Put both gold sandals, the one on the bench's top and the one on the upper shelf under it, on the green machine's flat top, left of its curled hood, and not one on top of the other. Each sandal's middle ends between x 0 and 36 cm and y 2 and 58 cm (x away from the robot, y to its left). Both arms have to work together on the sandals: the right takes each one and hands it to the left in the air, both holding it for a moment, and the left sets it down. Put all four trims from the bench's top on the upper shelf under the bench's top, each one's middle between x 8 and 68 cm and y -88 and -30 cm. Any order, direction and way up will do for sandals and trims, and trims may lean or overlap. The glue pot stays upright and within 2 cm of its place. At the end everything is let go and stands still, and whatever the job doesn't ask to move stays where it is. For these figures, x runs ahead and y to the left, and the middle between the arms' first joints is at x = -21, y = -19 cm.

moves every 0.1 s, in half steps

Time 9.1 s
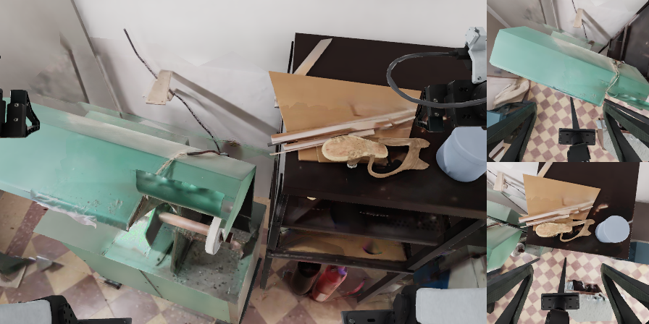C556 R589606347498589545600500504098 L410604340496588547600501506098

R500516510498512503500 L531502507498498486500
R499530517493524505500 L561504513498496473500
R499532520492528507500 L567504515498494468500
R500538523489532507494 L576502517498492460500
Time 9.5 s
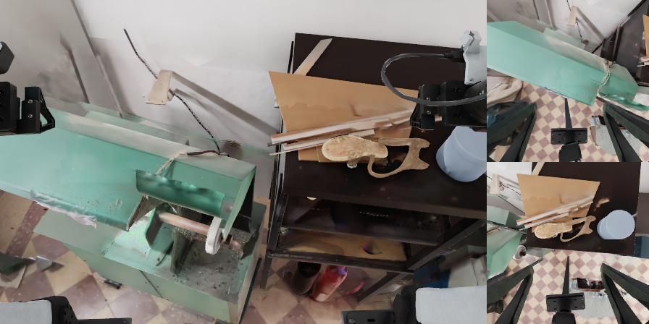C556 R589610349499591542600503495097 L417605341504589545600493506098

R500540526491538508494 L586502517499490456500
R500536523492534507500 L580500515498490460500
R500538523491536505500 L583500518498490458500
R500540526491538505500 L589502520498488455500
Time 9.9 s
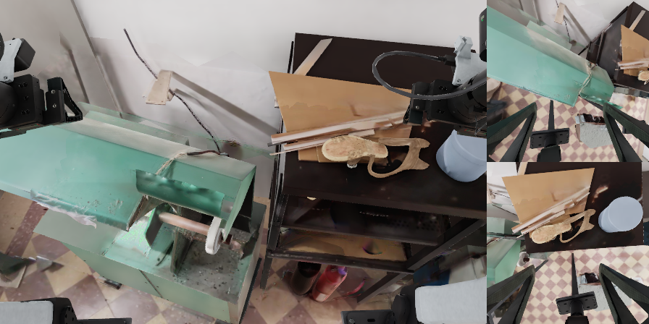C556 R588617353502593537597506478093 L429606344518587545596475509098

R500536523492534504500 L582502517495490458500
R502538522491538505495 L584502513495490455500
R501538524492540507495 L589500517495490452500
R500536523493536505500 L581502511494492457500
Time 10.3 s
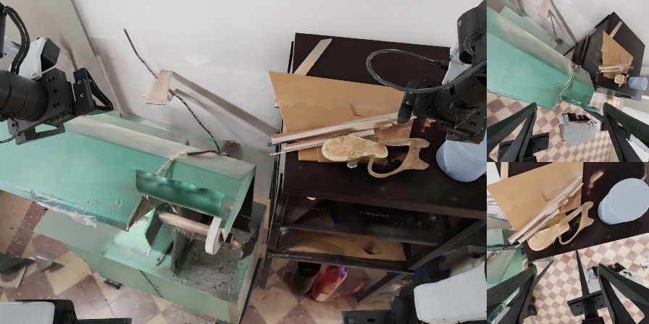C556 R588623356504595531592508461088 L441607347533583545589457513098

R500540523491536505500 L583498508492492455500
R500540526491538505500 L589498510493492454500
R498536524492534504500 L580496505493492458500
R497536526493536505494 L583494502491492457500
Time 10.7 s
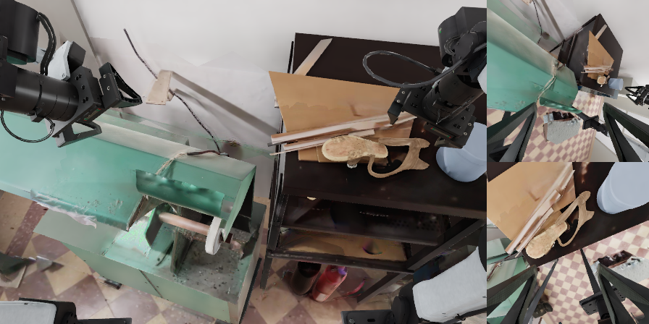C556 R588630360505597524583509446086 L453609351547576545579441517098

R498534529493538505494 L589490504493490454500
R500532526495534503500 L578490498493492458500
R499532530495534503500 L577490493489492456500
R498528532498536503500 L582484499492492453500
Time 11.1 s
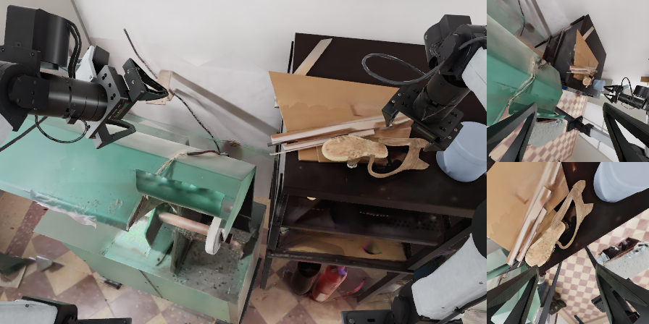C556 R588637362505598517572508432082 L465611355559566547566427519098

R498524532498532503500 L576484494493494458500
R497524536498534503494 L576490492488494457500
R497524539498538503494 L581488495489494456500
R497518536499534502500 L570488492488494460500
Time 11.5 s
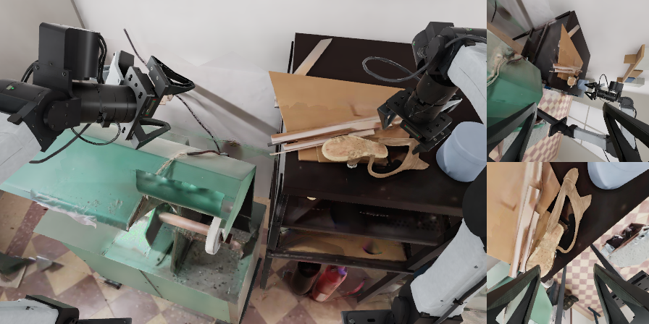C556 R588643365505599510559505420077 L478611357570553548550416521098

R496522537498534503500 L573490492487494459500
R496522540499536504500 L578490498487494456500
R494520536499532504500 L568494495487496462500
R493524535498534506494 L567504500482494462500
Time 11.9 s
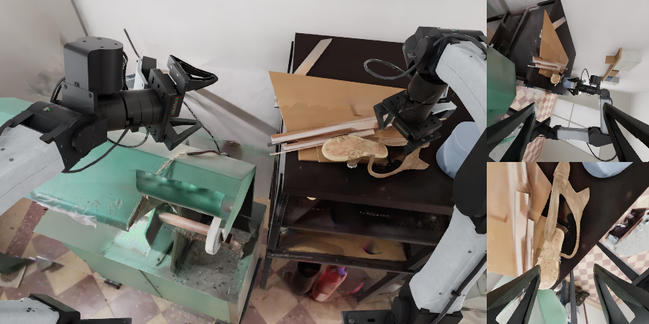C556 R588649369504600504545502411075 L489609358579537550530407521098

R491522537498534506494 L566512507482494465500
R493522535498532506500 L565516508481494467500
R493512525501524506500 L540518504482494478500
R494508523502520504500 L532512505484494482500
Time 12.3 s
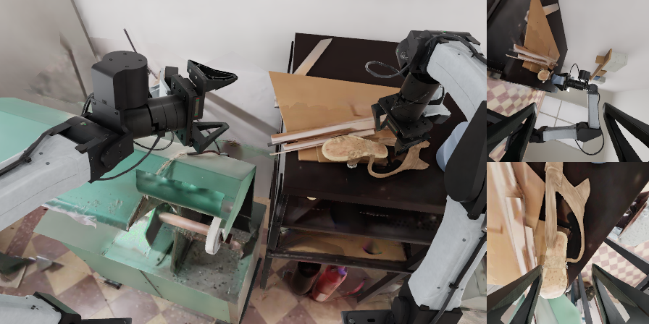C556 R588654372502600501532500405071 L499610359583526549515405526098

R494504523502518504500 L531504507490494484500
R496508525500518503500 L533504506493494484500
R497510523500516503500 L529510505491494485500
R498506522500514503500 L525510504492496488500
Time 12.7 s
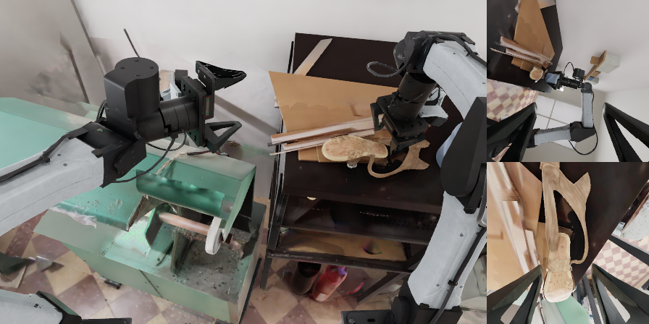C556 R587656374501600499525499403071 L504610361584520550507404527098

R498502519500512503500 L522508505493496489500
R498502519503512502500 L520506503493496489500
R499502517500510503500 L520506503495498491500
R499504517500510503500 L520506503495498491500
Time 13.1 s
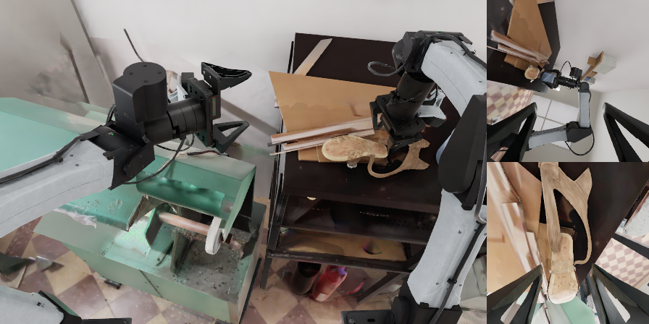C556 R587657375500600499520499402071 L506611361585516551502404528098

R498504516502508501500 L514504501495498493500
R498500512 L510506500495498496500
R500496510 L506502499
R500496510 L506502499
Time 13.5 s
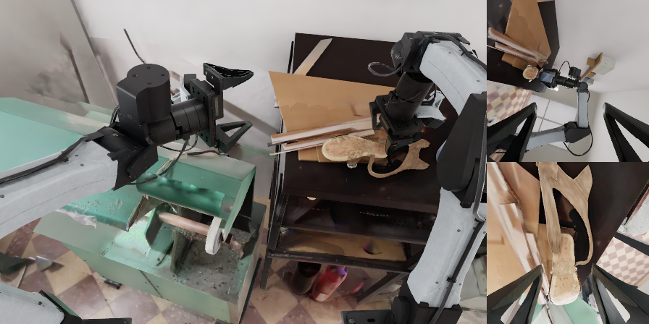C556 R587658375499600498518498402071 L507611362584516551500404530098

R500496510 L507502498
R500496510 L507502498
R501496511 L507502498
R501496511 L507502498
R500496510 L507502498
R500496510 L504502498
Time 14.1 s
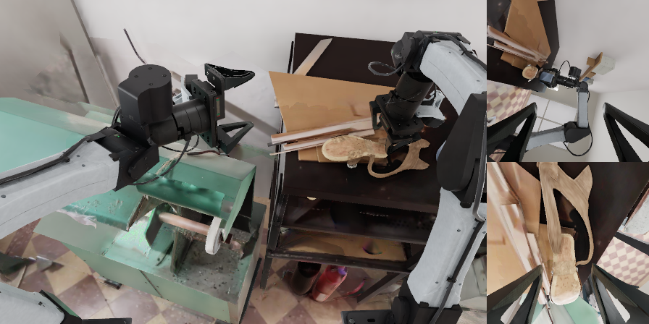C556 R587657376500600499518499402071 L508611361584516551499405530098

R501498508
R501498508
R501498508
R499498507
R499498507
R499498507
R501498508
R501498508
R499498507
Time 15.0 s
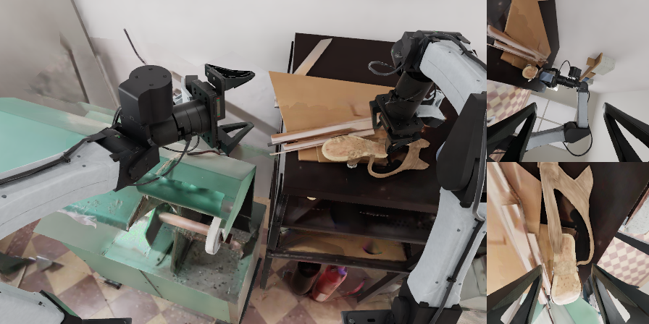C556 R587657376499600499518499402071 L508611361584516551499405530098

R499498507
R501498506
R501498506
R501498506
R501498506
R501498506
R499522507500502500500
R501542506500504500500
R502554501
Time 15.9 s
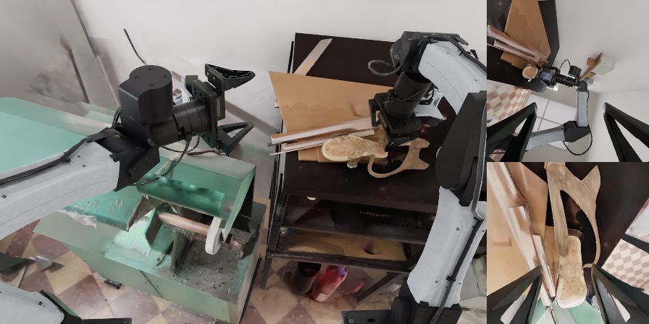C556 R587660379500600502517502401071 L508611361584516551499405530098

R501548486493504502500
R498544483492504501500
R498540486494502501500
R498542486
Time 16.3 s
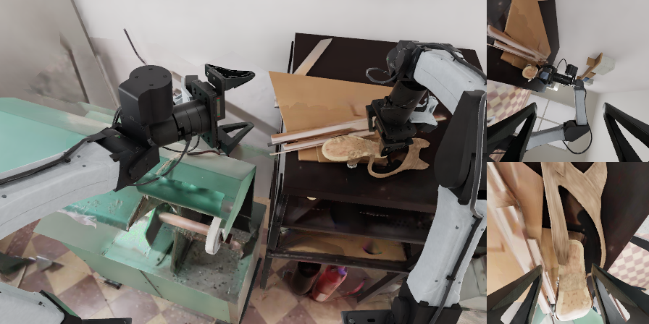C556 R587665379499600502515502401071 L508611361584516551499405530098

R500540484493502499500
R498536483493500499500
R500534484494500501500
R501534483
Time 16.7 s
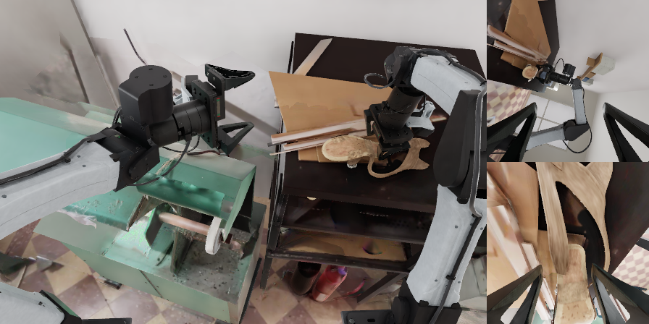C556 R587668379499600502515502401071 L508611361584516551499405530098

R501534483494500501500
R500528484493500499500
R500522484493500499500
R500518484
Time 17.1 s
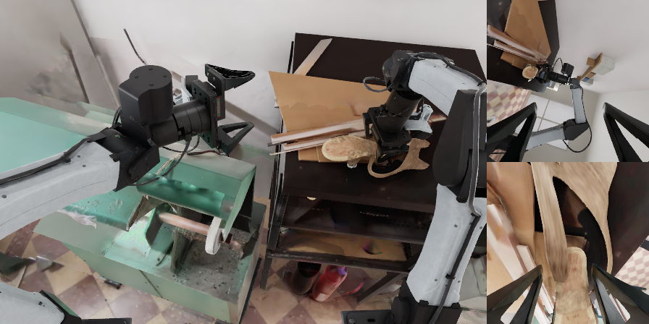C556 R587670378499600501515501401071 L508611361584516551499405530098

R501514486
R501514486
R501514486
R500514484
R498514486
R500512490
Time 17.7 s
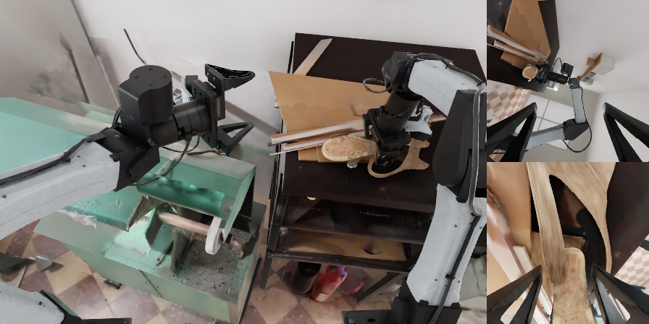C556 R587671378499600500515500401071 L508611361584516551499405530098

R502510491
R502510491
R500510490
R500510490
R501508493
R502506494
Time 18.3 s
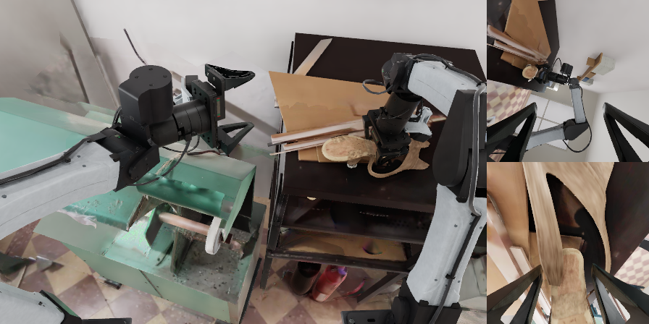C556 R587671377499600499515499401071 L508611361584516551499405530098

R502506494
R501506496
R501506496
R501506496
R501506496
R502506494
R502506494
R501504496
hold
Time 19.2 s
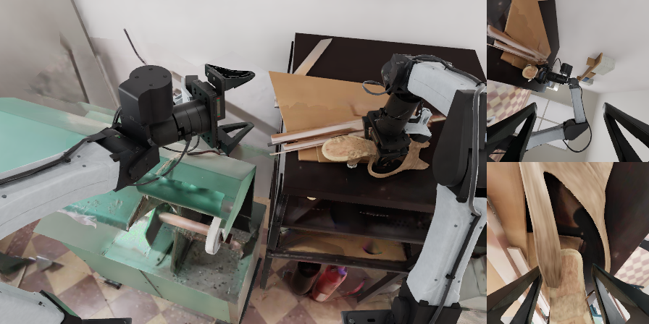C556 R587672377499600499515499401071 L508611361584516551499405530098

hold
hold
R503500500500500500495
R502500501500500500495
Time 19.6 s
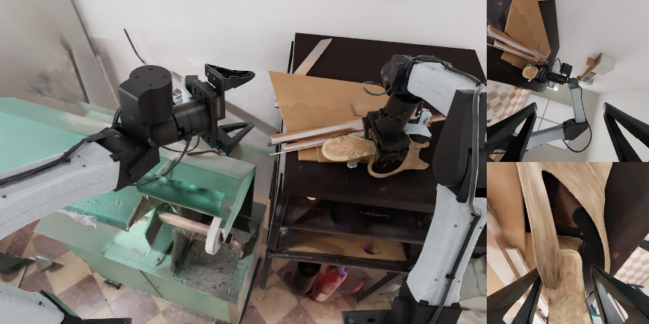C556 R586672377499600499515499401068 L508611361584516551499405530098

R500500500500500500492
R500500500500500500492
R500500500500500500492
R500500500500500500492
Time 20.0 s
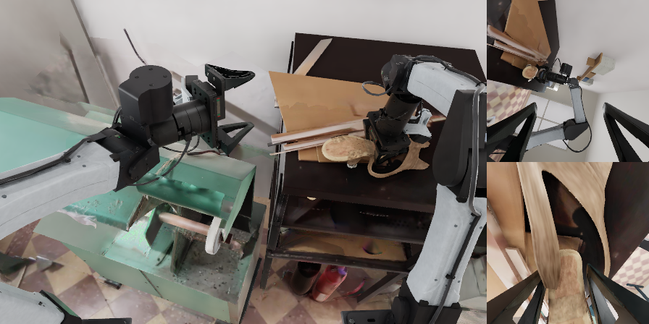C556 R586672377499600499515499401056 L508611361584516551499405530098

R500500500500500500492
R500500500500500500492
R500500500500500500492
R500500500500500500492
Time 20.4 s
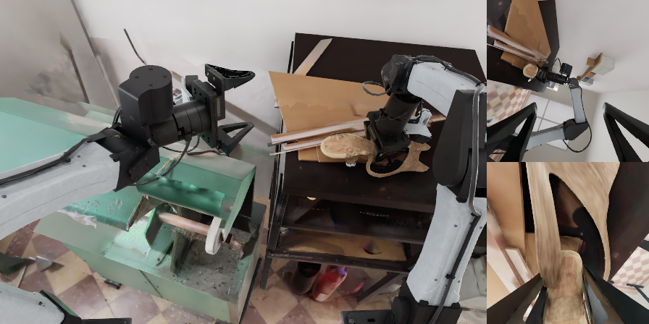C556 R587672377499600499515499401044 L508611361584516551499405530098

R500500500500500500492
R500500500500500500492
R500500500500500500492
R500500500500500500492
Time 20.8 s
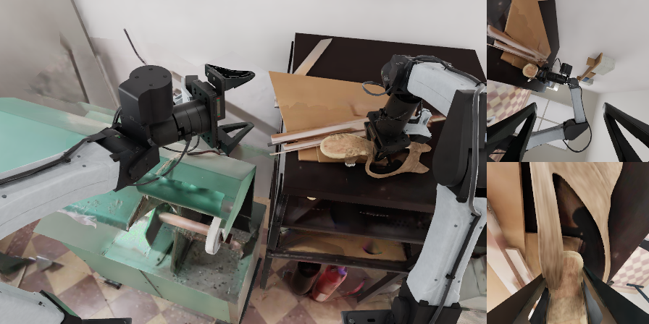C556 R587672377499600499515499401039 L508611361584516551499405530098

R500500500500500500495
R500500500500500500495
R500500500500500500506
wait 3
R493452499
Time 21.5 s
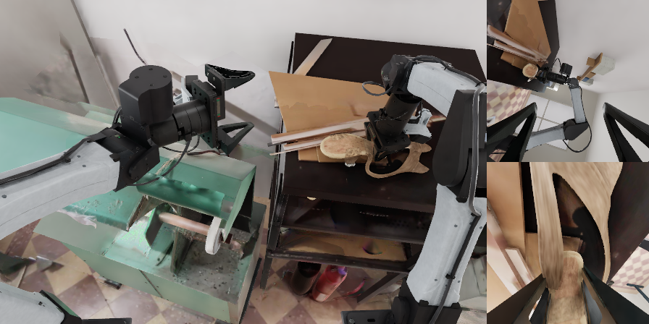C556 R586672376499600498514498401039 L508611361584516551499405530098

R486406502503498502500
R466378517520494511500
R445368540542490518500
R423378536548486526500
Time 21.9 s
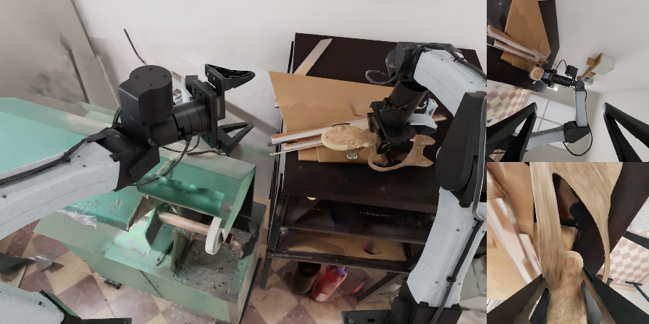C556 R584661377496600502516503401039 L508611361584516551499405530098

R414388534552482531500
R412410524549480534500
R412428511541480535500
R411430508541478535500
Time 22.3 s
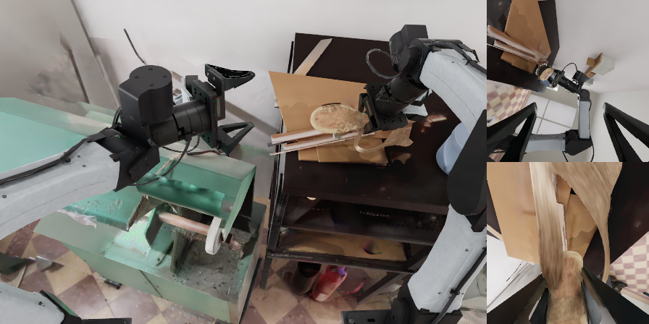C556 R573651383481595527519530407039 L508611361584516551499405530098

R408426509544476535500
R410420507544476535500
R409420504544476535500
R409422504541476535500
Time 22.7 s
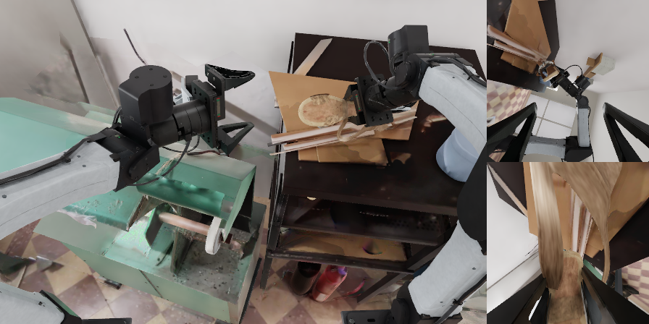C556 R562644387465582546521554419038 L508611361584516551499405530098

R409422502541476535500
R410422500541476535500
R410420497540476537500
R411420496540476537500
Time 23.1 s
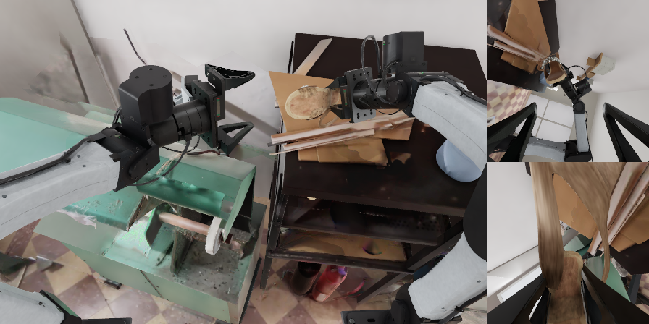C556 R551637391449563559518575436038 L508611361584516551499405530098

R413420494538476536500
R413422490537476534500
R415422491537476534500
R416422489537476534500
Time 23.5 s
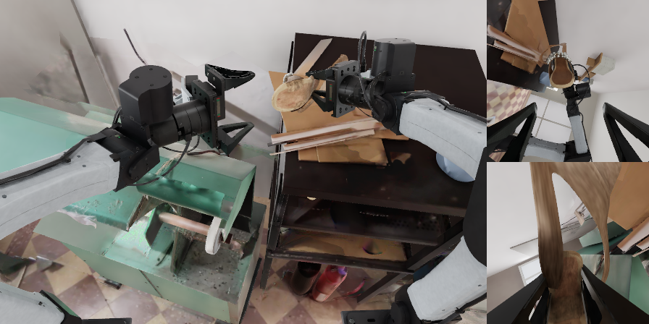C556 R539628394435538566509590457038 L508611361584516551499405530098

R419426489535476533500
R441452484520480523500
R463480483503486512500
R478496485498490506500
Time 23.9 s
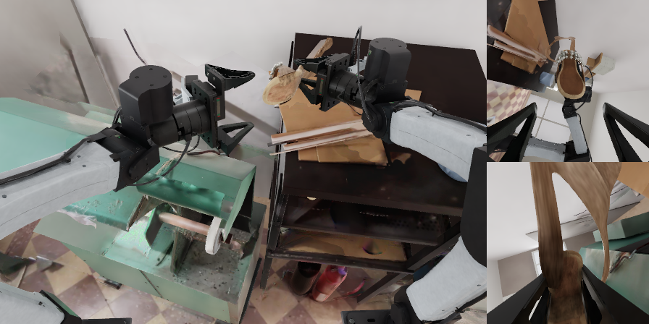C556 R532622394428523566502595469038 L508611361584516551499405530098

R482490488500492503500
R482490488503492502500
R483488489503492502500
R483488489503492502500
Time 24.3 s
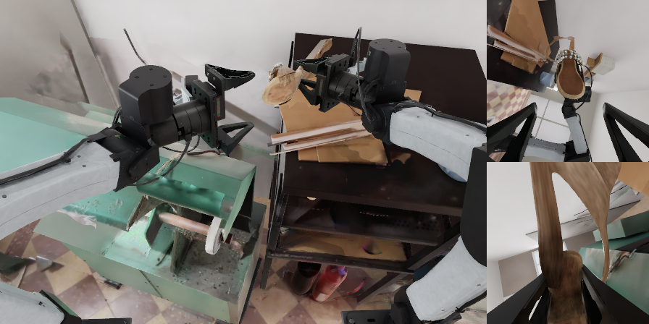C556 R532622394428523566501595468038 L508611361584516551499405530098

R483488489503492502500
R483488489503492502500
R483488489503492502500
R483488489504492501500
R483488489504492501500
R483488489504492501500
R483488489504492501500
R483488489504492501500
R483486489504492501500
R486488492503492500500
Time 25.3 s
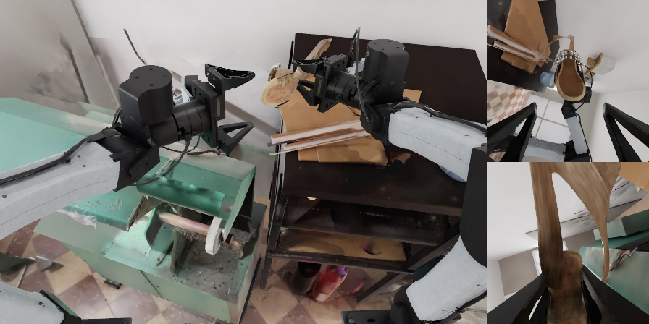C556 R531622394427523565501595468038 L508611361584516551499405530098

R492488494503494500500
R495488496
R495488496
R495488496
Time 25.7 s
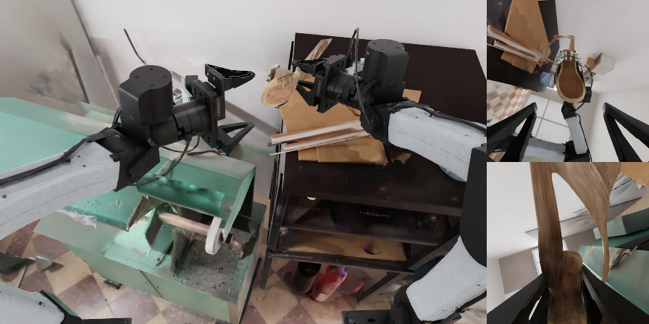C556 R531622393426522564501595468038 L508611361584516551499405530098

R497488498
R497490498
R497488498
R497488498
R497488498 L520502513
R497488498 L540504527
R497488498 L554500535500500500494
R497488498 L550480537505498497494
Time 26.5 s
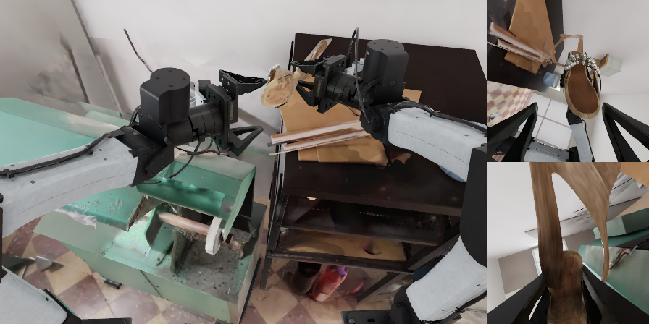C556 R530622393426523563501595468038 L514617364585519550502406533094

R498488499 L541464532508498493500
R497488500 L526464526507498495500
R497488500 L521468522507498495500
R499486502 L521470522505498497500
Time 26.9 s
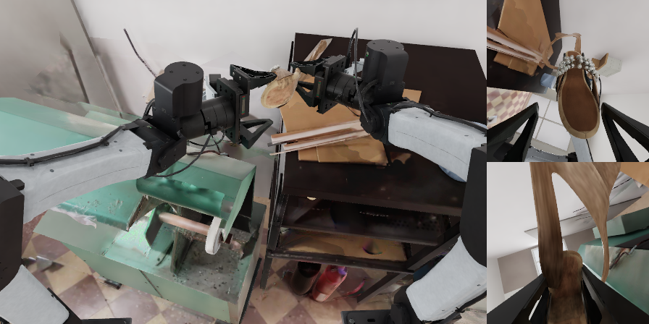C556 R530622393426523563502595468038 L518616367585518550501405532093

R499486502 L522474520504498495500
R499486502 L522474517504498495500
R499486502 L519476518
R499486502 L519472518504498495500
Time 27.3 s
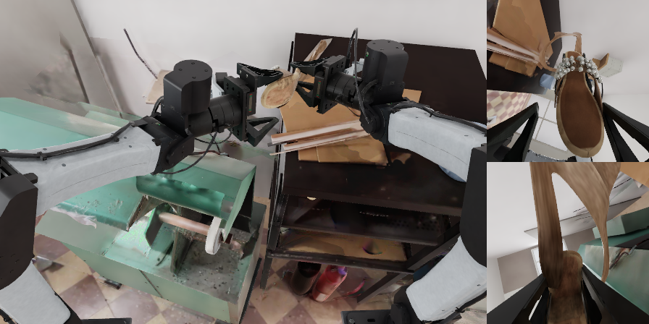C556 R530622393426523563502595468038 L521616369585518550501405532093

R499486502 L519472518505498497500
R499486502 L516472515505498497500
R499486502 L511474512
R500490500 L507476511
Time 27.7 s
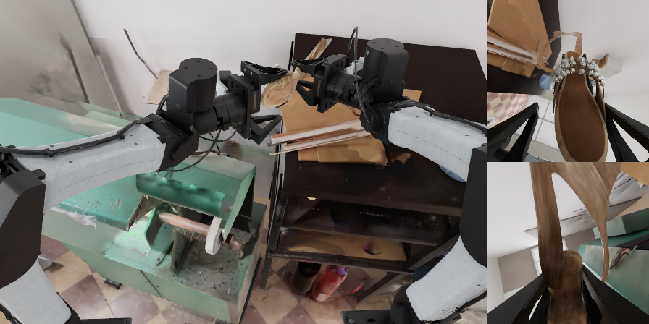C556 R530622393426522563502595469038 L522616370584518550501405532093

R500492500 L505474509
R500494500 L505474509
R500494500 L505474509
R500494500 L505472509
R500494500 L505474509
R501494498 L503480505
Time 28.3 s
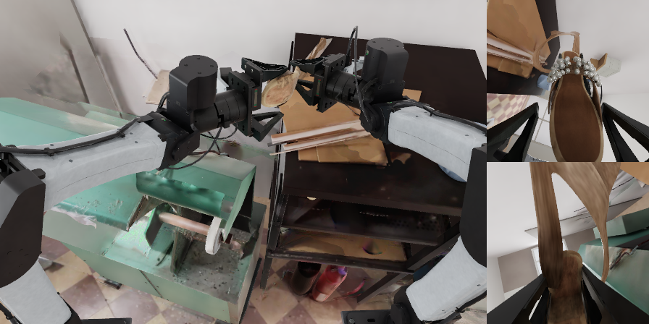C556 R530621393426522563502595469038 L523615371584517551500405531093

R501494498 L502486504
R501496498 L502486504
R501496498 L502486504
R501496498 L502486504
R501496498 L502486504
R501496498 L502488504
R501496498 L503492502
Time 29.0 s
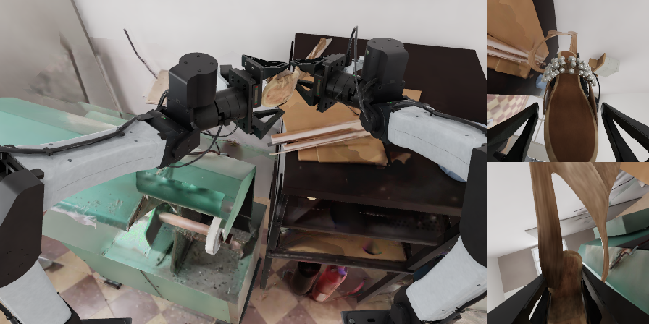C556 R530621393426522563502595469038 L523613371584516551500405530093

R501496498
R501496498
R501496498
R501496498
R501496498
hold
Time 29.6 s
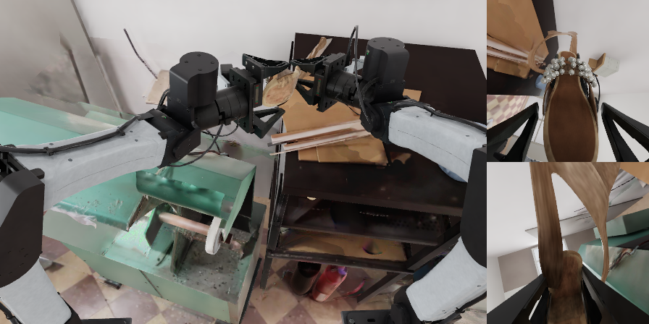C556 R530621393426522563502595469038 L523613371584516551500405530093

hold
hold
hold
L500500500500500500495
L500500500500500500495
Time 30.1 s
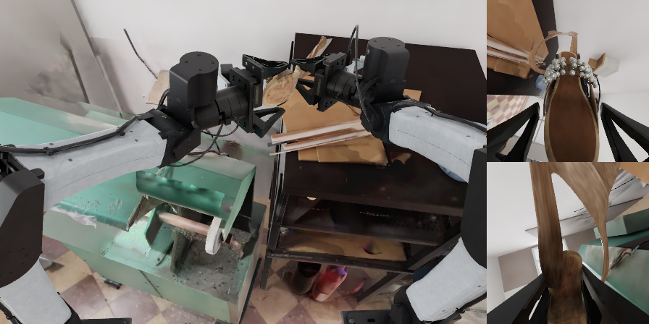C556 R530621393426522563502595469038 L523613371584516551500405530089

L500500500500500500494
L500500500500500500494
L500500500500500500494
L498500499500500500494
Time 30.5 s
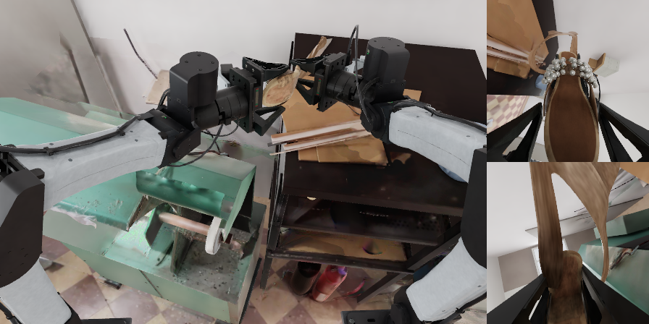C556 R530621393426522563502595469038 L523613371584516551500405530081

L500500500500500500494
L500500500500500500494
L500500500500500500494
L500500500500500500494
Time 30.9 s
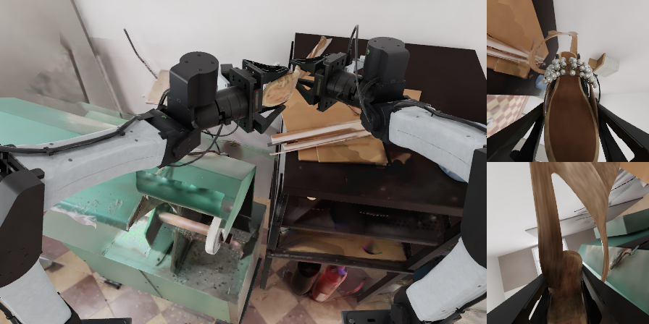C556 R530621393426522563502595469038 L523613371584516551500405530072

L500500500500500500494
L500500500500500500494
L500500500500500500494
L500500500500500500495
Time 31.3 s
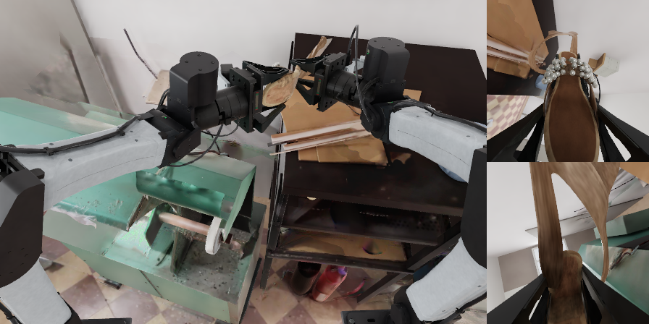C556 R530621393426522563502595469038 L523613371584516551500405530068

L500500500500500500495
L500500500500500500507
hold
hold
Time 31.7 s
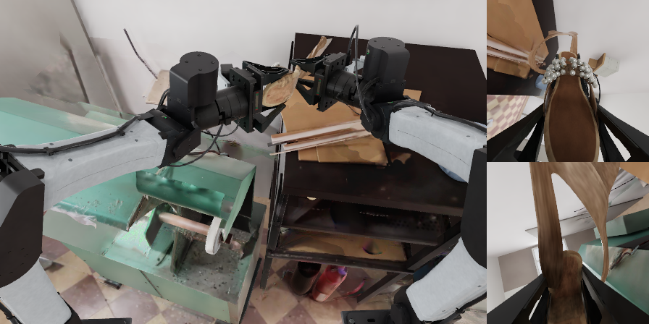C556 R530621393426522563502595469038 L523613371584516551500405530068

hold
R500502500500500500530
R500502500500500500530
R500502500500500500515
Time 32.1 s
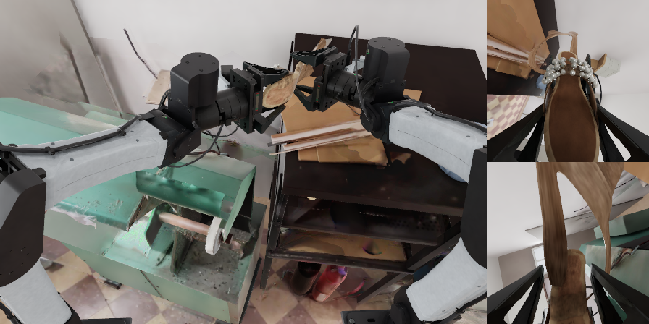C556 R530621393426522563502595469067 L523614371584517551500405531068

L498494499
L498494499
L498494499
L498494499
L498494499
R514498488 L498494499
R529496477 L498494499
R537498466 L498494499
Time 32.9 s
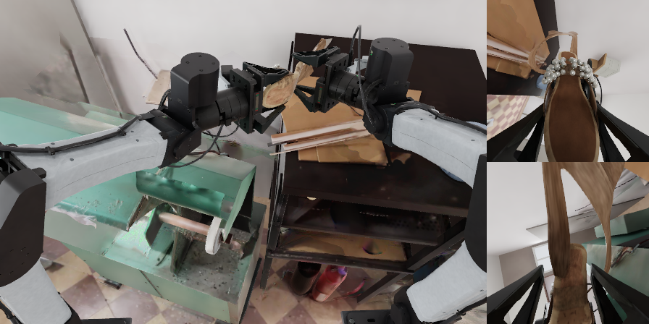C556 R531619390425520563501596471068 L523614371584517551500405531068

R544506464498500496500 L498494499
R542530460496496486500 L470496509502498501500
R539546457498494480500 L441498519502496504500
R538552456502492476500 L418498526502494507500
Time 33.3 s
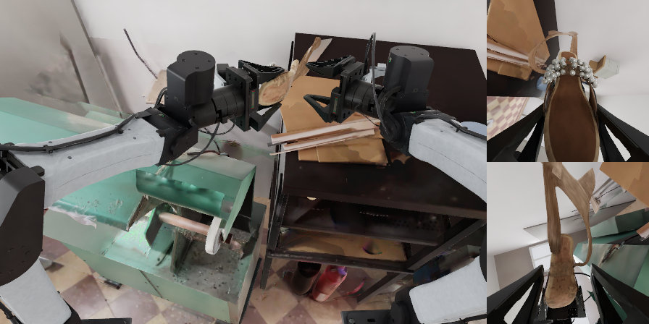C556 R538621384426526562507595469068 L520614374583518553500405531068

R525540469502494481500 L432498515502498507500
R527546466505492478500 L435496494506494515500
R534558458504492473500 L431502481506490525500
R535558459503492474500 L437502480508490525500
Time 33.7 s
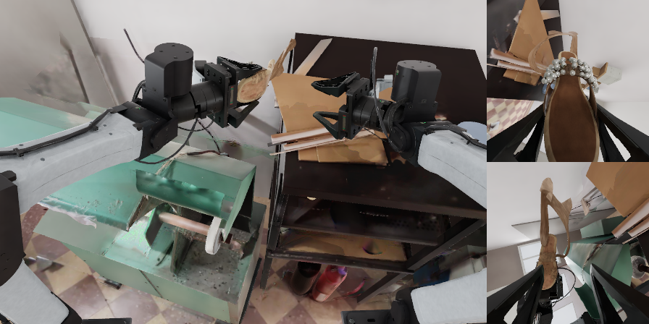C556 R542628378427533560519594471068 L510614375579525556506406532068

R535556459505492471500 L428494491514484527500
R537558453505490468500 L421504493513478531500
R534554458504492473500 L428512494510480529500
R535554459508490471500 L424508496512478530500
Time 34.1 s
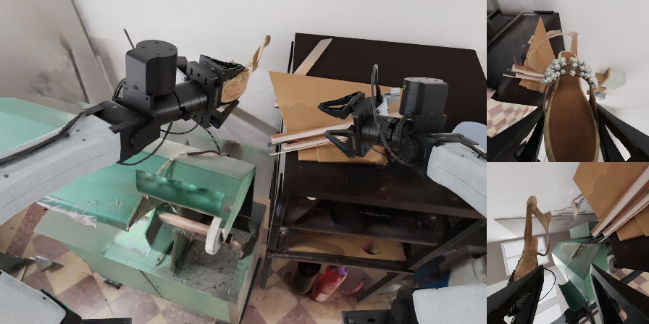C556 R547635371430542558533591473068 L501613374570531564516406529068

R539562454506490467500 L417512495511476534500
R535558459502492471500 L425512494509478530500
R537558460507492469500 L423510494511478532500
R542564457506492467500 L418514493508476535500
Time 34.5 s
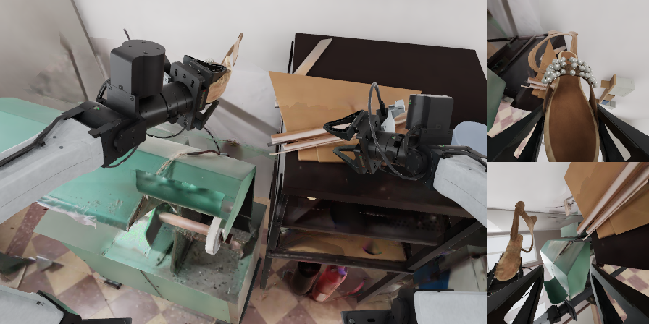C556 R552642363433550555546586478068 L492613372559538571526408528068

R541562458502494468500 L425516494508478532500
R542564460502494468500 L421514496509476533500
R545568457503494467500 L415516494507476536500
R544566458501494470500 L418520493505476532500
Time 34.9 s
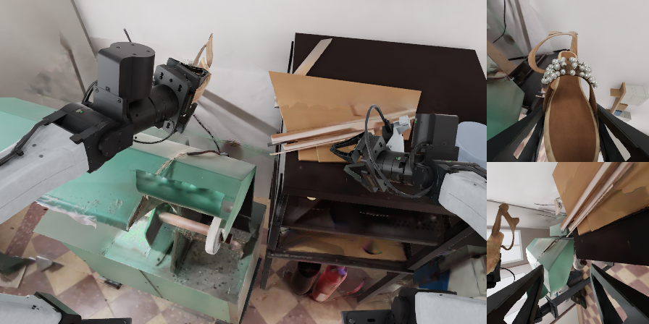C556 R557651356439558554558579481068 L482613371545543578537411528068

R543570455501494470500 L415516494507476533500
R547572453501492470500 L412520491504474537500
R542568454498494473500 L417522492501476534500
R543568455498492473500 L411522493501476534500
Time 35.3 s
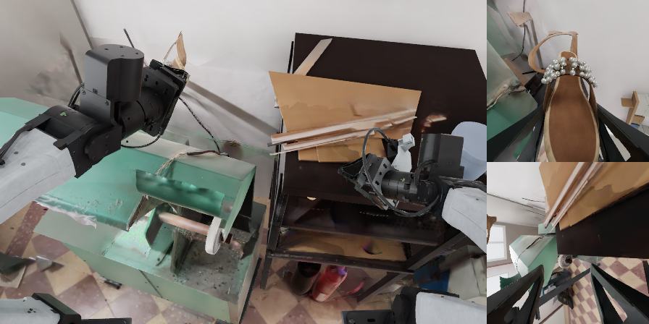C556 R563660350445564554568571484068 L472614371530547583546417531068

R543572453497492472500 L405524491500474536500
R539568454496492476500 L411526490499476533500
R540570453496492476500 L408526490498476534500
R543574450496492476500 L402530488497474536500
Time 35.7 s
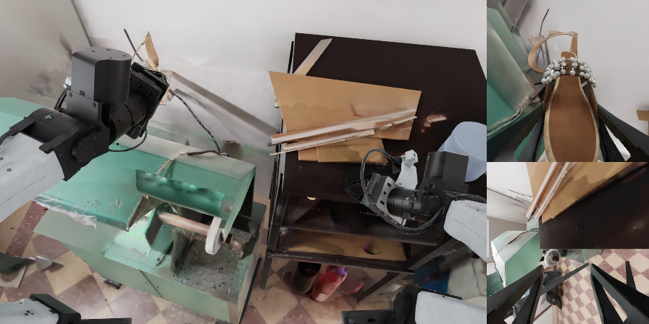C556 R569669344451570552576563487068 L461615370513550586553423536068

R539570454495492478500 L409528489495476535500
R538570456495490481500 L406530486494474533500
R541574456495490481500 L400530487493472535500
R536572455493492484500 L404532485491474534500
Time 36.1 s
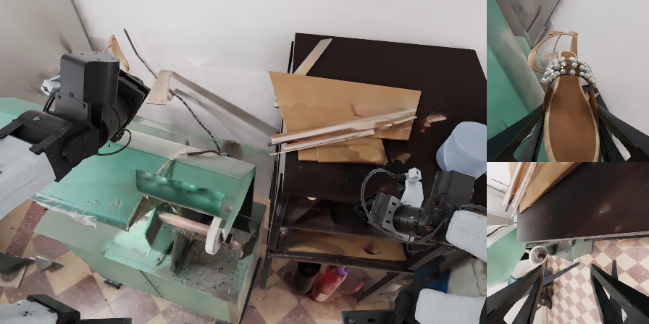C556 R576678338457574551582556489068 L448617370496552585558432544068

R533572452493490484500 L402532485489474532500
R536572452494490482500 L398534483488474534500
R532570451493490484500 L403534484488474531500
R530570450491490485500 L401536483485474532500
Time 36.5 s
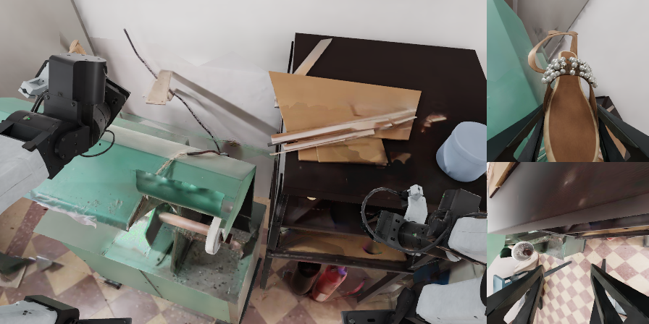C556 R582688333462578549587548491068 L435620370479553582560441554068

R532572451491490485500 L400540481483474530500
R528570448491490485500 L401544483482474529500
R523574452491490485500 L401550483478474528500
R521576455493490484500 L400554484475474528500
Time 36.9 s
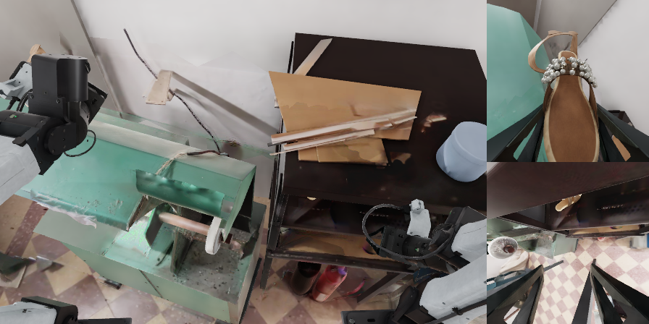C556 R589698329468581549592540494068 L421622369463553576558450564068

R516578454488490486500 L403560484473474527500
R511580460488492486500 L403558484472474526500
R508584471490494484500 L403558481472474526500
R502582471488498486500 L404554482473474524500
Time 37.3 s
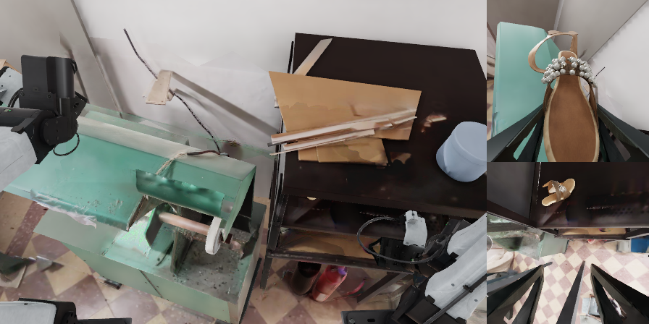C556 R594709328477583550596528497068 L407627369448556564553462576068

R492584475487500487500 L404550482474474526500
R486584486487502487500 L403546484474472526500
R480584489485504490500 L407546482474474526500
R486582499486508489500 L414554483477476522500
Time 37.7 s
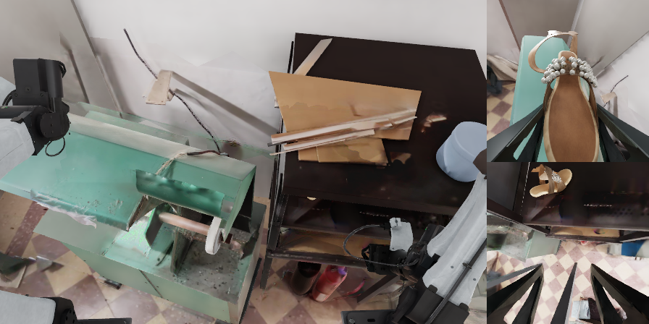C556 R593721330485585551599517502068 L394634368435556552546474585068

R489578507488512486500 L421560483480478522500
R491576505487514487500 L429572479477478520500
R495560493487516494500 L447570473476484514500
R502550491488516493500 L466570473480490509500
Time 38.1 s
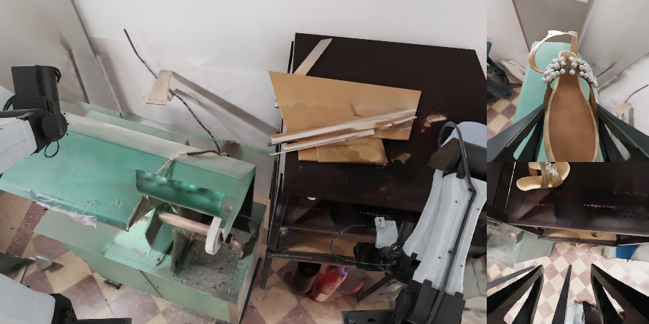C556 R592730335492586551600509501068 L385640369427553544540480589068

R501544496491514493500 L480564474485492509500
R497546495492510494500 L484568475485494506500
R499542492492512494500 L487570472483494505500
R500536487492510494500 L487560472483496505500
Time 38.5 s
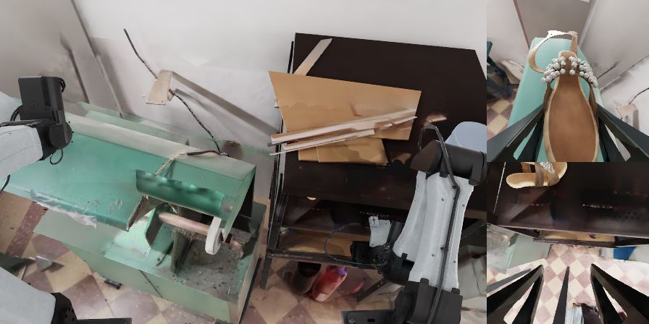C556 R591735338496585552600505499068 L384646369427552543539481590068

R500532487491510495500 L486552473485496506500
R501530486493510497500 L487548474486494504500
R500530487493508497500 L487550472485494503500
R498530483491508498500 L487550472486494504500
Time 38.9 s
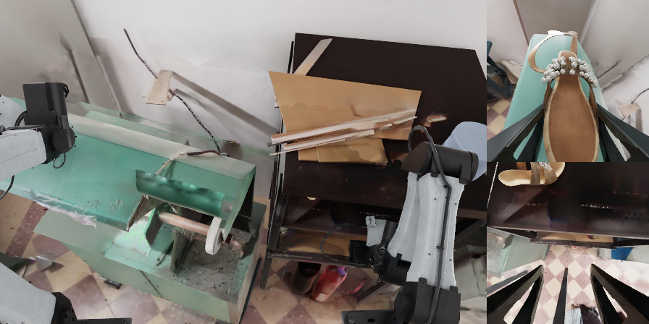C556 R591737339499585552600502498068 L384649370426552543540482590068

R498528486493508497500 L487548472486494504500
R499524482491508498500 L487542472486494504500
R501522480493506499500 L487536472486494504500
R501518480492506501500 L487530474486494504500
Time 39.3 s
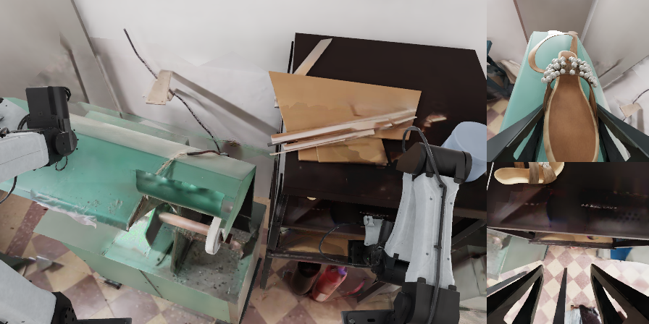C556 R591738340501585552600500498068 L384651369426552543540482590068

R499518479492506501500 L488530473486494504500
R499516479492506501500 L487530474488496503500
R499516479492506501500 L488528473488496503500
R499516479492506501500 L488528473488496503500
R499516479492506501500 L488528473488496503500
R499516479492506501500 L488528473488496503500
R499516479492504501500 L488528473488496503500
R499516479492504501500 L488528473488496503500
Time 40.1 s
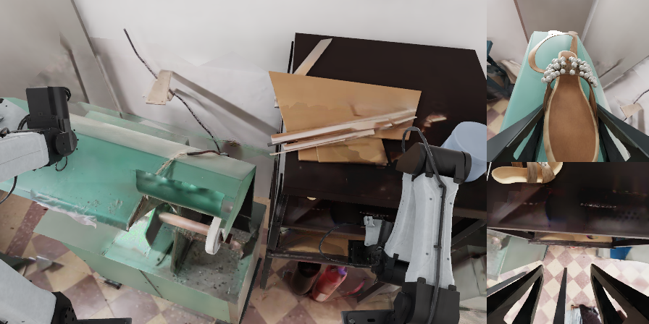C556 R591738339502585552600500497068 L384652369426552542539483590068

R498516480493504502500 L488528473488496503500
R498514480493504502500 L491522480490496502500
R497514482493504502500 L494512488495496503500
R498512483494504501500 L498508493
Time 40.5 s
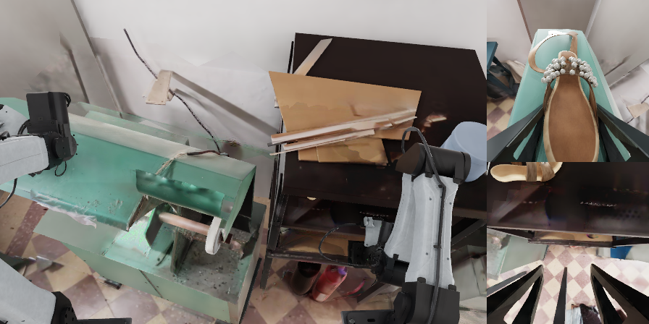C556 R591739339502586552600500496068 L383654367425553540538486591068

R498512483494504501500 L497506495
R498512483494502501500 L498506496
R498512486494502501500 L498506496
R498510486 L498506496
R498510486 L498506496
R498510486 L500506497
R498510486 L500506497
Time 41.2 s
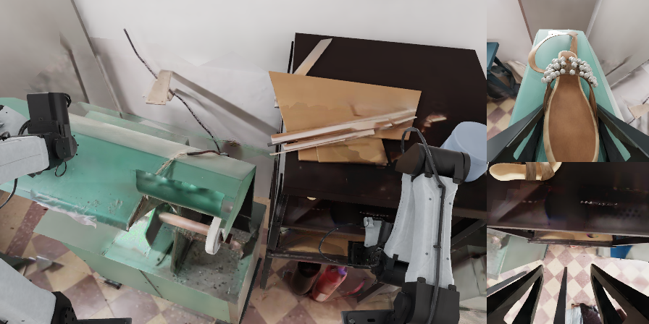C556 R591739339502586551600500496068 L383654366425553539538487592068

R498510486 L500504497
R498510486
R498510486
R498510486
R499508489
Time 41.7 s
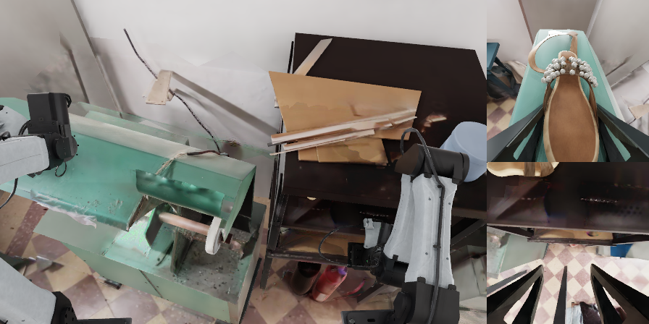C556 R591740338502586550600500496068 L383655366425553539538487592068

R499504494
R500504497
R500504497
R500504497
R498504496
R498504496
R498502496
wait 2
R478500515504512498500 L500502500498500499530
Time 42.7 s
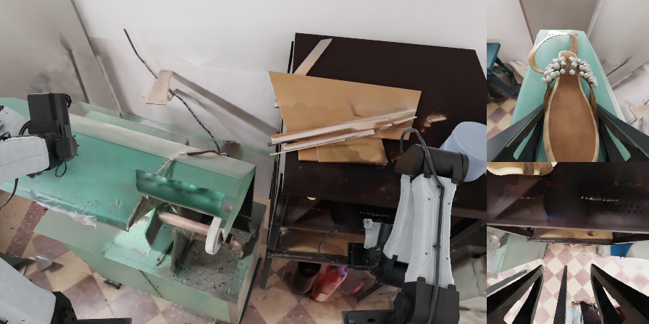C556 R590740338502587550600500495068 L382655366424553538537487592075

R454500535509524495500 L500502500498500499530
R458498536509528495500 L500500500500502500516
R468494543518540494500
R470494547525546492500
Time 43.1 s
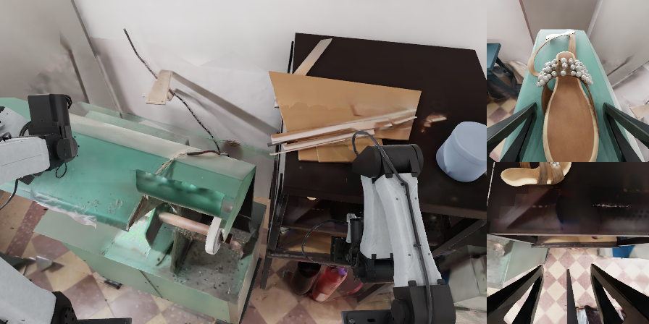C556 R580741344508584554599498489068 L382655366424553538538488592097

R479494539521538493500
R481496533526538493500
R483498530530536491500
R484500520526528493500
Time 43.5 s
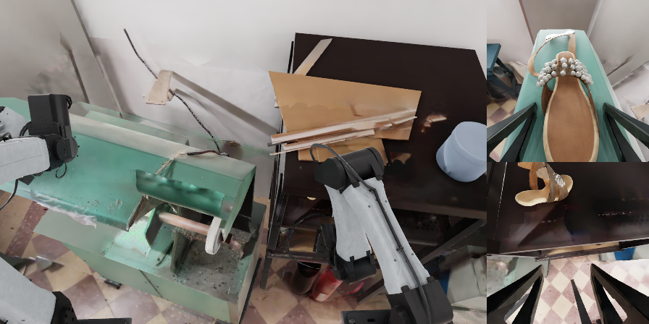C556 R572741349517576563597497478068 L382655366424553538538488592097

R488498521529526493500
R494496521529524493500
R487496520532518492500
R495492516525516494500
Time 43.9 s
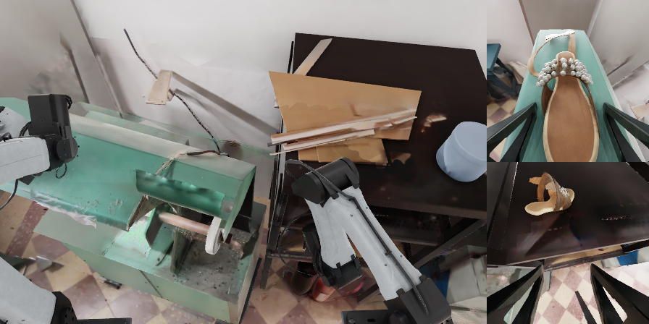C556 R567743352523567571596498471068 L382655366424553538538488592097

R500492513519514495500
R500492513519514495500
R497494510518510494500
R494494511517510495500
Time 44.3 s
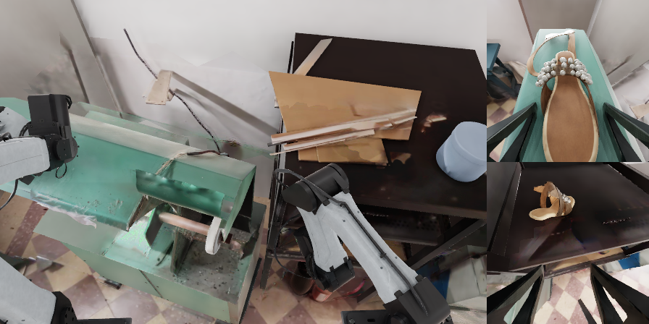C556 R566743354527561575595498467068 L383655366424553539538488592097

R496494512518510497500
R497494510518510497500
R499496507515508494500
R503492505511508496500
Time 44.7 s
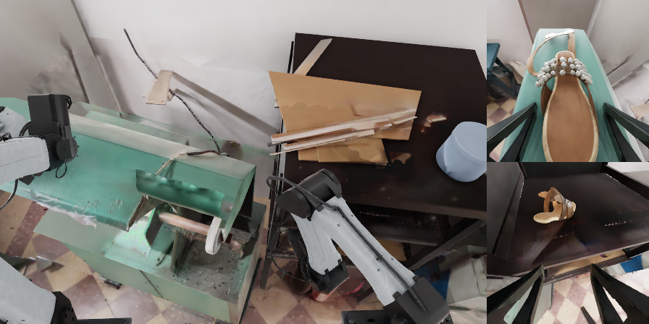C556 R564743355529555578594499465068 L383655366425553539538488592097

R505492504507506498500
R507492503506506499500
R506494502506504499500
R506494502504504498500
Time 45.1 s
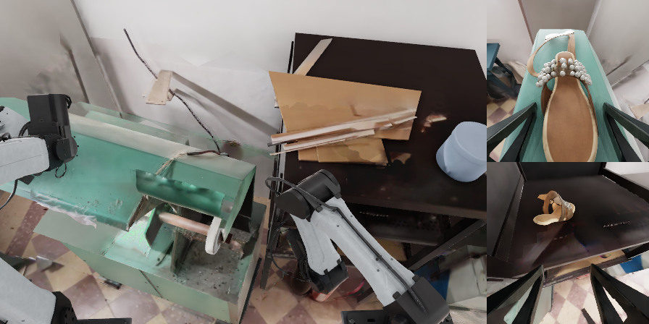C556 R564743355531554578593499464068 L383655366425553539538487592097

R506494502
R504494501
R504494501
R504494501
R503494502
R503494502
R503496502
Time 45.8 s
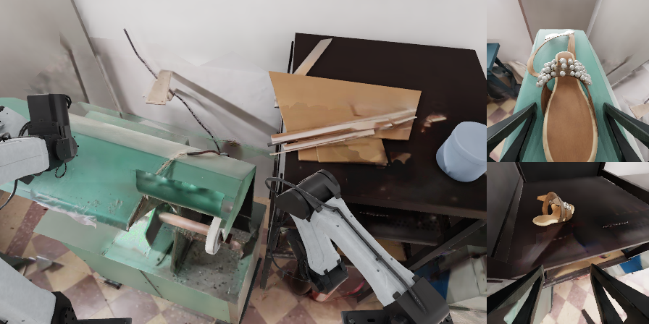C556 R564743355531554578593499464068 L383655366425553539538487592097

R503496502
R502496501
R502496501
R502496501
R503496502
R503496502
R502496501
R502496501
R502496501
R500498503
R500498503
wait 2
L526474487
L551446474
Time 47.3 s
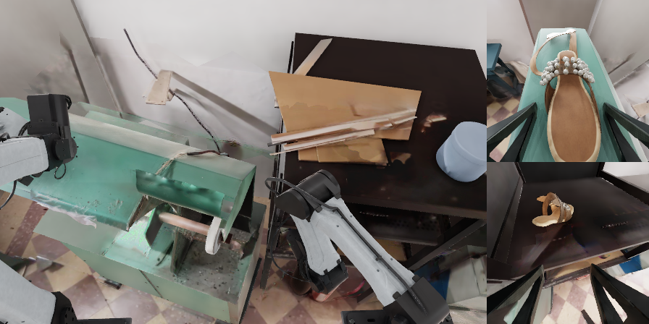C556 R564743355532553578593499463068 L384654364425555537539491592097

L572420473504504501500
L581404483510508503500
L572410499513520503500
L565422511513532503500
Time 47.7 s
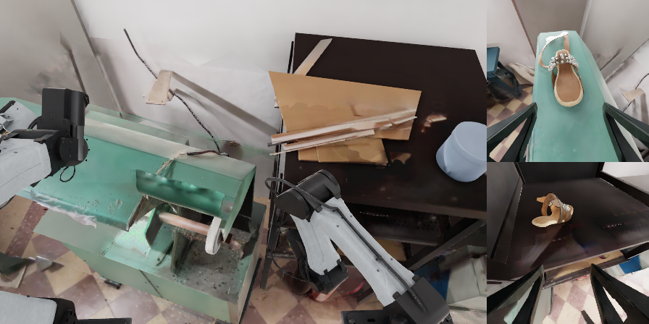C556 R565742355532553579593499463068 L397642359429554544547490588097

L558442513505542504500
L562466512493550505500
L565486508485556506500
L569492509484558507500
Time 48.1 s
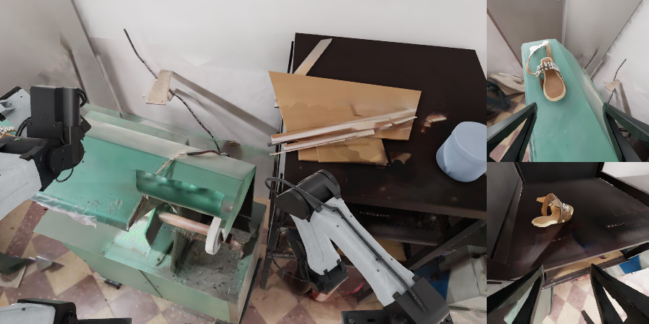C556 R565742355532553579593499463068 L405634360440552561566489575097

L571490511485560506500
L572488512487560507500
L574488510488562506500
L577490510488562506500
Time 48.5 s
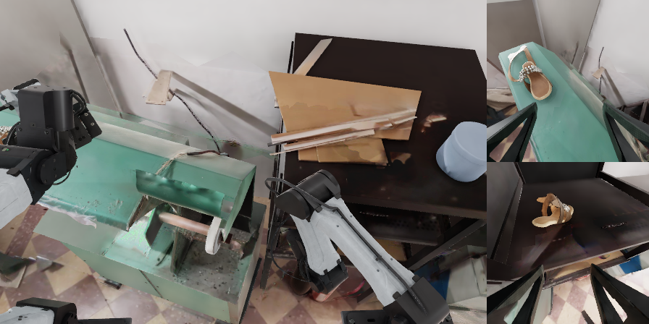C556 R564742356532553579593499463068 L413629361457552574584493554097

L578492508488564506500
L579494510486564504500
L581494508486564504500
L581488511489564504500
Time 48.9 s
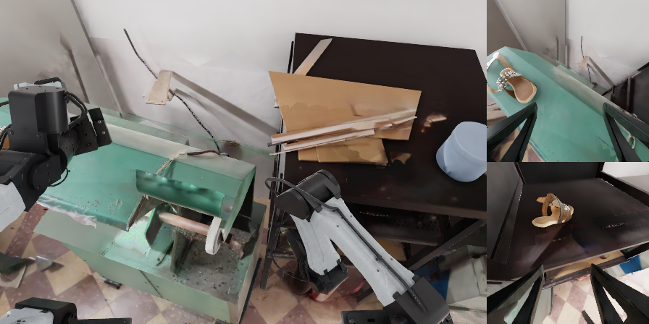C556 R564742356532553579593499463068 L423629361477557579596498529097

L581478511495564503500
L581468514499564502500
L580464512502564501500
L580466512502564501500
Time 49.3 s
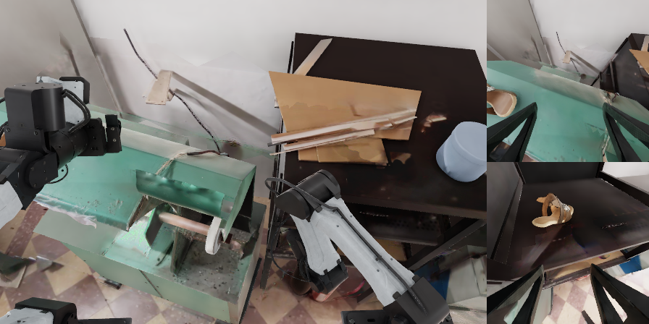C556 R564742356532553579593499463068 L433628361500559581600500500097

L578470511500564500500
L575474512499564502500
L577480513497564500500
L577486510497564500500
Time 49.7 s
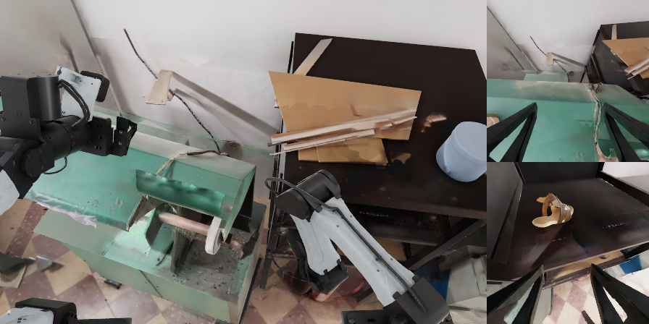C556 R564742356532553579593499463068 L442626361522561576596501471097

L577488510500564500500
L575486509500564500500
L575488509500564500500
L575488509501562498500
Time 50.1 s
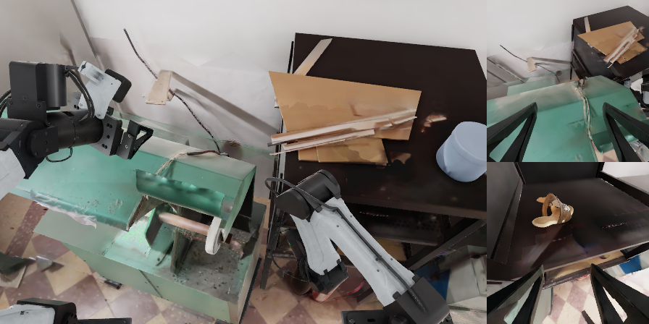C556 R564742356532553579593499463068 L451627362542563565584501445097

L575490509502562497500
L577494506502564497500
L576494504502564497500
L579494504502566497500
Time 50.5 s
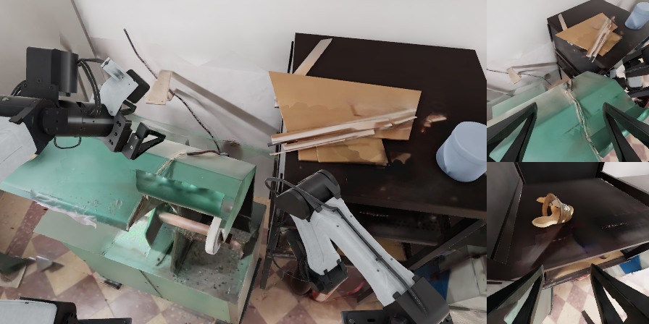C556 R564742356532553579593499463068 L459628362557565550566500425097

L580492503502566497500
L582492504504566495500
L579494504505564494500
L577494506506564492500
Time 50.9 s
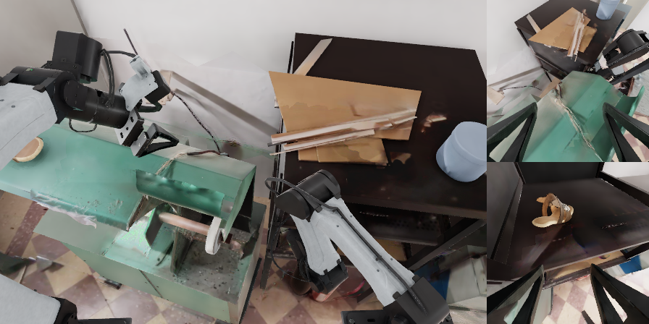C556 R564742356532553579593499463068 L468630362568567529541498409097

L573496505506562492500
L567494505506556492500
L559494503506548492500
L545492505507534491500
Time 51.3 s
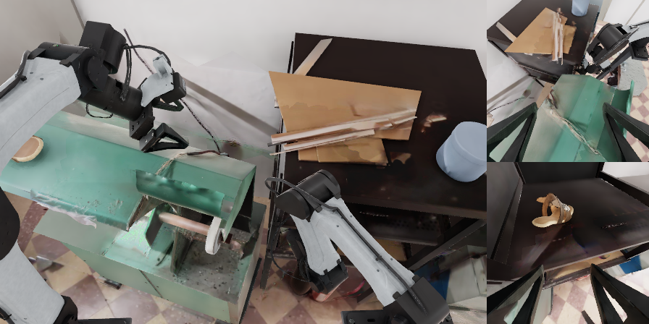C556 R564742356532553579593499463068 L475631363573567512518498402097

L539492506507528491500
L539494503502526491500
L540498504499526492500
L540502504499526492500
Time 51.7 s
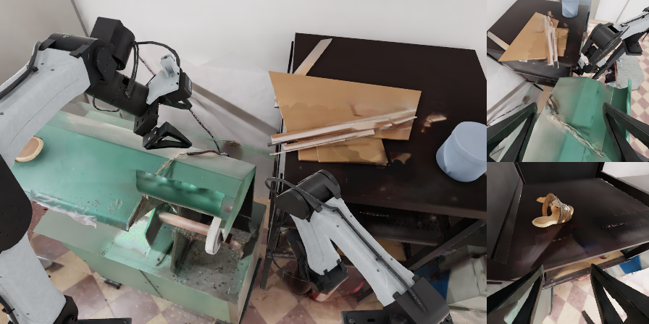C556 R564742356532553579593499463068 L478630363574567505507499400097

L540502504499524492500
L539500503501524493500
L533498503499518492500
L526498503499512492500
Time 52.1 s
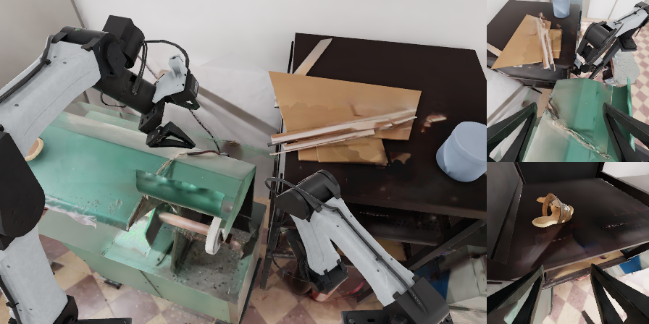C556 R564742356532553579593499463068 L481631363574567499499500400097

L523498503498508493500
L522498502496506492500
L522498502496506492500
L522500502495506493500
L522500502495506493500
L520500503495506493500
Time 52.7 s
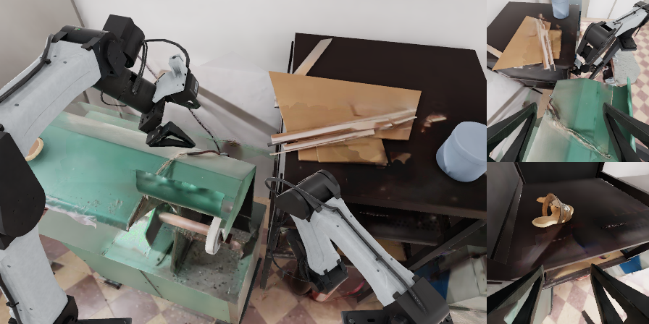C556 R564742356532553579593499463068 L481630363574567499498501400097

L520500503495506493500
L520502503495506493500
L522502502495504493500
L522502502493504492500
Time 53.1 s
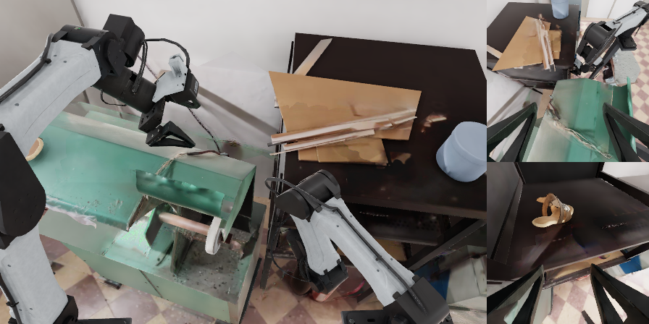C556 R564742356532553579593499463068 L481630363574567499497501400097

L520502501493504492500
L520502501493504492500
L520502501493504492500
L520502501493504492500
L520502501493504492500
L517502504495504493500
L512498502
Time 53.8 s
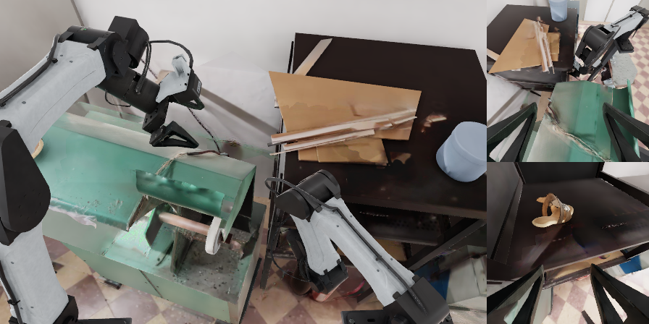C556 R564742356532553579593499463068 L483631363576565496496499400097

L507496501
L504496501
hold
hold
hold
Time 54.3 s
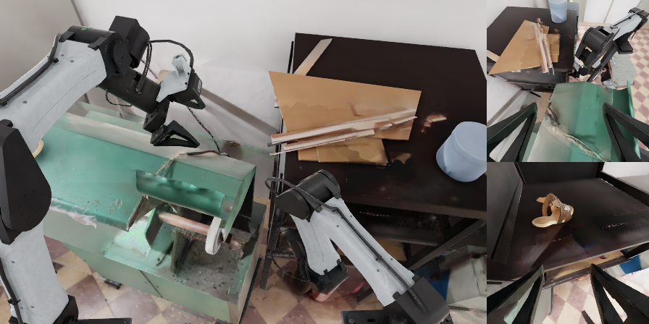C556 R564742356532553579593499463068 L483631363576564496496499400097

R501490486487490500500
R502482471474480497500
R499472463466470498500
R490466471462464500500
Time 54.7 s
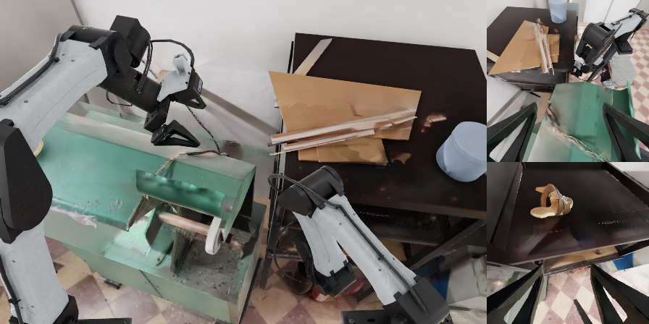C556 R566740350527562574595493471068 L483631363576564496495499400097

R490466471460460502500
R492468468460458502500
R500468462462454500500
R504468457463448501500
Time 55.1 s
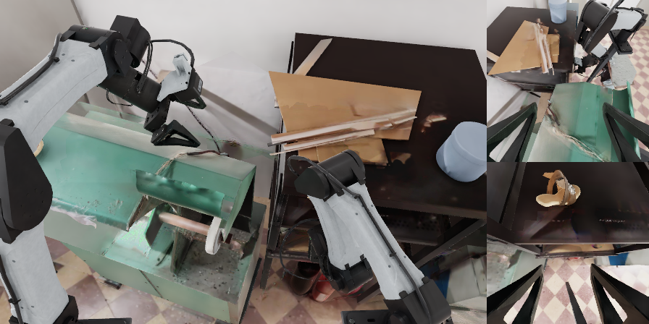C556 R568735344516576563599489489068 L483630363576564496495499400097

R509466456466444501500
R511462458471440505500
R511458460477436507500
R511456460480432509500
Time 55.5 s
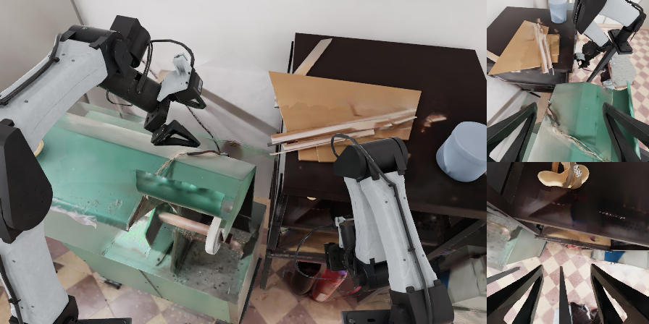C556 R576730336504586551599489510068 L483630363576564496495499400097

R511454460483428509500
R510452459484424510500
R506438467490422510500
R506424477497422510500
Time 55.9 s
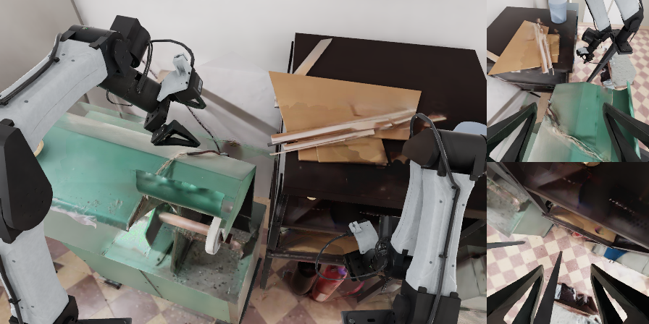C556 R582724326489594533593498536068 L483630363576564496495499400097

R502390501508424506500
R501368518515428504500
R500352538526434500500
R502350548528442497500
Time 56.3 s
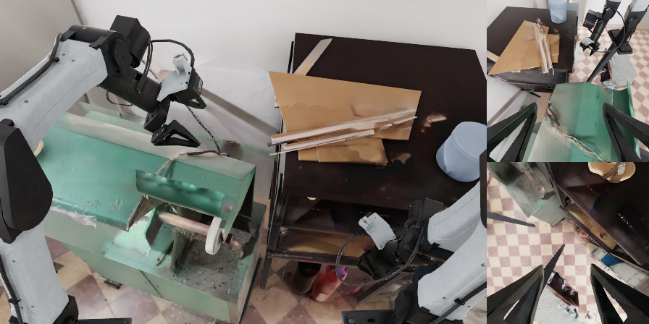C556 R583704322478595522578504562068 L483630363576564496495499400097

R505348555528450497500
R506348553525454497500
R506350556525454497500
R507352559524454496500
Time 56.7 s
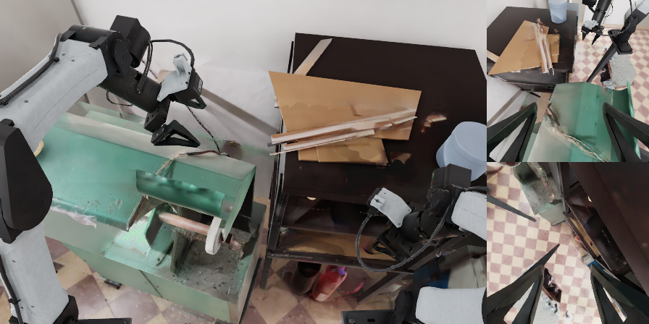C556 R584681328475594521563499578068 L483630363576564496495499400097

R509370584524450496500
R513386605522448498500
R512428607518452499495
R504462598516456502495
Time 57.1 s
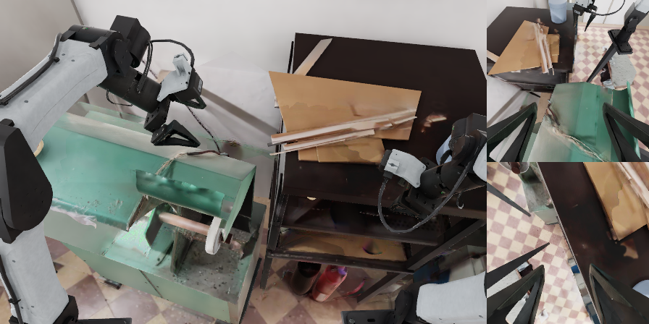C556 R590665344475594524545490589064 L483630363576564496495499400097

R498480586512460504500
R491484562509468505500
R493484563511470506500
R494484572511470506500
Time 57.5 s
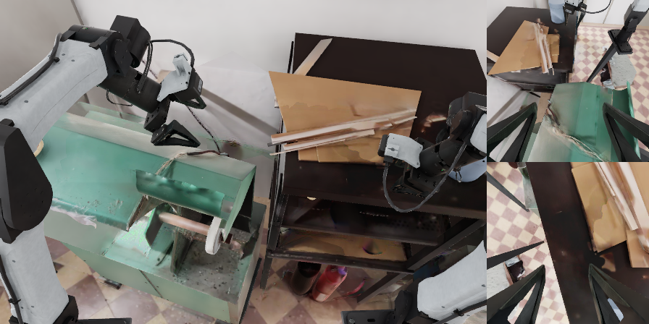C556 R592665356473594522532487594063 L483630363576564496495499400097

R498488586511468506500
R493488563508472506500
R493488563509472505495
R494486572509470505495
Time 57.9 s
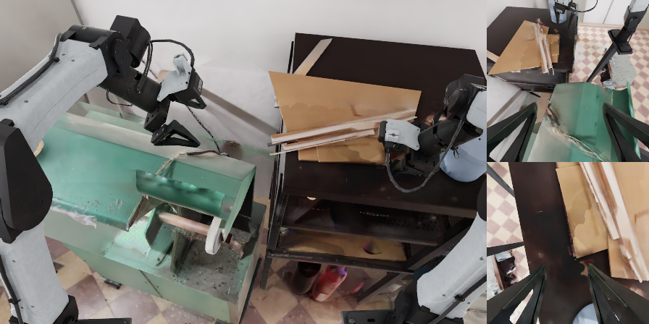C556 R594665368472594521521485597060 L483630363576564496495499400097

R497488587511468506500
R494490565508474506500
R493490563508474506500
R494486572509472505500
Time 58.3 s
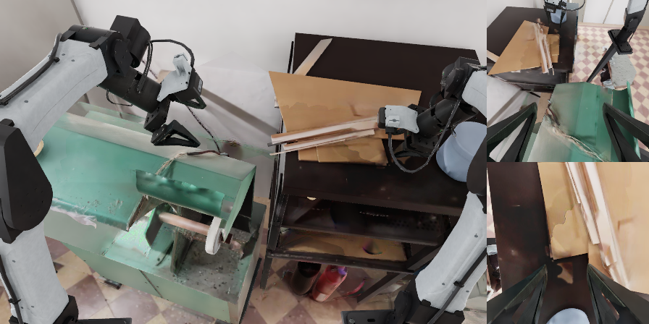C556 R596665380470594519510483598059 L483630363576564496495499400097

R495488583511470506500
R493492563508472506500
R492492555508474506495
R488490550508476506495
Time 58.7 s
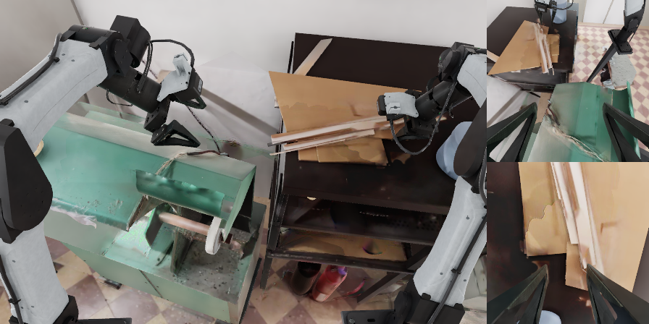C556 R599665390469593518499481598055 L483630363576564496495499400098

R488490547509480507500
R487492538507482508500
R486494530507484508500
R486494527507486508500
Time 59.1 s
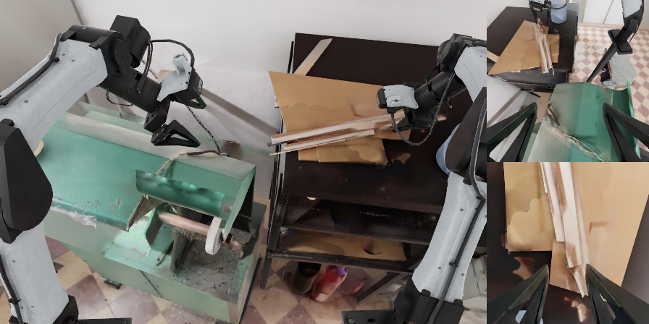C556 R600665397469593519493478597054 L483630363576564496495499400098

R484494520504486508500
R484492520504486508500
R484494520504488508500
R484494520504488508500
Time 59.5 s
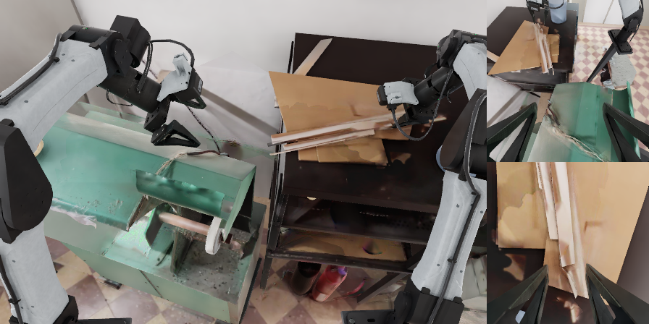C556 R600665400469593518490478597054 L483630363576564496495499400098

R482494513502490510500
R481494508502492510500
R479494504502492510500
R480494502501492508500
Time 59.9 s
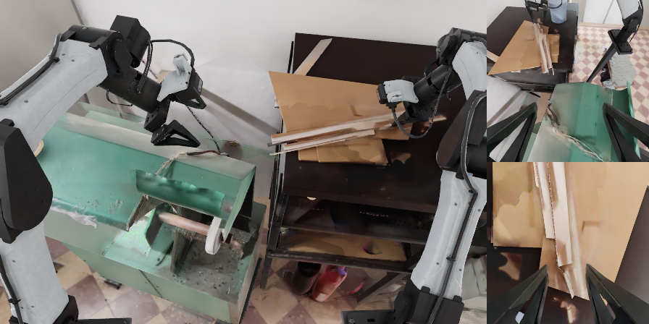C556 R600665401469593518488477597054 L483630363576564496495499400098

R480494502501494508500
R480496502501494508500
R482496501501494508500
R482496501501494508500
R482496501501494508500
R482496501501494508500
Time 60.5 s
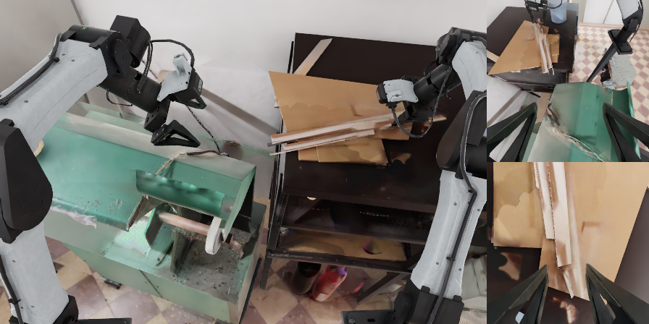C556 R600665401468593518488477597054 L483630363576564496495499400098

R482496501501494508500
R484498500502496507500
R489498501502498507500
R494498501
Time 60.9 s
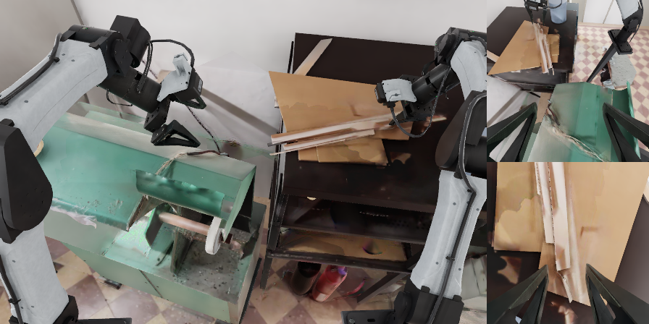C556 R598664402465592518486477596054 L483630363576564496495499400098

hold
hold
hold
hold
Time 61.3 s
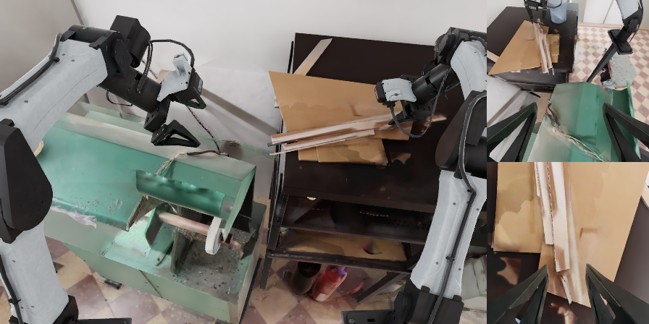C556 R598664402464592518487476596054 L483630363576564496495499400098

R498506499498498499500
R496512499494498498500
R494516498493498497500
R493516499494498495500
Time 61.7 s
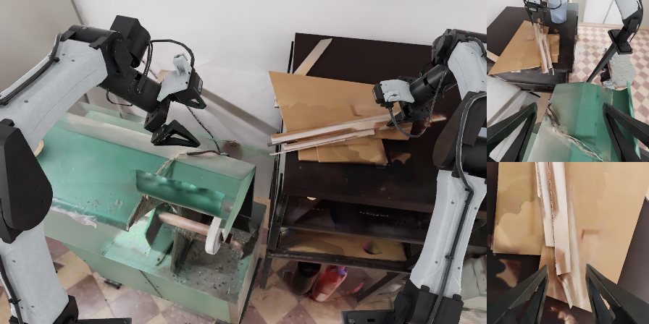C556 R597666402464592515486478597054 L483630363576564496495499400098

R494516498492498494500
R496514499491498493500
R498516499492498491500
R500518500492500491500
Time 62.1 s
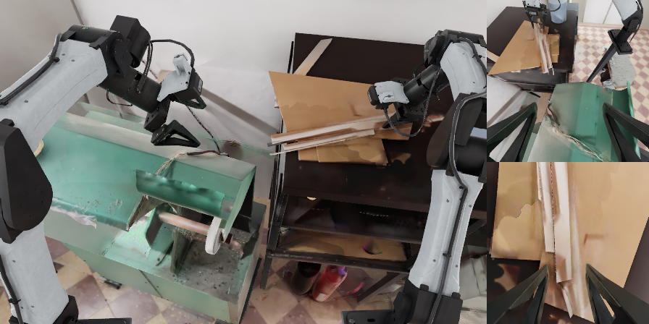C556 R595668402464593511483482597054 L483630363576564496495499400098

R501518498492500491500
R501518498492500491500
R502518497492500491500
R502518497491500493500
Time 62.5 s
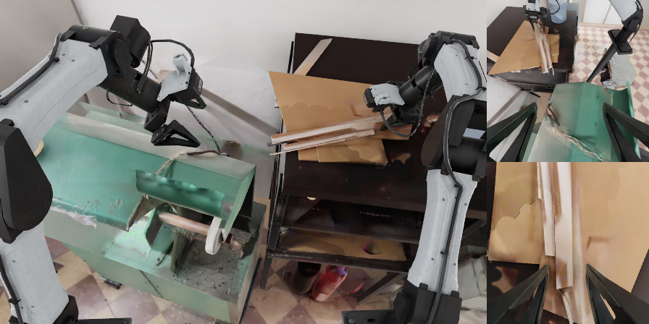C556 R594671401465593507482486597054 L483630363576564496495499400098

R505518497492502494500
R505520497493502492500
R507520495494502495500
R505522494494502495500
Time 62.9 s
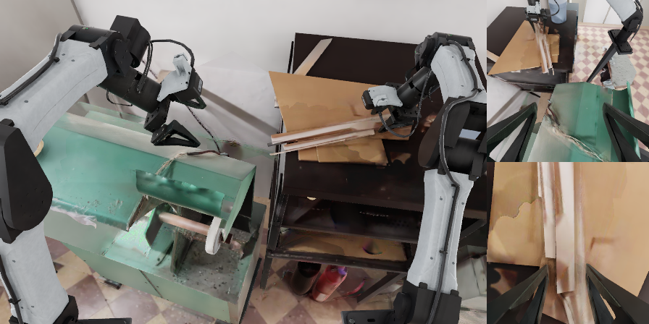C556 R594673401466594505481488597054 L483630363576564496495499400098

R505526494493502497500
R505526494493502497500
R505528494491502495500
R505526494494502495500
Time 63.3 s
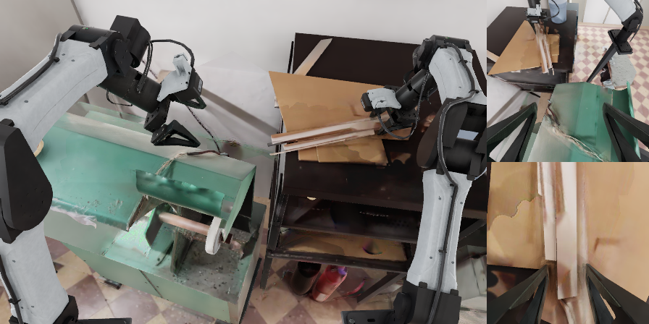C556 R594674401465594503481490598054 L483630363576564496495499400098

R505530491491502495500
R503536487488502496500
R504542488488502496500
R500500500500500500500
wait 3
R500502500500500500490
R500502500500500500490
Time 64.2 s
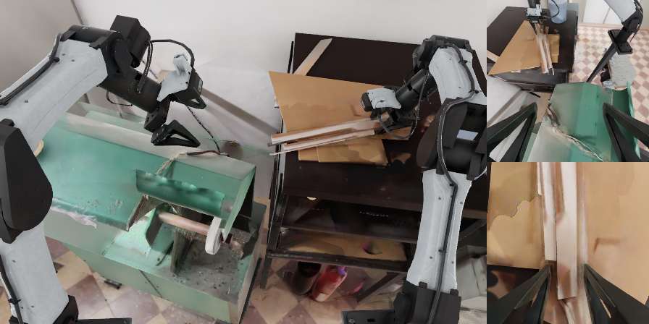C556 R593674401465594503481490598046 L483630363576564496495499400098

R500502500500500500481
R500502500500500500481
R500502500500500500481
R500502500500500500482
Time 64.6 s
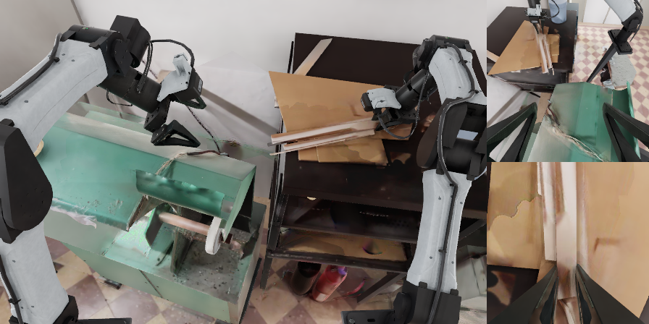C556 R593674401465594503481490598026 L483630363576564496495499400098

R500502500500500500483
R501502498498500499490
R500502497498500499490
R500502500500500500490
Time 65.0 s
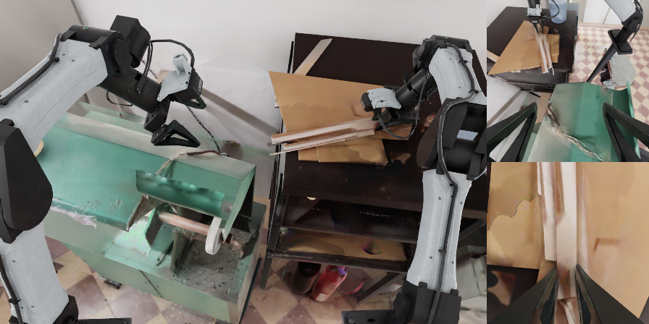C556 R593674401465594503481490598026 L483630363576564496495499400098

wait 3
R502456501510502498490
R502408507519502495490
R507384469523510500490
R510366436526520506490
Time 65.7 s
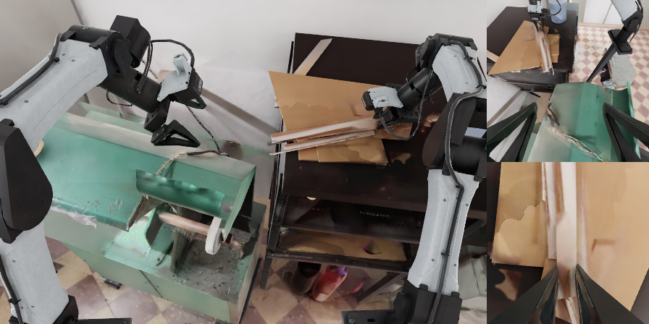C556 R593669398465593508482485597026 L483630363576564496495499400098

R510374413522526510490
R516398413516530515490
R516430416509530517490
R511456442504524514490
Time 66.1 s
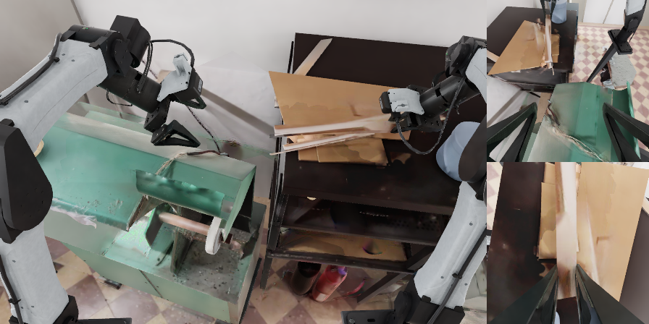C556 R594657384462591518494478597026 L483630363576564496495499400098

R507454444507522513490
R507446437510524513490
R511438422510528516490
R511440448511524512490
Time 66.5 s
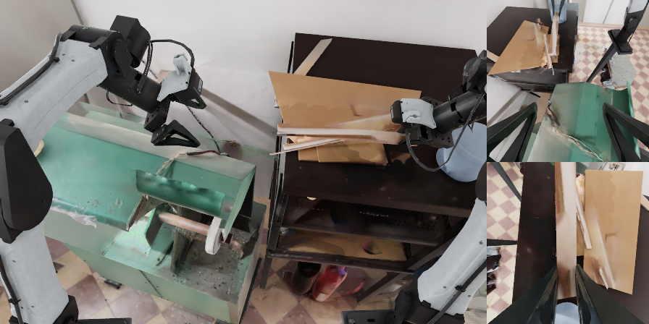C556 R595653373459588523505477597026 L483630363576564496495499400098

R507448447511522512490
R506456435507522513490
R508456419506524515490
R508456442510520510490
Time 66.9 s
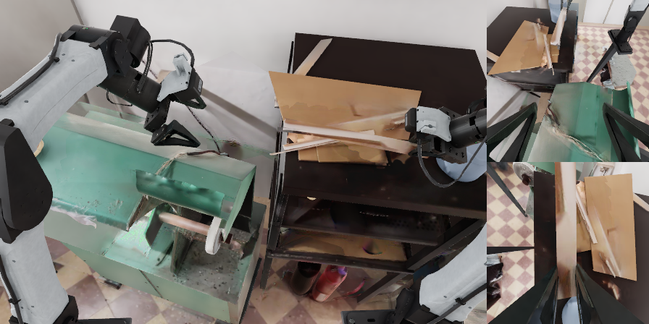C556 R597649363457585529515475596026 L483631363576564496495499400098

R502470440506516505490
R499486428500514503490
R502494414497516500490
R504488437500512500490
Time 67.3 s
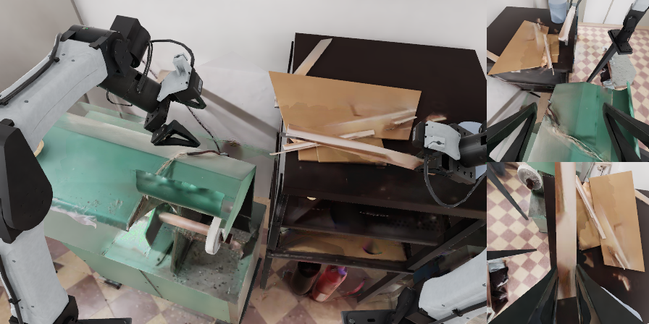C556 R597648352457585531522477595026 L483631363576564496495499400098

R503504438496506492490
R504526434491500485490
R504540421488498480490
R511526442492500481490
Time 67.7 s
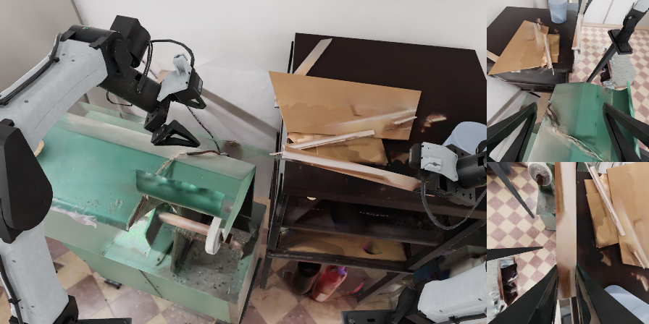C556 R595653341460588525521483596026 L483631363576564496495499400098

R512530446492498478490
R512542446490496474490
R510554433484494472490
R513538449489496476490
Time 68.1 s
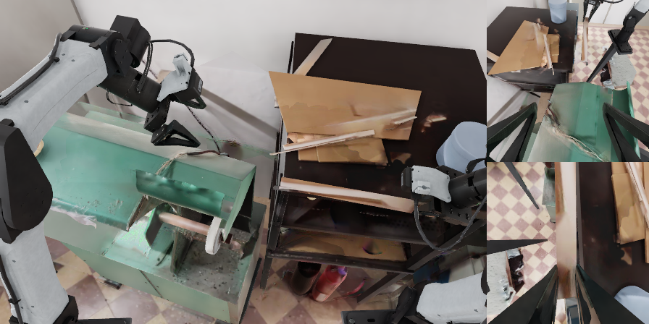C556 R595661332467593517517488598026 L483631363576564496495499400098

R510538449487494474490
R508544445487492472490
R505556433483490471490
R510540449486492476490
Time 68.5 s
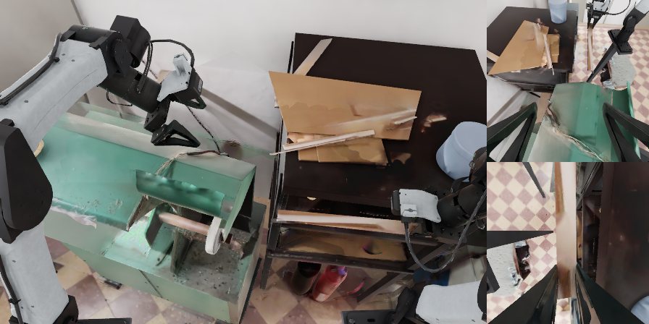C556 R595670324477597508512494599026 L483631363576564496495499400098

R510540449487492474490
R510544446487492472490
R507554434481490469490
R512538450484494475490
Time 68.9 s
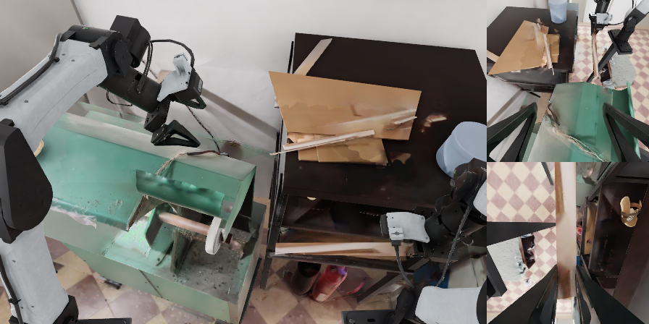C556 R594678316486599499506502600026 L483631363576564496495499400098

R519542457489502476490
R525552459493508477490
R527564447490512477490
R521544455491510483490
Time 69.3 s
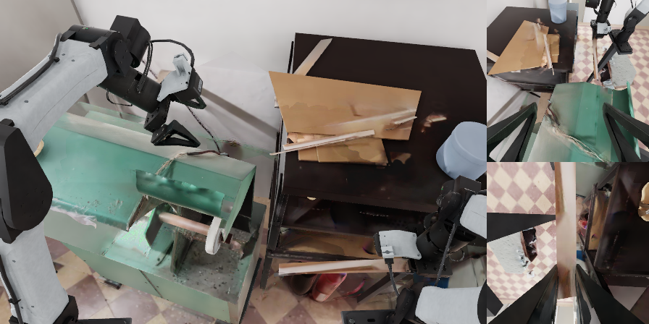C556 R596687310495600496506504600026 L483631363576564496495499400098

R533546468498524490490
R548554485507536495490
R538542484504530498490
R530540485506530505490
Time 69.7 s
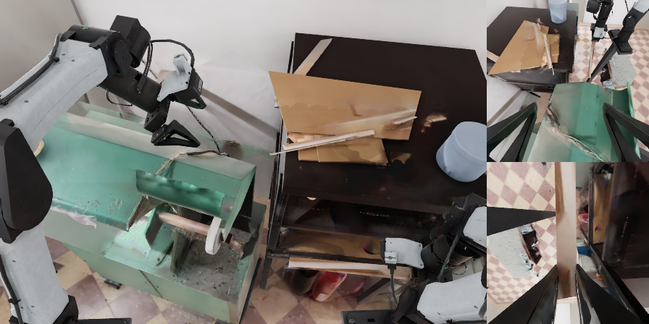C556 R602695309498600500522500598026 L483631363576564496495499400098

R537544499515534507490
R543552501518540509490
R535556498518540512490
R529554502520540513490
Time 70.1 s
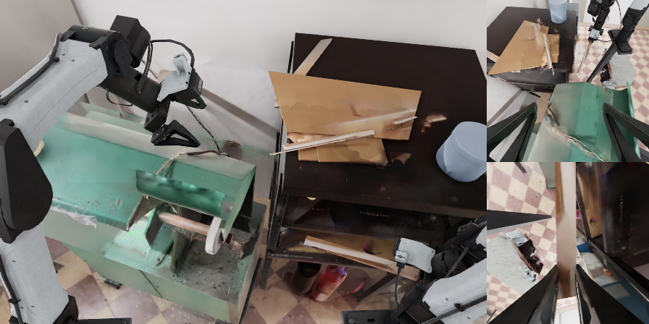C556 R611705310498599511542491590026 L483631363576564496495499400098

R522552507520542516490
R505548517522544517490
R493544528525548517490
R467538538523548519490
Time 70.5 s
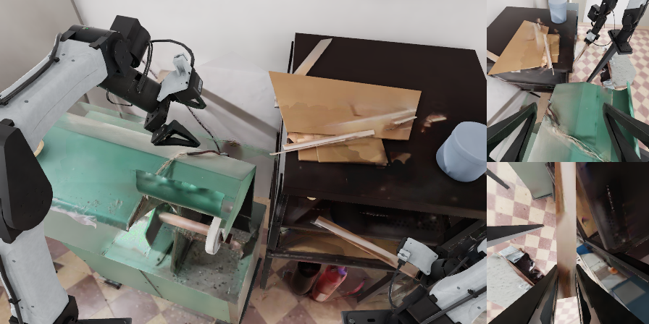C556 R614714314497597525559482579026 L483631363576564496495499400098

R439534538521550525490
R438522530515540522490
R432518530513542526490
R434520537515542522490
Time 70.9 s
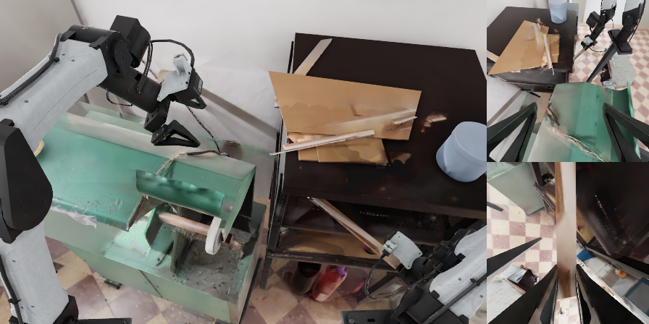C556 R606719321497593536571477566026 L483631363576564496495499400098

R437520534514540524490
R431522529510544529490
R428522529510546529490
R433522526507544526490
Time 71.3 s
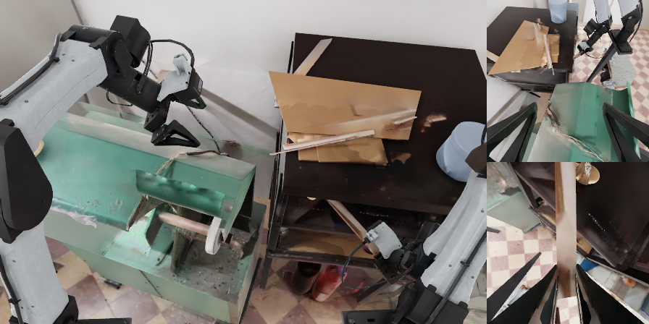C556 R595723330494588548581476554026 L483631363576564496495499400098

R433524516502548530490
R438522520500550528490
R447522522499548527490
R449520528499550527490
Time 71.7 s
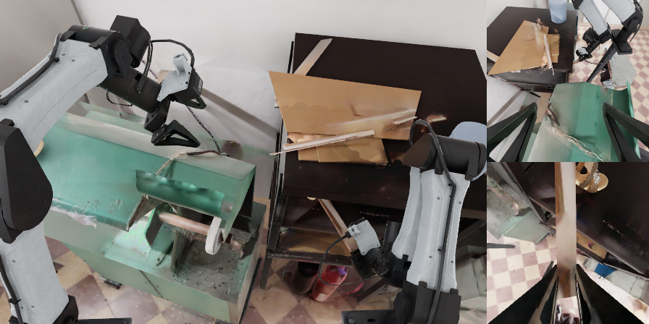C556 R582727333488586549590488543026 L483631363576564496495499400098

R450518537500550528490
R454514535500546526490
R454512535499546530490
R447512537498546532490
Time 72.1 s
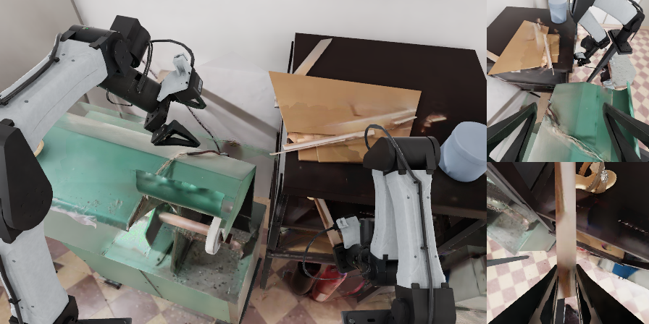C556 R571730337483585550596502529026 L483631363576564496495499400098

R457508532498538529490
R451510530496538530490
R443512526494538533490
R451512522493532528490
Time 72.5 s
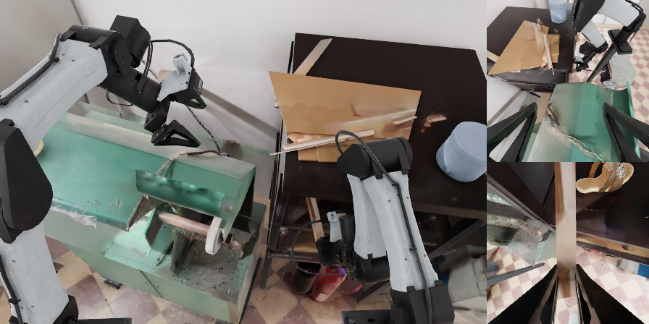C556 R560732340474583550596519519026 L483631363576564496495499400098

R451514522493532528490
R451518522496532527490
R447520522497530526490
R464512522498528519490
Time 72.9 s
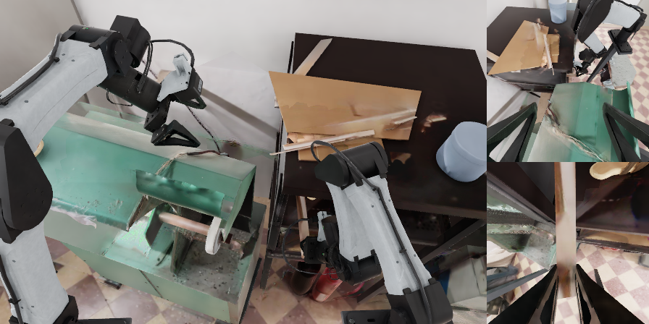C556 R550736341467581549594533509026 L483631363576564496495499400098

R476510524503526512490
R484512523506524505490
R488514516506520502490
R492510519507520501490
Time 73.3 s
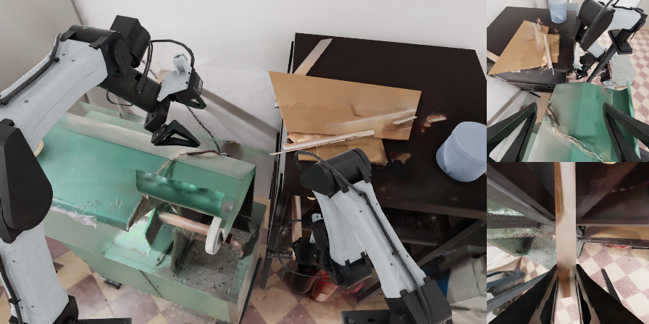C556 R545739341467580550593537504026 L483631363576564496495499400098

R496506525508518499490
R497504523508518499490
R497504523510516498490
R495504522510516498490
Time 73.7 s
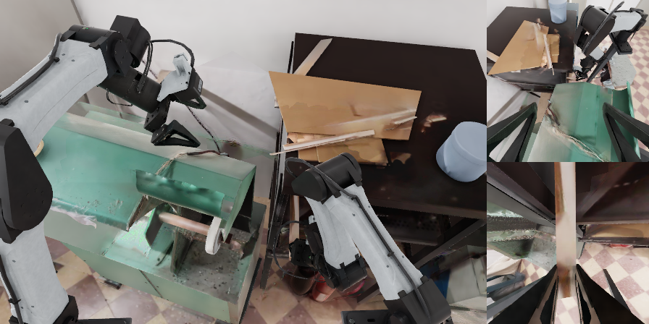C556 R543742341468580551593537501026 L484631363576564496495499400098

R497502520508514499490
R501496521508514499490
R507494521508512499490
R507492521508510499490
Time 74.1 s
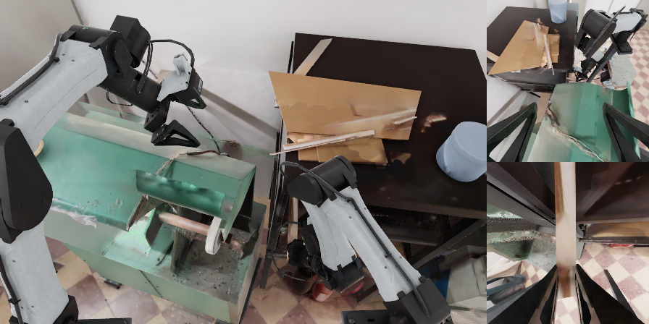C556 R542743341469579552593537499026 L484631363576564496495499400098

R507492521507510498490
R507492521507510498490
R507490521507510498490
R507490521507510498490
R505490522508508499490
R505490522508508499490
R505490522508508499490
R505490522508508499490
R505492522507508498490
R505492522507508498490
R504492521507508498490
R505492519507508498490
R507492521507508498490
R507492521507508498490
R505492519507508498490
R506492518507508498490
R507492521507508498490
R505492519507508498490
R505492519507508498490
R505492519507508498490
R507492521507508498490
R505492519507508498490
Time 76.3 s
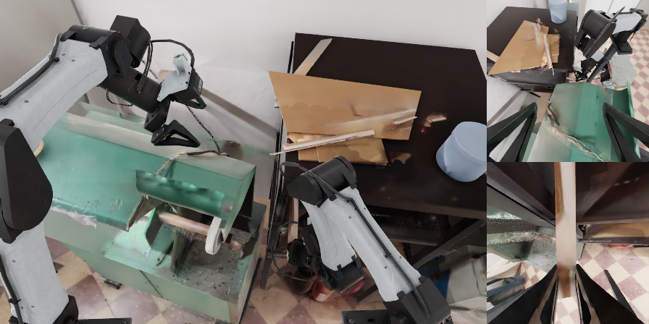C556 R543743342470579553593537499026 L484631363576564496495499400098

R505492517507508498490
R505492517506508499490
R503492515506506499490
R503492515506506499490
R503492515506506499490
R503504525500506500490
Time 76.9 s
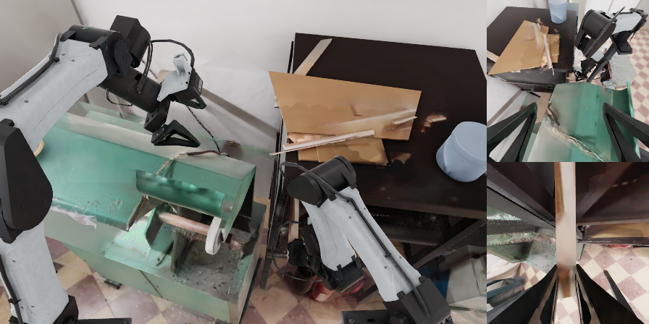C556 R543743342470579553593536498026 L484631363576564496495499400098

R502516535496506502490
R503522544492506504490
R502520548491506505490
R500520548491504505490
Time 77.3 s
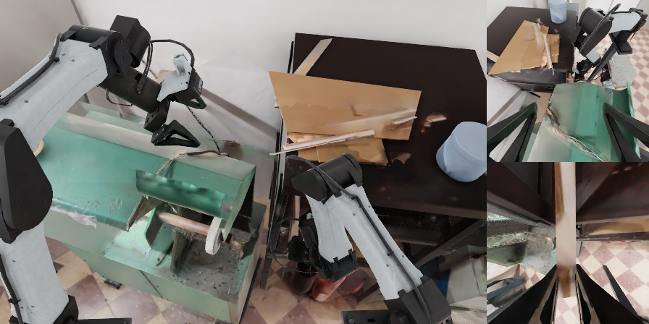C556 R544749345473584547593535492026 L484631363576564496495499400098

R494516552494502508490
R492514555494500508490
R494516552494500508490
R496506543497508507490
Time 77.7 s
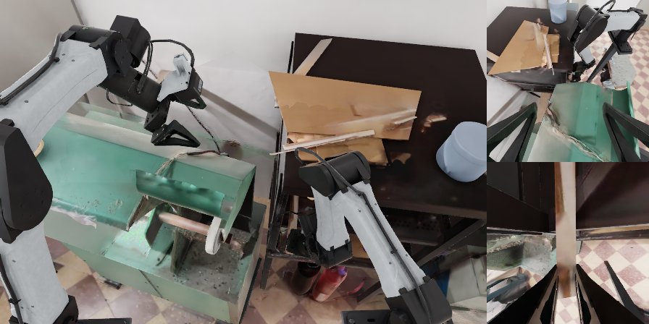C556 R543754351471586542592537488026 L484631363576564496495499400098

R501496534502516507490
R508496519501522506490
R510496516501528506490
R512498517502532504490
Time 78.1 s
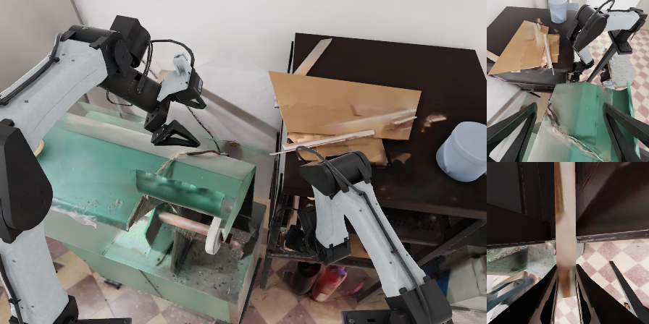C556 R543754353471585543590540481026 L484631363576564496495499400098

R516498518503536502490
R517500517503536502490
R516500515504536501490
R517500514504536501490
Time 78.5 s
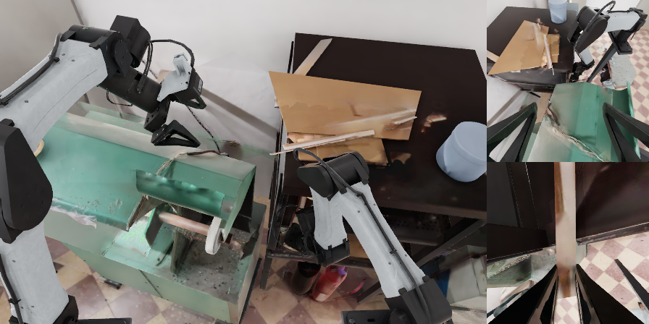C556 R544754354475584548585542469026 L484631363576564496495499400098

R517500514504536501490
R518500512504536501490
R518500512504536501490
R517500511504538501490
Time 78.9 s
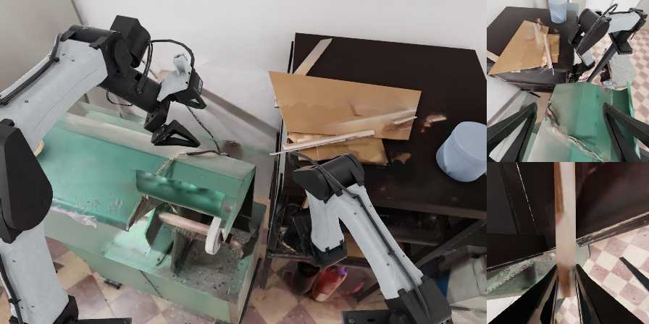C556 R544754355480584551580544459026 L484631363576564496495499400098

R517500508504538501490
R513500503506540502490
R510500498506540502490
R502502491507538503490
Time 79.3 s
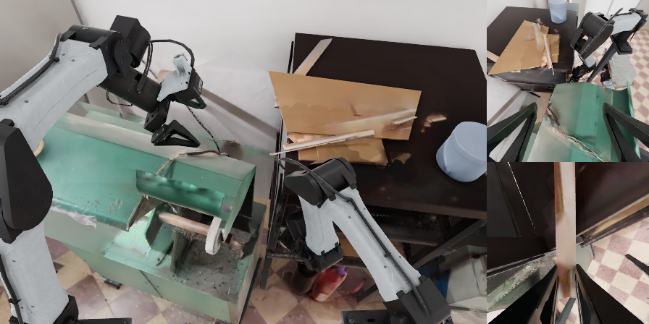C556 R542754354485582554573547450026 L484631363576564496495499400098

R499500489507538503490
R499500489507536503490
R500500490507532503490
R505500494509530502490
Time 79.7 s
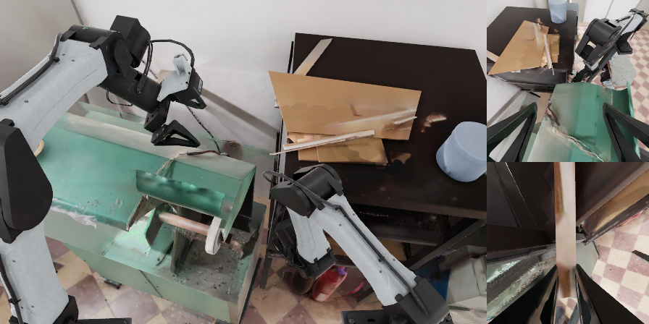C556 R538754352488581558566550444026 L484631363576564496495499400098

R512500497506524499490
R512500497506522499490
R510500498506522499490
R507500495506522499490
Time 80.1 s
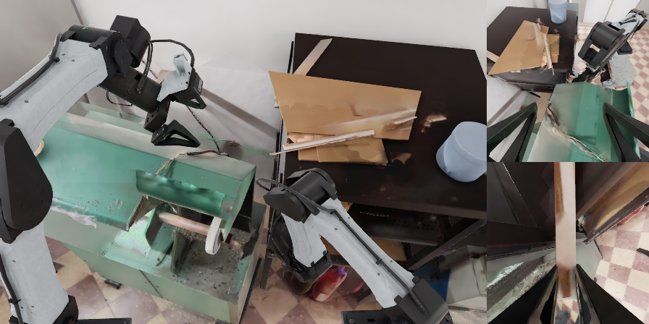C556 R537754350490580560562552441026 L484631363576564496495499400098

R505500494506522499490
R512498497506518499490
R517500501504516498490
R522500502502514497490
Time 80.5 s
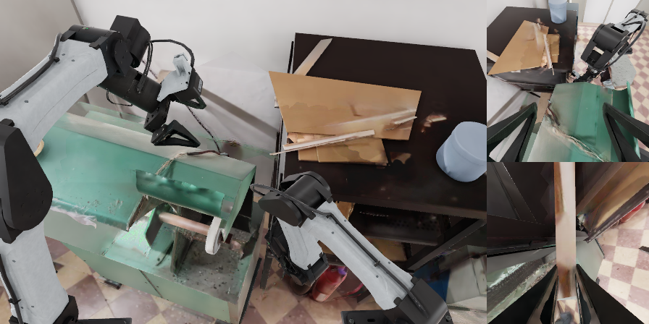C556 R535754350491579561560553440026 L484631363576564496495499400098

R520500503502514497490
R520500503502512497490
R520500503502512497490
R520500503502512497490
R519500502502512497490
R520500503502512497490
R520500503504512495490
R519500502504512495490
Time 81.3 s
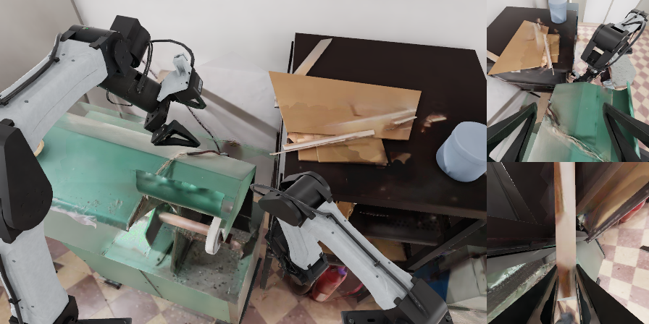C556 R535754350491579561559553439026 L484631363576564496495499400098

R519500502504510495490
R519500502502510497490
R519500502502510497490
R519500502502510497490
R519500502502510497490
R519500502502510497490
R519500502502510497490
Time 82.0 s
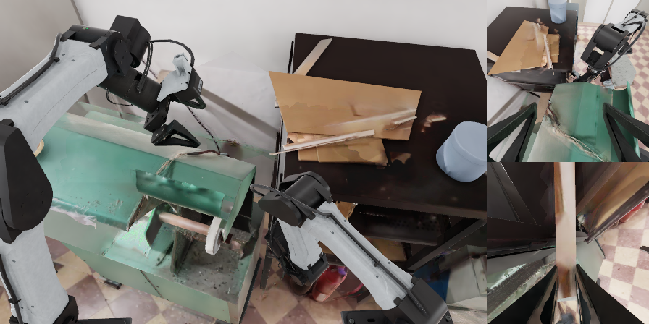C556 R536754350492579561559553439026 L484631363576564496495499400098

R517500501502510497490
R514500501502508497490
R510498503
R507498503
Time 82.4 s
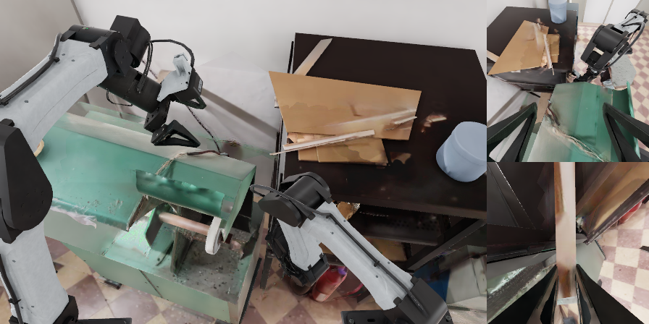C556 R537754350494578562557554438026 L484631363576564496495499400098

R506498502
R504498501
R504498501
R511498506498486493490
R515498510497474488490
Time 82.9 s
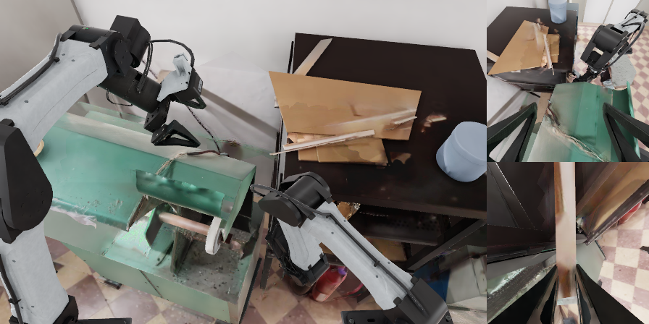C556 R538754350494578562557553438025 L484631363576564496495499400098

R514494514497462482490
R516492512496454476490
R514486514502460468490
R511476522512468463490
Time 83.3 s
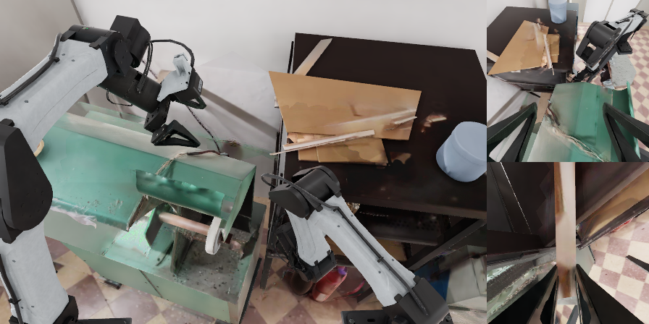C556 R543754351495580560571544446026 L484631363576564496495499400098

R512468527520478459490
R518462532525486456490
R518458532526490454490
R519456533529492454490
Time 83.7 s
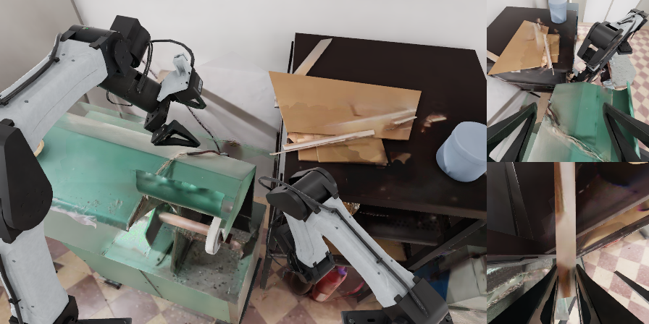C556 R547752353507575566582533453026 L484631363576564496495499400098

R522456533529496454490
R523456532529496451490
R516468525522498463490
R508478519514496476490
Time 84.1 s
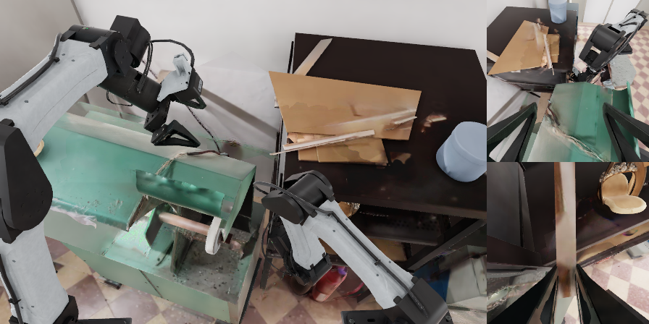C556 R550748356520564574587523457026 L484631363576564496495499400098

R503484512508496486490
R497488510505496491490
R493490509503496493490
R493492509502496494490
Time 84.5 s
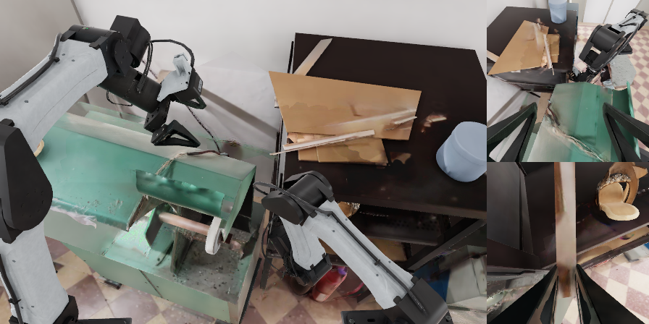C556 R551747356522562575588521457026 L484631363576564496495499400098

R491492508504496495490
R491492508504494495490
R491492508501494496490
R491492508501494496490
R491492508501496496490
R491492508501496496490
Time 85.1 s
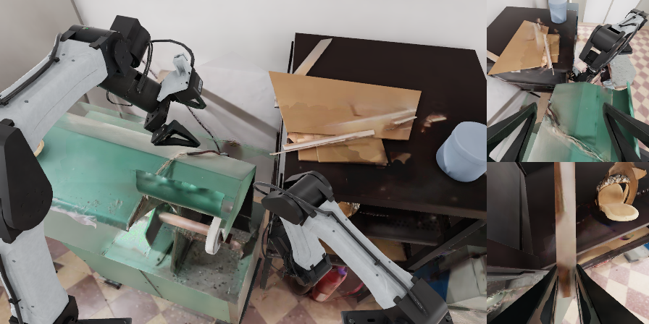C556 R551747356522562575588521457026 L484631363576564496495499400098

R491492508502496497490
R490492510502496497490
R490492510502496497490
R490492510502496497490
R490492510502496497490
R490492510502496497490
R490492510502496497490
R491492508502496497490
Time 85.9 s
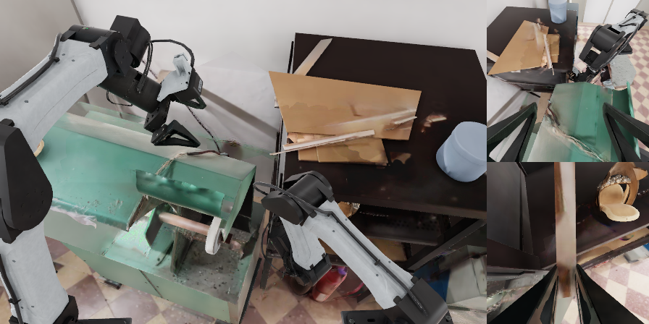C556 R551747356522562575588520457026 L484631363576564496495499400098

R492492507
R493494505
R493494505
R492494507
R493494505
R495494506
R495494506
R499498502492494501490
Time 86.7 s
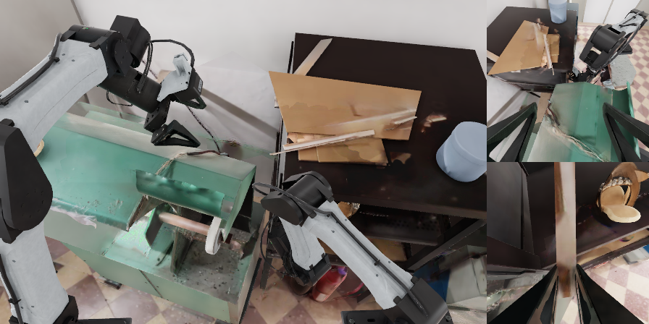C556 R551747357522562576589519458026 L484631363576564496495499400098

R504504498480490502490
R507508495471486505490
R507504498467486509490
R499502502467484512490
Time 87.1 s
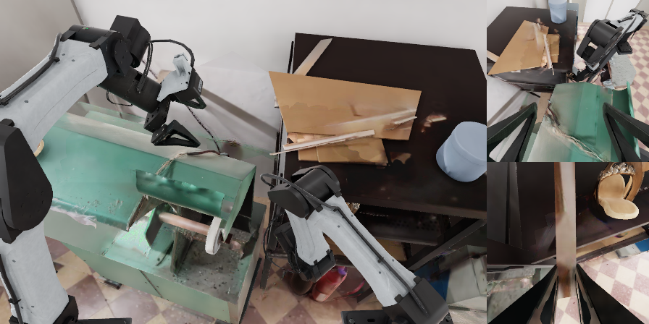C556 R554750354520572566591512460026 L484631363576564496495499400098

R494502501469482513490
R494504498468482515490
R495504496466482514490
R496504499466482514490
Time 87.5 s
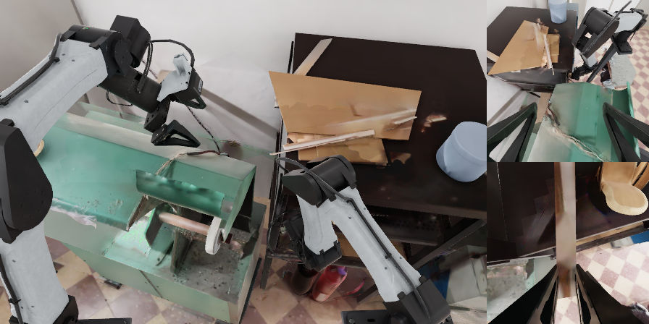C556 R557752352515584552593506463025 L484631363576564496495499400098

R492502504470482515490
R485496509480486515490
R480496515488488516490
R478498524490492515490
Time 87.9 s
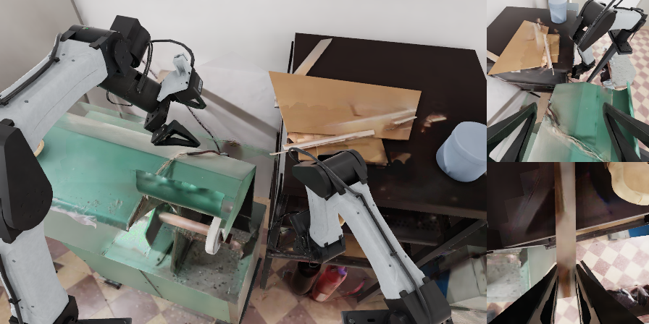C556 R558755349511591540595503468025 L484631363576564496495499400098

R482500529490494515490
R483500530490496515490
R482496526493496515490
R481494521496496515490
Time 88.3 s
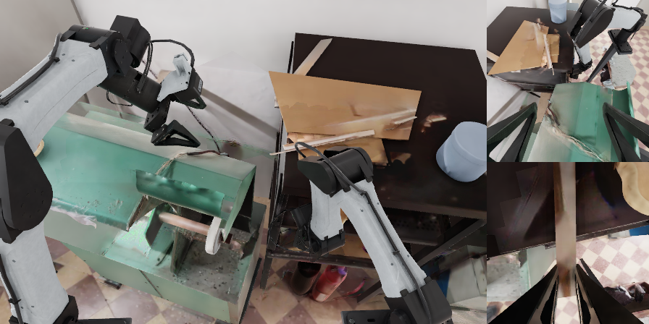C556 R559756352510592537595502468025 L484631363576564496495499400098

R480494515499496514490
R480494515499496514490
R481496511497498513490
R481494511497498513490
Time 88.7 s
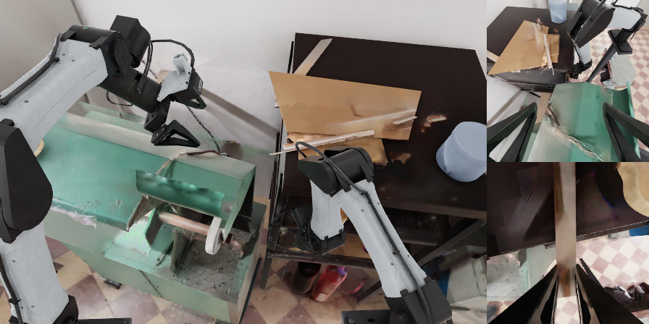C556 R559756352510592537595502469025 L484631363576564496495499400098

R480494512497498513490
R482494513499498514490
R480494515499498514490
R480494512497498513490
R480494512497498513490
R482494513499498514490
R480494515499498514490
R481494511497498513490
R480494512497498513490
R482494513499498514490
R480494515499498514490
R481494511497498513490
R480494512497498513490
R482494513499498514490
R480494515499498514490
R481494511497498513490
R480494512497498513490
R482494513499498514490
R480494515499498514490
R480494512497498513490
R480494512497498513528
R480494515499498514528
R484492513500498513516
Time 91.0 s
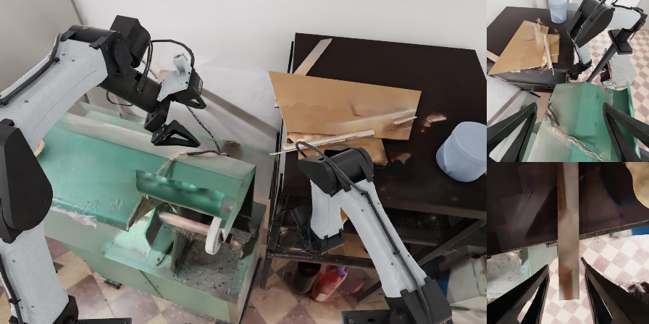C556 R557756351508593536595504469052 L484631363576564496495499400098

R487492513500500510500
R488492511500500510500
R487492513500500510500
R487492513500500510500
R488492511500500510500
R488476506511500506500
R486460499520502503500
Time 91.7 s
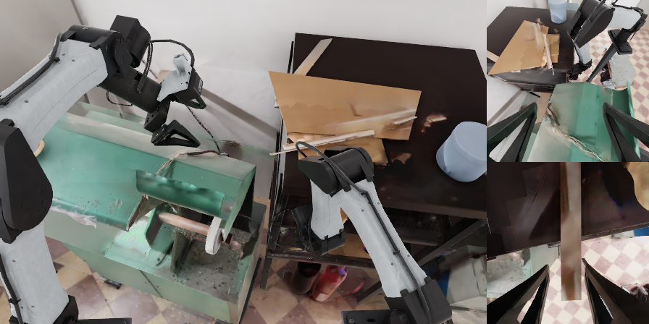C556 R557755352507592539595506470052 L484631363576564496495499400098

R497452495525508497500
R507452491523512493500
R528456507523522490507
R542460518522528489507
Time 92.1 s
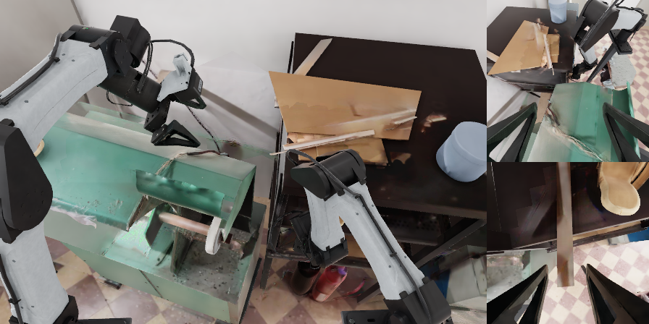C556 R559751350514587548594503467057 L484631363576564496495499400098

R548464523519528489509
R545466523516526493506
R539468521515524494500
R528474520511520499500
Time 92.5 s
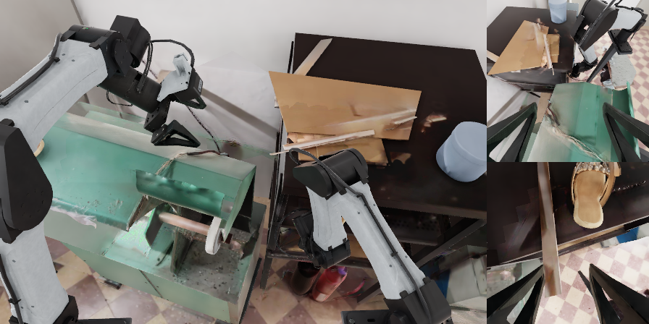C556 R566748351525582551591498458064 L484631363576564496495499400098

R522476520513516500506
R521476519512516502506
R522478517510516500500
R523480513507516501500
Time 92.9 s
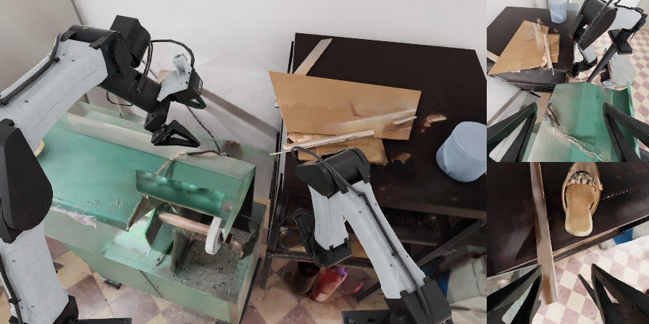C556 R569747352530580553588498453070 L484631363576564496495499400098

R521480512507514501500
R520480513507514501500
R516482512507512501500
R511484512507510503500
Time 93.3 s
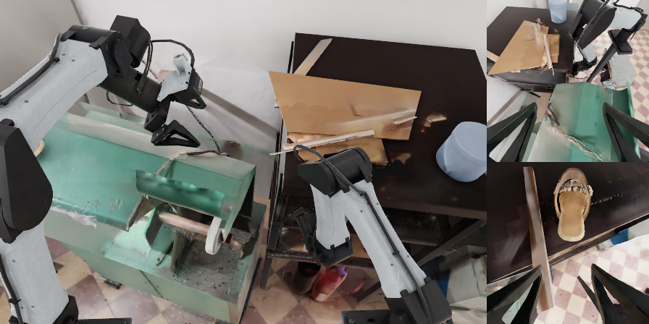C556 R571746353534578553587496450070 L484631363576564496495499400098

R507484511506508505500
R505486509505508507500
R504486508503506505500
R502486510503506505500
R502486510503506505500
R502486510505506507500
R502486510505506507500
R502486510503506505500
R502486510503506505500
R502486510505506507500
R502486510505506507500
R502488510503506505500
R502488510503506505500
R502486510505506507500
R502486510505506507500
R502486510503506505500
R502488510503506505500
R501486511505506507500
R502486510505506507500
R502488510505506507500
R502488510503506505500
R502488510503506505500
R502488510505506507500
R502488510505506507500
R517494527510510503500
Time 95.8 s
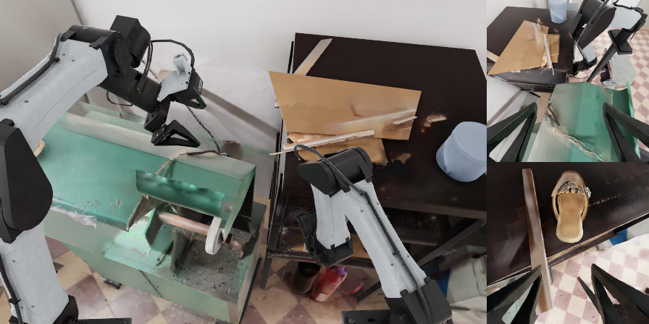C556 R572746353535577553586497449070 L484631363576564496495499400098

R530500539514514498500
R532504531512514497500
R532510523508510496500
R530512517504506495500
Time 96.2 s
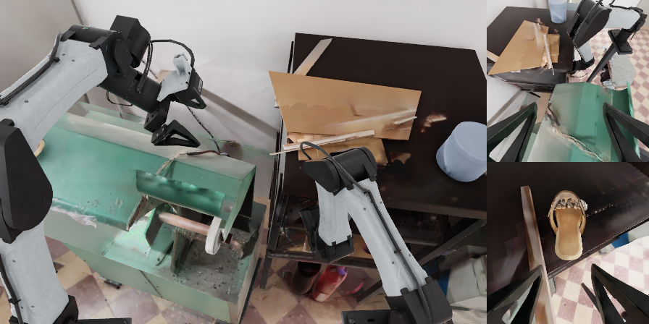C556 R575746358539573556583500444070 L484631363576564496495499400098

R531512519504506495500
R523510516
R520508511
R518508509
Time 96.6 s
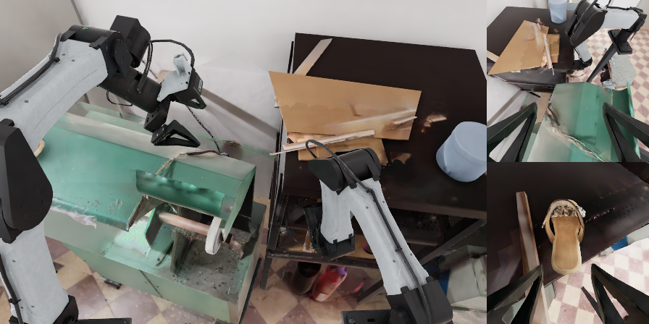C556 R578747361541571557582499442070 L484631363576564496495499400098

R518508512
R516510512500500500500
R516510512
R514510508
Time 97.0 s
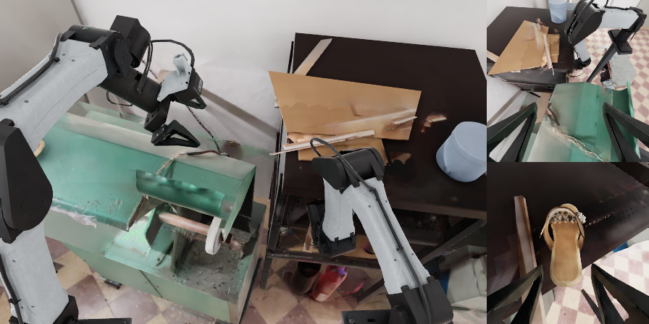C556 R580747364543570557581498442070 L484631363576564496495499400098

R510508503
R504508501
R503508500
R503508500
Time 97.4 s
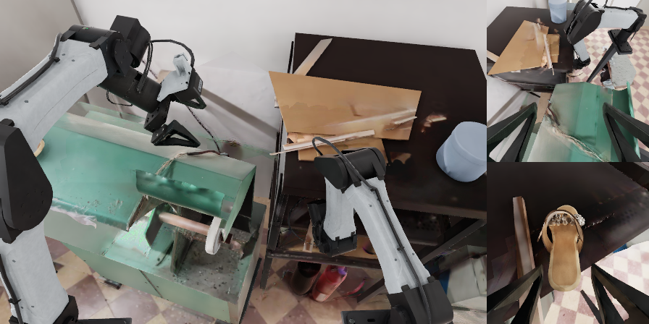C556 R581747364543570557581497442070 L484631363576564496495499400098

R503508500
R503508500
R503508500
R503508500
R501508498
R501508498
R498506499
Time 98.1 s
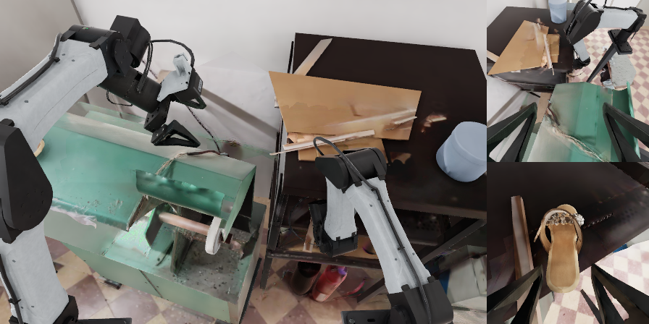C556 R581748364543570557581498442070 L484631363576564496495499400098

R498504499
hold
hold
hold
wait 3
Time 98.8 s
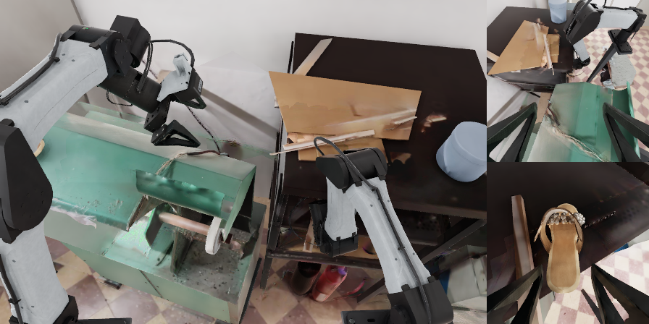C556 R581748364542571557581499442070 L484631363576564496495499400098

hold
hold
hold
R500500500500500500492
R500500500500500500492
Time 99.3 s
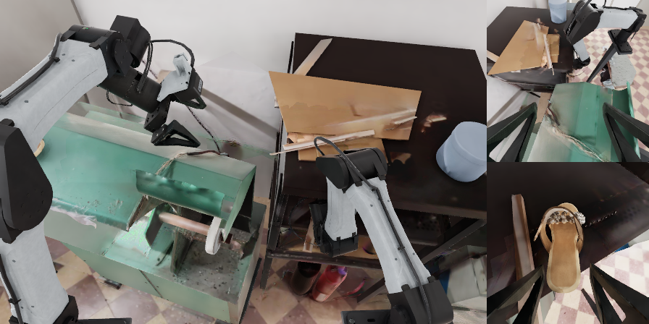C556 R581748364541571557582499442064 L484631363576564496495499400098

R500500500500500500485
R500500500501500498485
R501500498501500498485
R501500498500500500485
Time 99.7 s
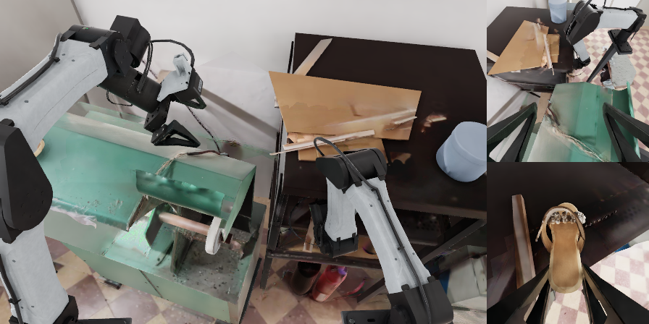C556 R581748364541571557582499442042 L484631363576564496495499400098

R500500500500500500485
R500500500500500500485
R500498500500500500485
R500498500500500500485
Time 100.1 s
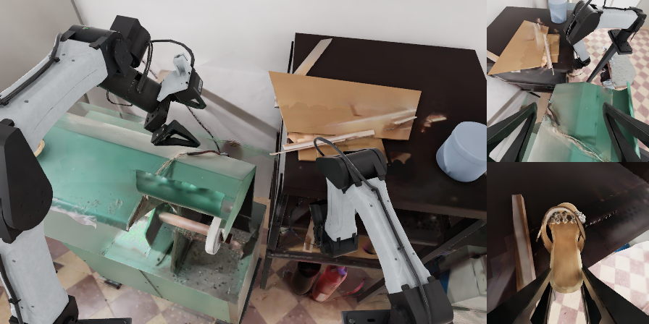C556 R581748364541571557582499442038 L484631363576564496495499400098

R500498500500500500492
R500498500500500500492
R500498500500500500492
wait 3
R488490480496486492490
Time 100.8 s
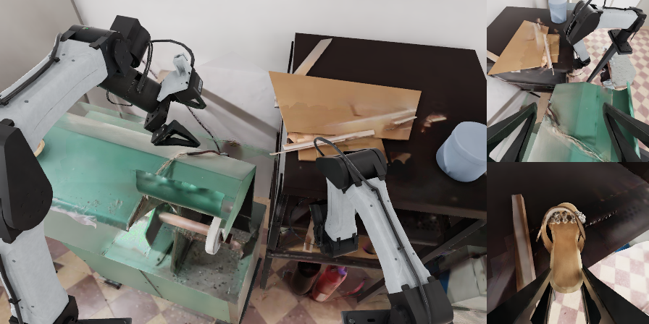C556 R581748364541571558582500443037 L484631363576564496495499400098

R474482462491472485490
R477474446486460486490
R478466444483452489490
R487462449481450495490
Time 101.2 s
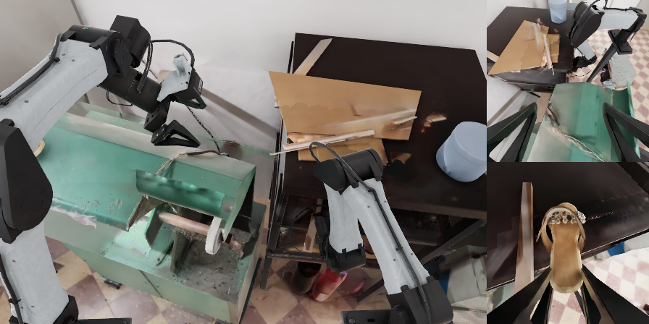C556 R579745354533573560591492459037 L484631363576564496495499400098

R491458454478448498490
R493452464480448502490
R492450468482446506490
R491452467484444507490
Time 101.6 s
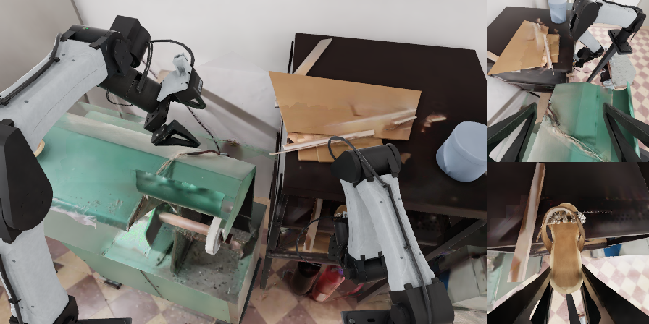C556 R582738343520581556598489481037 L484631363576564496495499400098

R489454463483442509490
R486452463483440509490
R485450465484438510490
R483448463486436512490
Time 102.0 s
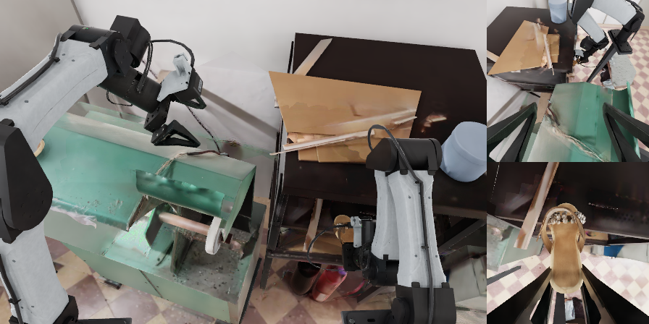C556 R584732334505588547600492505037 L484631363576564496495499400098

R484448459484436513490
R479438463489436514490
R478426470495436516490
R471402479498436519490
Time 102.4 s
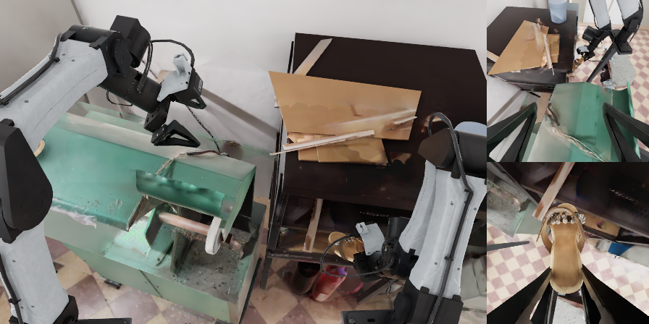C556 R584723322487595529595504529037 L484631363576564496495499400098

R468384485501438521490
R466366501508440522490
R465360508511446522490
R463358521517450521490
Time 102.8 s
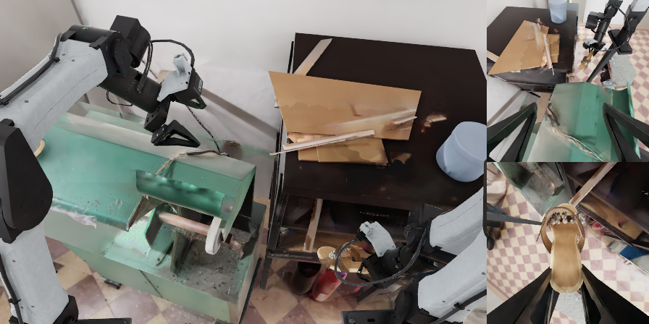C556 R578703313469594511583522551037 L484631363576564496495499400098

R464356538522454520490
R456360552528460520490
R445362559532466521490
R432364563537470522490
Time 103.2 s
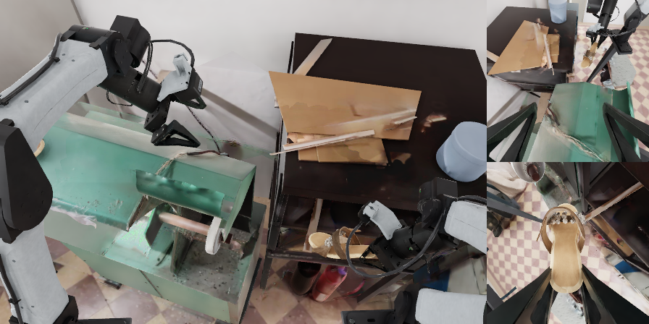C556 R572682317460591511570523568037 L484631363576564496495499400098

R426362561535472523490
R421360557531476525490
R421358554528478525490
R418356552527480527490
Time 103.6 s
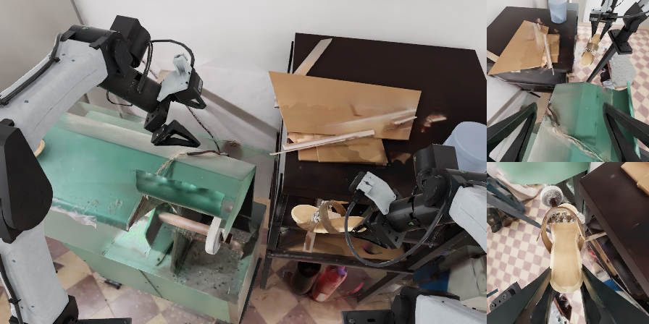C556 R562662325451586517556516581037 L484631363576564496495499400098

R416356548524480527490
R408364554522476527490
R403374561520472526490
R407404559514472524490
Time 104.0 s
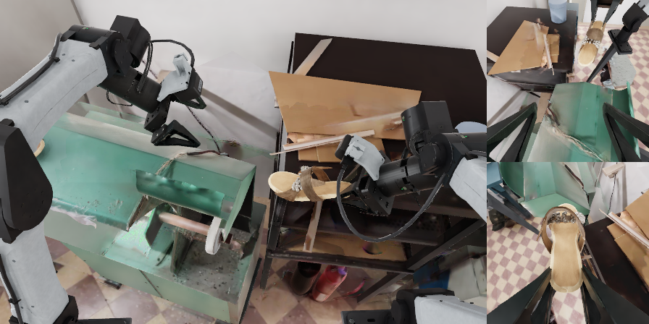C556 R550644335442579519543510590037 L484631363576564496495499400098

R416428553509474520490
R419440553509474517490
R438448540509480515490
R436454541510478516490
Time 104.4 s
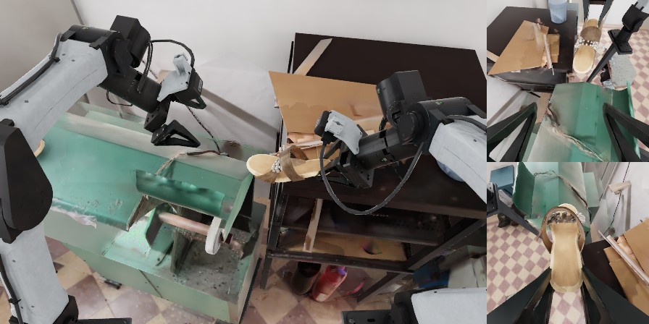C556 R541639344437576515533509594037 L484631363576564496495499400098

R431458547512474514490
R424460557512470514490
R436464541510474513490
R443464533511476512490
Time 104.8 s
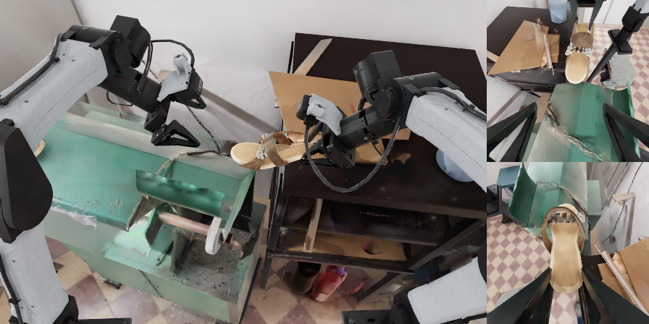C556 R534638352434575510522507597037 L484631363576564496495499400098

R446464529511478512490
R448464527508478512490
R453468521507480511490
R456470513506482512490
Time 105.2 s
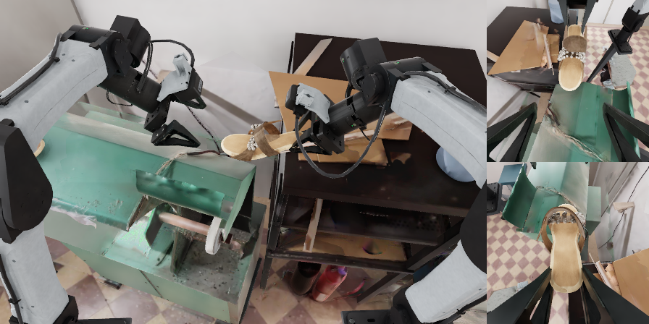C556 R529637358433574508515503599037 L484631363576564496495499400098

R461470507504484511490
R463470504504486511490
R463470504504486511490
R463470504502486510490
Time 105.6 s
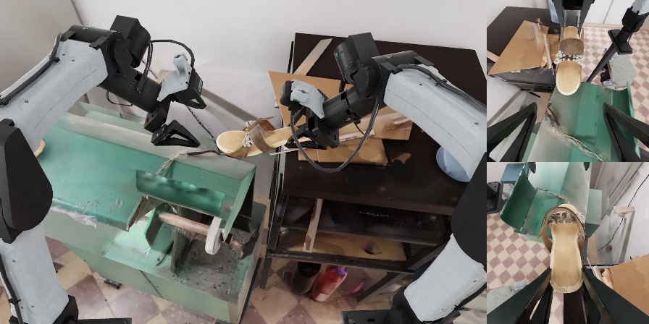C556 R527637361433574506511502599037 L484631363576564496495499400098

R463472504501486511490
R468472502501488511490
R471474495501490511490
R473472492502492510490
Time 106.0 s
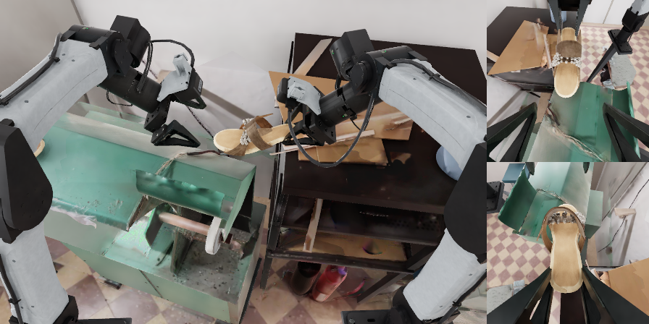C556 R526637362432574505509502600037 L484631363576564496495499400098

R475472490502492510490
R476472491501492511490
R476472491500492510490
R476472491501492511490
R475472493502492510490
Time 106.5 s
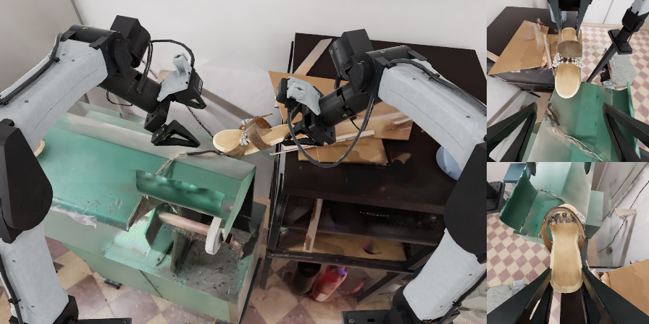C556 R526637362432573505509502600037 L484631363576564496495499400098

R477472494501494508490
R478472493501494508490
R478474493501494508490
R478474493501494508490
R478474493500494510490
R478474493500494510490
R478474493501494508490
R478474493501494508490
R478474493500494510490
R478474493500494510490
R476474491501494508490
R478474493501494508490
R478474493500494510490
R478474493500494510490
R478474493501494508490
R478474493501494508490
R478474493500494510490
R478474493500494510490
R478474493501494508490 L520518498
R478474493501494508490 L540536498
R478474493500494510490 L550548492496500502495
R478474493500494510490 L546546488492498504495
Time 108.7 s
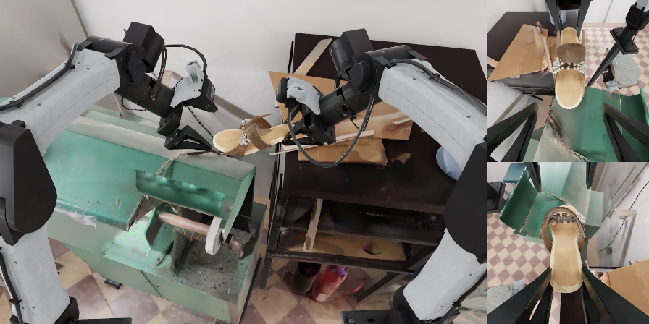C556 R525637362432573505509502600037 L490634364577563496493503400095

R478474493501494508490 L535544492491496505500
R478474493501494508490 L518536494491494505500
R478474493500494510490 L514536496491494505500
R478474493500494510490 L512536497493496505500
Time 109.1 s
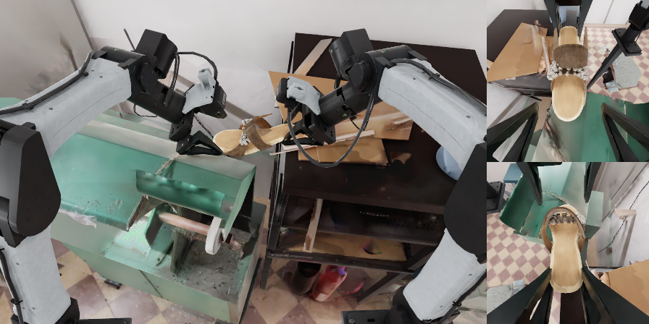C556 R525637362432573505509502600037 L494637363577563497494502400093

R478474493501494508490 L515534497493498505500
R478474493501494508490 L514536496493498505500
R478474493500494510490 L512536497493498505500
R478474493500494510490 L511538499493496505500
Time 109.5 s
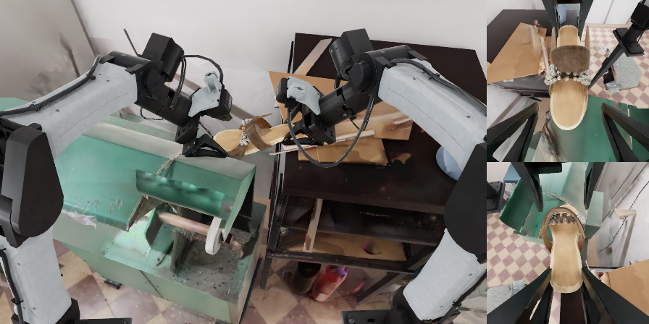C556 R525637362432573505509502600037 L497639363578563497494502400093

R478474493501494508490 L511536499493496505500
R478474493501494508490 L510536498492498507500
R478474493501494508490 L505532497492498507500
R478474493500494510490 L501528498493498505500
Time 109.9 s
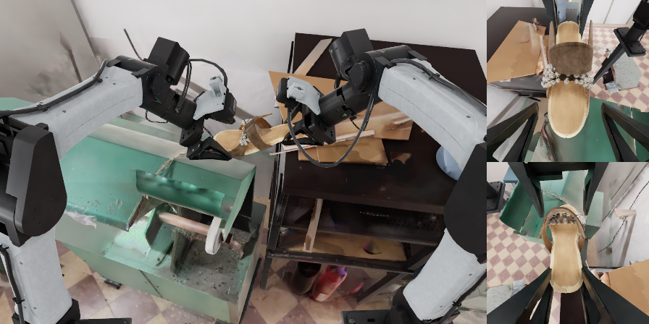C556 R525636362432573505508501600037 L499641363577563496494501400093

R478474493500494510490 L500522500496498505500
R481478492501494508490 L500520500496498505500
R482482493499496507490 L500522500496498505500
R483482492499496507490 L500520500496498505500
R485482493499496507490 L500520500496498505500
R485482493499496507490 L500520500
R485482493499496507490 L500520500
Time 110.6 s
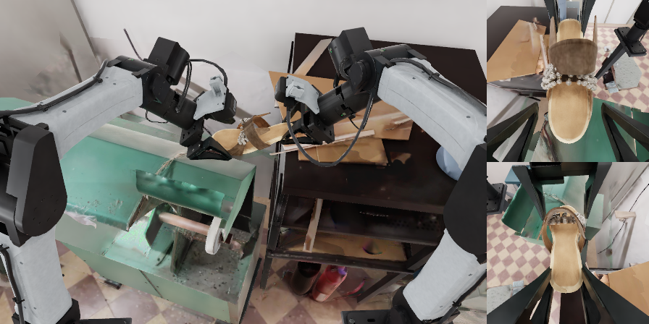C556 R525636362431573504508501600037 L498641363577564496495501400093

R485482493499496507490 L500520500
R485482493499496507490 L498518499
R487484494501496506490 L500514497
R491488498 L498508499
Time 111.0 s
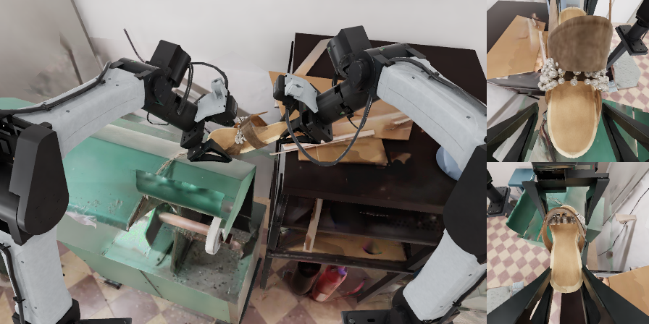C556 R523634361430571503506501600037 L498643363576565496495499400093

R496494499 L500504500
R498496499 L500504500
L500504500
L500504500
L500504500
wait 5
L500500500500500500495
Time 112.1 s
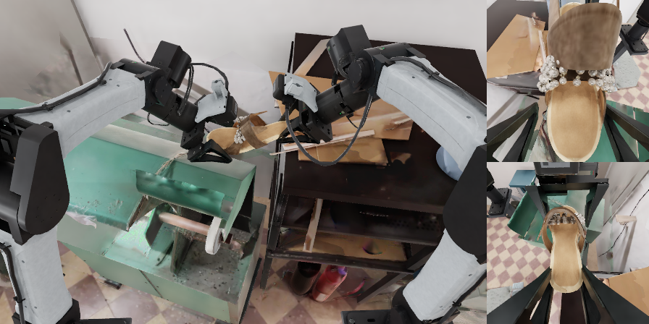C556 R523634361429571503506501600037 L498644363576565496496499400092

L501500498500500500495
L500500500500500500494
L500500500500500500494
L500498500500500500494
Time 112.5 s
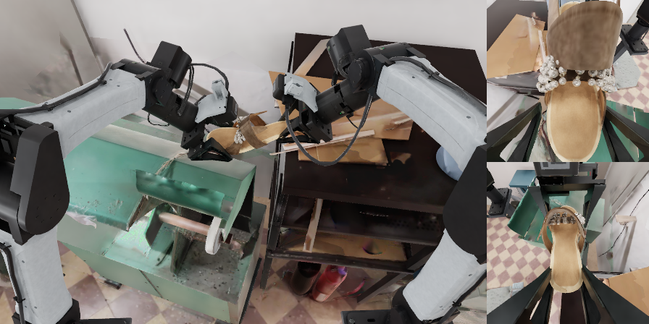C556 R523634361429571503506501600037 L499644363576565496496499400083

L500498500500500500494
L500498500500500500494
L500498500500500500494
L500498500500500500494
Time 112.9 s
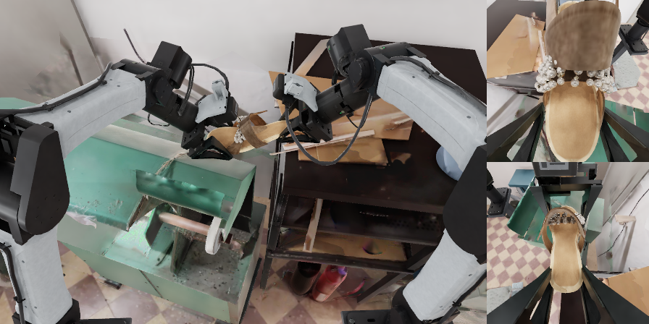C556 R523633361430571503506501600037 L499644363576565496495499400075

L499500502500500500494
L499498502500500500494
L498498503501500498494
L498498503501500498494
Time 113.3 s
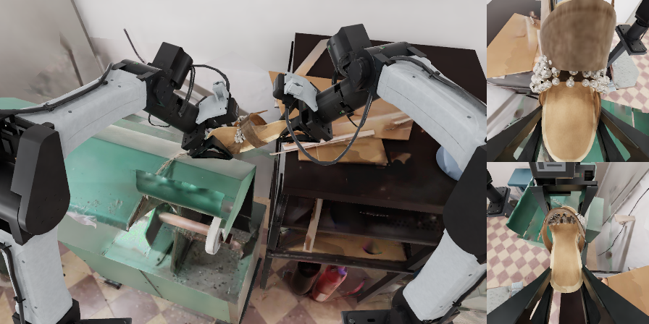C556 R523634362430571504506501600037 L499644362576565495495498400067

L498496506501498498494
L498496506501498498494
L497496507503498500494
R498500496 L497496507503498500494
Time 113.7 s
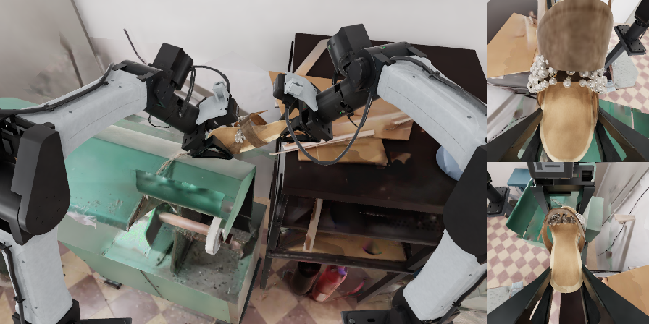C556 R523634362430571504506501600037 L499645361576565494495497400063

R498500496 L497496507503498500495
R498500496 L495496509503498500495
R498500496 L497496507503498500507
R498500496 L497496507
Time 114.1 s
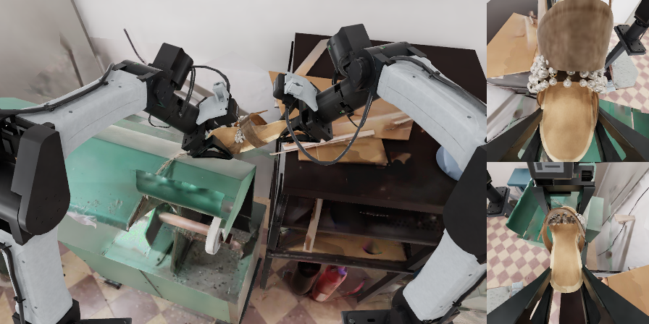C556 R523634362430571504506501600037 L499645361576565494495497400062

R498500496 L497496507
L497494507
L498496506
L498496506
L498496506
L497496507
L497496507
L498496506
L498496506
L499496504
L499496504
L499496504
L498496506
L498496506
L499496504
L499496504
L499496504
L498496506
L498494506
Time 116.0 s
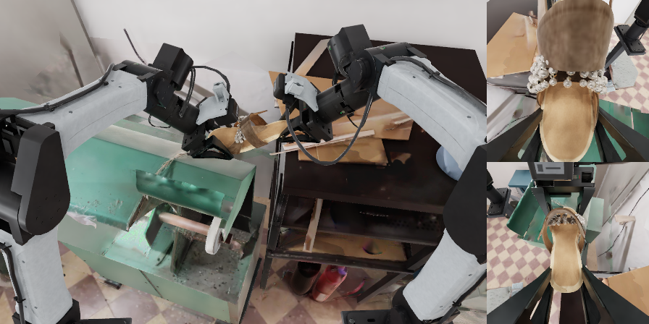C556 R523634362429571504506501600037 L499645361576565494495497400062

R498500499500500500532 L499494504
R498500499500500500532 L501494506
R502502504501502496518 L499494502
R516506515503508490500 L500494497
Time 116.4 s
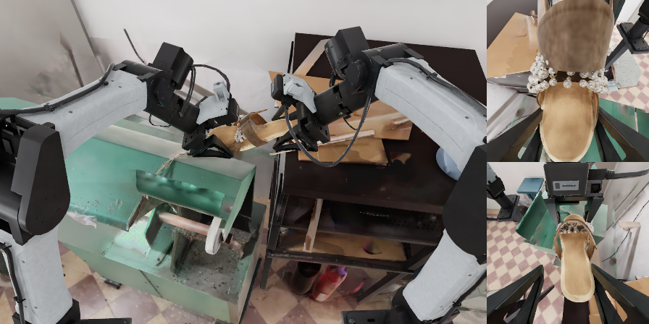C556 R520632359425566499502503600068 L499645362575566496495499400062

R519508518504508488500 L500494497
R519510518503510487500 L500494497
R521510519504510485500 L500494497
R521510519504510485500 L500494497
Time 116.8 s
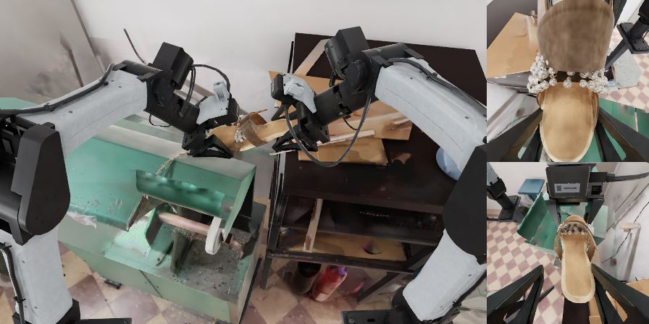C556 R520632359425566499501503600068 L499645362575566496495499400062

R549504522504510485500 L500494497
R579498522504510485500 L500494497
R594492527507510485500 L500494500
R597502545512510482500 L468478511
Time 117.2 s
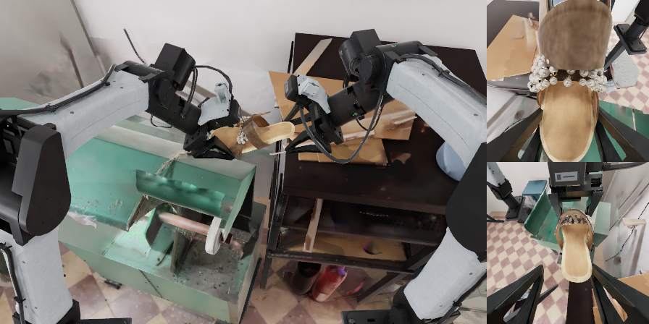C556 R527632357425566496501508600068 L499645361575565494494498400063

R589514556518506481500 L445460515
R585524563519504479500 L437440518
R586542566513504477500 L439430518515502491500
R586554566510502475500 L438432510517502491500
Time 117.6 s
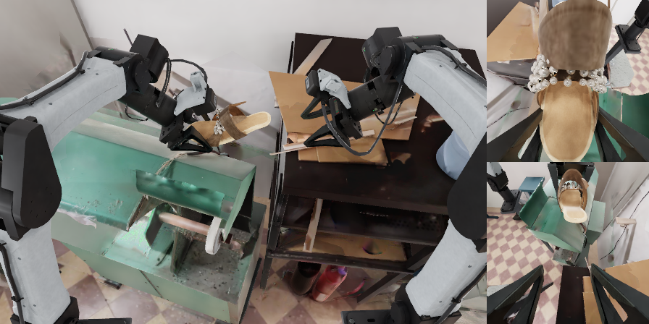C556 R536632362425566499501502600068 L486642364574567495501491400063

R586556566510502475500 L436434500517500491500
R587558564511502473494 L434430493522494489500
R591558562511502470494 L433436485522490489500
R592560561509502469500 L430452475516486490500
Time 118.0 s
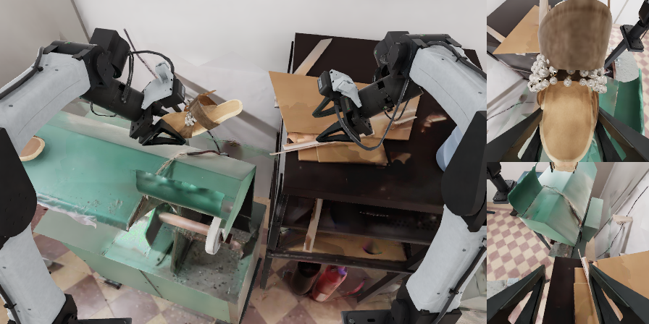C556 R544638368426567500499499600063 L472636364575566505510496401063

R595562561508502468500 L430470472512484492500
R599564559508502468500 L430478472509484492500
R599566556507502469500 L430478472511482493500
R600566554505502468500 L429476474512482492500
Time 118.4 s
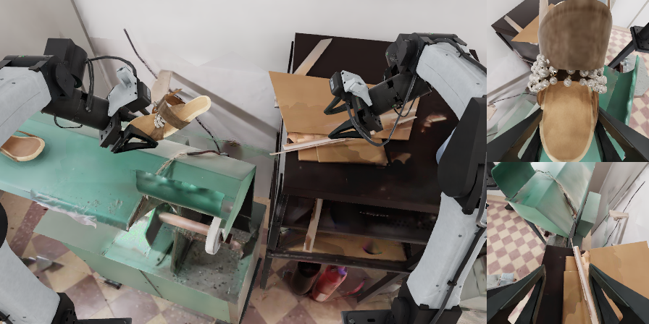C556 R552643375428569502497495600063 L458636362574565517524498403063

R600566554505502468500 L430476472512482492500
R600566552503500467500 L432478473513482493500
R602568548503500467495 L433480475513482493500
R602570548503500467495 L432480473513484493500
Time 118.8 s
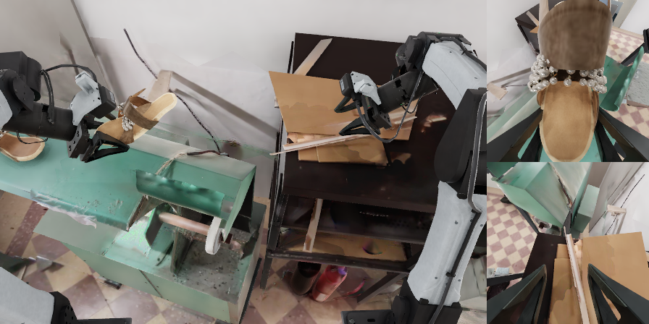C556 R560649381430571503495492600059 L443635359571564530539500408063

R603570547501500467500 L433482475512484494500
R605570545501500467500 L438496471512486494500
R607572545501500467500 L442510467512488494500
R606570541501500467500 L447516468511488496500
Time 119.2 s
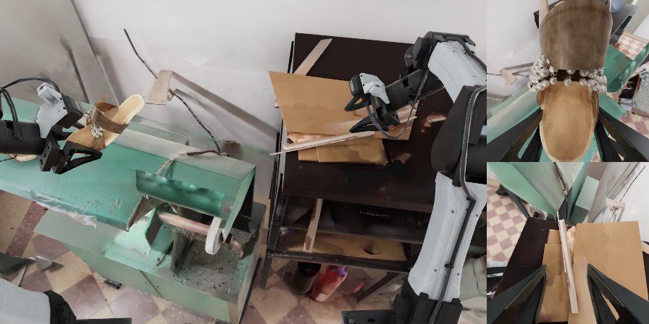C556 R569655388432574504493489599058 L429638355567562540552500415063

R607572539501500467500 L463532470512496497500
R607572537499500466500 L478544470512502497500
R603570534498502468500 L491550470512504497500
R589562523497502469500 L499532479511506499500
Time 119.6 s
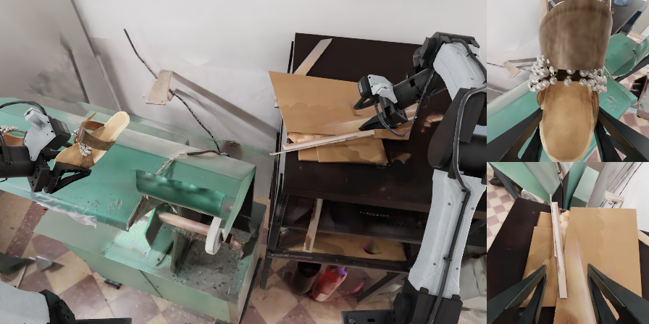C556 R577660394435576505491486599058 L423647351565562545556501417063

R574550510494502472500 L504526483510506498500
R563540504493504474500 L504524485510508498500
R559536503493504474500 L505528484507506495500
R558538501492506475500 L507526488507506495500
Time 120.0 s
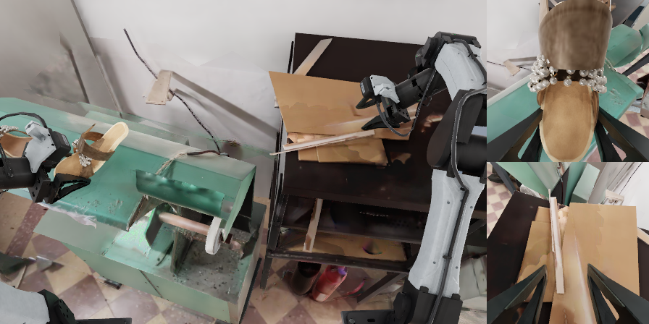C556 R578660395436577506490485598058 L421651349564561546556504417063

R557542499492506475500 L509524489504506495500
R557542499492506475500 L509520489504506495500
R557542499492506475500 L507518491504506495500
R557542499492506475500 L509518492504506495500
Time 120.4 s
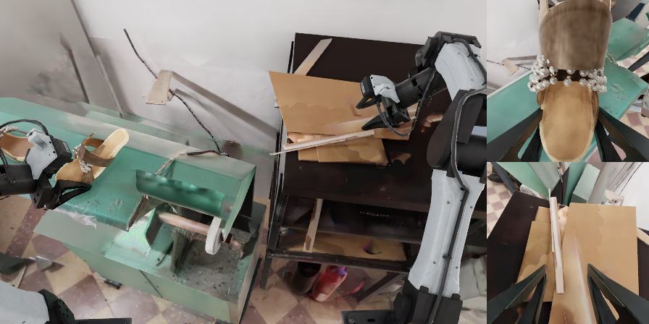C556 R578660395436577506490485598058 L421655348564561546555504417063

R557542499492506475500 L509518492504506495500
R557542499492506475500 L510516490504506495500
R557542499492506475500 L511510493504506495500
R552538498490506477500 L512506494504504495500
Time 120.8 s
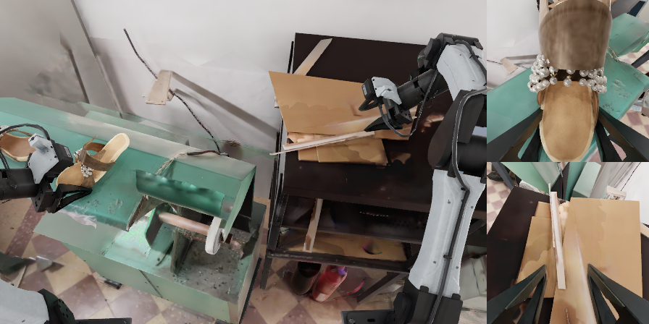C556 R581663395438578505491486599058 L420657347564562545555504416063

R540530498493504479500 L511502496505504494500
R526518500495502483500 L512500494502504494500
R518510499496502486500 L511498496502504494500
R518510499497502488500 L512498497502504494500
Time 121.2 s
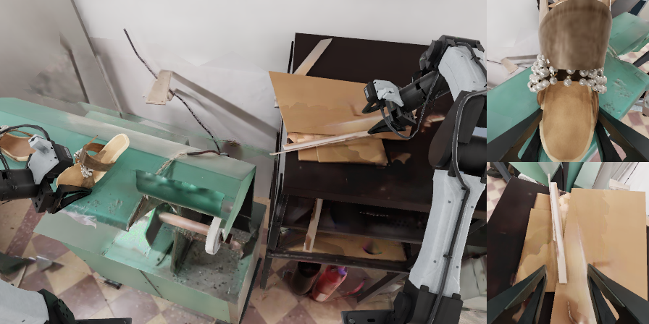C556 R583664395440580505491487599058 L420658347564561546555505417063

R517510501497502488500 L512498497502504494500
R517512498496502486500 L512498497502504494500
R517510498496502486500 L512498497502504494500
R517510498497502488500 L512498497502504494500
R516510500497502488500 L511500496502504494500
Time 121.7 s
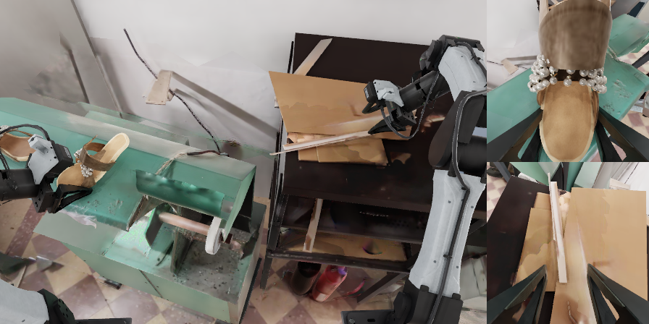C556 R583664395440580505491487599058 L421657347565560546555505416063

R515510497496502489500 L509500495501504496500
R515510497494502488500 L508502496
R515510497494502488500 L505500497
R516510500497502488500 L505502497
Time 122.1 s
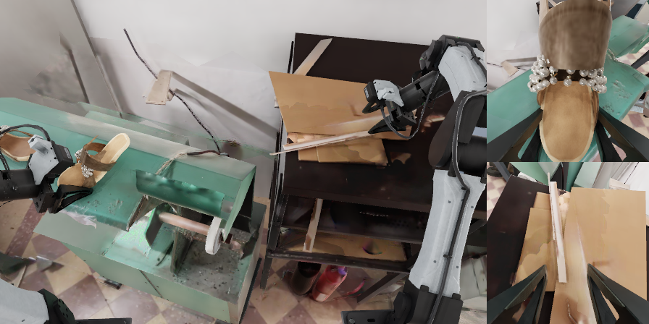C556 R583664395440580505491487599058 L421657347566559546554505416063

R516510500496502489500 L505502497
R515510497496502489500 L505502497
R516510500496502489500 L505502497
R514510498496502489500 L505502497
R514510498496502489500 L504502495
R514510498496502489500 L504502495
R515510497496502489500 L504502498
R514510498496502489500 L505502497
R514510498496502489500 L505502497
R511508499498502490500 L505500497
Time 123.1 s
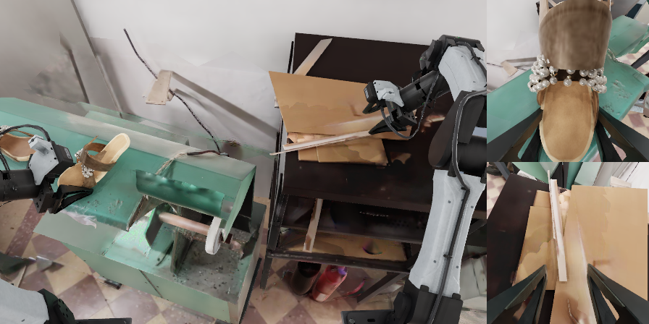C556 R584665395441581505491488599058 L421657347566559546554505416063

R511508499498502490500 L505500497
R510508498496502492500 L502500497
R510506498496502492500 L502500497
R508512496496498492500 L504500498
R505518497496496492500 L504500498
R502522497496494492500 L504500498
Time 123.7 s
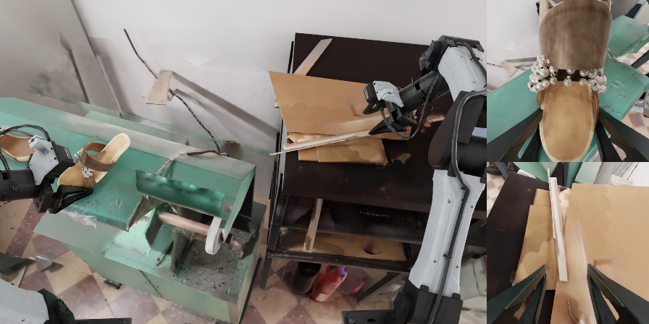C556 R584666395442581504491489599058 L421657347566559546554505416063

R502524497496494492500 L504500498
R504522498499492492500 L504500498
R502522497499492492500 L504500498
R500522497499490492500 L502500497
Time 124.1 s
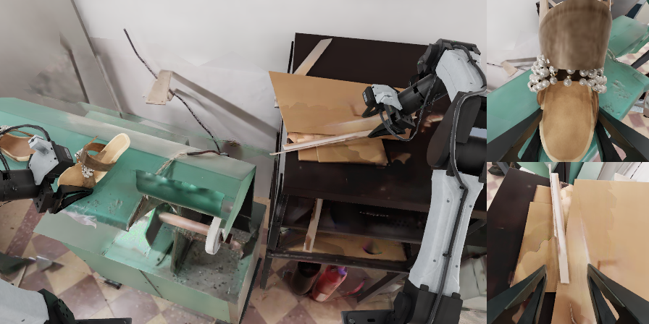C556 R584668394442581502490490599058 L421657347566559546554505416063

R498524496499490492500
R497526498499490492500
R494526495498490493500
R494524495498490493500
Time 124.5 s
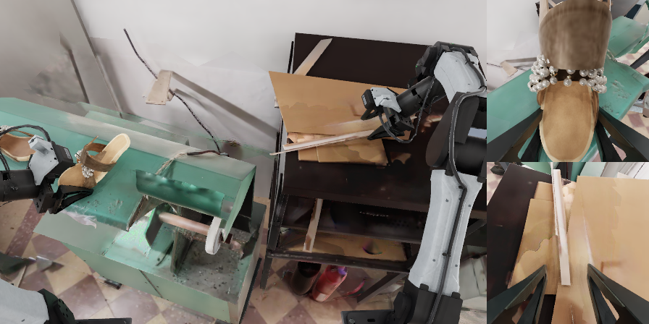C556 R584670394442581501488491599058 L421657347566559546554505416063

R492526494496490492500
R494528495496490492500
R495528493495492493500
R497530495495492493500
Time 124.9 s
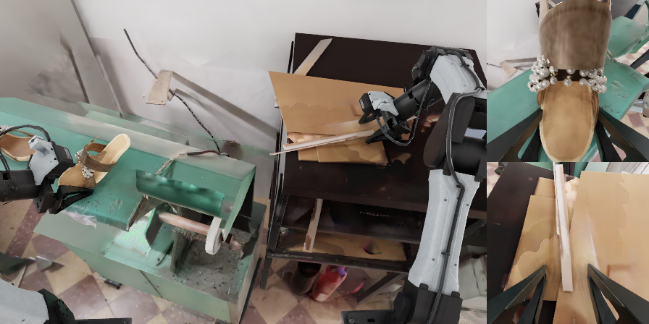C556 R584673393441581498487493599058 L421657347567559545553505416063

R497522498498494493500
R497520498498494493500
R497520495498494493500
R497518495498494493500
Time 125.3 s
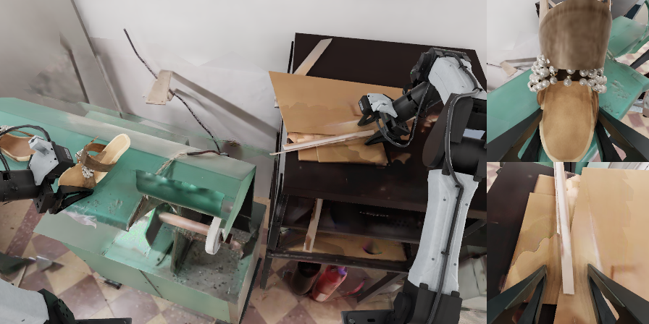C556 R584675393441581498487493599058 L421657347567559545553505416063

R496524492495494493500
R494530488492494494500
R496528489492494494500
R496530489492494494500
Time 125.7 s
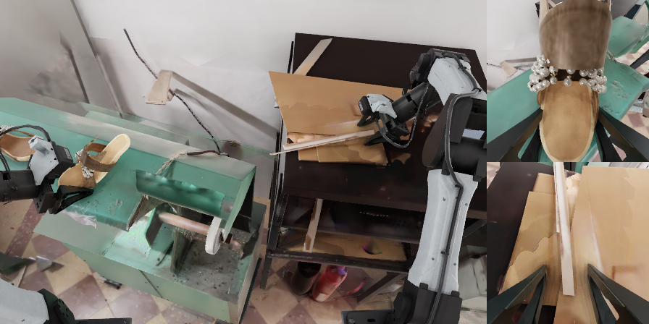C556 R584675393441581497487494599058 L421657347567559545553505416063

R496536489492494494500
R500500500500500500500
hold
hold
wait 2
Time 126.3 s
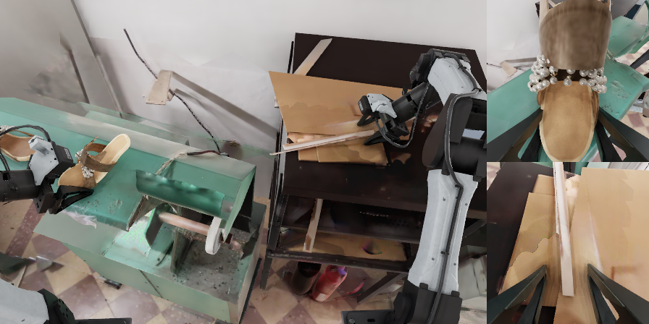C556 R583675393441580497487493599058 L421657347567559545553505416063

R500504500500500497495 L500500500500500500536
R501504498500500497495 L500500500500500500536
R501504498498500499492 L500502500500500500518
R501502496498500499492
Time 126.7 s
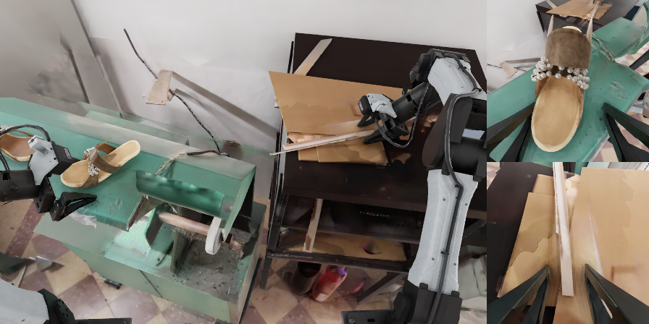C556 R583675393441580498487493599049 L422657347567558546553505416097

R501502498498500499492
R501502498498500499492
R501504498498500499492
R501502498498500499492
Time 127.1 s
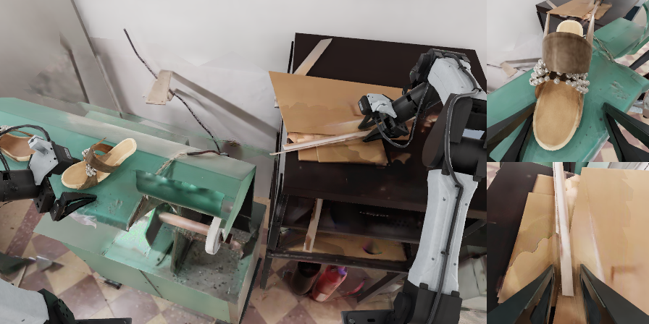C556 R583675393441580498487493599036 L422657347567558546553505416097

R501502498498500499492
R501502498498500499492
R501502498498500499492
R501502498498500499492
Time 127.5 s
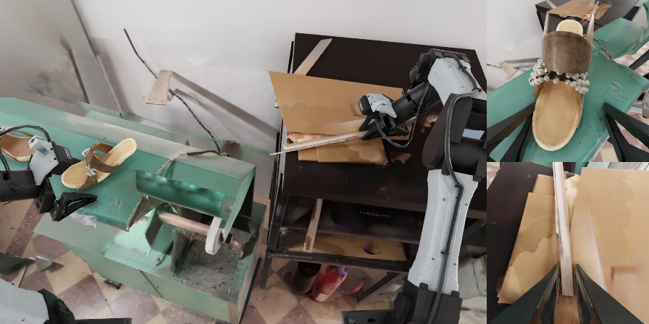C556 R583675393441580498487493599024 L422657347567558546553504416097

R501502498498500499492
R501502498500500497492
R501504498500500497492
R501504498498500499493
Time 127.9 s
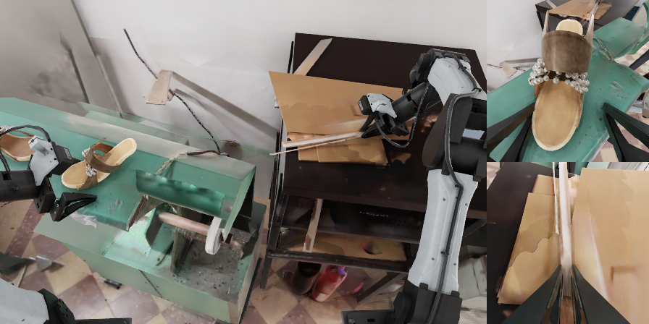C556 R583675394440580498487493599014 L422657347567559545553504416097

R501504498498498499494
R501504498500498497495
R501504498500500497495
R501504498500500497506
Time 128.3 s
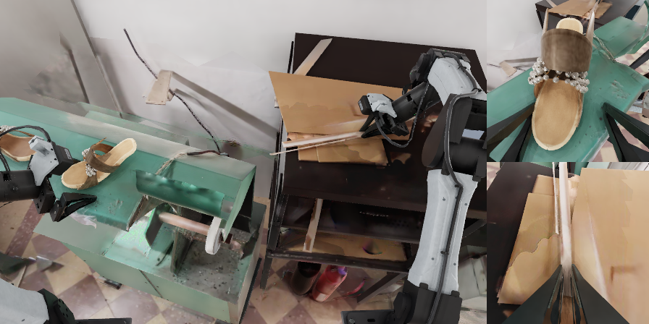C556 R583675394440580498487493599014 L422657346567559545553504416097

R502504497
R501504496
R501504496
R501504496
R501504496
R501504496
R501504496
R501504496
R501504496
R501504496
R501504496
R501504496
R501504496
R501504496
R501502496
R501504496
R501504496
R502504497
R501504496
R501504496
R501504496
R501504496
R501504496
R501504496
R507474495505500497500 L498498506
R511444496514502496500 L495498509
R514416496521504493500 L492498514
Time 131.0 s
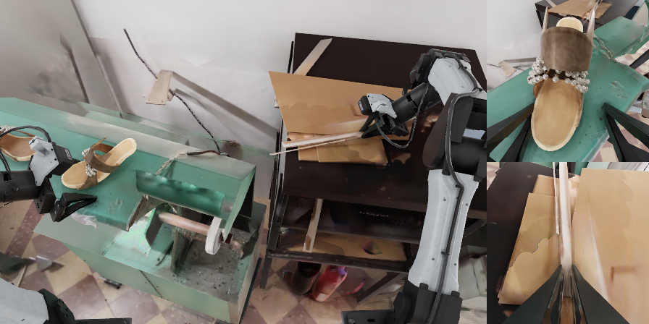C556 R583674393441580498487492599014 L422658346567559545553504415097

R511414499521504493500 L490496515
R507420472519510495500 L487496520
R499444443514514498500 L483496522
R491454416507518503500 L481496523
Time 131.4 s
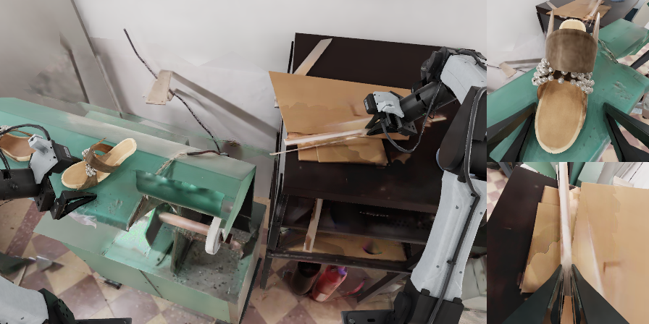C556 R584667388443582507490484598014 L421658348568557545553504415097

R493456435506516502500 L484496520
R488458434506518505500 L486496514
R485466429505518507500 L487496513501498506500
R480468413504520508500 L487496513501498506500
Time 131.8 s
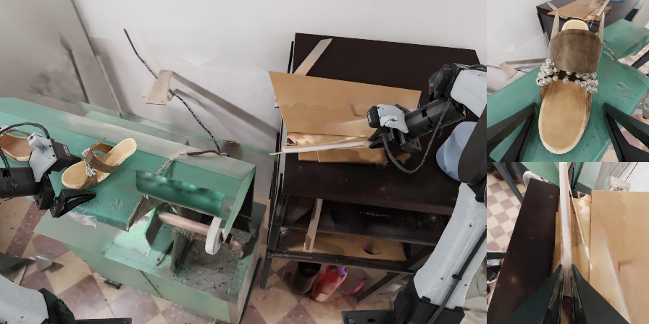C556 R582665376443581513498483598014 L421657349568557545553504415097

R484468436505518507500 L488496511
R484468436507518508500 L488496511
R483474428507520508500 L488496511
R480474413505520509500 L488496511
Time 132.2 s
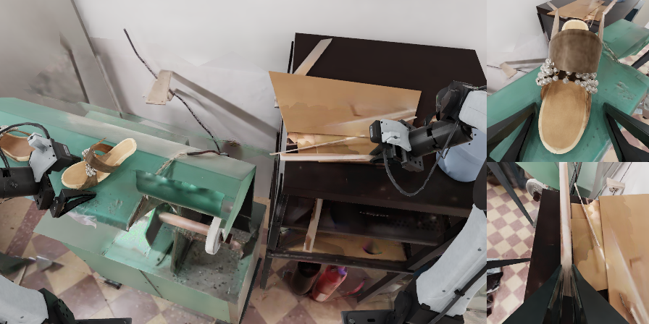C556 R580663364442579519506481598014 L421657349568557545553504415097

R484474433505516507500 L488496511
R484476436505516507500 L488496511
R482482429507518508500 L490496510
R481482415505520509500 L492496507
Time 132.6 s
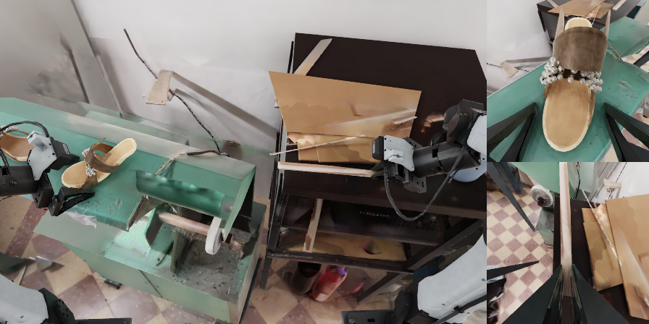C556 R577661352442578524514480597014 L420658350567559545553504416097

R484480436507516508500 L496496505
R484486436505516507500 L498496503
R483494428504518508500 L500496503
R482496414504520508500 L500496503
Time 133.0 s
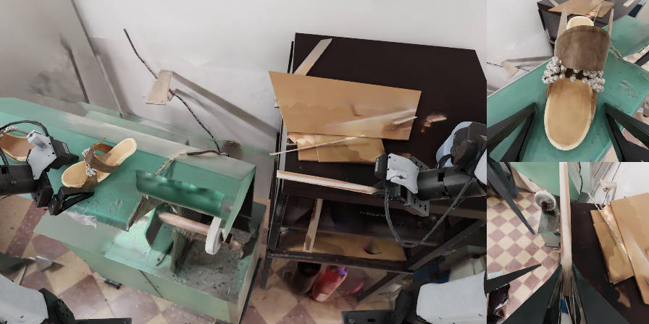C556 R575660341443576530523479595014 L419658350567559545554504416097

R484494436505516507500 L500496503
R491514441502512504500 L499496502
R496534435499512502500 L499496502
R499550425496512499500 L500496503
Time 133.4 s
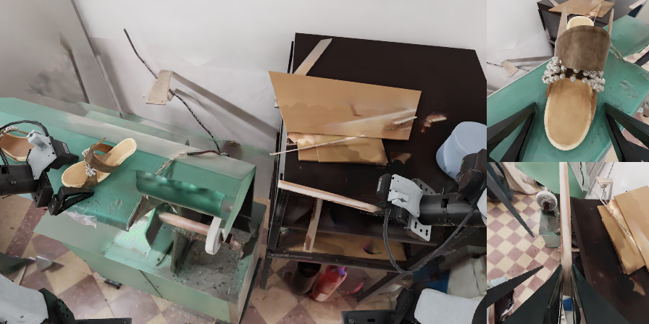C556 R575662331445576535531480593014 L419658350567559545554504416097

R500536446500506497500 L500496503
R508548461499500492500 L500496503
R517566470496498486500 L502496501
R522584466493498484500 L500496503
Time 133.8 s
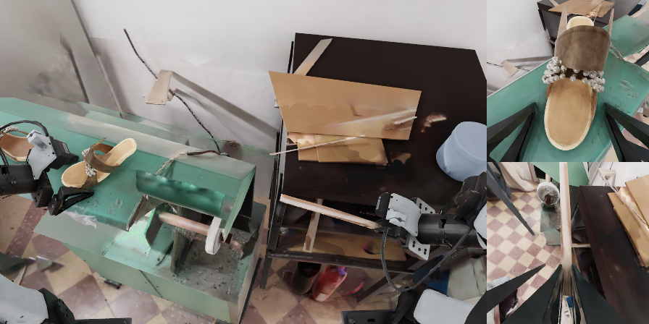C556 R577670326448578535533480592014 L419658350567559545554504416097

R518570468492498488500 L500496503
R518570468490496487500 L500496503
R523576475493494484500 L502496501
R524588470488494483500 L502496501
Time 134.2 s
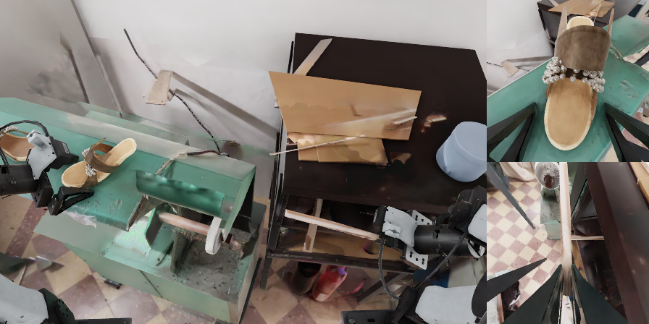C556 R581682324452582532532482593014 L419658350567559545554504416097

R517570470488496486500
R518568468488496486500
R522574472490496484500
R523584468487496484500
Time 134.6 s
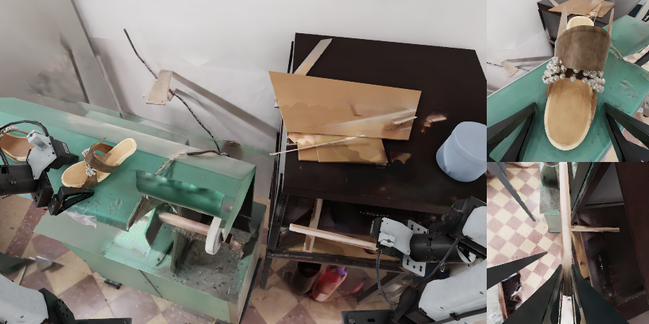C556 R585694322458586528530484594014 L419658350567559545554504416097

R515566466488498490500
R524560473492504491500
R538560484496512492500
R544568487498516493500
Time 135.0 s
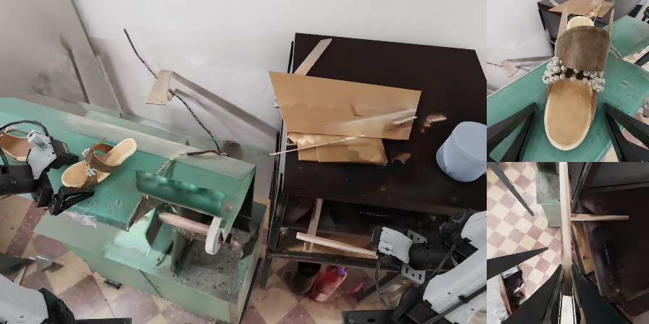C556 R591705321463589528535485593014 L419658350567559545554504416097

R530548488497512495500
R540540501502516497500
R556538517508524496500
R559536519510526498500
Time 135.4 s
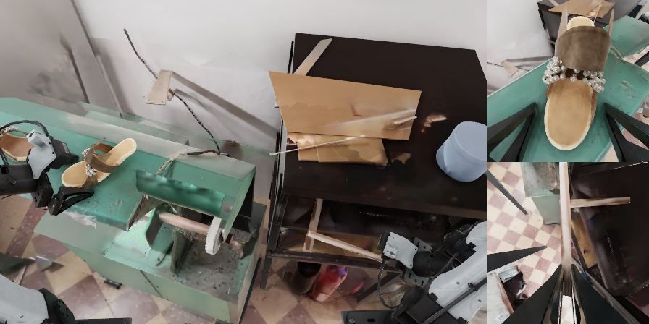C556 R599714321468589533544483588014 L419658350567559545554504416097

R553534520510530503500
R555536524513534506500
R551532523513532506500
R547532525512534507500
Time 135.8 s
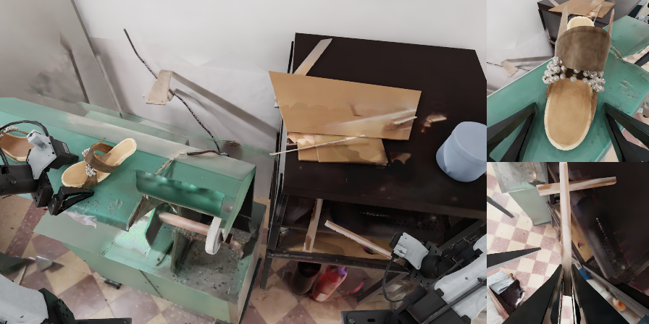C556 R609721325475587543558478579014 L419658350567559545554504416097

R549534529514538508500
R543528527511536509500
R542530528510540513500
R544534535509544515500
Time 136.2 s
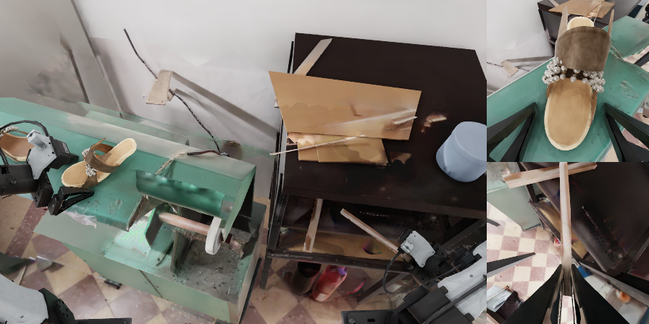C556 R618728330482584552571474566014 L419657350567559545554504416097

R533526526507536513500
R530526529505542517500
R536532539507546516500
R527524530504538514500
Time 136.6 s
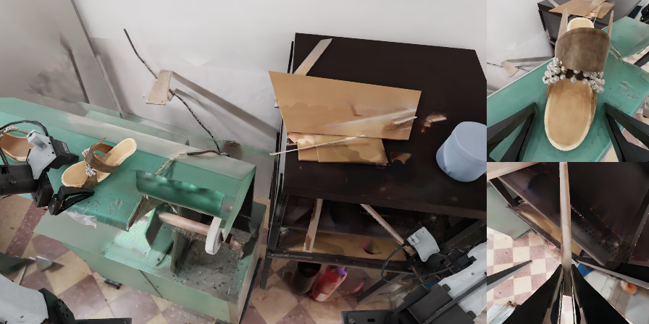C556 R625735335490581558584475549014 L419657350567559545554504416097

R522526530503540518500
R527532540502544517500
R540544550503552518500
R542548547502556520500
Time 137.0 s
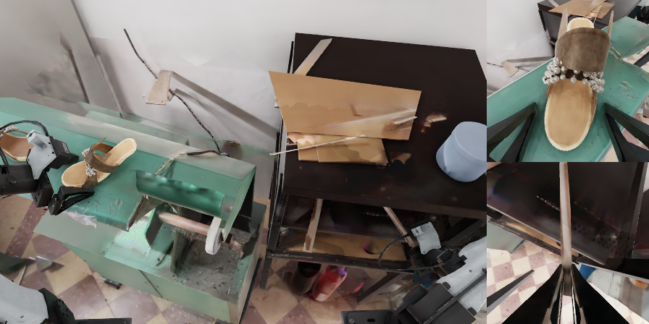C556 R631742342498578562593479530014 L419657350567559545554504416097

R542546541501556518500
R538540536499552517500
R533532532499546514500
R522516520500532510500
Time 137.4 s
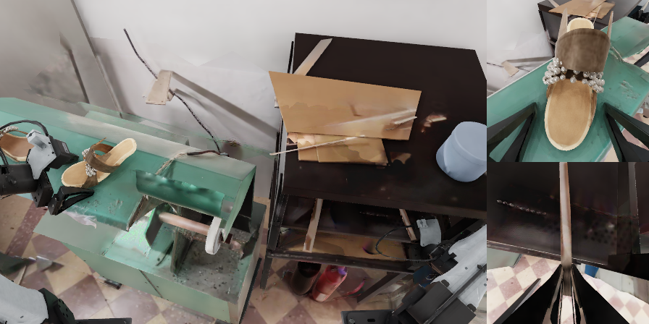C556 R637749348506578562599486507014 L419657350567559546554504416097

R519512515499526507500
R517512517501522506500
R518512519500520503500
R513510518500518503500
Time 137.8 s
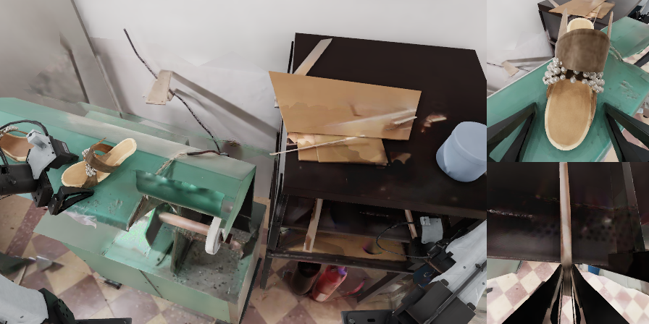C556 R640752350510579561599490497014 L419657350567559546554504416097

R513506516502516501500
R513506516502516501500
R512506514500514500500
R512506514500514500500
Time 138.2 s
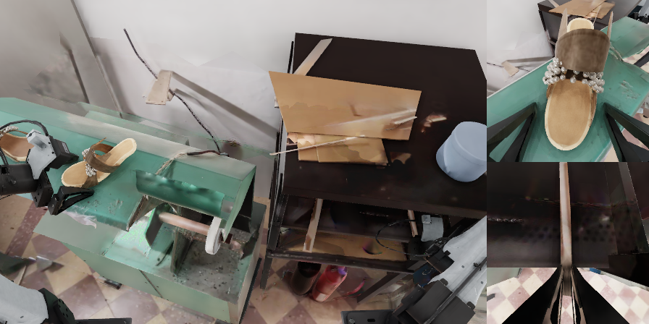C556 R641754352512578561599492491014 L419657350567559546554504416097

R510502513500510500500
R508500509501508498500
R505496507
R500496503
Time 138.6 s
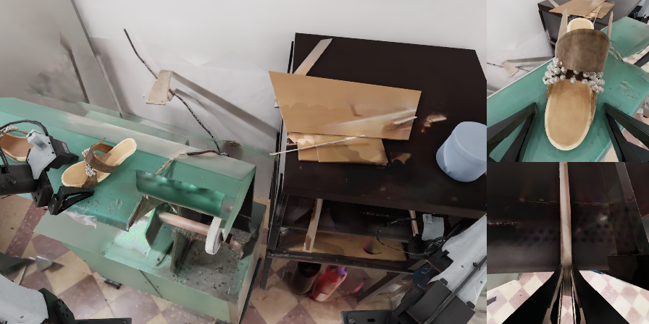C556 R642755353514578561599493487014 L419657350567559546554504416097

R502496504
R502494504
R501494506
R501494506
R501494506
R502494504
R501494506
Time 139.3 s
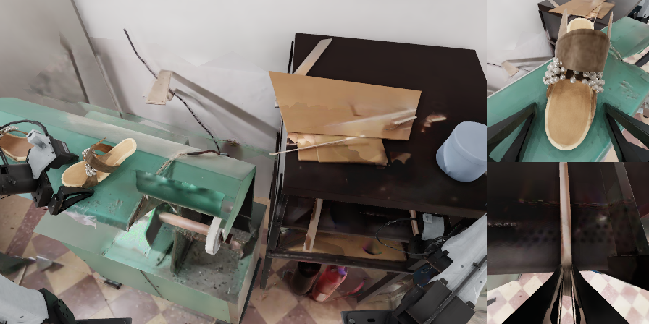C556 R642755353514578561599492487014 L419657350567559546554504416097

R500496503
R500496503
R500496503
R500496503
R500496503
hold
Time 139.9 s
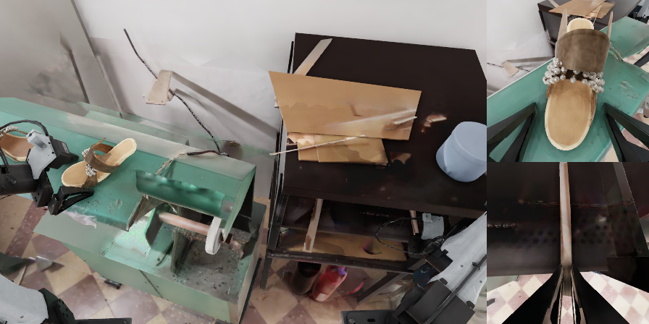C556 R643755353515578561599492487014 L419657350567559546554504416097

hold
hold
hold
hold
hold
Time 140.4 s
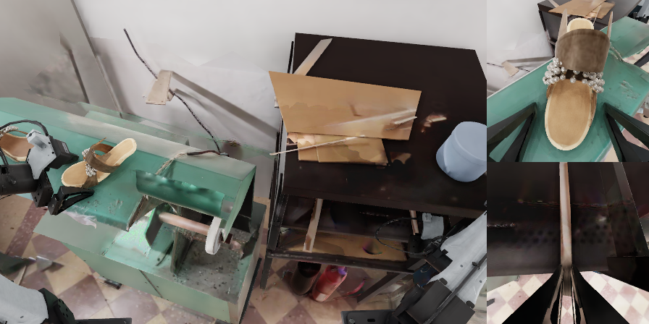C556 R642755353515578560599491486014 L419657350567559546554504416097

hold
hold
R502496501
R502496501
R503496502500500500521 L483478489
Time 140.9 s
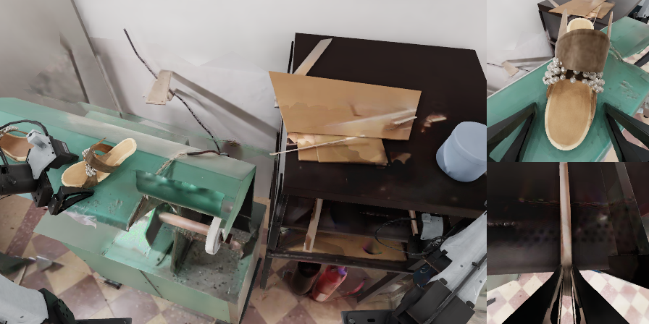C556 R642755353515578560599492486018 L420657349567559545554503416097

R503496502500500500521 L468458479
R505496504500500500511 L454438481505498504500
R505496504 L447430486511498506500
R496466476500498497500 L453428485509494505500
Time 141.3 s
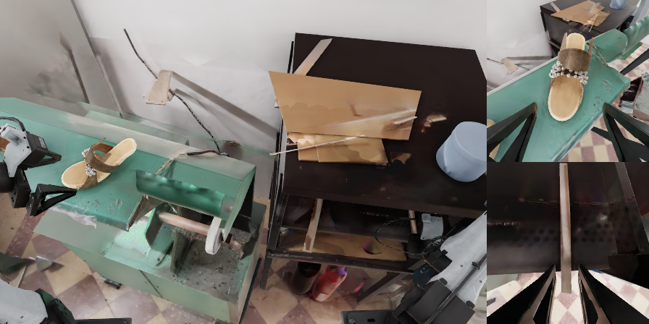C556 R641755352515579560599492486034 L414647344568559545556498417097

R489438450498496496500 L456430488507490503500
R479418437492484488500 L460426489504484501500
R481414441488470480500 L462424490503482500500
R478420451486460473500 L473448496503486500500
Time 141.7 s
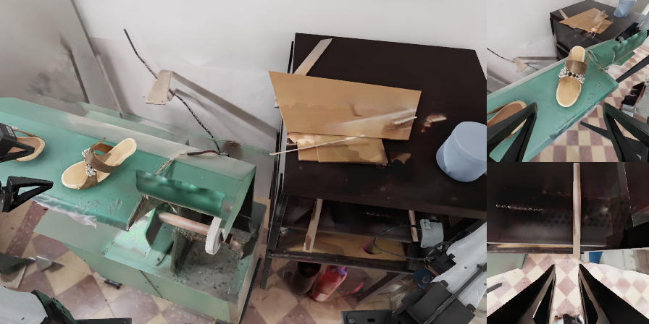C556 R634744341512582555599489494034 L408636342564558551562500422097

R472432452483456471500 L485474503503492500500
R482458462485466478500 L495494503
R480462458482466478500 L496496502
R475458452479464475500 L496496502
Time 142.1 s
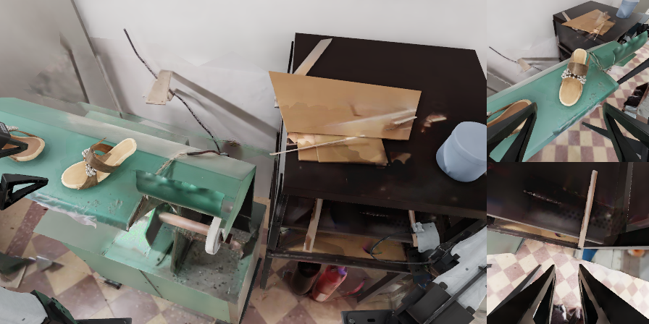C556 R628736335511586551597480513034 L407634342563558552563501422097

R484460462483470479500 L496498502
R480458464482468478500 L496498502
R473452460481466479500 L496498502
R473454466482468481500 L496498502
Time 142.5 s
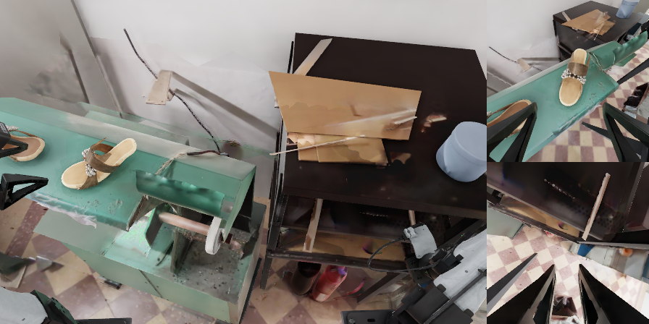C556 R623728328511589544592474529034 L407634342563558552563501423098

R473450476484466482500 L496498502
R468444479484466485500 L496498502
R465436483485466483500 L496498502
R468430489488466483500 L496498502
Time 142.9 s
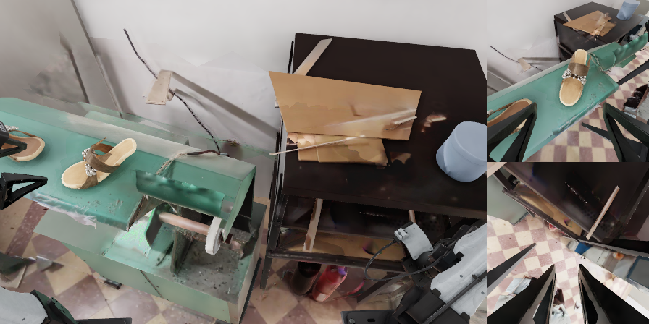C556 R616719324510592538584472546034 L407634342563558553564500423098

R467430494488466486500
R467426497488466486500
R483444502493474487500
R485442509494476488500
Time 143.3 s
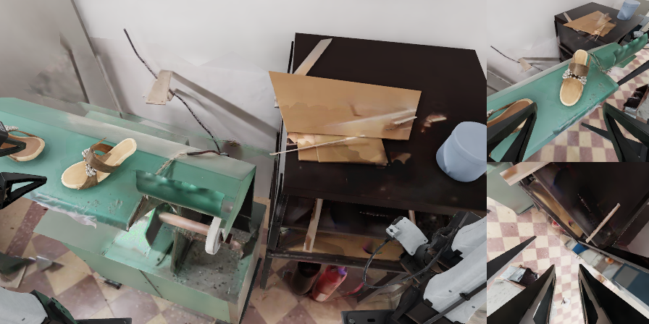C556 R609708323508594533575472560034 L407633342563557553564500423098

R477438507492476491500
R478422518496472489500
R494434526503478487500
R498432537504478488500
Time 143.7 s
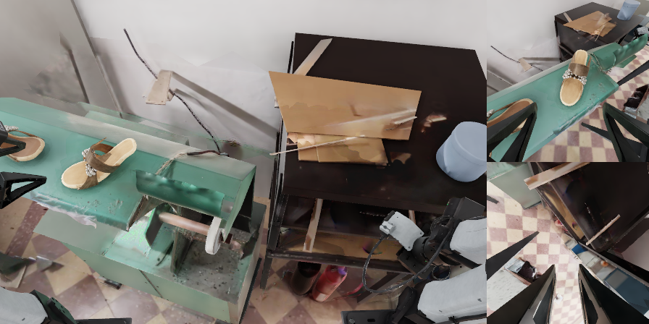C556 R603698323505595530567474570034 L407633342562557553564500424098

R491428537502476491500
R488416544503474490500
R495428542506478489500
R493434548505478494500
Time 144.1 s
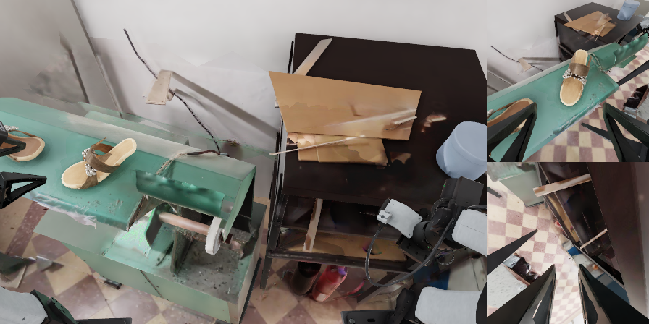C556 R599687327504595530557474578034 L407633342563557553564500424098

R483434550501474498500
R477426561503468500500
R485440554506474499500
R480450561505474507500
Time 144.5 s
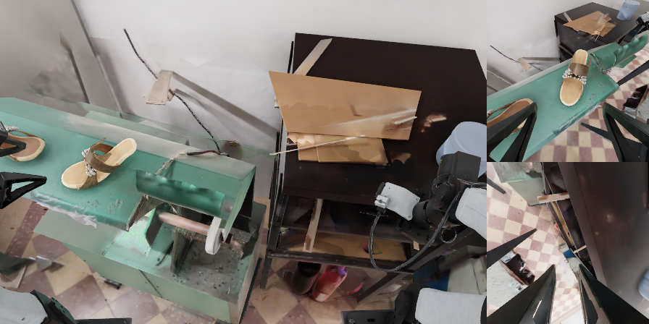C556 R596679334500596529547474584034 L407634342563557553564500424098

R469458565500470513500
R463458575499466517500
R461464581501466521500
R458470584500464526500
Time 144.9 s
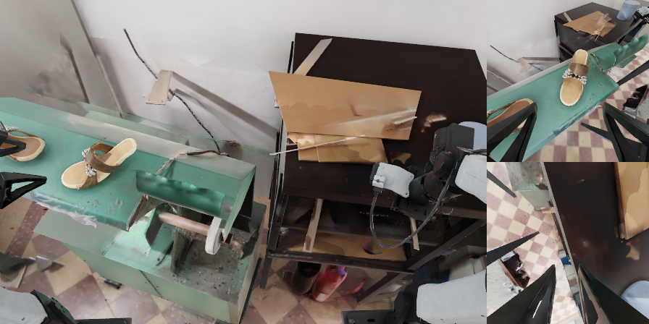C556 R592674345489596526537480591034 L407634342563557553564500424098

R459476577500466526500
R458478582502466527500
R457478583502464530500
R458478579502466530500
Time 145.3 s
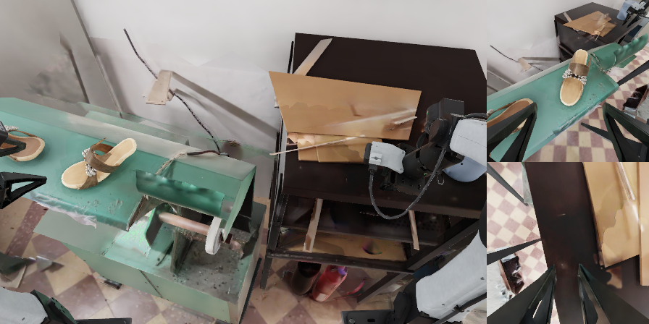C556 R587672357474595520525487596034 L407634342563557553564500424098

R456478580502466530500
R454476583502464530500
R456478580503466528500
R456478580505466529500
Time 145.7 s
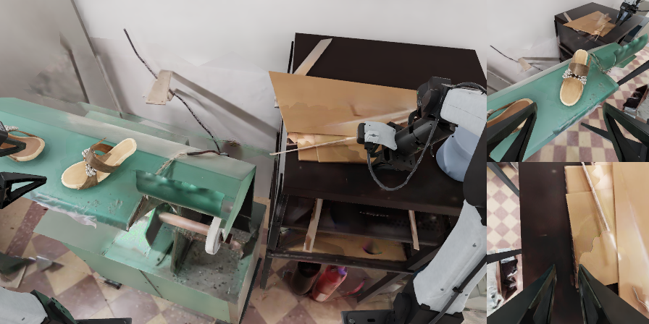C556 R581670370460591512512492599034 L407634342563557553564500424098

R458478579505468529500
R460480576505468529500
R469484552505476522500
R472486544507480521500
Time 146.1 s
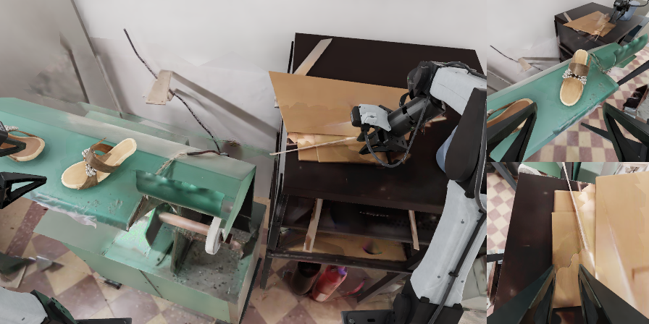C556 R577669380450586505500494600034 L407634342563557553564500424098

R474486538503482518500
R475488541503482518500
R477492535505484517500
R482492529503486515500
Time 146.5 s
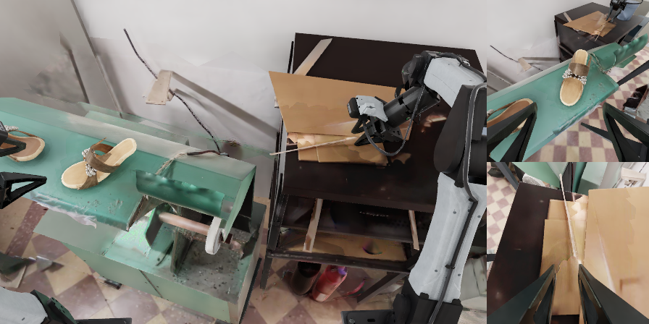C556 R575668385445583501494494600034 L407634342563557553564500424098

R483490525503488515500
R484492523504488514500
R485494522503490512500
R484494520503490512500
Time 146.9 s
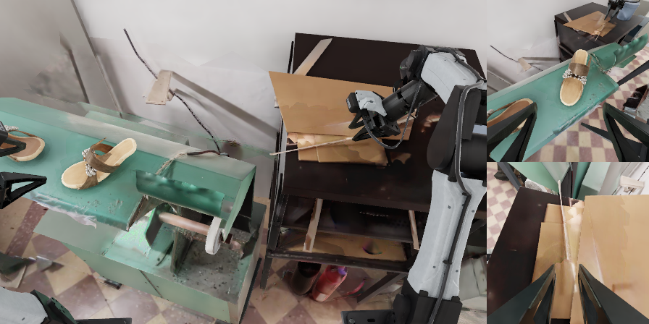C556 R574667388442581499490494599034 L407634342563557553564500424098

R485496519501492511500
R488496511502492510500
R489496507502494510500
R492496504502496507500
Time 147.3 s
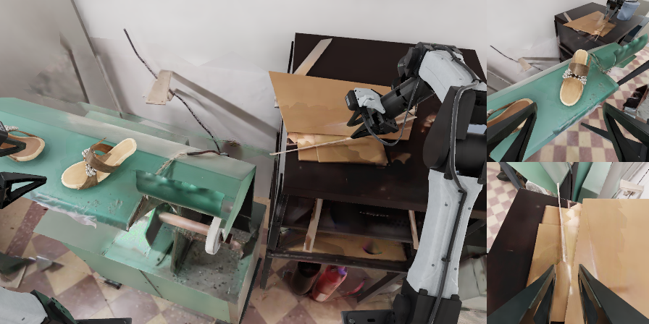C556 R573667389441581498488493599034 L407634342563557553564500424098

R492498504502496507500
R492498504501496508500
R493498502501496508500
R492498504502498507500
R493498502501498506500
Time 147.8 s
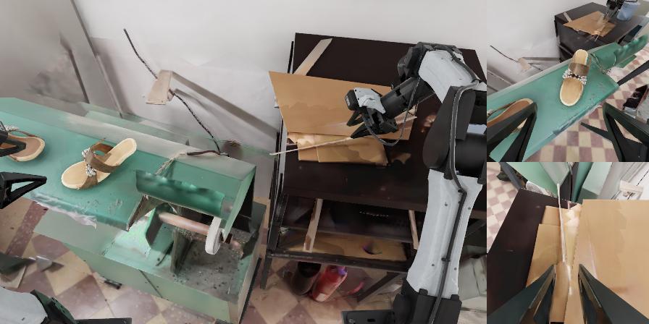C556 R573667390441580498487493599034 L407634342563557553564500424098

R493498502499498507500
R493498502499498507500
R493498502501498506500
R493498502501498506500
R493498502499498507500
R493498502499498507500
R495498503501498506500
R493498502501498506500
R493498502499498507500
R493498502499498507500
R493498502501498506500
R493498502501498506500
R493498502499498507500
R493498502499498507500
R495498503501498506500
R495498503501498506500
R493498502501498506500
R489502501499496507500
R484506500498496506500
R480510499497494507500
R480512499497494507500
R481514498497494507500
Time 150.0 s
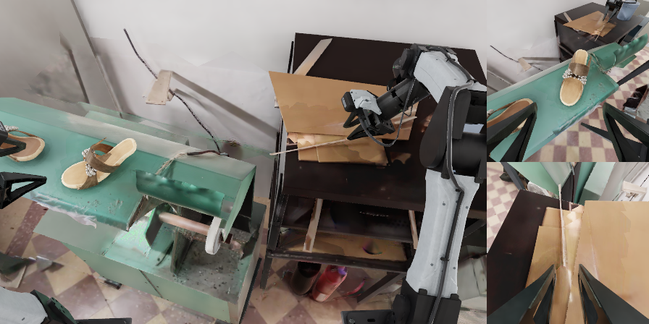C556 R571668389440580496486494599034 L407634342563557553564500424098

R481510498497496507500
R481510498497496507500
R480514497495494506500
R480516497494494508500
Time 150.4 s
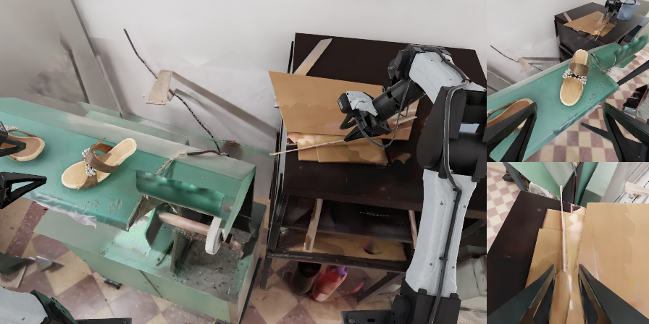C556 R569670389440580494484496599034 L407634342563557553564500424098

R480518497494496508500
R481512498497496507500
R480510499497496507500
R481514498495496506500
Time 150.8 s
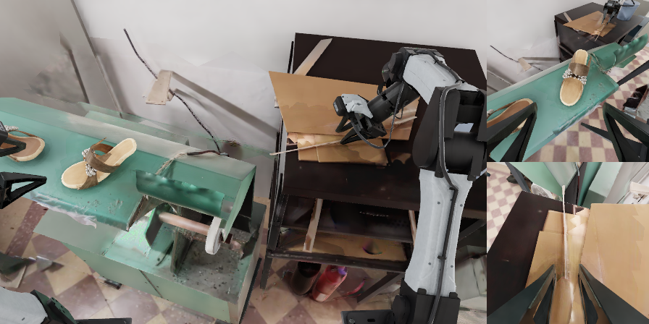C556 R566672388440580491482498598034 L407634342563557553564500424098

R483518496494496508500
R487516497495498506500
R490514500495498506500
R491516498495498506500
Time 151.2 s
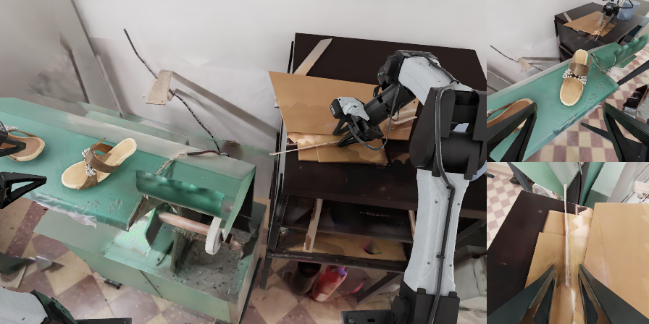C556 R565674387440579489481500598034 L407634342563557553564500424098

R493514499495500506500
R493514499495500506500
R494516498495500506500
R494516498495500506500
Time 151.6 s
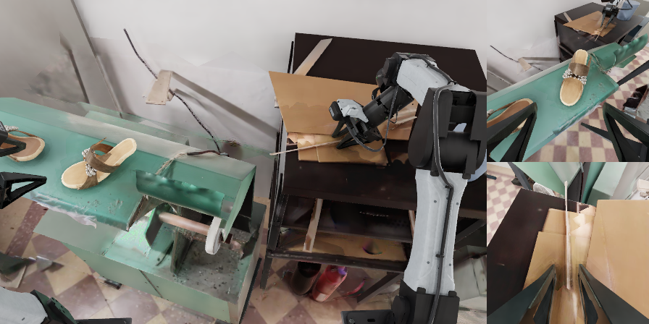C556 R565675387440579487481501598034 L407634342563557553564500424098

R493518497494500508500
R493520497494500508500
R493520497494500508500
R495526493492500507500
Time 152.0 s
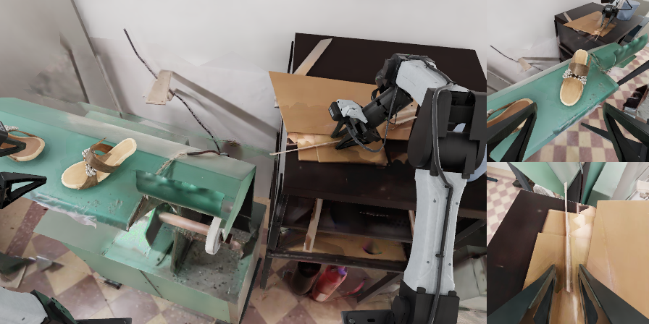C556 R565676387439578487481502598034 L407634342563557553564500424098

R496532492491498505500
R498532493489498504500
R500500500500500500500
R500500500
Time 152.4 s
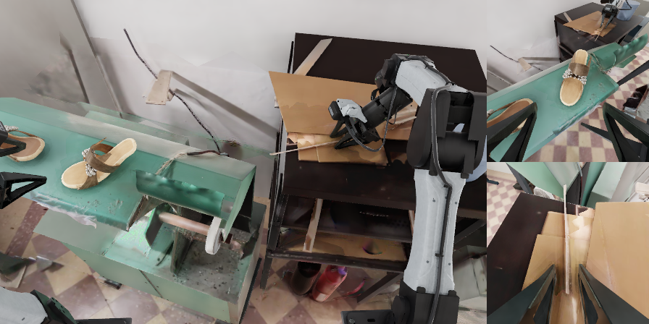C556 R564676387437577487482502598034 L407634342563557553564500424098

hold
R501502496
R501502496497500500495
R501502496497500500495
R501502496498500499492
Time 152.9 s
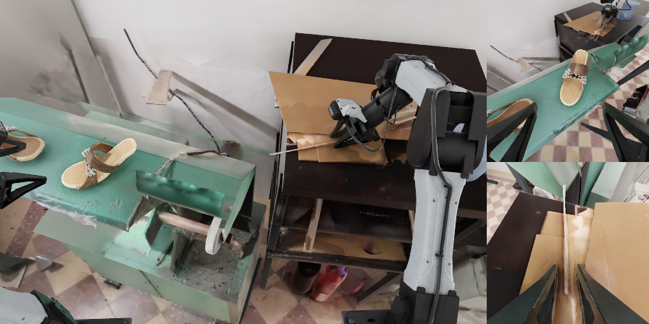C556 R564676388437577488482501598028 L407634342563557553564500424098

R501502496498500499492
R501502496497500500492
R501502493497500500492
R501502496498498499492
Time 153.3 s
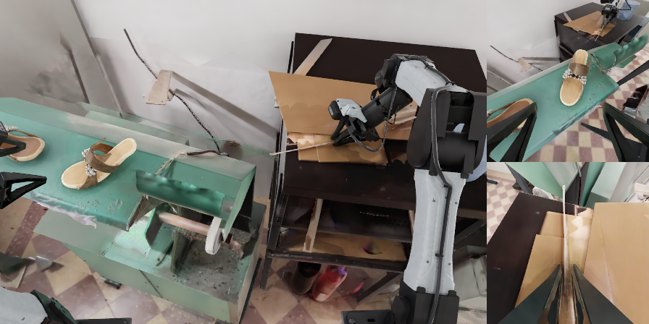C556 R564676388437577488482501598015 L407634342563557553564500424098

R502502494498498499493
R501502496498498499494
R501502496498498499495
R501502496498500499495
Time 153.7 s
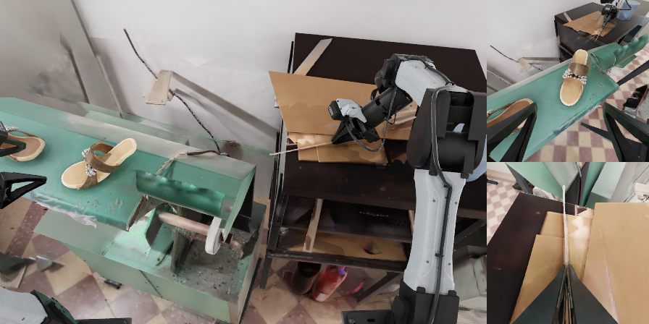C556 R564676387437577487482501598004 L407634342563557553564500424098

R502502497
R501502496
R502502494
R502502494
R502502494498498499506
R502502494
R502502494
R501502496
R501502496
R501502496
R501502496
R501502496
R501502496
R501502496
R501502496
R501502496
R501502496
R501502496
R502502497
R502502497
R502502497
R502502497
R502502497
R502502497
R501502496
R502502497
R502502497
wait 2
R517458501510504498500
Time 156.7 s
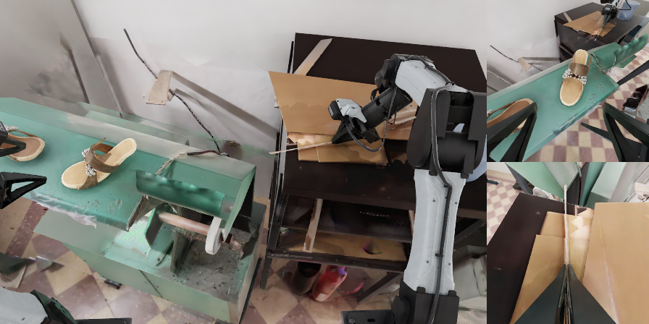C556 R564676387437577487482502598003 L407634342563557553564500424098

R532412505521508496500
R535408482521510499500
R531412461519514502500
R528436436509516505500
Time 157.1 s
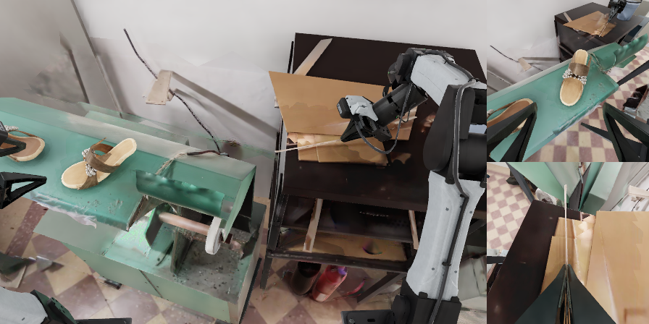C556 R567666381439579493484496599003 L407634342563557553564500424098

R519462454503512505500
R515472453501512506500
R514476444499514507500
R516472428499516507500
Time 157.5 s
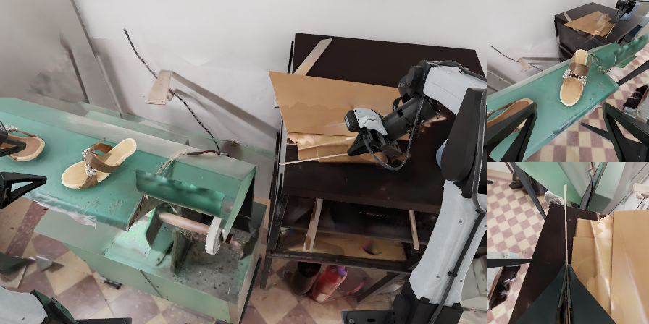C556 R569665369439579493488500599003 L407634342563557553564500424098

R515468453502514507500
R513468454502514507500
R511474445501514508500
R513476429499516507500
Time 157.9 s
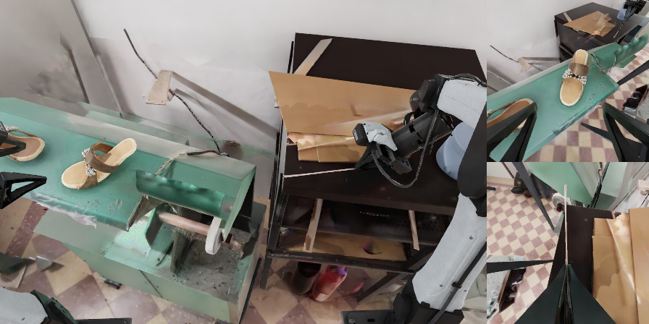C556 R571663357438578493493503600003 L407634342563557553564500424098

R512474453502514507500
R513478454503514505500
R514488444502516507500
R518490430501516506500
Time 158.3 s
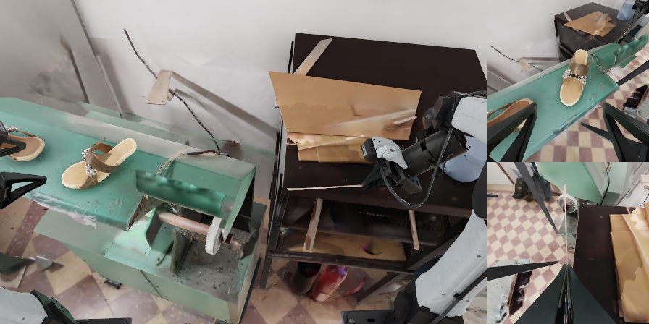C556 R572662346437577494499507600003 L407634342563557553564500424098

R513488454503512505500
R522504463506514502500
R528522458503516500500
R537534448501518498500
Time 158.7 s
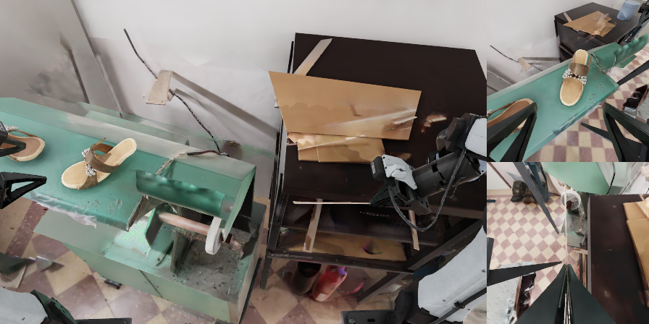C556 R576666336437578497506509599003 L407634342563557553564500424098

R527522466504514498500
R531532481507512495500
R536546490508514493500
R542558485505518491500
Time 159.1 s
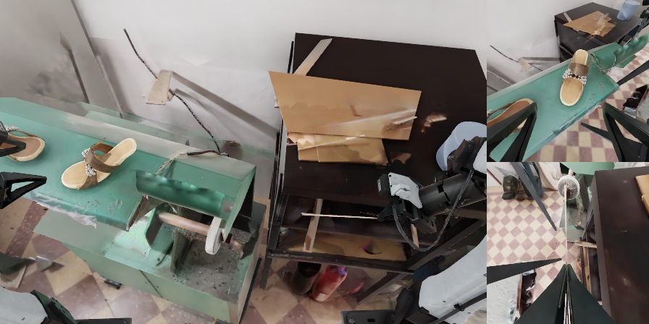C556 R581673332441581503514506599003 L407634342563557553564500424098

R531544487501514496500
R530548485500514497500
R534560489501514496500
R540570486499516494500
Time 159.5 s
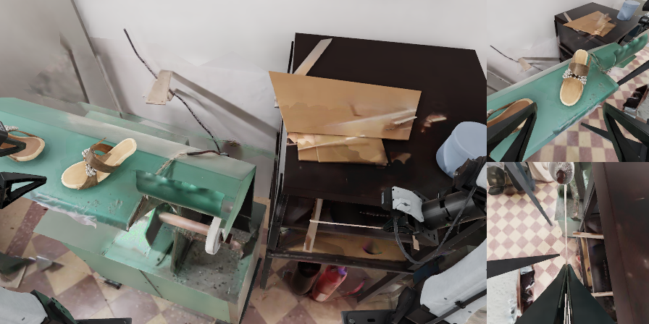C556 R587683330446584508521504598003 L407634342563557553564500424098

R528552487497514498500
R528552487498514499500
R534560489501516496500
R538570484499518494500
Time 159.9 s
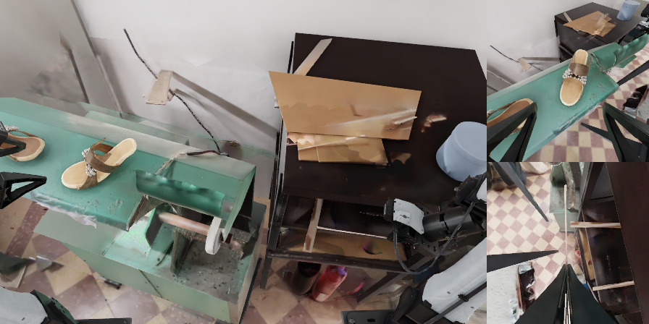C556 R593694328452587512528502596003 L407634342563557553564500424098

R525550484498514499500
R528550487502518501500
R538558494509524502500
R542564493509528505500
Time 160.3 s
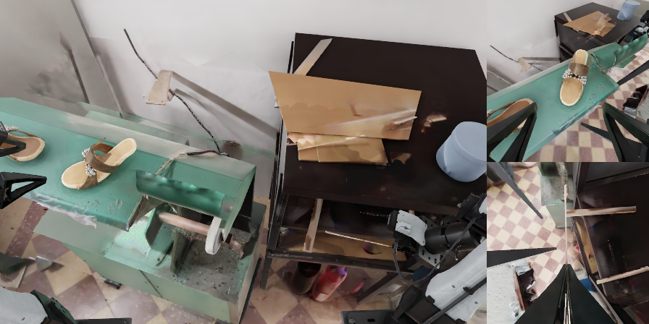C556 R599704326456588518538500593003 L407634342563557553564500424098

R538556494514532511500
R537550504522538515500
R536542513528542520500
R529538518528544525500
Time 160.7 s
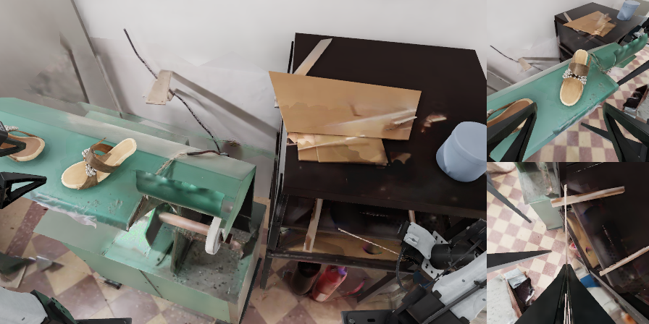C556 R607714325460585533554494584003 L407634342563557553564500424098

R527534527528548525500
R531534535527550524500
R533534542524554524500
R532538543520558526500
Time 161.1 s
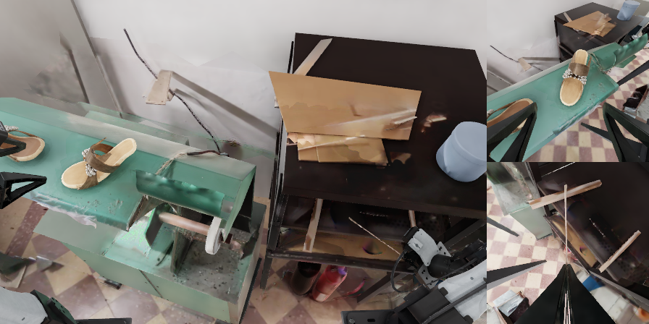C556 R613723329466579550572487568003 L407634342563557553564500424098

R529540547514560527500
R525542546509562530500
R523544544505562532500
R519546543504562534500
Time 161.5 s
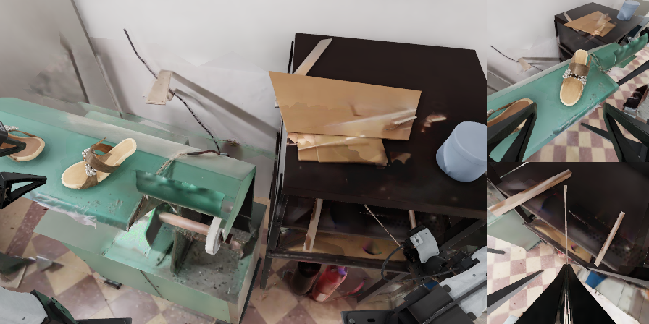C556 R619732335480575563589487544003 L407634342563557553564500424098

R515550542504560534500
R514554540502560535500
R518558535501562534500
R522560536499562533500
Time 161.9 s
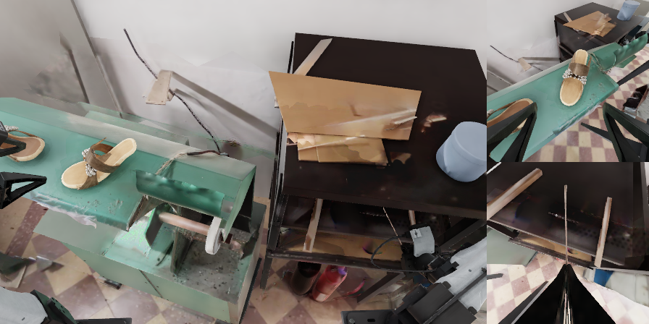C556 R622741341492572569598494518003 L407634342563557553564500424098

R528560538498556532500
R533554539499550527500
R538544538499542520500
R526528526500530516500
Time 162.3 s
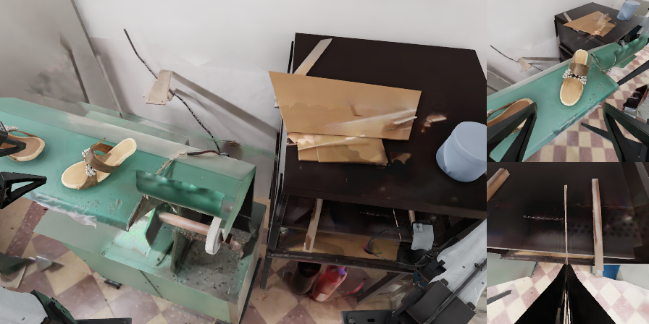C556 R627749347500573568600503496003 L407634342563557553564500424098

R524520522502520514500
R521518522502514510500
R521518525504510508500
R514518521502508510500
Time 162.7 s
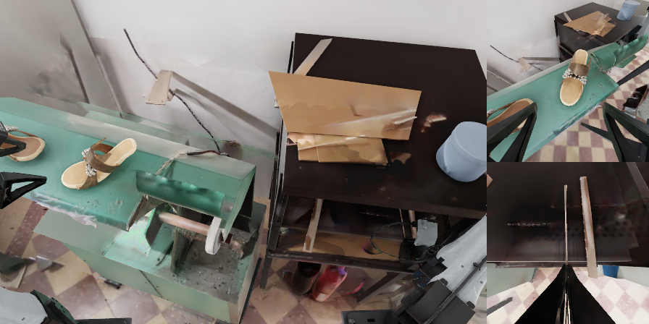C556 R631751350504573568599505489003 L407634342563557553564500424098

R507518516502506510500
R509514515501504508500
R507514513501504508500
R507512516502504507500
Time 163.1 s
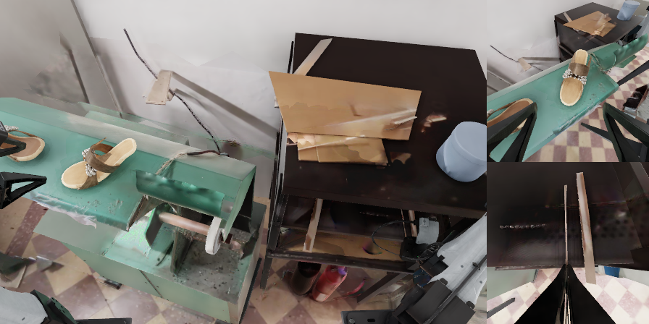C556 R633753352504574567599506487003 L407634342563557553564500424098

R509512517503504505500
R501512511502502507500
R498510506502502507500
R496508505503500505500
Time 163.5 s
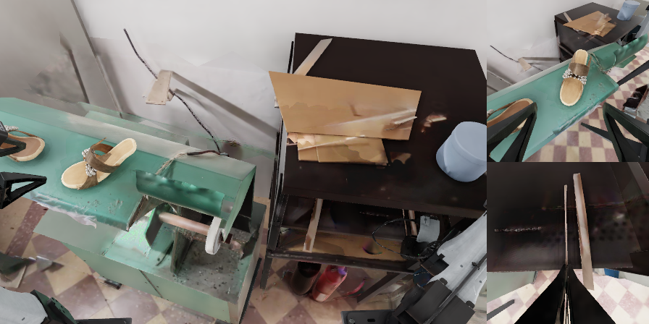C556 R634753353504574567599507486003 L407634342563557553564500424098

R496508505503500505500
R496506505503500505500
R498506506503500505500
R499506507503500505500
R499504507503500505500
R498504506503500505500
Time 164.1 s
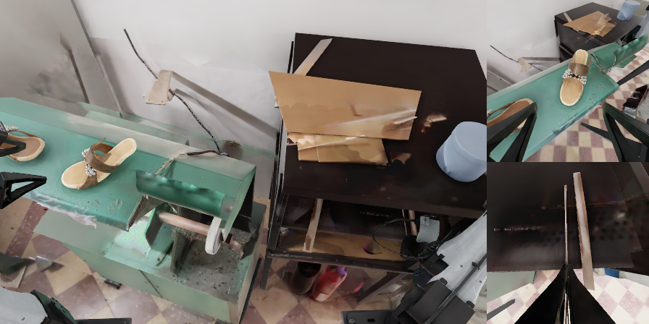C556 R634754353504574567599507486003 L407634342563557553564500424098

R498504506503500505500
R498504506503500505500
R498504506503500505500
R498504506503500505500
R498504506503500505500
R496504505503500505500
R493504502
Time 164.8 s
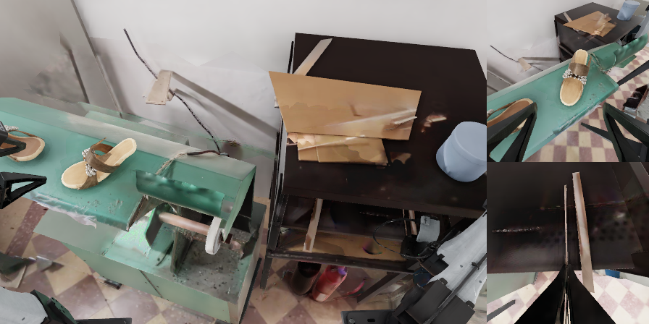C556 R635754353504574567599508486003 L407634342563557553564500424098

R493502502
R496500502
R498498503
R498498503
R498498503
R498498503
R498498503
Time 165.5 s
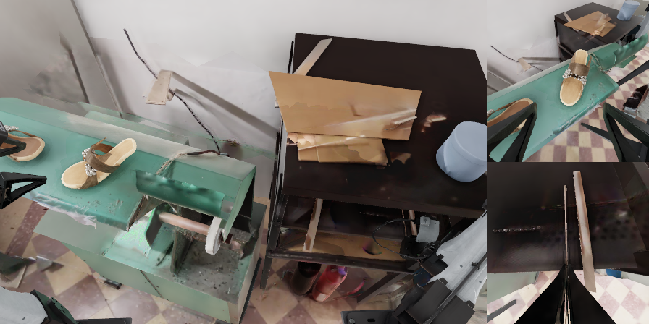C556 R634754353503574568599509486003 L407634342563557553564500424098

hold
hold
hold
hold
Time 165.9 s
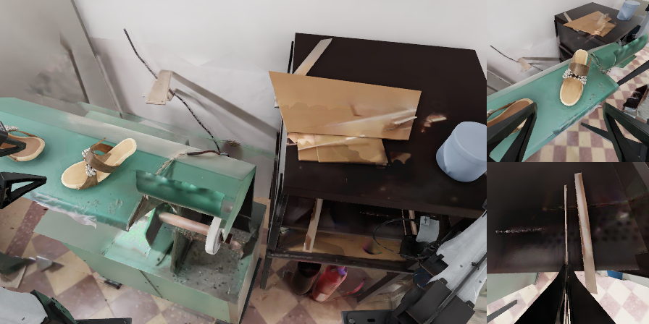C556 R634754354503573568599509486003 L407634342563557553564500424098

hold
hold
R501500498500500500519
R501500498500500500519
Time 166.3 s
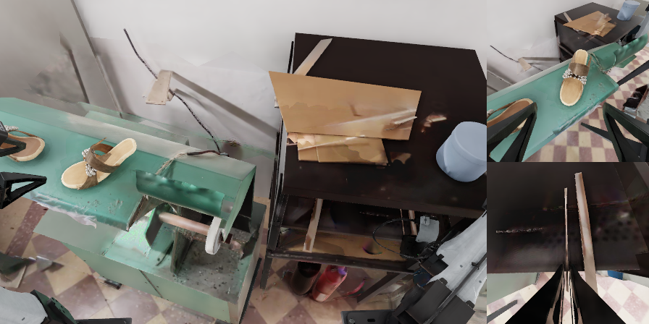C556 R634754354502573568599510486016 L407634342563557553564500424098

R501500498500500500510
hold
hold
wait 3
R498474473
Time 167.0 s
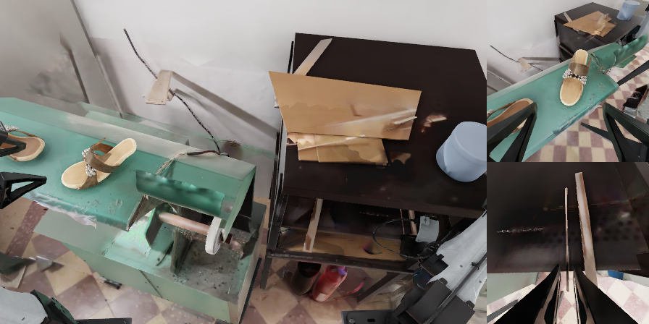C556 R633754354502573568599510486021 L407634342563557553564500424098

R493446445498502499500
R484418421489512501500
R489396424485518496500
R494392431479526494500
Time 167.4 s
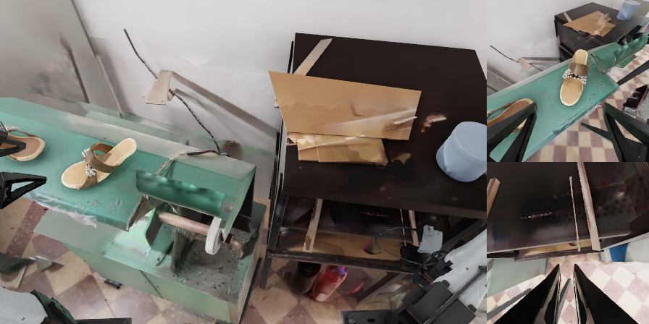C556 R626744339500579562597516479021 L407634342563557553564500424098

R493402423474532494500
R486406415468540498500
R480406413466542501500
R473396428469542501500
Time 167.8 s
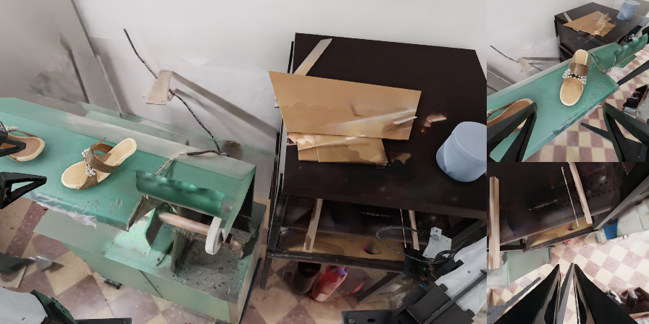C556 R619728326505588547591515461021 L407634342563557553564500424098

R470386445474540500500
R464378474483536496500
R467372494487536494500
R475370518495536491500
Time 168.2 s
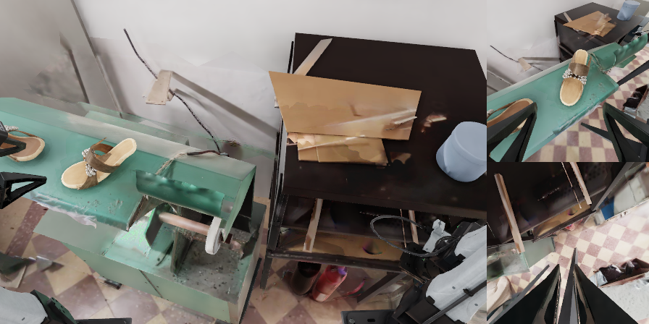C556 R607708320504594533585514449021 L407634342563557553564500424098

R489368540501538486500
R494372552507538485500
R502368565510538485500
R507370587514538483500
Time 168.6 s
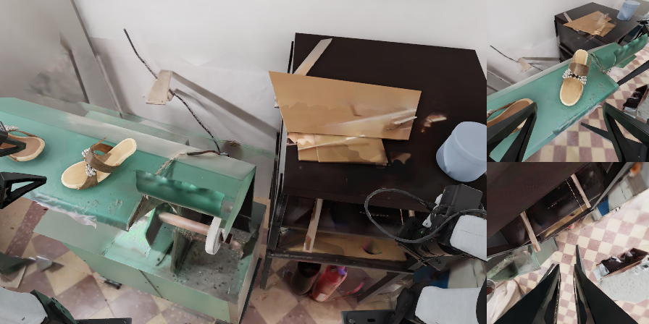C556 R601689326508595529579512440021 L407634342563557553564500424098

R507374597515538481500
R509402597516538480500
R516426592516536480500
R516446582512532479500
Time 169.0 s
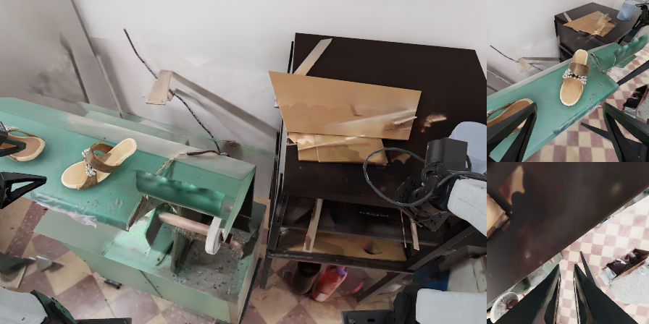C556 R599675342517593533571511431021 L407634342563557553564500424098

R516464554508526483500
R518468561511522480500
R522474572511522480500
R520474590512520476500
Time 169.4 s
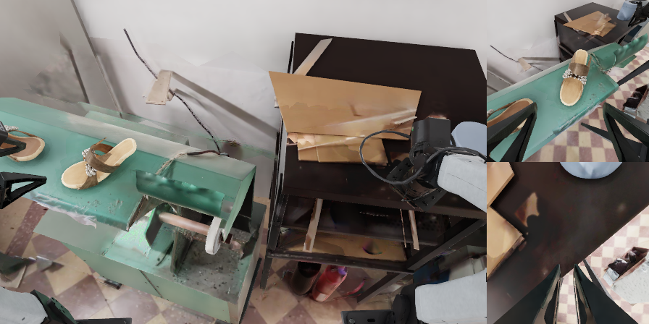C556 R600673352525592532566508425021 L407634342563557553564500424098

R521472573513518480500
R521472573515518478506
R520470580516518477506
R518472596516518474500
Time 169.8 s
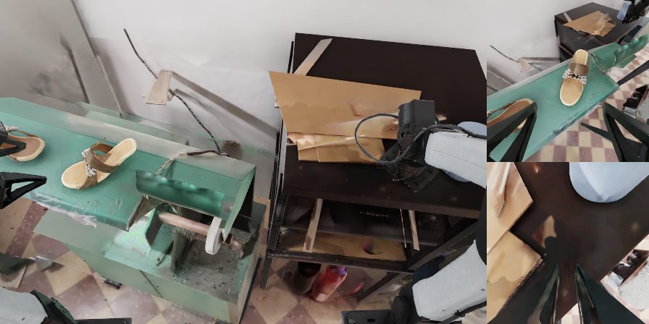C556 R601672363533589533562506421026 L407634342563557553564500424098

R518472573515516478500
R520472575515516478500
R519470582516516477500
R516470595517518475500
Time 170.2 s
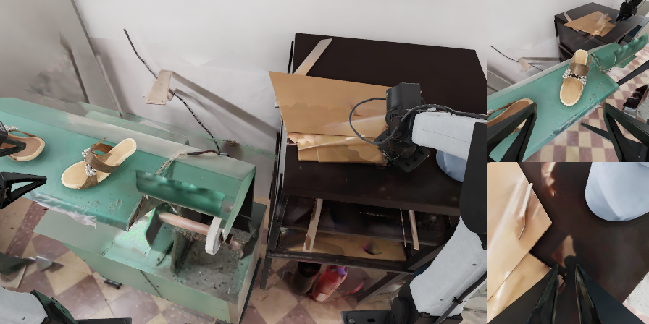C556 R602671376540585534557506418026 L407634342563557553564500424098

R513472570515516478500
R516470569513516477500
R517470578513516477500
R515472587513516477500
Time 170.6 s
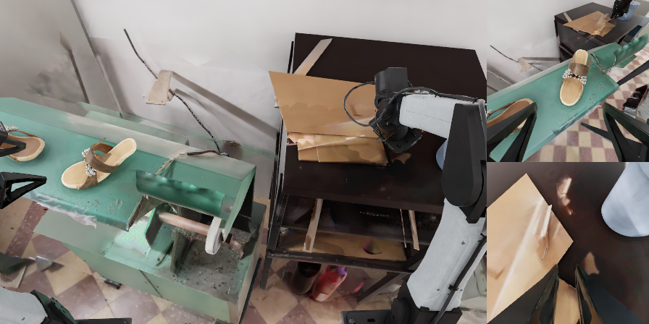C556 R603670389547581535553506415026 L407634342563557553564500424098

R513474564512514479500
R512474553511514480505
R511474547509514479505
R510474549509512482500
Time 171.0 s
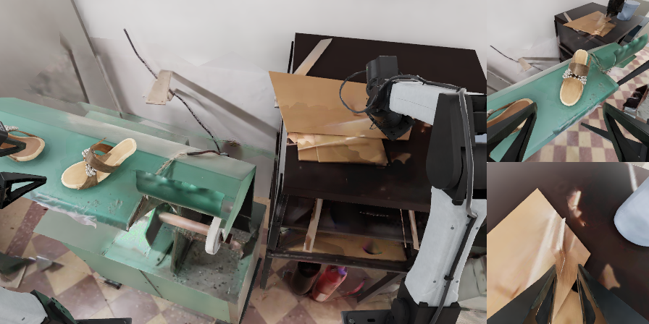C556 R604670398553577535549505413031 L407634342563557553564500424098

R509476540509512482500
R509476533508510483500
R507476529507508485500
R506478525507508485500
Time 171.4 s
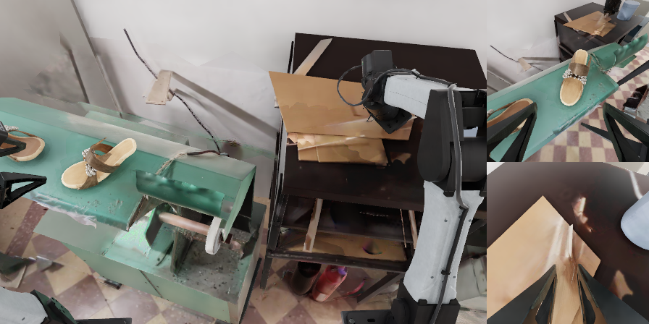C556 R604669403557575535547505412031 L407634342563557553564500424098

R504478524508508486500
R505478522506506487500
R505478522506506487500
R505480519506506487500
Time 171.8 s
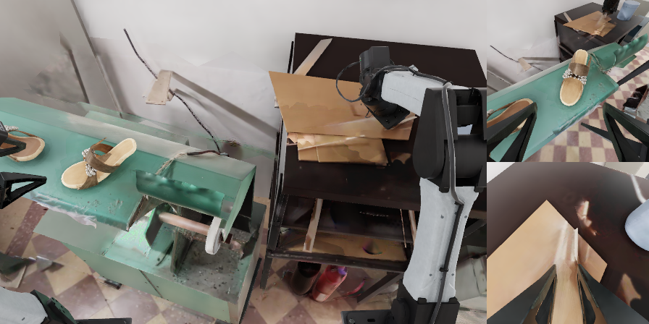C556 R605669406558574535546505411031 L407634342563557553564500424098

R504482511506506489500
R503482505504504488500
R502480504504504488500
R502480504504504488500
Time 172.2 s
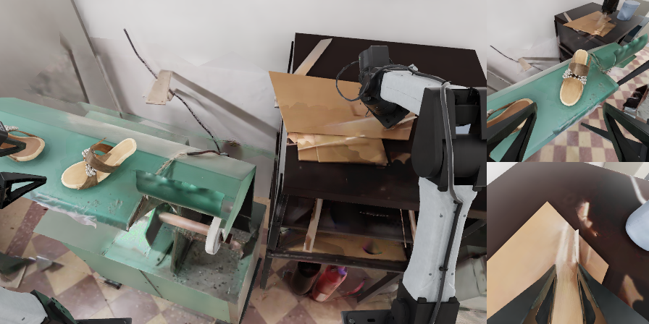C556 R605669406559573534545505411031 L407634342563557553564500424098

R502482504505504491500
R502482504505504491500
R503482505505504491500
R503482505505504491500
R503482505505504491500
R503482505503504490500
R502482504503502490500
R502482507505502491500
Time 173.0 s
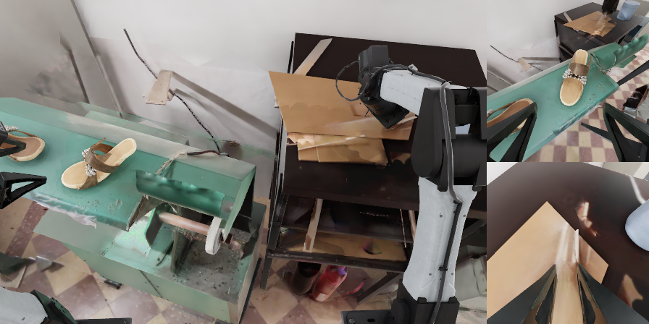C556 R605669406559573534545505411031 L407634342563557553564500424098

R503482505505502491500
R503482505505502491500
R503482505505502491500
R501482506505502491500
R503482505505504491500
R501482506505502491500
R501484506505502491500
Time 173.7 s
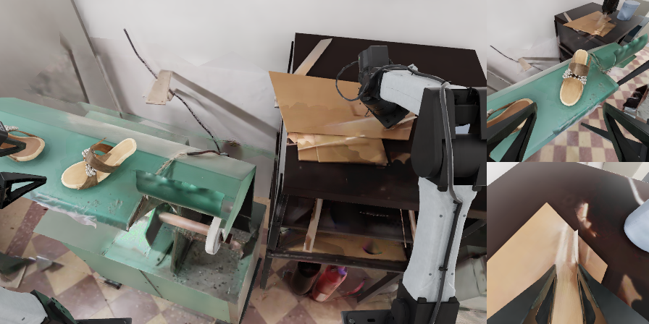C556 R605669406560573534545505411031 L407634342563557553564500424098

R501484506505502491500
R501484506503502493500
R501484506503502493500
R501484506505502494500
R502484507505502494500
R501486506505502494500
R506490505503502493500
R510494503503504493500
R513498503501504493500
R517502501501504493500
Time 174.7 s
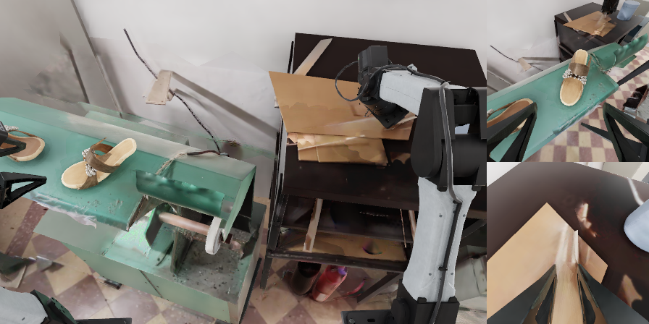C556 R605669406560572534545504411031 L407634342563557553564500424098

R520504501501504493500
R523502500501504493500
R524506499498504493500
R527508496498506493500
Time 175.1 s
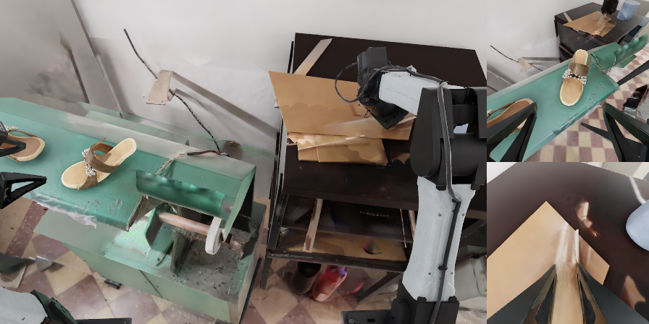C556 R605670406560572533544504411031 L407634342563557553564500424098

R528510497496506492500
R528508497498504493500
R530506498498504493500
R530504498498504493500
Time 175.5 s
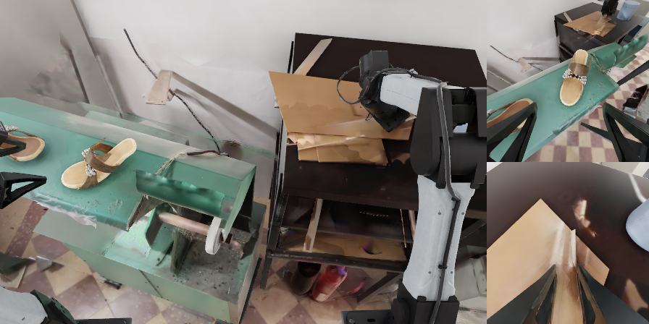C556 R607673405561573531543503410031 L407634342563557553564500424098

R525508497498504493500
R522510498496504492500
R518506499498502493500
R518506499498502493500
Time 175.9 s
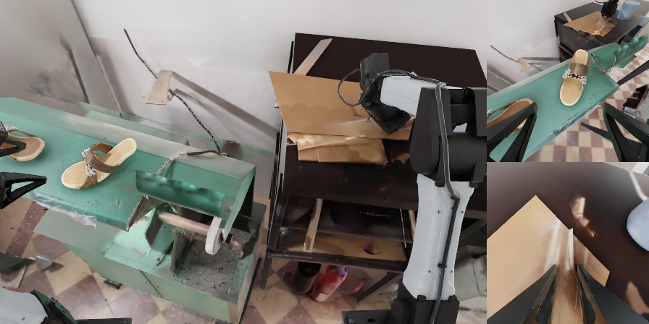C556 R608675405561573530543501410031 L407634342563557553564500424098

R517508498498502493500
R517508498498502493500
R517512495495502493500
R518518494494502495500
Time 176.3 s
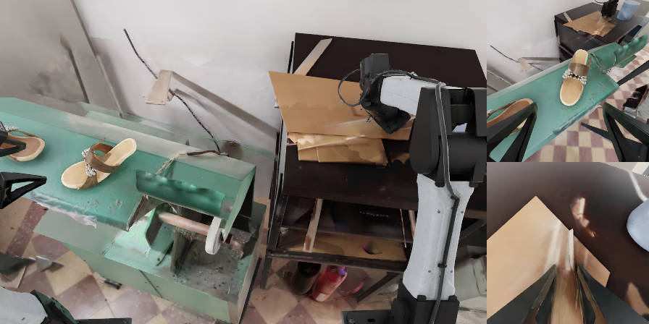C556 R608675405562573530543501410031 L407634342563557553564500424098

R517518495494502495500
R516524493494502495500
R500500500500500500500
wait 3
R503500500500500500495
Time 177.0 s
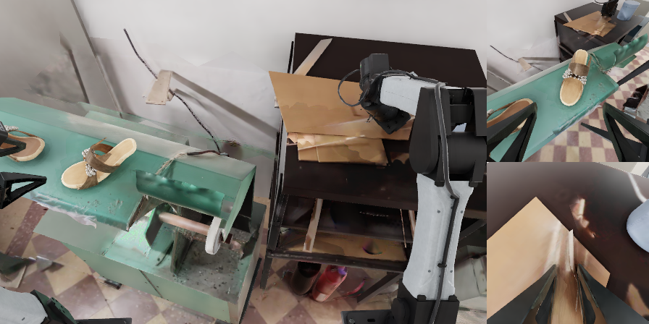C556 R609675405562573530542501409030 L407634342563557553564500424098

R503500500500500500495
R500502500500500500492
R500500500500500500492
R500502500500500500492
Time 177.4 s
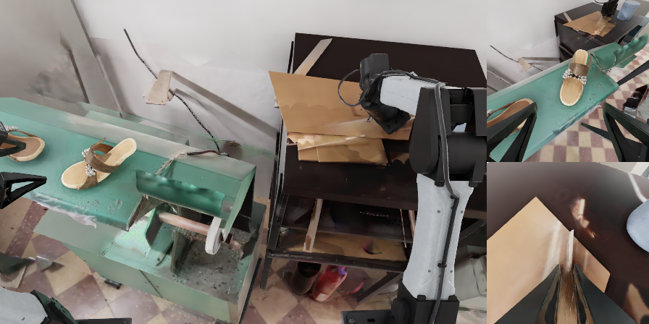C556 R609675405562573530542501409019 L407634342563557553564500424098

R503502500500500500492
R503502500500500500492
R501500498500500500494
R501500498498500499495
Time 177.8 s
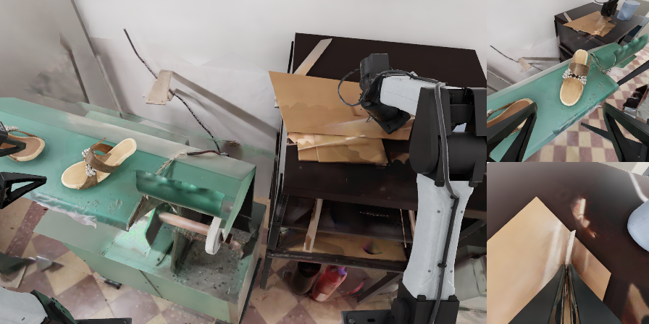C556 R609675405562573530543501410006 L407634342563557553564500424098

R501500498498500499495
hold
hold
R504500498
hold
R501500498498500499506
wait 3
R488456503510498500500
R475410506520494501500
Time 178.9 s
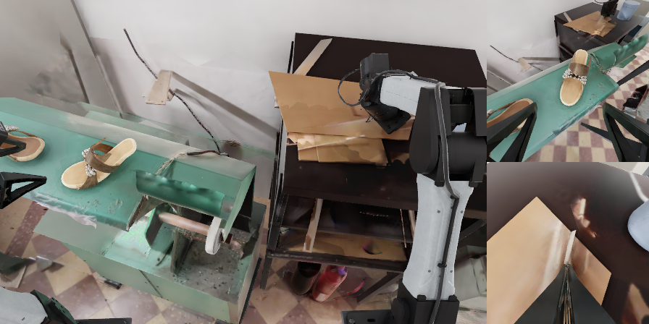C556 R608674405562573530543501410003 L407634342563557553564500424098

R477410474520492503500
R477416443517488504500
R478440426512486504500
R483466445506488502500
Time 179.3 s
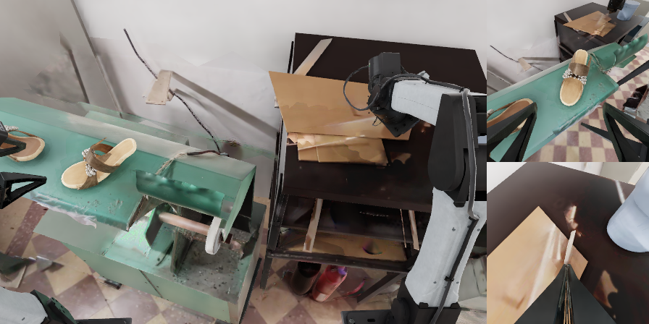C556 R607665396559572537546508411003 L407634342563557553564500424098

R484480443503488502500
R486484435503488505500
R487482418502486507500
R489474443506488505500
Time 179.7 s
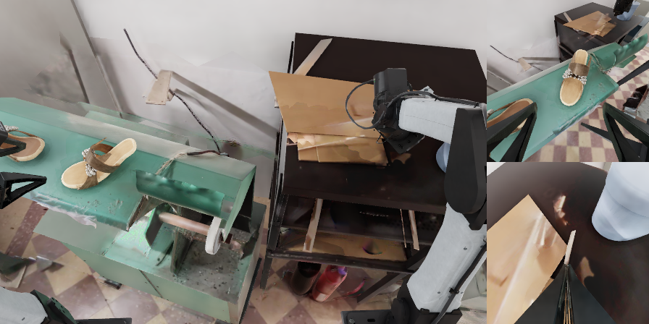C556 R605666385554575538550508414003 L407634342563557553564500424098

R492478443505490504500
R494486434505490504500
R495490417502488504500
R498484439505490504500
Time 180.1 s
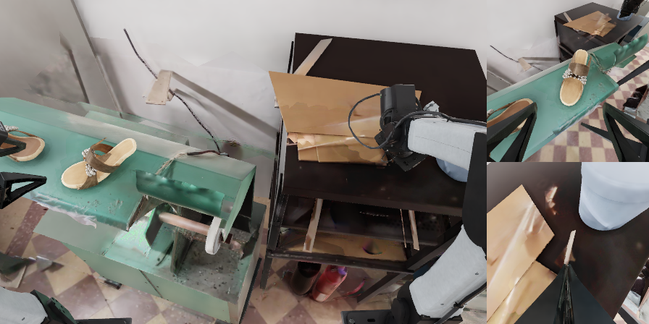C556 R603666373550576540554509416003 L407634342563557553564500424098

R499484440505490504500
R498490432503490505500
R498494416501488506500
R499490440503490505500
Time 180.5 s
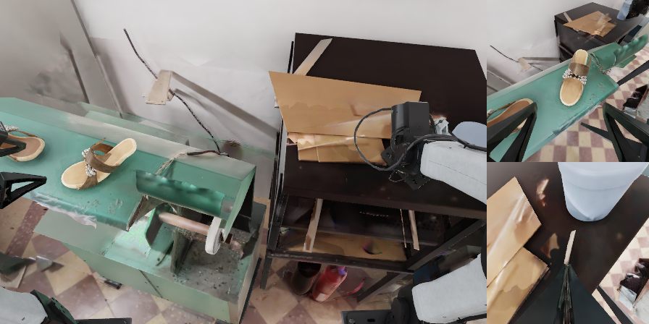C556 R603665362546578542557511418003 L407634342563557553564500424098

R499494438502490504500
R498500426499490504500
R497502411499488504500
R496498435502490504500
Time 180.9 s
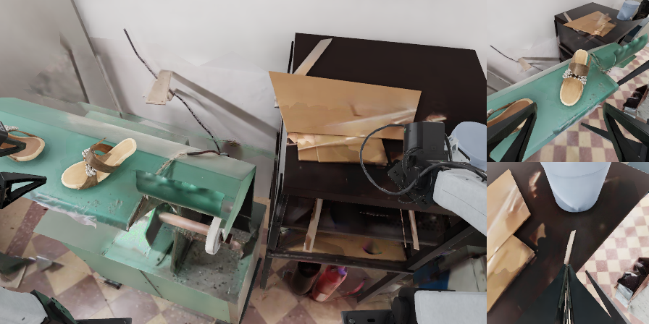C556 R603665350542579544559513421003 L407634342563557553564500424098

R496504435499490504500
R496512425498488506500
R497516411498488506500
R496510438499488504500
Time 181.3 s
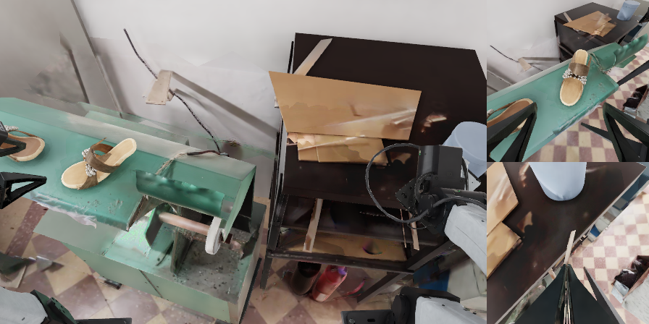C556 R603666338538581545562514422003 L407634342563557553564500424098

R498526448496486505500
R505546443494486508500
R507560431490484510500
R499544453494482508500
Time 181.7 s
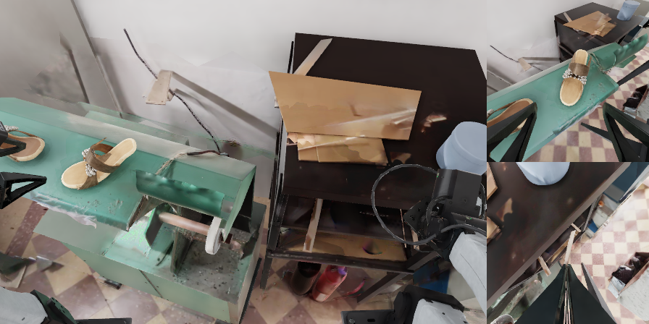C556 R605672328534584543563514423003 L407634342563557553564500424098

R500552472492480507500
R505568478491480508500
R512582476488482508500
R502568476488482508500
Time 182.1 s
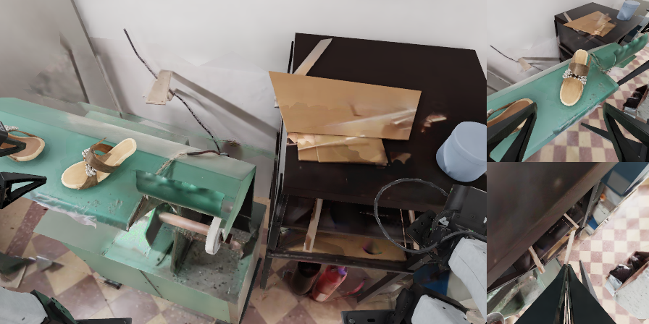C556 R608681325529587539565512425003 L407634342563557553564500424098

R501566483490482510500
R509570492493482509500
R513584487490482510500
R498570480488484508500
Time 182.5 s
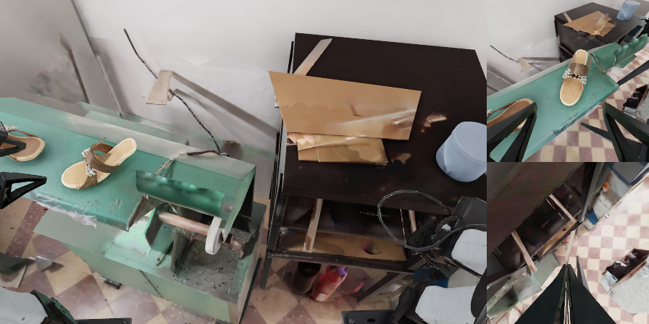C556 R612693323523591535568511427003 L407634342563557553564500424098

R500562484494480508500
R513564493499478504500
R514578488498476506500
R503558490499478504500
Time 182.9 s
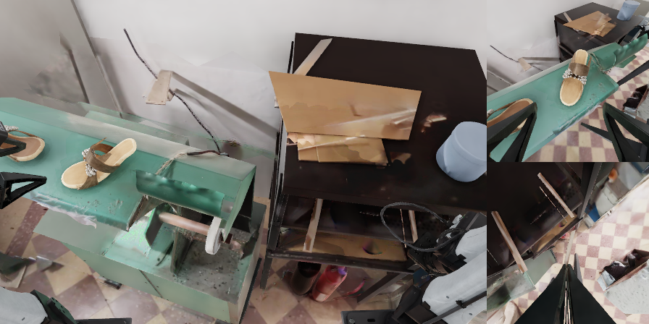C556 R615706321518592533571511431003 L407634342563557553564500424098

R510552500506474502500
R527552514515470497500
R531566512515464497500
R516544512512468497500
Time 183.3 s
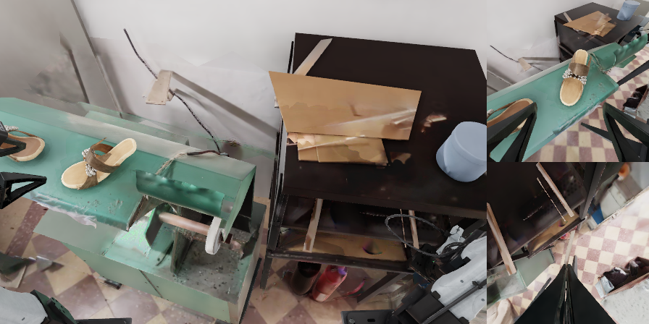C556 R620717320515591538577514438003 L407634342563557553564500424098

R518540525515464491500
R531542538519460482500
R531540532515466484500
R525534536513464477500
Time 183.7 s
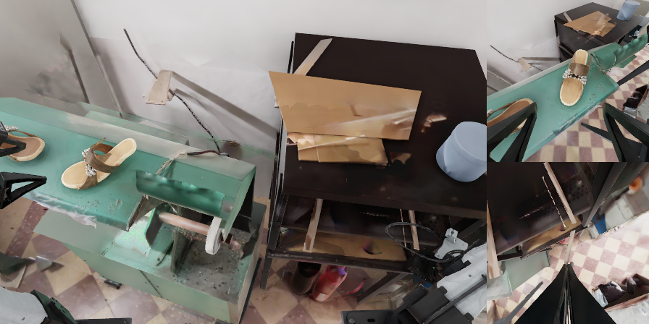C556 R626725324515587546587511451003 L407634342563557553564500424098

R531530548515462468500
R533532555514462463500
R530532552512462463500
R525530556510460462500
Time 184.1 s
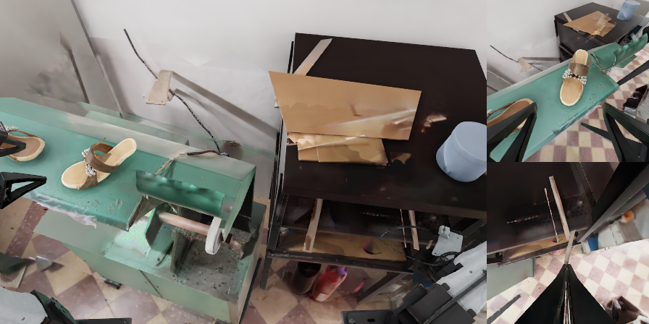C556 R634732332524580555594496465003 L407634342563557553564500424098

R525528558508460461500
R525528558510460459500
R527528560510460459500
R525528558510462459500
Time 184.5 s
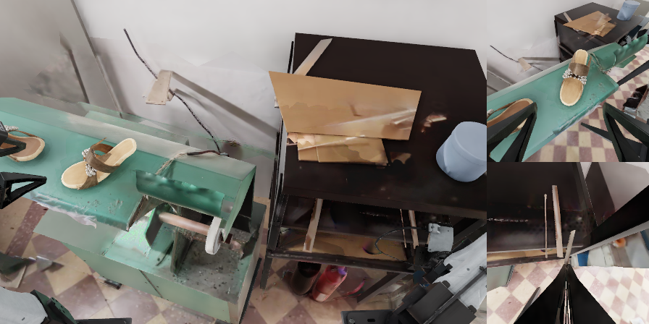C556 R641739341531571563595476480003 L407634342563557553564500424098

R524526560510460459500
R522530562508462461500
R519530559507466465500
R513524554507470469500
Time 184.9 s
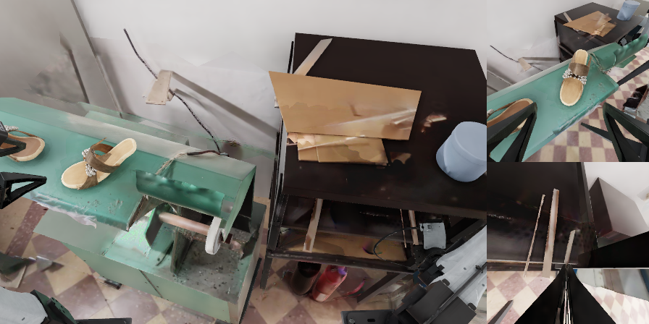C556 R647746349534562570591459493003 L407634342563557553564500424098

R508520545505476478500
R504514537504482485500
R501512531503486490500
R494512526501488493500
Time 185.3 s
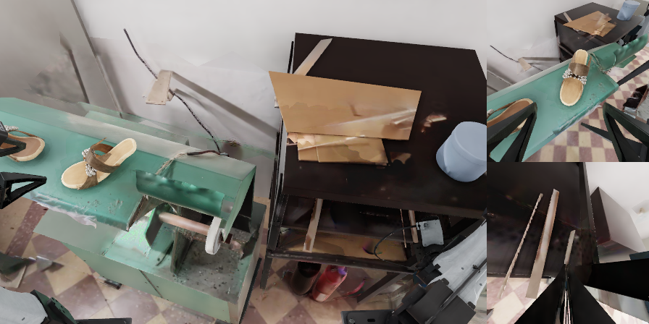C556 R650749354535558573587451498003 L407634342563557553564500424098

R490514522500488497500
R489512520500490497500
R493510518500490497500
R491510518500490497500
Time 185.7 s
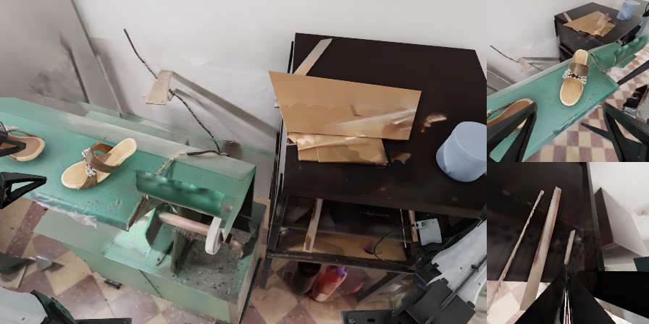C556 R651751356534558574586450500003 L407634342563557553564500424098

R492508517501492496500
R489504514501492498500
R487502510500494500500
R488498508500494500500
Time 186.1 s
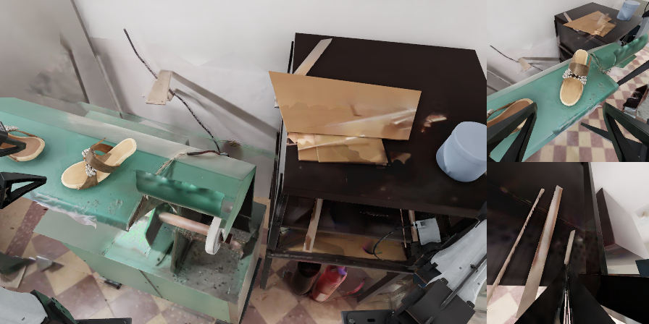C556 R651753357534558574586449501003 L407634342563557553564500424098

R490498510501494498500
R490498510501494498500
R490498510501494498500
R487498507
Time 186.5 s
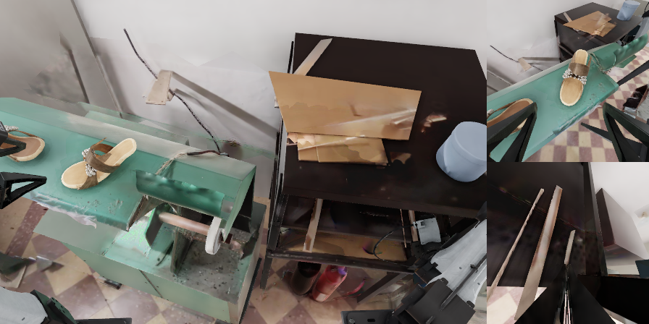C556 R652753357534558574586449501003 L407634342563557553564500424098

R487498507
R489498507
R491498505
R491498505
R491498505
R492498504
R492498504
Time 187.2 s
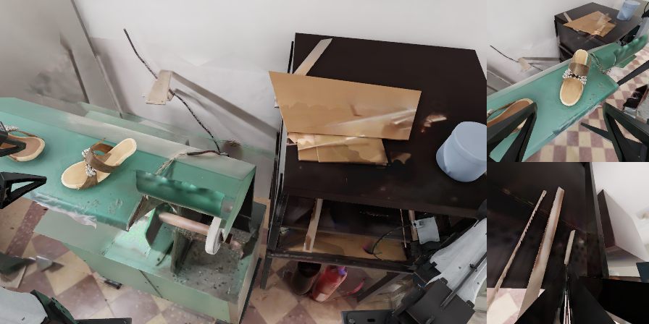C556 R651753357533558574586448502003 L407634342563557553564500424098

R493498502
R493498502
R494498501
R494498501
R494498501
R494498501
R494498501
R497498500
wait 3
R497506500
R498512499
R498512499502500501520
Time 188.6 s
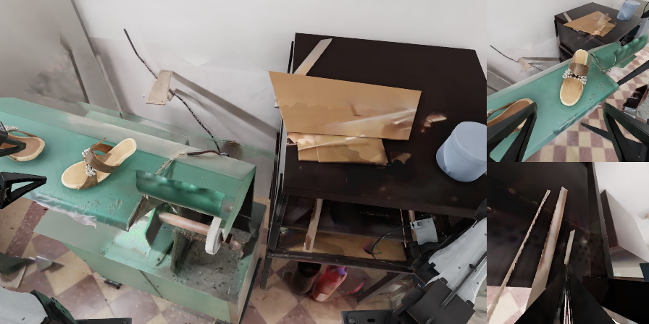C556 R650754357532558575586449503007 L407634342563557553564500424098

R503504502501500498520
R506498505501500498510
R500504500
R500504500
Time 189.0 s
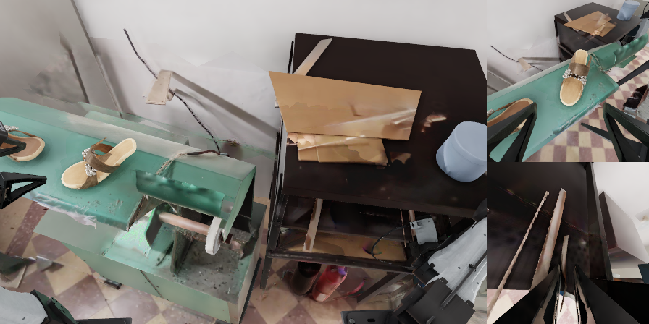C556 R650753358533557575585448503022 L407634342563557553564500424098

R500504500
R501504498
R501504498
R491484473
R481462447498498503500
R466450434493488509500
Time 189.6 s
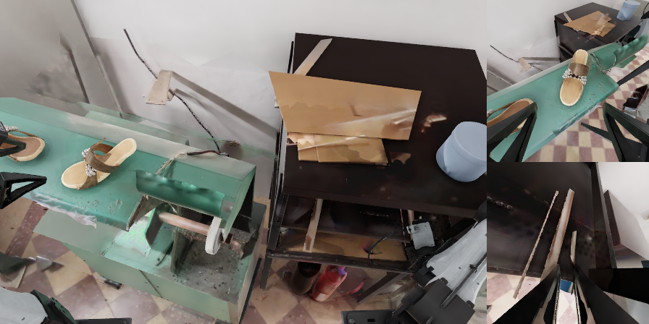C556 R644753352529561574587452506022 L407634342563557553564500424098

R473438445491482511500
R492438475496482505500
R488440486498476503500
R473450476491470511500
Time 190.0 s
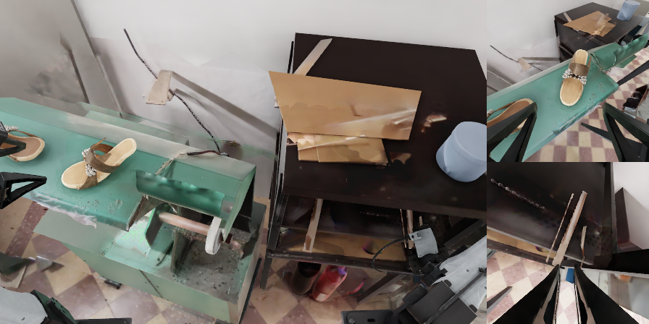C556 R637748344515569571591462518022 L407634342563557553564500424098

R484458482495476506500
R493452489500476500500
R487458487498478503500
R484458482496478505500
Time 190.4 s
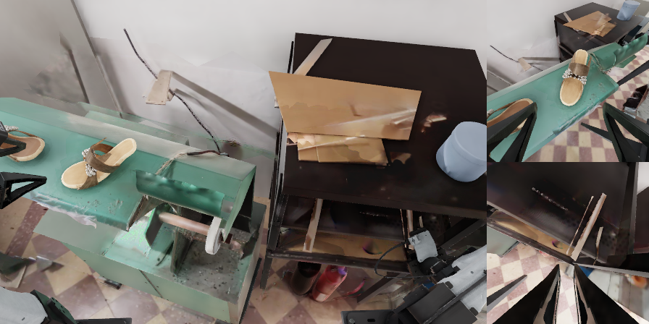C556 R631745339499575567591473531022 L407634342563557553564500424098

R501462493501486498500
R507466495502488497500
R501470493500488500500
R500470490500490500500
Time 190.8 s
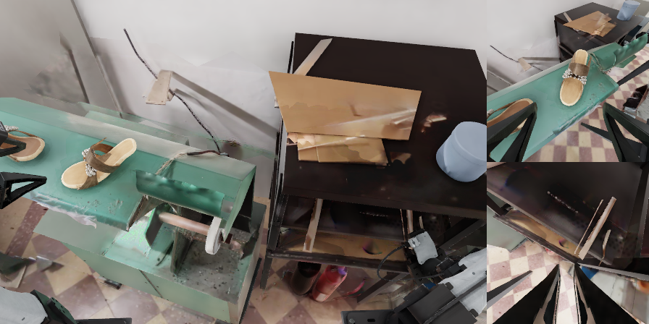C556 R628743337492576564589476539022 L407634342563557553564500424098

R507468495501490498500
R507470495501492498500
R508472496501494498500
R507472495501494498500
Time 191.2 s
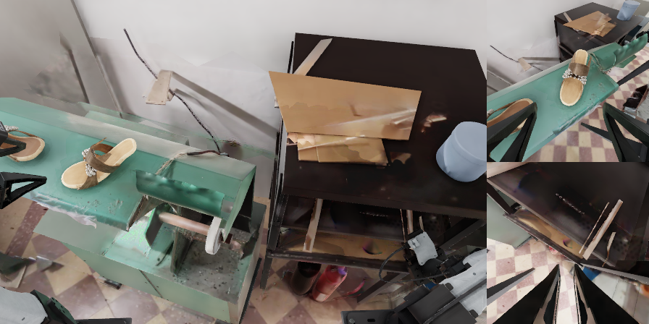C556 R625742336487578562587479544022 L407634342563557553564500424098

R507474495503496500500
R512476497
R517478501
R516478502
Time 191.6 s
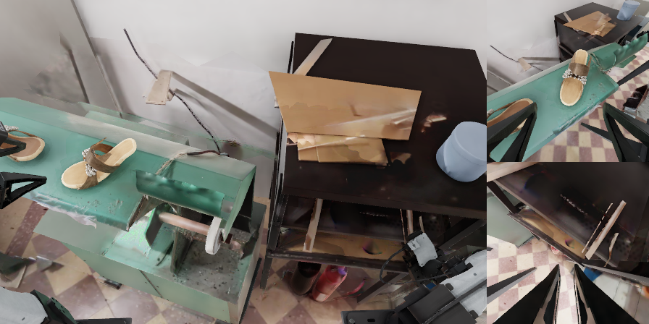C556 R625741335485578561586480546022 L407634342563557553564500424098

R516478502
R517478504
R517478504
R517478504
R516480502
R516480502
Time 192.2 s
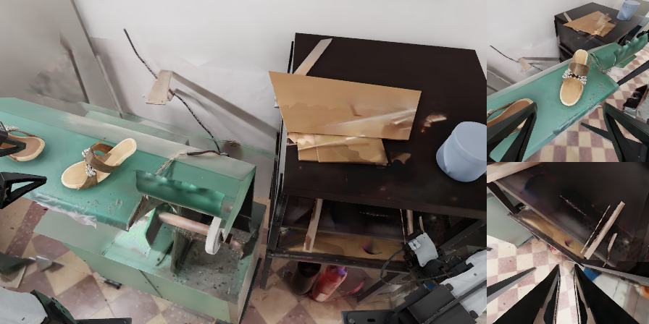C556 R625740335486577562586479546022 L407634342563557553564500424098

R513484503
R509488502
R509488502
R510488500
R509488502
R510488503
R509488502
R510488500
R510488500
R510488503
R509488502
R509488502
R509488502
R509488502
R510488503
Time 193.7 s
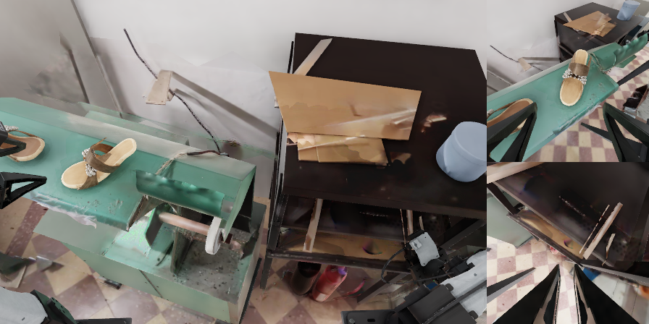C556 R626740335486577562586479546022 L407634342563557553564500424098

R510490503
R507494501
R504496498
R503496500
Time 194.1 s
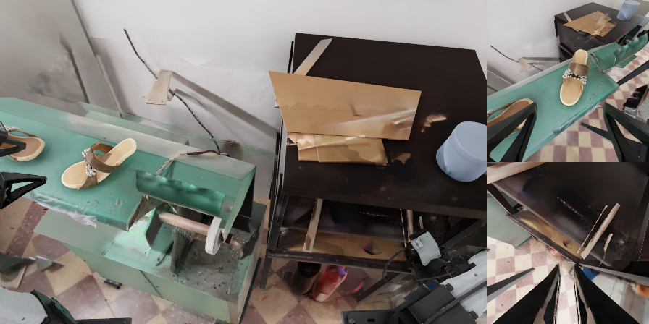C556 R626739335486577563586478545022 L407634342563557553564500424098

R503496500
R503496500
R503496500
R503496500
R503496500
R504496501
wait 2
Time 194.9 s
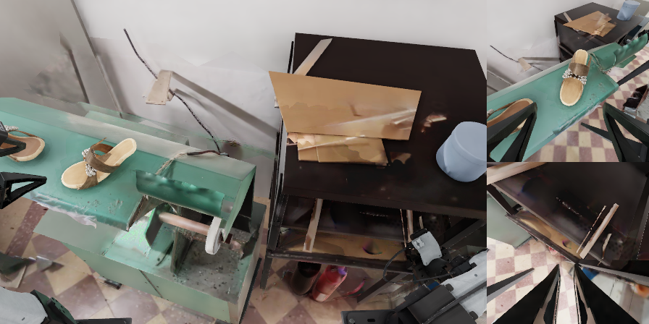C556 R627738335487577563587478545022 L407634342563557553564500424098

hold
hold
hold
hold
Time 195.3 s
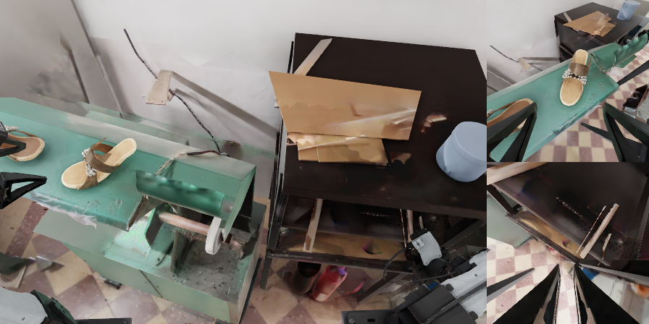C556 R627738335487577563587478545022 L407634342563557553564500424098

done
